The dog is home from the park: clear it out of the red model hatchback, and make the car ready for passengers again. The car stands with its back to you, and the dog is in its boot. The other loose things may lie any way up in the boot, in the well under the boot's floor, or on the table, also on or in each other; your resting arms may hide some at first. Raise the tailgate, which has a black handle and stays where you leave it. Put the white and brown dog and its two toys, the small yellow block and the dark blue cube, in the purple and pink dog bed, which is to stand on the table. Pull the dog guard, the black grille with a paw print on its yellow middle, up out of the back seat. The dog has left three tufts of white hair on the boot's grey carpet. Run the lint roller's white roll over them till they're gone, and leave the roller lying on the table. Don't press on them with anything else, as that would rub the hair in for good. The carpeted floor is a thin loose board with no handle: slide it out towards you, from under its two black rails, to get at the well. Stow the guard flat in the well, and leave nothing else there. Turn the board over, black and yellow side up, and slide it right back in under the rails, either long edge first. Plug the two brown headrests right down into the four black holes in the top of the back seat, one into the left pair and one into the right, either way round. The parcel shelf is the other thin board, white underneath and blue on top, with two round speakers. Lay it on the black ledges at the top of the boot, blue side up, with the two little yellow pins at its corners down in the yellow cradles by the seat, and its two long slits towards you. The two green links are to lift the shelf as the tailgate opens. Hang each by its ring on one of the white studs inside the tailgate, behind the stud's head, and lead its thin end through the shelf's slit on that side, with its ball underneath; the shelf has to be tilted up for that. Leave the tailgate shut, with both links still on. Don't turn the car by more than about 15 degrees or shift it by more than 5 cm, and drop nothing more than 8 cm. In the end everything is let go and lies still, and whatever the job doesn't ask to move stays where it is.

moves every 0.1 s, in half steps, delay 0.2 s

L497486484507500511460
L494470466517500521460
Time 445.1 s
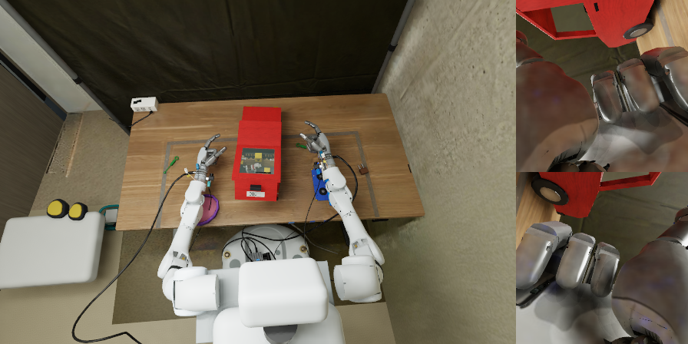C565 R544777427409486538472455415095e591766286 L452784415590487542466541584095e418763275

L491458449522500530483
L492456441526500532500
L492458437526502534500
L492462435526502534500
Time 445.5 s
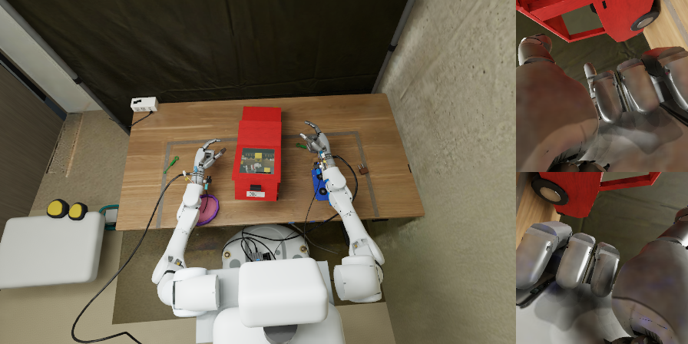C565 R544777427409486538472455415095e591766286 L451777407591498542460521589052e413761269

L492464435526500534500
L494468435526500534500
L498472436526500534500
L498472436526500534500
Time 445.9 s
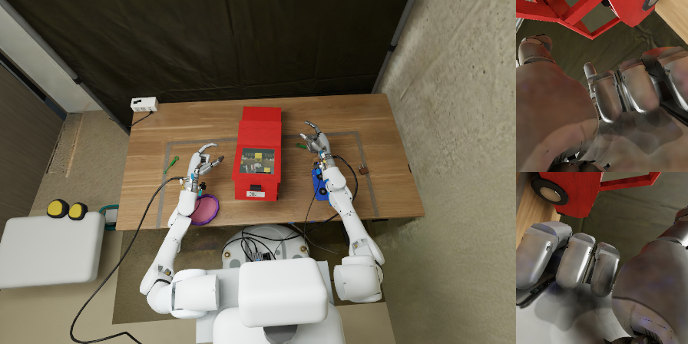C565 R544777427409486538472455415095e591766286 L450771396590512542458497591052e406758262

L502474436526502534500
L502476438526502534500
L504480440526500534500
L506480440526500534500
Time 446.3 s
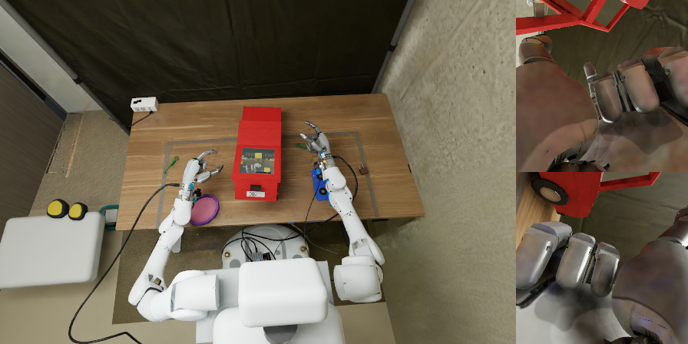C565 R544777427409486538472455415095e591766286 L450766384585526545462470588052e401754254

L510482441526500534500
L510482443526500534500
L514484447524500534500
L516486449524500534500
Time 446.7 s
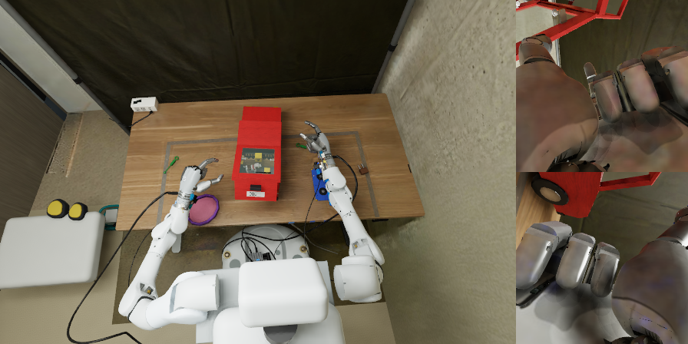C565 R544777427409486538472455415095e591766286 L452762373577537552473446580052e397749246

L520486449526500534500
L522486449526500534500
L525486454526500534500
L527486456526500534500
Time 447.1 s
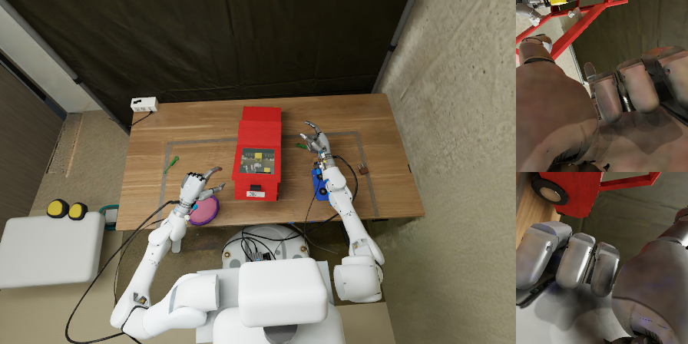C565 R544777427409486538472455415095e591766286 L456760362565546560492425566052e394744238

L531486458526502534500
L533486460526502534500
L537486464524500532500e515500461
L541486465526500532500e517504461
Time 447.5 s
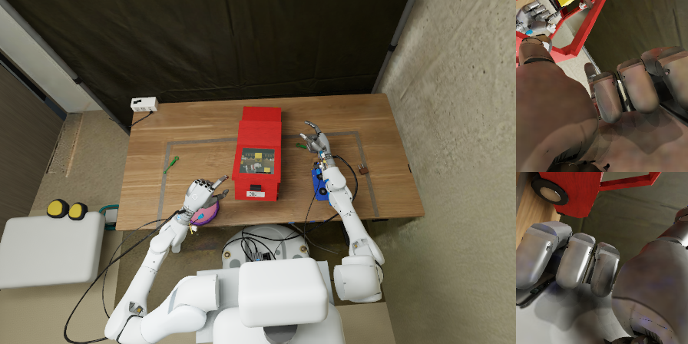C565 R544777427409486538472455415095e591766286 L461759355554550568510416553052e394741231

L542484471526500532500
L544482473526500532500
L548482475526500534500
L552484478526500532500
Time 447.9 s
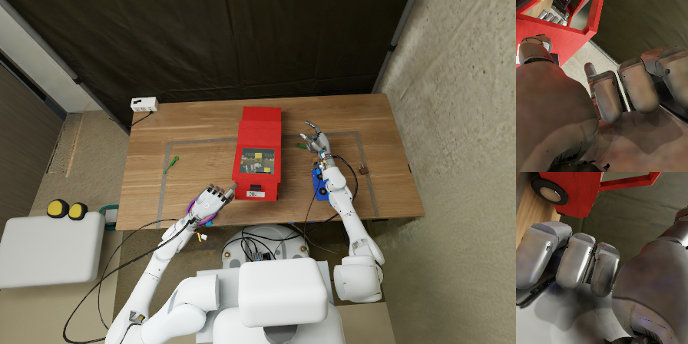C565 R544777427409486538472455415095e591766286 L469757349542548577533413537051e396740226

L555482482526502532500
L561484482524502532500
L565482486524502532500
L567480489524502530500
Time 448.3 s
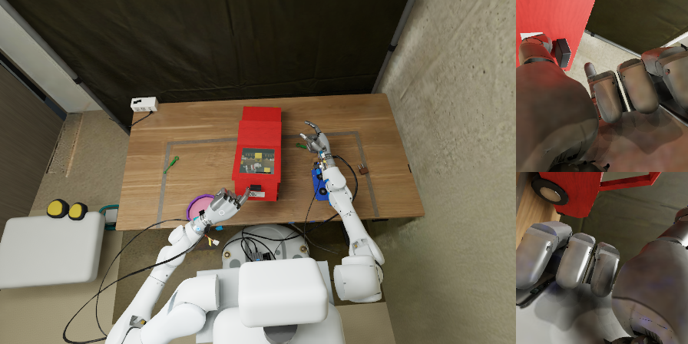C565 R544777427409486538472455415095e591766286 L479755345528542586557420520051e396739224

L559478492520502525500
L553480494517502521500
L538484497513502515500
L530486496509502509500
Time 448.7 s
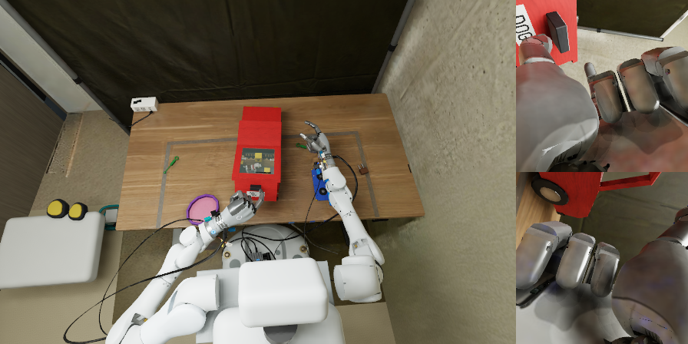C565 R544777427409486538472455415095e591766286 L490754344520534592572432510051e396740226

L516492497506502504500
L508494497
L504496500
L502496500
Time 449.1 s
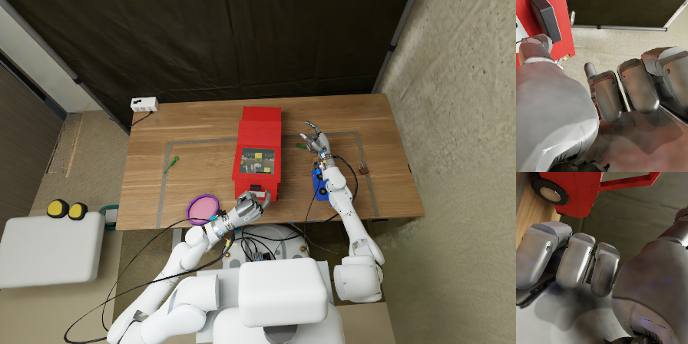C565 R544777427409486538472455415095e591766286 L493752344520532593575434507051e396741228

hold
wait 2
L503512514
L504526530
L501528538
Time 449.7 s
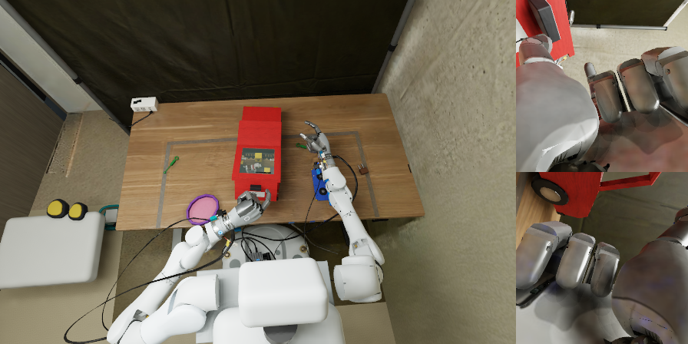C565 R544777427409486538472455415095e591766286 L494752344520531593575434506051e396742229

L499520538
L500494530498498502500
L498476524496498506500
L501458518497500508500
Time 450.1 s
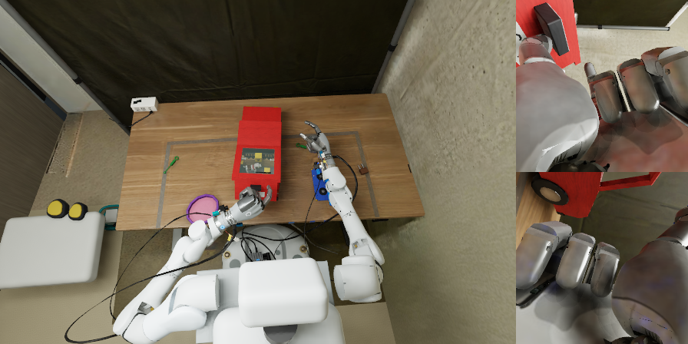C565 R544777427409486538472455415095e591766286 L495756350520533592575435507051e396745235

L501444520499500508500
L500430528497498510500
L500420534497498514500
L501404546499500518500
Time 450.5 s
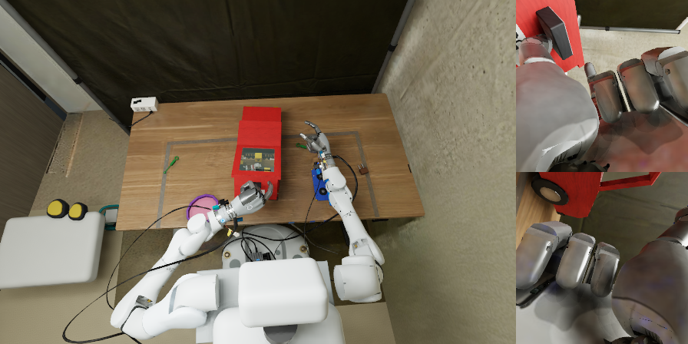C565 R544777427409486538472455415095e591766286 L496750353518541589579440512051e393743244

L502396556499500520500
L503392572501500520500
L502396580501500518500
L500408586501498518500
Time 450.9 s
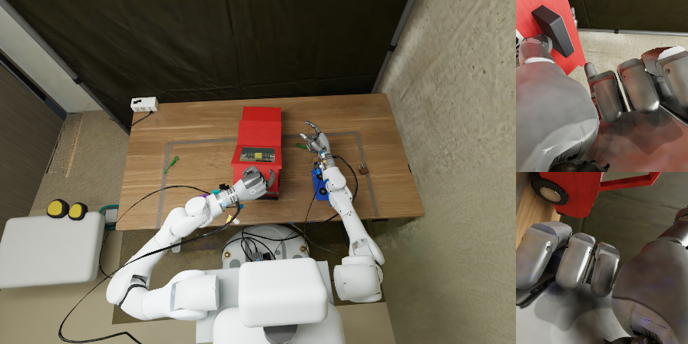C565 R544777427409486538472455415095e591766286 L497737359514549586585449515051e390739261

L500418588501498516500
L498432584501498512500
L499442578501498510500
L500458564499498508500
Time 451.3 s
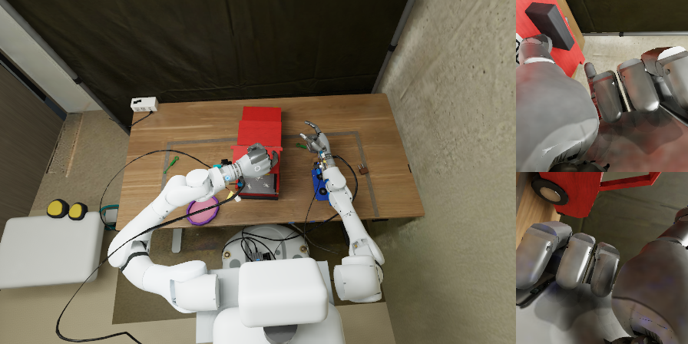C565 R544777427409486538472455415095e591766286 L498722374509554584591461515051e391728289

L500466556499498508500
L499476540
L500480532500498502500
L499488518
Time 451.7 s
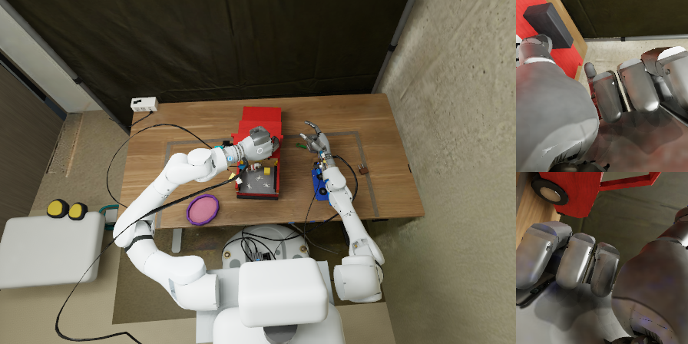C565 R544777427409486538472455415095e591766286 L499716383506555583593466515051e395722301

L497492512
L498496506
L498498506
L498498506
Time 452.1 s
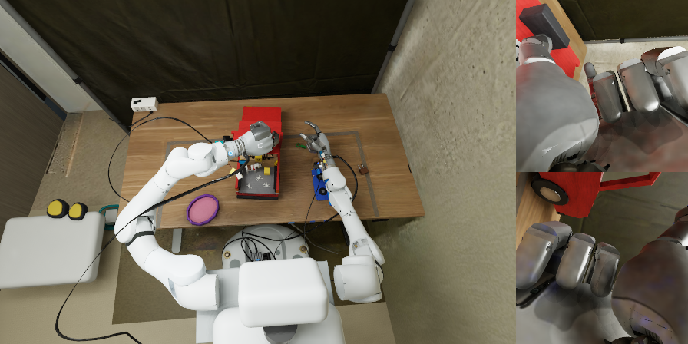C565 R544777427409486538472455415095e591766286 L499715385506555583593467516051e396721303

L498498506
L498498506
L498500504
hold
hold
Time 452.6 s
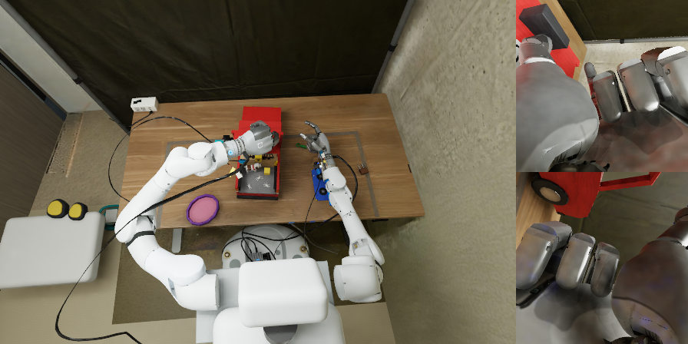C565 R544777427409486538472455415095e591766286 L499715385506555583593466516051e395721303

hold
L498500478
L495500454
L490492443502500502500
L481488449504496504500
L462476447507490509500
L448470436509486511500
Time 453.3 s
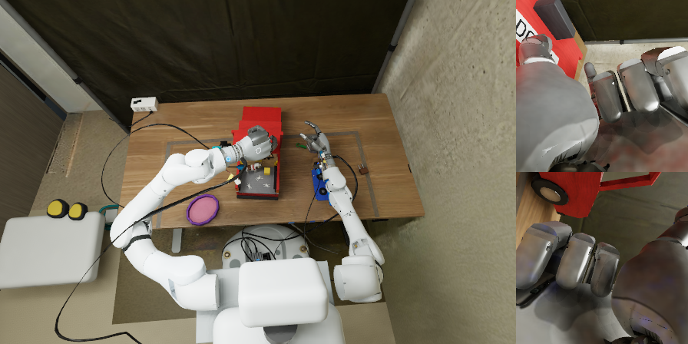C565 R544777427409486538472455415095e591766286 L495713378502554584592466519051e391719297

L448484436509486513500
L458504439509488513500
L476534446505496514500
L485556451503500514500
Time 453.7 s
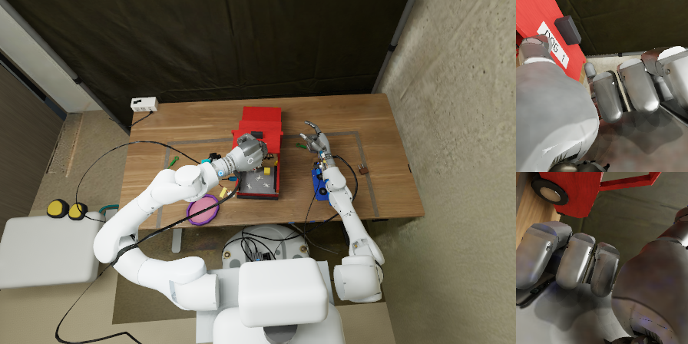C565 R544777427409486538472455415095e591766286 L486708369491550586592470526051e385716288

L500588466499510512500e503552460
L514614473497518512500e512570467
L525630484493524510500
L530634494491526507500
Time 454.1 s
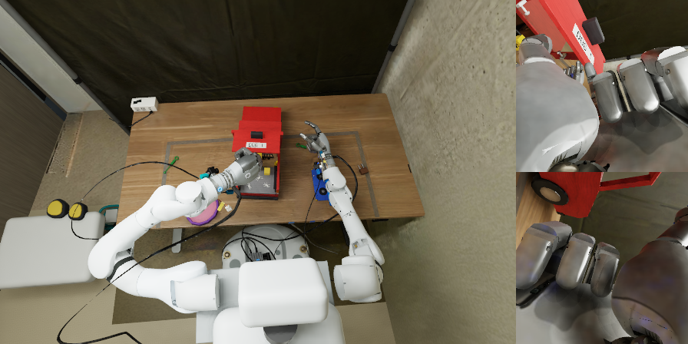C565 R544777427409486538472455415095e591766286 L482719364487545589594478524051e383719278

L532634506490526505500
L533632510488526505500
L535628514488526505500
L537624521490526503500
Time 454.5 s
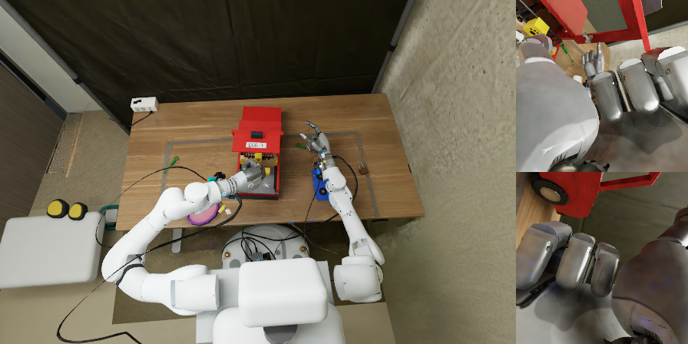C565 R544777427409486538472455415095e591766286 L487746367501546589599486507051e388733276

L536620527492526503500
L536620529492526503500
L534610530492524501500
L534604530492522501500
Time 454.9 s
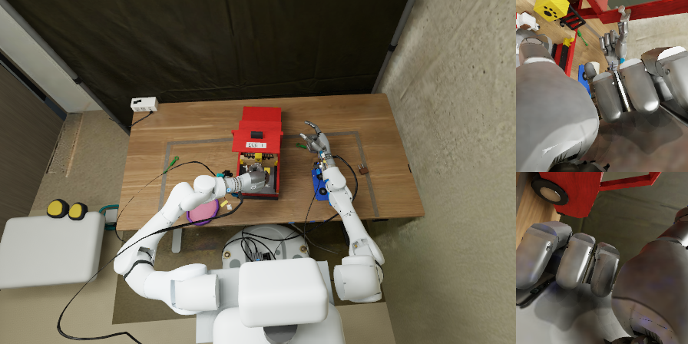C565 R544777427409486538472455415095e591766286 L493770374514549586599490490051e393739281

L528582526494518502500
L525564520496514502500
L519544517498510500500
L515536511496508500500
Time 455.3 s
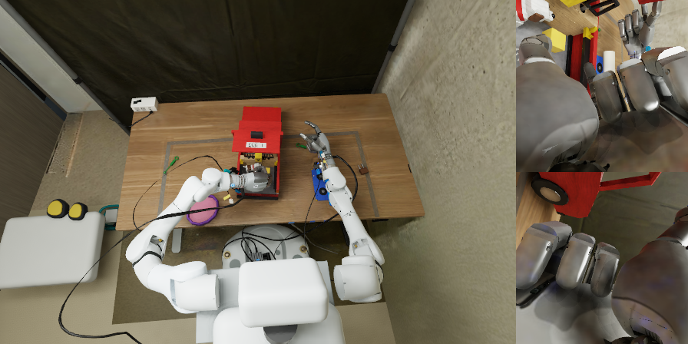C565 R544777427409486538472455415095e591766286 L497787380523551583597492478051e399743288

L513532509496508500500
L513530511498508500500
L513526509
L512526507498504500500
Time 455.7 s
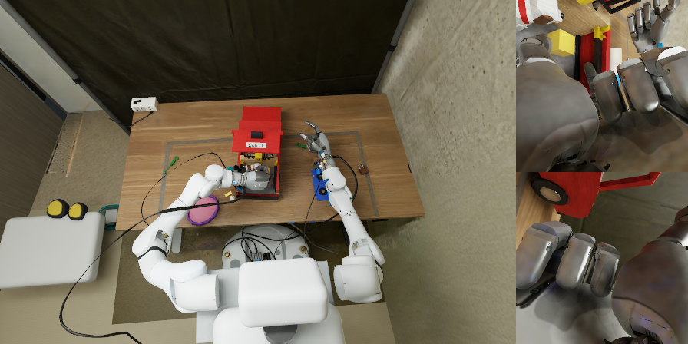C565 R544777427409486538472455415095e591766286 L498793383527552581596491474051e402744291

L512526507
L512524505
L514514495
L506498494
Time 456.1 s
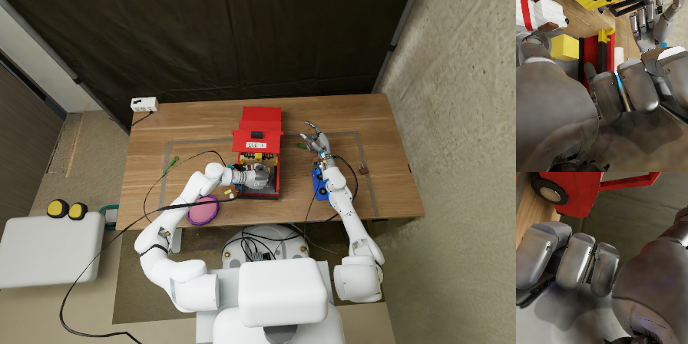C565 R544777427409486538472455415095e591766286 L499797385528553580596492472051e404744293

L506498496
L506498494
L506498494
L506498494
L506498496
L504498496
L504498496
L504500496
L504500496
L504500496
L504498496
L504498496
L504500498
L504500498
L504500496
L508506503500500500492
L511512509500500500492
L509512511
L500500500500500500500
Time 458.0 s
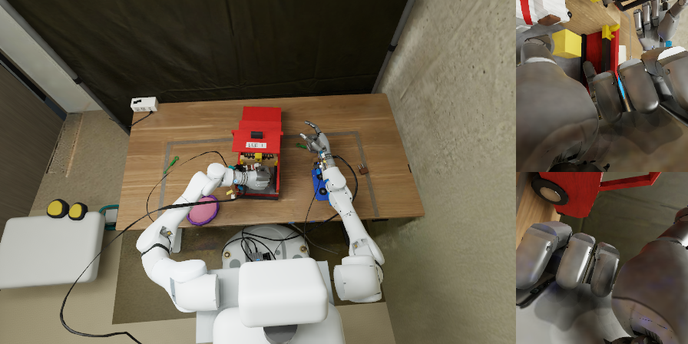C565 R544777427409486538472455415095e591766286 L500797385528553580596491472044e405744294

L500500500
hold
hold
hold
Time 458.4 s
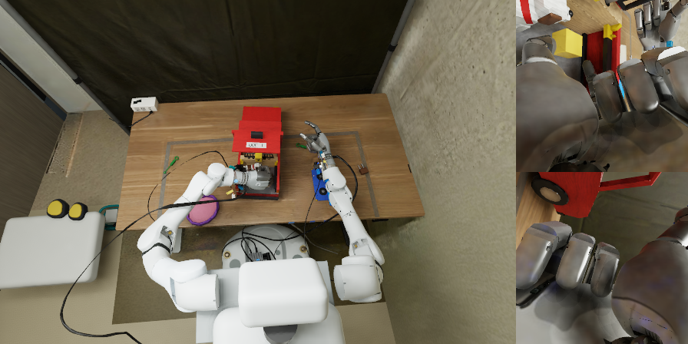C565 R544777427409486538472455415095e591766286 L500798385529554579595490472042e405745294

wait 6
L500502500508506499500
L500504500516510497500
L502510504512508497500
L502516506506506498500
L503520512
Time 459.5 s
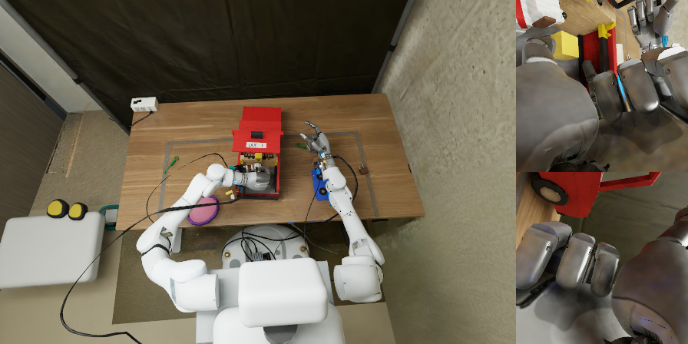C565 R544777427409486538472455415095e591766286 L501797385534546582594492466042e405745294

L501520520e506490522
L498516522e504486522
L494512524
L491510519
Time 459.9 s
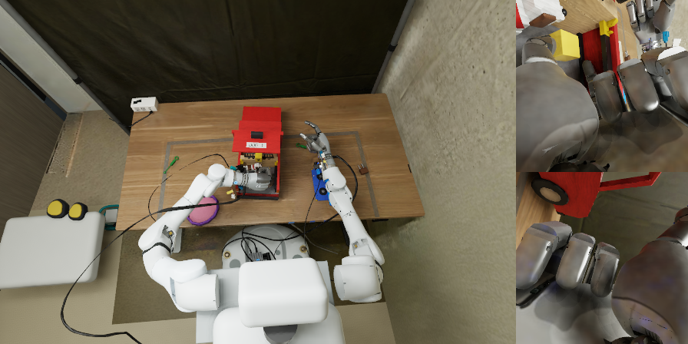C565 R544777427409486538472455415095e591766286 L503799386536545581593491464042e406745295

L491508513
L489508509
L489508507
L489508507
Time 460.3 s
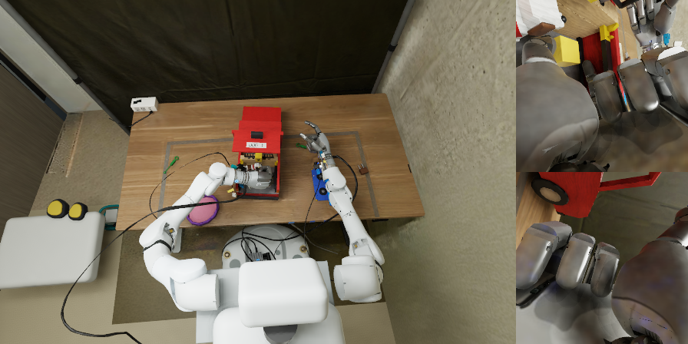C565 R544777427409486538472455415095e591766286 L503800388536545582593491464042e407744297

L489508507
L491506507
L494504506
L496502502
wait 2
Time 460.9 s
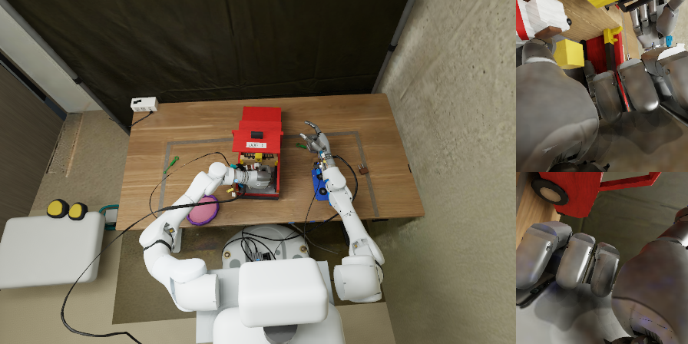C565 R544777427409486538472455415095e591766286 L502800389535545582593492464042e407744297

hold
L500500500500500500460
L500500500500500500460
L500500500500500500478
L500500500500500500478
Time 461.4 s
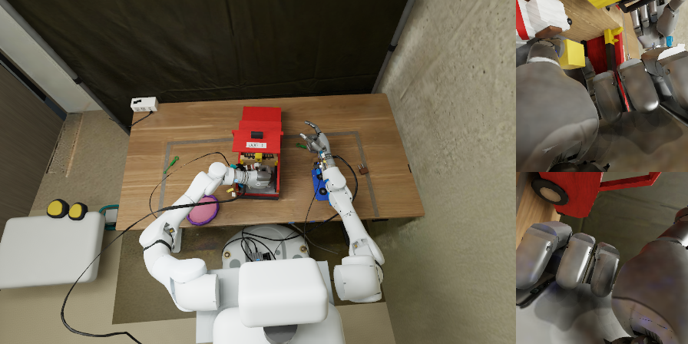C565 R544777427409486538472455415095e591766286 L502800389535545582593492465025e406744296

L500500500500500500478
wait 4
L491490485
L484478473500498498490
L469458462498484496490
L455446459495472492490
L447442454495468492490
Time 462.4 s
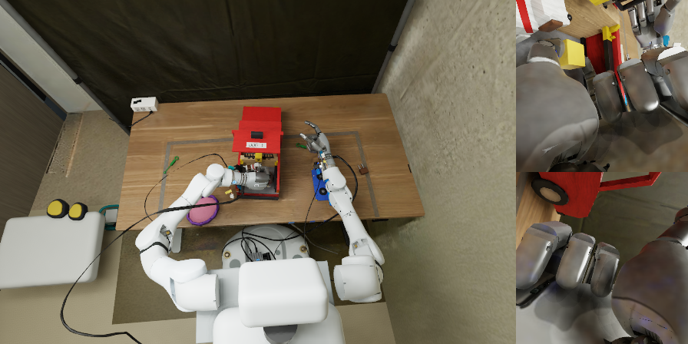C565 R544777427409486538472455415095e591766286 L499797386533546583594491468025e403743293

L445446456494464494490
L447452456494464494490
L449456456494464496490e454452435
L451464461494462498490e460452443
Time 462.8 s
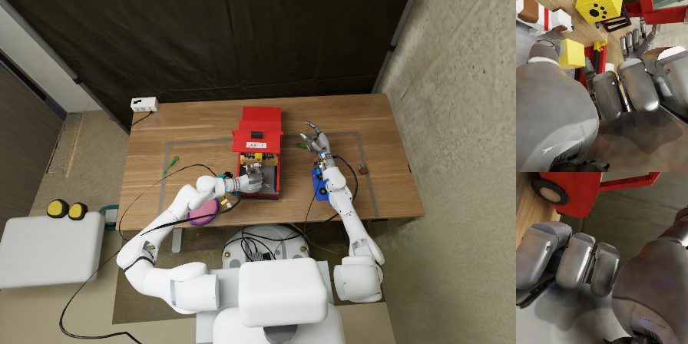C565 R544777427409486538472455415095e591766286 L488785378511548587599483497025e391737278

L452466465494462498490
L454474465494464498490
L452480467494464500490
L450492468494462502490
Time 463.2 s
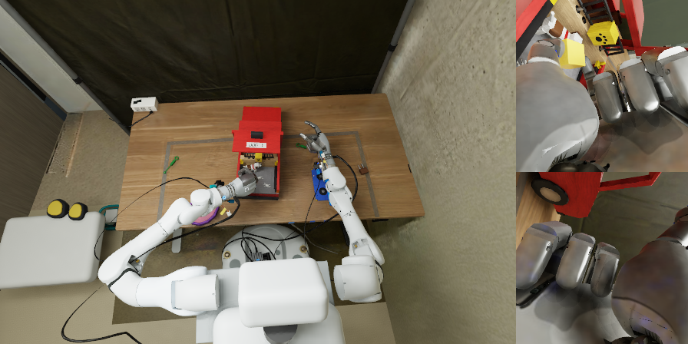C565 R544777427409486538472455415095e591766286 L477778373487552584595481526025e385729267

L448498470494462502490e497498458
L436516468494464504490e499506450
L426530467496464504490
L418554464498472506490
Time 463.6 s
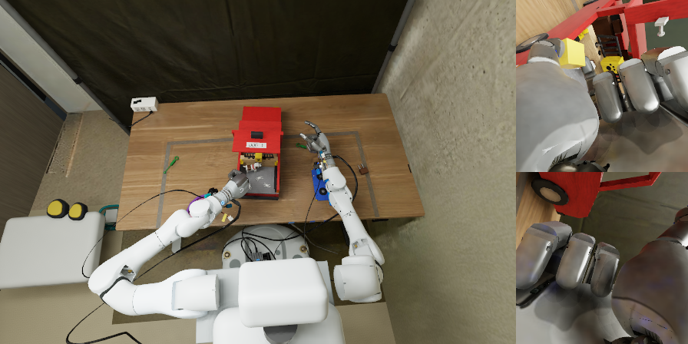C565 R544777427409486538472455415095e591766286 L465777369466554577586484549025e382724261

L414568462497480508490
L408582464497486510490e505502434
L408584466497490510490e511520425
L412582464498490504490
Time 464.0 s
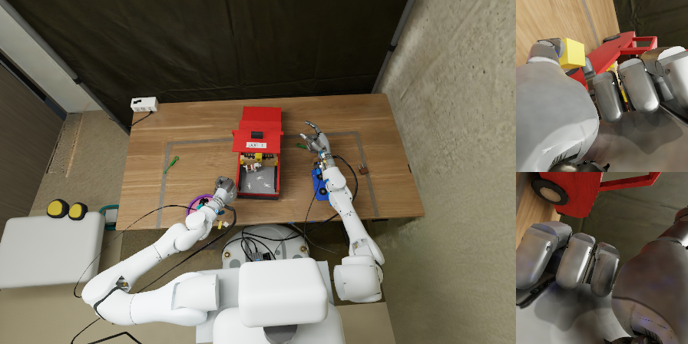C565 R544777427409486538472455415095e591766286 L449785365450551570576487563025e382722252

L418574466500494504490
L428568469500496506490e514516445
L432564471e518524445
L438554474500496502490
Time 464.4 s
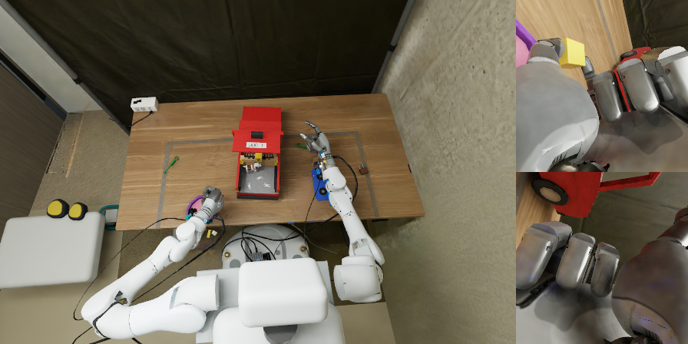C565 R544777427409486538472455415095e591766286 L434799359445548569575490566025e383723241

L441546478
L455544481502500502490
L463542485
L479542491
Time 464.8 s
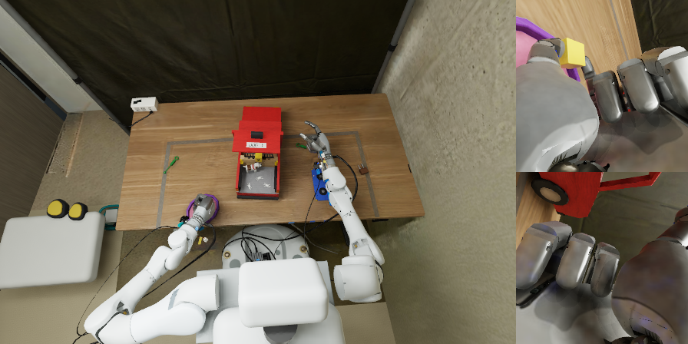C565 R544777427409486538472455415095e591766286 L422809355444545570575491566024e386727233

L490538497
L498526502
L500518502
L500508502
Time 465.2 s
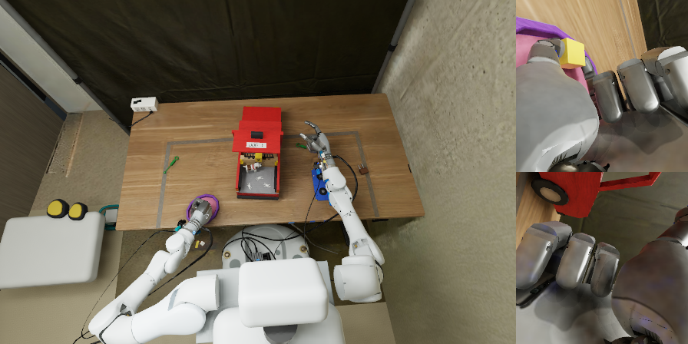C565 R544777427409486538472455415095e591766286 L419817353444545569575492566024e387730232

hold
hold
hold
L500500502500500500517
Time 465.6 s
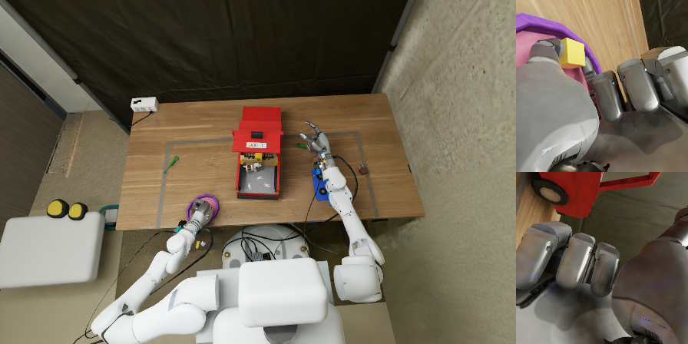C565 R544777427409486538472455415095e591766286 L419818353444545569575492566024e388731232

L500500502500500500517
L500500500500500500515
hold
hold
hold
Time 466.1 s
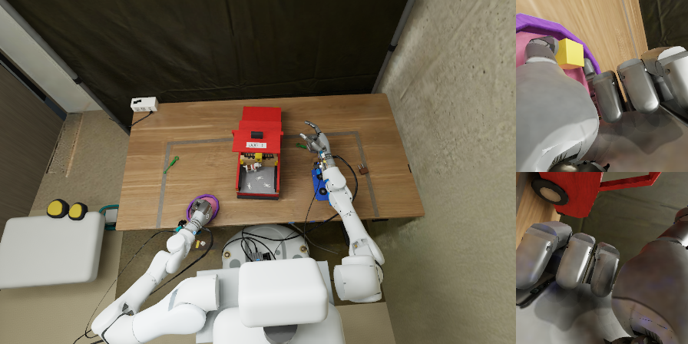C565 R544777427409486538472455415095e591766286 L419818354444545569575492566036e388731232

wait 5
R507482480498498502469 L513488483
R513464461494496502469 L528478468
R523440435492494503489 L539472463
R526428418490494503500 L537472464
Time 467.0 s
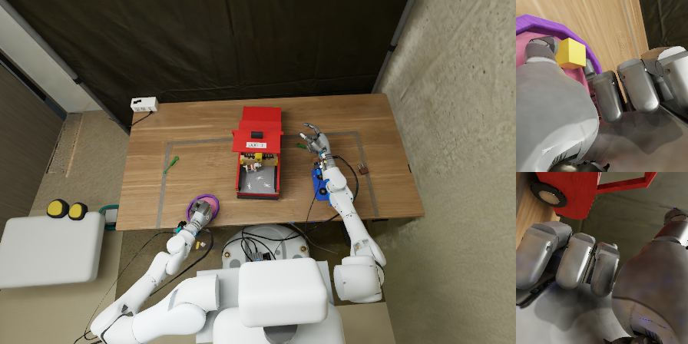C565 R544773424408486537474453416062e595765281 L420816351443545569574492567036e388729231

R523424405488492503500 L503470486
R517426399484490505500 L476466506
R509428396479490507500 L434450530
R501430394478490506500 L409440538e491460491
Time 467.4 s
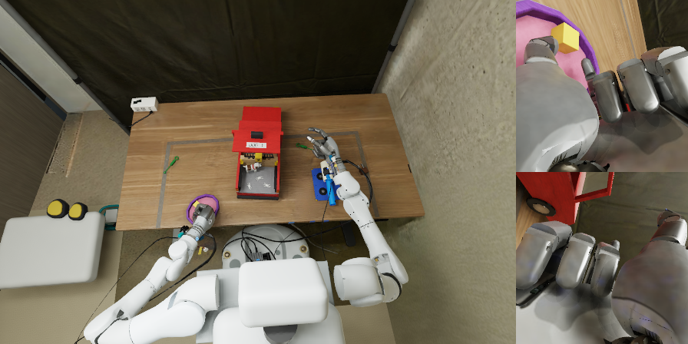C565 R548759409407484534479445419062e607759269 L422812347444546569574492566036e387725229

R485442399473492508500 L395436543e495470486
R472452406469494510500 L395438541
R457470421467496514500 L407444538
R448482434467498516500 L418450532
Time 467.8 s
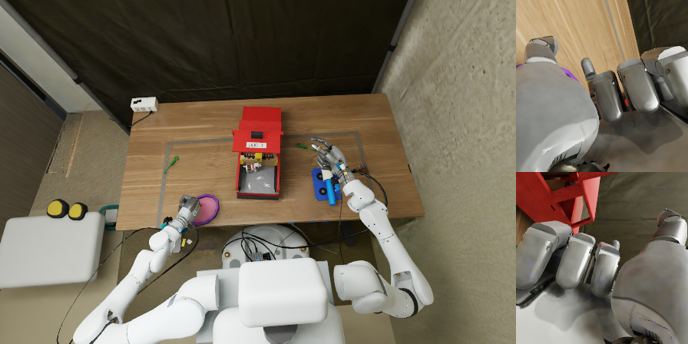C565 R546745388407483532490428432062e617750255 L404800355445546569575491565036e385718228

R439500452467502520500 L434460526
R436506466467504520500 L444466522
R432520475466504522500 L463476515
R429522483468506524500 L473482512
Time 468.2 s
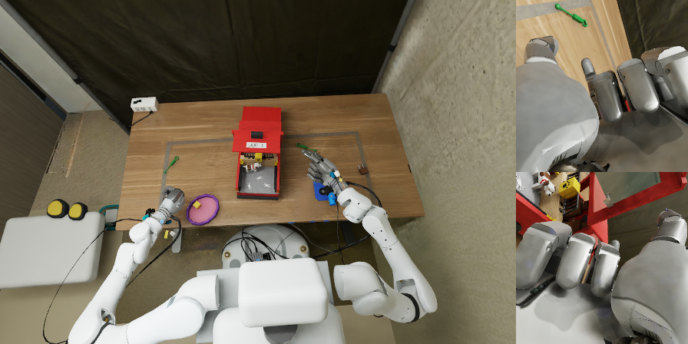C565 R537745378409480537498414450062e617750252 L392793360444546569575492566036e384715228

R433528489468508526500 L487490507
R430528493468508526500 L496496506
R434530497468510526500 Le502510498
R434530499470510526500e467528536 Le504510496
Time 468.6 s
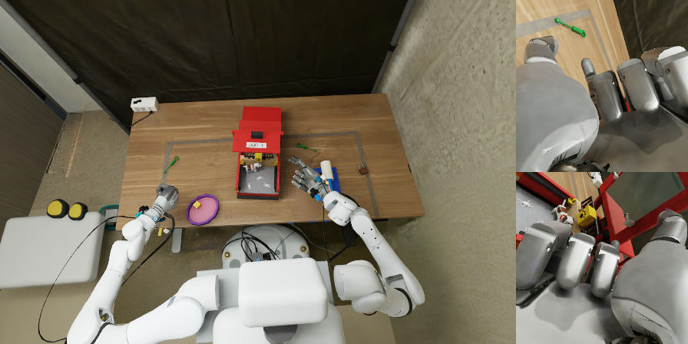C565 R525751376416476548511405472062e612756257 L388790361444545569574492566036e384714228

R438534502470510528500e470524534 L502496502
R442542502468510526500 L504496502
R446542504468512526500 L504496502
R445536506470512528500e479512537 L504498500
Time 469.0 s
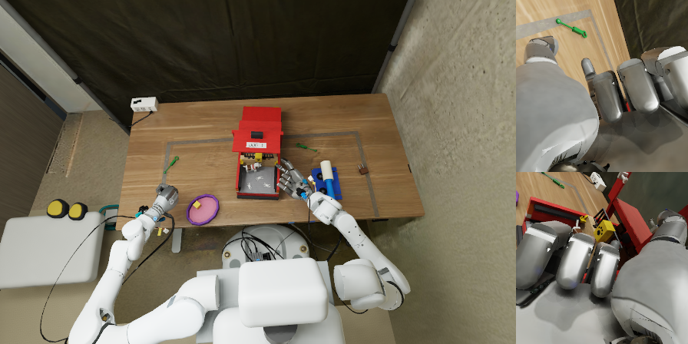C565 R514758376425474561527404492062e605762263 L387790361443545569574492566036e384715228

R447540506470510528500
R451542507470510528500
R455540509472512528500e466516522
R457538507472512528500e469514520
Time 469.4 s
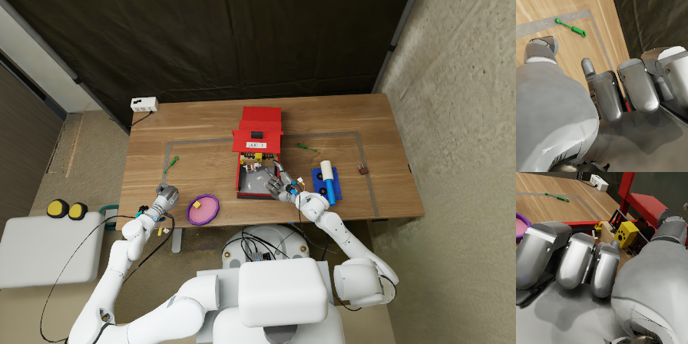C565 R503768378438475574548413511062e597767268 L388790361444545569575492566036e384716228

R459538507472512528500
R463538509472512530500
R465538510472514530500e471510512
R469538510472514530500e483504517
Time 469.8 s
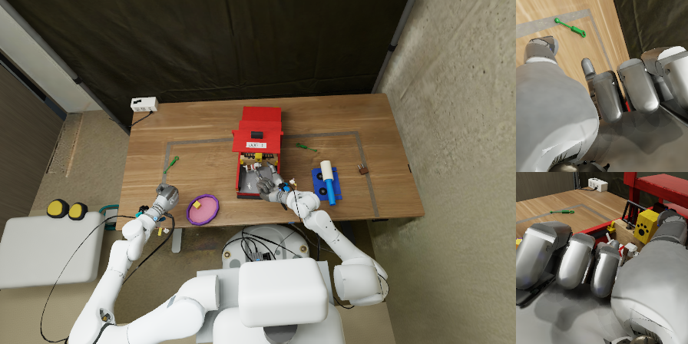C565 R497775379449479583564426521062e591769270 L388790361444545569575492566036e384716228

R471534508474512528500
R475536510472512530500
R477536508472512532500e476508500
R485536511474514530500e484504501
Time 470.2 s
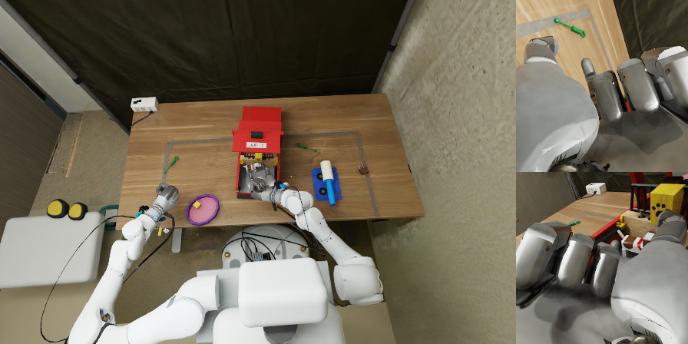C565 R490782381460486591580447527062e585772271 L388790361444545569575492566036e384716228

R489534511474514528500
R487534509474514532500
R493532510474514532500
R496534506474512530500e467508480
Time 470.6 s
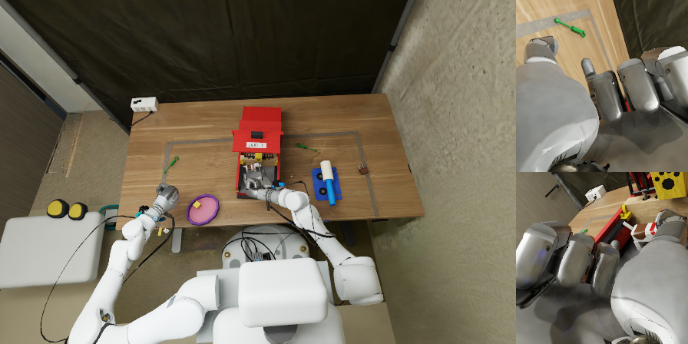C565 R486789382471496596592472527062e579773270 L388790361444545569575492566036e384716228

R498528506478512529500
R500526506480512527500
R502520504485508521500
R500500500500500500500
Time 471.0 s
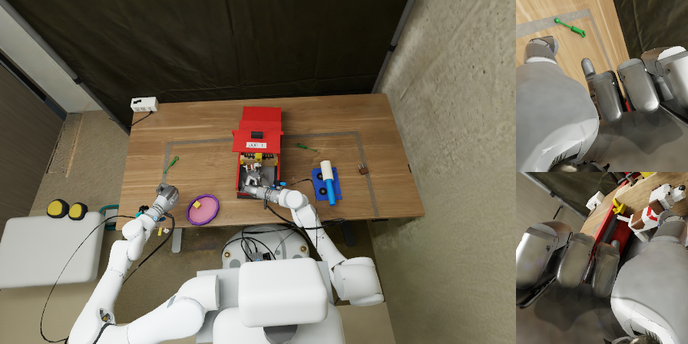C565 R485793383478507597597496522062e573775267 L388790361444545569575492566036e384716228

R500500500500500500500
hold
hold
hold
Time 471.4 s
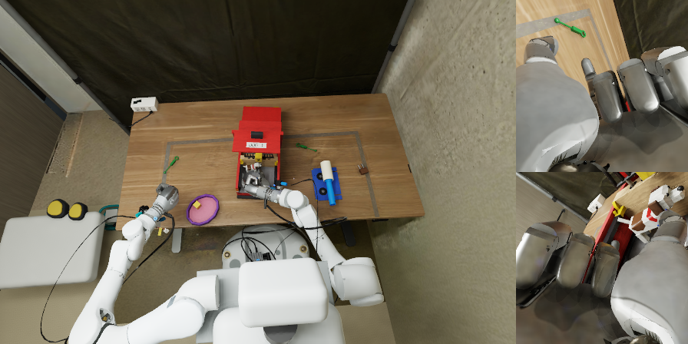C565 R485793384478507597598497522062e572775266 L388790361444545569575492566036e384716228

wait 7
R506510502493500508500
R512520507487502513500
R513522519489504511500
R500500500500500500500
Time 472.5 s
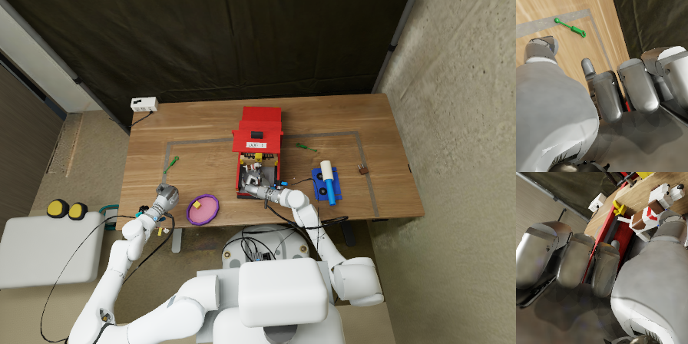C565 R485793383477508597597499523062e573775266 L388790361444545569575492566036e384716228

R500500500500500500500
hold
hold
hold
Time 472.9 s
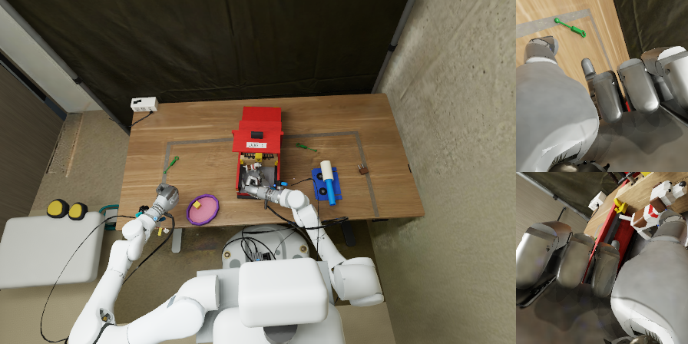C565 R485793382477508597597499523062e573775266 L388790361444545569575492566036e384716228

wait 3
R504504500
R506508500
R506512500
R508516499e485502487
R510518503496502502500e479502487
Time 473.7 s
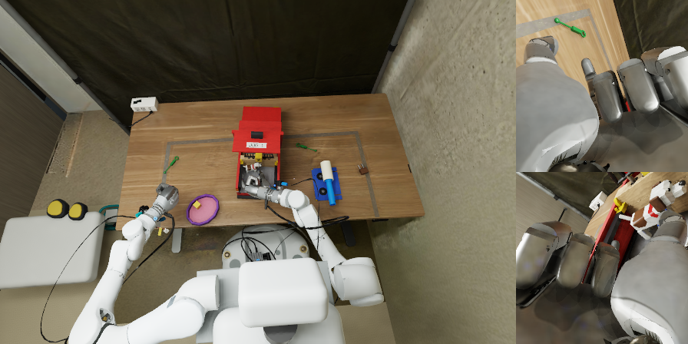C565 R485793382477508597597500524062e572775265 L388790361444545569575492566037e384716228

R514524507492504505500
R515526519489506509500
R514528531487506511500
R509532545491506507500
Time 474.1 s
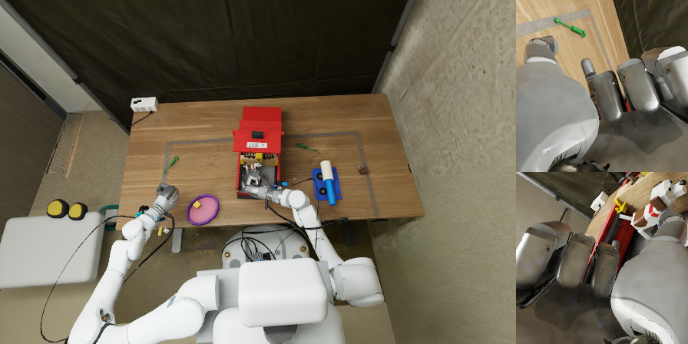C565 R485793382476509597597503524062e569775264 L388790361444545569575492566037e384716228

R506534557498506504500e470500532
R506534563500506504500e468500534
R500500500500500500500
R500500500500500500500
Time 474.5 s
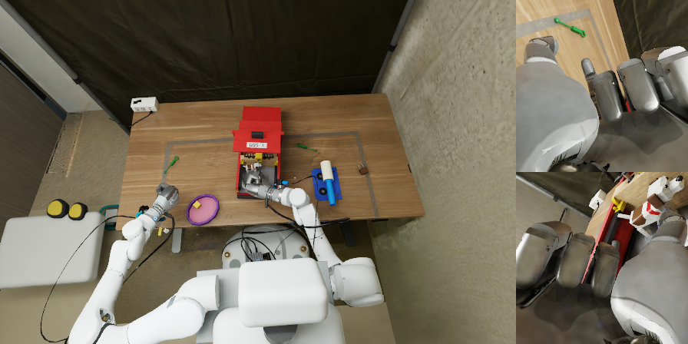C565 R487792380478515596598504522062e568775264 L388790361444545569575492566037e384716228

R528518500490508493500
R535538490489510489500
R517518489494504496500
R501498492
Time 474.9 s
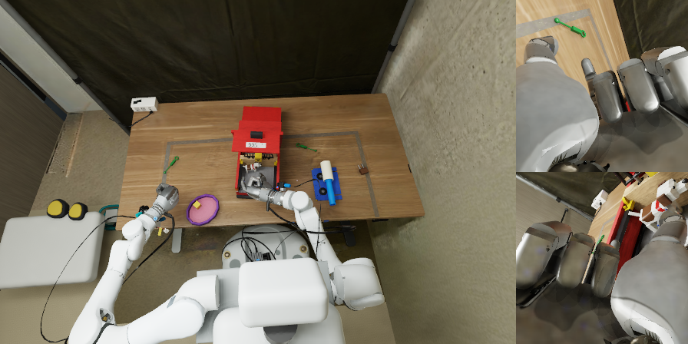C565 R487789377478516596598504521062e569775260 L388790361444545569575492566037e384716228

hold
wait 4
R504502500494500494500
R508504501487498489500
R506496502485498489500
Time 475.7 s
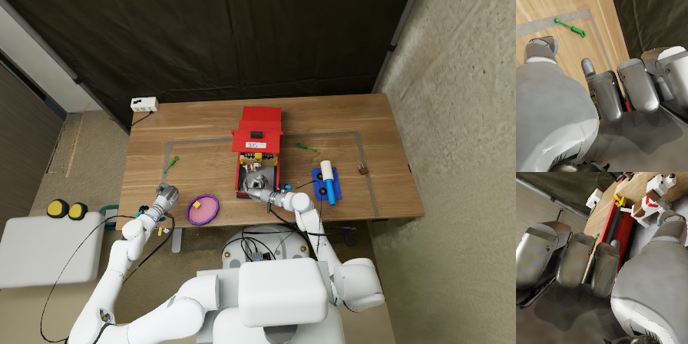C565 R489792375480520596598502520062e570775261 L388790361444545569575492566037e384716228

R504492506487498489500
R499498512491498491500e522494560
R497504518494498494500e524492554
R500512524498498494500
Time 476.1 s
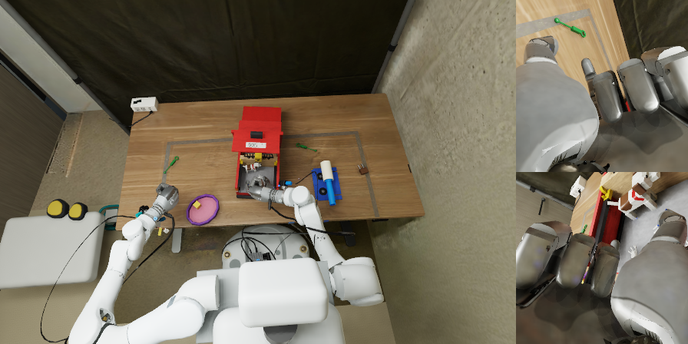C565 R490792375481532593598498521062e570775268 L388790361444545569575492566037e384716228

R498518524498498496500
R496520526496498496500
R494518526
R490512531
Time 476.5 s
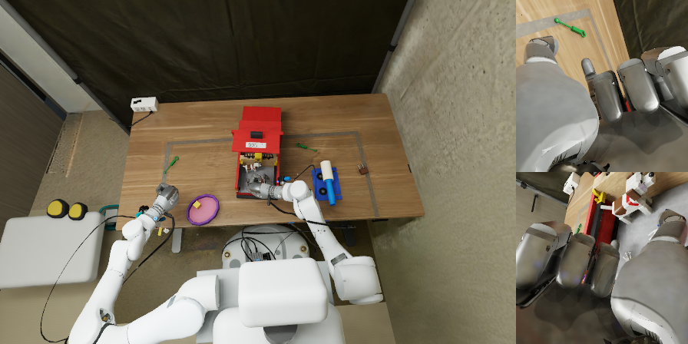C565 R491795379481535592597495522062e572774275 L388790361444545569575492566037e384716228

R484510535
R483508537
R485506537
R490504529
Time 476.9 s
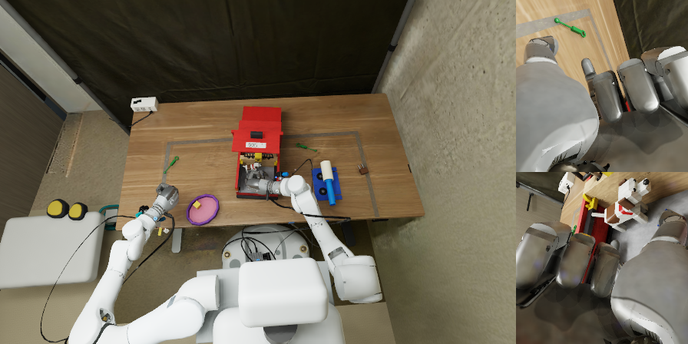C565 R489799386481536591597494522062e570773281 L388790361444545569575492566037e384716228

R492504522
R493502512
R496500506
R496498502
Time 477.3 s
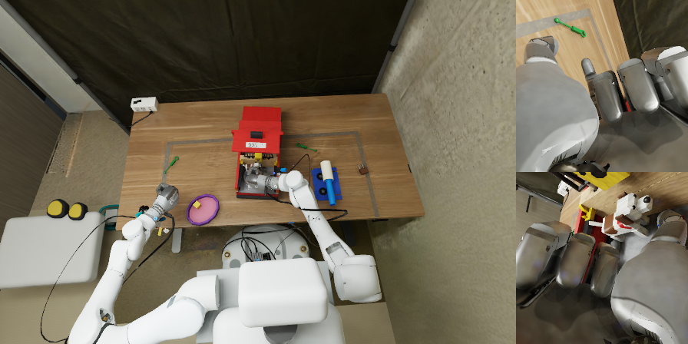C565 R488800390481536591597494522062e569772284 L388790361444545569575492566037e384716228

R496498500
R496498500
hold
hold
hold
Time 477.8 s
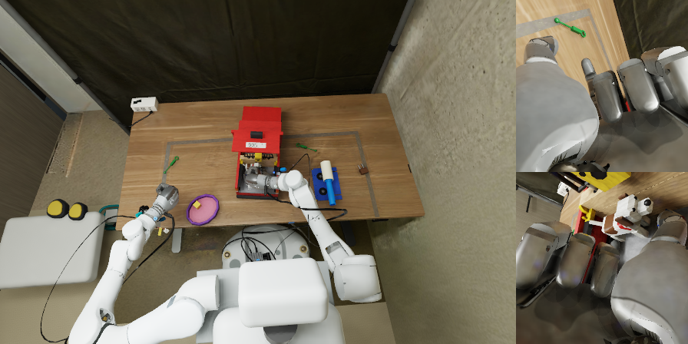C565 R487800390481536592597494522062e568772284 L388790361444545569575492566037e384716228

hold
R496496500500502502500
R494492498
R494490496500504502500
R494490496502504502500
R492490493502504502500
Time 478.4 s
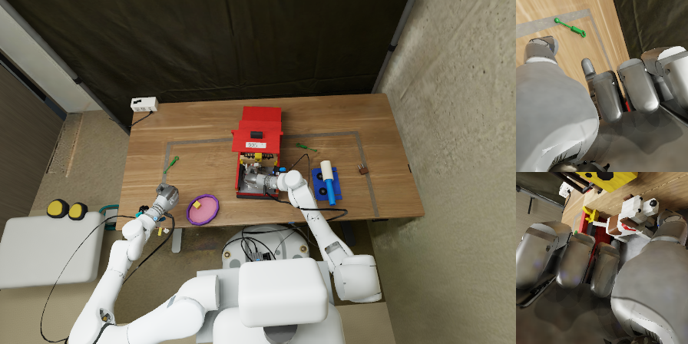C565 R487799390482535592598495521062e568772284 L388790361444545569575492566037e384716228

R494492494502504502500
R496496502
R495502510500502502500
R497504514
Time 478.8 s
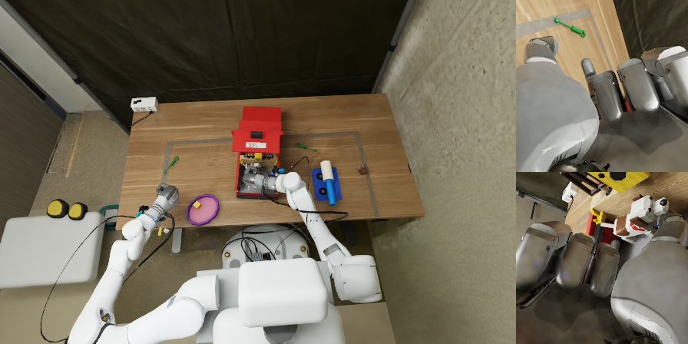C565 R485797390484534593598497519062e566773283 L388790361444545569575492566037e384716228

R499504516500504502500
R501502510e488502497
R502500504
hold
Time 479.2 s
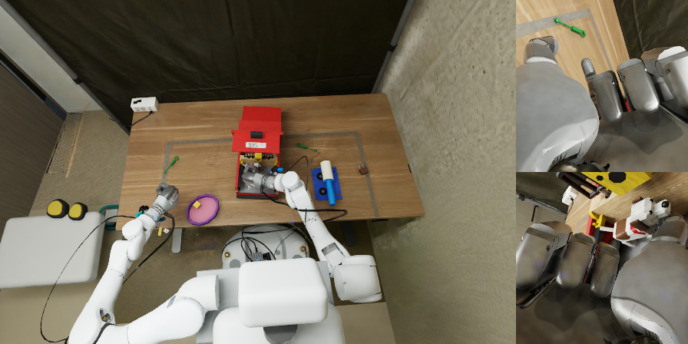C565 R484797392485533593598497517062e565773283 L388790361444545569575492566037e384716228

hold
hold
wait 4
R502500500500500500460
R502500500500500500460
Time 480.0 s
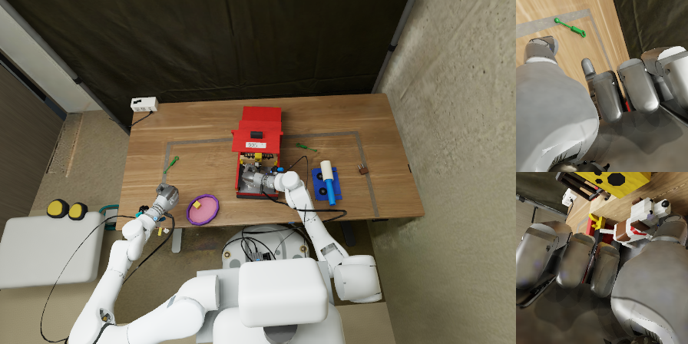C565 R484797392485533593599498517062e564773283 L388790361444545569575492566037e384716228

R496498498500498502460
R496498498500498500460
R498498498500498500460
R498500498
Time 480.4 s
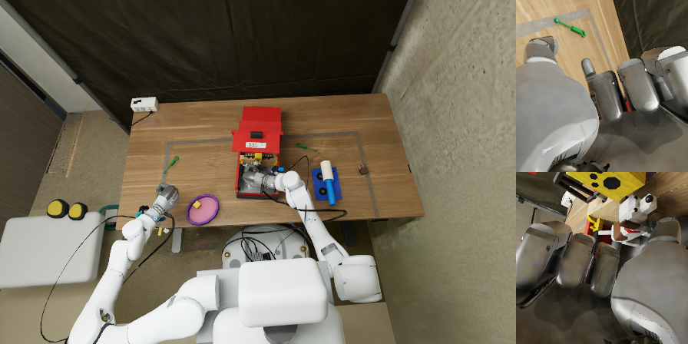C565 R485798393485533593599498516046e564773283 L388790361444545569575492566037e384716228

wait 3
R505494490
R511488483
R515488483
R521494489
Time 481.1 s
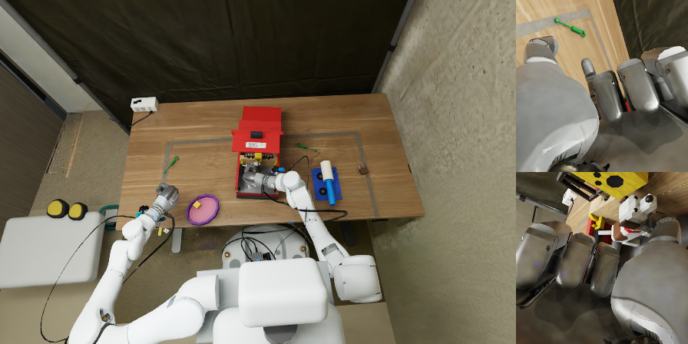C565 R485796390483533593598498518046e565773282 L388790361444545569575492566037e384716228

R518498497
R514502503
R512504505
R512504505
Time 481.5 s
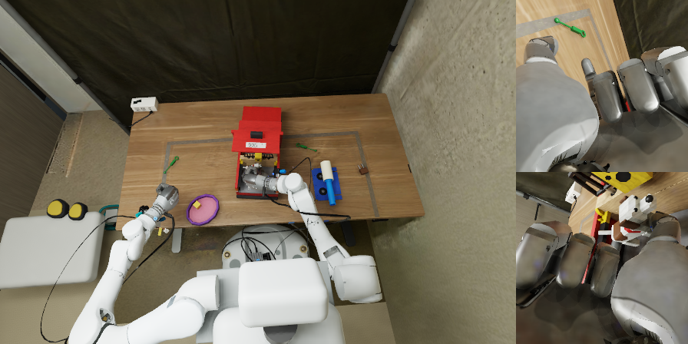C565 R486795388483533593598499519046e566773280 L388790361444545569575492566037e384716228

R512502505
R512502507
R508502505
R504502502
hold
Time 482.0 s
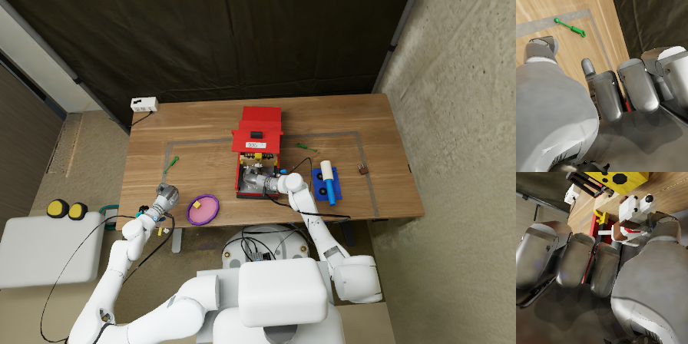C565 R487795389484533593598498518046e566773280 L388790361444545569575492566037e384716228

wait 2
R503488480
R507476460
R508472440500496502490
R511480429500492502490
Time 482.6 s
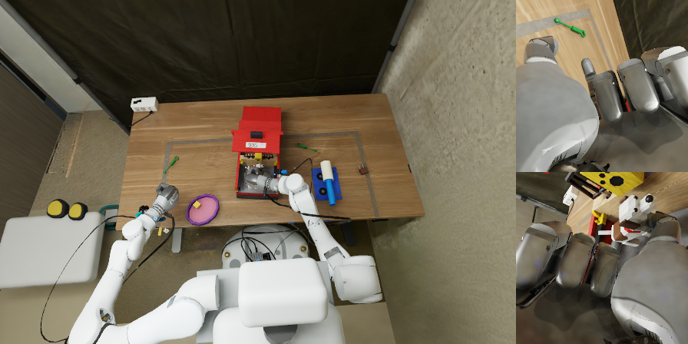C565 R488794387485534593599498516046e567773279 L388790361444545569575492566037e384716228

R508492418498488502490
R502498410498484502490
R476510410496482502490
R456518417496482502490e524498468
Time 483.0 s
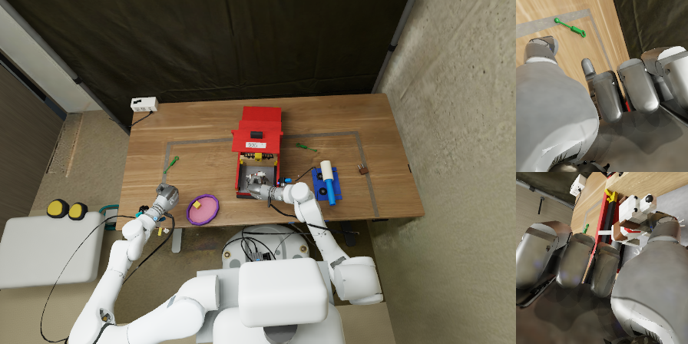C565 R490790373479534592597499523046e572774271 L388790361444545569575492566037e384716228

R423528425498480504490e505500482
R405534431498480504490
R390542440496480502490
R383536452498482502490
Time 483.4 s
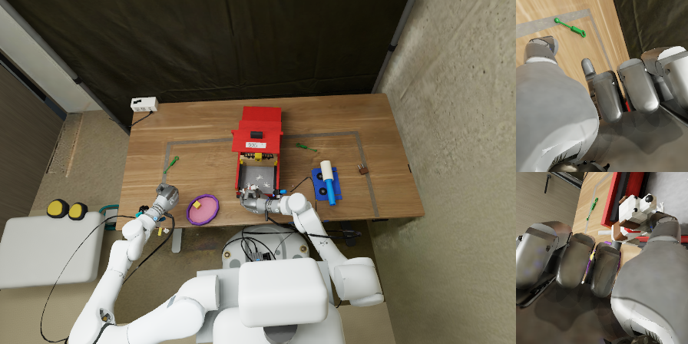C565 R480794358468535588594501534046e575774266 L388790361444545569575492566037e384716228

R382530466500484504490
R382528468500484504490
R390526474500486504490
R395520479500488504490
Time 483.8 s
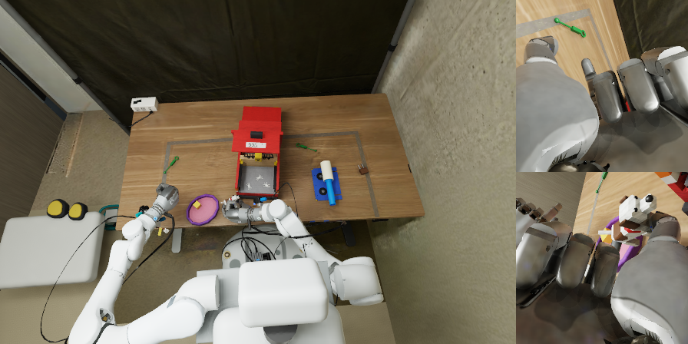C565 R456803349457536583589503545046e565775268 L388790361444545569575492566037e384716228

R405518483500488502490
R411514484500490502490
R423510489500492502490e441490512
R427506489500492502490e443488508
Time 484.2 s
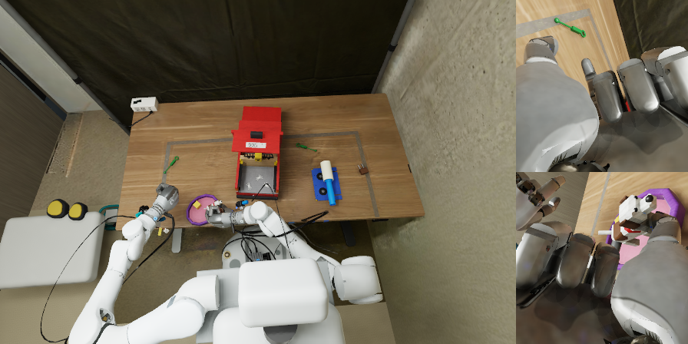C565 R440807346451535580586504551046e556774272 L388790361444545569575492566037e384716228

R441510488498492502490
R455512491500494502490
R476522496
R488526497
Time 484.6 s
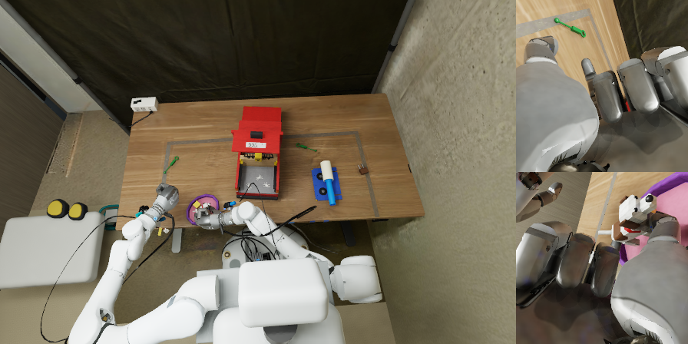C565 R427810345447535577584505555046e547773275 L388790361444545569575492566037e384716228

R496524498
R496518498
R496506498e493500491
Re493500491
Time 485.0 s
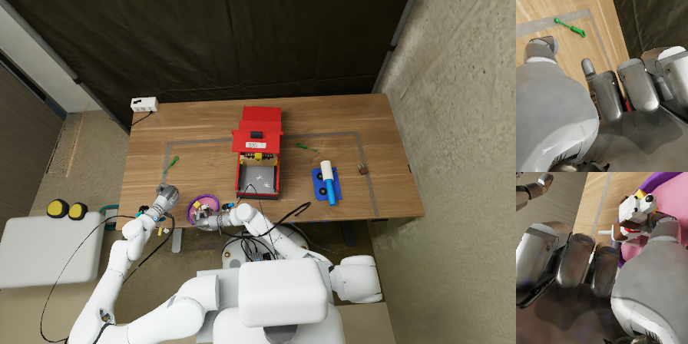C565 R426815344447535577583505555046e546772275 L388790361444545569575492566037e384716228

R496496498
R496498498
R496498500
hold
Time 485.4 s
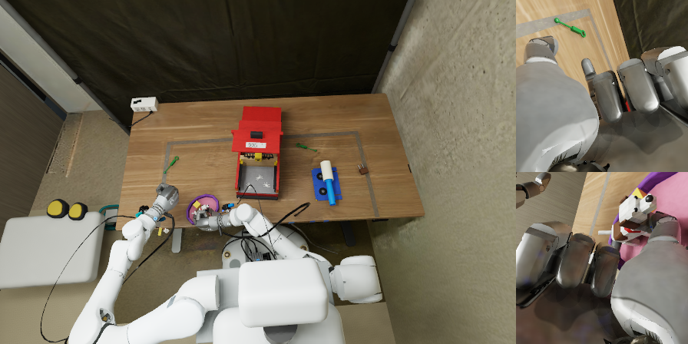C565 R426816344447535577583505555046e545772274 L388790361444545569575492566037e384716228

hold
hold
hold
hold
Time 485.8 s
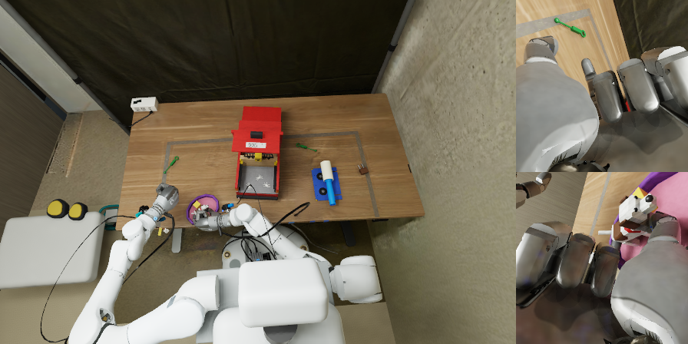C565 R425815344446535577583505555046e545772274 L388790361444545569575492566037e384716228

R500500500500500500521
R500500500500500500521
R500500500500500500519
R500500500500500500505
hold
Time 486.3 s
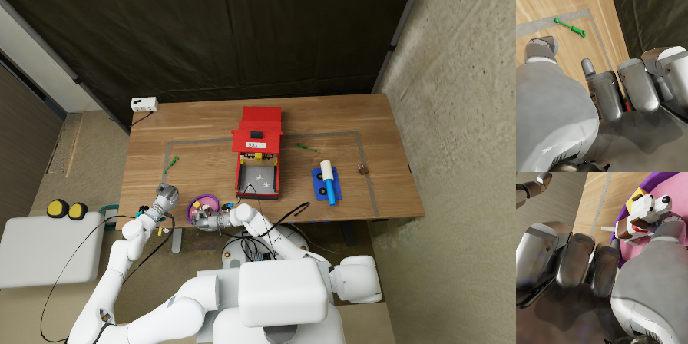C565 R425815344446535577583505556061e545772274 L388790361444545569575492566037e384716228

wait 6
R511488485
R522474467
R526466466
R526466470502502500500
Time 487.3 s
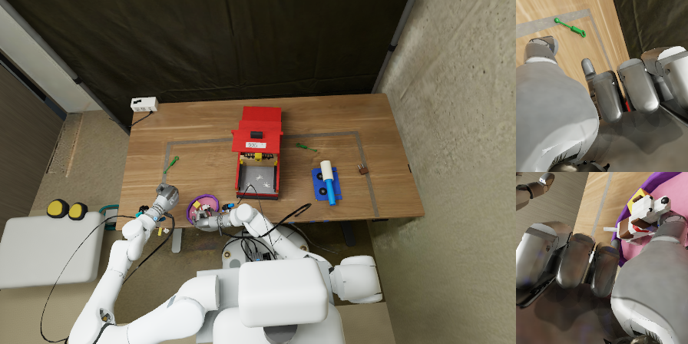C565 R427812342447535577583505555062e547773272 L388790361444545569575492566037e384716228

R526454500508508503500
R527446522512510505500
R534432552518516505500
R547424573522522504500
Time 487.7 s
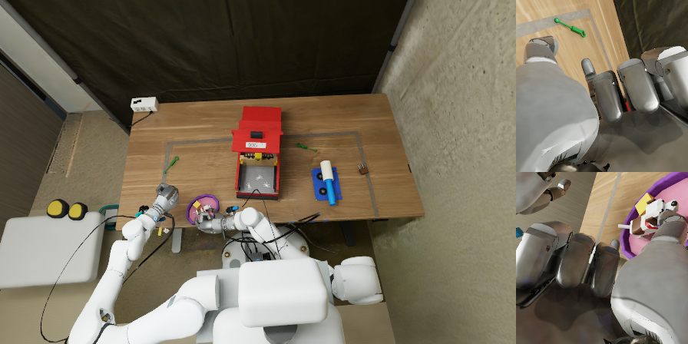C565 R432805341448531580585504553062e550774268 L388790361444545569575492566037e384716228

R559424578522524502500
R567430577520524501500e526504508
R579440576518526499500e530504508
R589444572518526495500
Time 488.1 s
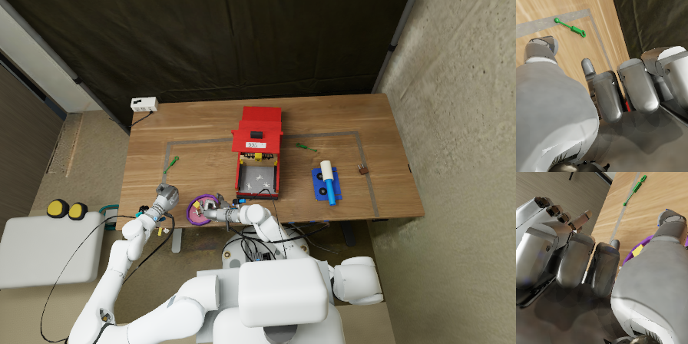C565 R443788357462516591592499538062e554775267 L388790361444545569575492566037e384716228

R595448569519526493500
R598452563519526493500
R604460557517526491500
R609464552515528491500
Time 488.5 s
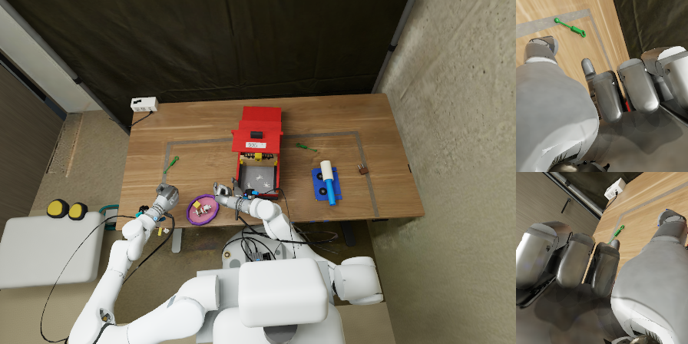C565 R459779369478506597597493522062e558775268 L388790361444545569575492566037e384716228

R615466546515528489500
R616470540513526487500
R618472534513526487500
R620470532513526485500e525500486
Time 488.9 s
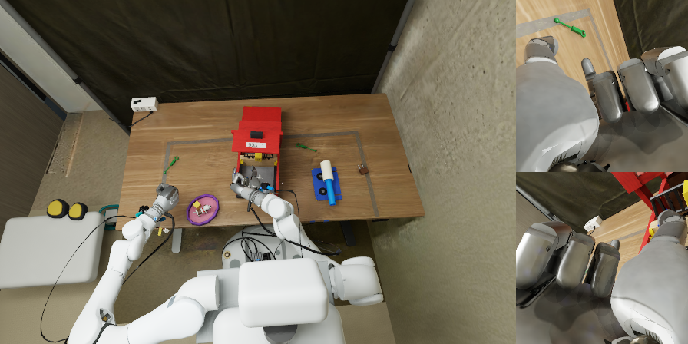C565 R481772380497496600599484502062e563775266 L388790361444545569575492566037e384716228

R623474525511526483500e525500484
R621476520509526485500
R621476512511524483500
R622474508511524481500
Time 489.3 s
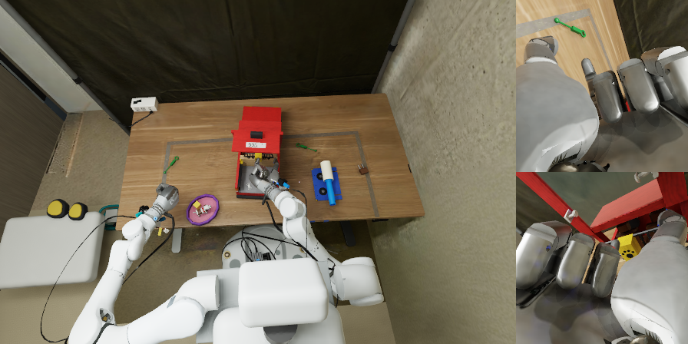C565 R508765387517486598594473480062e570775265 L388790361444545569575492566037e384716228

R624472503509526479500
R622468500510526477500
R619466496510524477500
R617464492510524477500e529492482
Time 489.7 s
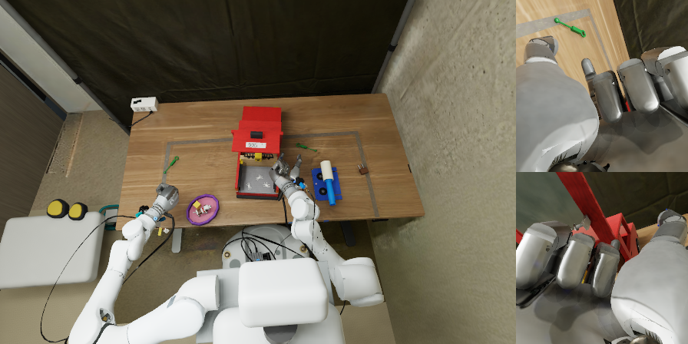C565 R533759388531475592584461461062e578774264 L388790361444545569575492566037e384716228

R617460486510524475500e526494478
R616462480508524474500
R614456476508524470500
R610450474510524469500
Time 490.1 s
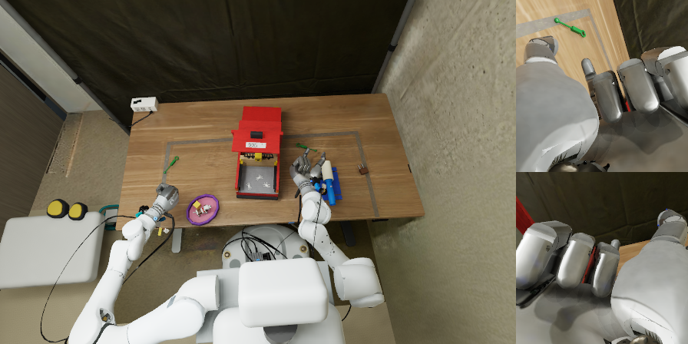C565 R554752386540464584570452447062e584772262 L388790361444545569575492566037e384716228

R604444469510524469500e516494467
R603440465508524468500e501498458
R601440461506526468500
R597434459508526464500
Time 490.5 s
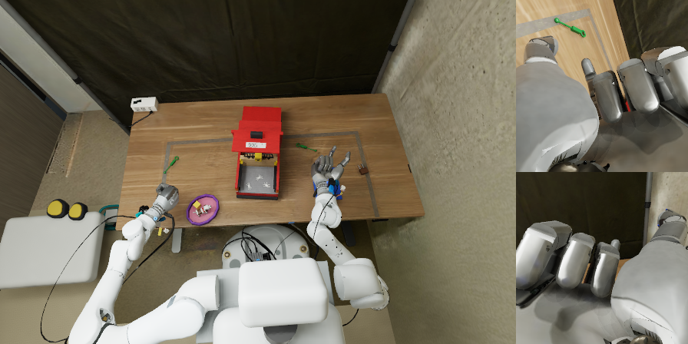C565 R576740381543448574547443433062e591770259 L388790361444545569575492566037e384716228

R583422456511524461500e507494460
R577418453509524459500e493498451
R572418447509526461500
R564410446509526457500
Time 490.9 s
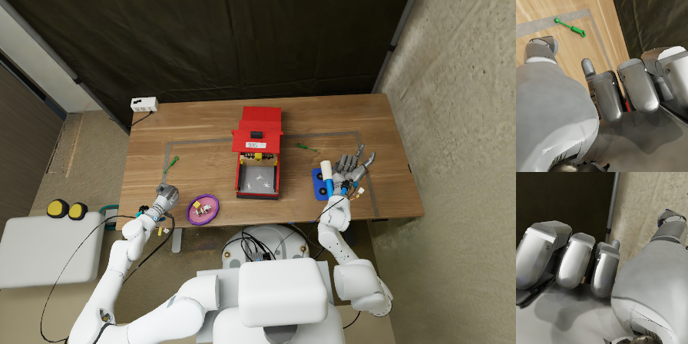C565 R596723372538430561515440422062e593768253 L388790361444545569575492566037e384716228

R546400447511524453500e496496466
R536394446511524451500e485500463
R524398442511526451500
R508392442512526447500
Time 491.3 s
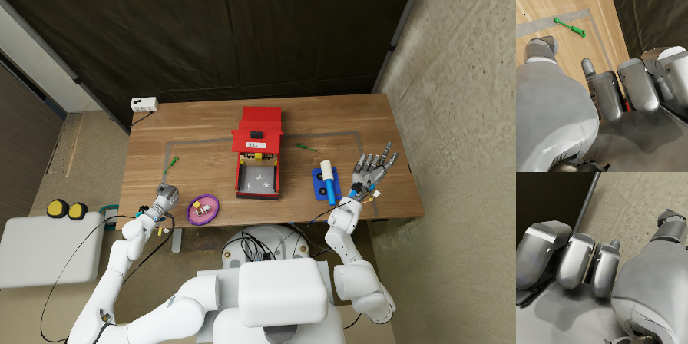C565 R604705363524417550485445418062e593767248 L388790361444545569575492566037e384716228

R485392449512524445500e493498481
R471394450512522443500e481504481
R486444467508514468500
R499484488503504490500
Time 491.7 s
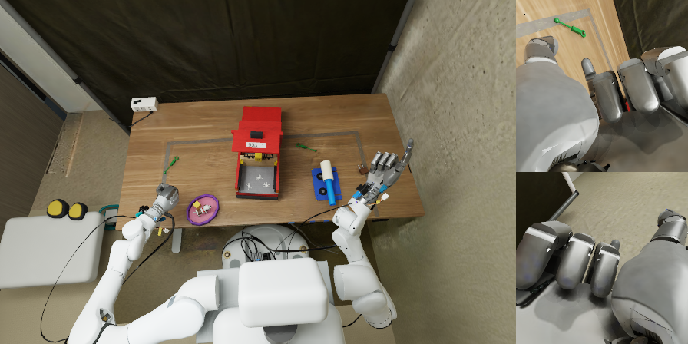C565 R604683352497409541452465419062e593767244 L388790361444545569575492566037e384716228

hold
hold
hold
hold
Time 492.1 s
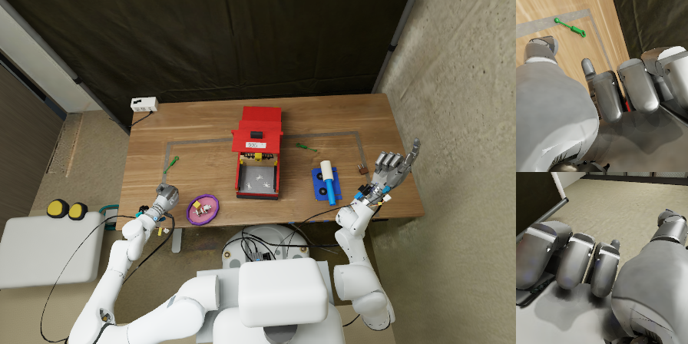C565 R603678349491408539446471421062e592767242 L388790361444545569575492566037e384716228

R473464482506510476500
R448428466511520451500
R428424467514522441500e504500506
R422436473512522441500e502500506
R419454478512522443500
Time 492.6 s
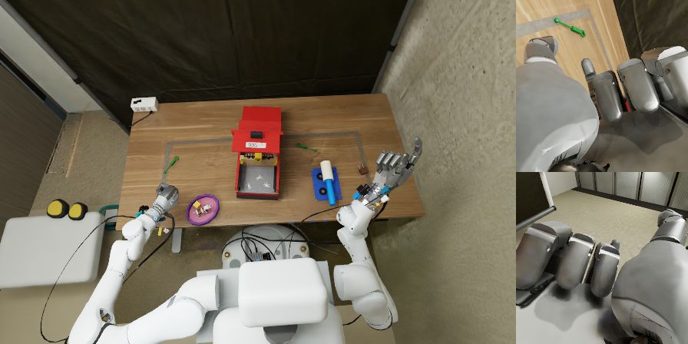C565 R593667344468412535433495426062e595766243 L388790361444545569575492566037e384716228

R411462482512522441500
R404480491512522441500
R402490495512522441500
R403508505512522441500
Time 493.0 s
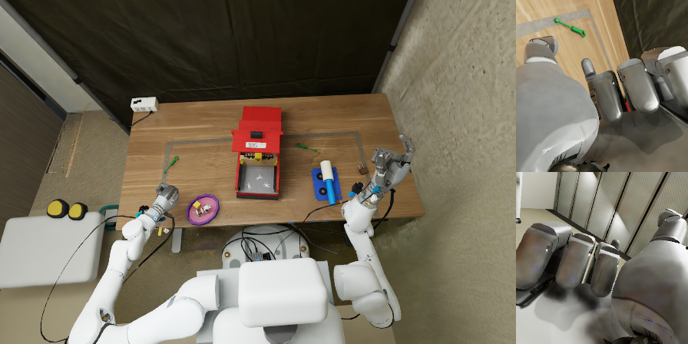C565 R577660340443426535427526437062e598765245 L388790361444545569575492566037e384716228

R403518509514522441500
R410534520514524441500
R414544524514524441500
R425558535514524441500e518490525
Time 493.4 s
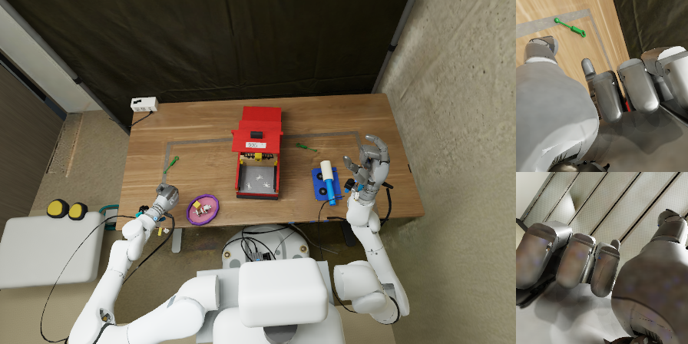C565 R556663341422452541437561452062e604762249 L388790361444545569575492566037e384716228

R431566537514524443500e516490527
R447576548514526443500
R452584551514524443500
R470594560516526443500
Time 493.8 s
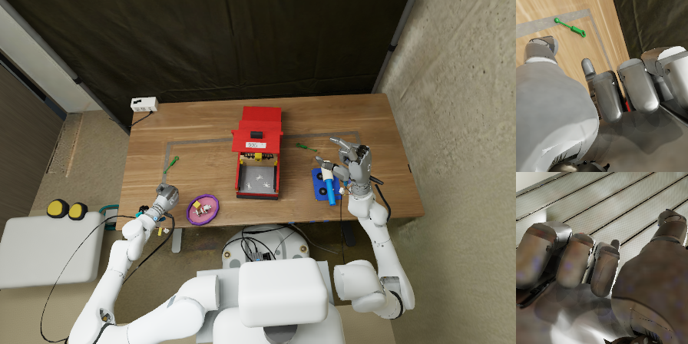C565 R540676348417482552462587469062e608759254 L388790361444545569575492566037e384716228

R478598561516526445500
R496598564516524447500
R504598562516522449500
R518600565516524449500
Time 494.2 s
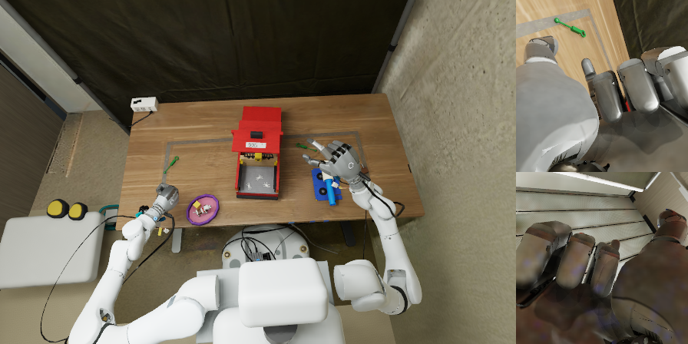C565 R533699361428511568501599484062e613755259 L388790361444545569575492566037e384716228

R524600562515522451500
R534600556515520453500
R540600555515518455500
R547600549515516455500
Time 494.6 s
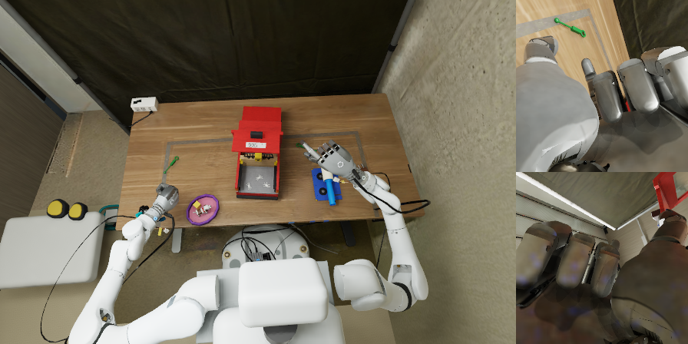C565 R537717373444525579530595492062e616752262 L388790361444545569575492566037e384716228

R551602546513516457500
R554604538511514457500
R556608530511512457500
R557610520511510459500
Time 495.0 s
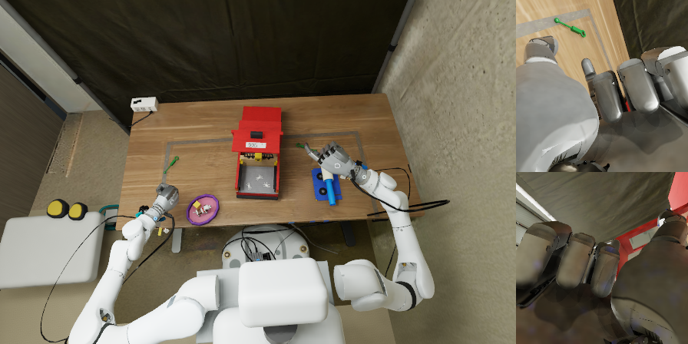C565 R547738383464530588559581497062e619748262 L388790361444545569575492566037e384716228

R557614514509508461500
R556616502507504460500
R557616494507502460500
R553618482505500462500e519470483
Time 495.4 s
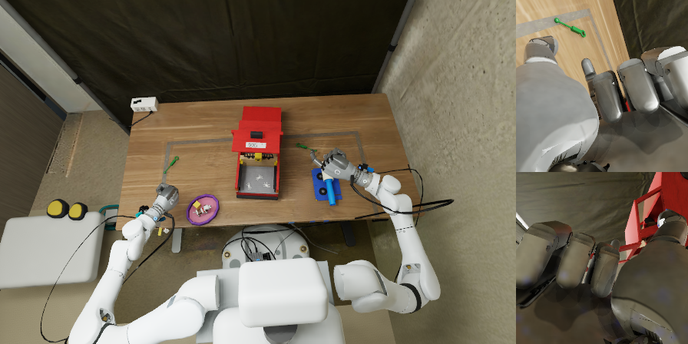C565 R559759388480530593580560498062e622745260 L388790361444545569575492566037e384716228

R550620471502498464500e521466485
R545624459500496466500
R539624451498494468500
R532610446498492474500e513476489
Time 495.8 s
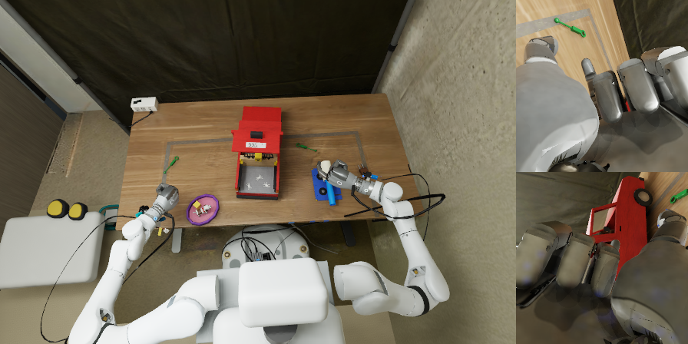C565 R572784384489529595594533501062e625740257 L388790361444545569575492566037e384716228

R526598446498492476500e516470495
R520590445495492480500
R514580445495492484500
R511560455497492488500
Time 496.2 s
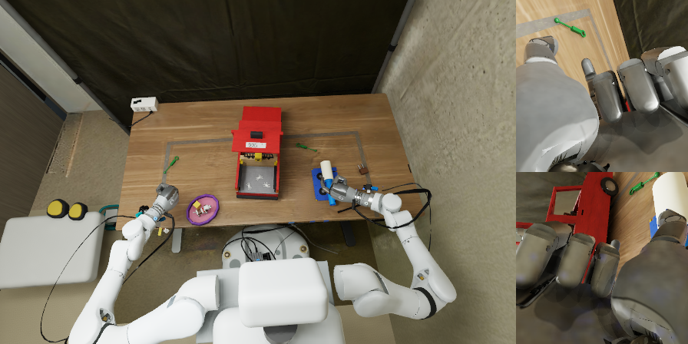C565 R578802375489531594599516506062e627736255 L388790361444545569575492566037e384716228

R509548463497494490500e510478507
R504534474496496494500e513476511
R502530478496496494500
R501518486
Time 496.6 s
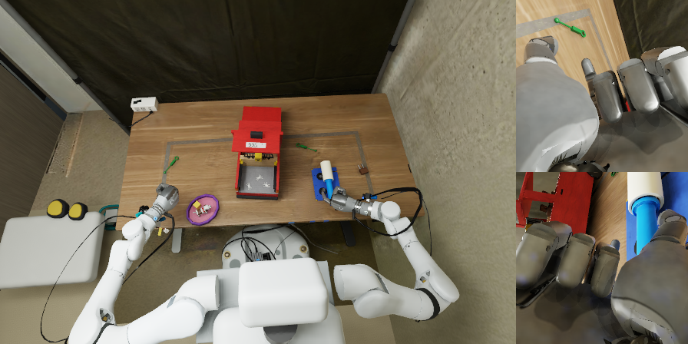C565 R579811368488533594599509510062e627734255 L388790361444545569575492566037e384716228

R500508494
hold
hold
hold
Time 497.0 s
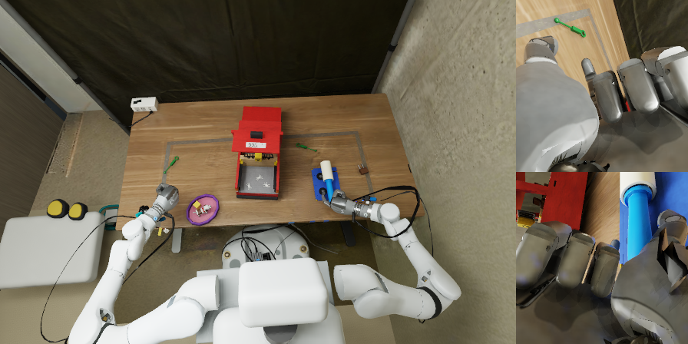C565 R580814366488534593599508510062e628734256 L388790361444545569575492566037e384716228

hold
R497506516500500500479
R496512528500500500479
R494510532500500500491
R494506528
R494504524e498502528
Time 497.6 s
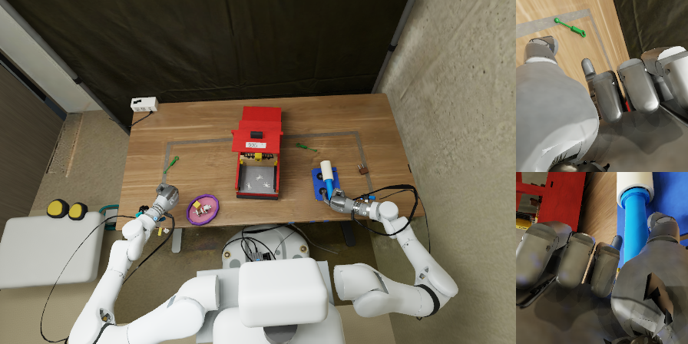C565 R579815369488534593599507510042e627735258 L388790361444545569575492566037e384716228

R497504520e500498526
R499504516
R499502512
R497504512
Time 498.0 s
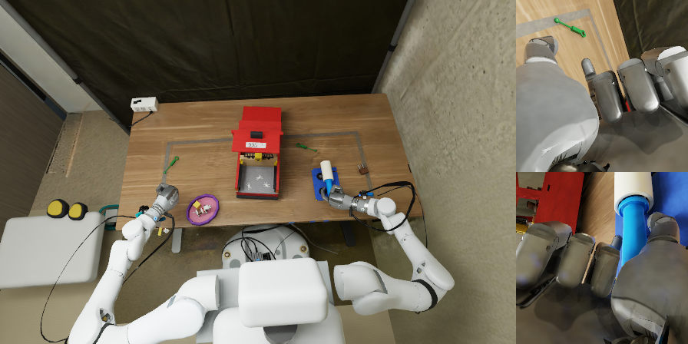C565 R579817373488534593599508510042e627736262 L388790361444545569575492566037e384716228

R495506512
R497504512
R498502506e501496512
Re503494508
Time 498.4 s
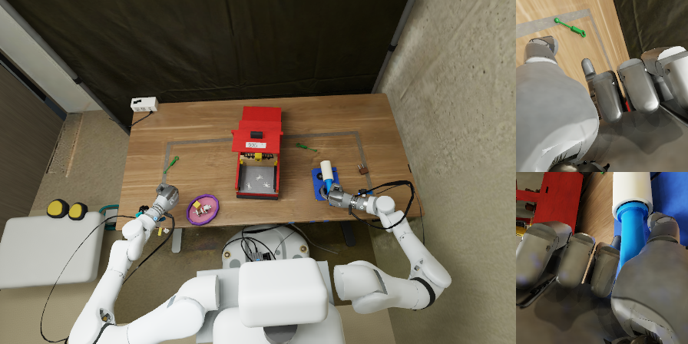C565 R578817376488534593599507510042e626737264 L388790361444545569575492566037e384716228

hold
hold
R500500502500500500460
R500500502500500500460
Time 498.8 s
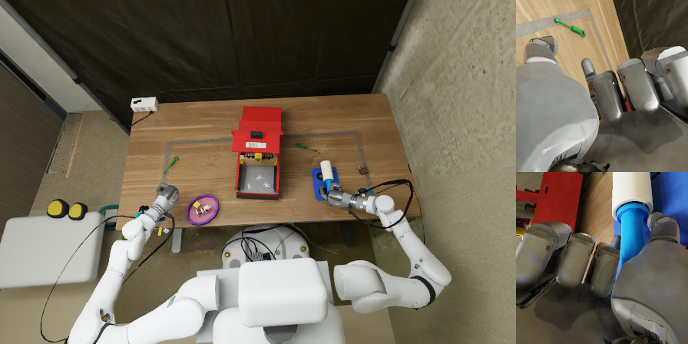C565 R578818376488534593599508510042e626737265 L388790361444545569575492566037e384716228

R500500500500500500479
R500500498500500500479
R500500498500500500479
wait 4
R501490484
R504478468
R488470465504498504490
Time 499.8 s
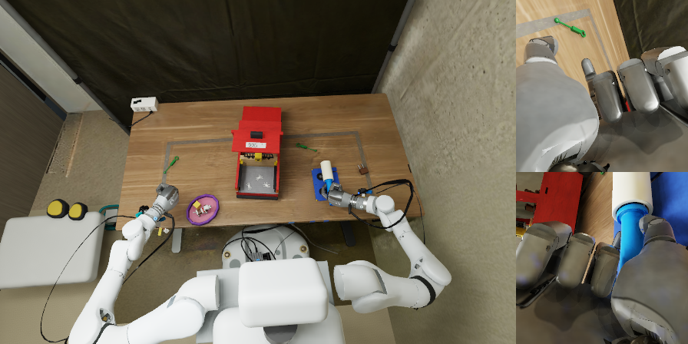C565 R578817376488534593599508510024e626736264 L388790361444545569575492566037e384716228

R474468470506498506490
R444456470511498511490
R422440473515500513490
R406434467517498517490
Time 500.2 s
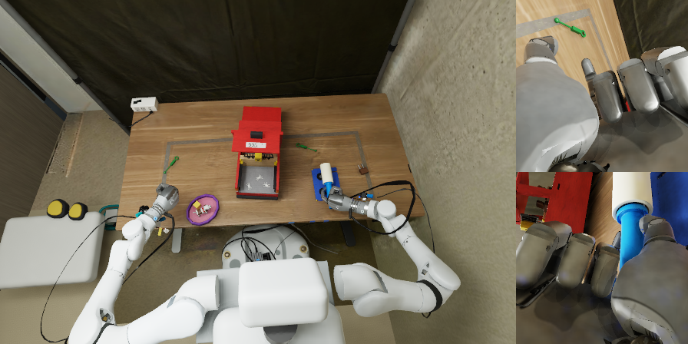C565 R575811370486531594599510511024e629732260 L388790361444545569575492566037e384716228

R402434465517498519490e489520455
R402436467517498519490e485528459
R400434471517498521490
R398436473517498521490
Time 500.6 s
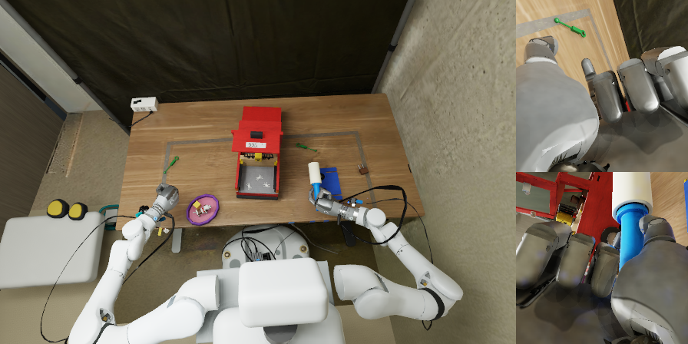C565 R557799364483518597597519514024e628733253 L388790361444545569575492566037e384716228

R394440473515498521490
R387444476508498523490
R383448480506498522490
R381460484501500520490
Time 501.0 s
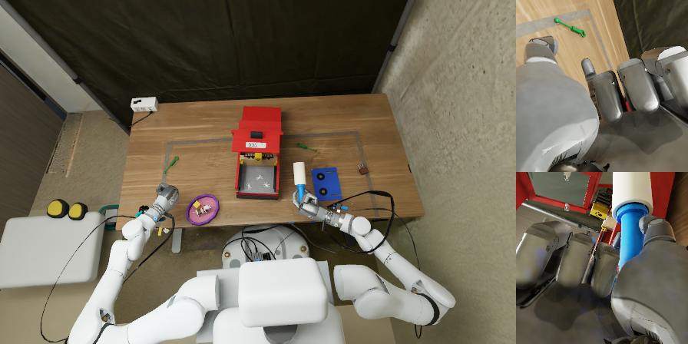C565 R537788359480506598594531517024e624739248 L388790361444545569575492566037e384716228

R379468488494500522490
R376480493491500519490
R376492499487502519490
R385502506483504517490
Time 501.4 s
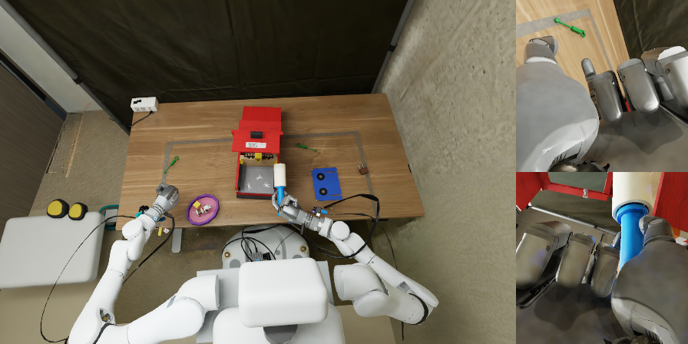C565 R514784355480506598589543516024e617750248 L388790361444545569575492566037e384716228

R395510511481504515490e438558532
R413514514485504511490e444546532
R425518515487502509490
R441520514489502507490
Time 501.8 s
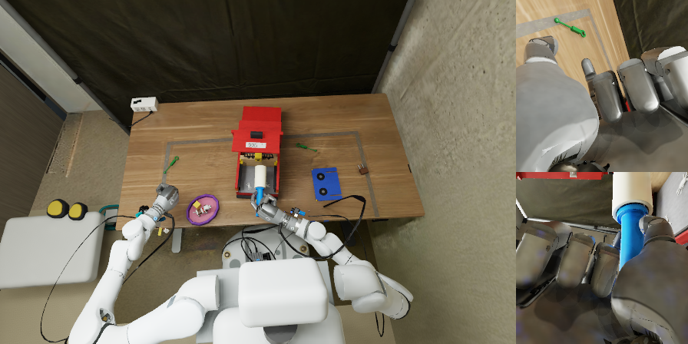C565 R491788356482519597584553505024e603762252 L388790361444545569575492566037e384716228

R451516513490504505490
R467512512494502504490
R475504508496500504490
R487500507
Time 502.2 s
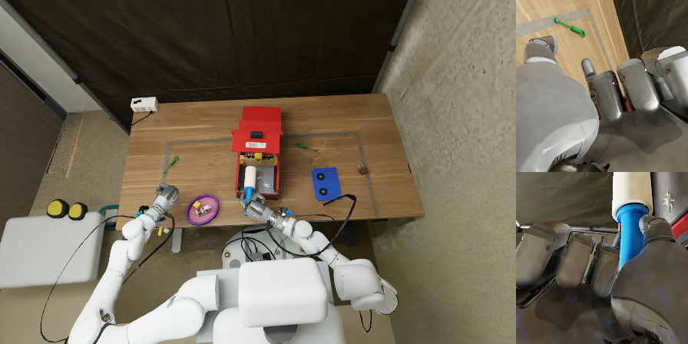C565 R482792357483525595583556500024e596767255 L388790361444545569575492566037e384716228

R494496504
R498496502
hold
hold
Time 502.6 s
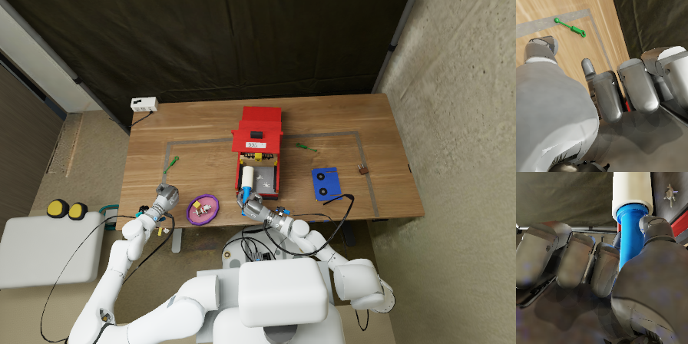C565 R480792358483526595582557499024e593769256 L388790361444545569575492566037e384716228

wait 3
R502520504502500500490
R504540506
R498544504502500498490
R490528501
R484512501
R486510501
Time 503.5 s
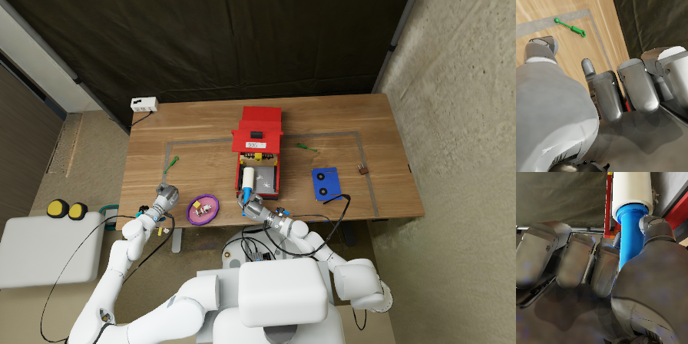C565 R480799359483525595582557500024e591769256 L388790361444545569575492566037e384716228

R510504501
R532504498
R548504497
R550504495
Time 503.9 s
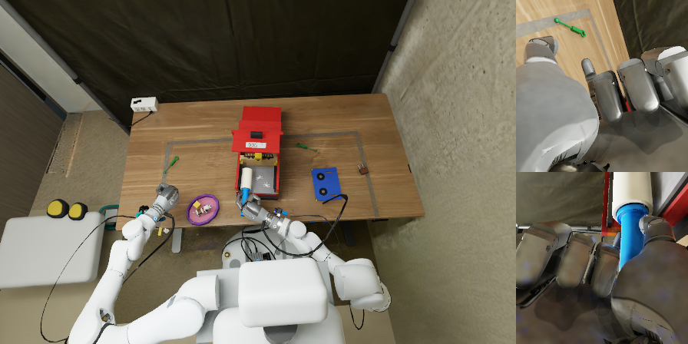C565 R480800359482524595582557500024e591769256 L388790361444545569575492566037e384716228

R552504496
R552504496
R552504496
R550504495e538476497
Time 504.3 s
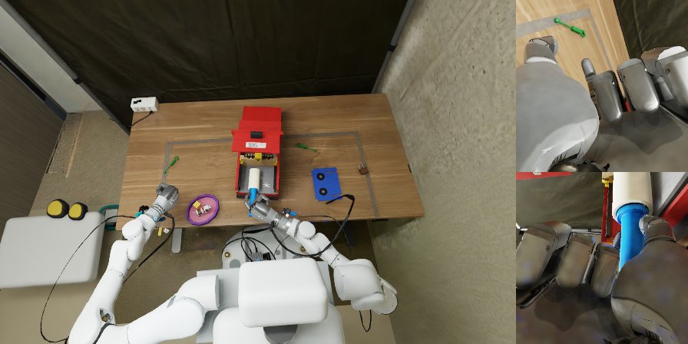C565 R490800358482524595582557500024e598766254 L388790361444545569575492566037e384716228

R550504495e538474499
R550506495
R546506495
R540504495
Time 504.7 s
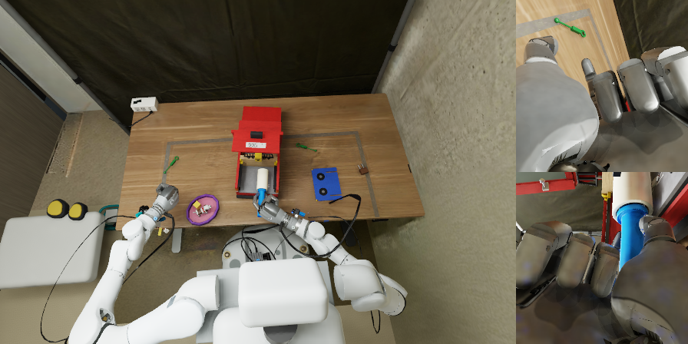C565 R498800358483524595582557500024e603763253 L388790361444545569575492566037e384716228

R514500497
R492496499
R486480499
R488466499
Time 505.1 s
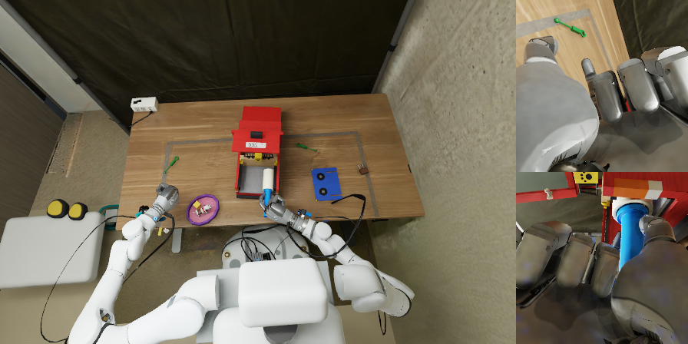C565 R503800358483525595582557500024e607760253 L388790361444545569575492566037e384716228

R494462500
R500470500
R502484500
R502494500
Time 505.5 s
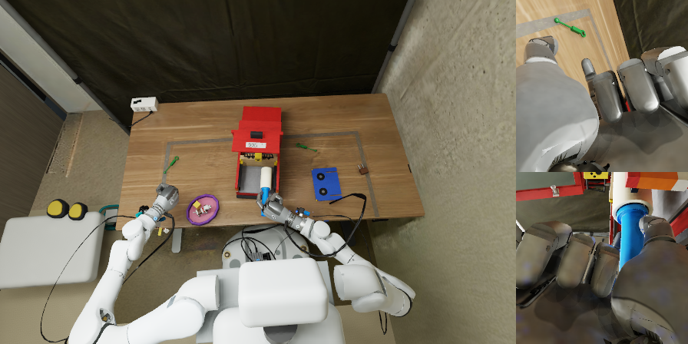C565 R501793358483525595582557500024e608759253 L388790361444545569575492566037e384716228

hold
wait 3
R493478491506500498490
R487458483512500499490
R497448482514500499490
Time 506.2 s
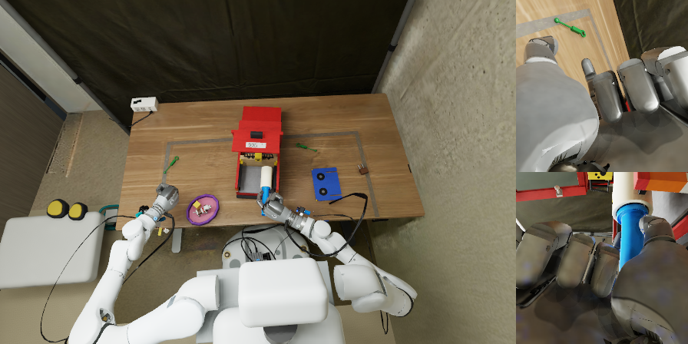C565 R501792358483524596583556501024e609758253 L388790361444545569575492566037e384716228

R515452489516500497490
R544462503517500493490
R565474513515502489490
R590496526509502483490
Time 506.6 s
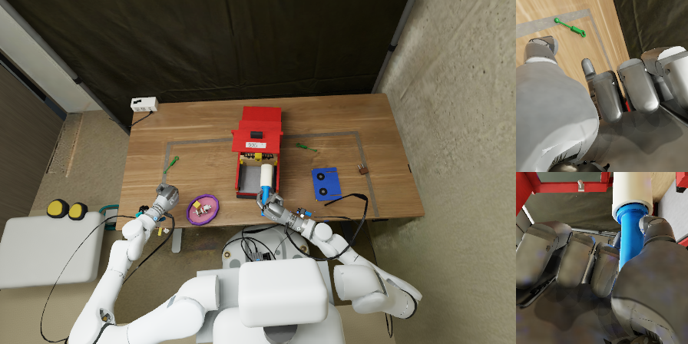C565 R504782355483513598584554507024e613754252 L388790361444545569575492566037e384716228

R604512535503502480490
R607536543498500474490
R601552545494500472490
R583564542490500469490
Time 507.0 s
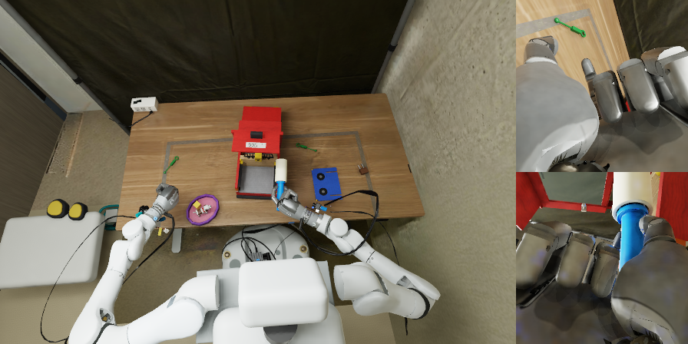C565 R522783362486512598590543508024e621744254 L388790361444545569575492566037e384716228

R567570541488500469490e517470537
R544570535488498473490
R528566534490498475490
R510564525489498479490
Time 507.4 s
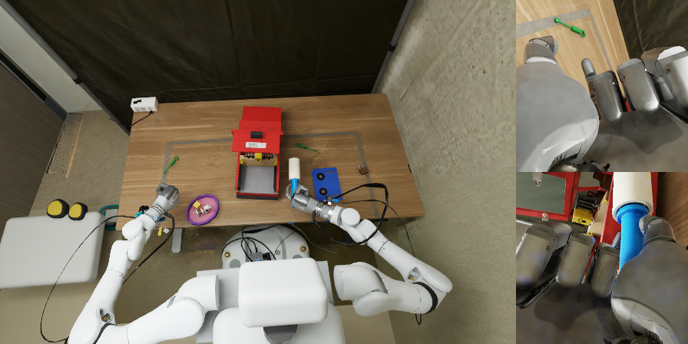C565 R536797370489523597597524505024e626738260 L388790361444545569575492566037e384716228

R500558522491498481490
R493550518493498485490
R491544515495498490490
R493536510
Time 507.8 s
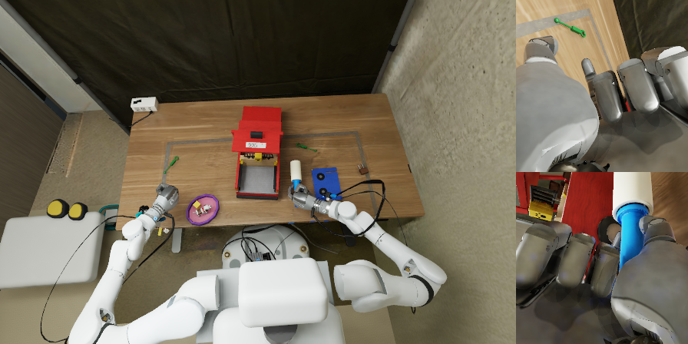C565 R538809372491531595599511505024e624740265 L388790361444545569575492566037e384716228

R496534506
R498528502
R498522500
R498510502
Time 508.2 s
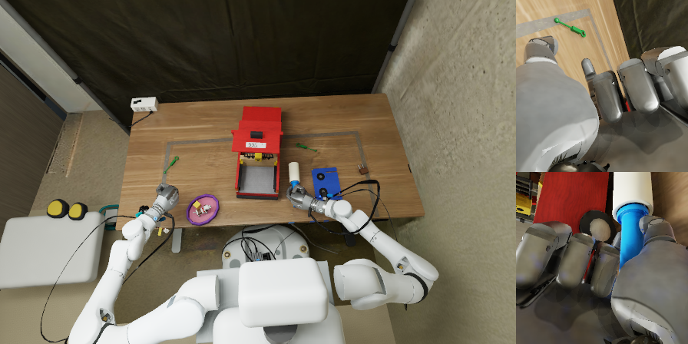C565 R537817374492533594600508506024e621745267 L388790361444545569575492566037e384716228

hold
hold
hold
hold
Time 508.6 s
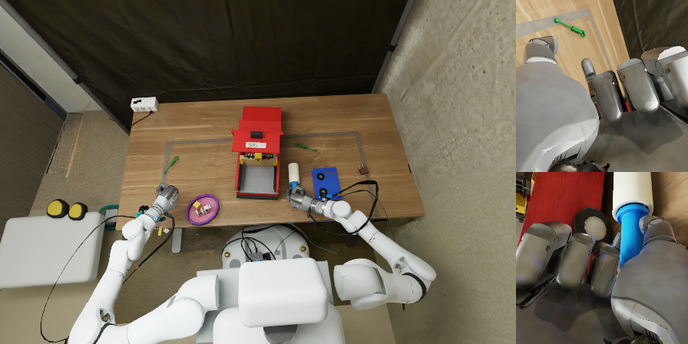C565 R536818374492533594600508506024e621746267 L388790361444545569575492566037e384716228

hold
hold
hold
R500500500500500500517
R500500500500500500517
R500500500500500500514
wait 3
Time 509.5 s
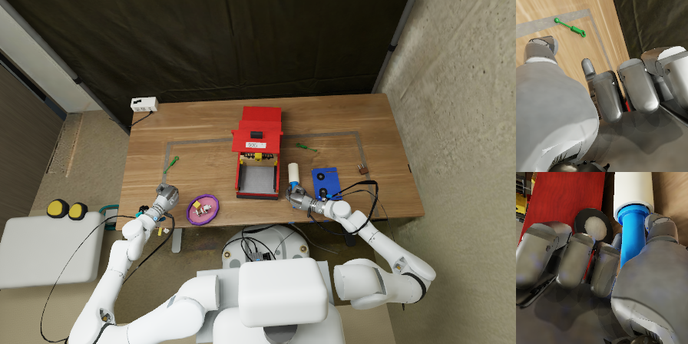C565 R536818374492533594599508506035e621745267 L388790361444545569575492566037e384716227

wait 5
R503482486 L523500490501498492492
R504462472 L544502479499498484492
R498454468498494502500 L579502465500498472500
R492460467494488504500 L599502459500498466500
R482452465485474509500 L615500460498500464500
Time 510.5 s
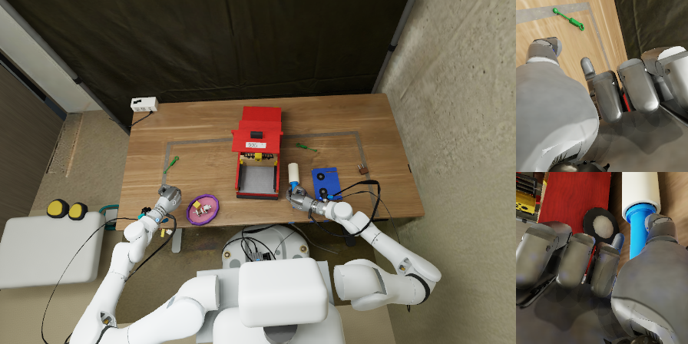C565 R536814371491533594599509506035e623742267 L393790359446549568573486567031e385717225

R475442460479462517500 L619498466499500462500
R485432459470466524500 L620494476498502464500
R495430456462474527500e507478515 L622494480498504464500
R499438458458488529500e504490500 L623488492498508466500
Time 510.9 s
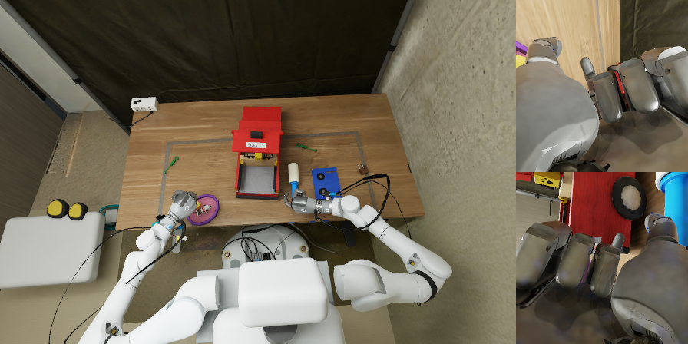C565 R531804361468544584595522524035e627734269 L415789352460562568566468568031e388719219

R498442464456500533500 L625488497498508466500
R496460464454508531500 L624488509498512470500e504538528
R496472468452512529500 L625490515498514470500
R494484470452516527500 L620488526500516474500
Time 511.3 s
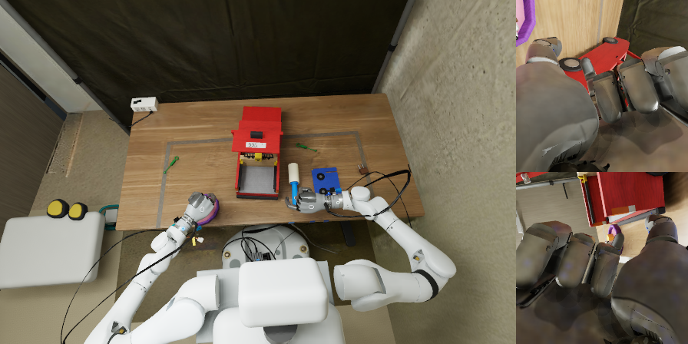C565 R529792352451558565584550519035e628732270 L438788350479571567559455566031e389724221

R494488474452520527500e490528467 L620490532500520476500
R492496475450520525500e487536463 L611494542499522480500
R489498479450522527500 L599500547497522484500
R487502479450522525500 L588502554497524490500
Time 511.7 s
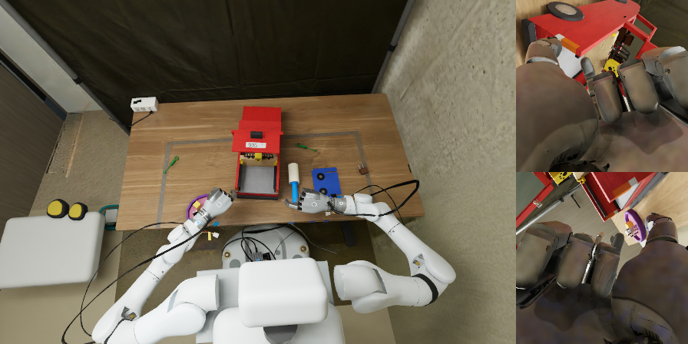C565 R528788345445568549573568489035e627734266 L462787354501574567557445561031e390733231

R486508475448520522500 L580502560499524492500
R482510473448520522500 L570504563500524494500
R482512473448520522500 L562506564498522496500
R478514466446516524500 L552510564498522500500
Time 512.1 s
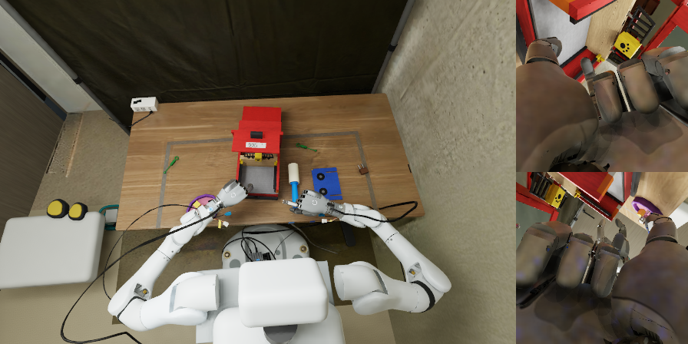C565 R525787342438572532556569454035e625739260 L480789363517576563563442553031e393744249

R474514466446516524500 L544510563498520500500
R474512468446516524500 L536512559496518502500
R470508466446516526500 L532512554496518504500
R470506468448514526500 L525512550498516504500
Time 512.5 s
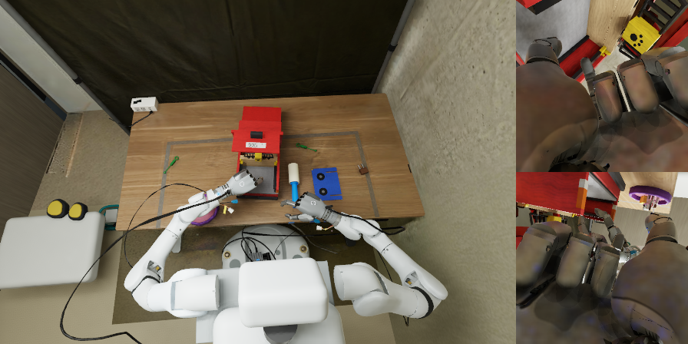C565 R520789337429569514537553424035e623742254 L490793373527578557570443544031e398750267

R468504468448514526500 L519512547498514504500
R468500472448514528500 L512516533498508502500
R468496474448512528500 L508516523500504502500
R469494480450512531500 L503524508
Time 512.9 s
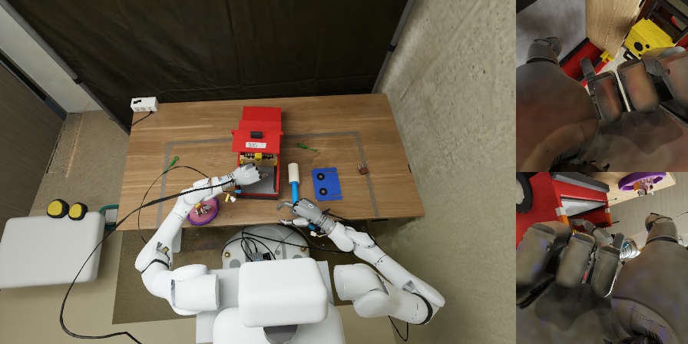C565 R514789331416553497517522404035e620745247 L495796382531579552576446537031e404751281

R469490484452514531500 L502524502
R471490490452514531500 L498522502
R472488492452514533500 L498518502
R476490502452516533500 L498510502
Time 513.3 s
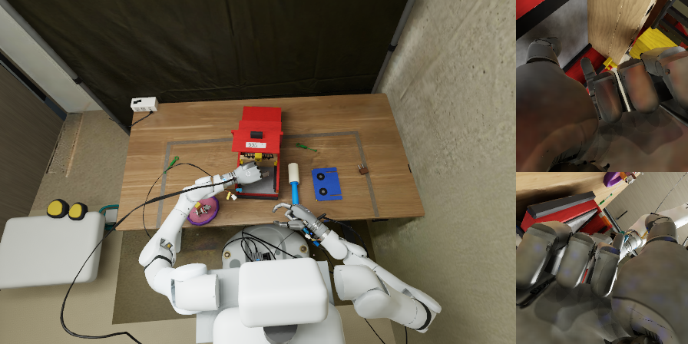C565 R509787329405532491506490401035e617747241 L496800383531580551576447536031e406752284

R478492506452518533500 L500504502
R481492515454520533500
R485496519454520533500
R488502525454520533500 L498504502
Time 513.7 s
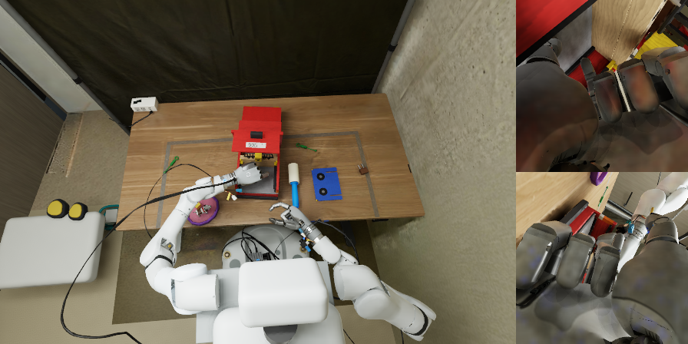C565 R506786332401510497499461408035e614749236 L496801383531580551576447536031e406752284

R490508529454522531500 L498504502
R492516534454522529500
R491518537452522529500
R491528539452522525500
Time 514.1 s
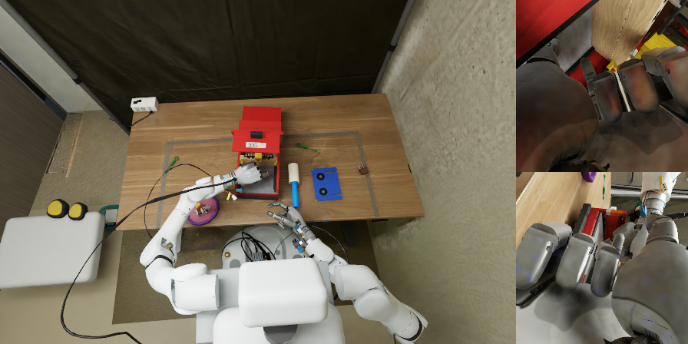C565 R504789338402487515498428430035e607753232 L496801383531580551576447536031e406752284

R487530537452522521500
R482538533449520517500
R478538531447518514500
R474534524447512508500
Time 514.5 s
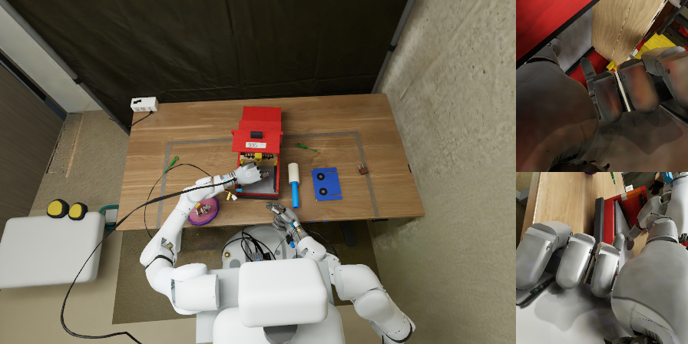C565 R503797344408483534501409457035e600758231 L496801383531580551576446536031e406752284

R472528522450506503500
R477512516460498493500
R483498515471494488500
R492488526485494491500
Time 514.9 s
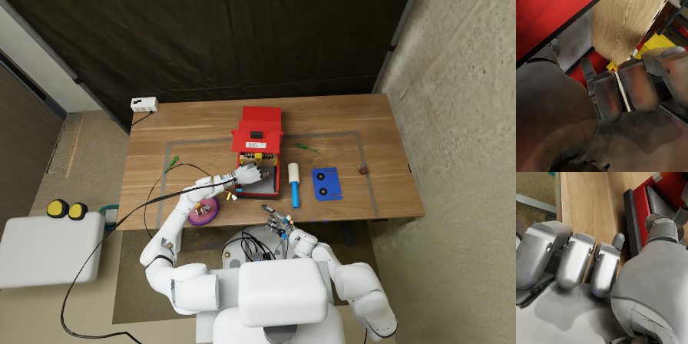C565 R497808345410500544500400501035e589766237 L496801383531580551576446536031e406752284

R496486536494496498500e469520540
R504494536e474514526
R504496532
R503498520
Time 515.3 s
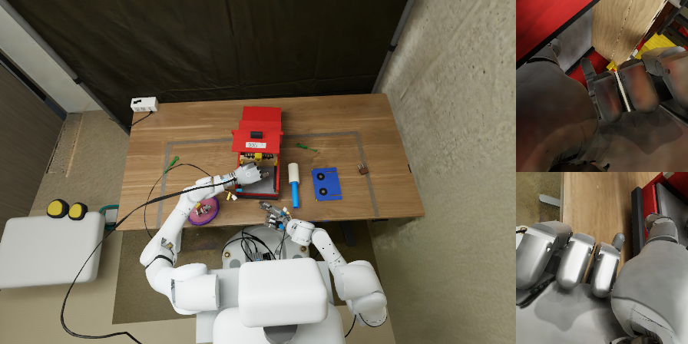C565 R495807349409507541496400509035e585770245 L496801383531580551576446536031e406752284

R501498508
hold
hold
hold
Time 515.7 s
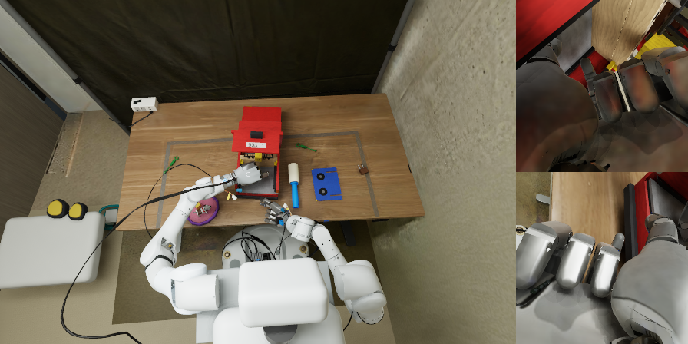C565 R496807352409507541496400508035e583771247 L496801383531580551576446536031e406752284

L500502500
L500504500
L500504500
L500504498
L500504498
L500504498
L500504498
L500504498
L500504498
L498504498
L500504498
L500504498
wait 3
L500506498
L500508498
L498508498
L498508498
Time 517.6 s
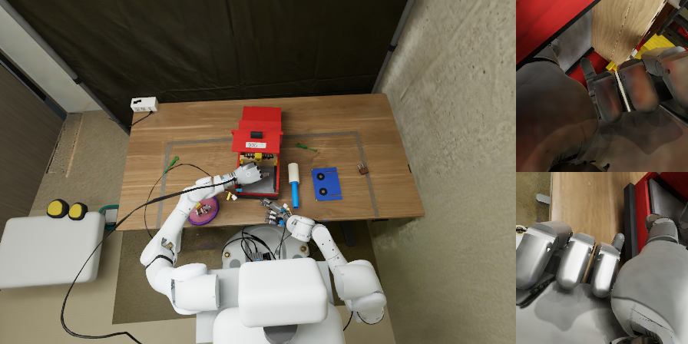C565 R496807352409507541496400508035e583771247 L496801383532579552576446536031e407752284

L500506498
L500506498
L498508498
L498508498
L500506498
L500506498
L498508498
L498506498
L500506498
L500506498
L498506498
L499504486
L498502476
L497504460
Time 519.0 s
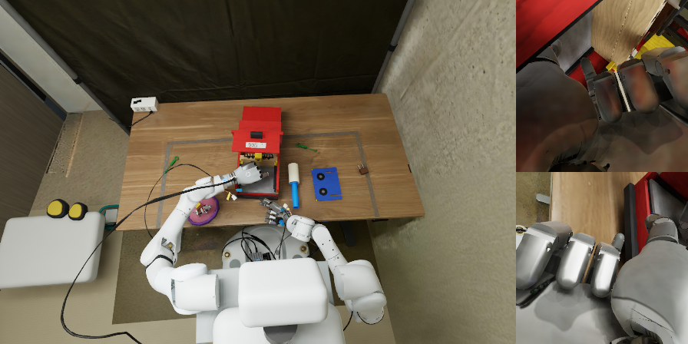C565 R496807352409507541496400508035e583771247 L496801383532579552576446536030e406752283

L499504450
L500504444
L502504444
L502504446
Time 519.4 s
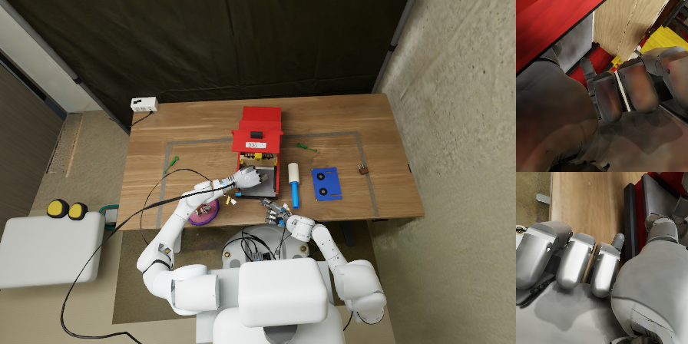C565 R496807352409507541496400508035e583771247 L495801378531579553576446537030e404752279

L502504446
L501504454
L503504462
L504504476
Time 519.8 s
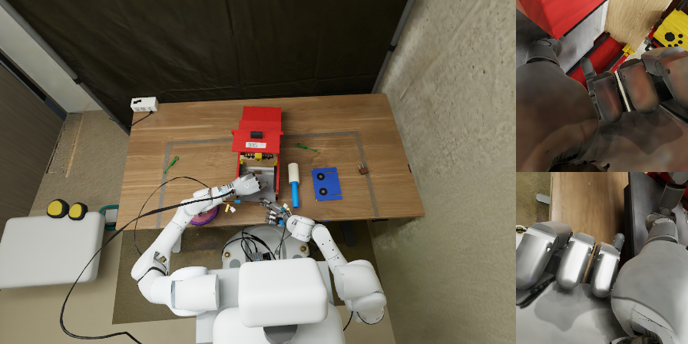C565 R496807352409507541496400508035e583771247 L494801370531579553576446537030e401752272

L505504484
L505502486
L505502486
L505504486
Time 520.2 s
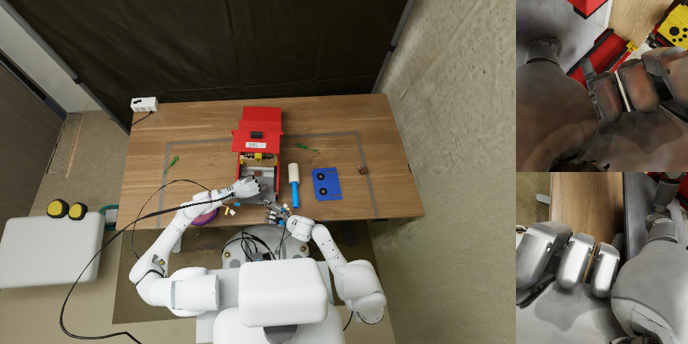C565 R496807352409507541496400508035e583771247 L494801368531579553576446537030e400751270

L505504488
L505504490
L505502490
L505502490
L503504490
L503504490
L503502492
L502502494
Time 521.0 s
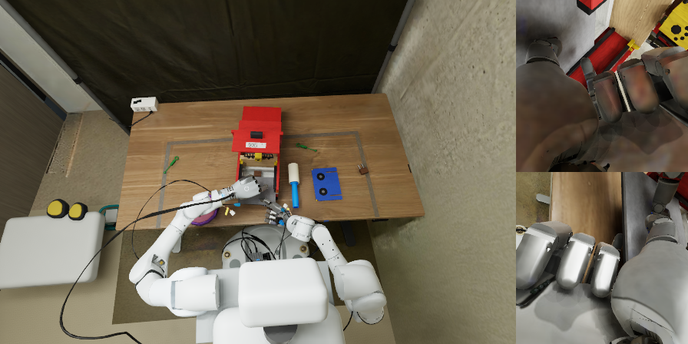C565 R496807352409507541496400508035e583771247 L494801367531579552576446537030e400751270

L502502494
L502502494
L502502494
L502502494
L502502494
L502502494
L502502494
L502502494
L502502494
R501500510 L502490494
R503500518 L502476494
R503500516 L502472498
R501500508 L502466506
L499470512
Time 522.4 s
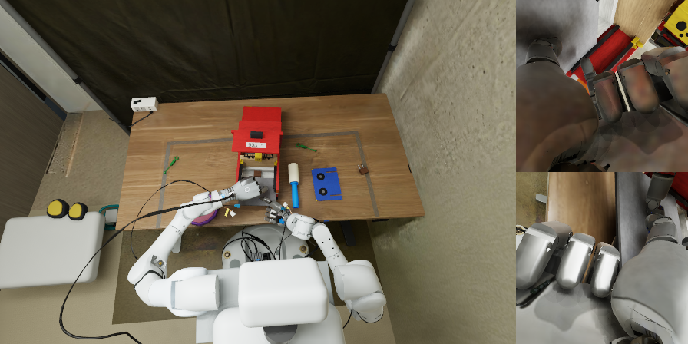C565 R496806354409507541496400508035e583772248 L494800365531581550577448537030e399751269

Re490502493 L501478510
Re490502493 L501484510
L501482510
L501482510
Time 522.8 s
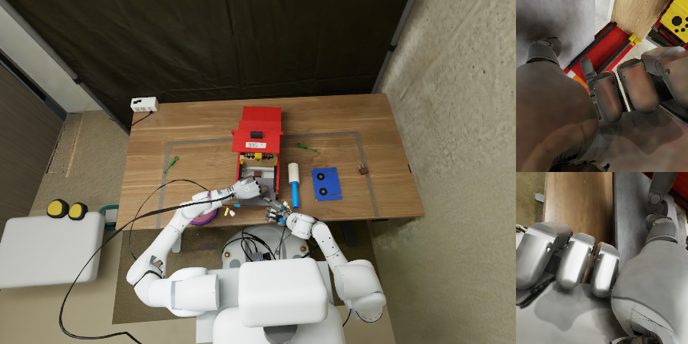C565 R496806354409507541496400508035e582772249 L494799365531581550577448537030e399750269

L501482510
L501486508
L502490506
L502494504
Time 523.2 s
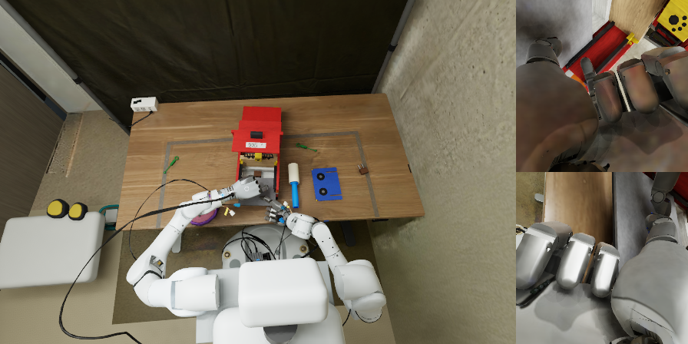C565 R496806354409507541496400508035e581772249 L494798365531581551577447537030e399750269

L500496502
hold
hold
R500500500500502500463
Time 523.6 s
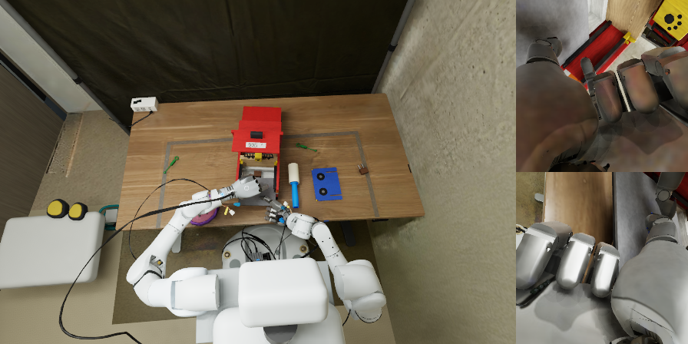C565 R496807354409507541496400508035e581772248 L494797366531580551576447537030e399750269

R500500500500502500463
R500500500500500500491
hold
hold
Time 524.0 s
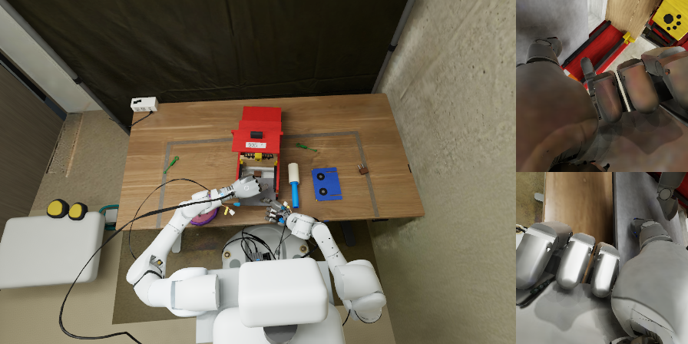C565 R496807354409507542496400509006e581772248 L494797366531580551576447537030e398750270

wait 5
R498498476 L498476506494508506500
R497498452 L493450512487514509500
R495502429 L486438535489522519500
R500500500500500500497 L500500500500500500500
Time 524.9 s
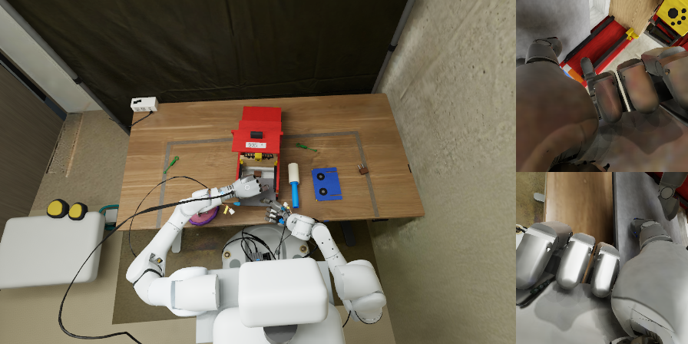C565 R496806353410507542496400508006e581772247 L495794365532583546578449536030e398749272

R500500500 L500500500500500500500
L502522466488508505500
R500500504 L493494508
L491500511
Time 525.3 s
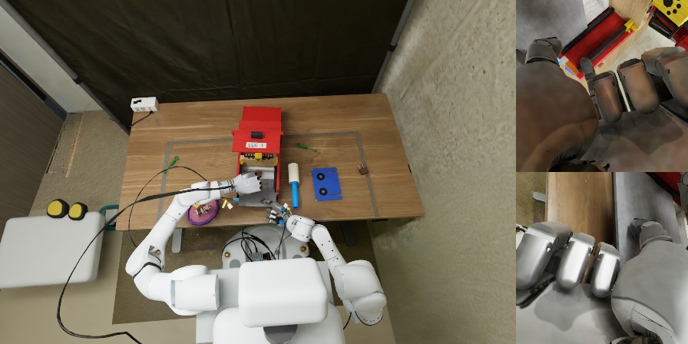C565 R496806354410507543496400507006e581772246 L495790364532586540583454532030e398747277

L494506502
L494506502
L496506502
L498504500
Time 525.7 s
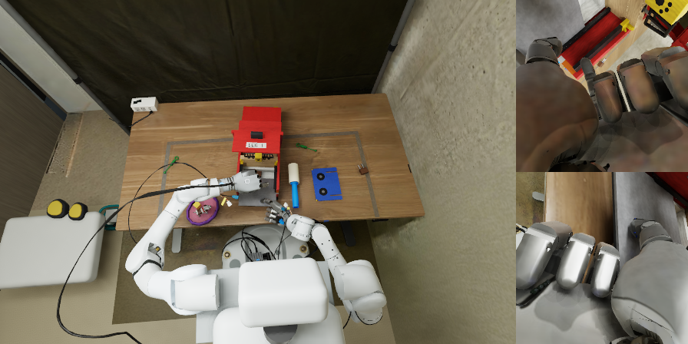C565 R496806354410507543496400507006e581772247 L495790366531586541583455532030e398746279

hold
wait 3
R498502500500502500497
R496502498500504500497
R496502498
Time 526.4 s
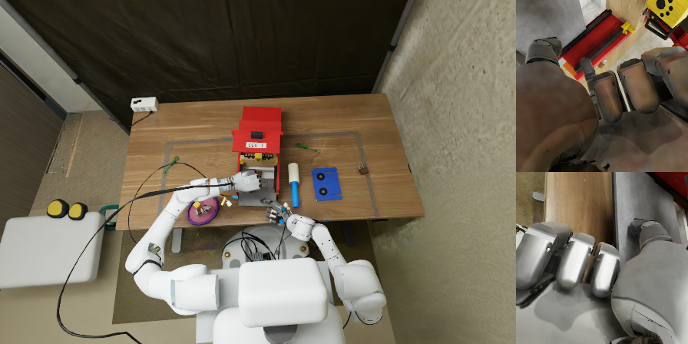C565 R496806354410507543496400507006e581772246 L494790366531586540583455533030e398746279

R496502496500504498497
R496500496e479502485
R496500496e481502487
hold
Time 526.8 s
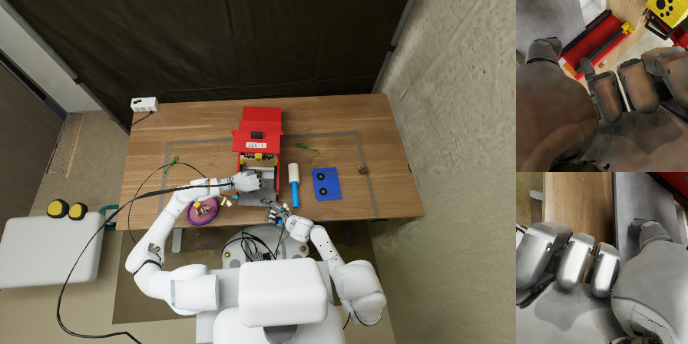C565 R496807353411507545496400507006e580772245 L494790366531586540583455533030e398746279

hold
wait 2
R501500492 L507492515496508506500
R499500482 L514486527491516513500
R498500476 L517476543493520520500
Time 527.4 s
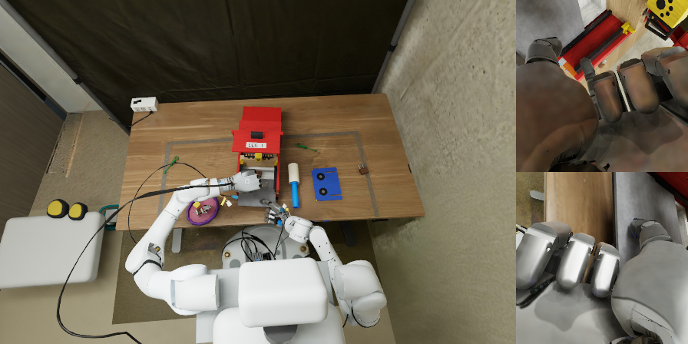C565 R496807353411507545495400507006e578772244 L494791365530587539584456532030e399745281

R496500474e484494467 L519476543492524524500
R496500472e481494463 L514484533498528526500
R498500472 L508488527502528526500
R498500464 L495492516506526526500
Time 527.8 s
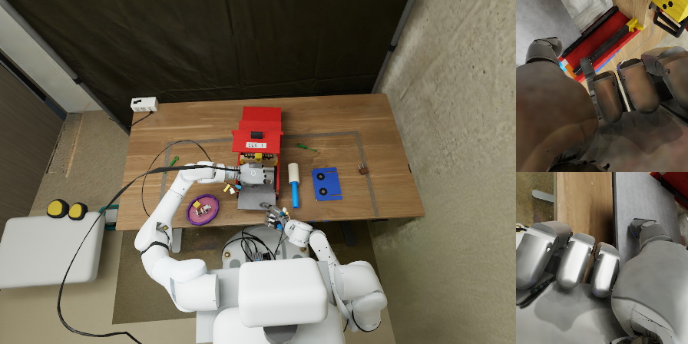C565 R495807349411508545495400507006e577771239 L497790370522593529594472521030e405741298

R497500458 L487496511510526527500e508434557
R493500451e488480447 L481496507510522523500e495434542
R493500449e484478443 L470498506510518523500
R495500450 L476496504509512517500
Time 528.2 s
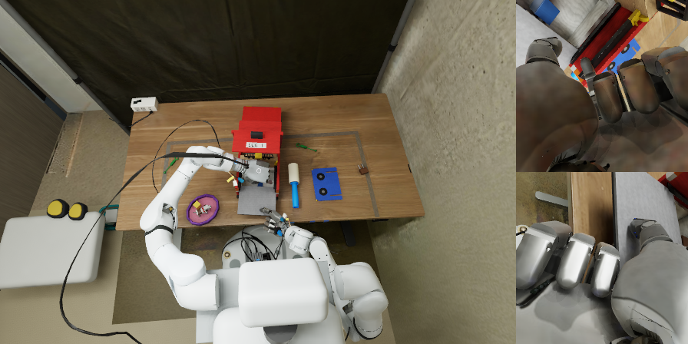C565 R495807342411508545495400507006e577768232 L496789371510595529599489502030e410732311

R497502452 L488492501505508510500
R511496457502502504497 L494496502502504504500e487464509
R527490462508502507497e524458442 Le485462509
R563484460513504511497e553432423 L494498502
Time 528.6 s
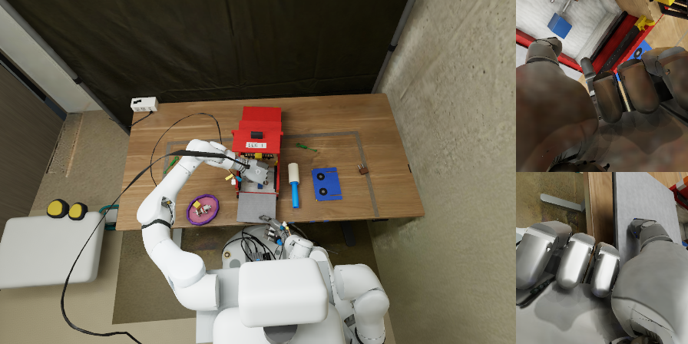C565 R495806334411506546496400506006e577763222 L492789372503594533600499494030e409725314

R589478456519508515497 L496498502
R605478457521508513497
R607480455521506513497 Le492478503
R614476474525508516497 Le492474503
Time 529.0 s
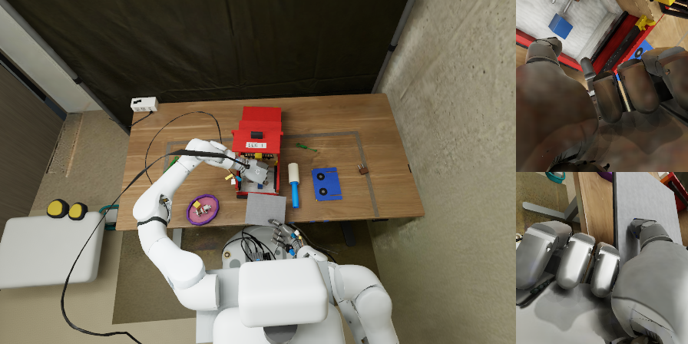C565 R507799328413489549508401492006e587751209 L491789372503594533600499494030e407721315

R619478484525508516497 L496500500
R620474506527506516497
R619470524529506516497
R609464548529506516497
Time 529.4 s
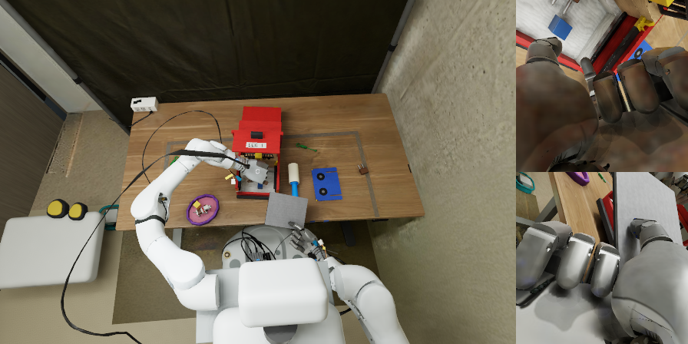C565 R531790325420465548522408469006e595737202 L491789372503594534600499494030e406718316

R602460563529506514497 Le494478504
R589454582527504512497 Le494476504
R580452594525502512497 L496500502
R563450607521498511497
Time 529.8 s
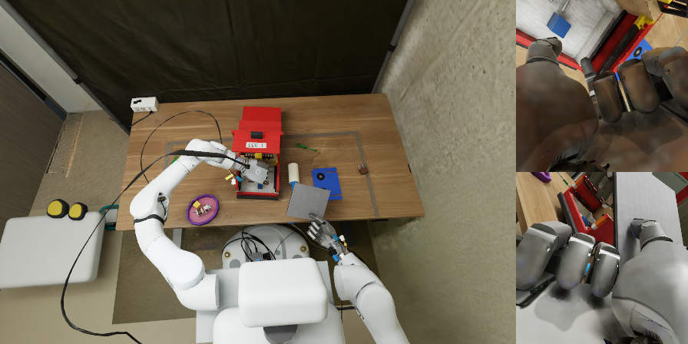C565 R548782334426448543531417453006e598740206 L492789372503594533600499494030e406717316

R554450616519496509497e535556599
R536446621516494507497
R524446624514492505497
R505444627510490505497
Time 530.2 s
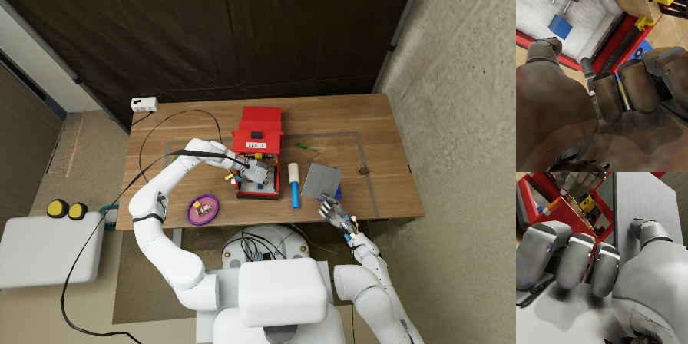C565 R560774354430437534539427444006e603750222 L491789372503594533600499494030e406716316

R495444628508490505497 Le496484502
R477444625504488502497 Le496482504
R467446624502488502497
R452444619502488502497
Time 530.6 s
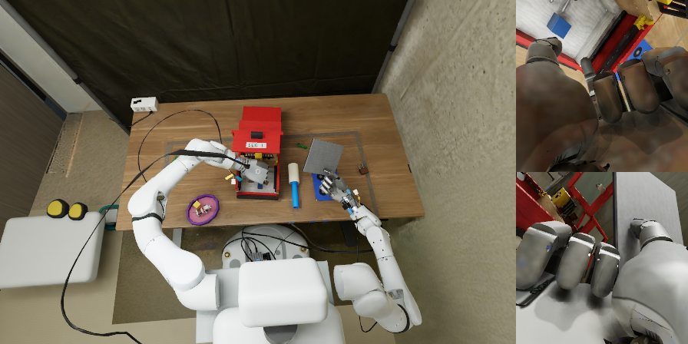C565 R560764380430433526546430445006e608757247 L491789372503594533600499494030e405714317

R442446614500488502497
R433448602498488502497
R431448593498488502497
R434454578498490502497
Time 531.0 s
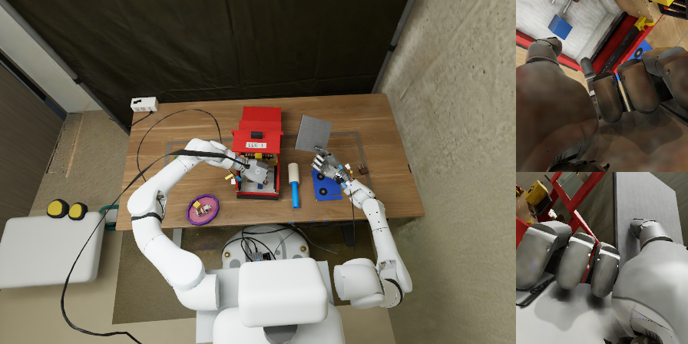C565 R551757399429433522551430450006e607760268 L491789372503594533600499494030e405714317

R437460566498492502497
R447468548498492502497
R455474537498494502497
R470482528
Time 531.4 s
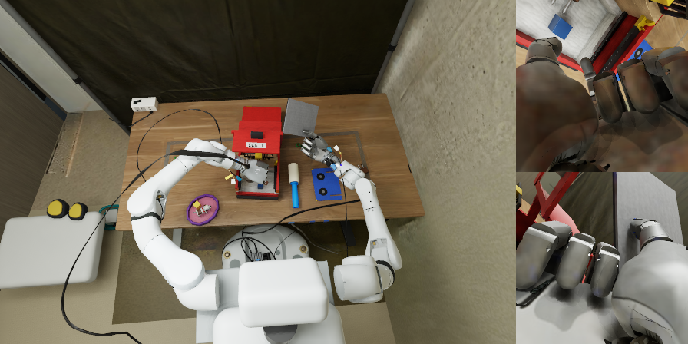C565 R539750413428433520554429455006e603759285 L491789372503594533600499494030e405713317

R477488520498498500497 Le498488502
R487496511 Le498488502
R496496504
hold
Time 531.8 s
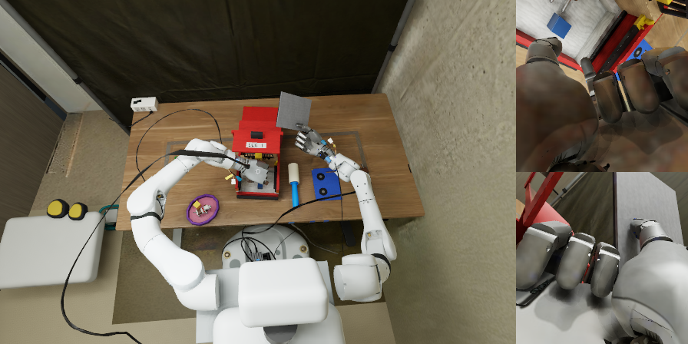C565 R533747418428433519555428457006e600759291 L491789372503594533600499494030e405712317

hold
hold
hold
hold
hold
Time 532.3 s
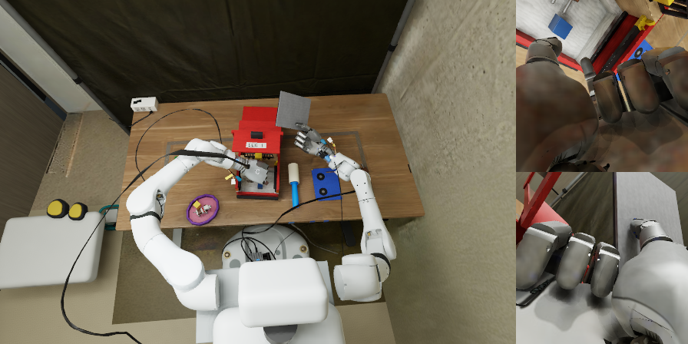C565 R533747418428433519555428457006e600759292 L491789372503594533600499494030e405712317

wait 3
L504522498504502496509
L510546495507506492509
L509566491502506494505
L511572493500504494500
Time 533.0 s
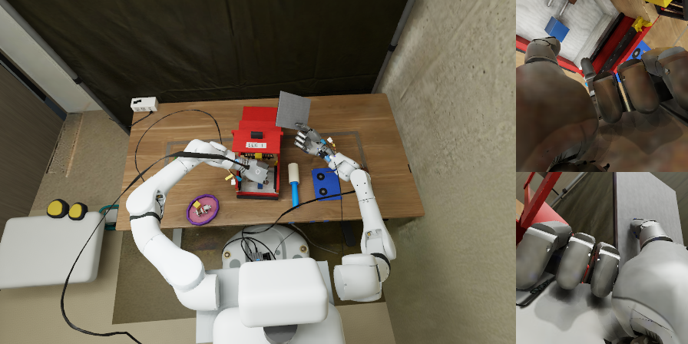C565 R533747418428433519555428457006e600759292 L492792373506593537600497492036e405714317

L508566505
L503562508
L503550512
L503542510
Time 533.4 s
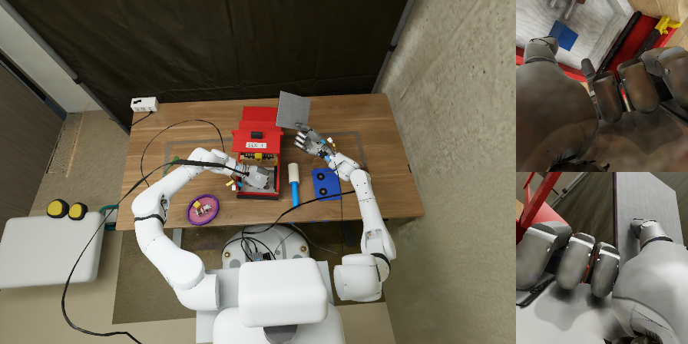C565 R533747418428433519555428457006e600759292 L494803373510592538599494489037e407719316

L501530508
L500524506
L500514506
L500508502
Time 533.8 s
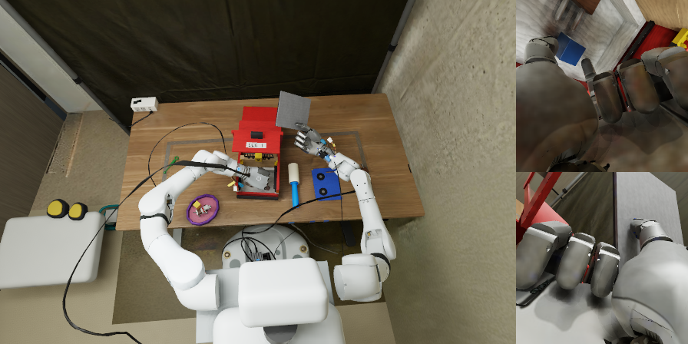C565 R533747418428433519555428457006e600759292 L494810375510592537599494489037e410722317

L500506502
L498506502
L498504502
L498504502
hold
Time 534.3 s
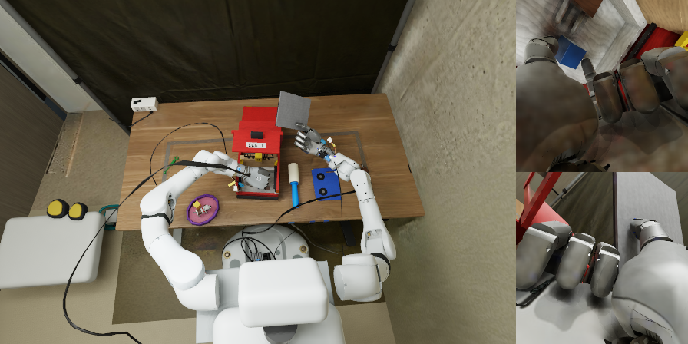C565 R533747418428433519555428457006e600759292 L494810375510592537599494489037e411722318

hold
hold
hold
hold
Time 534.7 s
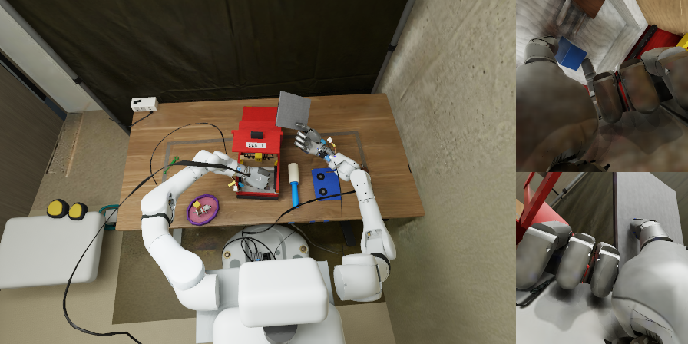C565 R533747418428433519555428457006e600759292 L494811375509592537599494490037e411722318

L500500500500500500462
L500500500500500500462
L500500500500500500483
L500500500500500500483
L500500500500500500483
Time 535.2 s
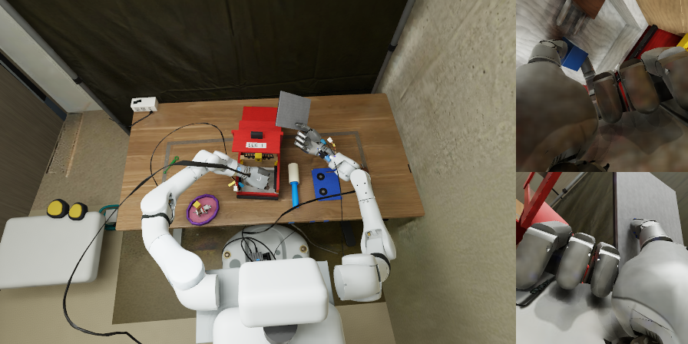C565 R533747418428433519555428457006e600759292 L494811375509592537599494490019e411722317

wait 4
L499480492
L497460486
L487438485500498500490
L477426488502494502490
L457412489502488504490
L443400486502484504490
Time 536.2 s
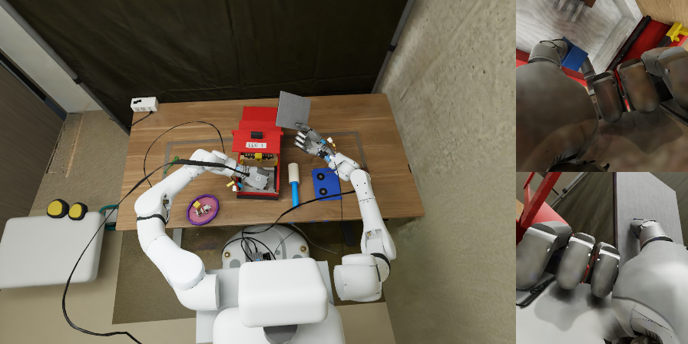C565 R533747418428433519555428457006e600759292 L493804372508593536600495492019e406719315

L427404489504478506490
L418410490503476508490
L416440490504478506490
L416464494504480504490
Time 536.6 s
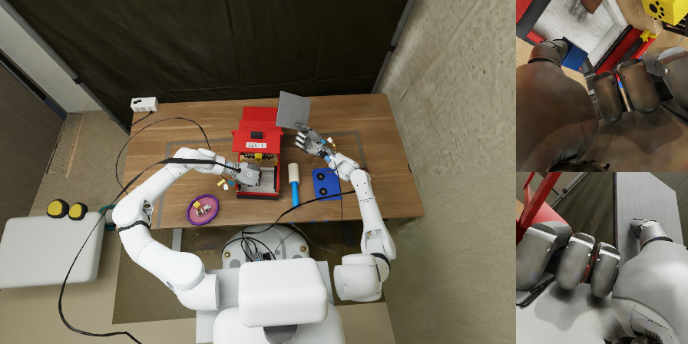C565 R533747418428433519555428457006e600759292 L479784369498594535600499508019e394710305

L410504490502482504490
L407528486502486502490
L405554477500490498490
L409566476498494498490
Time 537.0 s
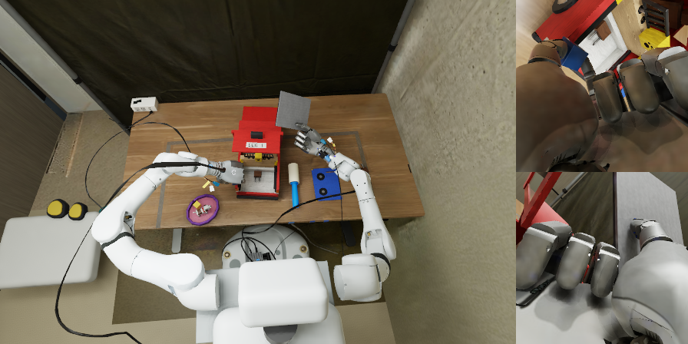C565 R533747418428433519555428457006e600759292 L464782368492593537598501519019e386706295

L416572472496496498490
L422570475498496496490
L430566475e492520465
L434562473e496520472
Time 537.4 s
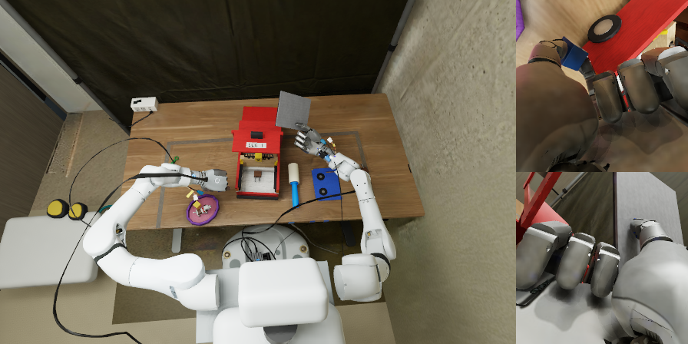C565 R533747418428433519555428457006e600759292 L447794365493592537598499521019e382707286

L447550478498498498490
L453542481
L465540488
L475542488498498498490
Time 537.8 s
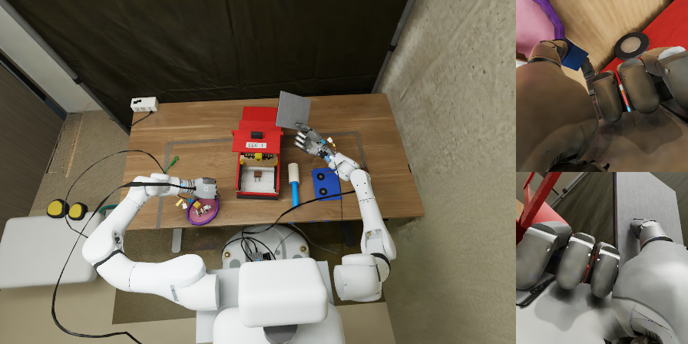C565 R533747418428433519555428457006e600759292 L435805360494593537598498522019e382710281

L488540493
L498538496
L502528498
L502520498
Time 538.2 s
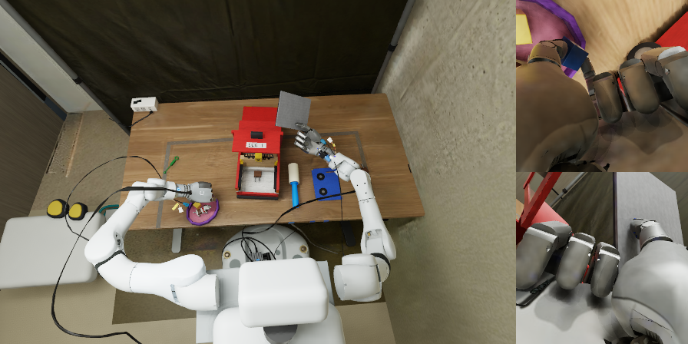C565 R533747418428433519555428457006e600759292 L431812359494593537597497522019e382712281

L500510498
L502504498
hold
hold
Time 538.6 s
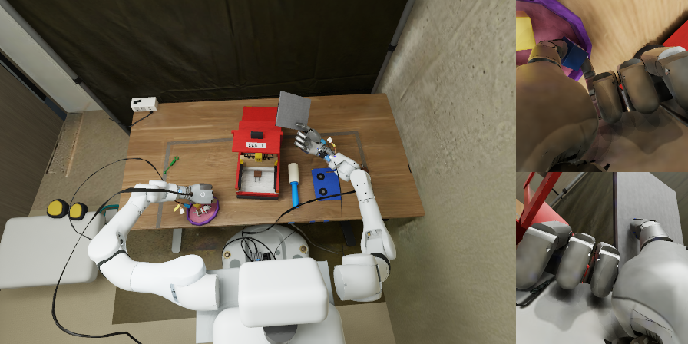C565 R533747418428433519555428457006e600759292 L432816359494593536597497523019e382714281

hold
L500500500500500500518
L500500500500500500518
L500500500500500500515
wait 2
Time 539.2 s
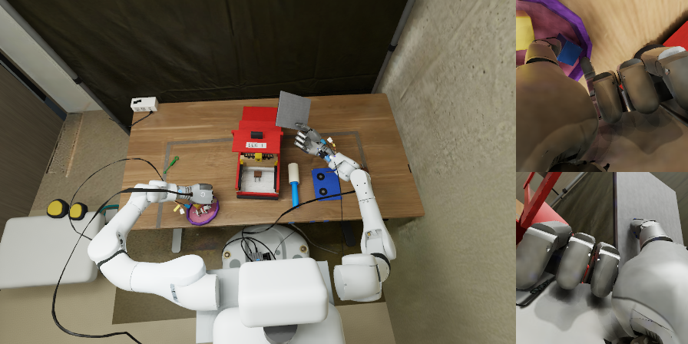C565 R533747418428433519555428457006e600759292 L432816359494593536597497523033e382714281

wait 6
L500476498
L500452496
L508432497
L514428497502504500500
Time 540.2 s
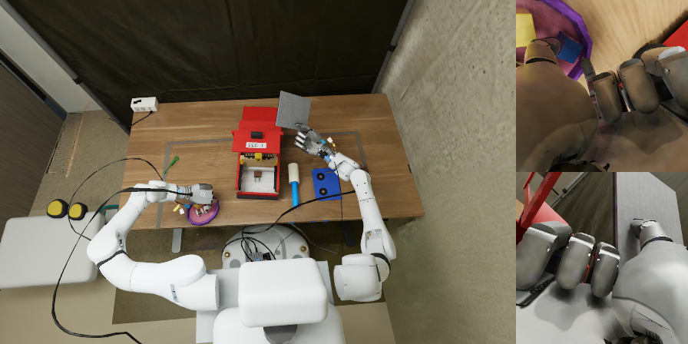C565 R533747418428433519555428457006e600759292 L432812358494593535597497523033e382712280

L543424491502510500500
L567422487502514500500
L589414484502520500500
L591414486504520500500
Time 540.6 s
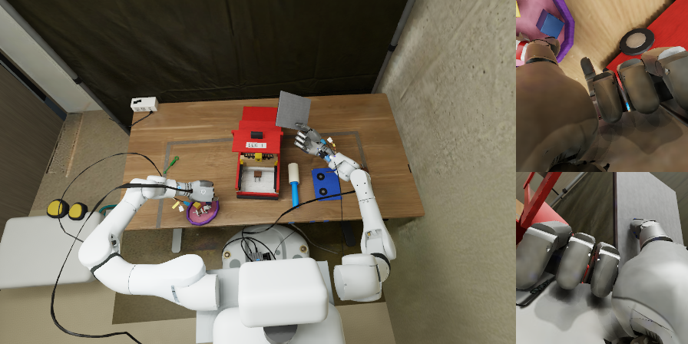C565 R533747418428433519555428457006e600759292 L439799356496593536598497518033e381707279

L599412493506522500500
L601416491504524500500
L604418497506526500500
L604420503508526501500e526514562
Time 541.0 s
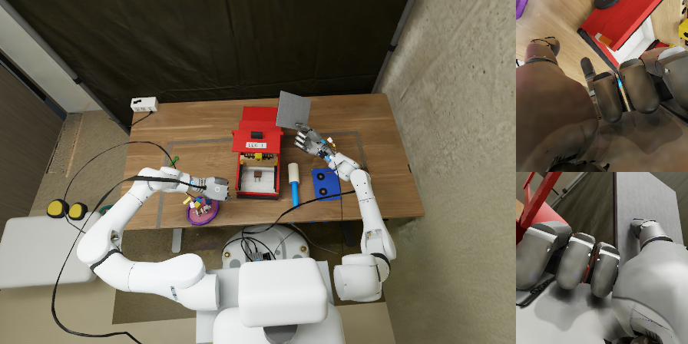C565 R533747418428433519555428457006e600759292 L455785353500593536600497507033e381705283

L605432513512524499500e530516564
L605444521516522495500
L588468528520518495500
L576484533522514496500
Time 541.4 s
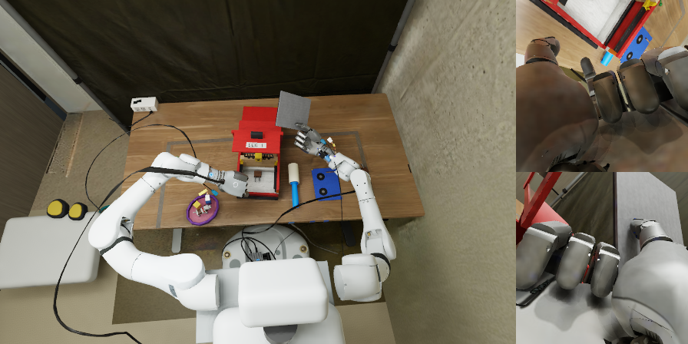C565 R533747418428433519555428457006e600759292 L477771355507591542599497490033e387707295

L561512542526506494500
L555532546531502492500
L539562545533498492500
L531578544535494492500
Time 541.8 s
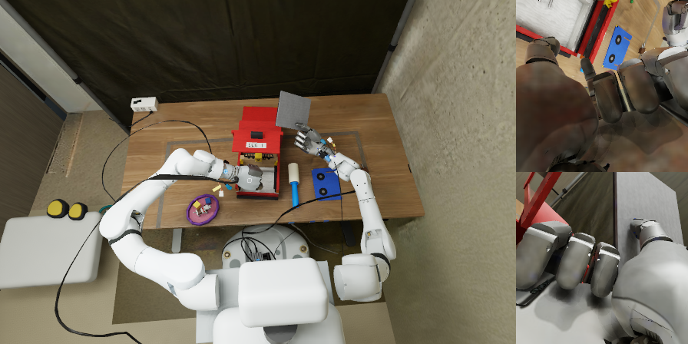C565 R533747418428433519555428457006e600759292 L487770365511581557599497485033e390711300

L518590535530490494500
L510594529526490496500
L502586524522490498500
L501580520518490497500
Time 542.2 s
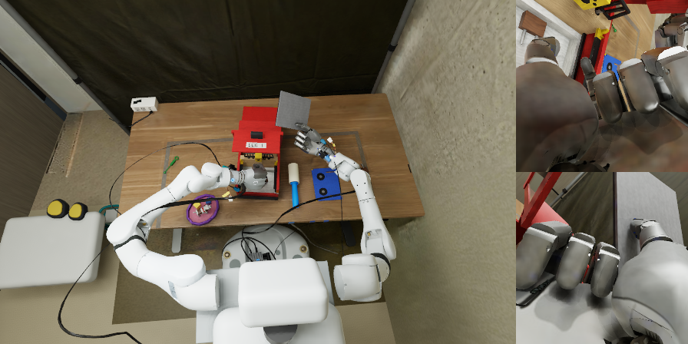C565 R533747418428433519555428457006e600759292 L492784377510563577599497490033e391721296

L499566518514492499500
L499558512510494501500
L499540510508496501500
L498528506506496500500
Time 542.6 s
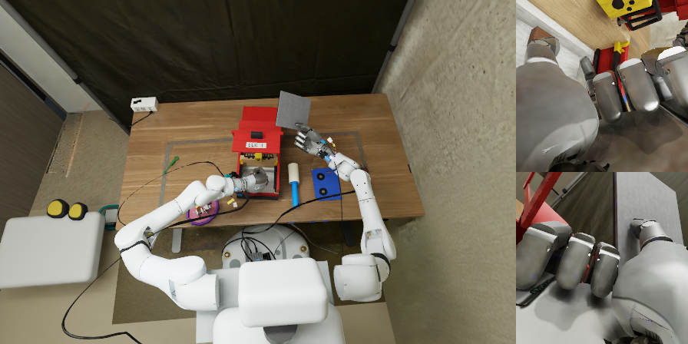C565 R533747418428433519555428457006e600759292 L492798384505550587600497496033e393730292

L498516504
L500508500
hold
hold
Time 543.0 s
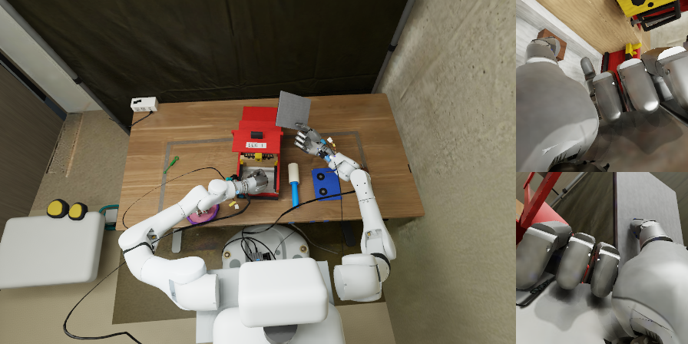C565 R533747418428433519555428457006e600759292 L492801384504547588600497497033e394733292

hold
L496516502500496500514
L496532504500492498514
L498542506498492498506
L497542508498494498500
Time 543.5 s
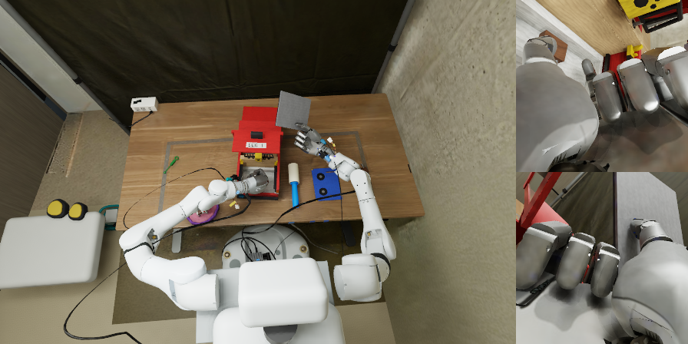C565 R533747418428433519555428457006e600759292 L491803385502547588600497500045e395734292

L499530516
L499524518
L501514518
L501508516
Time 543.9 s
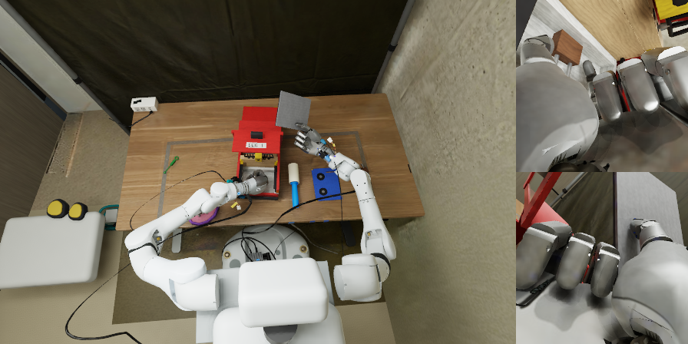C565 R533747418428433519555428457006e600759292 L491810387499547588600496503046e397737292

L501502510
L500500504
hold
hold
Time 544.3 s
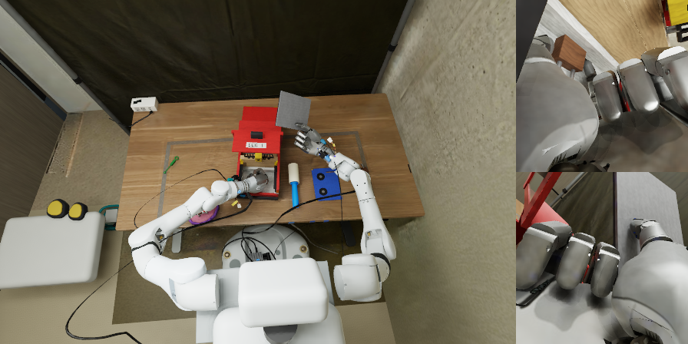C565 R533747418428433519555428457006e600759292 L491811390499547588600496503046e399739293

L500498500500500502460
L500498500500500502460
L500498500500500500469
L502498498500500500469
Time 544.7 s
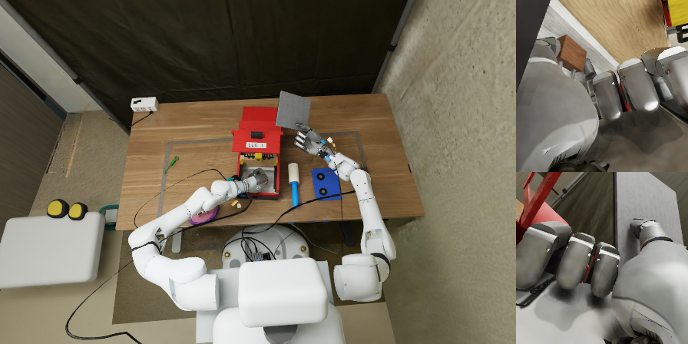C565 R533747418428433519555428457006e600759292 L491811390499547588600496503033e399738293

L502500498500500500469
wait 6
L501484488
L502470476
L502458468
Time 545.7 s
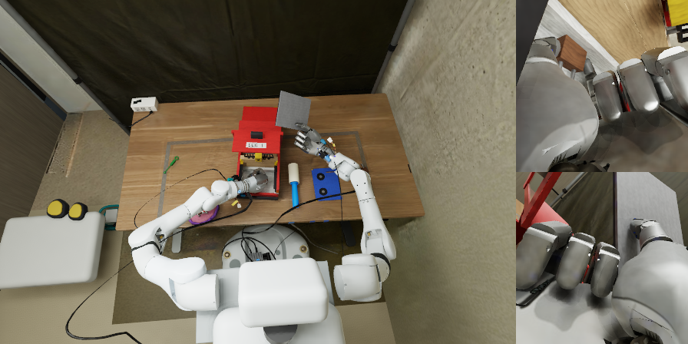C565 R533747418428433519555428457006e600759292 L491811389499547588600497503033e398738293

L504452466
L498440474500498504490
L489430483500494506490
L470402498501486512490
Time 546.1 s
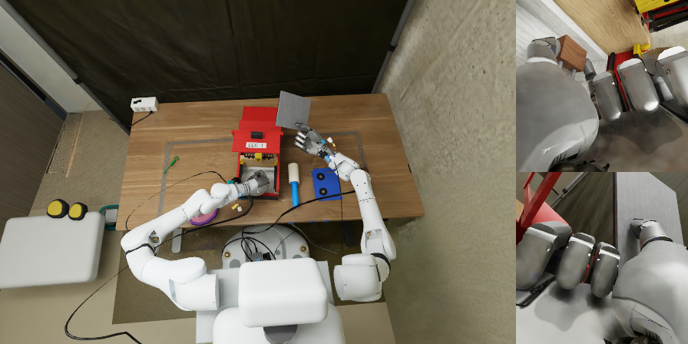C565 R533747418428433519555428457006e600759292 L492803383498548588600497504033e394734291

L458384503501482518490
L445380512503480520490
L437386518504476522490
L426414523507474521490
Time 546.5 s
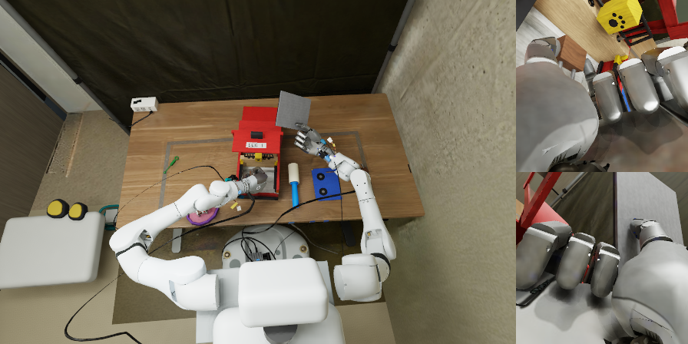C565 R533747418428433519555428457006e600759292 L485787380484551585599507515033e390726291

L424434527507476519490
L414474526505472514490
L412496530507470511490
L408536526508470503490
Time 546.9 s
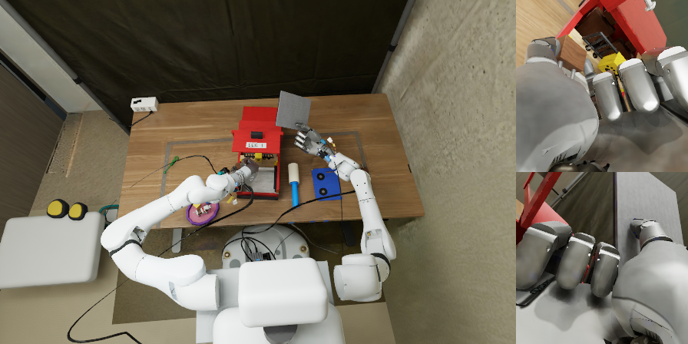C565 R533747418428433519555428457006e600759292 L471773383462546580592519533033e388719292

L404564525508468499490
L403592515504468494490
L415602512503472490490
L425606507503474486490e503546458
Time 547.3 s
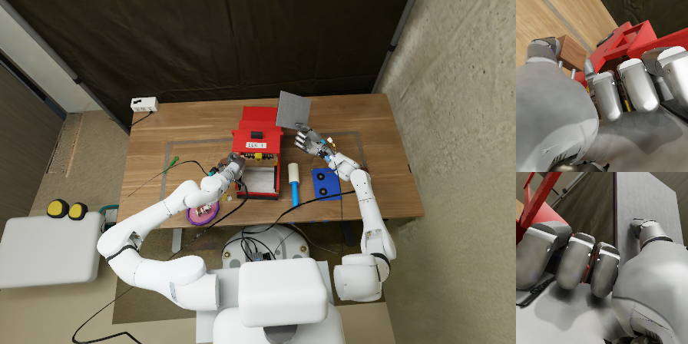C565 R533747418428433519555428457006e600759292 L452780390444539573582516555033e386721286

L434604503503476486490e509550463
L446598498503478484490
L454592497501480486490
L462582497501484488490
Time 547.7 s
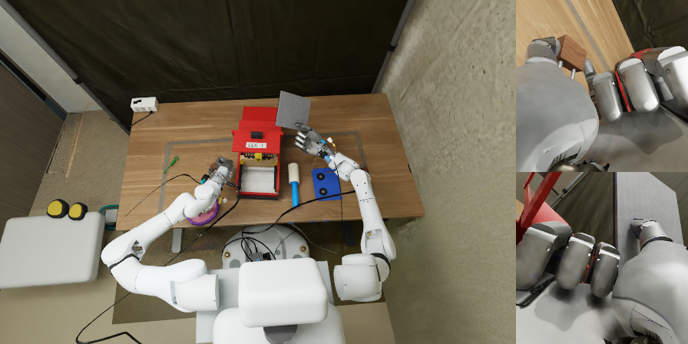C565 R533747418428433519555428457006e600759292 L440798393437542565574505568033e387728279

L468576496501486488490
L474566496501488490490
L478560496500490494490
L486550497500494496490
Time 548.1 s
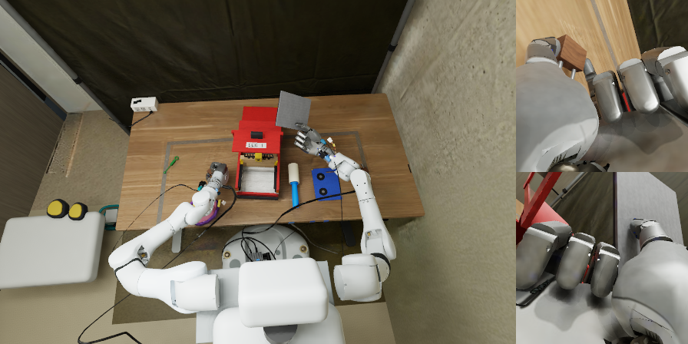C565 R533747418428433519555428457006e600759292 L435810393435546560567498574033e389734277

L492544497
L494534500
L496526500
L496514502
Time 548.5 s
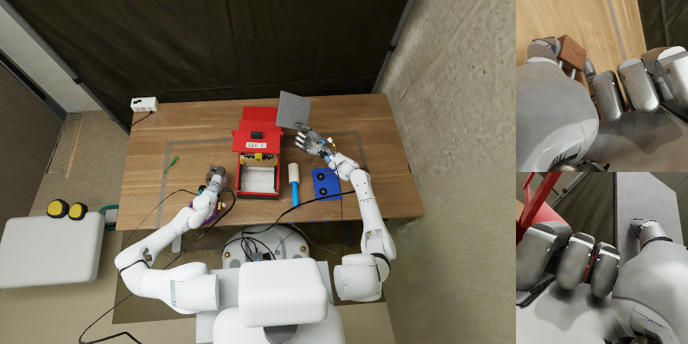C565 R533747418428433519555428457006e600759292 L433818392434547559565496576033e391739276

L496506502
L494502502
L494502502
L494502502
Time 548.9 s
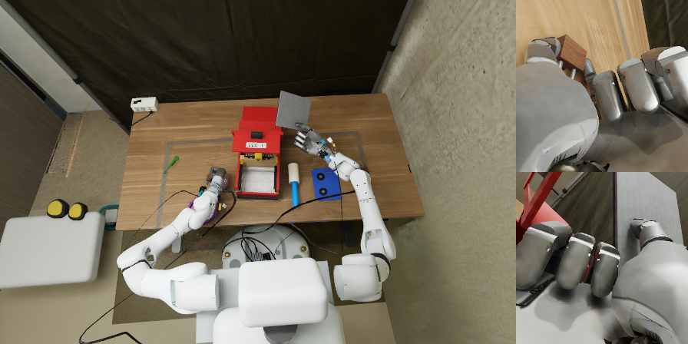C565 R533747418428433519555428457006e600759292 L433821392434548558565496576033e392740276

L494502502
L496502502
hold
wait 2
L500500500500500500517
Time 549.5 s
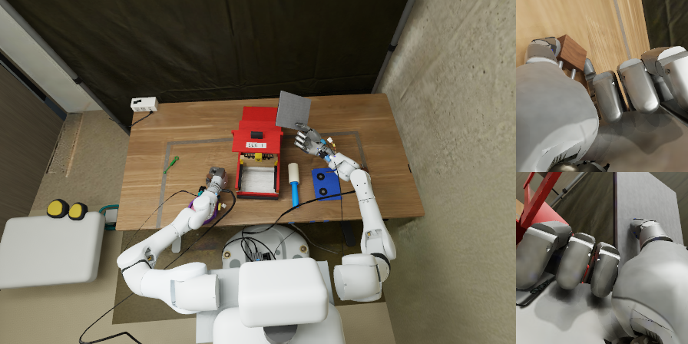C565 R533747418428433519555428457006e600759292 L432821392434547558565496576033e392740276

L500500500500500500517
L500500500500500500516
hold
hold
hold
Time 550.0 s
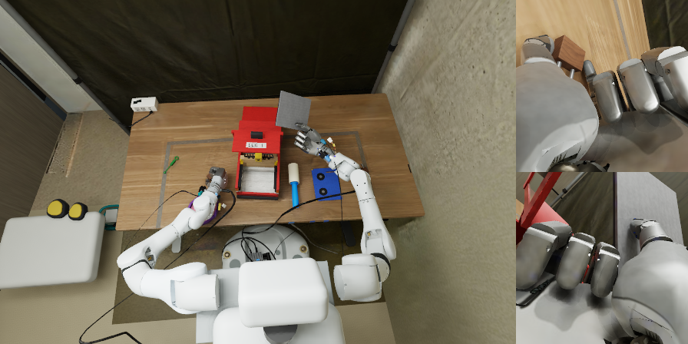C565 R533747418428433519555428457006e600759292 L432821392434547558565496576045e392740276

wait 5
L509480493
L517462485
L523448484
L521446485502502500500
L512432499508506499500
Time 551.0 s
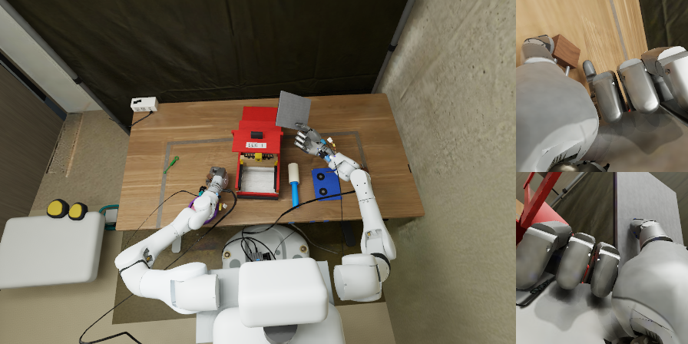C565 R533747418428433519555428457006e600759292 L434817390434547558564497577045e391738276

L505418512514510499500
L515408513518514499500
L532404508520518501500
L556412498522524502500
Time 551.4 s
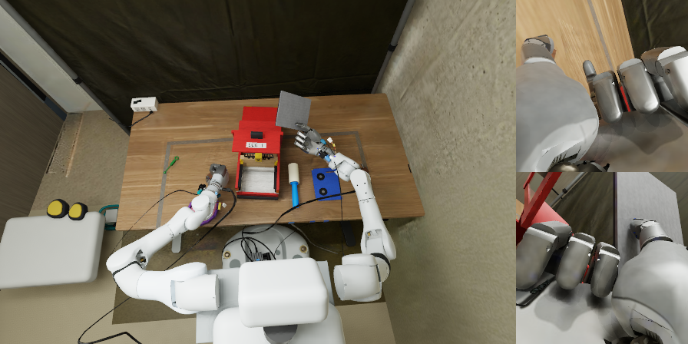C565 R533747418428433519555428457006e600759292 L436802391437543565569491572046e387732274

L571422491522528504500
L583442482520532505500
L586456480518534507500
L586472478516534507500
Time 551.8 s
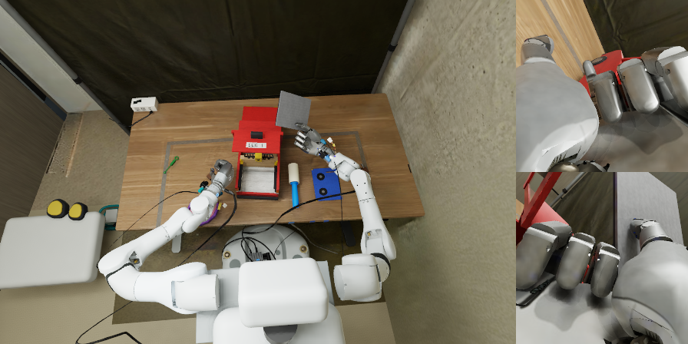C565 R533747418428433519555428457006e600759292 L447787391448531580580483558046e385728272

L584478480516536507500e507518492
L583486482516536507500e508524495
L577492485513534509500
L571500491513532509500
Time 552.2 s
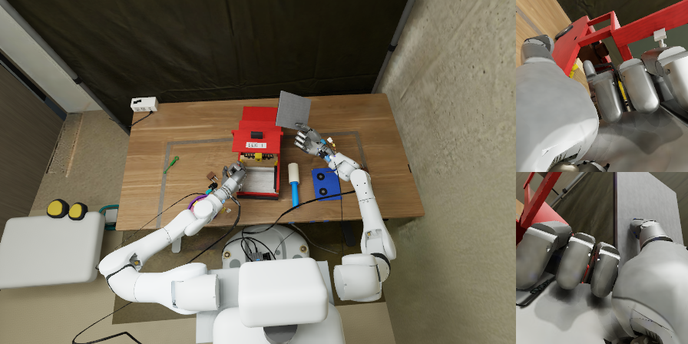C565 R533747418428433519555428457006e600759292 L465780387470517594593483533046e385729271

L571498495513534509500
L564502498511532509500
L558502502513530511500
L548502503511524509500
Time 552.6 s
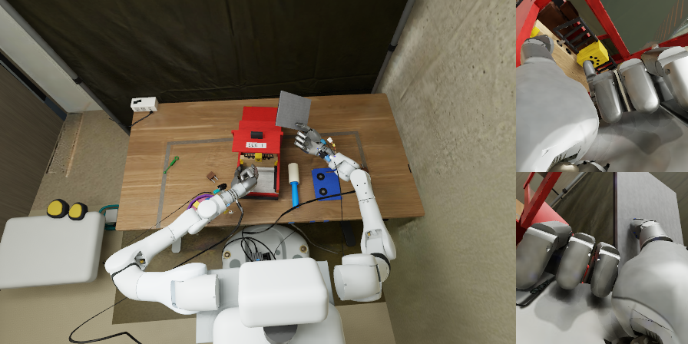C565 R533747418428433519555428457006e600759292 L480780385493506600599487507046e388733273

L538504505508518507500
L528502506506512504500
L520500505504510502500
L510498503
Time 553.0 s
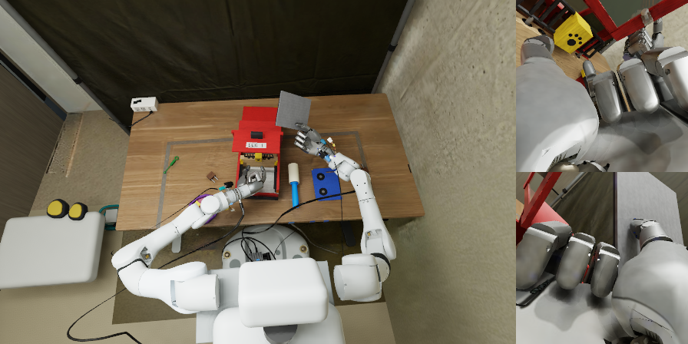C565 R533747418428433519555428457006e600759292 L489781385510500600599494490046e390736277

hold
hold
hold
L503502516
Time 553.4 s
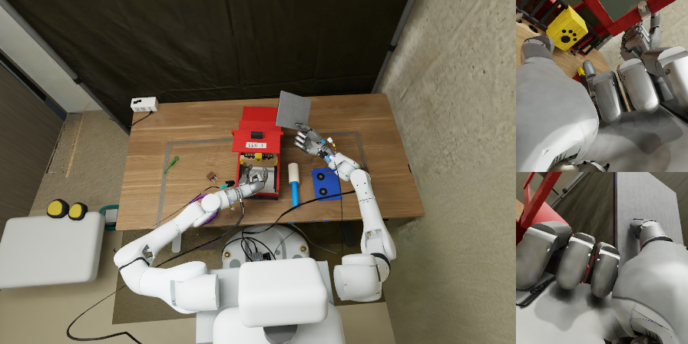C565 R533747418428433519555428457005e600759292 L491781385513498599599494487046e391737279

L504504528
L504502532
L502500526
L502500522
L503500518
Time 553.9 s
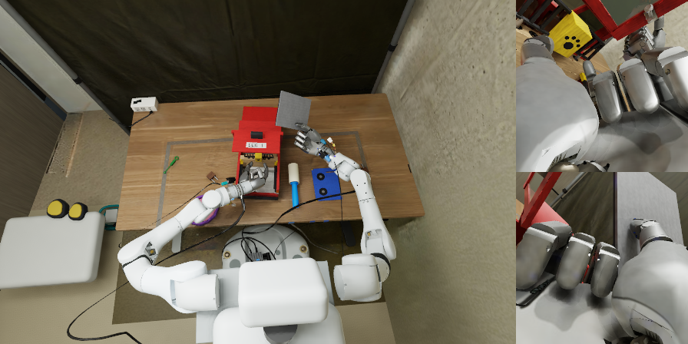C565 R533747418428433519555428457005e600759292 L492782390513498599599494487046e393739281

L501502516
L501502512
L501500512
L503498514
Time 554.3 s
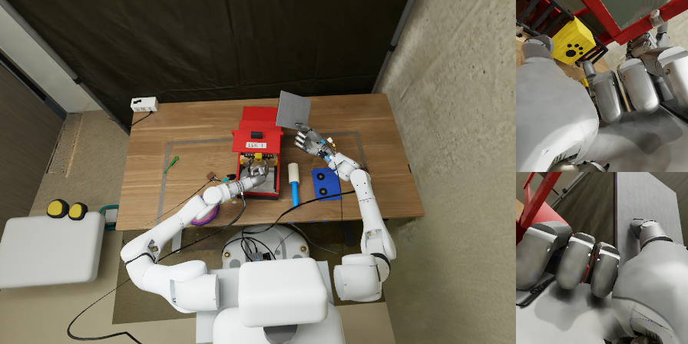C565 R533747418428433519555428457006e600759292 L492782393513498599599494487046e395740283

L501500510
L500500506
hold
hold
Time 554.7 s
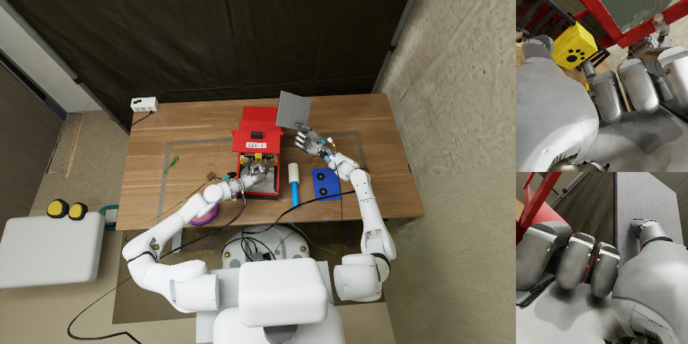C565 R533747418428433519555428457005e600759292 L493782395513498599599494487046e395740284

hold
hold
L500500500500500500460
L500500500500500500460
L500500498500500500474
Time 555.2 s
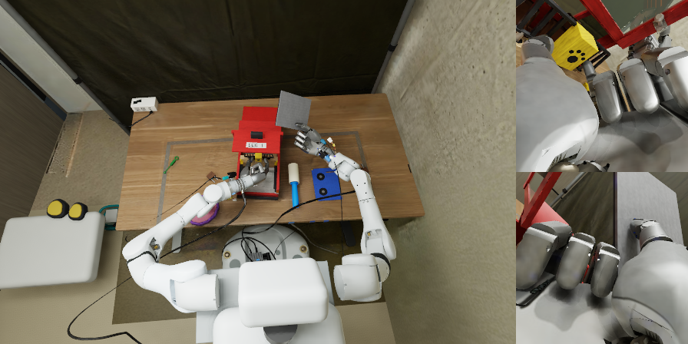C565 R533747418428433519555428457005e600759292 L492782395513498599599494487037e396740284

L500500498500500500474
L500500500500500500474
hold
hold
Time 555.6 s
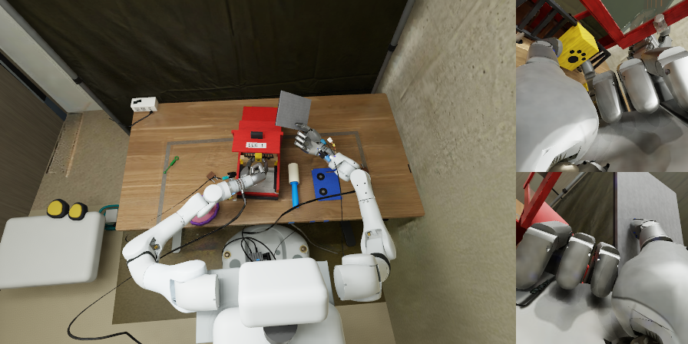C565 R533747418428433519555428457005e600759292 L492782395513498599599494487028e395740284

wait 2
L500484500
L500470500
L500458498
L502454498
L501462488500500500490
L500470478498500500490
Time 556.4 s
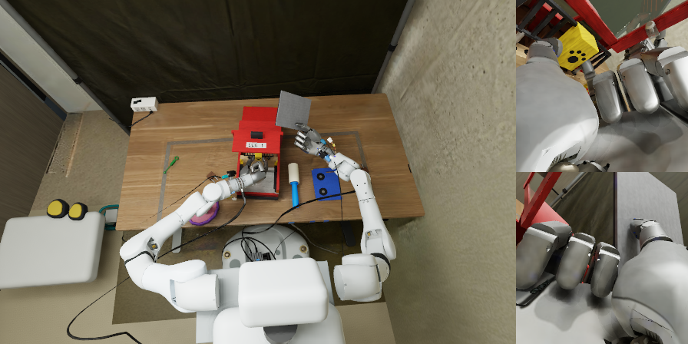C565 R533747418428433519555428457005e600759292 L492778395513499599599494487028e394738284

L498470476482500501490
L500466478468500502490
L501454484466502504490
L501454486466502504490
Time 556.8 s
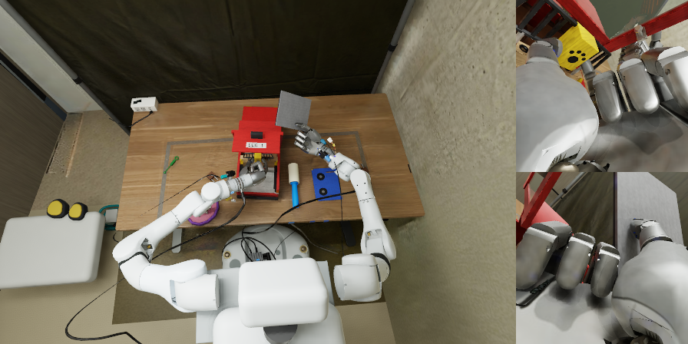C565 R533747418428433519555428457005e600759292 L492774390512511599599493489028e391733284

L499464488464502504490
L499470488464502504490
L501478492464502504490
L498488496464500504490
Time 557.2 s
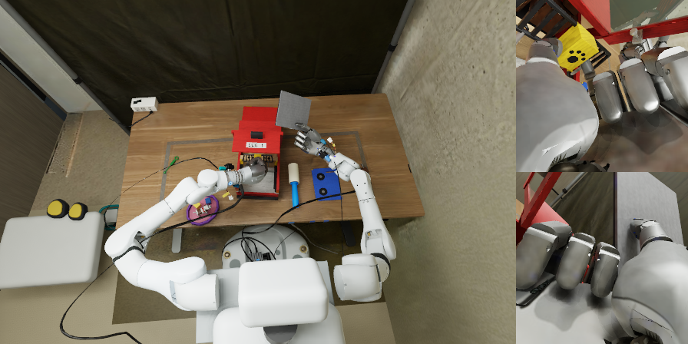C565 R533747418428433519555428457005e600759292 L492770385512540591599491490028e389725289

L496498498464500504490
L496506498462500503490
L496518496460498503490
L498524496462498503490
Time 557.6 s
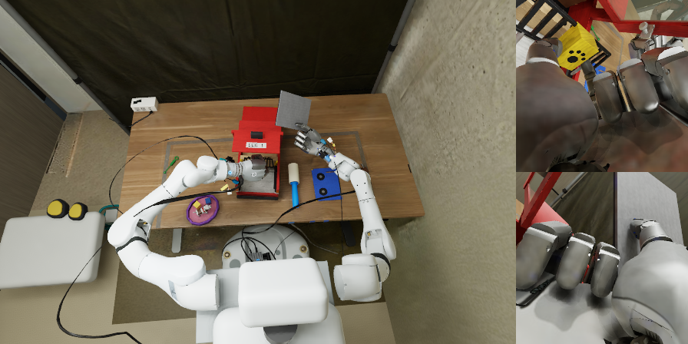C565 R533747418428433519555428457005e600759292 L492771381512565575599491492028e392721298

L498534494462500503490
L498540494460500503490
L498538494466498504490
L500534496472498502490
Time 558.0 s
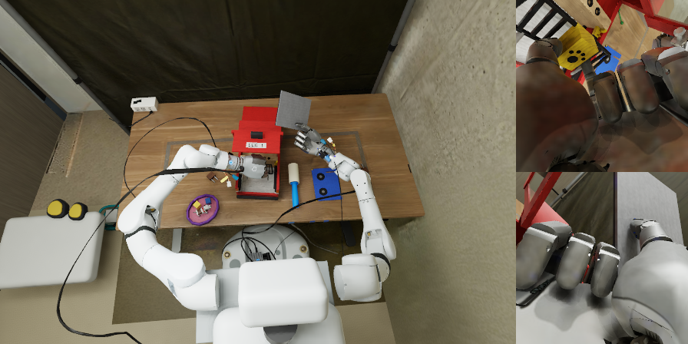C565 R533747418428433519555428457005e600759292 L491778377511586550599491495028e399720308

L500528498482500501490
L500520500488500501490
L500508502494498502490e507486513
Le502486506
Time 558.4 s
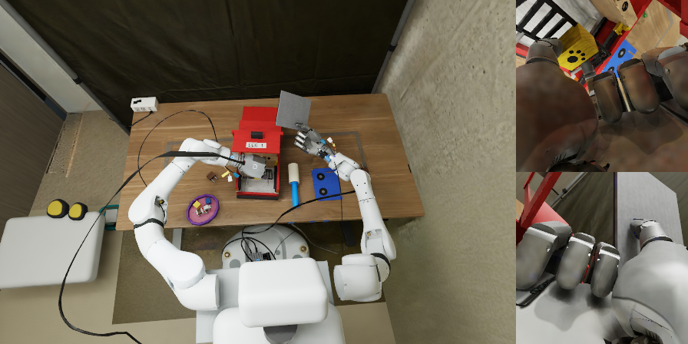C565 R533747418428433519555428457005e600759292 L491784376510592537600491496028e405720314

L496500506
L496500506
L496500504
L496500504
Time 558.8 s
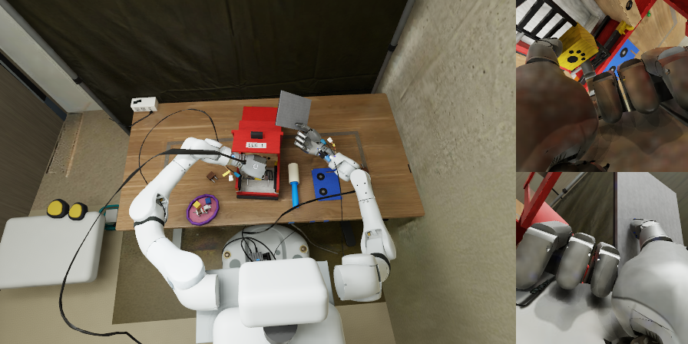C565 R533747418428433519555428457005e600759292 L492785376509593535600491497028e405719315

L498500504
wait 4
L500524502
L500546504498500502490
L502568496
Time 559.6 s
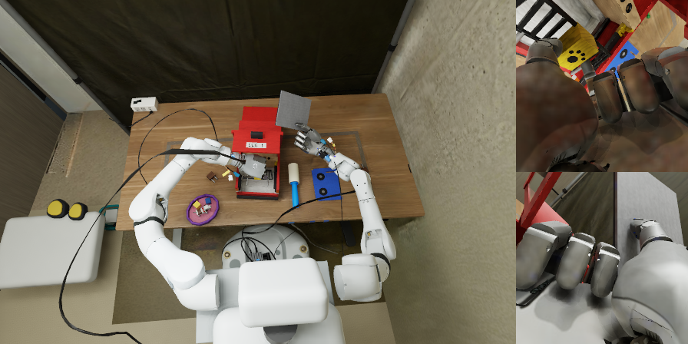C565 R533747418428433519555428457005e600759292 L491785377509593536600492497028e406719315

L505574492
L505572490
L505566490
L504548494
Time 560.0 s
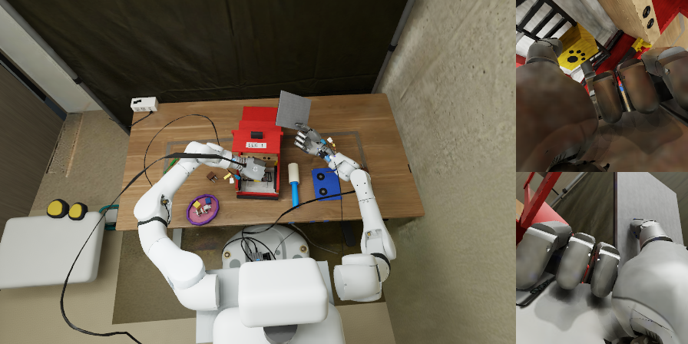C565 R533747418428433519555428457005e600759292 L491797378507593536600493497028e408723315

L504536496
L504526502
L506520504
L504518504
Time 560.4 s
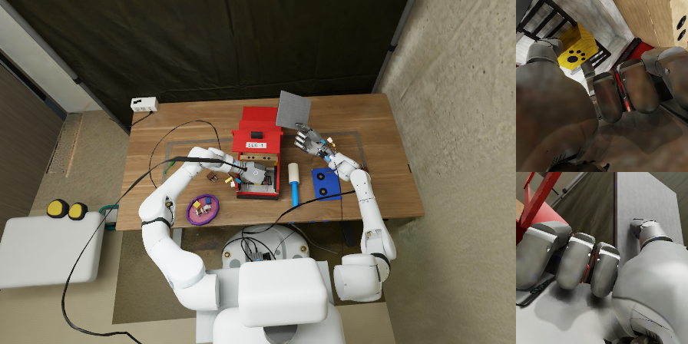C565 R533747418428433519555428457005e600759292 L491806378508593535600493497028e410726315

L504520502
L502514500
L502510496
L500506494
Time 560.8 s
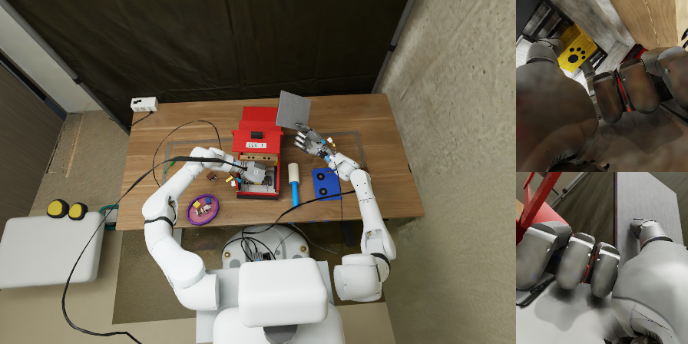C565 R533747418428433519555428457005e600759292 L491808380508593535600492497028e412727316

L500506494
L500506494
L500506494
L500506494
L500504494
L500504494
L500504494
L500504496
L500502496
L500502496
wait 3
L500502498500502500517
L500502498500502500517
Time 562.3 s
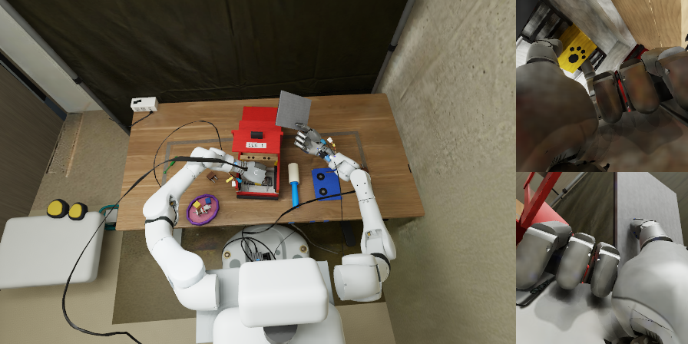C565 R533747418428433519555428457005e600759292 L492809380508593535600492497028e413727316

L498502500500500500514
L501490510
L501488512
L499492508
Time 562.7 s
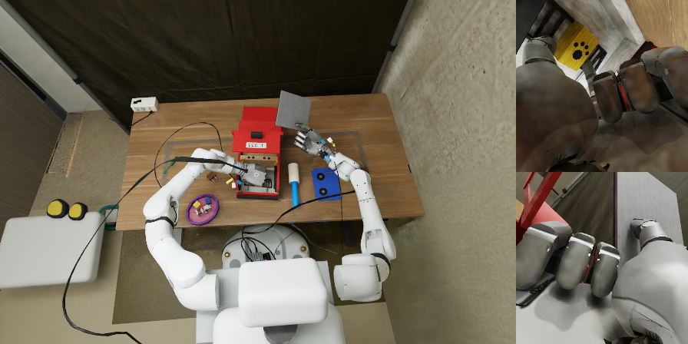C565 R533747418428433519555428457005e600759292 L491810378508594534600493496039e413727316

L500496506
L498498504
hold
hold
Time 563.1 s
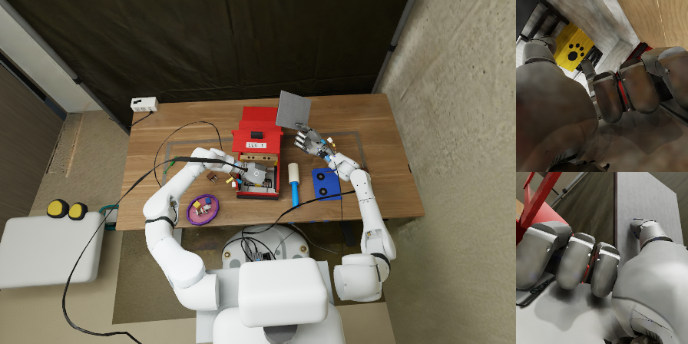C565 R533747418428433519555428457005e600759292 L492809379508593535600492496039e412727316

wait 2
L499478492500500500511
L497456484500500500511
L498438476500502500506
L498436472
L499442456498500498500
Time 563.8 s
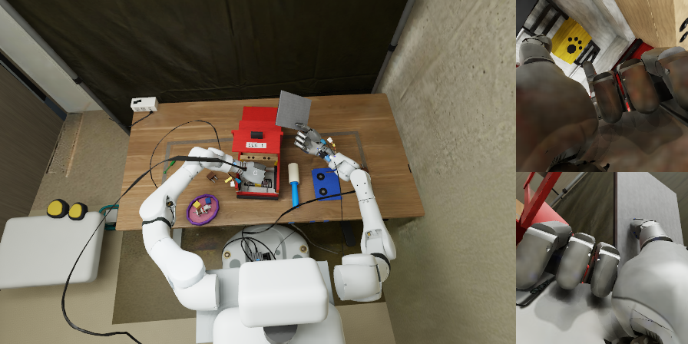C565 R533747418428433519555428457005e600759292 L491804377508594534600492498049e409726315

L500450440496498496500
L489456433492496495500
L478458436488496495500
L461460461488492495500
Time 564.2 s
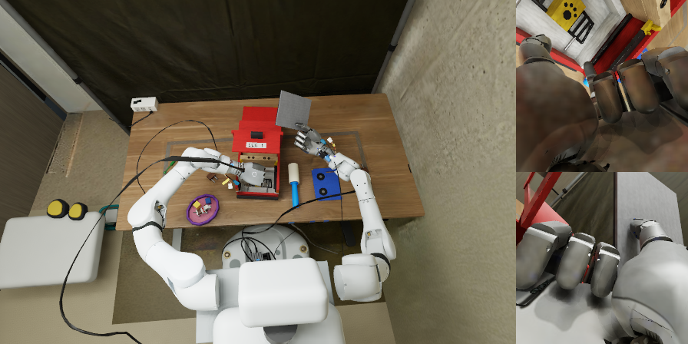C565 R533747418428433519555428457005e600759292 L490792369510594532599490500050e402723310

L447462480488490495500
L425470509486484497500e467462478
L412474528486478497500e475460486
L394488553486472499500
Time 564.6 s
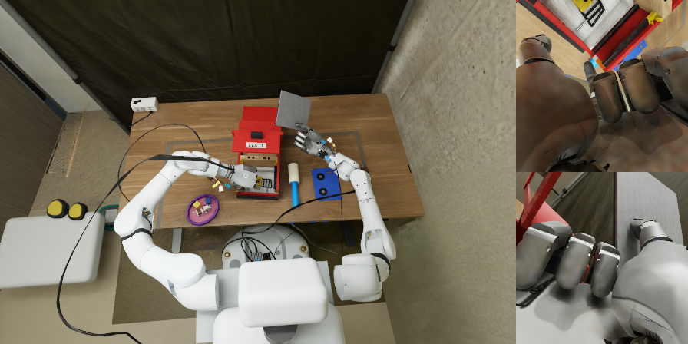C565 R533747418428433519555428457005e600759292 L483784362512596523599486507050e395719304

L392500561484470499500
L395518565486466499500
L403528567486464501500
L410544560486464501500
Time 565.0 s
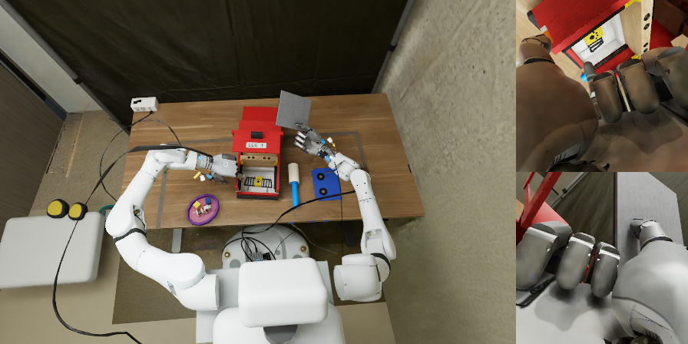C565 R533747418428433519555428457005e600759292 L463782372511598516595485527050e392714303

L416550558488464499500
L426560549490464499500e515506517
L435564542490466501500e517508517
L444566528490472503500
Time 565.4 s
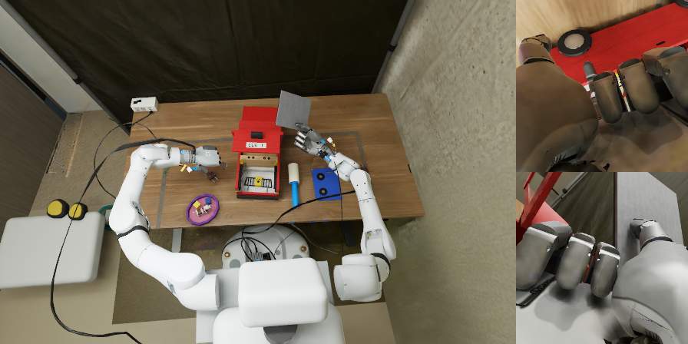C565 R533747418428433519555428457005e600759292 L443791386508599510583488555050e395715306

L456560523492476499500
L473552514494480500500
L478550506494484502500
L488538501496490500500
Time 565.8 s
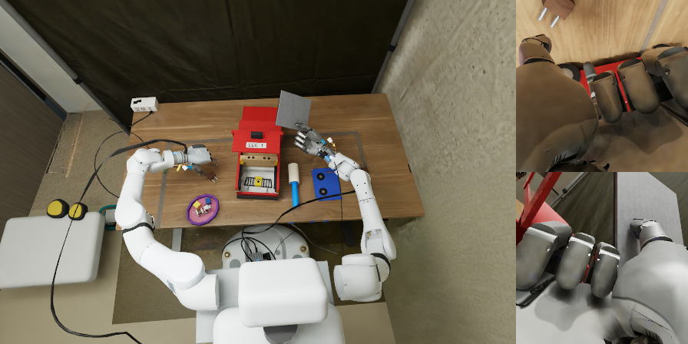C565 R533747418428433519555428457005e600759292 L433800392505600507573491568050e398717308

L492528501498492500500
L500516500
L502510496
L504504496
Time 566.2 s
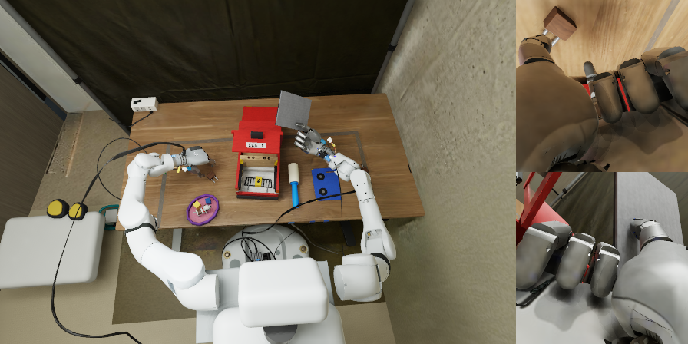C565 R533747418428433519555428457005e600759292 L430807393504600505567493574050e399720308

L504502498
L504502498
L504502496
L504502498
L504502498
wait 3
L504522500
L504542500500498498500
L502554500
L498556500498496500500
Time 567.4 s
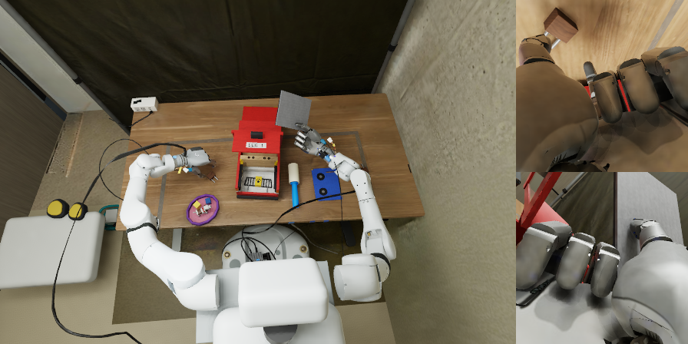C565 R533747418428433519555428457005e600759292 L431809393505600506567492573050e400721309

L502546502e525520512
L500538500e525516512
L498528502e519512509
L498522502e514508507
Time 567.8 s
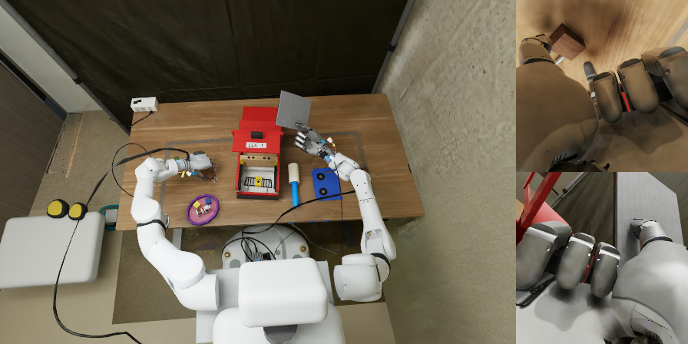C565 R533747418428433519555428457005e600759292 L432819393506600505566492574050e407726313

L498508504e500502498
L496502504e489500491
L496500504e485500489
L496500504e483500487
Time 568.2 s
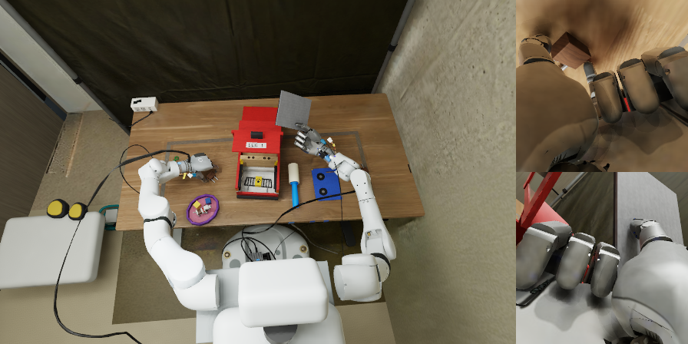C565 R533747418428433519555428457005e600759292 L432822393506600505566492575050e412727316

L496500504e483500487
L496500502e483500487
L496500502e483500487
Le483500487
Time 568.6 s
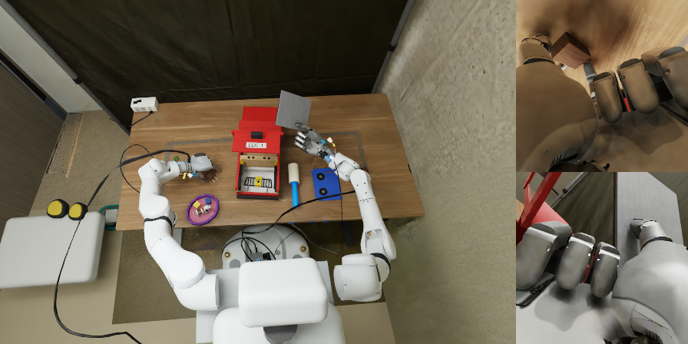C565 R533747418428433519555428457005e600759292 L432822393506600505566493575050e412727316

Le485500489
L500500500500500500460e485500489
L500500500500500500460e485500489
L500500500500500500469e485500489
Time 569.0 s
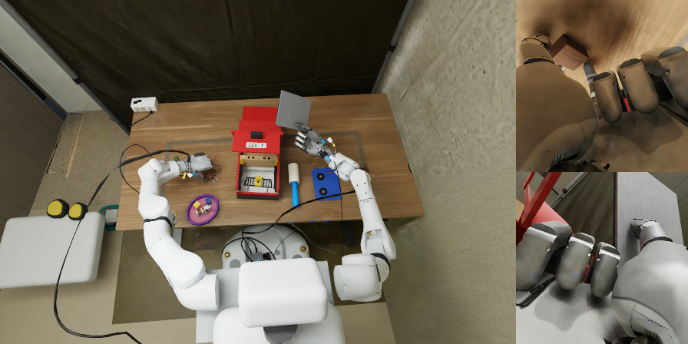C565 R533747418428433519555428457005e600759292 L431822393505600505566493575033e411727316

L500500500500500500469e485500489
L500498500500500500469e485500489
Le485500489
Le487500491
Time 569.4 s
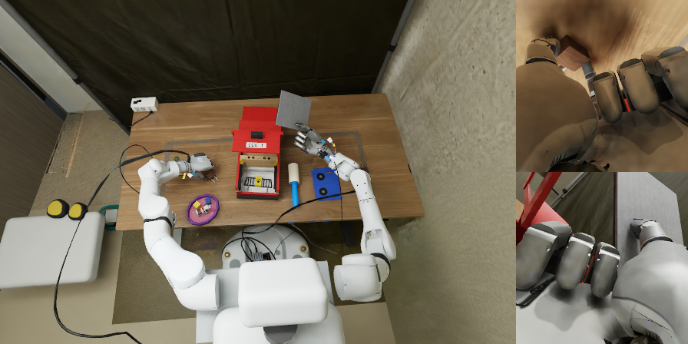C565 R533747418428433519555428457005e600759292 L431822393505600505566493575033e411727315

Le489502491
Le489500491
Le489500491
Le489500491
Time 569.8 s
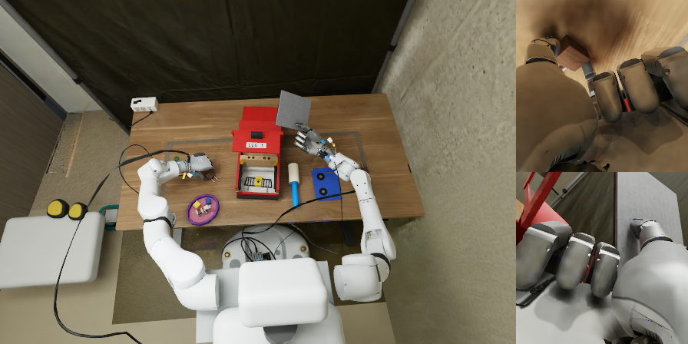C565 R533747418428433519555428457005e600759292 L431822393505600505566493575033e411727315

Le489500491
Le489500491
Le489500491
Le489500491
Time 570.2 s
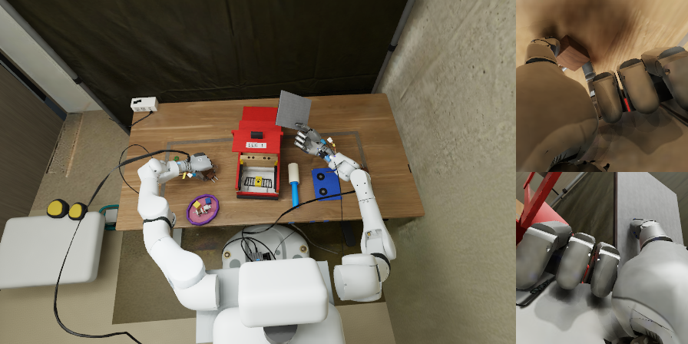C565 R533747418428433519555428457005e600759292 L431822393505600505566493575033e411727315

Le489500491
Le489500491
Le489500491
L500480500e464492475
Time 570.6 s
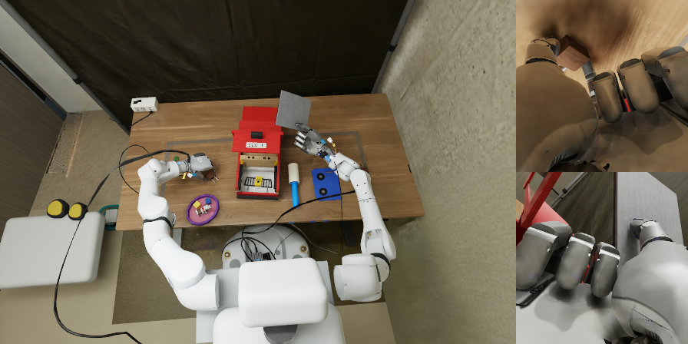C565 R533747418428433519555428457005e600759292 L431822393505600505566493575033e410726314

L500462498502502502490e444484464
L512436499512514503490
L524424500518524503490
L538416499520530503490
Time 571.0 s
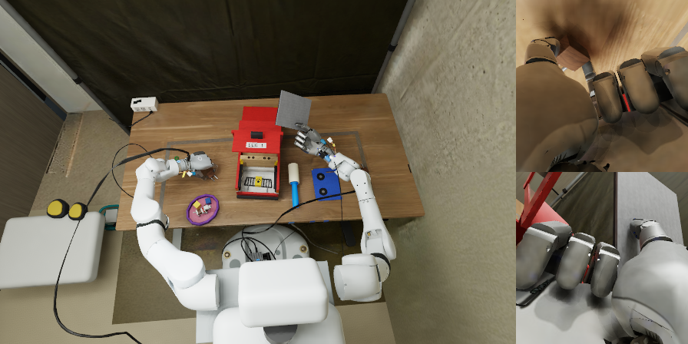C565 R533747418428433519555428457005e600759292 L432817393504600506567493574033e405724311

L542410499524532506490
L550412497528534504490
L553416494528532502490
L557424490528530500490
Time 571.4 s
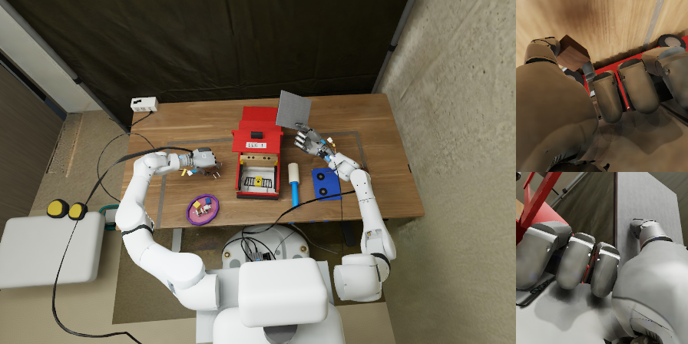C565 R533747418428433519555428457005e600759292 L440800392503598522583485554033e395717305

L559428488530530500490
L561436486532526500490
L563440486534524500490
L565450484536522500490
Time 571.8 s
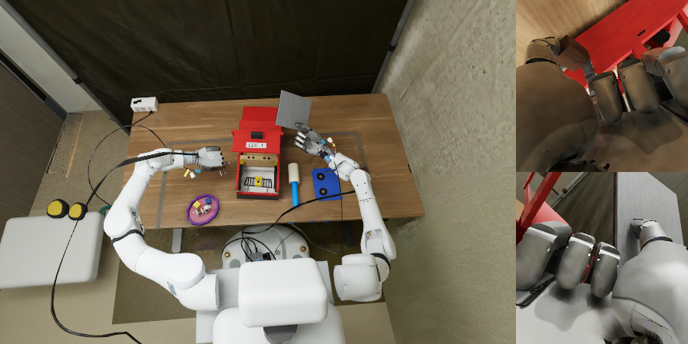C565 R533747418428433519555428457005e600759292 L450788390508592538591478535033e390713300

L567458483536520500490
L567466483536516500490
L567472487538514501490
L567480489538512503490
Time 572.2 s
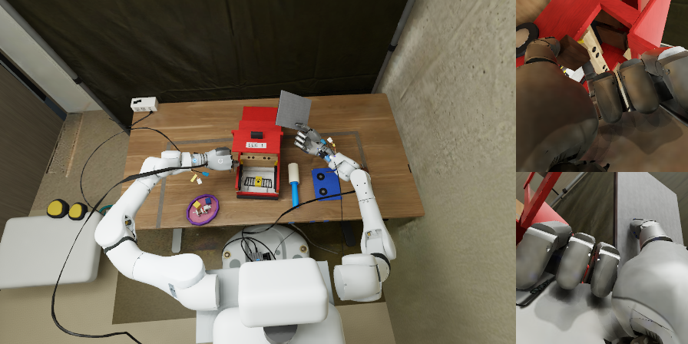C565 R533747418428433519555428457005e600759292 L464777389514577562595472513033e386712293

L567484491538508503490
L567488493538506503490
L565494494538506503490
L564500498538504505490
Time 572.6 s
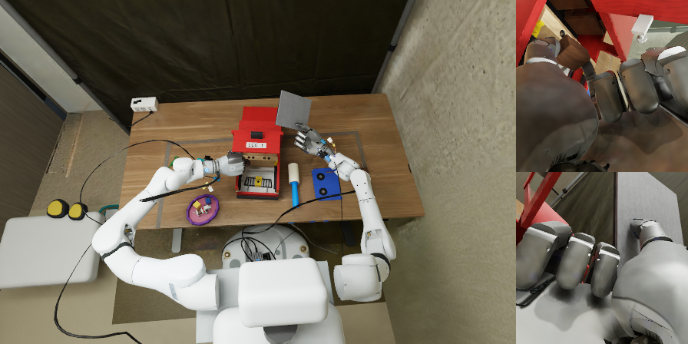C565 R533747418428433519555428457005e600759292 L475773389516559579596474500033e385714289

L566504501538504505490
L568506505536504504490e522556504
L564510508536502506490e528560508
L561512514534500506490
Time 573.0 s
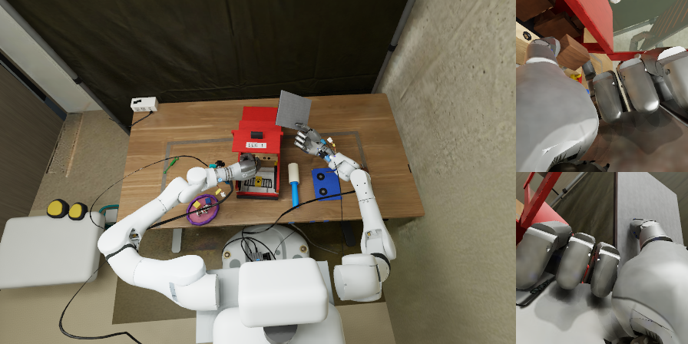C565 R533747418428433519555428457005e600759292 L486772391515534593598481491033e387720288

L559514518534500506490
L545518521528498506490
L535522518520498505490
L523518516514498505490
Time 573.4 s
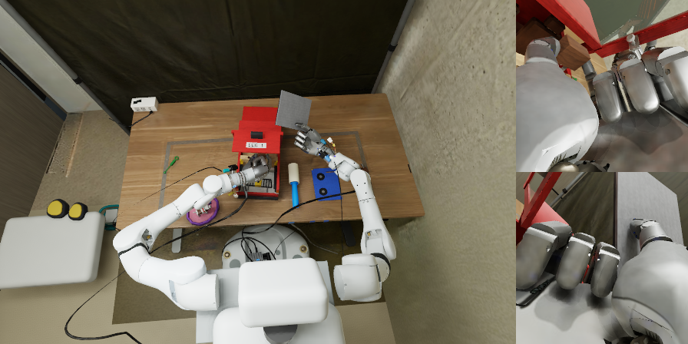C565 R533747418428433519555428457005e600759292 L497772395514510599599490487033e392730291

L517514513510498503490
L508508507
L502508502
L498506502
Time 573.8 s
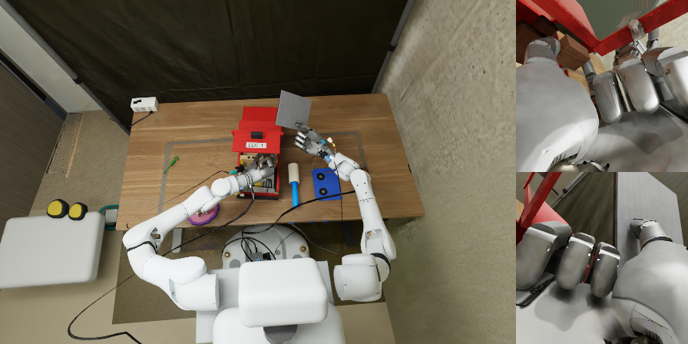C565 R533747418428433519555428457005e600759292 L502774397513500599599494487033e396735293

L498506502
L498506504
L498506504
hold
hold
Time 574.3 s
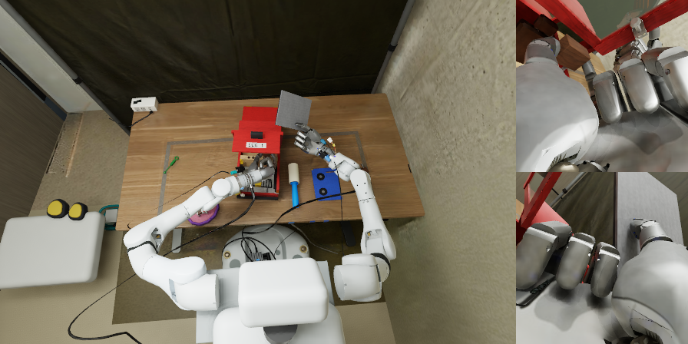C565 R533747418428433519555428457005e600759292 L502775397513500599599494487033e397735293

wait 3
L500502500
L500506500498502500490
L502510500496502500490
L500508500496502498490
L502504500
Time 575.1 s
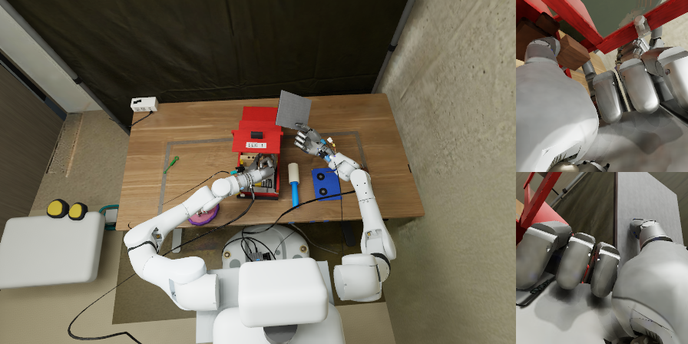C565 R533747418428433519555428458005e600759292 L502776398513501599599494487033e397736293

L500502502
hold
hold
L500502500
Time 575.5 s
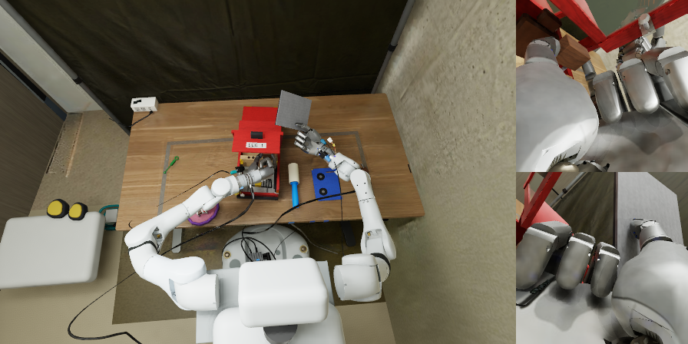C565 R533747418428433519555428458005e600759292 L502777398514502599599493486033e397736293

L500504500
L500508500
L500508500
L500508500
L500508500
L500510500
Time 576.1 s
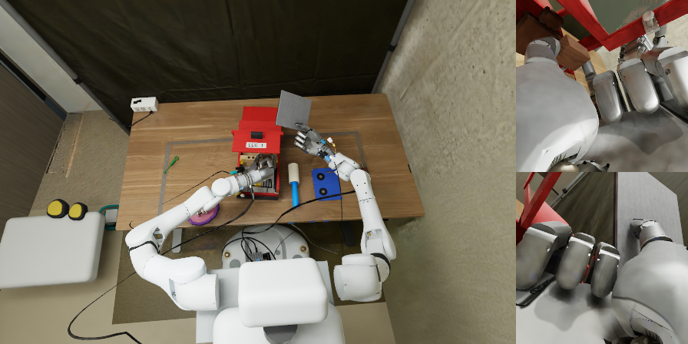C565 R533747418428433519555428458005e600759292 L502778398514502599599493486033e398736293

L500512502
L502508500
L502504498
hold
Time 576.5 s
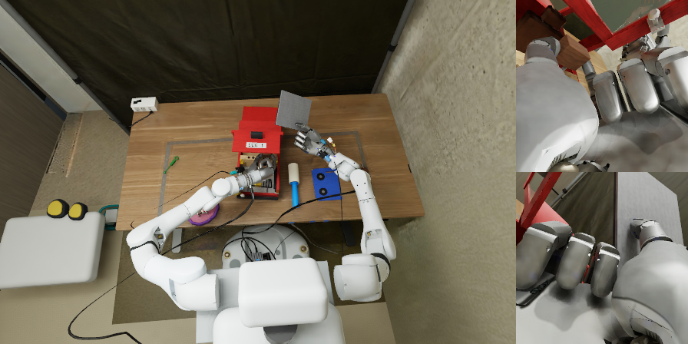C565 R533747418428433519555428458005e600759292 L501779398514502599599493486033e398737294

hold
L502510498
L502518500
L500522500
L500518498
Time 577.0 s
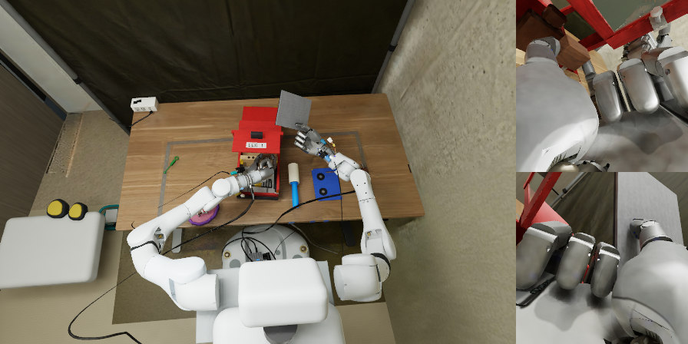C565 R533747418428433519555428458005e600759292 L502780398514501599599493486033e399738294

L500510498
L500504500
hold
hold
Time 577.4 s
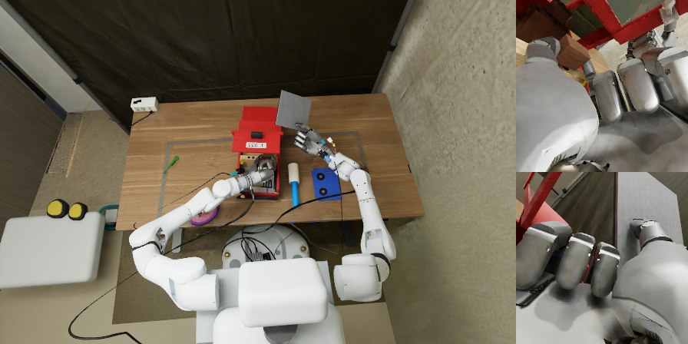C565 R533747418428433519555428458005e600759292 L502783398514501599599492486033e399739293

L500502498500500502521
L500502498500500502521
L500502500498500500518
L502496500
L502496500
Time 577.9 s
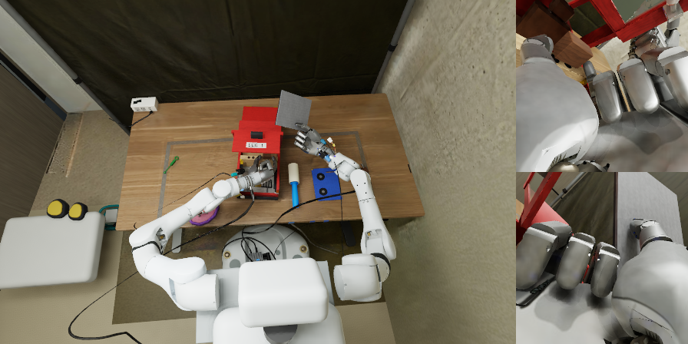C565 R533747418428433519555428458005e600759292 L502784398514503599599493486049e399739294

hold
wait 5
R511480487500494500497 L498498478500500500480
R524460474502490500497 L493498453500500500480
R543436455504486498497 L490502439498500500492
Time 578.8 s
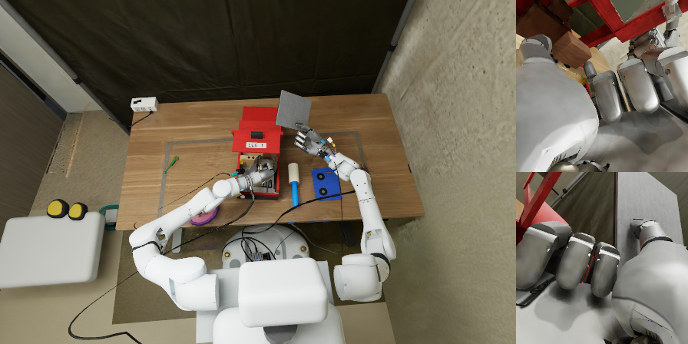C565 R532747417428433519556428458005e601758292 L502783398514502599599493486045e399739293

R550430439502482496497 L489504431
R552440421504476494497 L477486432488504495500
R548450411507474492497 L466468436479506491500
R535476398507470490497 L456442441473508488500
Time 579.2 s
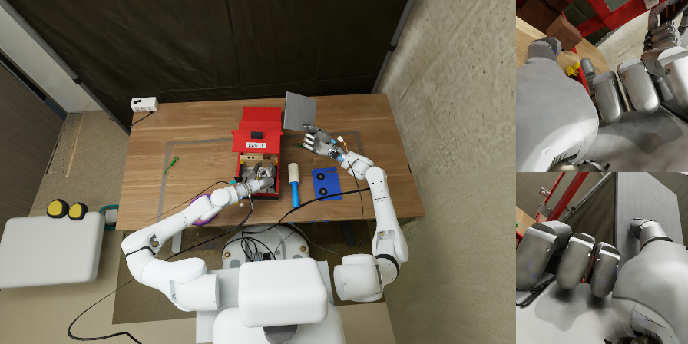C565 R539735407426433508560429465005e609752289 L500782387514504599599491486031e394735287

R526492388507468488497 L454428441471510486500
R510516384509466485497 L455418451471512484500
R498526382511464483497 L459420457471512482500
R482532386511464483497 L464420467473512480500
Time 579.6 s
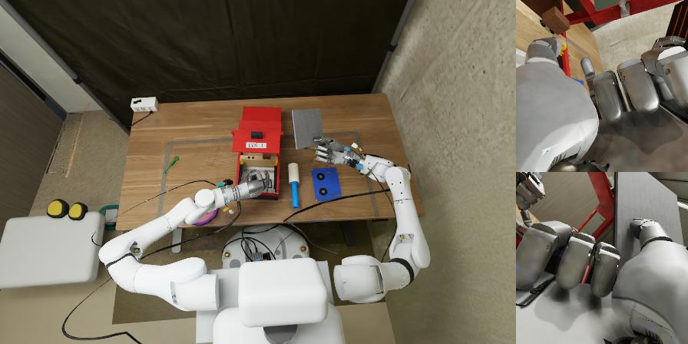C565 R545730386423438487563427474005e619743284 L493771374522523595596476484031e384722279

R475532392511464483497 L470422472475512480500
R467530397513464481497 L478420474475512478500
R461528403513466481497 L484420475478512476500
R454518409513466481497 L490424473480512475500
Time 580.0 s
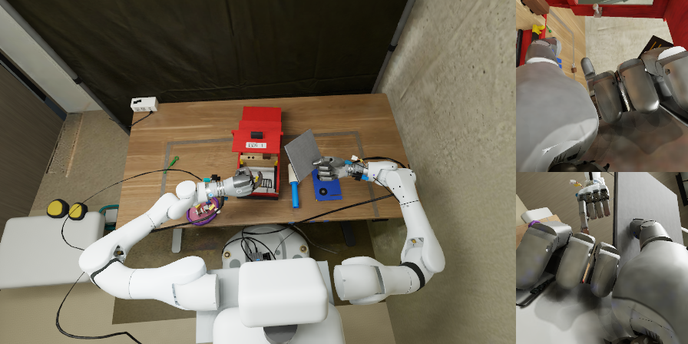C565 R541736361423452459558421483005e625735280 L487754366537540584587454483031e380709273

R452514412513466479497 L494428476480510473500
R453504425513470481497 L498436472478508472500
R454496435511474483497e498490522 L502440466478508470500
R461492449509478487497e494500524 L511444459480506469500
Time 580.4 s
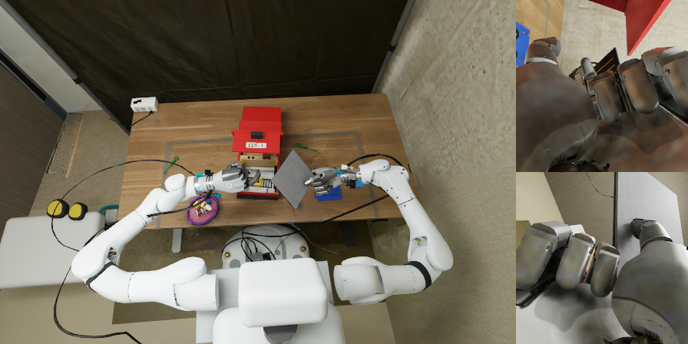C565 R533739346428465441551415488005e627730281 L488739360551542575576437484031e379706271

R465486459509480491497 L515448453482506469500
R476490474507486492497 L522458447486506473500
R483492481504490494497 L526462446488506475500
R493496491 L523472453489504481500
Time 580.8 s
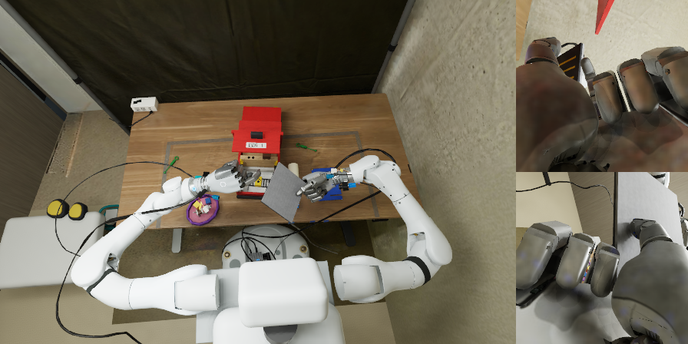C565 R526738336434475429545411490005e627729285 L490726353564538567559420490031e379707266

R496498496 L521480459493504485500
Re496512498 L516488469495504490500
Re496514498 L514492477497504492500
L507496486e503522490
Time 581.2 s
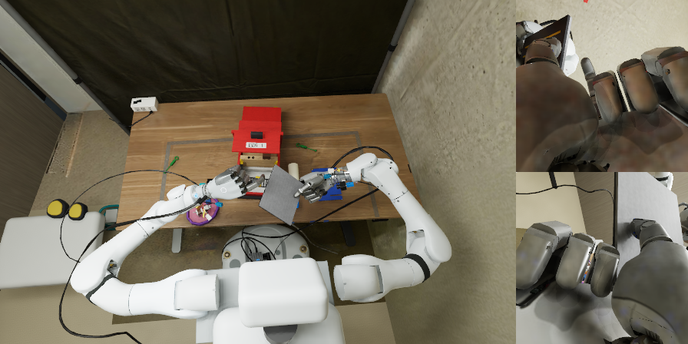C565 R524737335436477427544411490005e626728286 L494720345570533563548412493031e379708263

L502498494e503520490
hold
L498502504
L498502504
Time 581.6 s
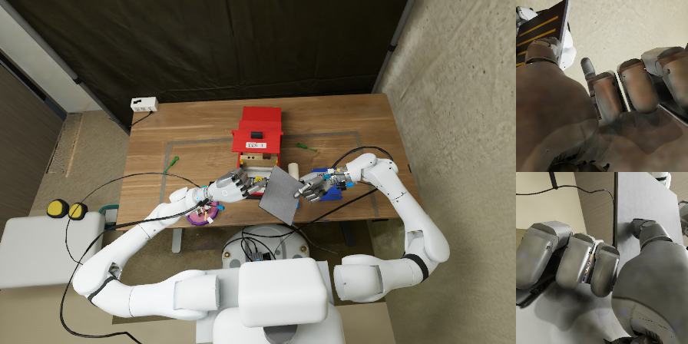C565 R524737335436477427544411490005e626729287 L496719342572532562545411493031e380711262

L498502504
L498502502
hold
hold
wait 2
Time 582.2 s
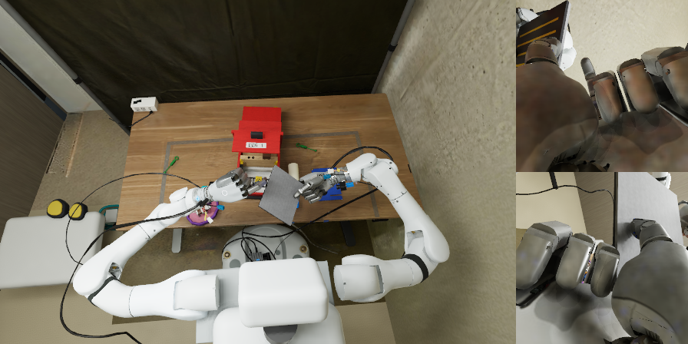C565 R524737335436477427544411490005e626729287 L496719342572532562545411494031e380712261

L515510491500498500500
L531520480500496500500
L540522471
L540516473e517582481
L531510482e521584481
L521498485
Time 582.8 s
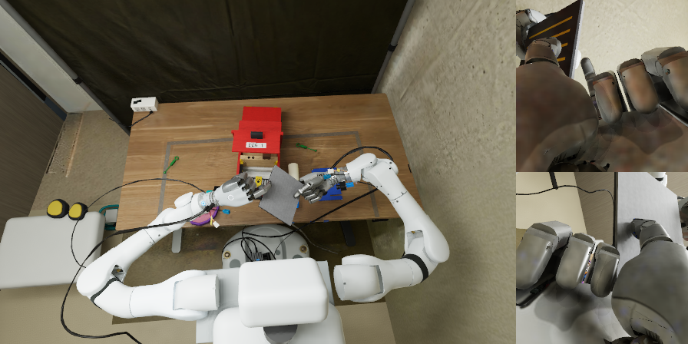C565 R524737335436477427544411490005e626729287 L500724340570533564547412494031e380716260

L513496491
L509496493e506518494
L505496492e504514494
L502494496
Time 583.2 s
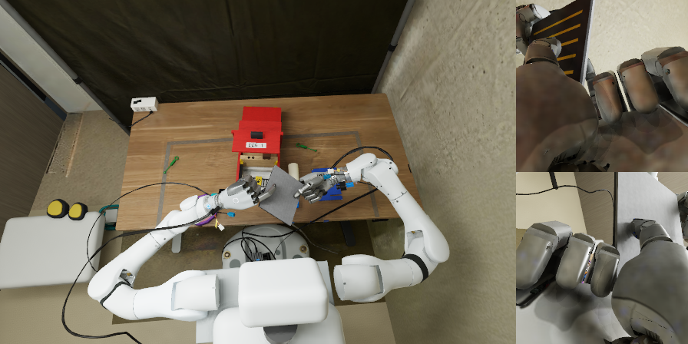C565 R524737335436477427544411490005e626729287 L504725339570532563546411495031e383726258

L502496496
L502496496
L502498496
L502498496
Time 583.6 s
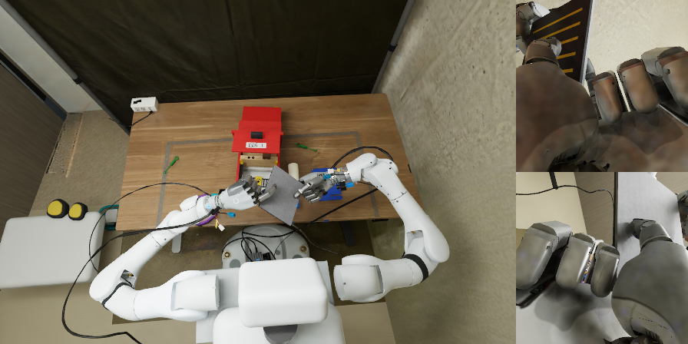C565 R524737335436477427544411490005e626729287 L504724338571532563545411494031e383727258

L502498498
hold
hold
L500500498500500500470
L500500498500500500470
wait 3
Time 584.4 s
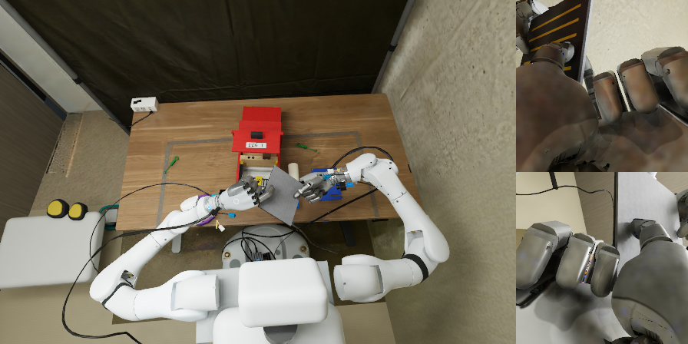C565 R524737334436477427544411490005e626729286 L504724338571532563545411494005e383728258

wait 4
R500500500500502500528
R500500500500502500528
R500500500500500500520
hold
hold
hold
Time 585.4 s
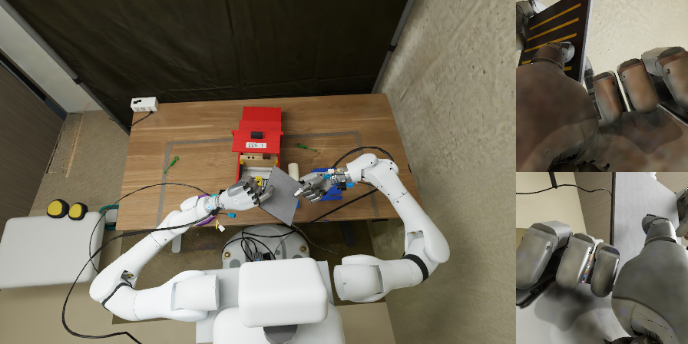C565 R524737335436477427544411490028e626729286 L504724338571532563545411494005e383727258

hold
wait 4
R519512491500500500522
R537524485500500500522
R547534489500504496510 Le511526493
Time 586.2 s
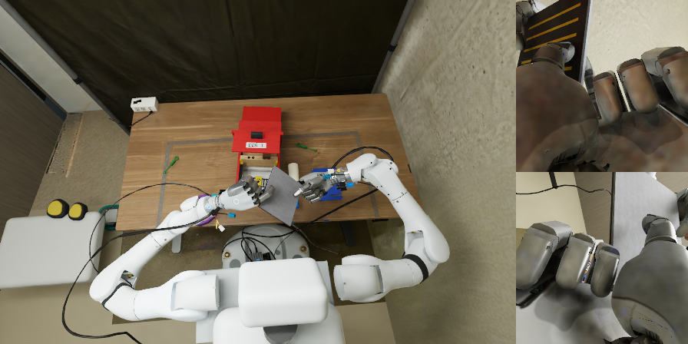C565 R525737334436477426544411489040e626729285 L504725338571532563545411494005e384728257

R546536499503506490500 Le513532491
R555540518507512480500 L481486513
R564544534514518473500 L463478519
R569548541516520467500 L446476524497498488497
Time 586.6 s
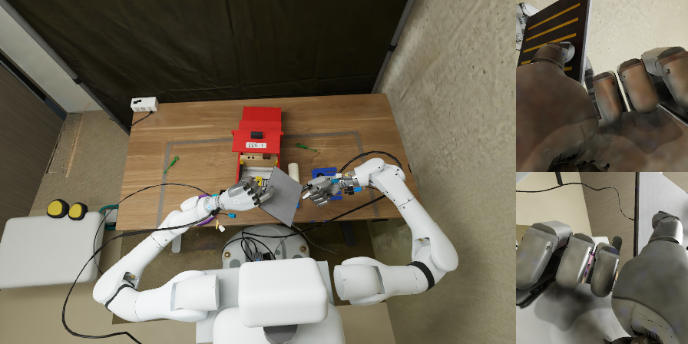C565 R533743333433482428539409486049e629726279 L504724338571532563545411494005e385730256

R569548539516520467500 L438478526492498475497e518542473
R569548541516522467500e504502468 L432484525486498465497e530566468
R567546539516520469500e502506470 L428478527485496459497
R565544539516520469500 L430482525483496461497
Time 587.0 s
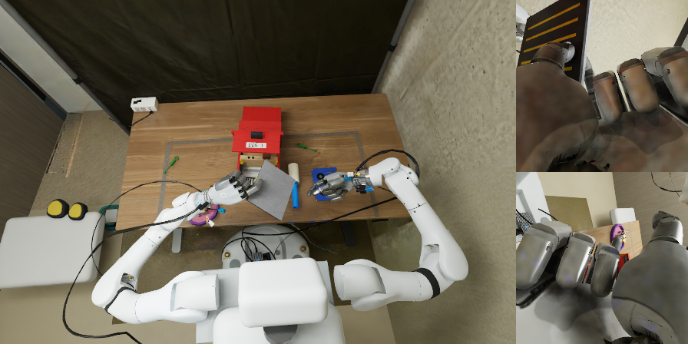C565 R549754343421510439511405470049e631722272 L492717342575523562530405499005e386733254

R565544539516520469500 L432484521483496463497e538560471
R565544539516520469500 L435486518481496463497e546568467
R565546539516520469500 L433484517479496458497
R566546537516520469500 L437488514479498460497
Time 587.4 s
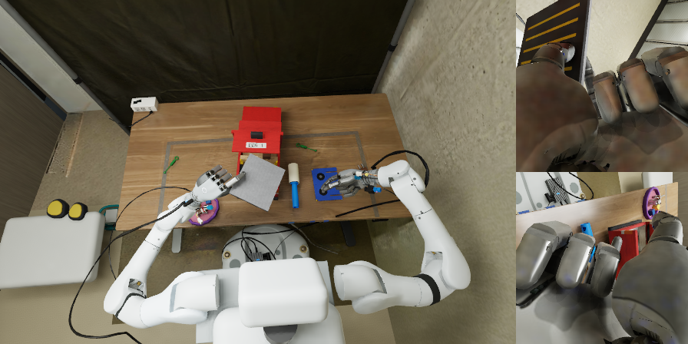C565 R563764352419536454484410459049e631723267 L479713347578509561503401511005e391742249

R564546536516520467500 L441492510479498462497e547548465
R564546536516518467500 L445496506476498464497e555554458
R562546536516518469500 L441492506477498462497
R564546538516520469500 L444496502476498466497
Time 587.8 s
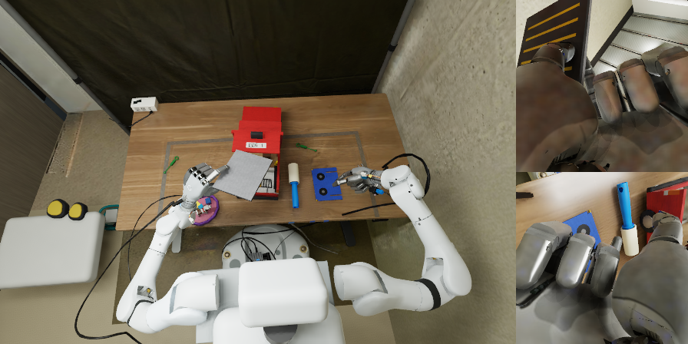C565 R577773360425559472457423452049e631724264 L467710350578497562476407527005e398749243

R562548536516520469500 L450500501474498468497e546528447
R560550536516518469500 L456500495472500468497e552526439
R558552536516518469500 L455494489474500466497
R560550536516518469500 L459498487472500468497
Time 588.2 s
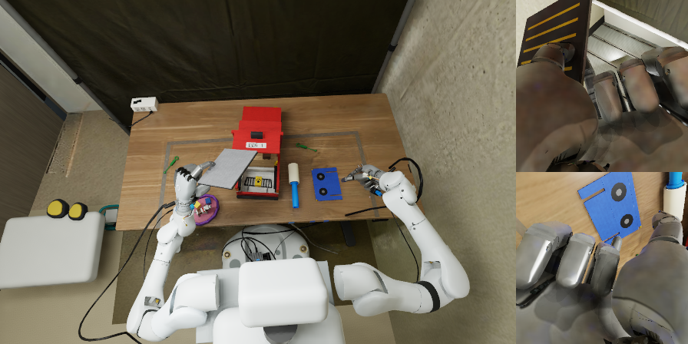C565 R589781368436576489437440451049e631727262 L457709352576492564457420541005e404753235

R558550538516518469500 L465502486472500470497
R557550540514518469500 L471504482470500472497
R555550540514518471500 L471504482470500474497
R557548542516520471500 L475506478470502474497
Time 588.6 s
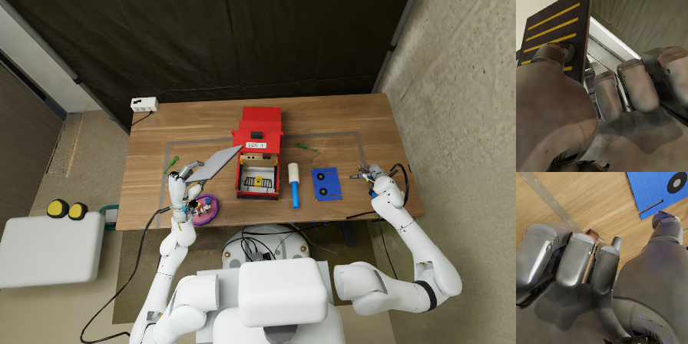C565 R603791376456589507418463456049e628732263 L448710352573488567440443556005e407752224

R557550540516520471500 L475508478470502474497
R548548537514516473500 L479510479468502476497
R544542535512514477500 L482512477467502478497
R534534528509512483500 L486514475467502480497
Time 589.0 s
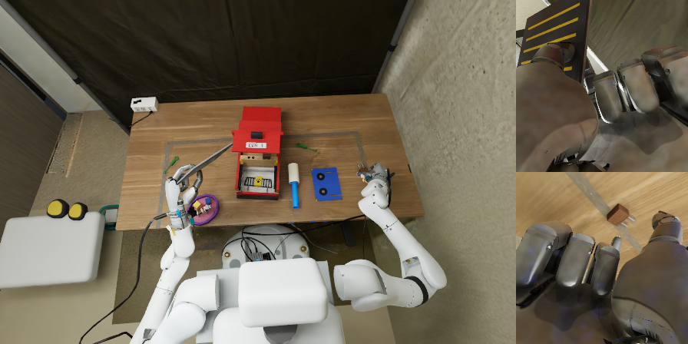C565 R618801385482595524406491466049e623742267 L442714351572491569431475568005e409744211

R528528524509510485500 L486516475467502480497
R519520519507508488500 L490516475467502480497e522452441
R511516513504506494500e491510513 L492518475467502482497e522454447
R505506508e499498508 L496522476467500482497
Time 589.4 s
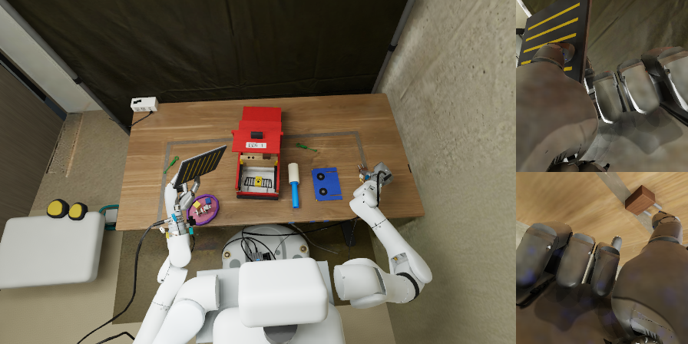C565 R624806390494595530404503473049e618748270 L440719348573497569431501573005e410736202

R504500504 L498524476467500484497
R502498504 L504528476467502484497
L506530478467502484497
L509534479467502484497
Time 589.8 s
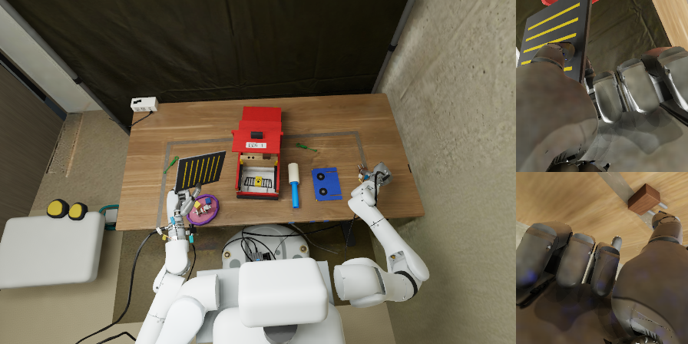C565 R625808391496595532403505475049e617750272 L441729344574506567436535568005e411727194

L509534479469502484497e480464497
L513540481469502484497e472468506
L521548483469502486497
L527552484469502486497
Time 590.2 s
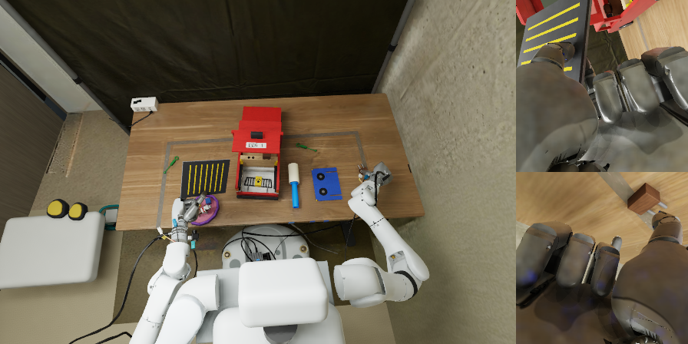C565 R625808391496595532403505475049e617749272 L445739340577511563444558559005e409722193

L531552486469504484497
L535558488471504482497
L530566494471500482497
L541578493469500480497e458512557
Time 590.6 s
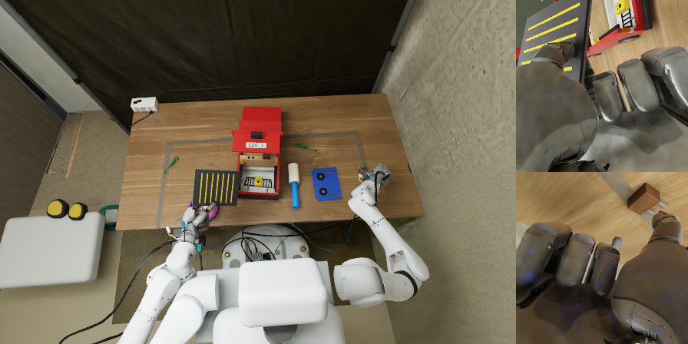C565 R625808391496595532403505475049e617749272 L454754335582517555456580540005e401721201

L549582493469500480497e459514565
L553588494469500478497
L554590496471500478497
L550584499477498480497
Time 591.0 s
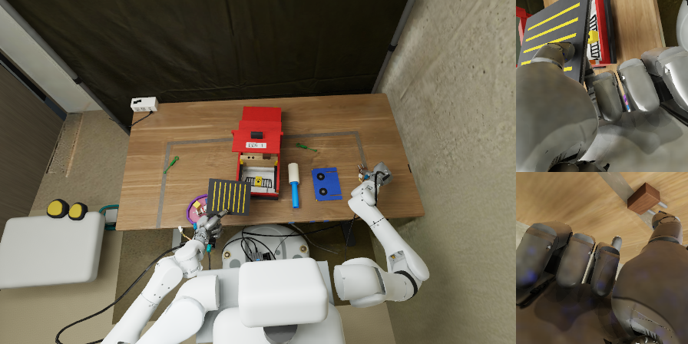C565 R625808391496595532403505475049e617749272 L464770331585518549468592522005e394724211

L548574503481496481497
L548568503483496481497
L546566505483496483497e498536552
L541562509485496485497e503538546
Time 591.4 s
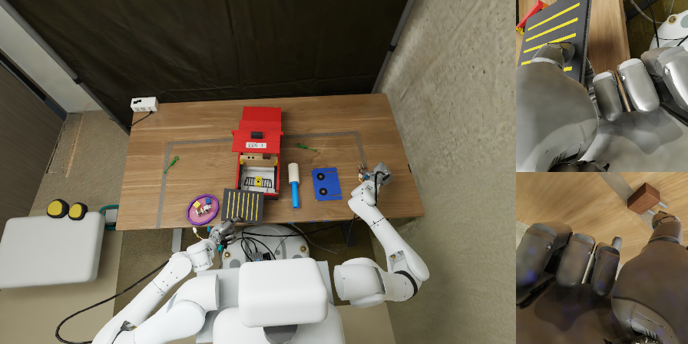C565 R625808391496595532403505475049e617749272 L477790327589515544482598503005e392732224

Re506492502 L539558511489496487497
Re508490503 L533544512491496487497
L529534514493494487497
L519520519497494490497
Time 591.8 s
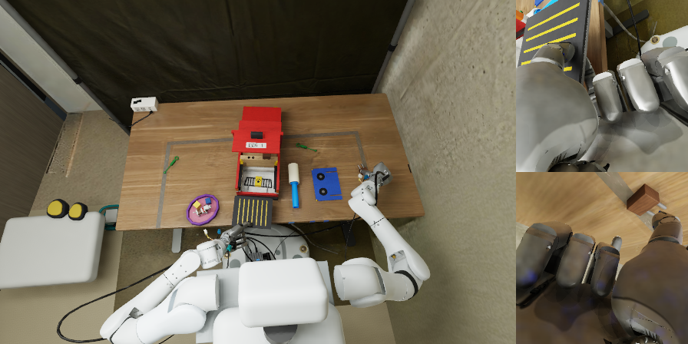C565 R625808391496595532403505475049e618749272 L486803325590513541490599491005e393739231

L513512517499494492497e507516513
L503502518502494496497e501506510
L497498518502494498497
L495494518502494498497
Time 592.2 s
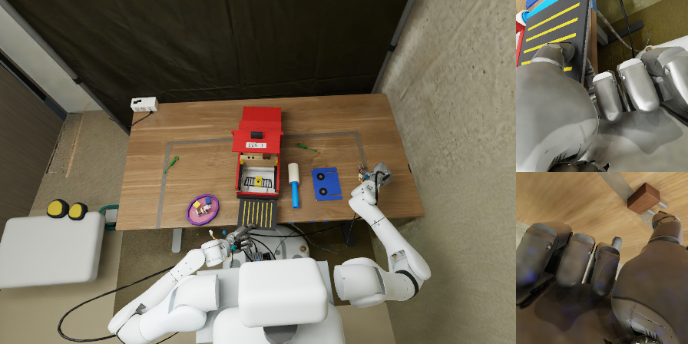C565 R625808391496595532403505475049e618748272 L490807325590511541493599488005e395743233

L495492520504494498497
L495492518504494498497
L495492518504494498497
L497494512
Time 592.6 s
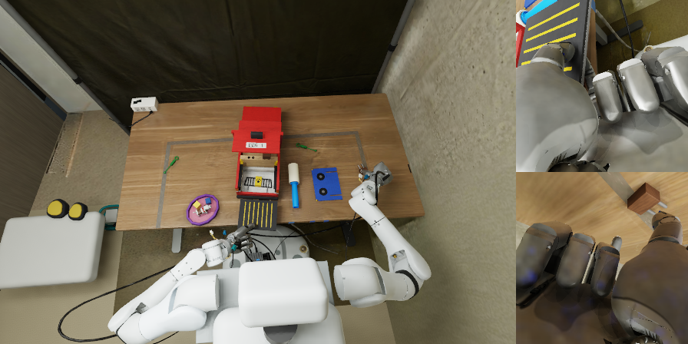C565 R625808391496595532403505475049e618748272 L490807326590511542493599488005e395743233

L497498508
L498500504
hold
hold
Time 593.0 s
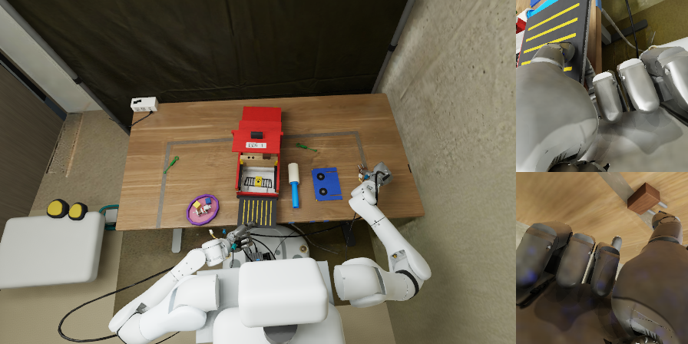C565 R625808391496595532403505475049e618748272 L490806327590510543494599489005e395743233

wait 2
L499498508498498500497
L497496516498496500497
L497494520
L499494518500496502498
L499496510
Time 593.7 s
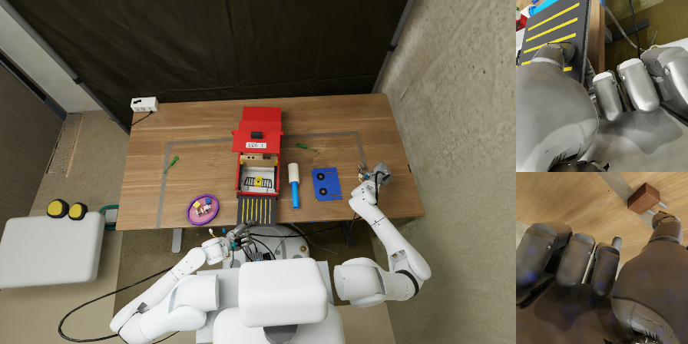C565 R625808391496595532403505475049e618748272 L489805330589510545495599489005e395744234

L504496502e493496510
L504496500e491492509
L504496498
L506494498
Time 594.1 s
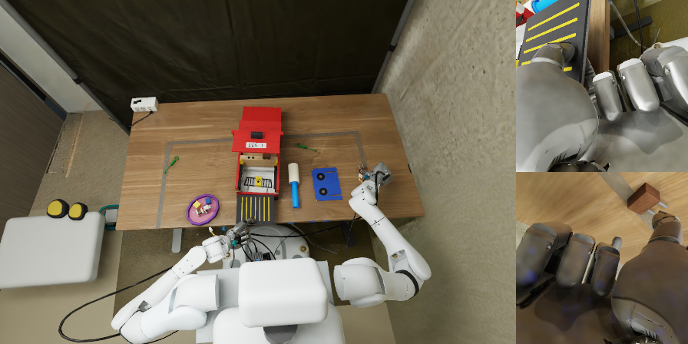C565 R625808391496595532403505475049e618748272 L488806331587511547494599488005e396745235

L506494498
L504496498
hold
hold
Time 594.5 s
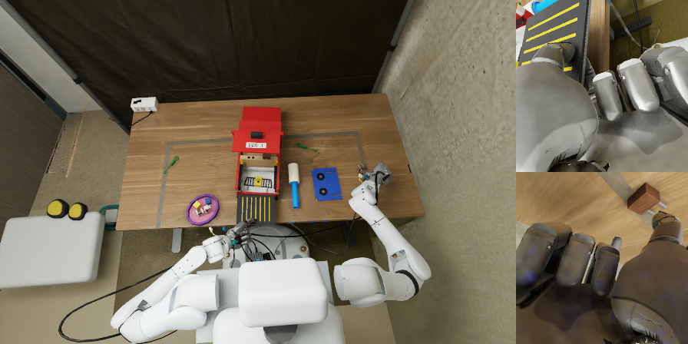C565 R625808391496595532403505475049e618748272 L489805331588511547494599488005e395744235

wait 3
L502500506
L503500512502500500498
L501502514
L501506510
L502508506e495498514
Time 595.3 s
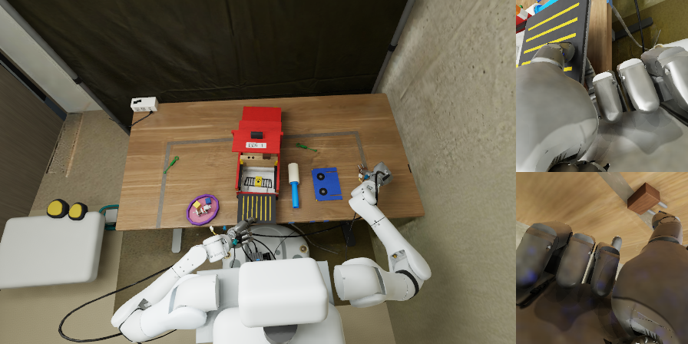C565 R625808391496595532403505475049e618748272 L490804332588510546494599489005e395745236

L502510504e493496516
L500510504500502502498
L498510504
L493508508500504500498
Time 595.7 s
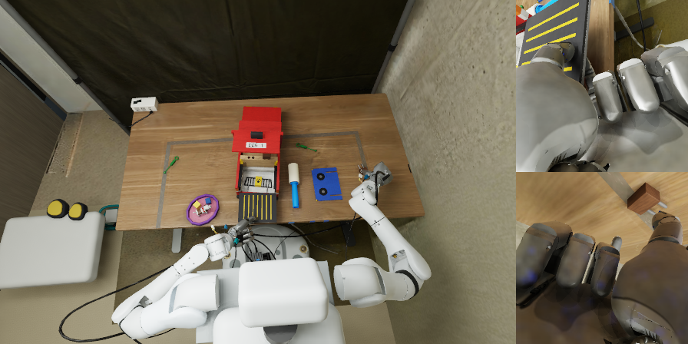C565 R625808391496595532403505475049e618748272 L491805333588510546494599489005e395745239

L491508507500506500498
L489506513
L491504517e488490523
L491504517500500502498e488490525
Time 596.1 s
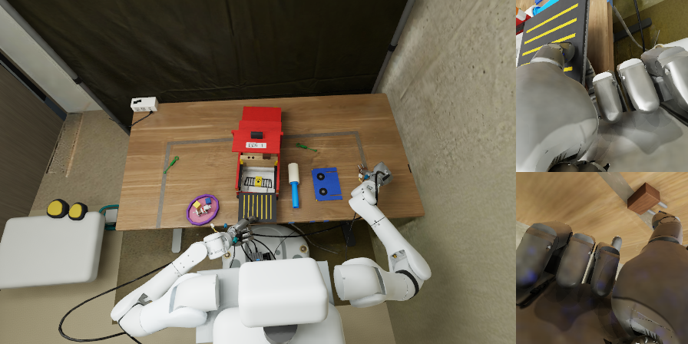C565 R625808391496595532403505475049e618748272 L490806334590510543494599490005e394744241

L491502521
L493498520
L495496518
L495502508
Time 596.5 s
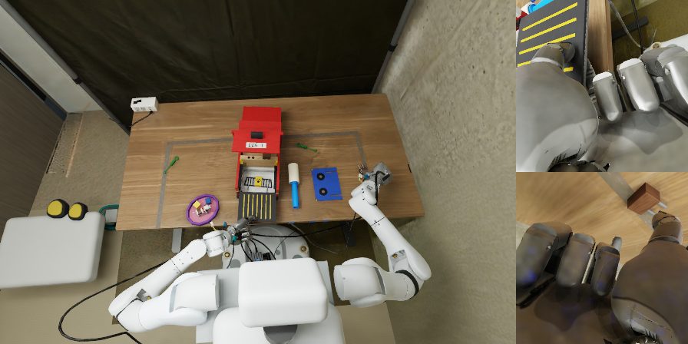C565 R625808391496595532403505475049e618748272 L490807335590511542493599489005e392743244

L496504506
L496502506
L496502504
L496502504
L496502504
L496502502
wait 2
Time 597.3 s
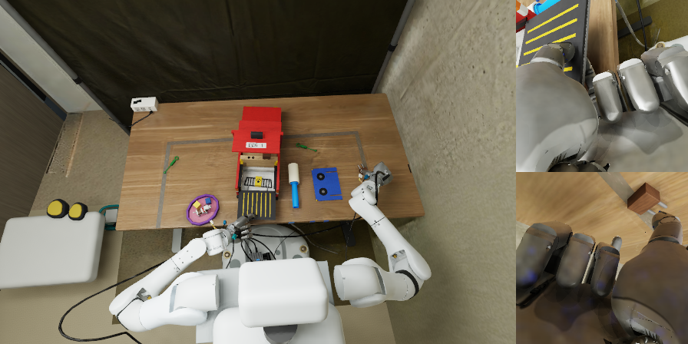C565 R625808391496595532403505475049e618748272 L489806336590511543493599490005e393744245

L497502514500504500498
L496504526
L499500542
L505500544500502500498
L507498549e505510546
L507498549e503506548
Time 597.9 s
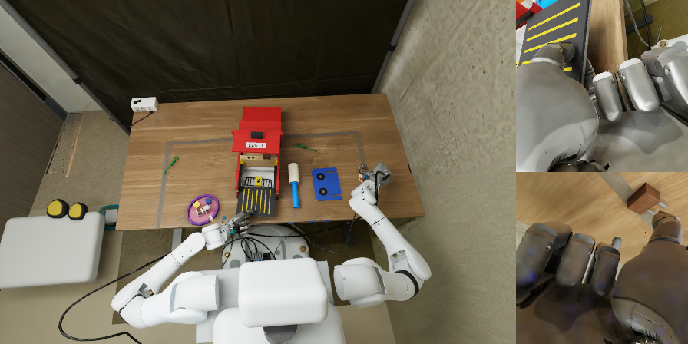C565 R625808391496595532403505475049e618748272 L488807343590511541493599490005e393745250

L505498544
L505498540
L506498530
L504498522
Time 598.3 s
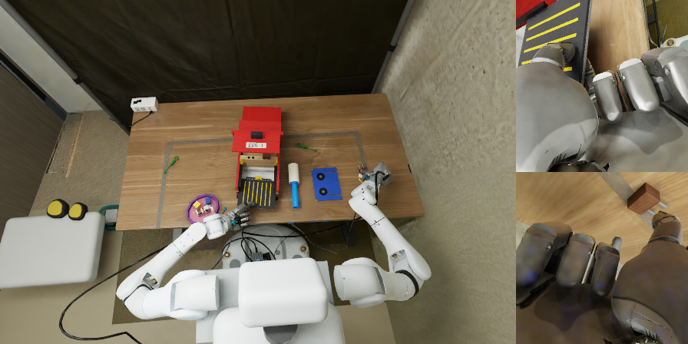C565 R625808391496595532403505475049e618748272 L489807351591511541493599489004e394747257

L503500510e495492518
Le493490512
hold
hold
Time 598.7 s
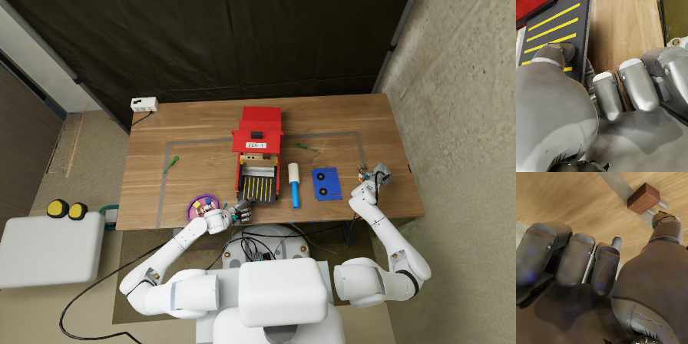C565 R625808391496595532403505475049e618748272 L490807355591511541493599490004e395748260

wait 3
L500500498500502500529
L500500498500502500529
L502500498500500500519
hold
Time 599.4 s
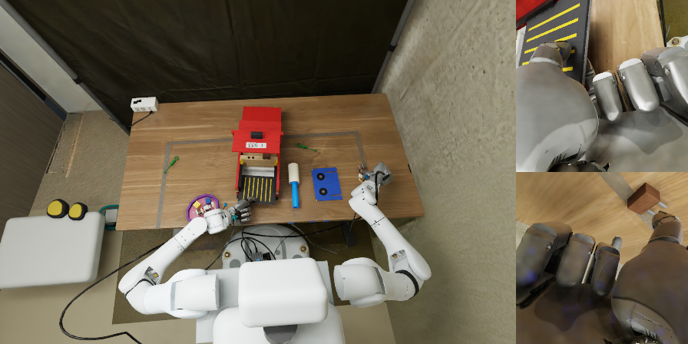C565 R625808391496595532403505475049e618748272 L489807355591511541492599490019e395747261

hold
L502500498
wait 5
L500500476
L499500454
L497500452498498496500
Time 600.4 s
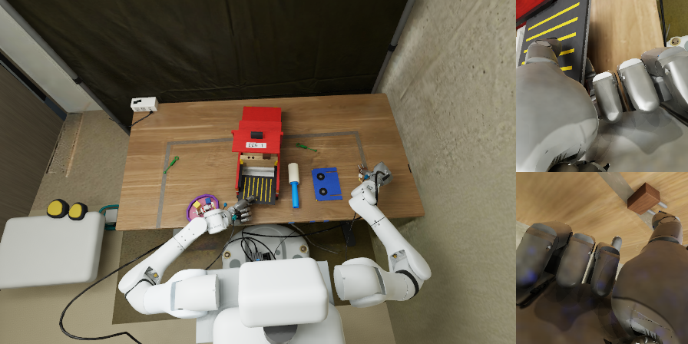C565 R625808391496595532403505475049e618748272 L489806354591511541493599490029e394746259

L494498466495492492500
L493494483489482485500e487482479
L495490492486472477500e491488481
L496488496484470475500
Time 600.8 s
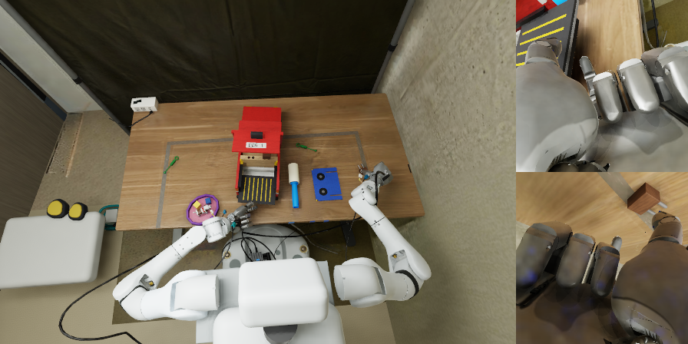C565 R625808391496595532403505475049e618748272 L489806348589507545498599487029e392744254

L497492492484470475500
L496488498484470475500
L498486496484468473500
L500486504487474479500
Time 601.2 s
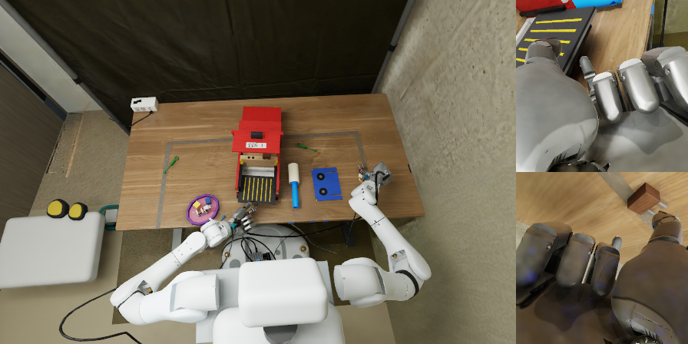C565 R625808391496595532403505475049e618748272 L488804347578498562520596478029e392744250

L502492506489480483500e502502496
L500494522495490492500e499502520
L502496534
L499498548
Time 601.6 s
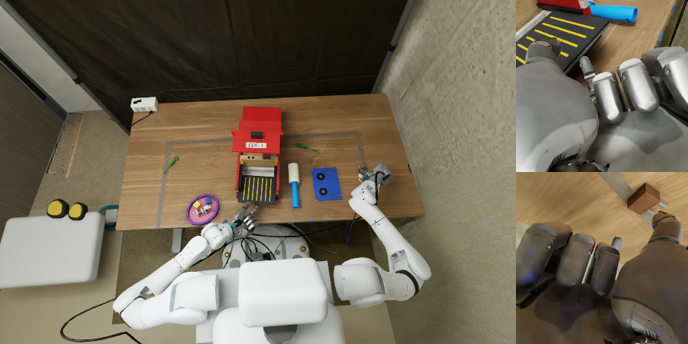C565 R625808391496595532403505475049e618748272 L489801348566494575537589474029e394746246

L498502554
L498502552
L497502546e499500544
L496502536e493492540
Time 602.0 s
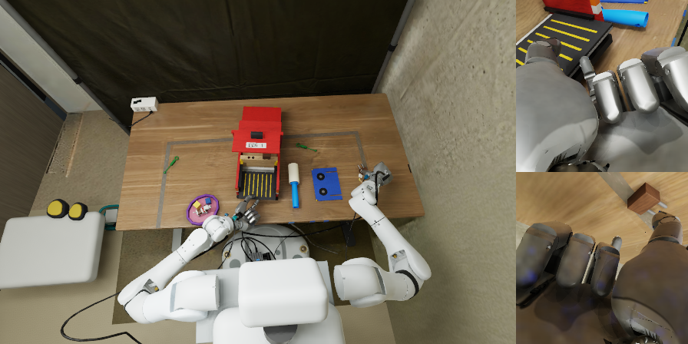C565 R625808391496595532403505475049e618748272 L489801356566494575537589474029e395748252

L494502528
L493502518
L493504508
L494506502
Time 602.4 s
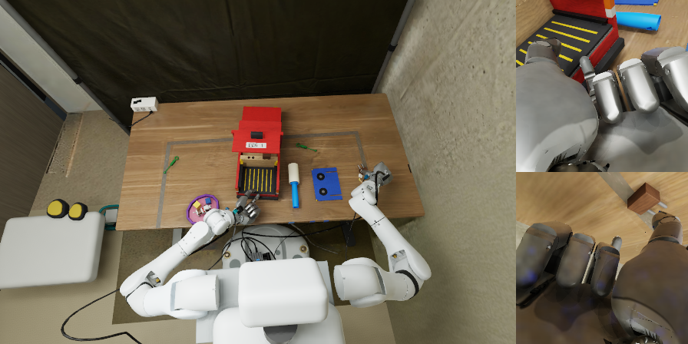C565 R625808391496595532403505475049e618748272 L490800362566494575537589475029e396748258

L496506502
L496506502
L496506502
L496504502
hold
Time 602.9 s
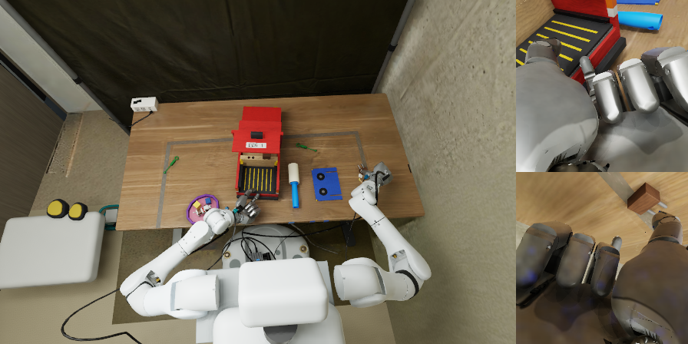C565 R625808391496595532403505475049e618748272 L490801362566494575537589475029e396748258

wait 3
R498520506500496498500 L499500484
R495538514502494498500 L498500468
R495550512502496498500 L501498460
R497550512502496498500 L501496460
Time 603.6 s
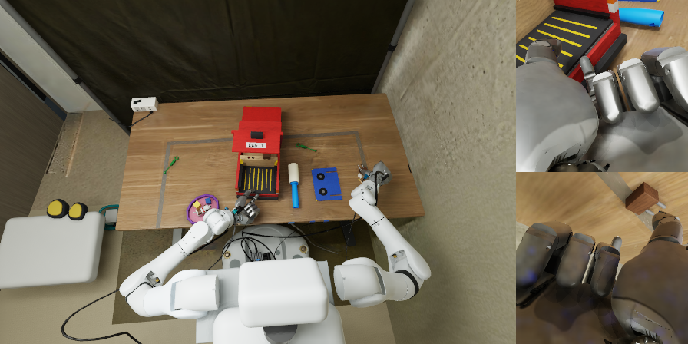C565 R625810392496594533404506473049e618749272 L489802361566495575537589475029e395748257

R495546512 L500496470e482476493
R497538510 L502496476e484478499
R497526508 L505496486
R497518508 L507494492
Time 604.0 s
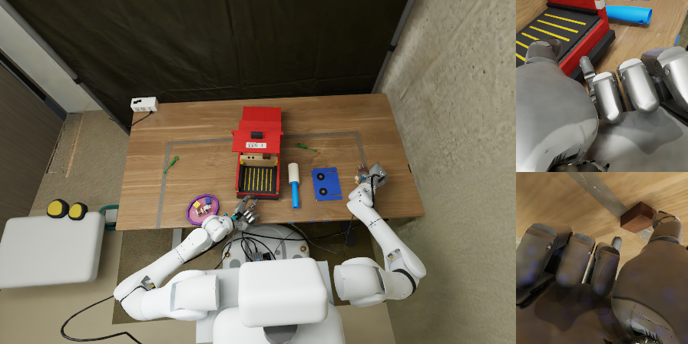C565 R625819395497594534405507471049e616751273 L488802355565495576537589475029e393745254

R498510504 L506494496
R498504502 L504494498
L504494496
L504494496
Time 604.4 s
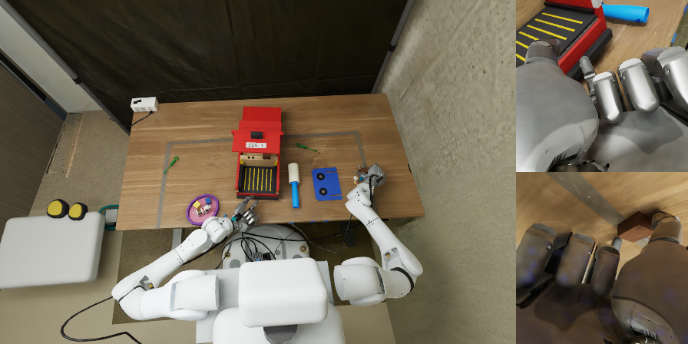C565 R624822396497594534405507471049e614752275 L488802354566495575537589474029e392744254

L504496498
hold
hold
R498500500500500500460
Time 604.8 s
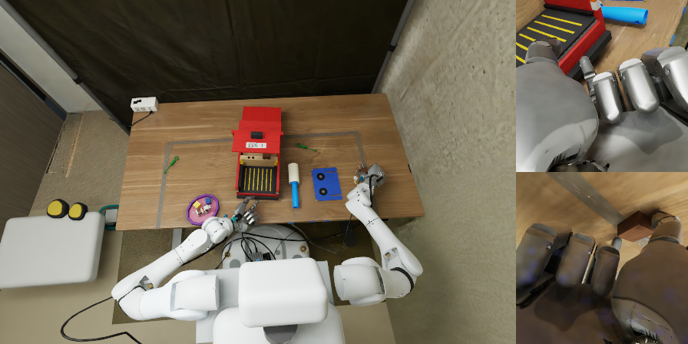C565 R624822396497594534405507471049e614752275 L488801354566494575537589474029e392743254

R498500500500500500460
R500500500500500500469
R500500500500500500469
R500500500500500500469
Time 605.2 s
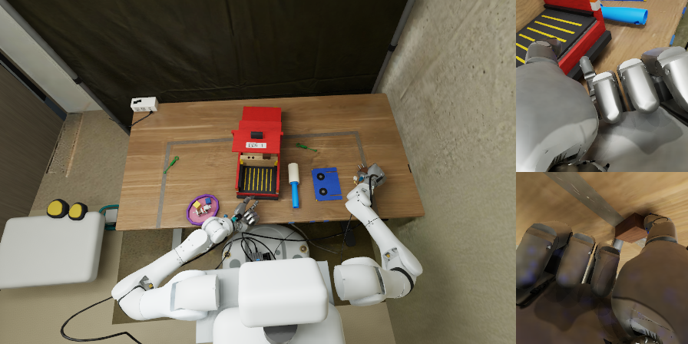C565 R624822396497594534405507471034e614752275 L488801354566494575537589474029e392743254

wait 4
R498484494 L493486491514500499500
R497468490 L485472481526500500500
R473464488510490497490 L474472468532502502500
R449468486520482495490 L472470468536502502500
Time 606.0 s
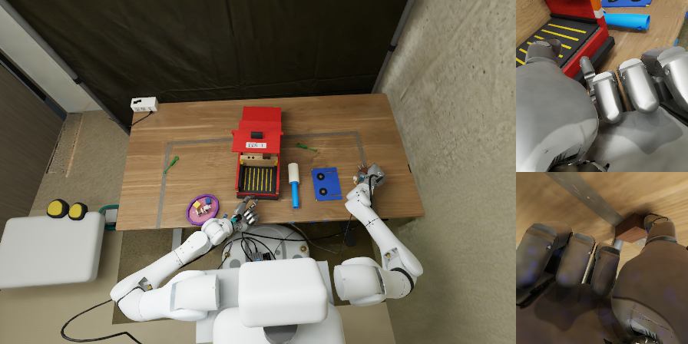C565 R624819395497594534405507471034e615752272 L488797353566486574538591484029e390741252

R426478475522476496490 L466470472536504504500
R418482470524474494490 L466472476534504504500
R414480472525470490490 L461470487536506506500
R412480472523470488490 L456472495536508506500e492474477
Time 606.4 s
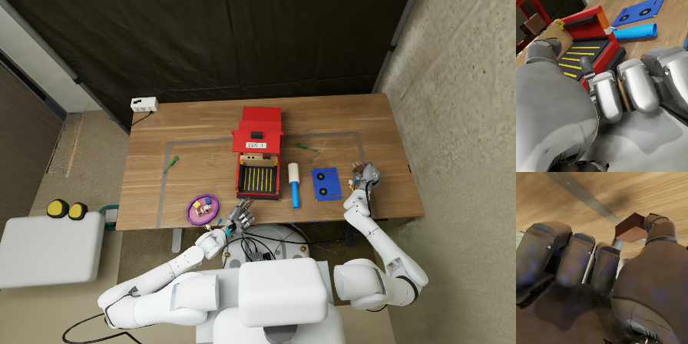C565 R613812394495588547410516460034e616751265 L483789349567468567537593507029e386734246

R412482474521470485490 L447476508535508510500e495480482
R413478478521468483490 L443476518535506510500
R415476480519468481490 L442472532535510510500
R417476480517470479490 L439468544535512512500
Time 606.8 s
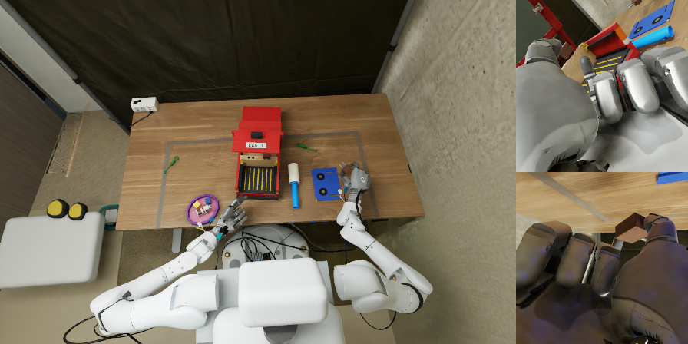C565 R593804390491577563424536446034e618750258 L475779350573452549535588533029e384728244

R415474484517468479490 L435460568533514514500
R415472486516468477490 L436454586531516514500e504520524
R420468491516470475490e504496506 L439450604529516514500e511536537
R420468491516470473490e502498506 L440446616523512510500
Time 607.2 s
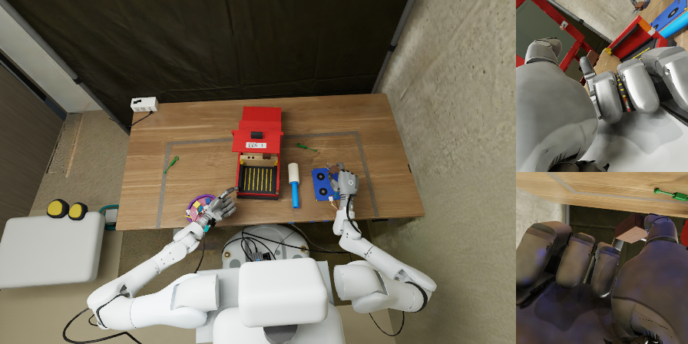C565 R579799387488571570441552438034e620747258 L467773357580449531535582546029e384727248

R422470491512472473490 L453446623518514507500
R424472491510474471490 L463446624512514505500
R424466495512474471490 L473446626506512502500
R426468497512472469490 L481444629504510500500
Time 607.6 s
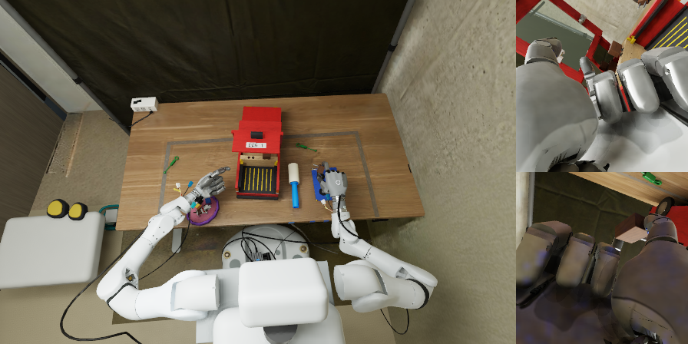C565 R561792385487565575470570434034e621745262 L458764379586451512537577552029e387734262

R428468499510474467490 L491446624502510496500
R430468499510476467490 L498448616500508494500
R430466501510476467490 L503456600496506494500
R432468501508476466490 L504462588496506494500
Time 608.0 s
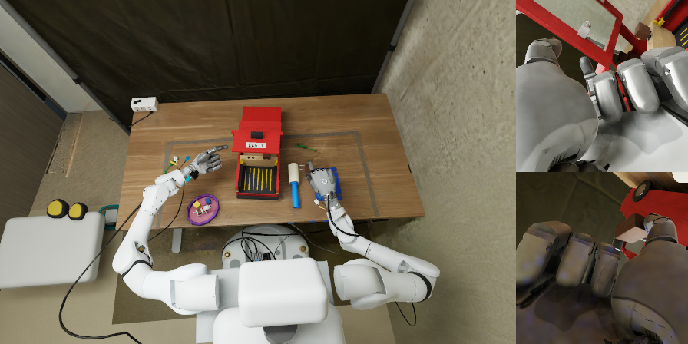C565 R546786384488562577500578437034e623742268 L457756401586450505542577548029e393737283

R432468503508478466490 L505470571496504496500
R432468503508478466490e500492524 L506476561496502496500
R433468505508478464490 L503482542
R437466510510480465490 L500488532498502498500
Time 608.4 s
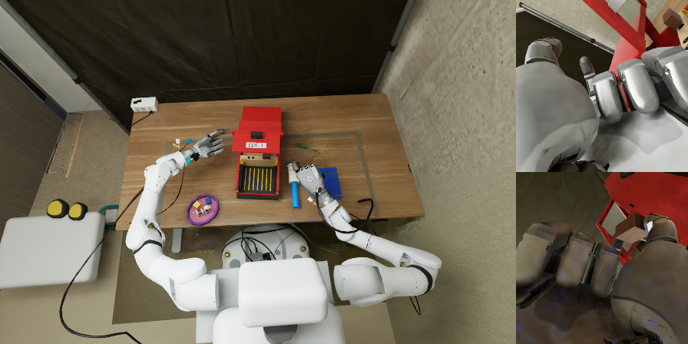C565 R532781384490561579530577444034e624739274 L459750414585447503547577544029e400735299

R437466512512480465490 L497494516
R437470512510480465490 L495498510
R437472514510482465490 L494502504
R437468516512482465490 L494504504
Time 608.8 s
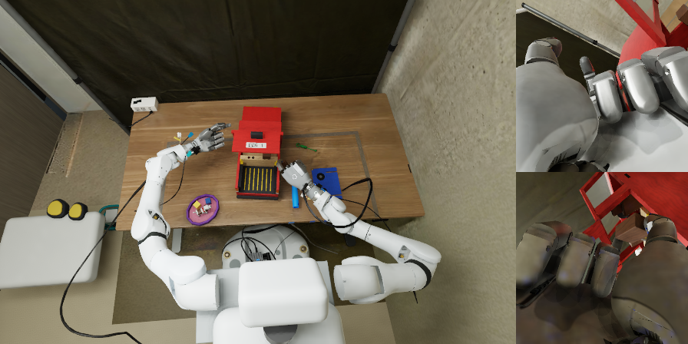C565 R521778384494559581554570453034e624738279 L460748418584446502548576543029e403733304

R437472516512482465490 L496504504
R438472520514482465490e470518552 L496504504
R438474522514482467490e464520556 L496502502
R438476524514482467490
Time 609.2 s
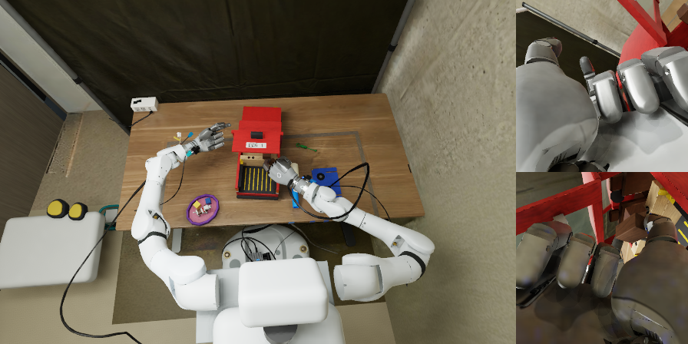C565 R507776386499553585579552468034e619740290 L460749418584446502548576543029e404733304

R442482528516482465490
R442486528518482467490
R444490528518484467490
R446496528518484467490
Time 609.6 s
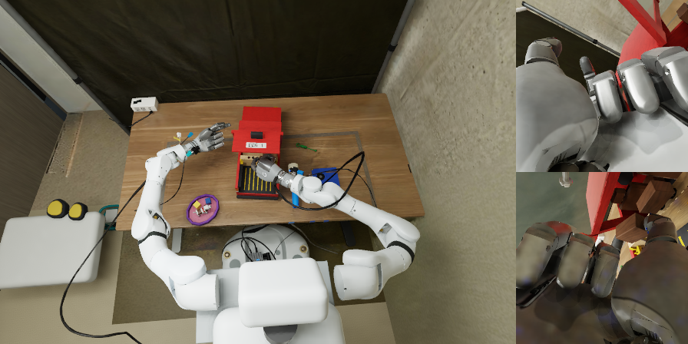C565 R496774390500544590593532484034e611742301 L459749418584446502548576543029e404733305

R452498527518486473490
R460500523516488477490
R473504516509492483490
R479502511507494488490
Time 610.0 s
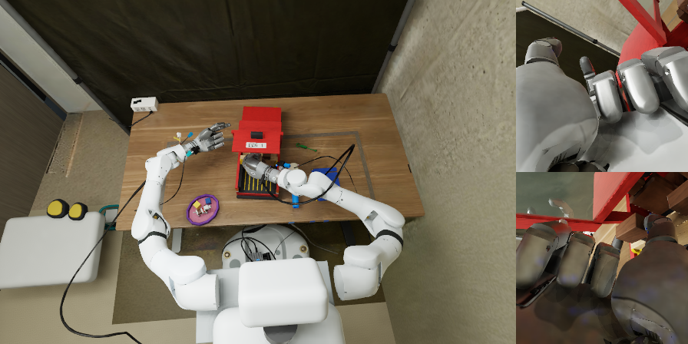C565 R488775395500535594599515495034e603742311 L459749418584446502548576543029e404733305

R489498507504498494490
R496500502
hold
hold
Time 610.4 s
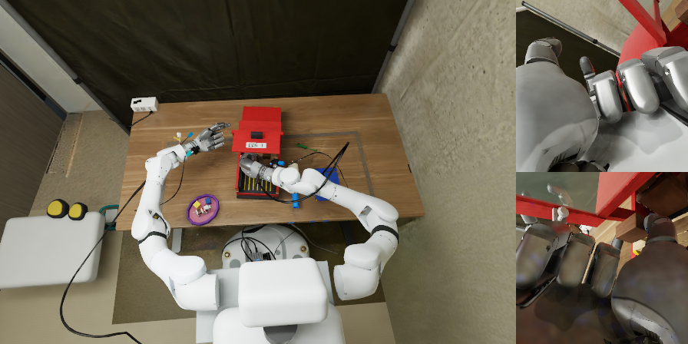C565 R485775397499531595600508499034e599742315 L459749418584446502548576543029e404733305

hold
R502504504498498502490
R501506508496498504490
R505506512494498504490
R505504512494498504490
R505498510
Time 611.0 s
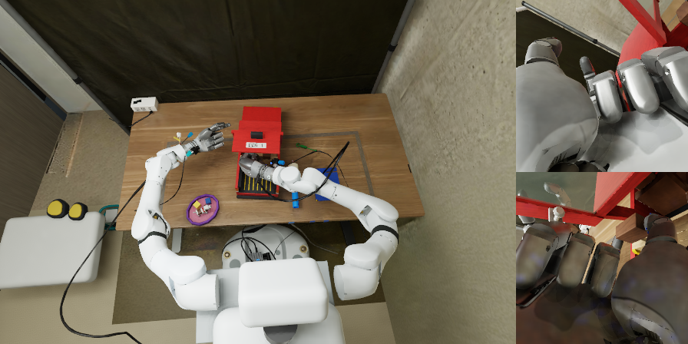C565 R484777397497533594600509500034e599742315 L459749418584446502548576543029e404733305

R504496506
R502496502
R502496502
R502496502
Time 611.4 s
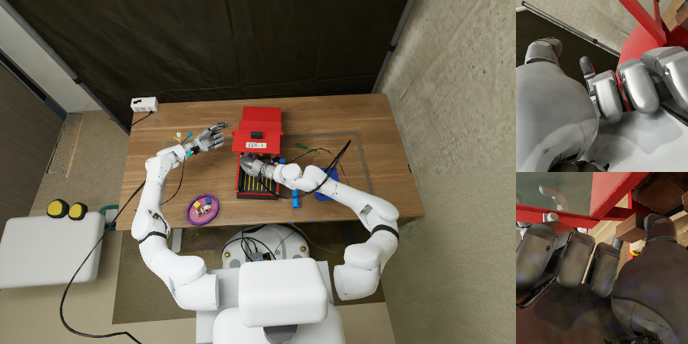C565 R485777398496535594599510501034e599741315 L459749418584446502548576543029e404733305

R500496502
hold
R500502500
R500504500
R500508500
R500510500
R500512500
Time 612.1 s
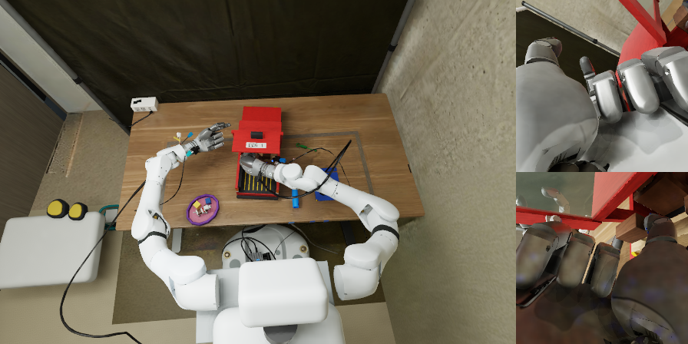C565 R485777399496535594599511500034e599741315 L459749418584446502548576543029e404733305

R498512498
R498514498
R498514500
R500510500
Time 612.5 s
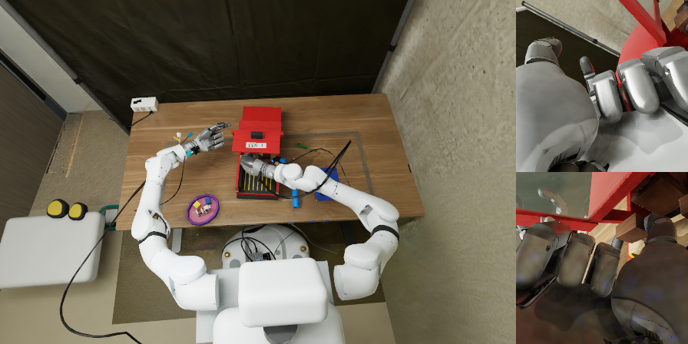C565 R485778399496534594599511500034e599741315 L459749418584446502548576543029e404733305

R500508498
R500506498
R500506498
R500506498
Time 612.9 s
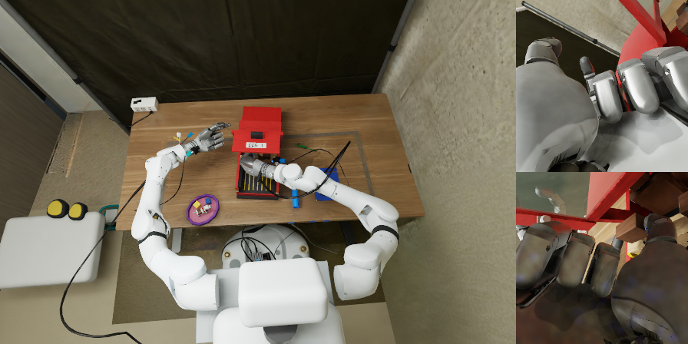C565 R485779399496534594599511500034e599742315 L459749418584446502548576543029e404733305

R500506498
R500504498
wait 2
R500512500
R500520500
R500520500
R500516500
R500508500
hold
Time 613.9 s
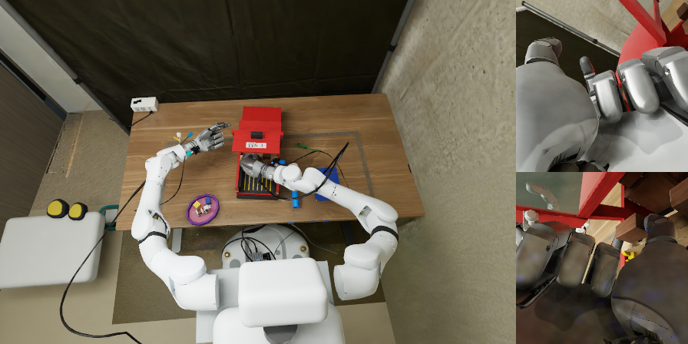C565 R485783399496535594599511500034e599743314 L459749418584446502548576543029e404733305

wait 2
R500506500
R500508500
R500508498
R502508498
R502508498
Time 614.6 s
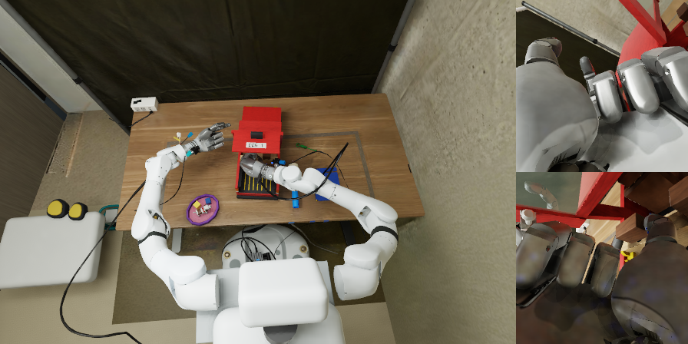C565 R485783399496534594599511500034e599743314 L459749418584446502548576543029e404733305

R500508498
R500508498
R502508498
R502508498
R500508498
R500508498
R502508498
R502508498
R500508498
R502508498
R502504498498500498518
R502498498498500498518
R500500498500500498516
R500492502
R498492502
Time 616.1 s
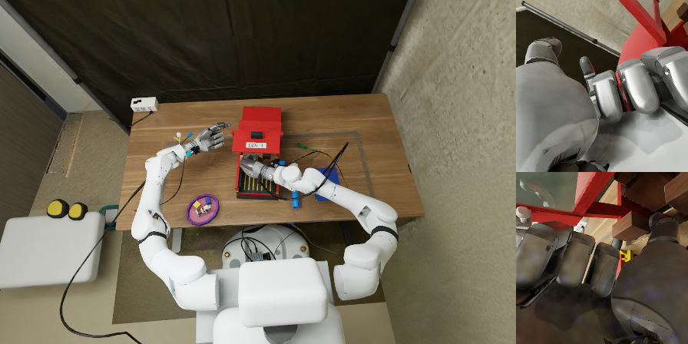C565 R485784399496535594600510500046e599743314 L459749418584446502548576543029e404733305

R498490502
R498490502
R498492502
R498492502
R500494502
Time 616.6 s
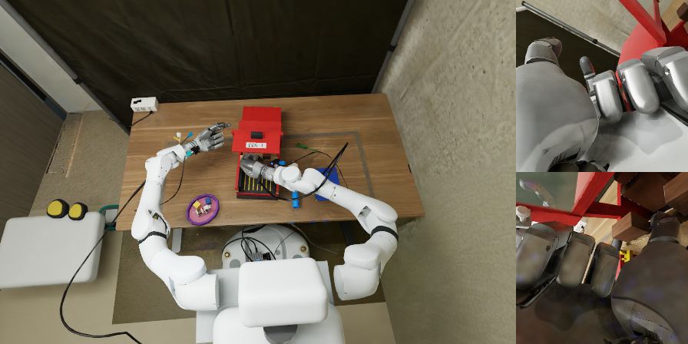C565 R485784399496535594600510500046e599743314 L459749418584446502548576543029e404733305

R500496502
hold
hold
R500492478
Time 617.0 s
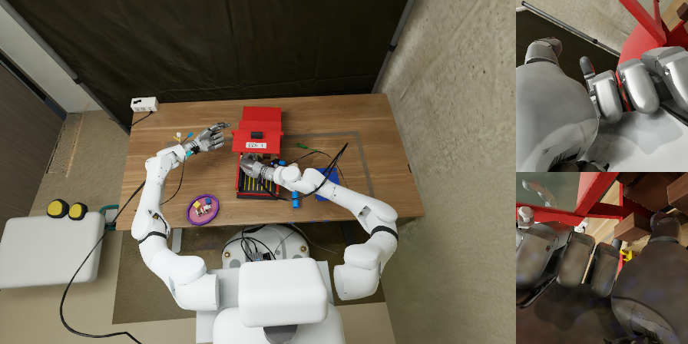C565 R485783399496534594600510500046e599743314 L459749418584446502548576543029e404733305

R501484456
R502486444498500502500
R508488448496502504500
R524494466493512510500
R539496483491520515500
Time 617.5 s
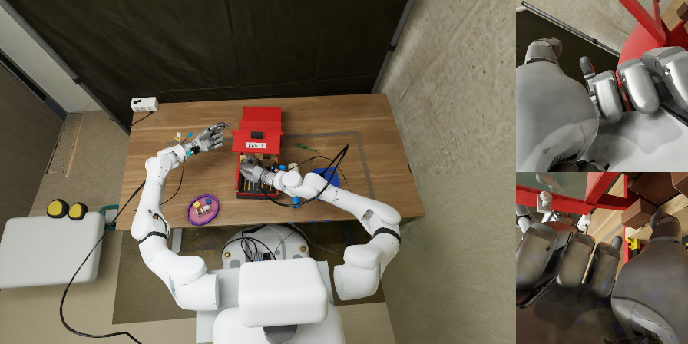C565 R485780391496535594599511500046e602743311 L459749418584446502548576543029e404733305

R553502490487526521500
R559504490486530523500
R563508490484532523500
R561510488484530525500
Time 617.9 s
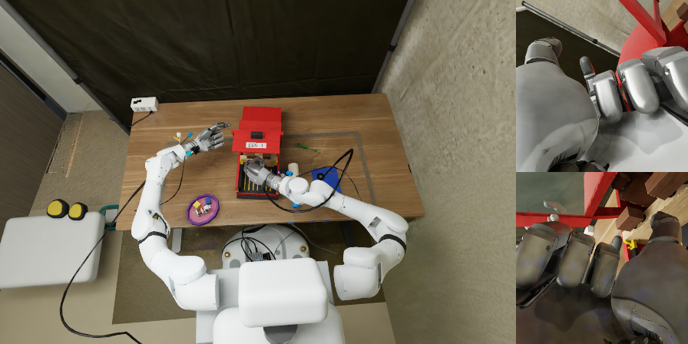C565 R494777388507542591595525481046e608744303 L459749418584446502548576543029e404733305

R561510490484530525500
R561514488484530525500
R561516488484530525500
R561518488484530525500
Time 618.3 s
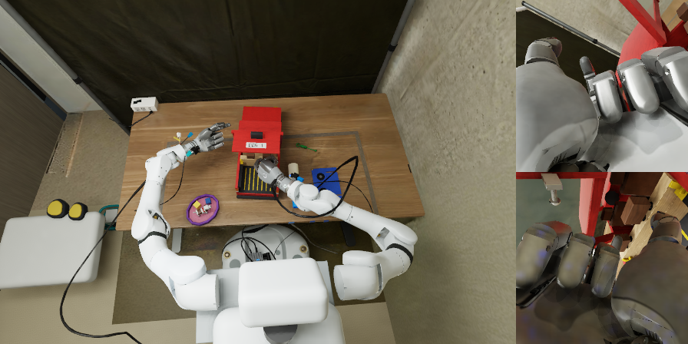C565 R505777388516552584584538461046e613745295 L459749418584446502548576543029e404733305

R561520488484530523500
R559520488484530523500
R559522488484530525500
R559522488484530525500
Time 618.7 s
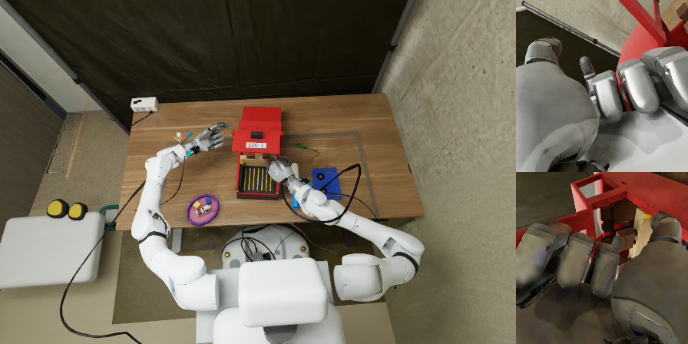C565 R518779386524565572562547438046e617746285 L459749418584446502548576543029e404733305

R559526488484530525500
R559524490484530525500
R559528490484530525500
R559526490484530525500
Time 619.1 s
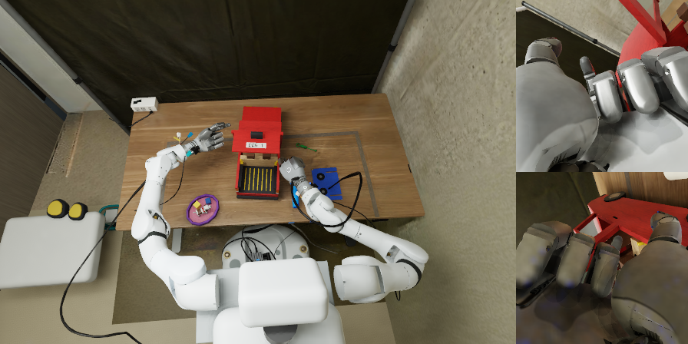C565 R529782385525575562541550423046e618746279 L459749418584446502548576543029e404733305

R557530488484530525500
R557530490486532525500e494516464
R557532490486532525500
R559536490484530525500
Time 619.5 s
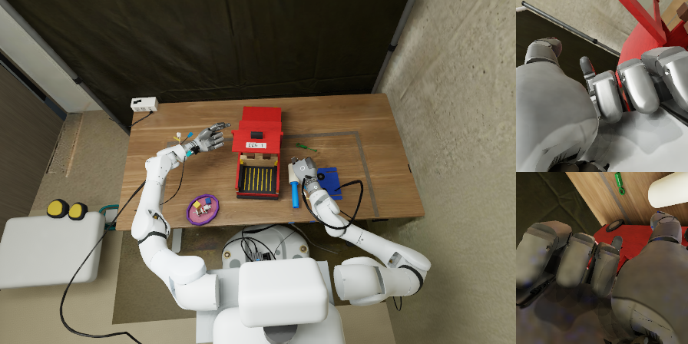C565 R542786384522586547510546412046e619748273 L459749418584446502548576543029e404733305

R559538492484530525500
R561536494486532525500
R559538494486532525500
R561538494486530525500
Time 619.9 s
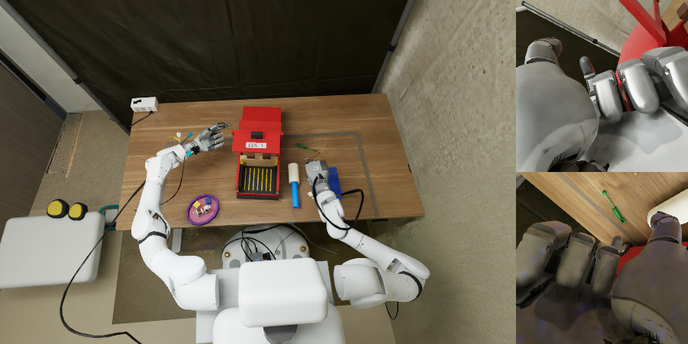C565 R553793383514593534482536408046e617750267 L459749418584446502548576543029e404733305

R561540494486530527500
R563542494486532525500
R561542494486532523500
R557540494486530523500
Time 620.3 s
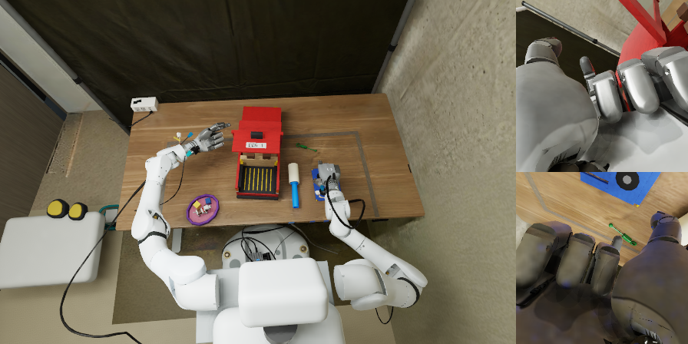C565 R565801382502597522457521412046e615753262 L459749418584446502548576543029e404733305

R548534495489524519500
R540528497493520516500
R528520498495514512500
R522518498495510508500
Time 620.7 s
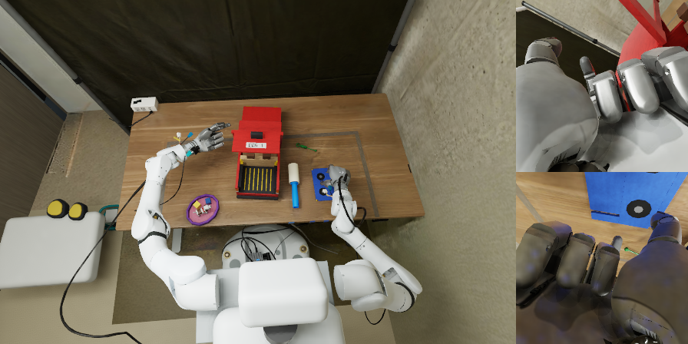C565 R574807381491598515441507420047e612756259 L459749418584446502548576543029e404733305

R512510501498506504500
R506504500
hold
hold
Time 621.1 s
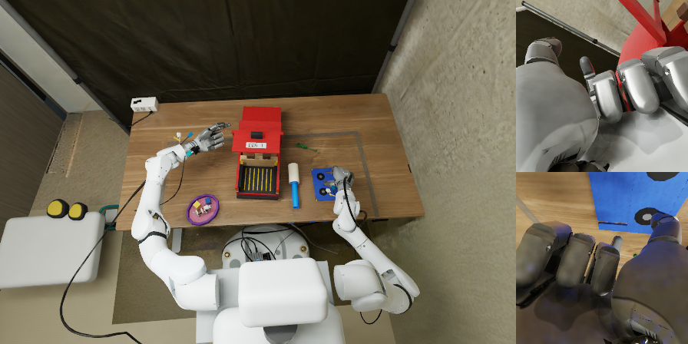C565 R576809381488598514437504422047e610758258 L459749418584446502548576543029e404733305

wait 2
R500520498
R500538496498500498500
R499548492
R497546492
R496536494
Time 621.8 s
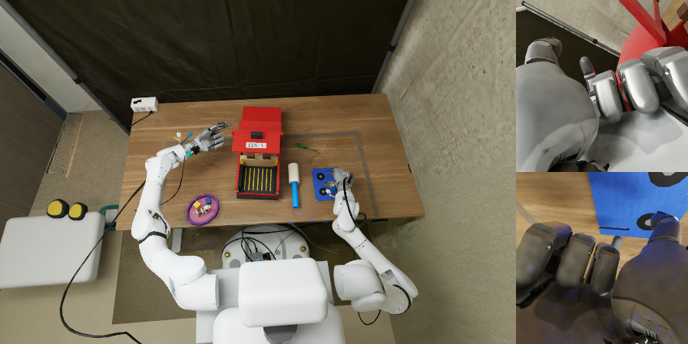C565 R577813381489598514437504423047e609759257 L459749418584446502548576543029e404733305

R496534494
R496526496
R496520498
R496512498
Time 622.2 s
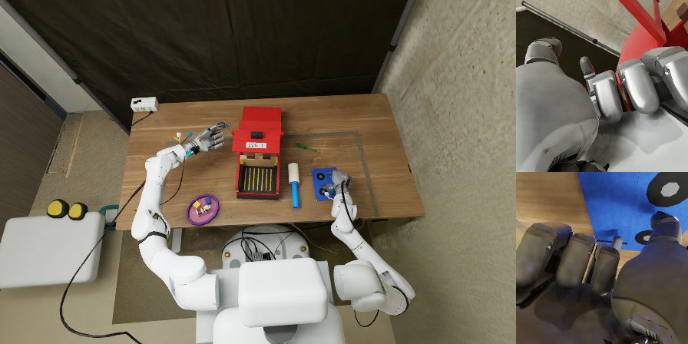C565 R577820380489599514437504423047e607760256 L459749418584446502548576543029e404733305

R496506498
R496504498
R496504498
R496504498
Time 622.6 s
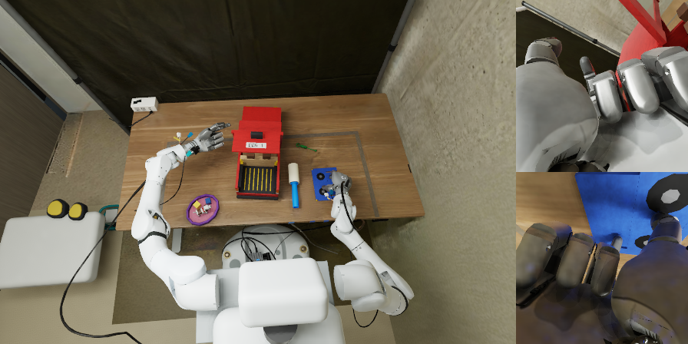C565 R577821381489598514437504423047e607760256 L459749418584446502548576543030e404733305

R496504498
R496504498
R498504498
R498504498
R498504498
R500502498
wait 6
R500504498
R500506498
R500506498
R500506498
R500506498
R500506498
R500506498
R500506498
R500506498
R500506498
R500506498
R500506498
R500506498
R500506498
R500506498
R501504484
R502502472
R503504456
R505504450
R506504446
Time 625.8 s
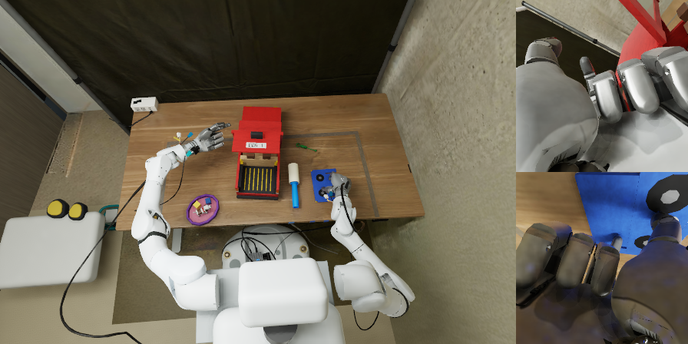C565 R576821378489598514437504422047e607760253 L459749418584446502548576543030e404733305

R508504446
R508504446
R508504446
R508504446
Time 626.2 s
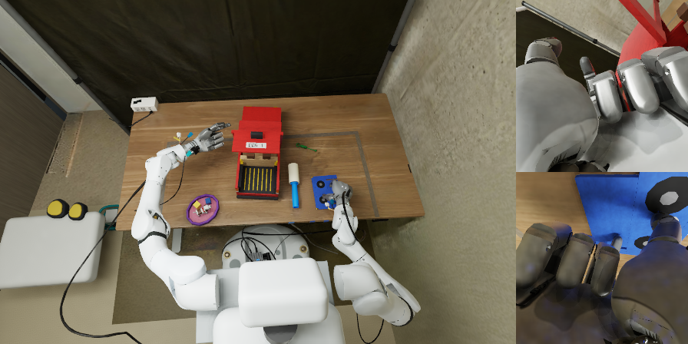C565 R576821368489598514437504422047e608757245 L459749418584446502548576543030e404733305

R508504446
R506504446
R506504446
R506504446
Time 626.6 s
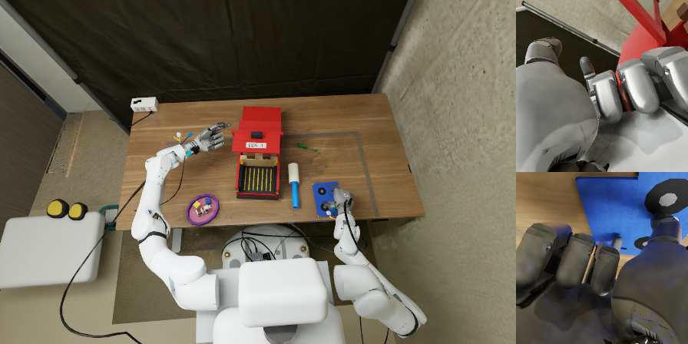C565 R577821358489598514437504422047e609753236 L459749418584446502548576543030e404733305

R506504446
R506504448
R505504452
R505504462
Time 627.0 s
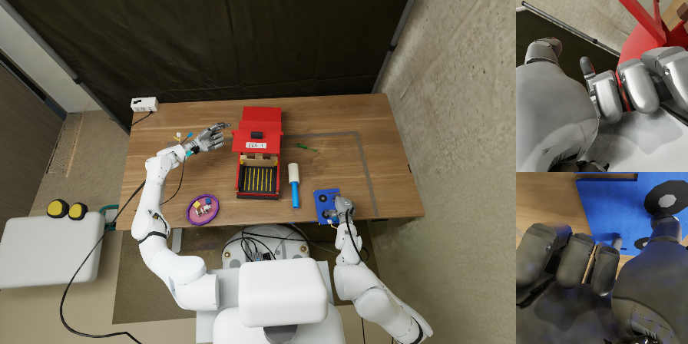C565 R577821350489598514437504422047e610749229 L459749418584446502548576543030e404733305

R506504470
R505504484
R505504492
R504504496
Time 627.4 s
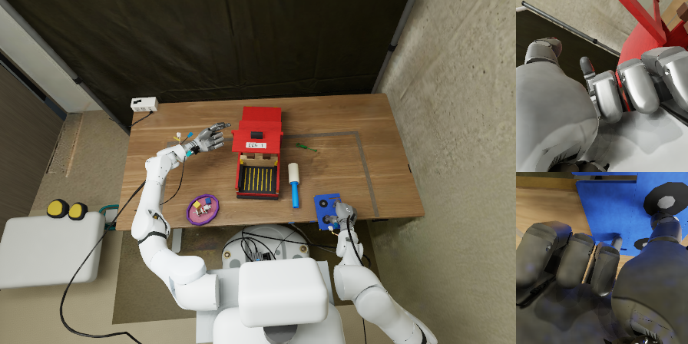C565 R578821343489598514437504422047e609746223 L459749418584446502548576543030e404733305

R504504496
R504504496
R504504496
R504504496
R504504496
R504504496
R504504496
R504504496
R504504496
R504504496
R504486496
R504468494
R503462486510504507500
R503460482521510513500
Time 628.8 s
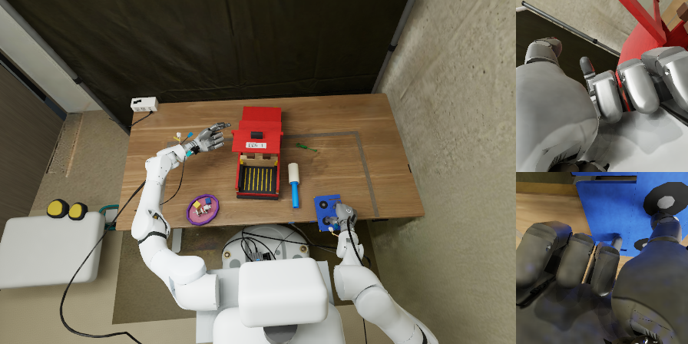C565 R577821341488599512437502422047e609745221 L459749418584446502548576543030e404733305

R507476456523516522500
R508480446524520528500
R516486441524522528500
R522492441522520528500
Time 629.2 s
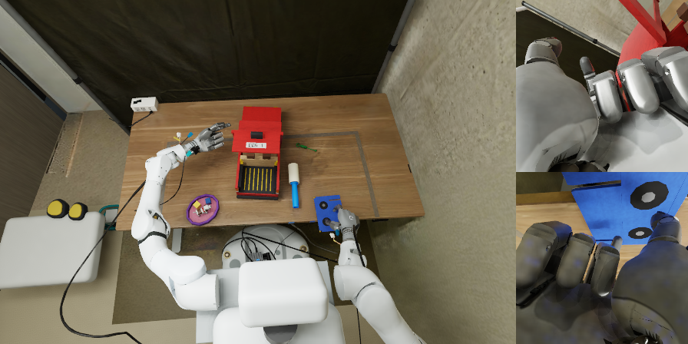C565 R575815336476594525432503427047e604739210 L459749418584446502548576543030e404733305

R524494444522518530500
R526494446522518530500
R526496450520516531500
R523496453518514533500
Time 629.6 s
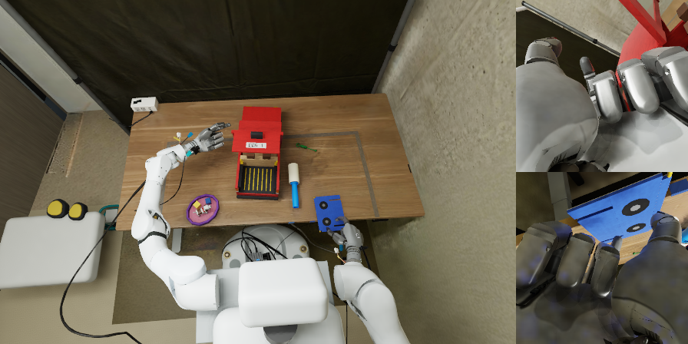C565 R576813323457578546423495437047e594729196 L459749418584446502548576543030e404733305

R525496458516514533500
R523498459514512533500
R523500463514512535500
R520502467511512537500
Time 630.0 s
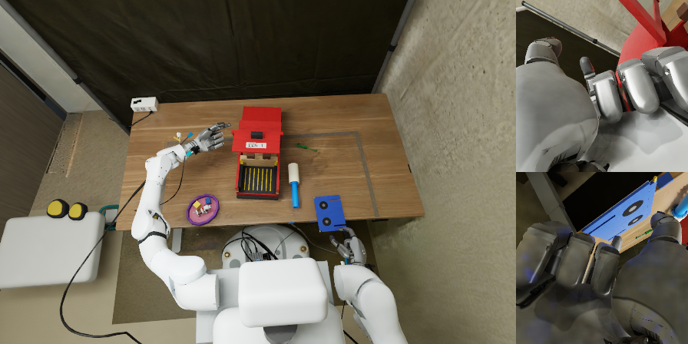C565 R578812315445561557421482442047e592727194 L459749418584446502548576543030e404733305

R518504475507512539500
R513504479505510538500
R511504483503512538500
R509506485501512540500
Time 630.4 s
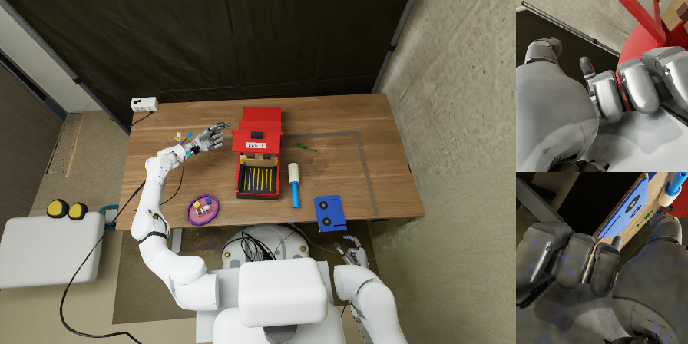C565 R582813307435540565424463447047e592728195 L459749418584446502548576543030e404733305

R505506490497512540500
R504506496495512538500
R502504500493512538500
R500504504493514538500
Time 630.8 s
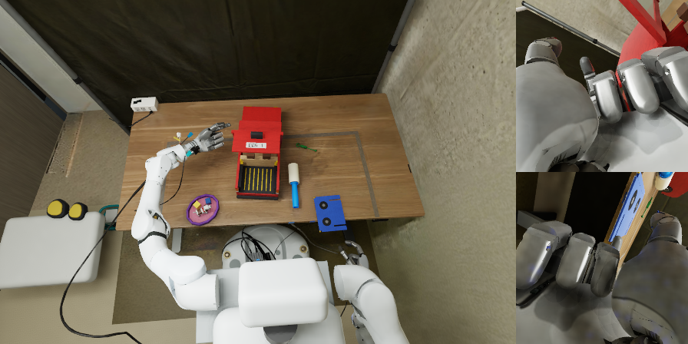C565 R585815303433521571433441455047e593729196 L459749418584446502548576543030e404733305

R495506508489514537500
R493506510487514537500
R493504516488516535500
R491506519488518535500
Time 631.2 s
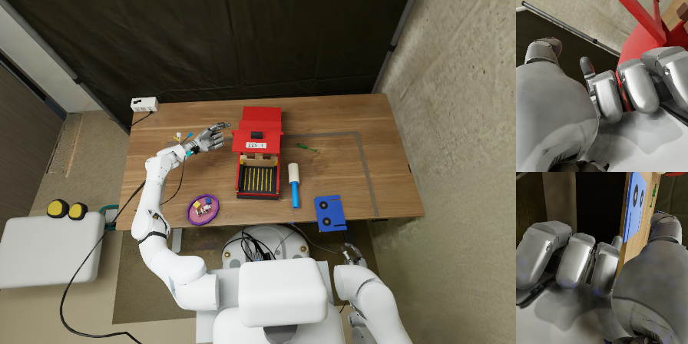C565 R585817303438508578449421467047e595727196 L459749418584446502548576543030e404733305

R488504525488518535500
R486504527486520533500e518494507
R486504533484520531500
R480506535484520531500
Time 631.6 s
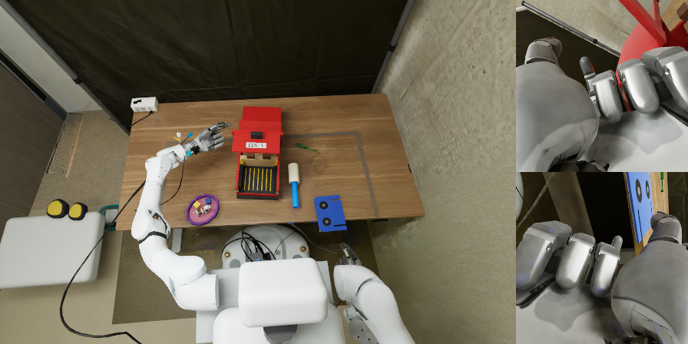C565 R585820306450502587470406485047e597725196 L459749418584446502548576543030e404733305

R479504541486522529500
R479504547486524529500
R479502549488522525500
R479498547491520521500
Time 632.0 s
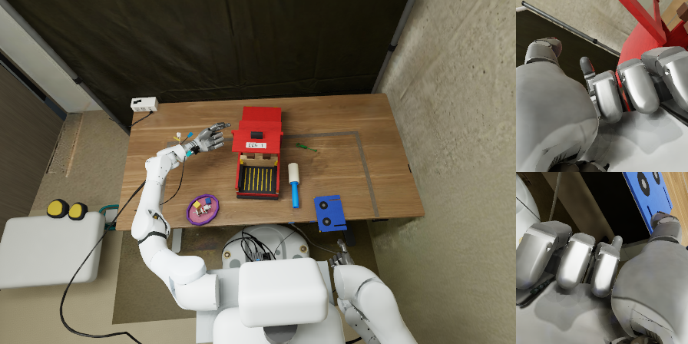C565 R581824310465505593491400502047e598727197 L459749418584446502548576543030e404733305

R483498539493514516500
R488494531495508510500
R494494522
R499492514
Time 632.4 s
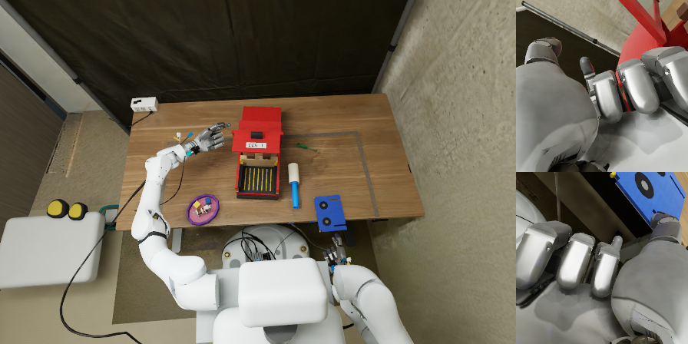C565 R578826316474508596504401509047e596731199 L459749418584446502548576543030e404733305

R499494510
R499494508
R499494508
R501494508
R502494506
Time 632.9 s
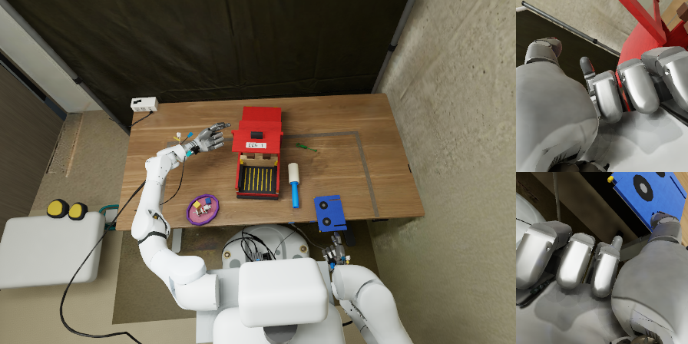C565 R578825317475508596504401509047e596732199 L459749418584446502548576543030e404733305

R502496504
hold
hold
hold
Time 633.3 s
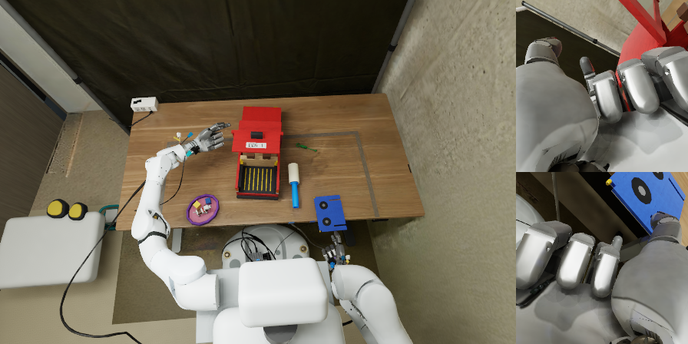C565 R578825317474508596504400509047e596733199 L459749418584446502548576543030e404733305

hold
R493500516500500500480
R486500527500500500480
R482498533502500500493
R484498527
R489500521
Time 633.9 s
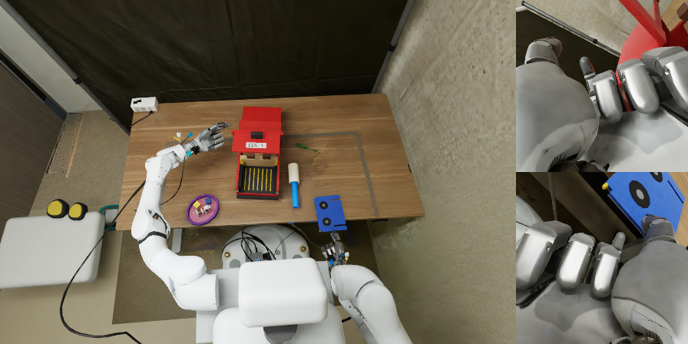C565 R576824321475508596503400509028e596735201 L459749418584446502548576543030e404733305

R493500518
R493500516
R493502512
R493502512
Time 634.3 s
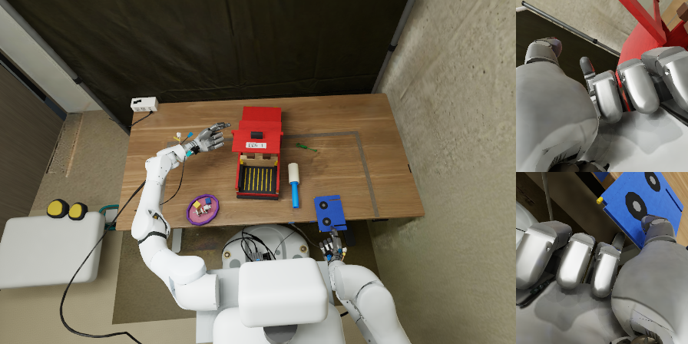C565 R575824325475507596503400509028e595738203 L459749418584446502548576543030e404733305

R493502512
R495502510
R496504504
R496504498
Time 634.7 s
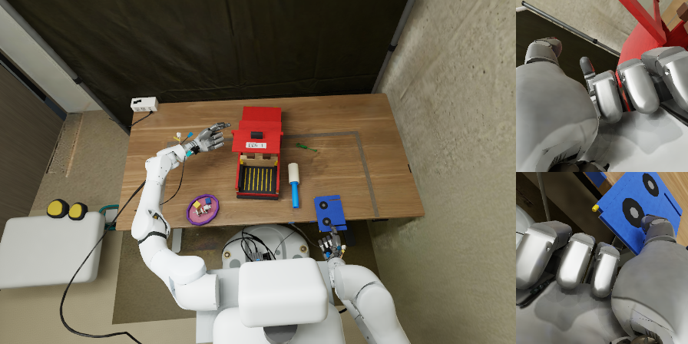C565 R574824328475507596503400508028e595740204 L459749418584446502548576543030e404733305

R496504496
R498504496
R498504498
R498504498
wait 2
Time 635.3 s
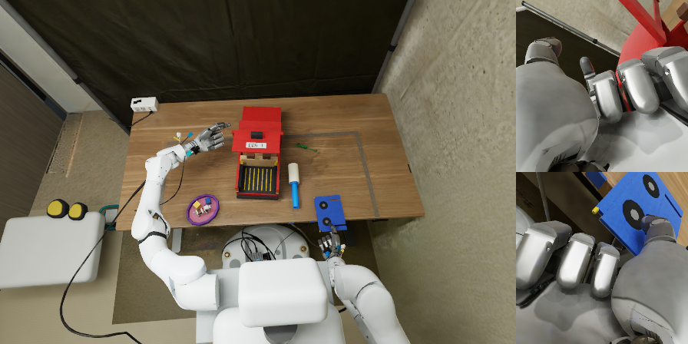C565 R574824328475507596503400508028e595741204 L459749418584446502548576543030e404733305

R500500500500500500472
R500500500500500500472
hold
hold
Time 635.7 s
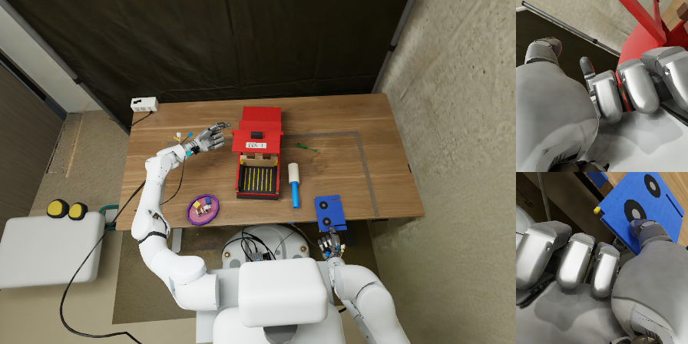C565 R574824328475507596503400509004e595741204 L459749418584446502548576543030e404733305

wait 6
R500482500
R498464500502498500500
R484458503512486501500
R474464502520476499500
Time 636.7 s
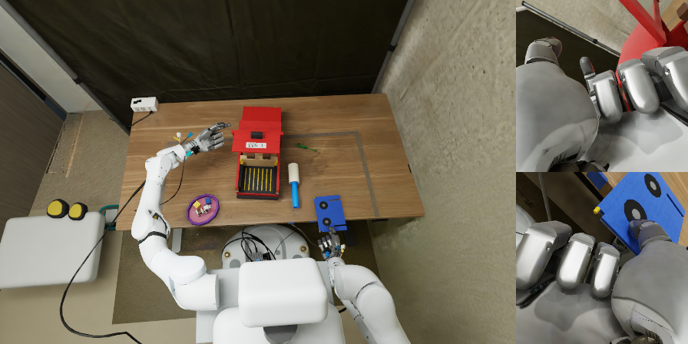C565 R573821328474507596504400508002e596739204 L459749418584446502548576543030e404733305

R468472498524470500500
R466478496526468498500
R466482498524466496500
R466482500524466496500
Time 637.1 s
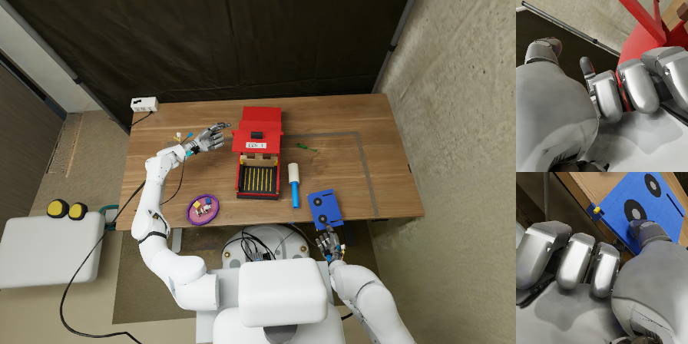C565 R566814329456490589505401491002e601735204 L459749418584446502548576543030e404733305

R466480502524466496500
R466482502524464496500
R468480504524464494500
R468482506524464494500
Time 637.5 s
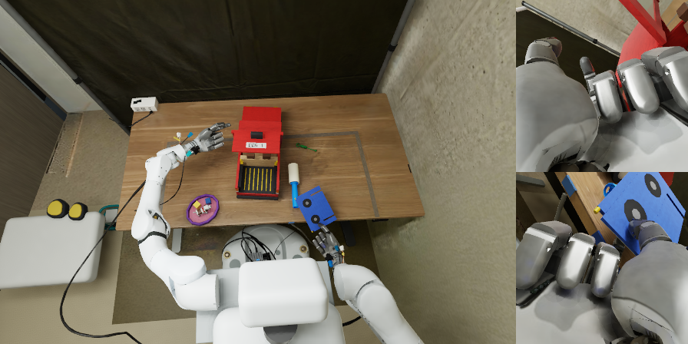C565 R558810329435476573507404475002e607734208 L459749418584446502548576543030e404733305

R467482508522462494500
R467484508521462491500
R469482508521462491500 L496498476502508504500
R467484508521462491500 L491494449502516506500
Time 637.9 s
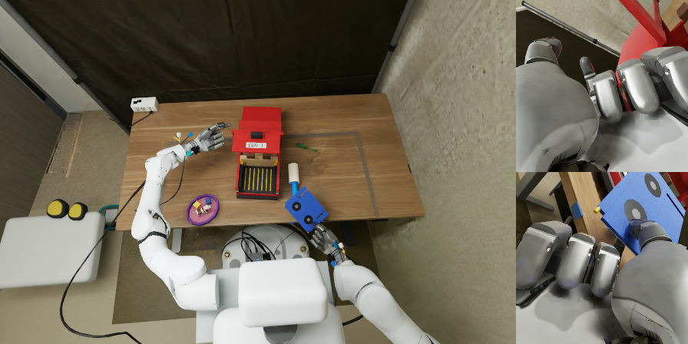C565 R551806329418470549512408462002e612735216 L459749418584446502548576543030e403732304

R469486508519460489500 L490492417503526512500
R469484510519460487500 L489492393505534516500
R471484510517460487500 L492500383507536519500
R469486510515460487500 L498506384507536519500
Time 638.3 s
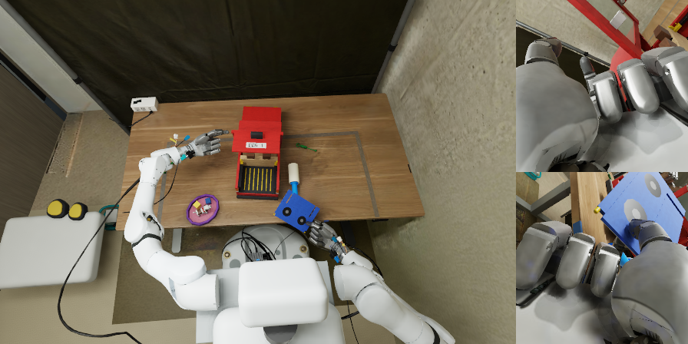C565 R543803329406471520518413455002e618737226 L457748403587452487549579536030e398729300

R471488508515460485500 L508518384509536519500
R471486508515460485500 L512526385509538521500
R471488508513460485500 L520536387509536521500
R471488508511460483500 L524538391511534521500
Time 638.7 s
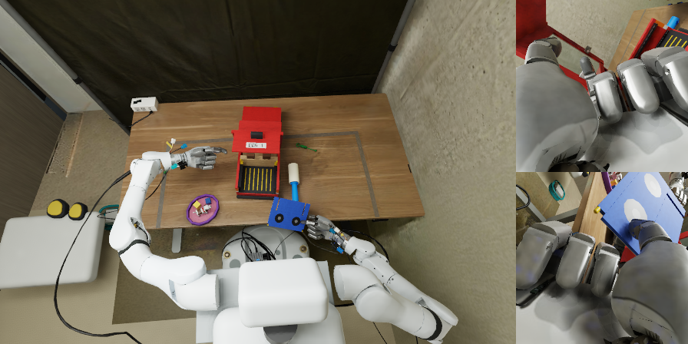C565 R538801329403478494522415452002e623736237 L457750383587464465547583530030e391724294

R473490508509460481500 L530546392511536521500
R473488508509460481500 L533550394510536523500
R473486508509460481500 L539552400510532523500
R473486508509462479500 L541554405512532525500
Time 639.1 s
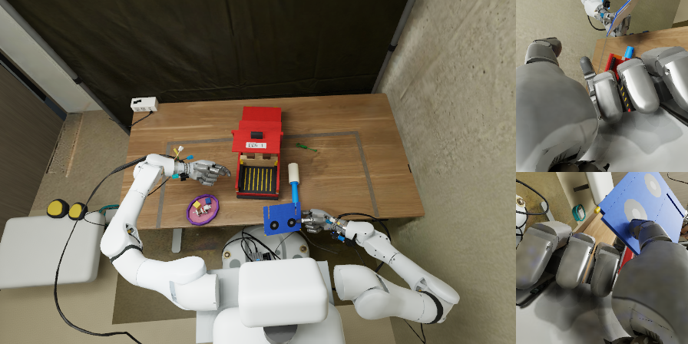C565 R533801330406491466525415454002e627734252 L461758362580481442540588526030e387721289

R475486510510462477500e498504562 L544560411512532525500
R475486510508462474500e492514560 L550558417512532525500
R475482516508466474500 L553560423514530527500
R477480516510466475500 L555558432514530525500
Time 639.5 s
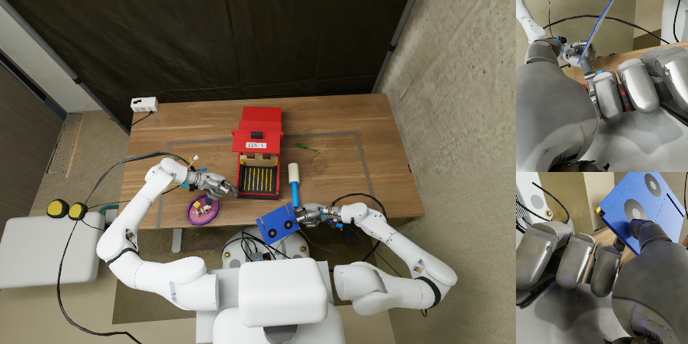C565 R528801329421510439521411459002e628733267 L470772343565504424527592527030e386721286

R481484513508466472500 L558556440514530525500
R483484515508470470500 L560556446514530527500
R483482515508472468500 L563554456514530527500
R485482513508474466500 L565552464514530527500
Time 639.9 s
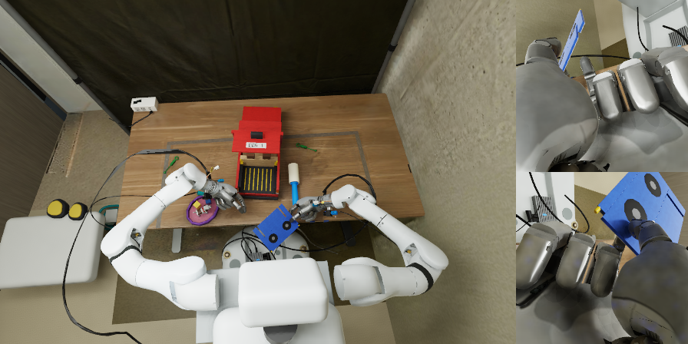C565 R526801330441526424511409460002e625735280 L478785332546524415512593534030e389723290

R491482513508478466500 L562546476514528525500
R495482512510482467500 L557540484512528523500
R499484510508490474500 L549532493511524521500
R500486506507494484500 L542524499509520519500e554488566
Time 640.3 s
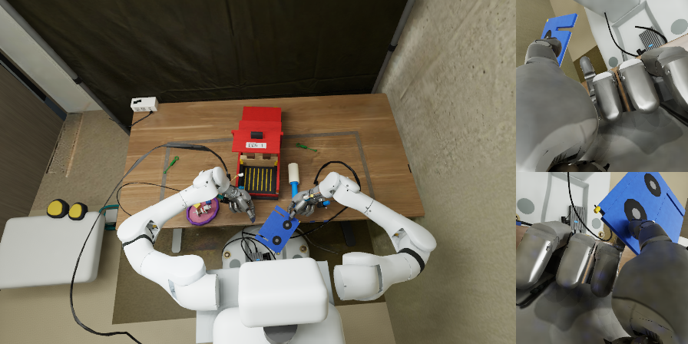C565 R525800331459540418496409458002e621736292 L487795329527539412502591541030e396727300

R500492504505496492500 L528518506507514515500e540482553
R498494500 L517512509505510510500
R498498500 L507506509504504504500
L504502502
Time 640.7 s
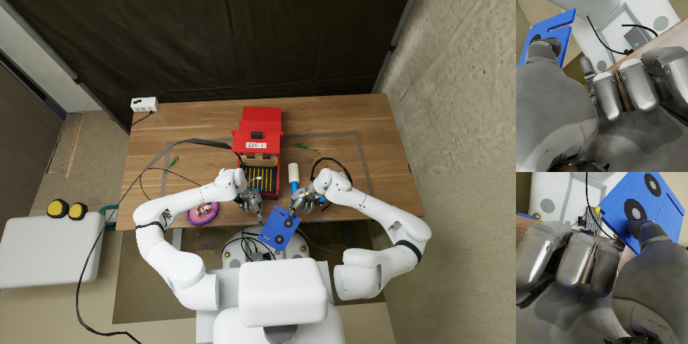C565 R526798332467547418488412454002e618734299 L494800328511546412497589546030e405726311

hold
hold
L517506491
L535512482498500500500
L542512475
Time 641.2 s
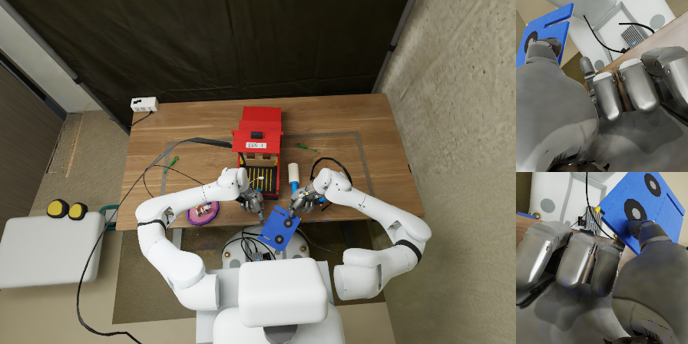C565 R526798332467547418488412454002e618734299 L495801329510547413496588547030e407726312

L540510477
L529508482
L523506486
L511504491
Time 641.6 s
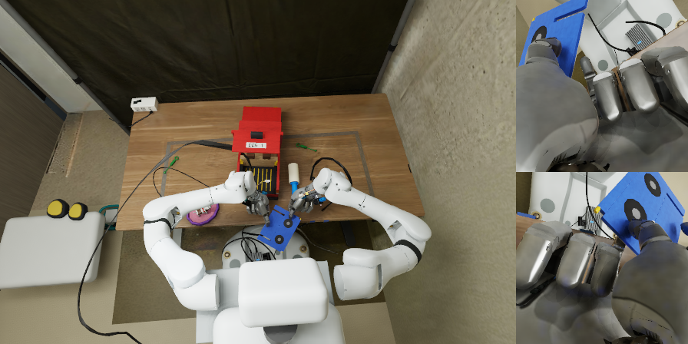C565 R526798332467547418488412454002e618734299 L502802326510547412496588547030e411729314

L504502494
hold
hold
L502500498500500500469
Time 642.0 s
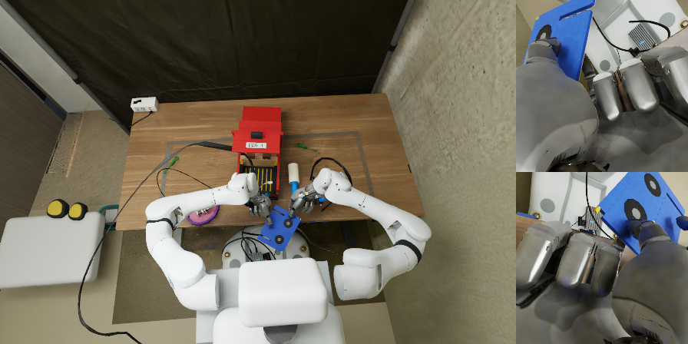C565 R526798332467547418488412454002e618734299 L503803324510547412496588546030e413730314

L502500498500500500469
L502500498500502500495
hold
hold
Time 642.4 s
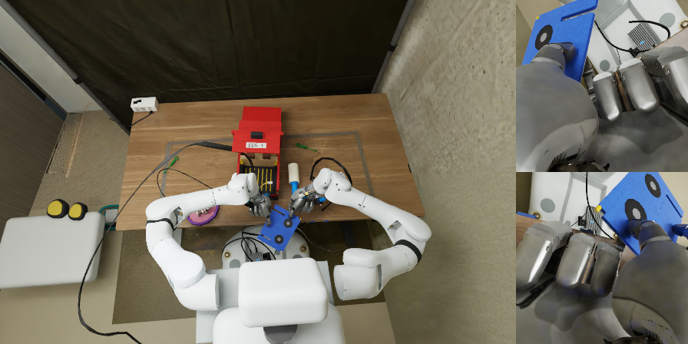C565 R526798332467547418488412454002e618734299 L504803324510547412496588546002e413730314

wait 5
R500500500500500500528
R500500500500500500528
R500500500500500500519
hold
hold
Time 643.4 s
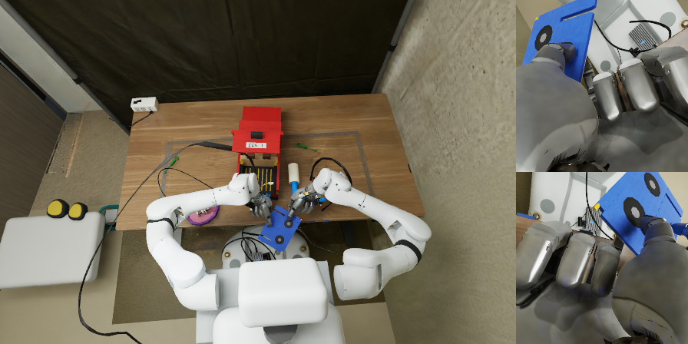C565 R526798331467547418488412455025e618734299 L504803324509547412497588546002e413730315

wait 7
R513490521
R523482540
R530480560506504496500
R528480564510506495500
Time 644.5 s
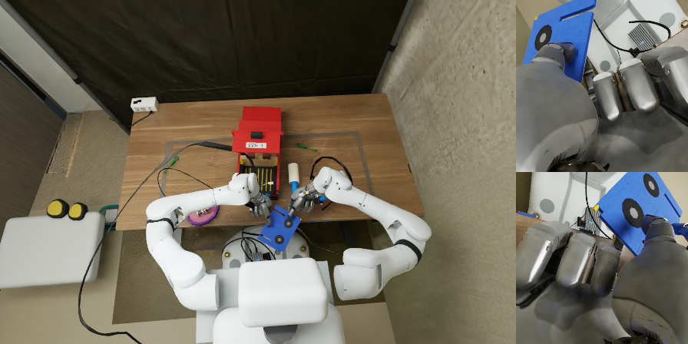C565 R526797333467546418489412455026e618733300 L504803324509547412496589546002e413730315

R522478584523508492500e504466522 L484504493
R523480602533510488500e502466526 L467508488
R522486614537510485500 L453518483514512501500
R518494614537510483500 L449526482526522502500
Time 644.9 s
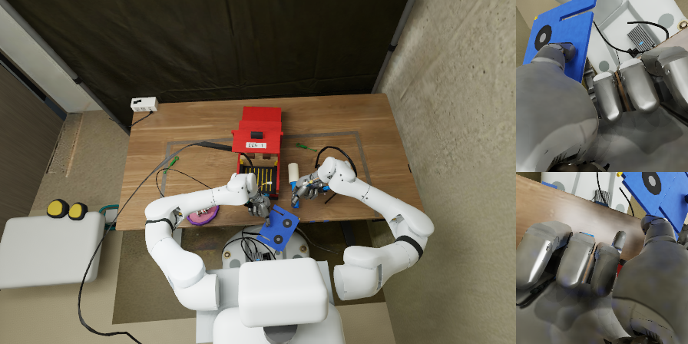C565 R531793348466557425483418445026e618729303 L502804324510547412496588546002e411730313

R512504611535508482500 L448524470530528500500
R510510611533506482500 L446522466532530498500
R512520611533506480500 L453514453531526492500
R513526609531506480500 L462506443529520488500
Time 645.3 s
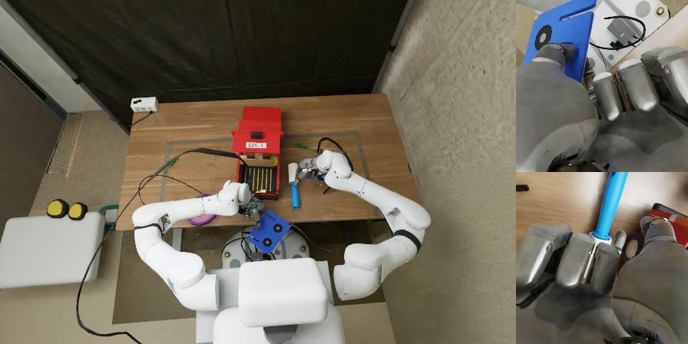C565 R535793374472581448469441425026e615728310 L490809322495565424505576565002e400726305

R515532607530504478500 L480494434525508482500
R519534606530502478500 L499486432520498475500
R521536604530500476500 L512480441512484473500
R527538604530500476500 L517476451506474470500
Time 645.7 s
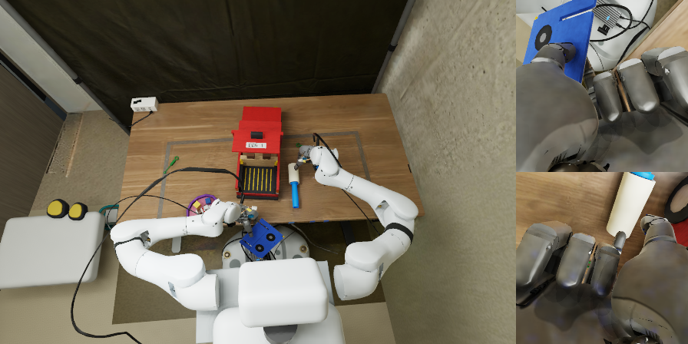C565 R538798395482593467460463416026e609730316 L485809315498579439516561578002e389722292

R528536594526498478500 L520478467502468472500
R530534586523498480500 L522482475496464476500
R531528574519498481500 L527484486492464475500
R530524564515498483500 L530484494490466475500
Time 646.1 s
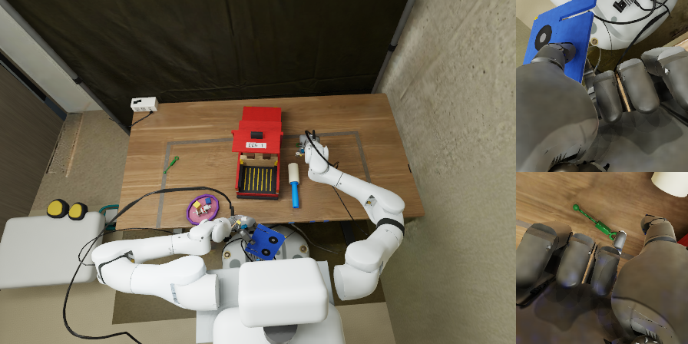C565 R544804418500600491457491410026e600733321 L489805308529578445509555583002e382718275

R526518552513498485500 L532480502488468477500
R525514544511498489500 L533478510486468477500
R518512529507498492500 L532476524488468477500
R517508521504500494500 L532476530486466477500
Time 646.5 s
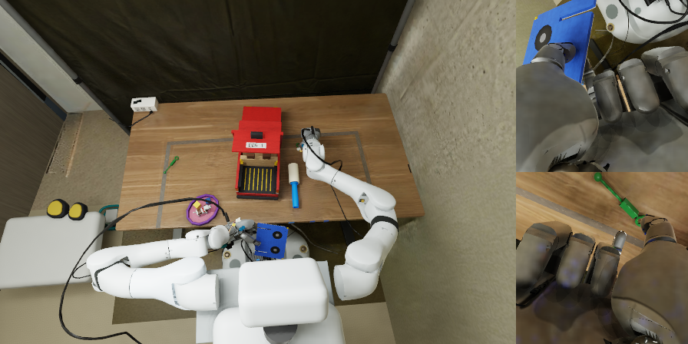C565 R549807428509600500458504409026e596735323 L495802307552567448500561579002e381717271

R507504511 L531474538486466477500
R504502504 L531470544488468477500
L529468550488466477500
L524468554485466479500
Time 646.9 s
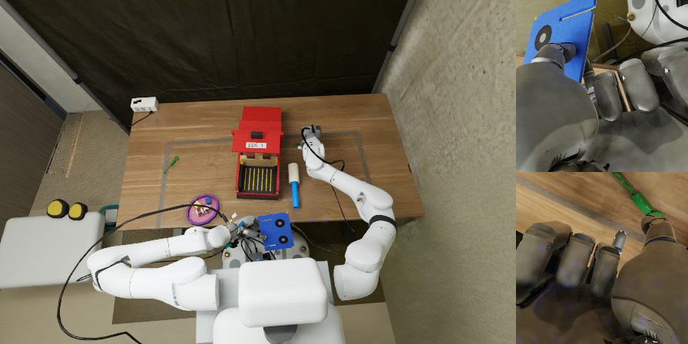C565 R551808432512599503459507409026e594735323 L501796314574552457492570571002e381717272

L520468558485466479500
L518468563485466479500
L512470565485464481500
L505472567485464483500
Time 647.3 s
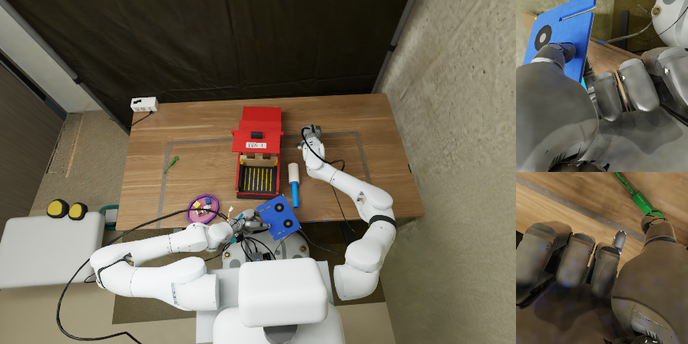C565 R551808432512599503459508409026e594735323 L506790326591533475487581557002e382719274

L501474566483466483500
L497476568483466483500
L493480570483464485500
L489484567483464485500
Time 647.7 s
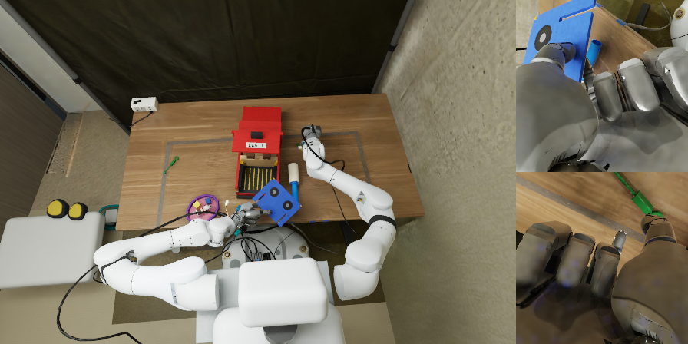C565 R551809432512599503459508409026e594735323 L506786337598521493484589543002e383721277

L486488563481466487500
L482494561481464487500
L482496557481466489500e511520511
L480502551477466488500
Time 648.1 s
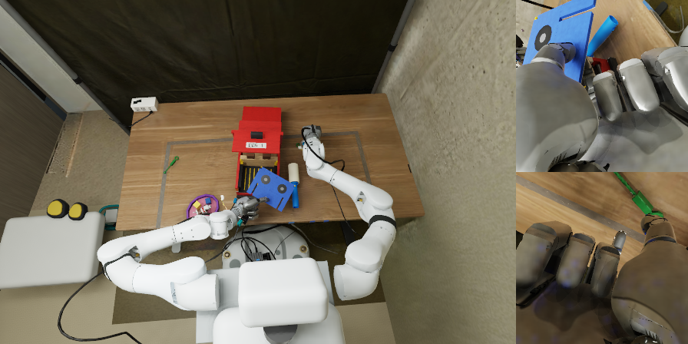C565 R551809432512599503459508409026e594735323 L502784350598512517484595525002e385723279

L479504545477466488500
L477508541477468490500
L480510533479472491500
L482510529480476493500
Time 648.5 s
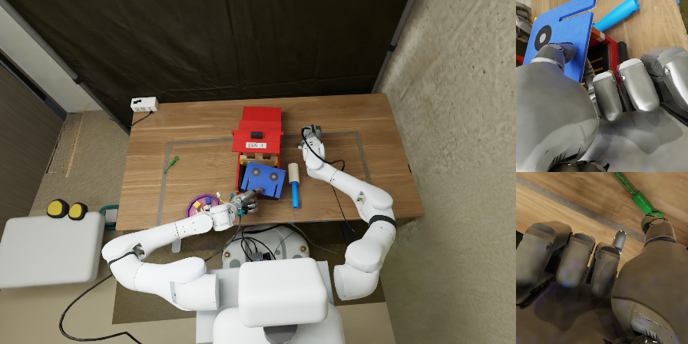C565 R551809432512599503459508409026e594735323 L497785360591510541489599502002e387726282

L489506519486482495500
L493502516492488495500
L499500508496494498500e501490512
Le499490510
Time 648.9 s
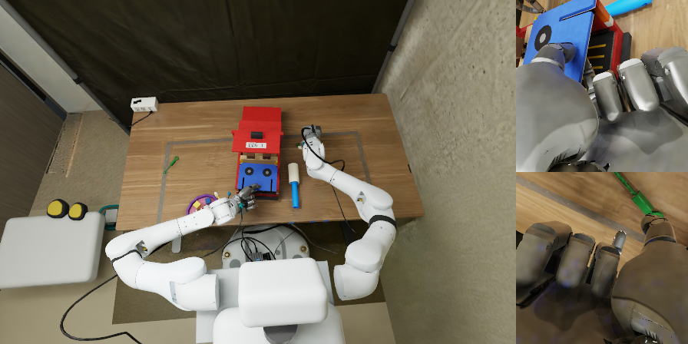C565 R551809432512599503459508409026e594735323 L493787364585511552493599490002e388727284

L504498500
L504496498
L504498496
L504498498
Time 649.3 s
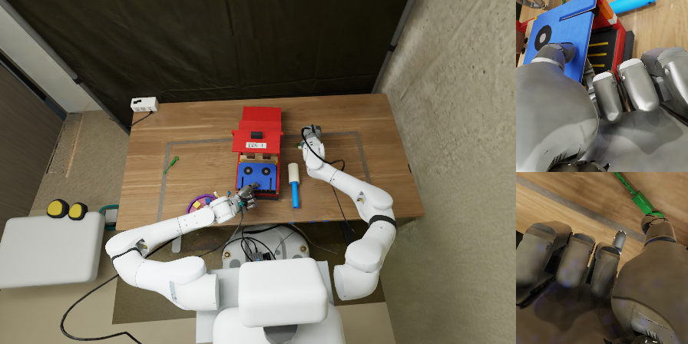C565 R551809432512599503459508409026e594735323 L493787365584512553493599489002e388726285

L504498498
L504498498
L502498498
L502498498
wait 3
L500506506500502498500
L499512512
L493518518500502502500
L493516518
L495510512
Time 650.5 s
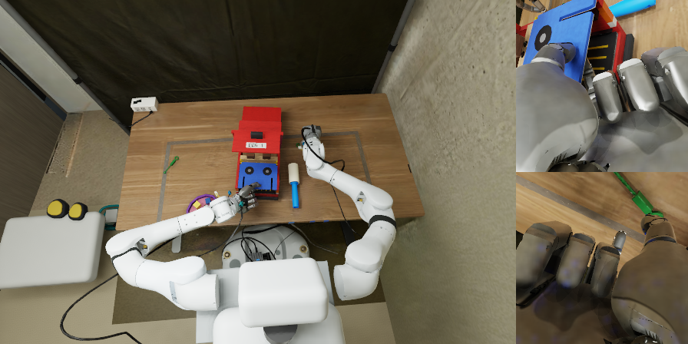C565 R551809432512599503459508409026e594735323 L494788366585510551494599490002e388726286

L495506508e499492508
L496506504e499490508
L494504506
L494504506
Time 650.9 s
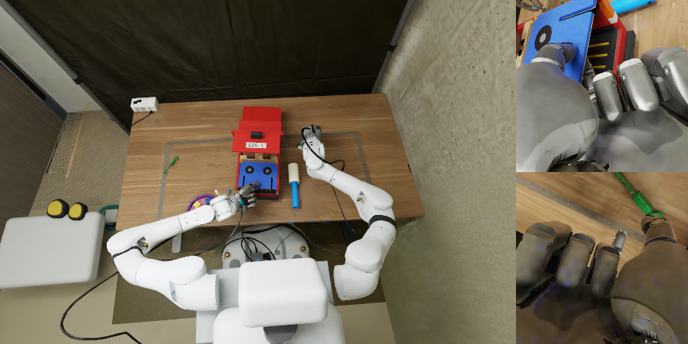C565 R551809432512599503459508409026e594735323 L494789367586510551494599490002e388726287

L492504505
L494504504
L496502502
hold
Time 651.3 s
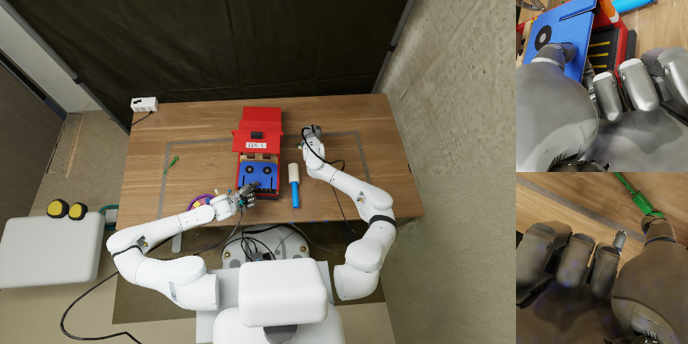C565 R551809432512599503459508409026e594735323 L494789368585511551494599490002e388726287

hold
L498502504
L498502506
L497502508
L502502506498500498500
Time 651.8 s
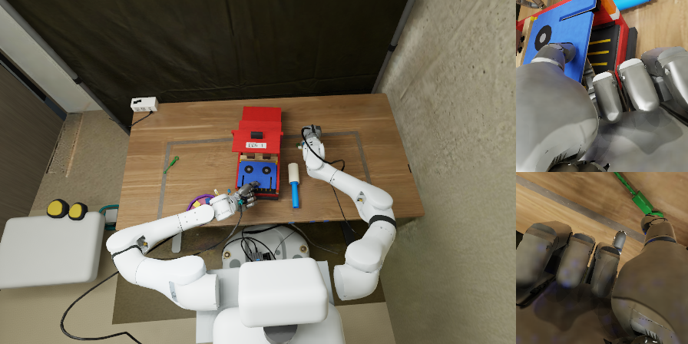C565 R551809432512599503459508409026e594735323 L493790368585511551493599490002e388726287

L502502504498500500500
L504502500500500502500e503490514
L504504498e503488516
L508502499500502502500
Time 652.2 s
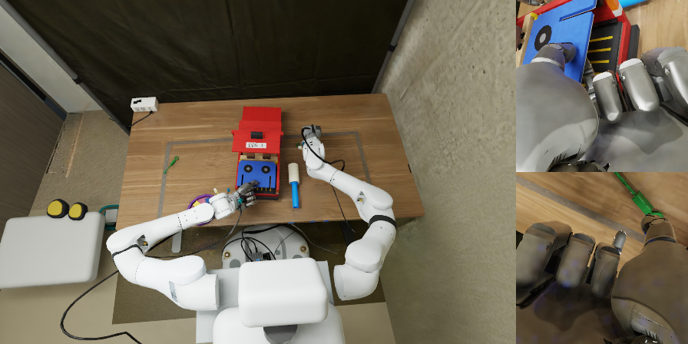C565 R551809432512599503459508409026e594735323 L492791369585512552493599489002e388725288

L510500497
L510500497
L506504496500500496500
L506506496
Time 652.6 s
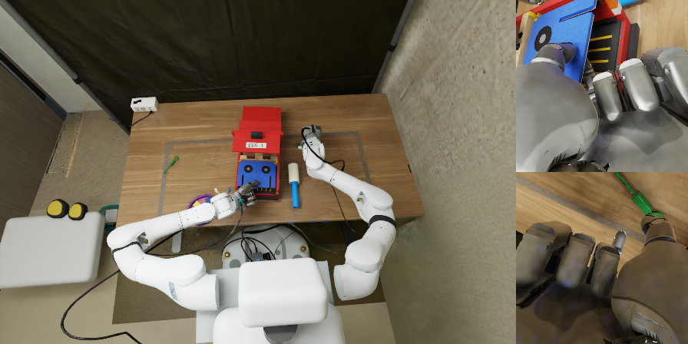C565 R551809432512599503459508409026e594735323 L493791369585513552492599489002e389724290

L506508496500502494500e500492504
L506512496499502492500e498490506
L504510498
L504510498
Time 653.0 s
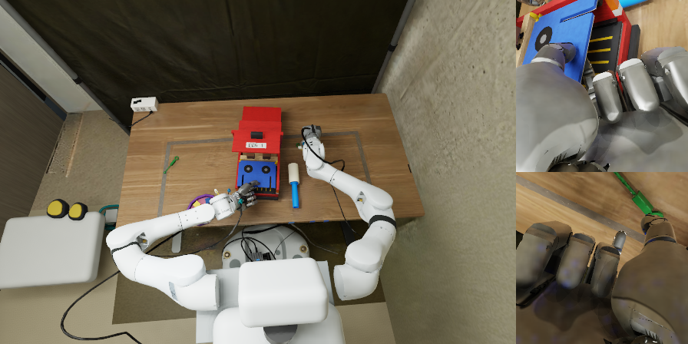C565 R551809432512599503459508409026e594735323 L493791369585510552495599490002e388723290

L506510498
L506510498
L506510498
L506510498
L506510498
L506510498
L506510496
L506510496
L506510496
L506510496
L506510496
L506506496500500504500
L504500496499500508500
L506498496499500508500
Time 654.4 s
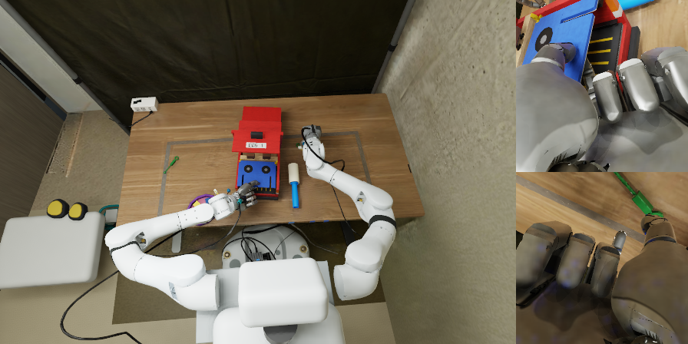C565 R551809432512599503459508409026e594735323 L493791369585509551496599490002e388722290

L506496496500500506500
L508498497
L508498497e503488514
L508498497e501486512
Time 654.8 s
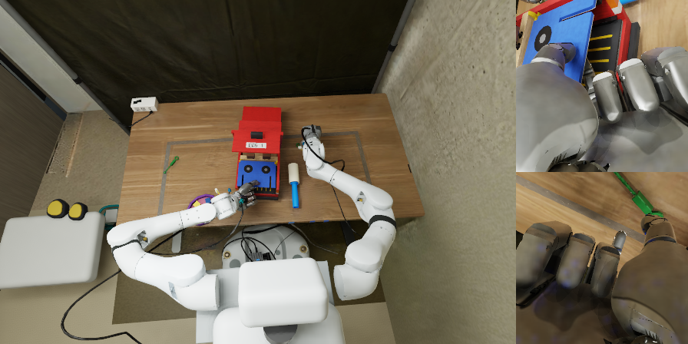C565 R551809432512599503459508409026e594735323 L493791369584513552491599489002e389722292

L506498494
L506498494
L506498494
L506500496
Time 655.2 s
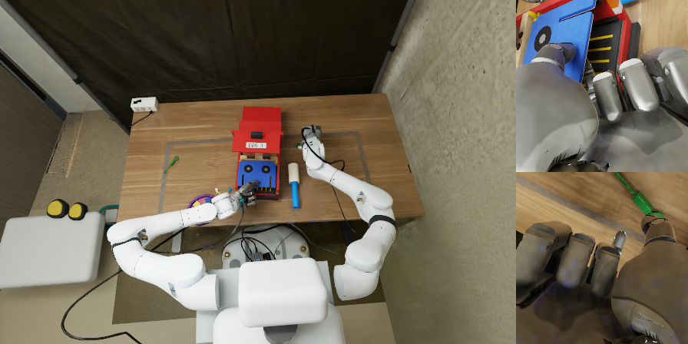C565 R551809432512599503459508409026e594735323 L493791370584513552491599489002e389721293

L506500496
L504498496
L504498496
L504500498
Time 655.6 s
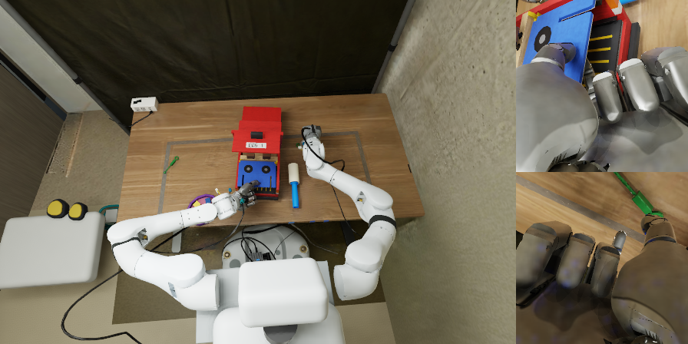C565 R551809432512599503459508409026e594735323 L493791369584514552491599489002e389721293

hold
L502496498500504498500
L498494498500506496500
L496492500500506494500
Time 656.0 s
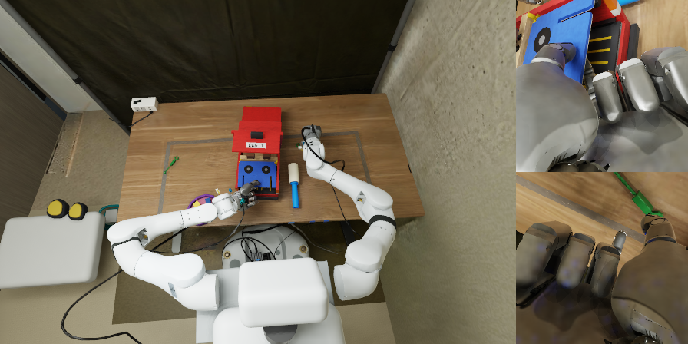C565 R551809432512599503459508409026e594735323 L494791369585513552491599489002e389721293

L496492502500506494500
L496494504
L498496506
L497498508e501488510
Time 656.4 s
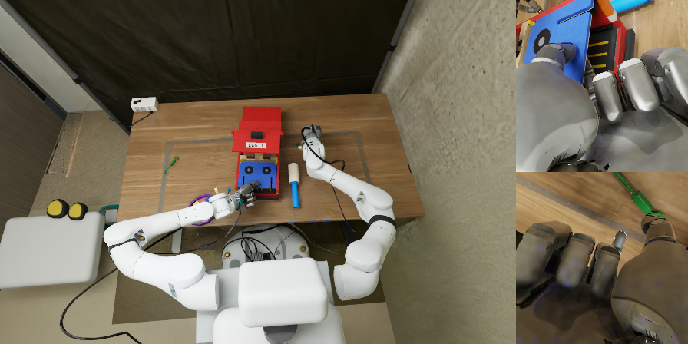C565 R551809432512599503459508409026e594735323 L494790368587510548494599489002e388719292

L495498508e501486512
L493498508
L493498508
L495498508
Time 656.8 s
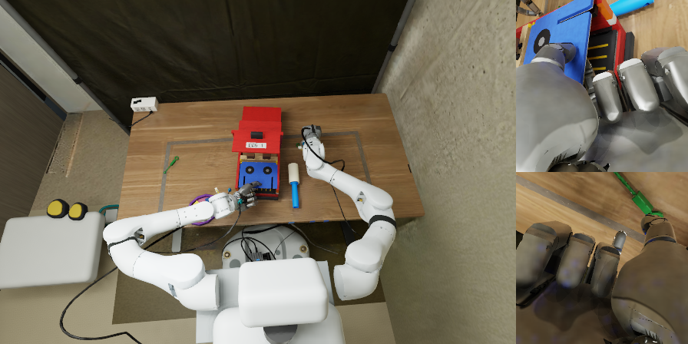C565 R551809432512599503459508409026e594735323 L495790368588510547494599489002e388717293

L495500508
L496500506
L496500506
L496500504
L496500504
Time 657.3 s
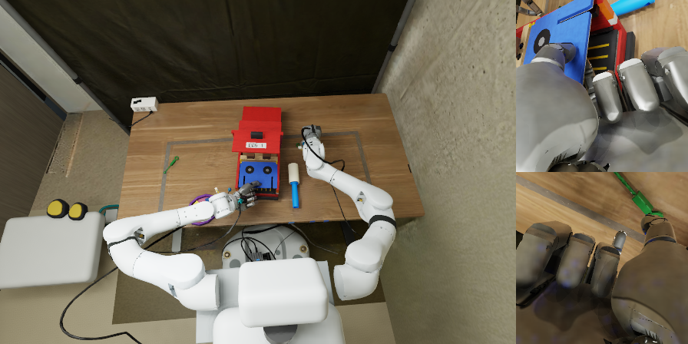C565 R551809432512599503459508409026e594735323 L494789368588510547494599489002e388717293

L496502504
L496502502
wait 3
L498500502
L496500502500502502500
L496500504500504502500
L494500506
L496498504
hold
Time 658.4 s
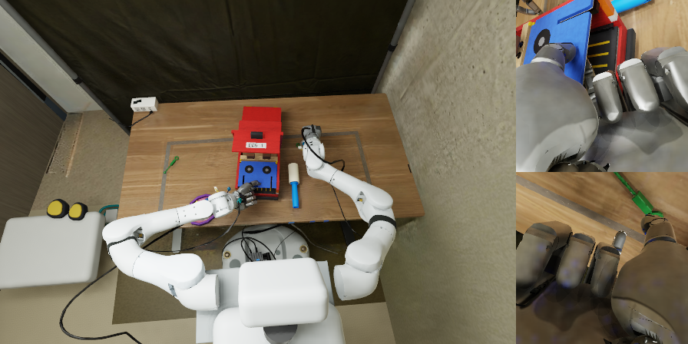C565 R551809432512599503459508409026e594735323 L494790368588511546493599489002e388717293

hold
hold
L502500498500502500500
L502502498500504502500
hold
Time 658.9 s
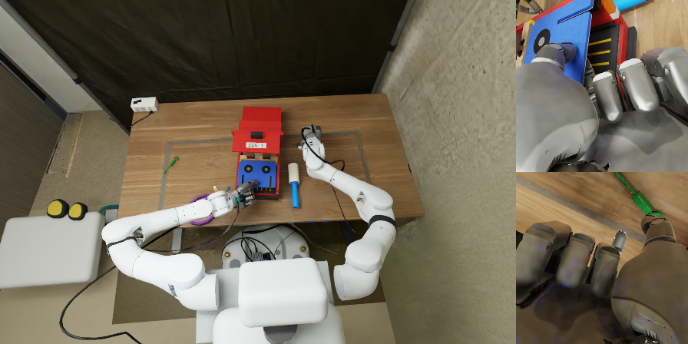C565 R551809432512599503459508409026e594735323 L493790369588511546493599490002e387716293

L500504500
L504504498
L506504498
L508504499
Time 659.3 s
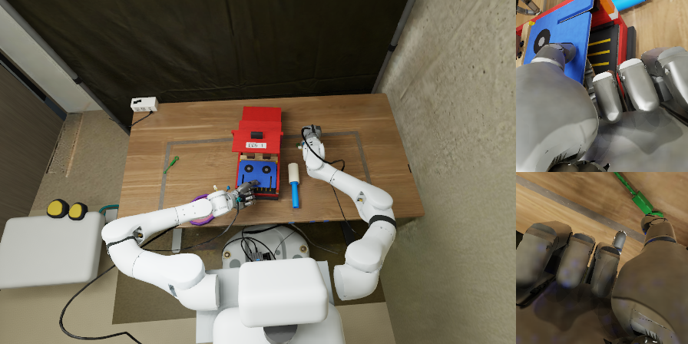C565 R551809432512599503459508409026e594735323 L493790369589511545492599490002e388716293

L508504499e505492512
L506504496e503492510
L504500498
L504500498
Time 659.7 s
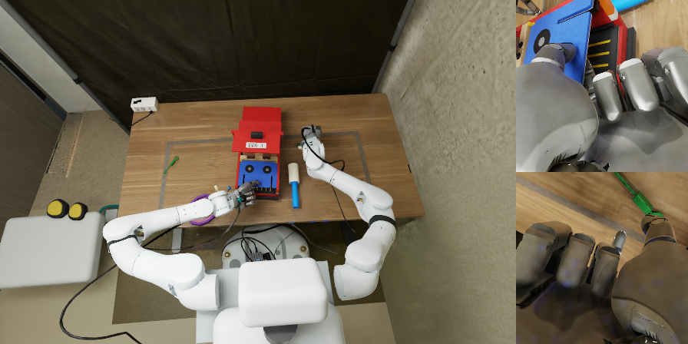C565 R551809432512599503459508409026e594735323 L494790369589512545492599490002e388716294

L504500498
L504500496
L504500496
L504500498
L504500498
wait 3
L502502498
L502504498500502498500
L504506498
L504508496
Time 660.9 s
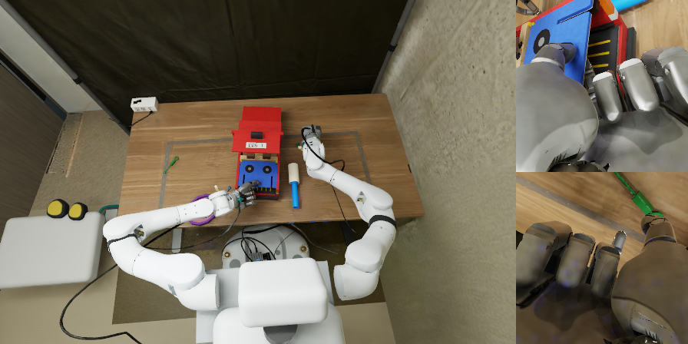C565 R551809432512599503459508409026e594735323 L494790369589512545492599490002e388715295

L502508498500502496500
L502508498
L502506498
L502506498500500496500
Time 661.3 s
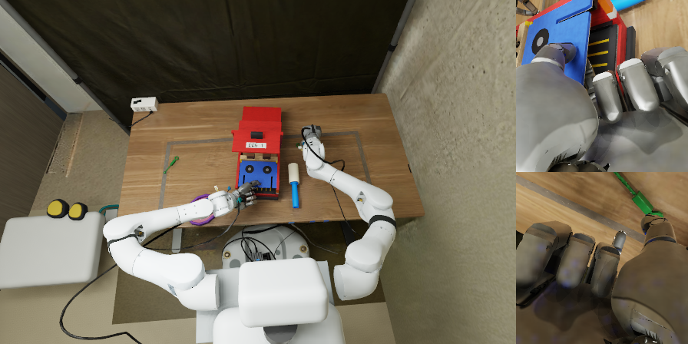C565 R551809432512599503459508409026e594735323 L494791369589510544493599490002e388716295

L502506498
L502506498e502494506
L502506498e501494508
L502506498
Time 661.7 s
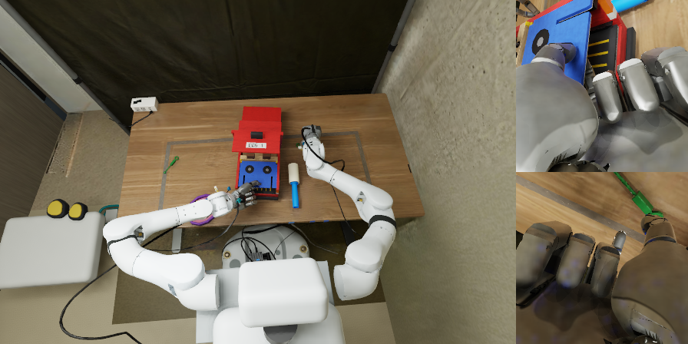C565 R551809432512599503459508409026e594735323 L494792369589508544495599491002e388716294

L502506498
L502506498
L502506498
L502506498
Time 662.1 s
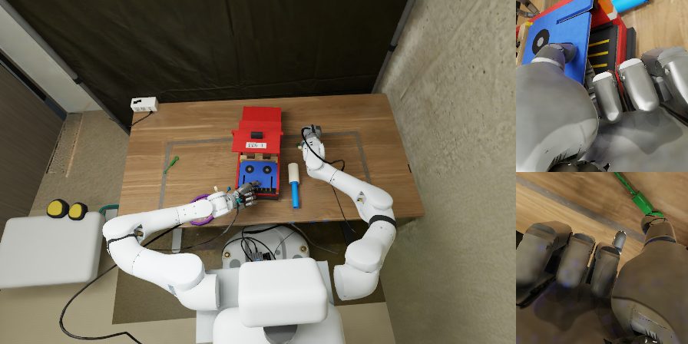C565 R551809432512599503459508409026e594735323 L494792369589508544495599491002e388715295

L502506498
L502506498
L502506498
L502506498
L502506498
L502504498
L500504498
L498504498
L498504498
L498504498
L498504498
L498504498
L498504498
L498504498
L498504498
L498504498
L498504498
L498504498
L498504498
L498504498
L498504498
L498504498
L498504498498500500526
L498504498498500500526
L498502500500500500515
L494502504
L494502502
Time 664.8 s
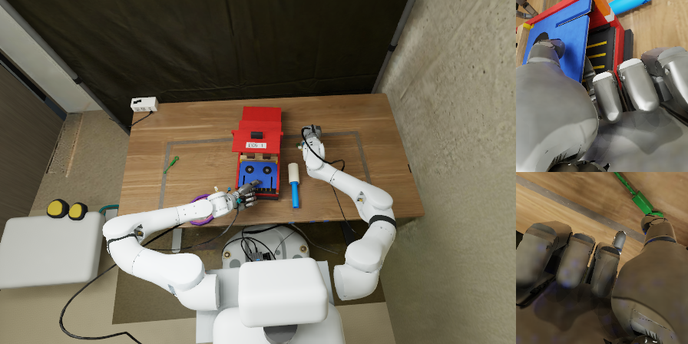C565 R551809432512599503459508409026e594735323 L495792368590508543496599490024e388715295

L494502502
L496502502
hold
hold
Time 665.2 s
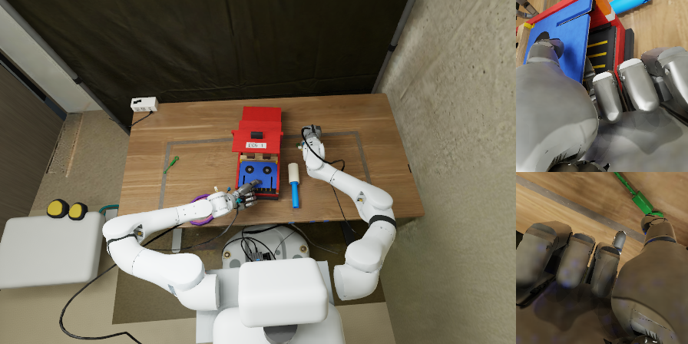C565 R551809432512599503459508409026e594735323 L494792369590508544496599490024e388715294

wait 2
R502520498502500498500 L498500478
R504540496504498496500 L497500456
R505554492504498498500 L498502440496504502500
R505556490 L494502439496506504500
R507548492 L473504456495516510500
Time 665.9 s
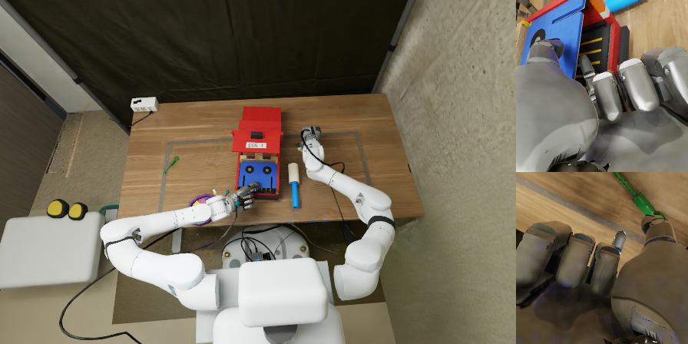C565 R552812433513599506460511409026e593737323 L493792364589509544495599491024e386714292

R506536498 L456508465493524516500
R504524500 L435504487494526522500
R502520500 L422504501496528526500
R500512498 L417502512498530528500
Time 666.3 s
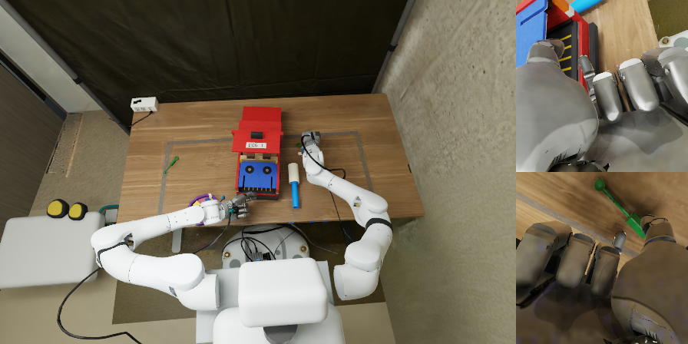C565 R553820432513599506460511409026e592741321 L487795354593519531485598487024e383710286

R500506498 L416500520500530526500
L418498528500530526500
L418498532500530526500
L419496541502532526500
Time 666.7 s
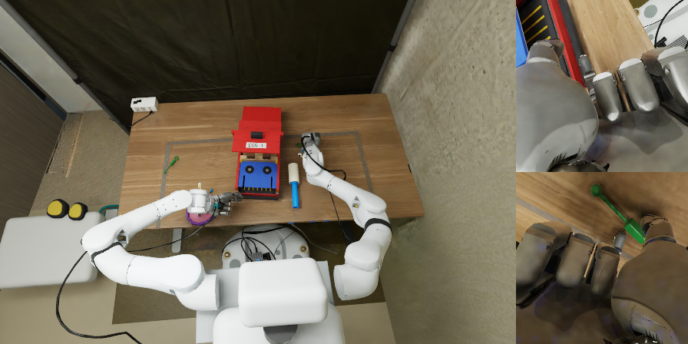C565 R553822432513599506460511409026e591741321 L471797354593537509464593489024e382704286

L417496542502532526500
L416496550504530526500
L418496554504528526500
L416496560506528526500
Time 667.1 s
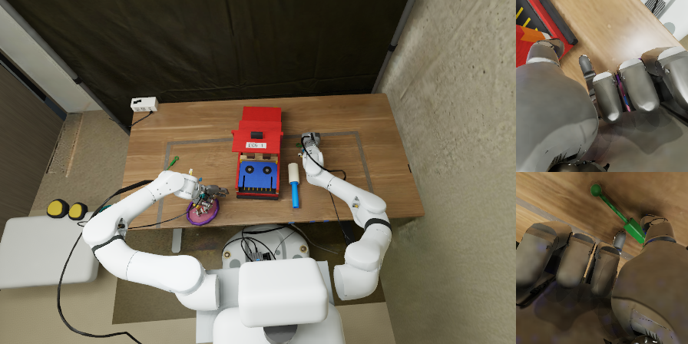C565 R553822432513599506460511409026e591741321 L451799361582556487444583502024e384700293

L415496564506528526500
L417498568508524529500
L417498570510524529500
L419502569510522529500
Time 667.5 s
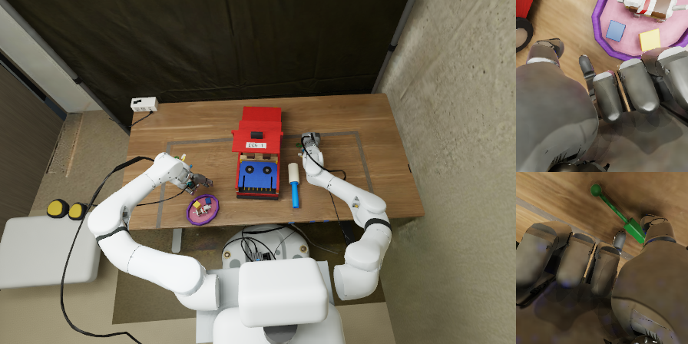C565 R553822432513599506460511409026e591741321 L434799372567570476431571516024e387698299

L417504568512520529500
L419508571514518531500
L419510571514514533500e524490532
L423514569516512533500e526498532
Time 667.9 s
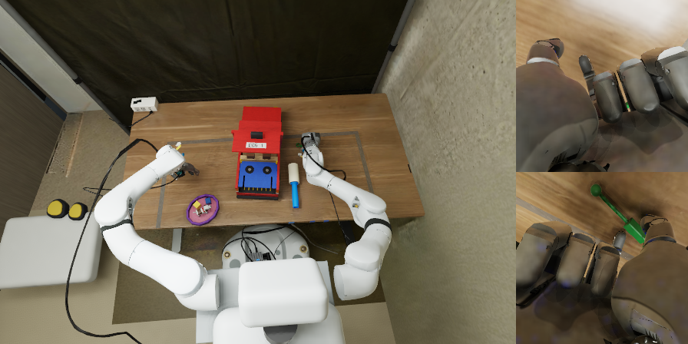C565 R553822432513599506460511409026e591741321 L415800386546585475421552533024e391696305

L419512571518512535500
L426518561516508535500
L434524554514506535500
L447528542510504533500
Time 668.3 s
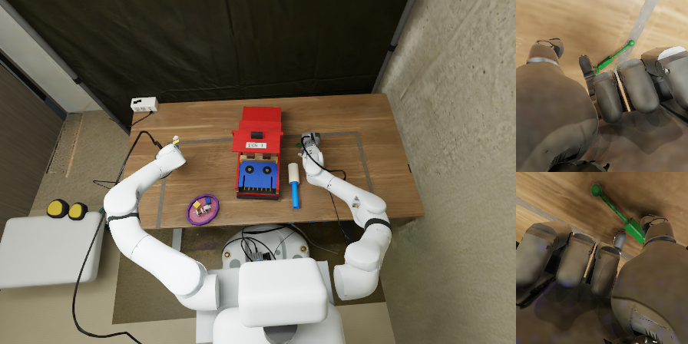C565 R553822432513599506460511409026e591741321 L396802403518597485414523546024e396697311

L453528537510502529500
L466526528508502525500
L473524520507502521500
L483518513503500514500
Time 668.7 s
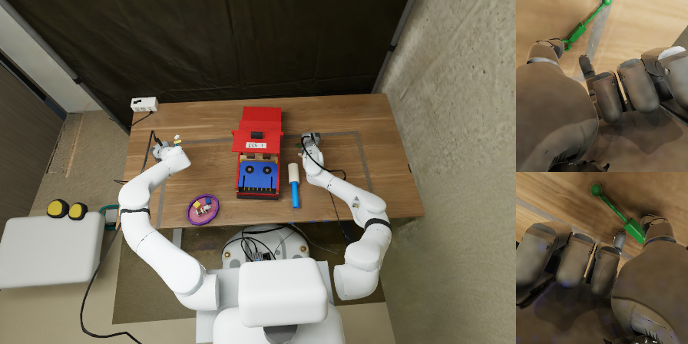C565 R553822432513599506460511409026e591741321 L386806410499600492413503548024e401702316

L489514509503500510500
L498506506502500506500
L504504502
L504500502
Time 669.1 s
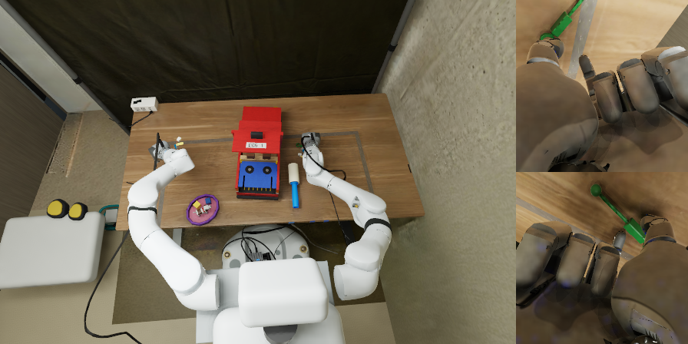C565 R553822432513599506460511409026e591741321 L382809412489599495413493548024e405707318

L504500502
L504500502
L504500502
L504500502
hold
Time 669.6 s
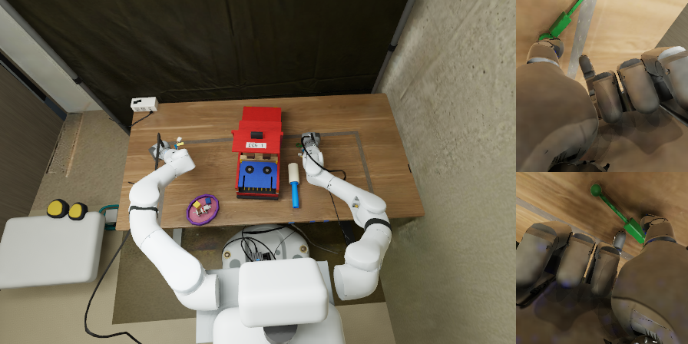C565 R553822432513599506460511409026e591741321 L381809413489599494413493548024e405708318

hold
hold
R500504500
hold
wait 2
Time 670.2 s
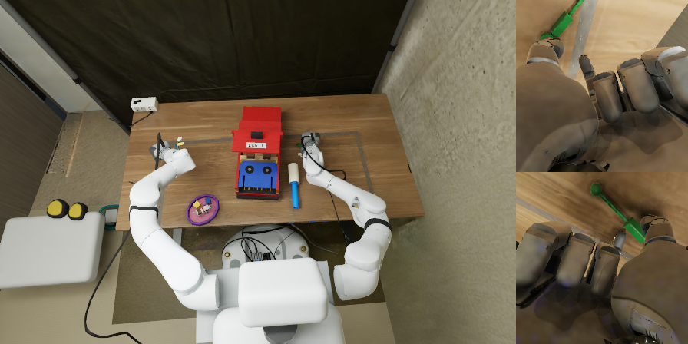C565 R553822432513599506460511409026e591741321 L382809413489599494413493548024e405708318

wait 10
R500504498
R500508498
R500508498
R500506496
R500500500
R500500500
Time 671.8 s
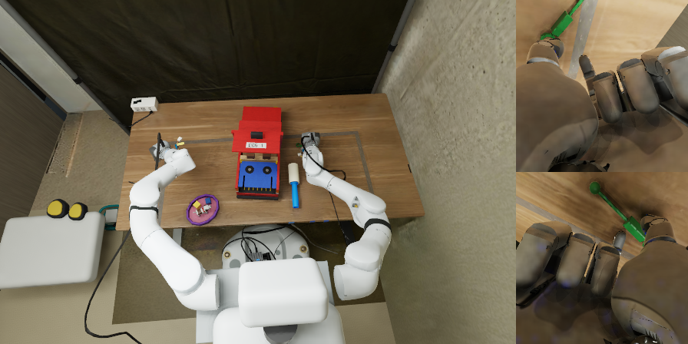C565 R552822432513599507460511409026e591742321 L382809413489599494413493548024e405708318

R500490500
R500490500
R500492500
R504496502
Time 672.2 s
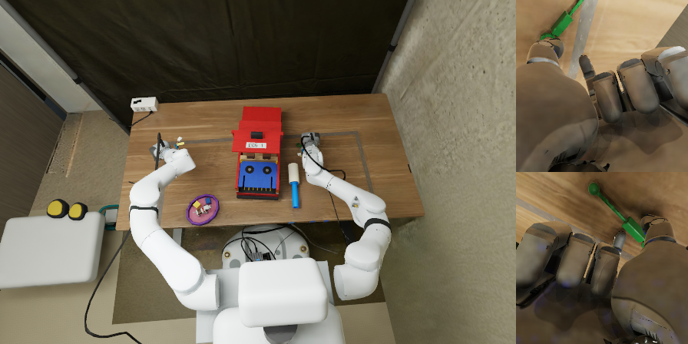C565 R552822432513599506460510409026e591741321 L382809413489599494413493548024e405708318

R504500502502500496500
R504498502
hold
R502496502
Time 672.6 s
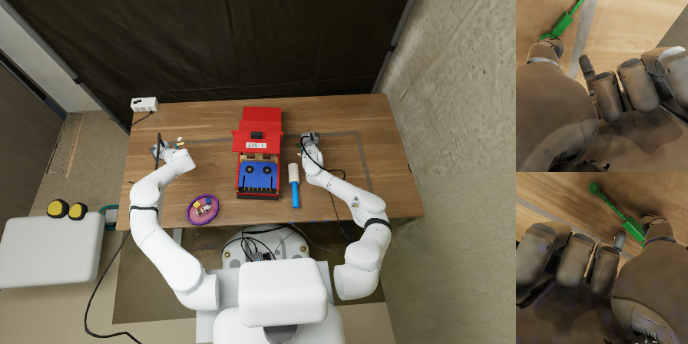C565 R552822432514599506460511409026e591741321 L382809413489599494413493548024e405708318

R502496502
R502496502
hold
hold
R500494502500500500472
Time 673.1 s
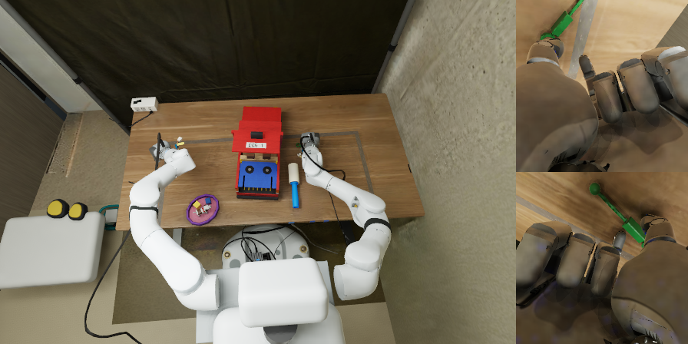C565 R552822432514599506460512409026e590741321 L382809413489599494413493548024e405708318

R500492500500500500472
R500496500
hold
R502504500
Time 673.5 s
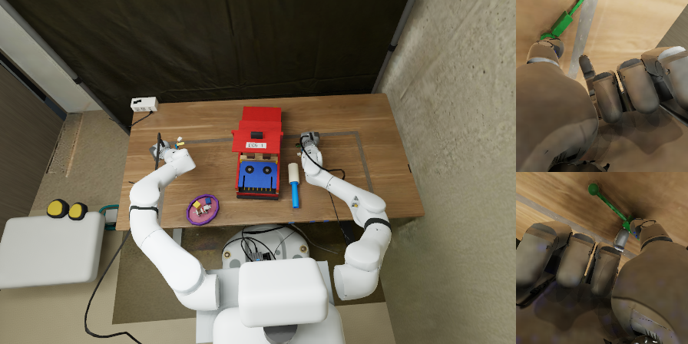C565 R552821432514599507460512409006e591741321 L382809413489599494413493548024e405708318

R502504500
R502504500
hold
hold
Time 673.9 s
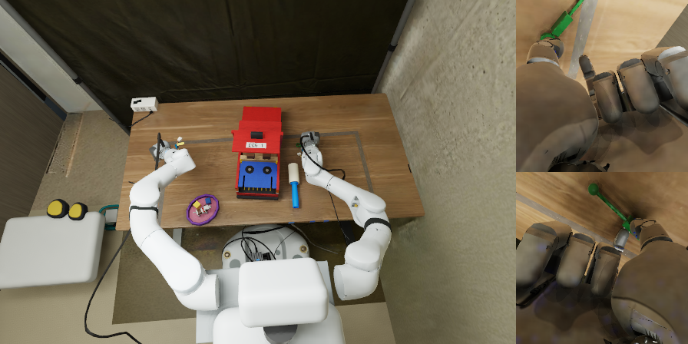C565 R552821432514599507460512409006e591741321 L382809413489599494413493548024e405708318

hold
R500498498500500502521
R500494498500500502521
R500488500500500500514
R502486502
R502478504
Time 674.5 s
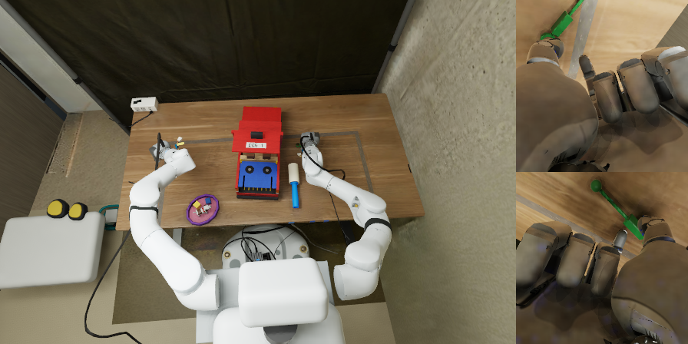C565 R552821432514599506460511409021e591741321 L382809413489599494413493548024e405708318

R504476502
R502482502
R502492502
hold
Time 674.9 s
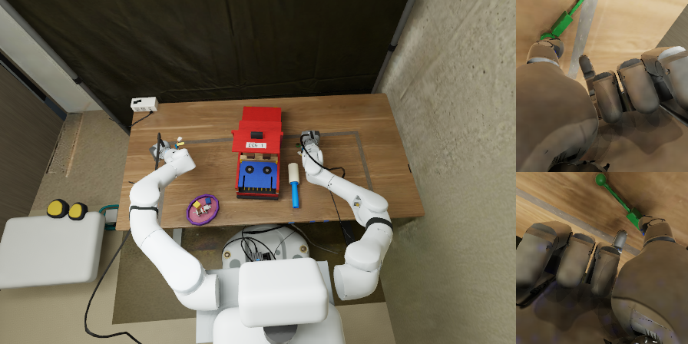C565 R552817432514599507460512409021e592740321 L382809413489599494413493548024e405708318

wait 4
R504506498498500502500
R504512498
R504512500
R504512500498500502500
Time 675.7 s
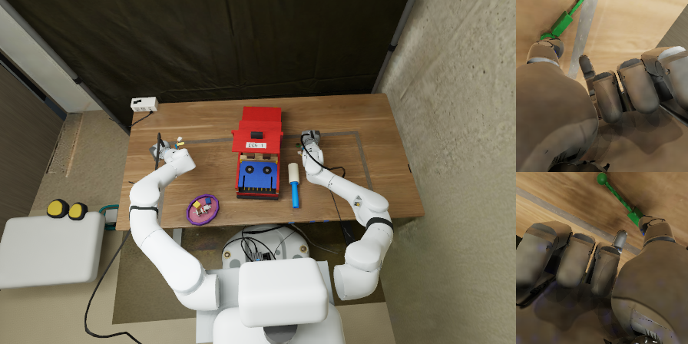C565 R552818432514599506460511409021e592740321 L382809413489599494413493548024e405708318

R500512500
R500512500498500502500
R500512498496500502500
R498512500
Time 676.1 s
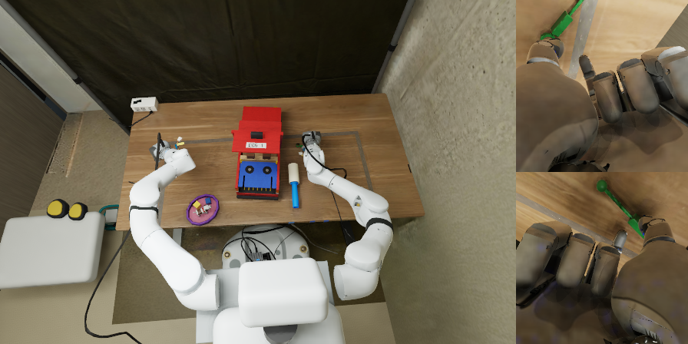C565 R553820432513599505460510409021e592740321 L382809413489599494413493548024e405708318

R500506500
hold
hold
hold
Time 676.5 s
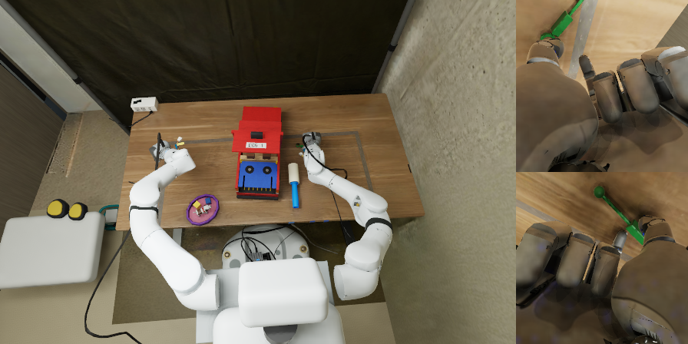C565 R554822431513599503460508409021e592740321 L382809413489599494413493548024e405708318

hold
hold
R498502502
R498504502
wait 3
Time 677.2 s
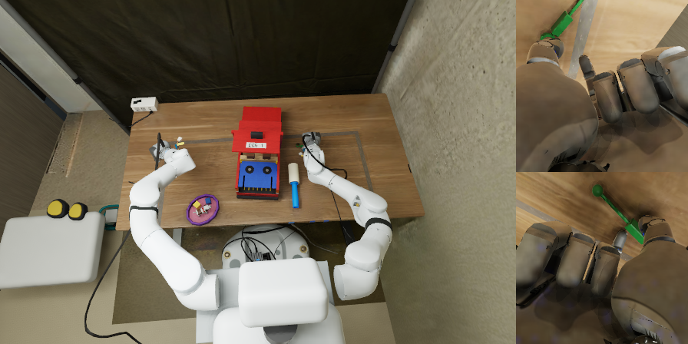C565 R553822432512599503460508409021e591740321 L382809413489599494413493548025e405708318

hold
R500504500
R500504500
R500504498
R500504498
R500504498
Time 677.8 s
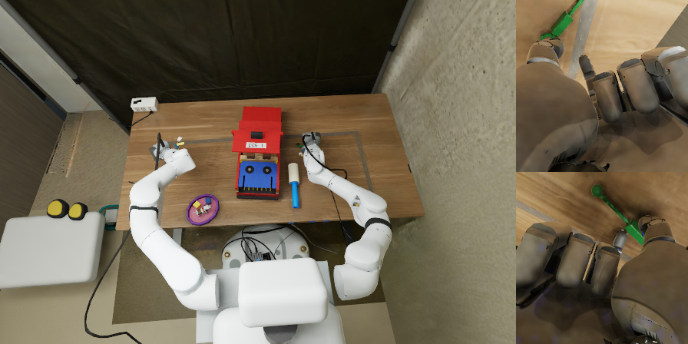C565 R553823432512599503460508409021e591741321 L382809413489599494413493548025e405708318

R500504498
R500504498
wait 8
R500500498500500502477
R500498498500500502477
R502500498500500500495
R502500500500500500495
R502502500500500500495
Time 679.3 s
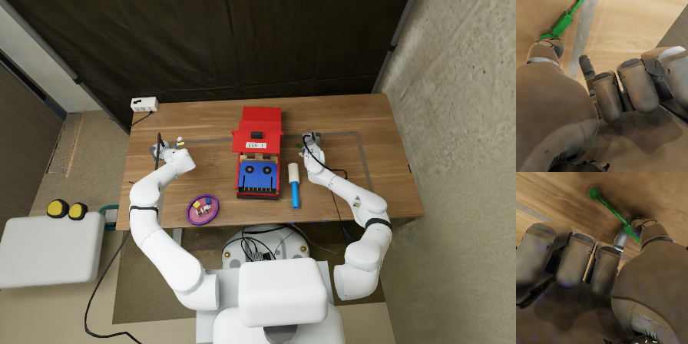C565 R553823432511599503460508409008e591741321 L382809413489599494413493548025e405708318

hold
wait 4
R498484496 L498520494502502502500
R496466494500498504495 L497540488504504504500
R491452485507496519495 L495554484502504504500
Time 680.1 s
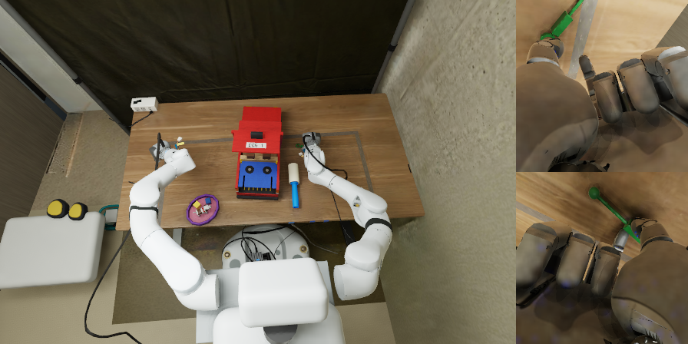C565 R553823431511599503460507409008e594740320 L382810413488599496413492549025e406709318

R494450478510496531495 L491554483
R499460460509494537495 L493542491502502502500
R499466452509494539495 L494536496
R498466448509494539495 L494528498
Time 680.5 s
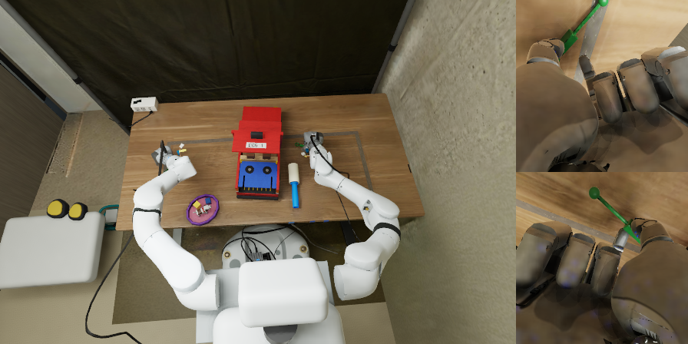C565 R551814428496600507462505408008e602739315 L381818411486599497414490551025e406714317

R496468444509494539495 L496520498
R494468439507492539495 L498508500
R496472436505492538495
R495472433505492538495
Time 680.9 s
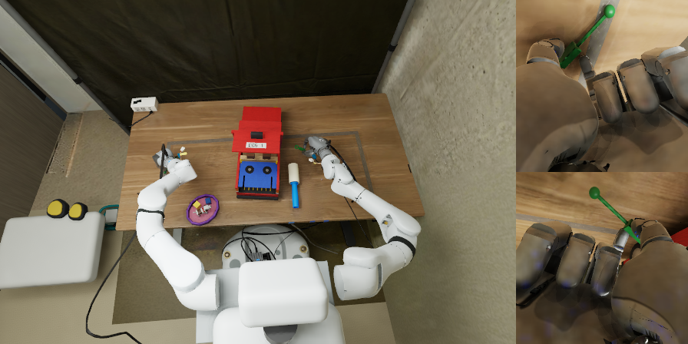C565 R548806418466593513466501406008e615738301 L381823411486599498415489551025e408717317

R493474431505492538495
R487476425503492538495
R485476423501492538495
R480476416499492538495
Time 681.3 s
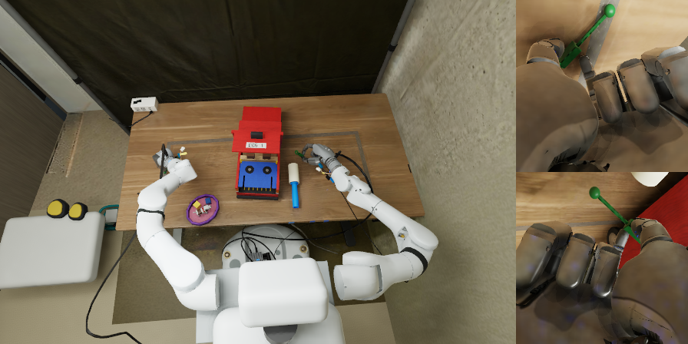C565 R544798404437576514473496404008e623734288 L381823411486599498415489551025e408717317

R478478414499492538495e513500453
R472478406497492538495e509504453
R469480402493494540495
R459480395489496537495
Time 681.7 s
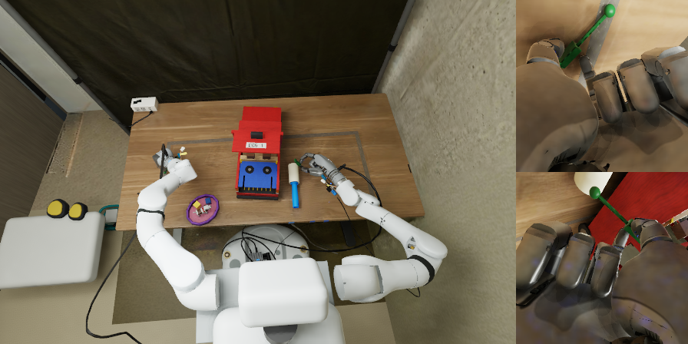C565 R539790388417554510481490402008e627732280 L381823411486599498415489551025e408717317

R449476392487498537495
R437476393484502535495
R431480397478506531495e501510452
R425484421476510524495e497518454
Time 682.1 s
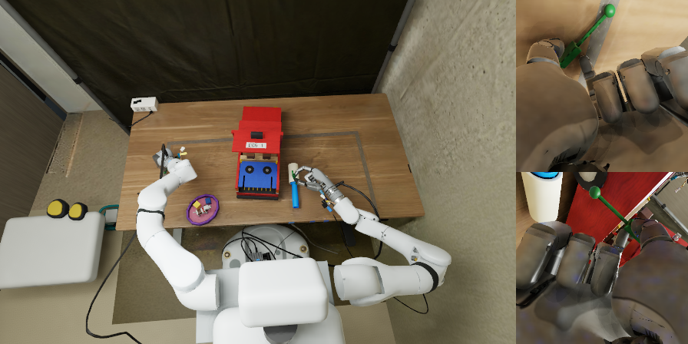C565 R532784371406534508485481403008e628732274 L381823411486599498415489551025e408717317

R430486445475516518495
R433488479477518512495
R432488499479518511495
R446490520483518507495e463564483
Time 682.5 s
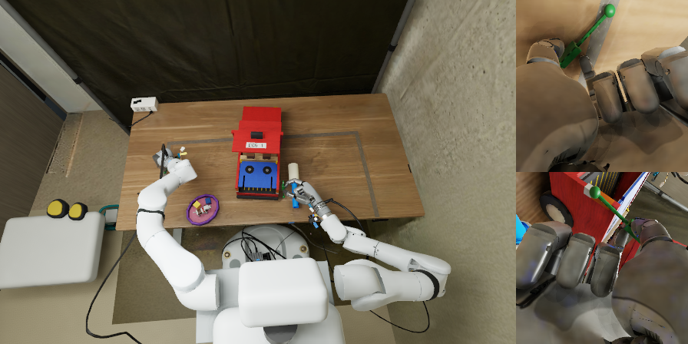C565 R519782359403522513480463409008e627735267 L381823411486599498415489551025e408717317

R454486527488514505495e463560491
R472486528494512504495
R478486523498508504495
R487492511
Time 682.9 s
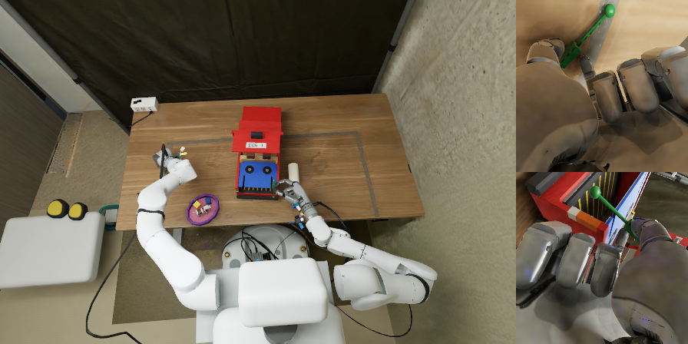C565 R509783363405521523470451418008e621746264 L381823411486599498415489551025e408717317

R492494503
R496496500
hold
hold
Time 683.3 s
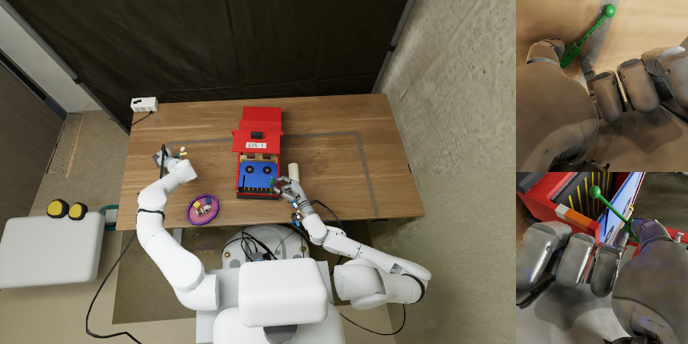C565 R508782364405520524469451419008e619749265 L381823411486599498415489551025e408717317

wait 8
L498506500
L498508500
L500508498
L500500500
L500500500
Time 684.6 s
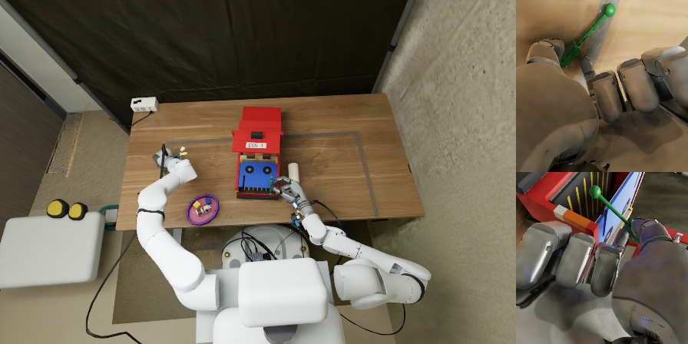C565 R508782364405520524469451419008e619749265 L381823411486599498415489551025e408717317

L500490498
L500490498
L500494500
L500500500
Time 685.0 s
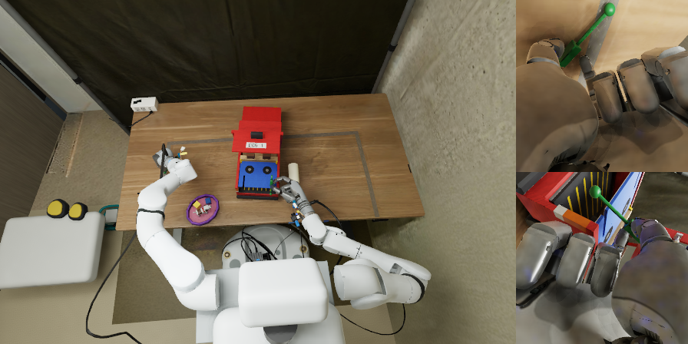C565 R508782364405520524469451419008e619749265 L381822411486599498415489551025e408717317

L500504498
L500504498
hold
hold
hold
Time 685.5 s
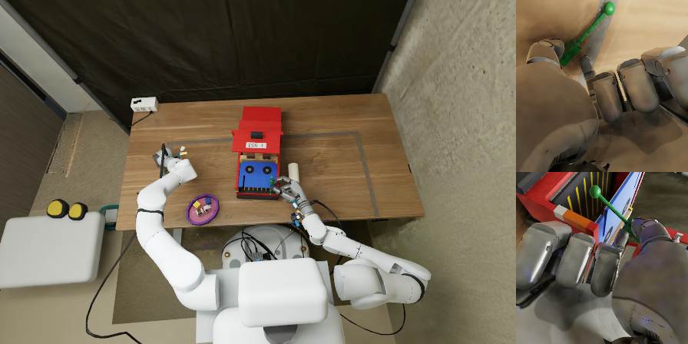C565 R508782364405520524469451419008e619749265 L381822411486599498415489551025e408717317

L498496500500498500474
L498492500500498500474
L500494500
L502498502
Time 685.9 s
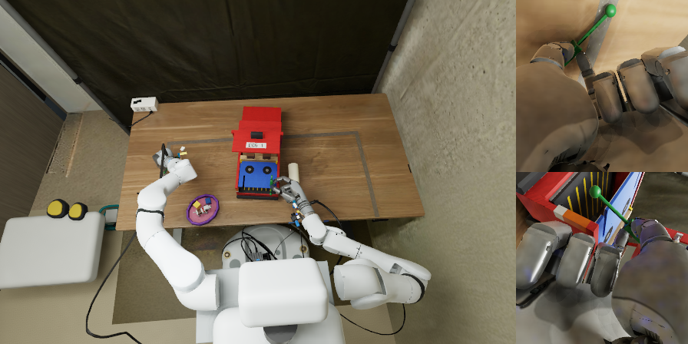C565 R508782364405520524469451419008e619749265 L380822410486599497414489550005e408717317

hold
L502502502
hold
hold
hold
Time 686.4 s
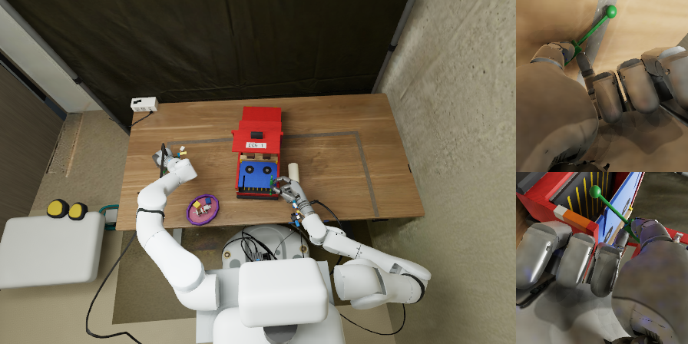C565 R508782364405520524469451419008e619749265 L380822411486599497414489550005e408717317

hold
L500496500500500498521
L500492500500500498521
L500486500502500500514
L502486500
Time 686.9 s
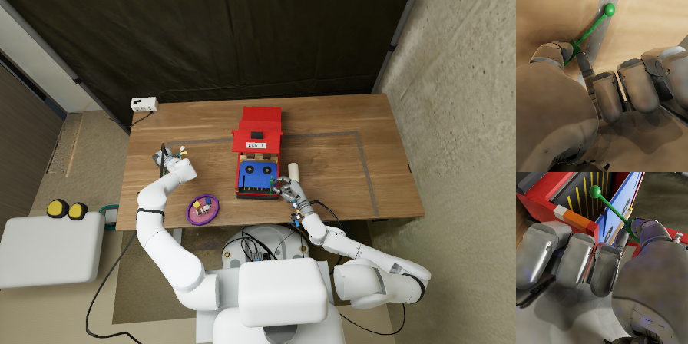C565 R508782364405520524469451419008e619749265 L380822411486599497414489550014e408717317

L502482500
L502476500
L502482500
L502492500
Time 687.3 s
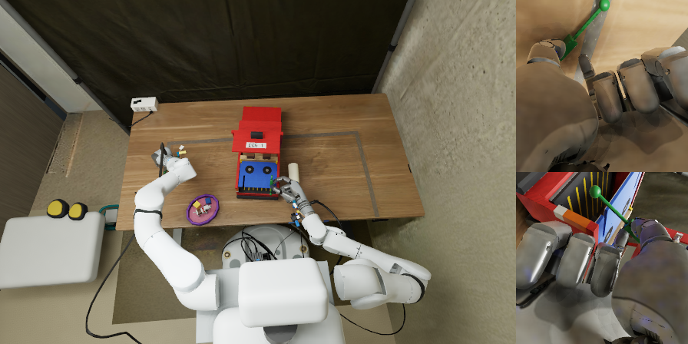C565 R508782364405520524469451419008e619749265 L380819411486599498414489550022e406715317

hold
hold
hold
hold
hold
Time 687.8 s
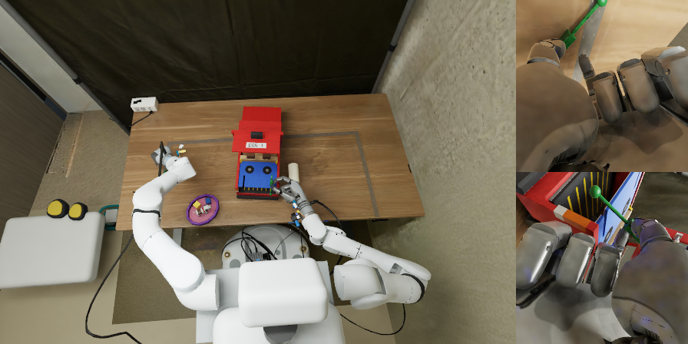C565 R508782364405520524469451419008e619749265 L381817411486599498414489550022e405714317

L500508500498500498500
L500516498
L496512500
L496514498498500500500
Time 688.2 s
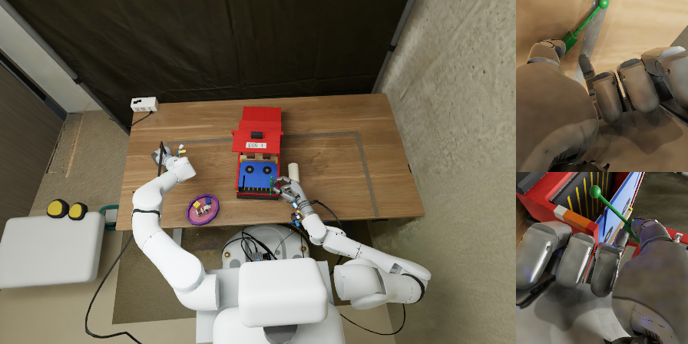C565 R508782364405520524469451419008e619749265 L381818411487599498414490550022e406714317

L498514500496500500500
L498514500
L498514500498498500500
L498514498
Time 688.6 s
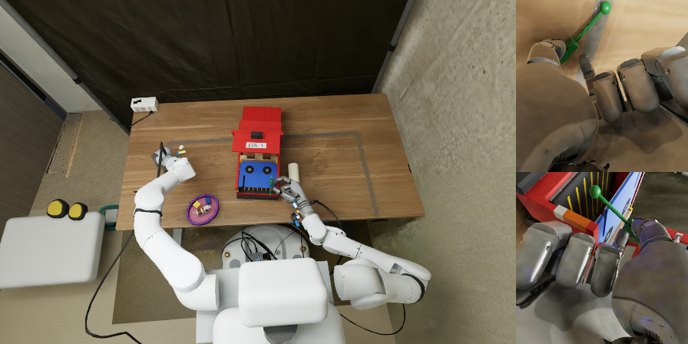C565 R508782364405520524469451419008e619749265 L381821411488599496414491550022e407715317

L500510498
L500504500
hold
hold
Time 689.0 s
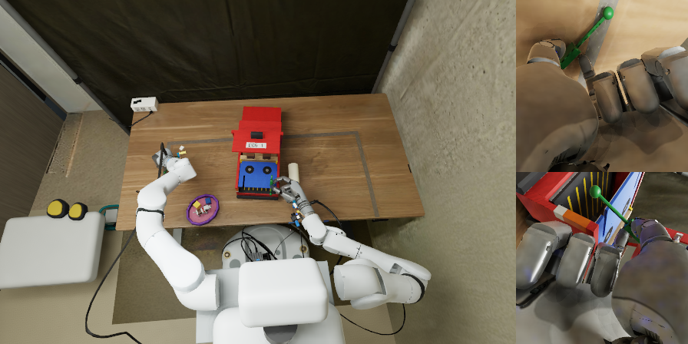C565 R508782364405520524469451419008e619749265 L380822410488599495414492550022e408716318

L498504502
L498506502
L500506500
hold
hold
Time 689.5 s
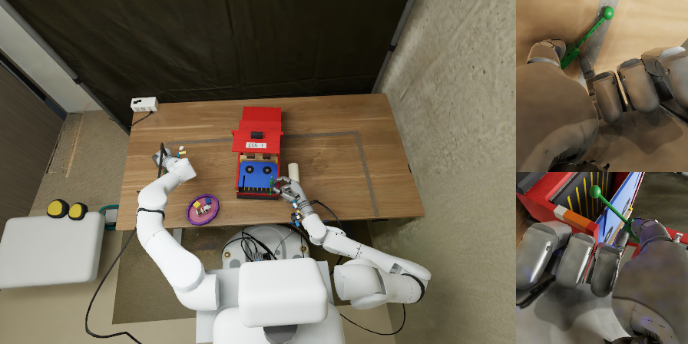C565 R508782364405520524469451419008e619749265 L380823410488599495414492550022e408717318

hold
L502502500
L502504500
L502504500
L502504500
L502504500
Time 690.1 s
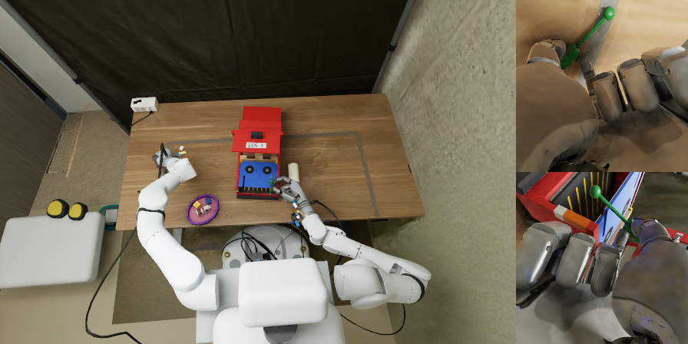C565 R508782364405520524469451419008e619749265 L380823410488599495414492550022e408717318

L502504500
L502504498
L502504498
L502504498
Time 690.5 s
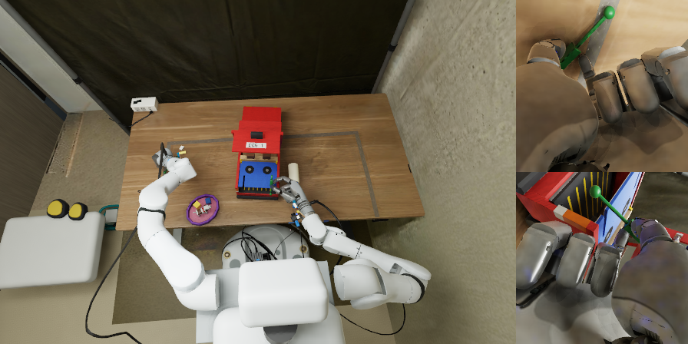C565 R508782364405520524469451419008e619749265 L380823411488599495413491549022e409717318

L502504498
L502504498
L502504498
L502504498
L502504498
L502504498
L502502498500502498477
L502500498500502498477
L496500496498500500495
L498502498498500500495
L500502500500500500495
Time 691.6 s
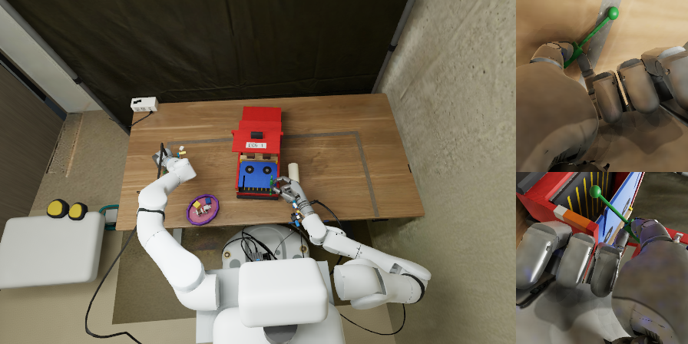C565 R508782364405520524469451419008e619749265 L380823411488599496414492550008e408717318

hold
hold
hold
hold
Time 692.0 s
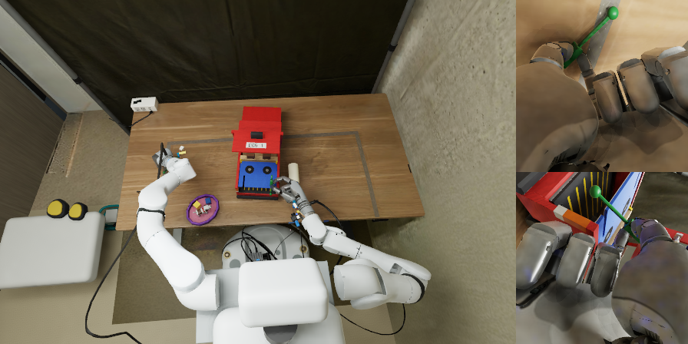C565 R508782364405520524469451419008e619749265 L380823411488599496414492550008e408717318

hold
L504486496
L508470497498500496495
L521464489497506484495
L529462486498510474495
L532466474496510466495
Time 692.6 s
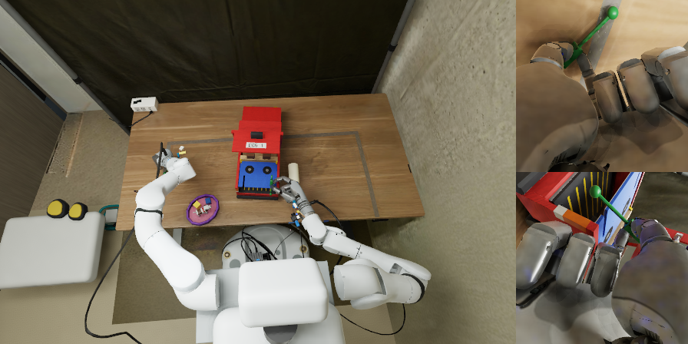C565 R508782364405520524469451419008e619749265 L382822409491599494414496551008e406714316

L534468470495512462495
L534466470497512460495
L534466470499510460495
L534466470499510460495
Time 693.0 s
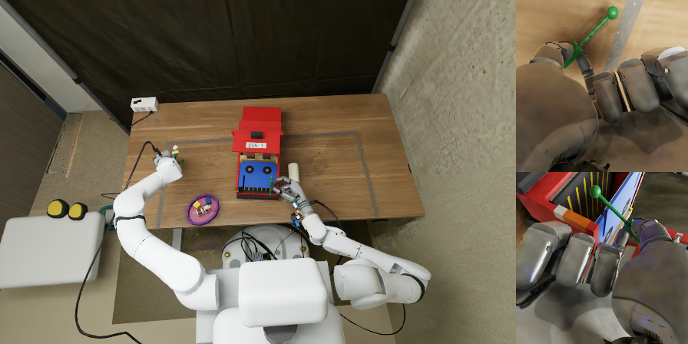C565 R508782364405520524469451419008e619749265 L391817403519597489422522558008e394705307

L534468470499510460495
L532468470501508458495
L534470468501506458495
L528470470501504460495
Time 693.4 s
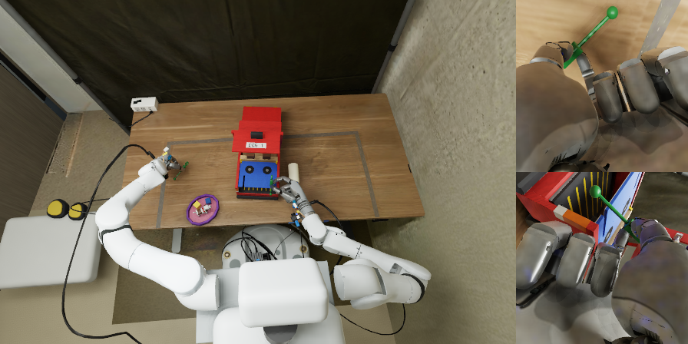C565 R508782364405520524469451419008e619749265 L401811396547587485437545563008e387702298

L526472470503504460495
L526472468503504460495
L528474466503502460495
L532474466505500460495
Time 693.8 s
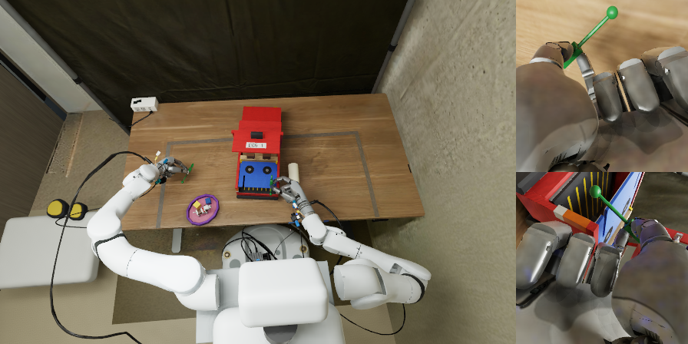C565 R508782364405520524469451419008e619749265 L409805390570569483456561566008e384703291

L535476464505500460495
L539476461507498460495
L543474459507496460495
L553472454509496461495
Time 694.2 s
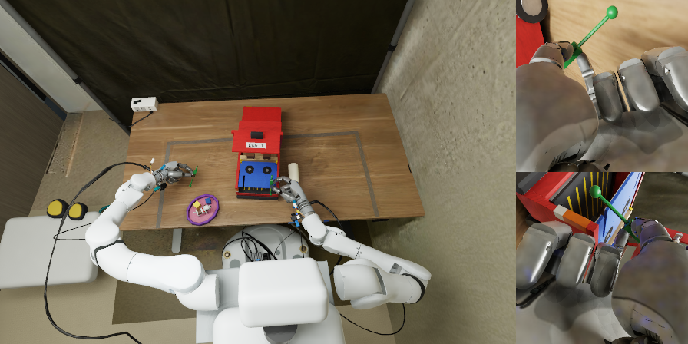C565 R508782364405520524469451419008e619749265 L418799384588546485476569569008e383707286

L570470451511496461495
L586466446513490463495
L596466442512486467495
L606466443514484477495
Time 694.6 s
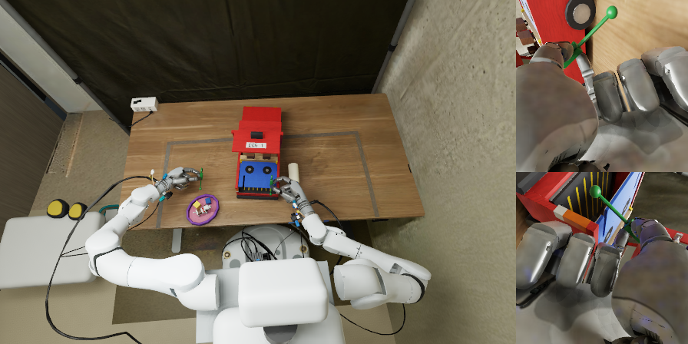C565 R508782364405520524469451419008e619749265 L430791376598521494490567574008e381710279

L608466449513484485495
L607466457512486495495
L603470465512488501495
L598472471512488507495
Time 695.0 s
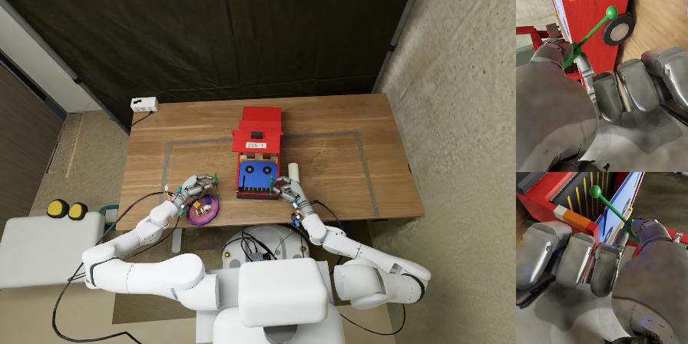C565 R508782364405520524469451419008e619749265 L448786368599512506488561579008e380710273

L598478473511490513495
L588482478509494513495
L581482484507496513495
L558488498503498508495
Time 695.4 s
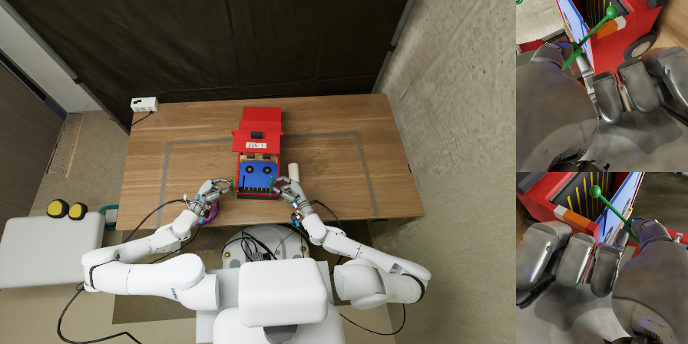C565 R508782364405520524469451419008e619749265 L465783364597519516476552582008e380711271

L541490511502500502495
L518494523
L510494525
L501496518
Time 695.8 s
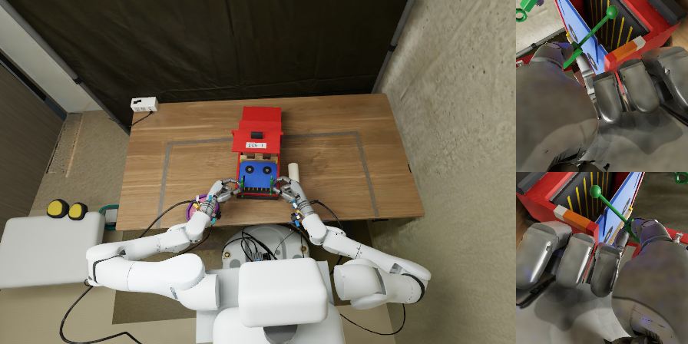C565 R508782364405520524469451419008e619749265 L476782364596523518472550582008e381713275

L501494510
L500494504
L500496504
L500496504
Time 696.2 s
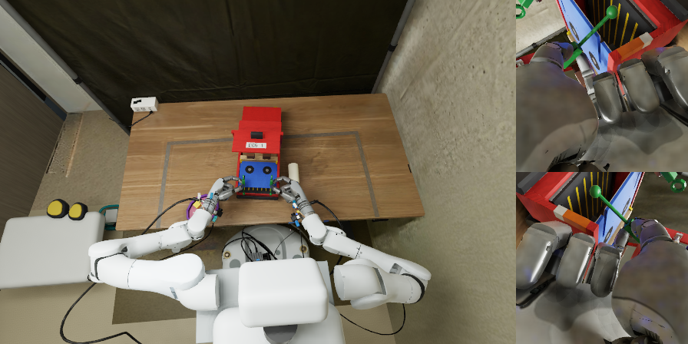C565 R508782364405520524469451419008e619749265 L476782366595524518472549582008e381713277

L500496504
L500496504
hold
hold
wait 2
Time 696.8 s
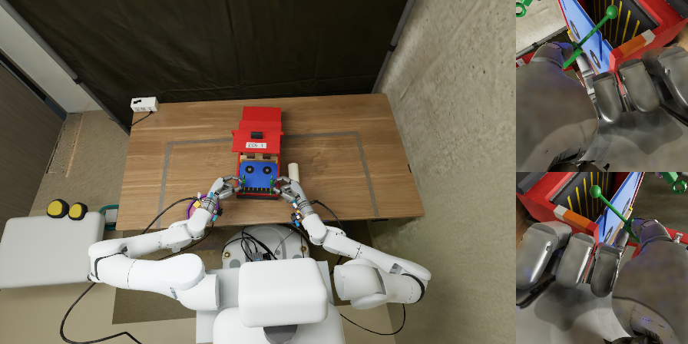C565 R508782364405520524469451419008e619749265 L476782366595524518472549583008e381713277

R502502502502500500495 L500500504504502498495
R502502506504500498495 L498500506506504498495
R502504506504500498495 L498504506506504496495
R502504506506500500495 L498504506506504496495
R500504504 L500504502
R500506500
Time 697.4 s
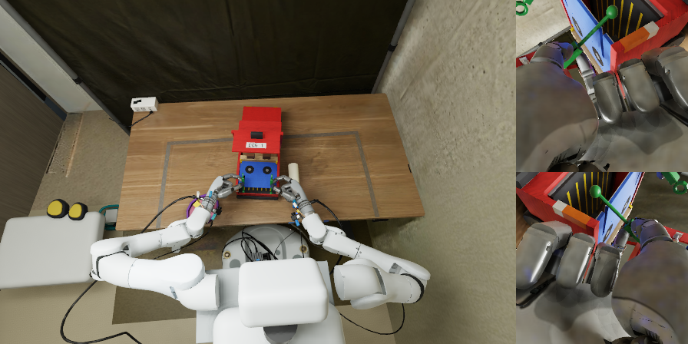C565 R508781365405519525469454417008e618750265 L475781368596521517475545586008e382714279

hold
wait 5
R501500508 L499500508
R501498518 L501498518
R502496524 L500496524
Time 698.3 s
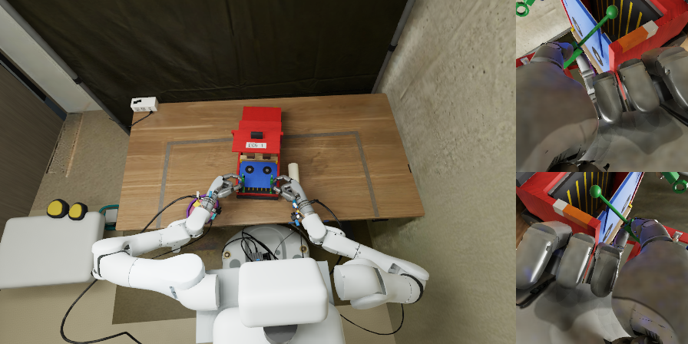C565 R508782365405519525469454417008e618750265 L475782368596521516476545586008e382715279

R502494524 L500494524
R502496526 L500496524
R502496526 L500496524
R502494522 L501496520
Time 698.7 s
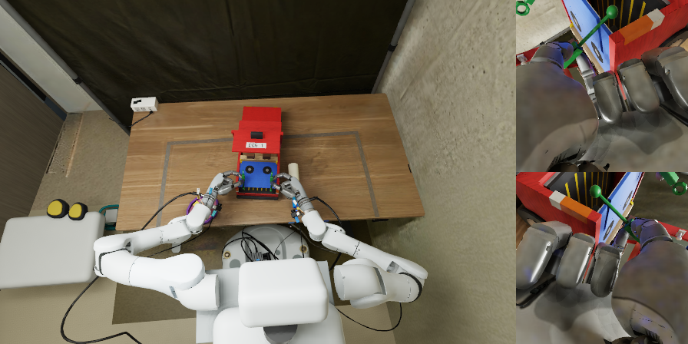C565 R508782369405519524469454417008e617751267 L475782372597520516476545586008e383715281

R503494518 L501496516
R501496512 L499498510
R501498508 L500498506
R502498504
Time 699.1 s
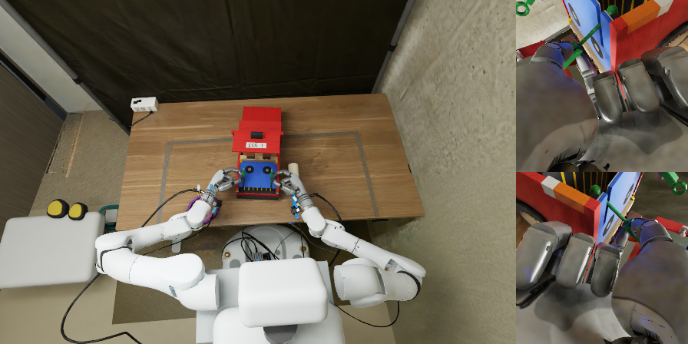C565 R508782372405519525469454417008e616751268 L476781375597521516476545586008e383715283

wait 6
R498488502494498498495 L502490502494500504495
R498478506488498495495 L504480504487500507495
R497462510488498493495 L508464505487500507495
R497460512488500493495 L508460507487500507495
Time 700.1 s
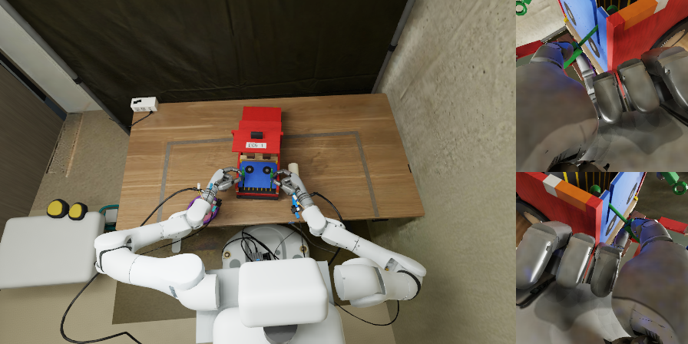C565 R508781373405522523469450419008e617750270 L475781376596525515474549583008e383713283

R497460514490498495495 L507460509488502505495
R495460514490498495495 L509460511490502505495
R497464516488498495495 L507462513489502507495
R497462518488498495495 L509462513489504507495
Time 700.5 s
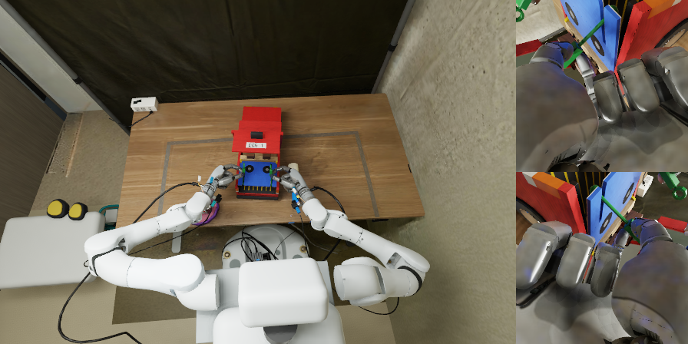C565 R508776374406528520467444424008e618748275 L476777377594530513472555579008e381707281

R498462524490498495495 L509462517490504505495
R496460524490498495495 L509464519490504505495
R496462526490498495495 L509466519489504507495
R496462528490498495495 L511466519489504507495
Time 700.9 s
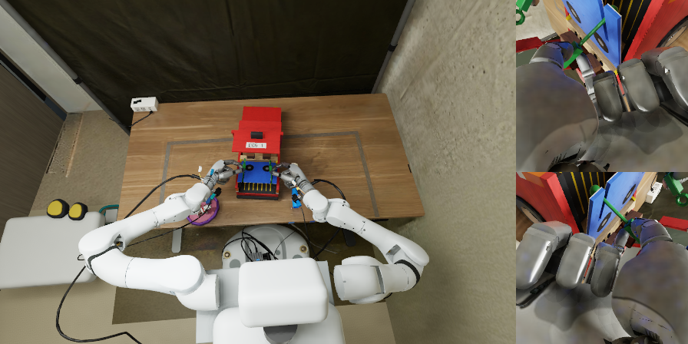C565 R507772377407535514466436431008e617746283 L476772380593536507470562572008e381702283

R498466530490500497495 L513466521490504505495
R500464532490500497495 L510468523490504505495e510464535
R498468532490498497495 L506472526490502505495e511462537
R498468534490500497495 L504474528489502507495
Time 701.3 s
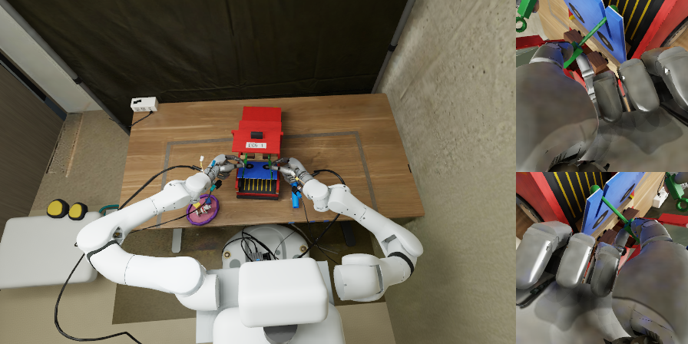C565 R507767381408539509465431437008e614746292 L478767383591541502469568566008e382697288

R500474534488502499495 L504478528490502505495
R498478532488500499495 L502480530490502503495
R498482528490500499495 L502484526492500503495
R500484526494502502495 L502488524494500504495
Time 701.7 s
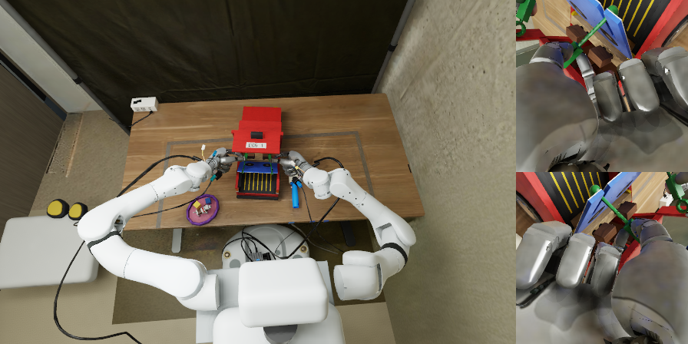C565 R507763386409541505464426444008e610744301 L479764388590543497467573560008e385691295

R499490516 L501494514
R498498506e503486508 L502496504
Re506488504
hold
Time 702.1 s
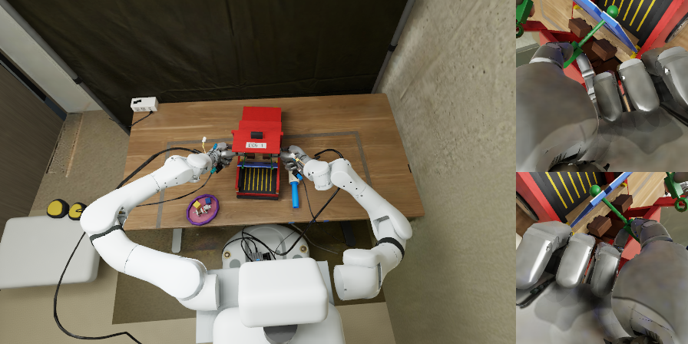C565 R507761389409540505464424446008e608743305 L479762391589545496466574558008e387689298

hold
hold
R502500498 L500500500498498498495
R502500498500504504495 L498500500498496496495
R504500498500506506495 L498500500498494496495
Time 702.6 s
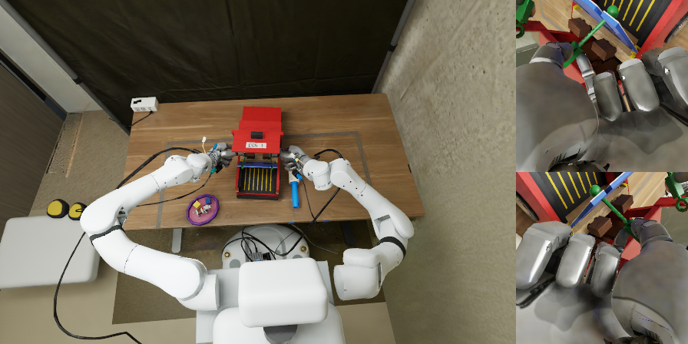C565 R507762389409541505463424446008e609741305 L479762391589544496466574558008e387689298

R504502494500504506495e513496487 L496502500496494496495
R504502498e511492493 L500504496
R502502498
hold
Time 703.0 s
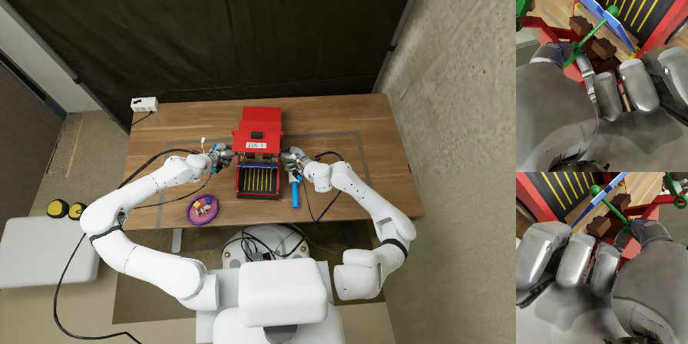C565 R507761389407537507465423447008e611741303 L478762391591542498466576556008e386690298

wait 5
R500502502
hold
hold
hold
hold
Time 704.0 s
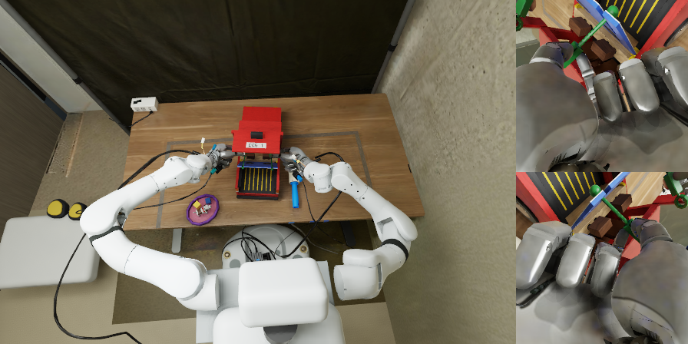C565 R508762389408537507465423447008e611741303 L478762391591542498466576555008e386690297

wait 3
R500500500500502500495 L498498500500498498495
R502500500500504502495 L498498500500496494495
R502498498500506502495 L496498500500496494495
R504498496502506502495 L496500498498496494495
R504496498502506504495 L496500498498496494495
R504498496500506504495e513492491 L496498500500496496495
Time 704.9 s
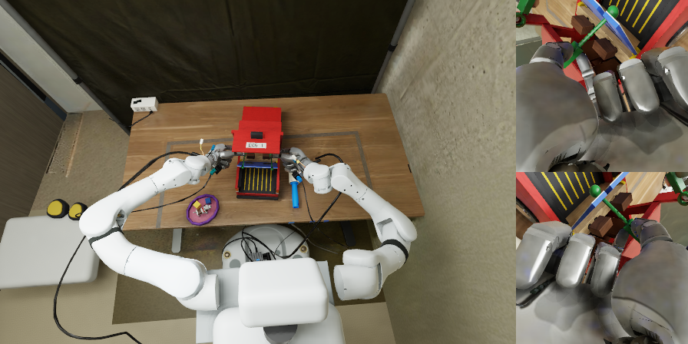C565 R508762389407536510464423448008e611742302 L478762391592539501467577554008e386691296

R504498498500506504495e513490493 L496498500500496496495
R506498498 L496498500500494496495
R506498498502506504495 L494498500500494496495
R506498498502508504495 L496498500500494496495
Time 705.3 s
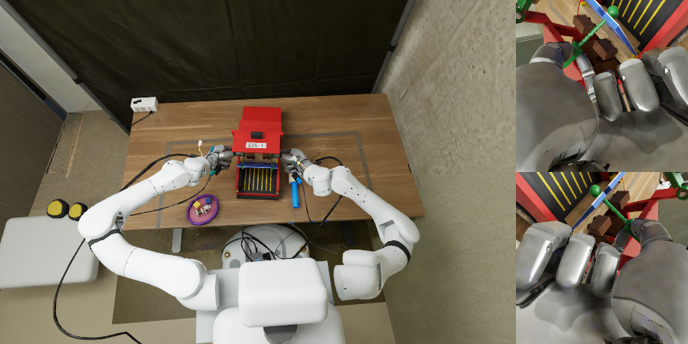C565 R508761389407534513465422449008e612741301 L477761391593536503468578553008e385691295

R506500498500508504495 L494500500500494496495
R506498498500506504495 L496500498498494494495
R504500498e509494493 L496502498498496496495
Re508492497 L498502498
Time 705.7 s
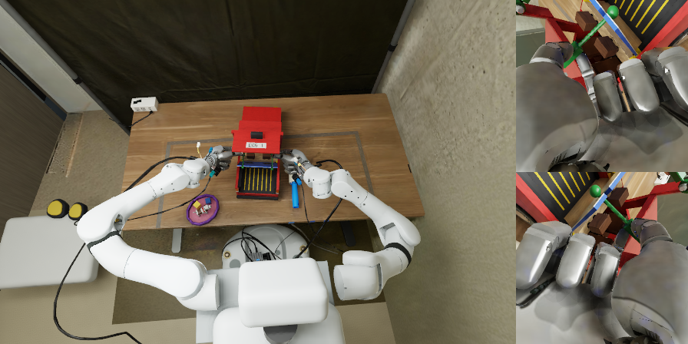C565 R509761388407531517465421450008e613742299 L476761391594533507468579552008e384692293

hold
hold
hold
hold
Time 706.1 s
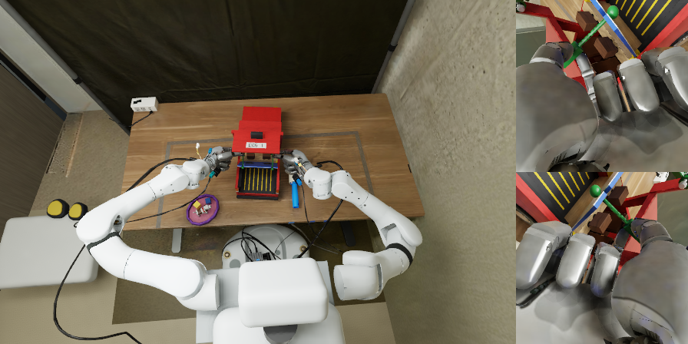C565 R510761388406530518465421450008e614741298 L476761391594532508469580551008e384692292

hold
hold
hold
R500500500500502500515 L500500500500500500515
R500500500500500500515 L500500500500500500515
R498500498500500502511 L500500500500500500511
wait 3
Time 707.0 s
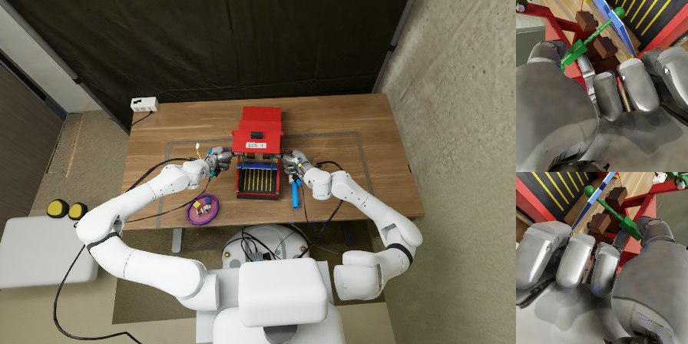C565 R509761388406530518465420451018e614741298 L476761391594532508469580552018e384692292

hold
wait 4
R514498497 L484500499500500500540
R528498494 L468498498500500500540
R539498489 L454494493500498500519
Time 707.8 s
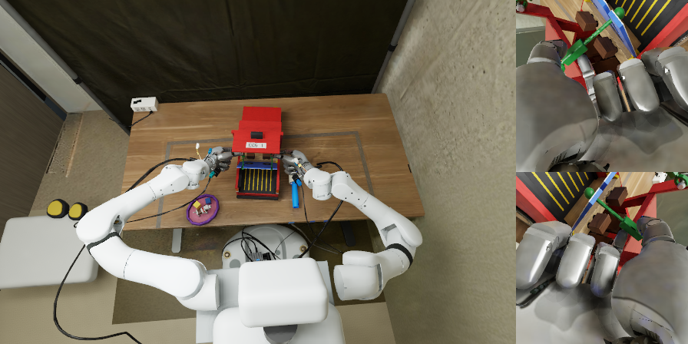C565 R510761388406530519465420451018e615741297 L476761391594532508469580552028e384692292

R543498483 L447490488
R550494467498498500500e554440450 L449488480
R557492456500496502500e559424432 L453488477
R566496448502488506500 L468484502504506500500
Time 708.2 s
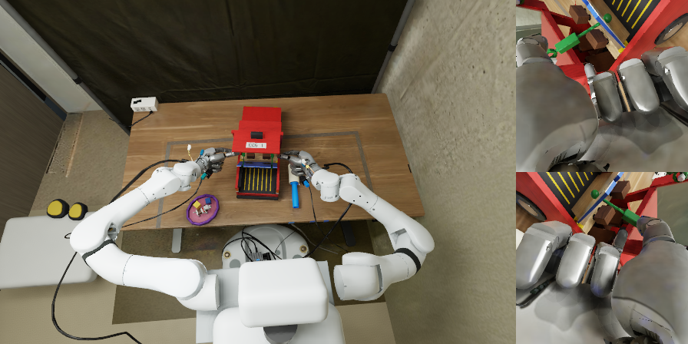C565 R517759386406529518466420450018e621735291 L467760388594532508468580552057e381692286

R568504445499482512500 L478484527506510500500
R566512440497478514500e512522385 L477472565514518501500
R570510441497478518500e496560383 L478462589520526499500
R571512461495490518500 L480452589520532499500
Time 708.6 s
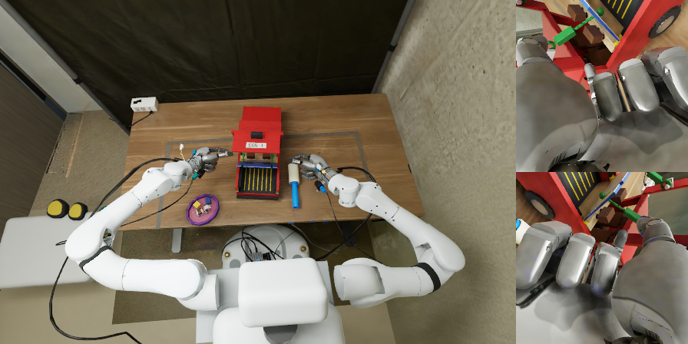C565 R527754375402521505480420443018e630724273 L462757391595532501473577558057e381692284

R550506471495492514500 L481450575520534501500
R533502480497492510500 L484442559520534501500
R525502488500494506500 L489438545520534503500
R514502495 L494436530520536503500
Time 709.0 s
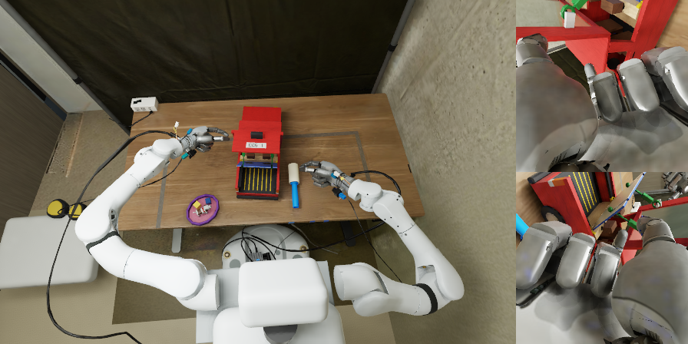C565 R537754369401512497492418444018e629731260 L460748403593533484488569572057e385690294

R506502498 L499434518520536503500
L504436506520534505500
L508436497520536507500
L517434487522536508500
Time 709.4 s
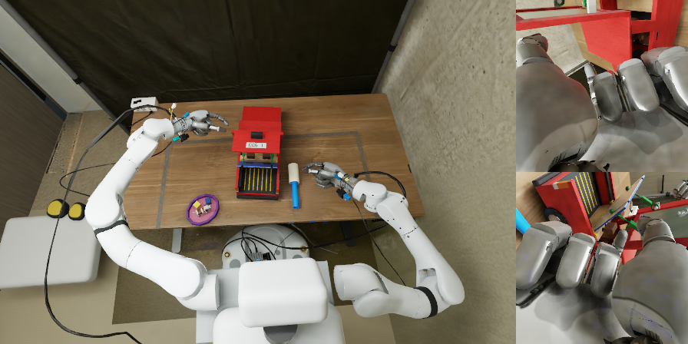C565 R539755368401510496494418443018e629731257 L459736406585538464508558581057e390689303

L523434486521534509500
L532442474521536511500
L538442471521536513500
L551450465521534515500
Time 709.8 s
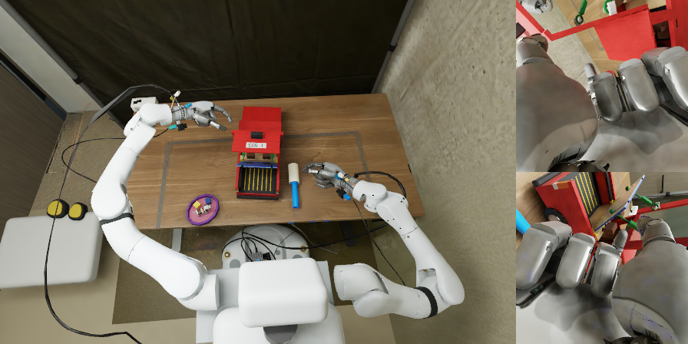C565 R539755368401510496494418443018e629731257 L464723401568551448529547583057e395685310

L559456462521532517500
L567468459517530517500
L571476459515526517500
L562488466511520515500
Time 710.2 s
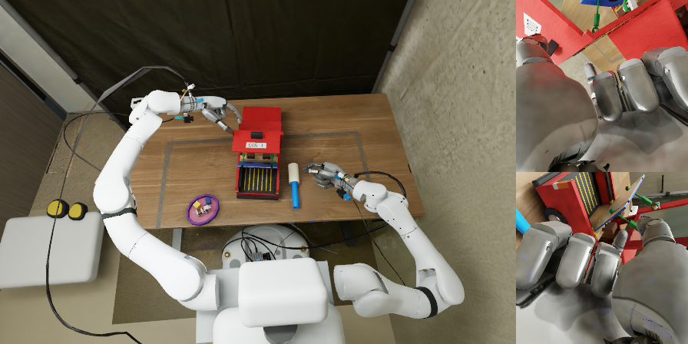C565 R539755368401510496494418444018e629731257 L474716393549566442541541581057e398680313

L556494474507516513500e515490511
L539500485505510510500e511498511
L533498488504506504500
L517500493
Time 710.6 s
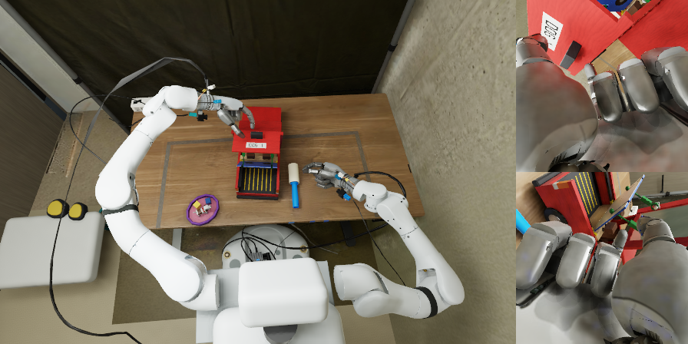C565 R539755368401510496494418444018e629731257 L484715388536573442546540579057e401676314

L506500496
hold
hold
hold
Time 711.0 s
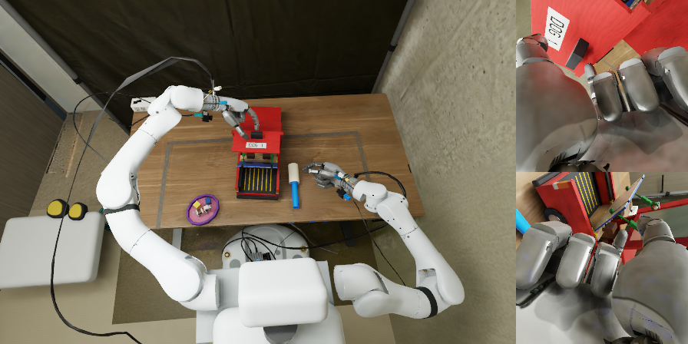C565 R539755368401510496494418444018e629731257 L486716387535574442547540579057e401676314

L499504480500504502500
L499510460502506502500
L492522439508516503500
L487530427514524505500
L487540425516528505500
L489544427516528505500
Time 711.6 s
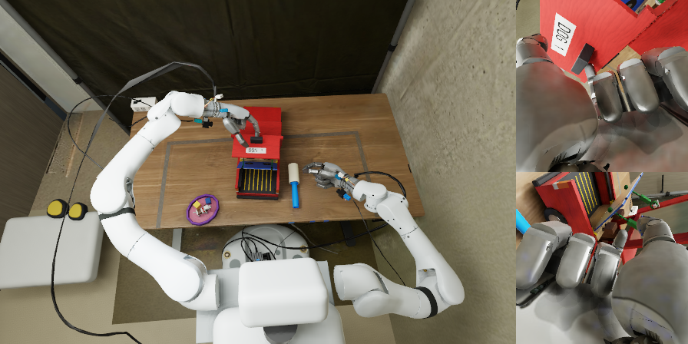C565 R539755368401510496494418444018e629731257 L485719379529577443552537577058e397677311

L491552431516528505500
L491558433516528505500
L490564439518526503500
L492568443520524503500
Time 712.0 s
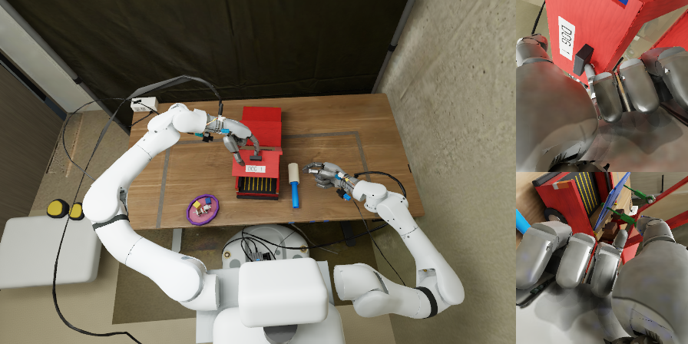C565 R539755368401510496494418444018e629731257 L483728366514585450565530569058e393679306

L493572449522524504500
L495574452522526504500e483540481
L495578458522524502500e483542481
L496580464524522500500
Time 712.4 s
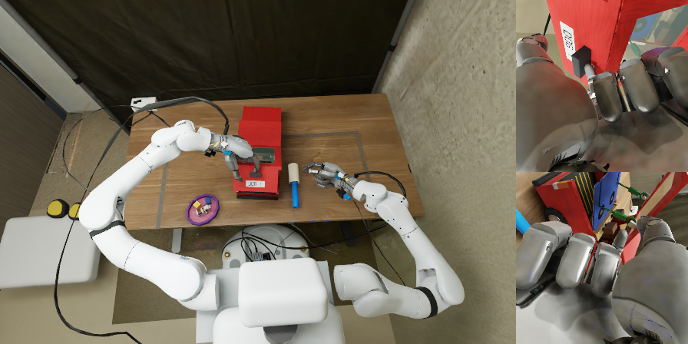C565 R539755368401510496494418444018e629731257 L481743355501594466578521560058e389685301

L496580472526522500500
L498580476526522500500
L499580482526520498500
L499582486526520498500
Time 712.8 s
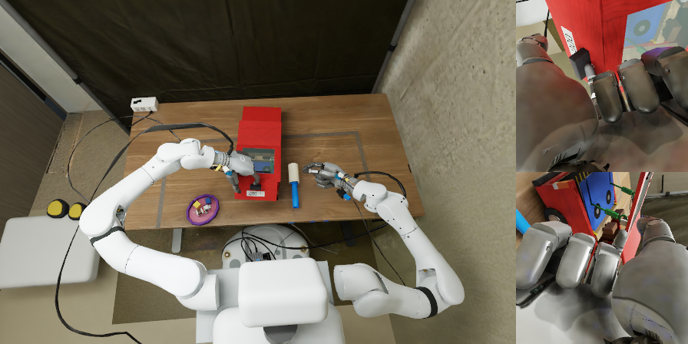C565 R539755368401510496494418444018e629731257 L481757352497599484585511551058e386691298

L501578490526518498500
L500572494526516498500
L502564498524514498500
L502560500522514498500
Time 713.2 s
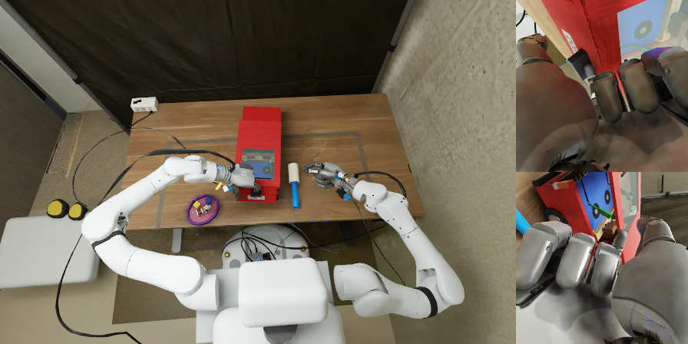C565 R539755368401510496494418444018e629731257 L480773351496600507592500540058e385697295

L502554502518512497500
L502548504516510497500
L502542504514508497500
L502540504514508499500
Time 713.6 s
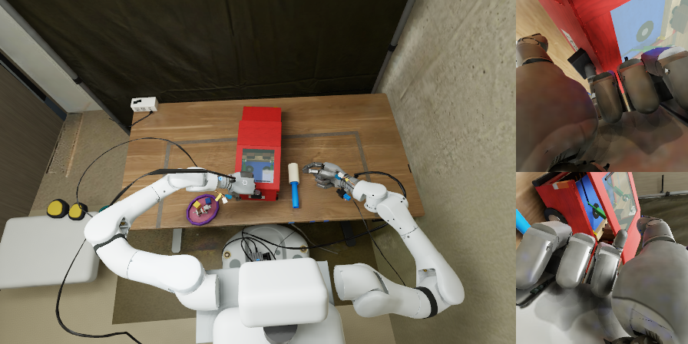C565 R539755368401510496494418444018e629731257 L480785354500596527595492529058e384702293

L500534502510506499500
L500528500506504498500
L500522502504502498500
L500520502504502500500
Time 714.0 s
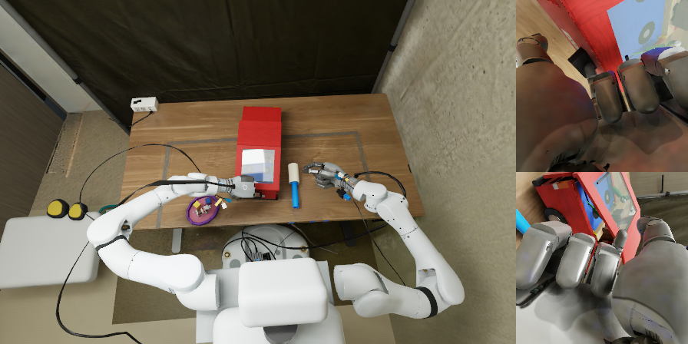C565 R539755368401510496494418444018e629731257 L481790356502593536597489523058e384704292

L498516502
L496510500
L496508498
L496508498
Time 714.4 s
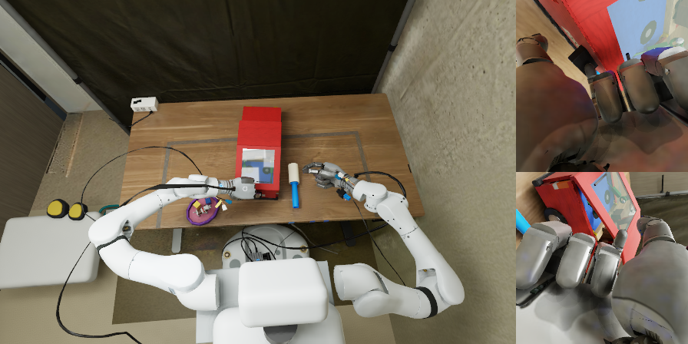C565 R539755368401510496494418444018e629731257 L481792356503592538597488522058e384705292

L496508498
L496508498
L496506498
L496506498
L496506498
L496506498
L496506498
L496506498
L496506498
L495498486
L494490472
L476480472498504500500
L461474483500506500500
L430466499502508500500
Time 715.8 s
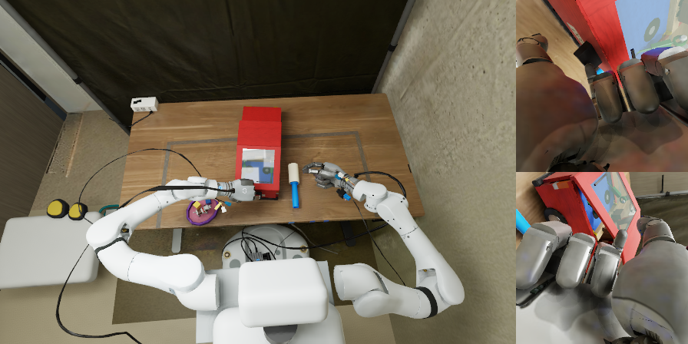C565 R539755368401510496494418444018e629731257 L480791353503593537597488521058e383704289

L410458502502512500500
L395458511502510502500
L395456513502510502500
L405460511502508500500
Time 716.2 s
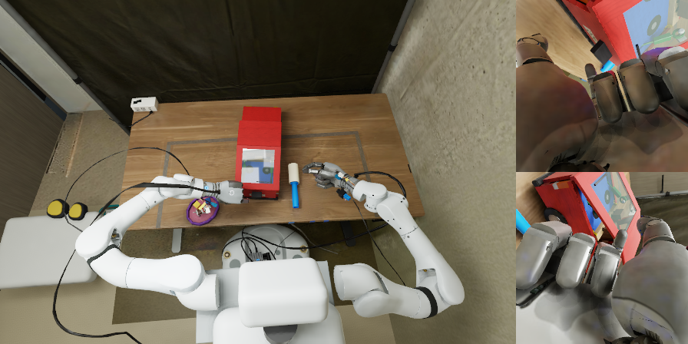C565 R539755368401510496494418444018e629731257 L465784349507593536599488511058e381700282

L415462512502506500500
L431470509500506502500
L445474508500504500500
L461480507
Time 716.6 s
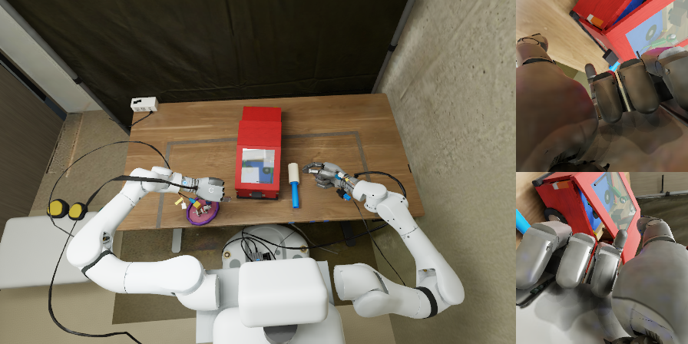C565 R539755368401510496494418444018e629731257 L450778349510593535599488504058e379696278

L470486506502500500500
L482492505
L492496505
L494498506
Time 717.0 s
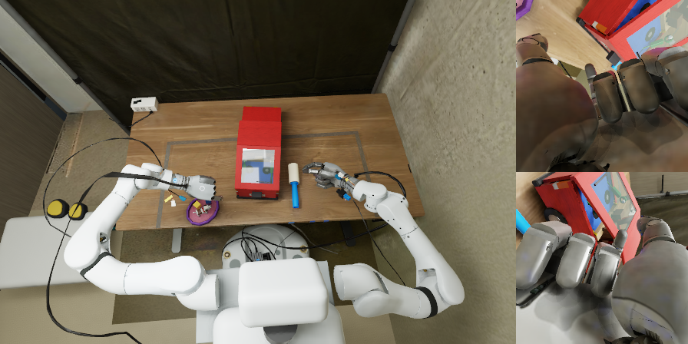C565 R539755368401510496494418444018e629731257 L444775350511593535599488501058e379695277

L494498504
L496498504
L496498504
L496498504
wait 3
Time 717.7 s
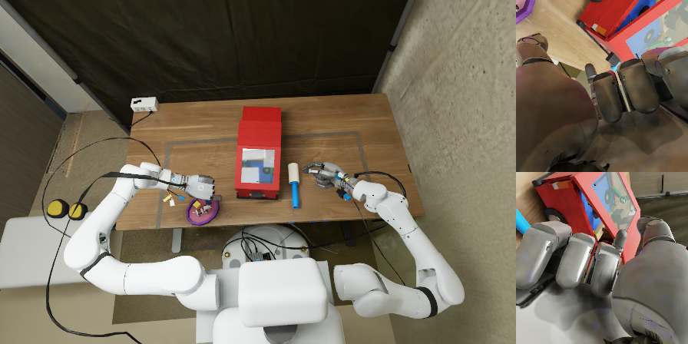C565 R539755368401510496494418444018e629731257 L443775350510593536599488502058e379695277

hold
hold
hold
hold
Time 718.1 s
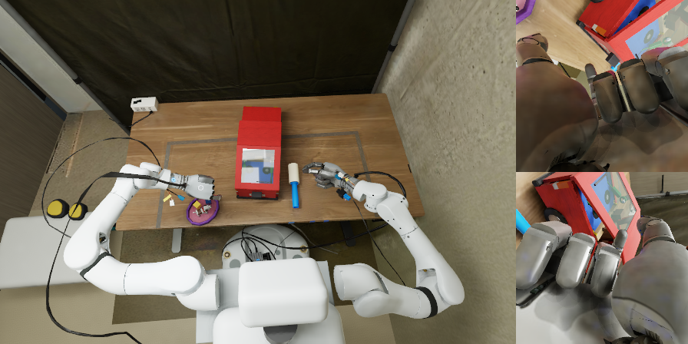C565 R539755368401510496494418444018e629731257 L443775350510593536599488502058e379695277

hold
hold
hold
hold
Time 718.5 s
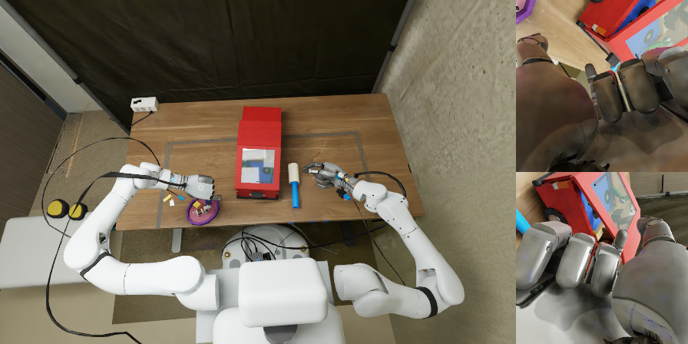C565 R539755368401510496494418444018e629731257 L443775350510593536599488502058e379695277

hold
hold
hold
hold
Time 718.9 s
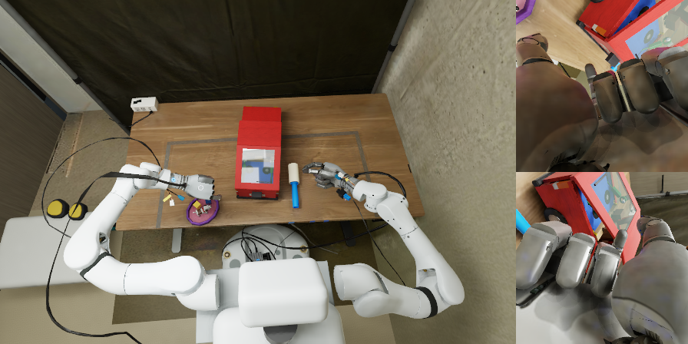C565 R539755368401510496494418444018e629731257 L443775350510593536599488502058e379695277

done
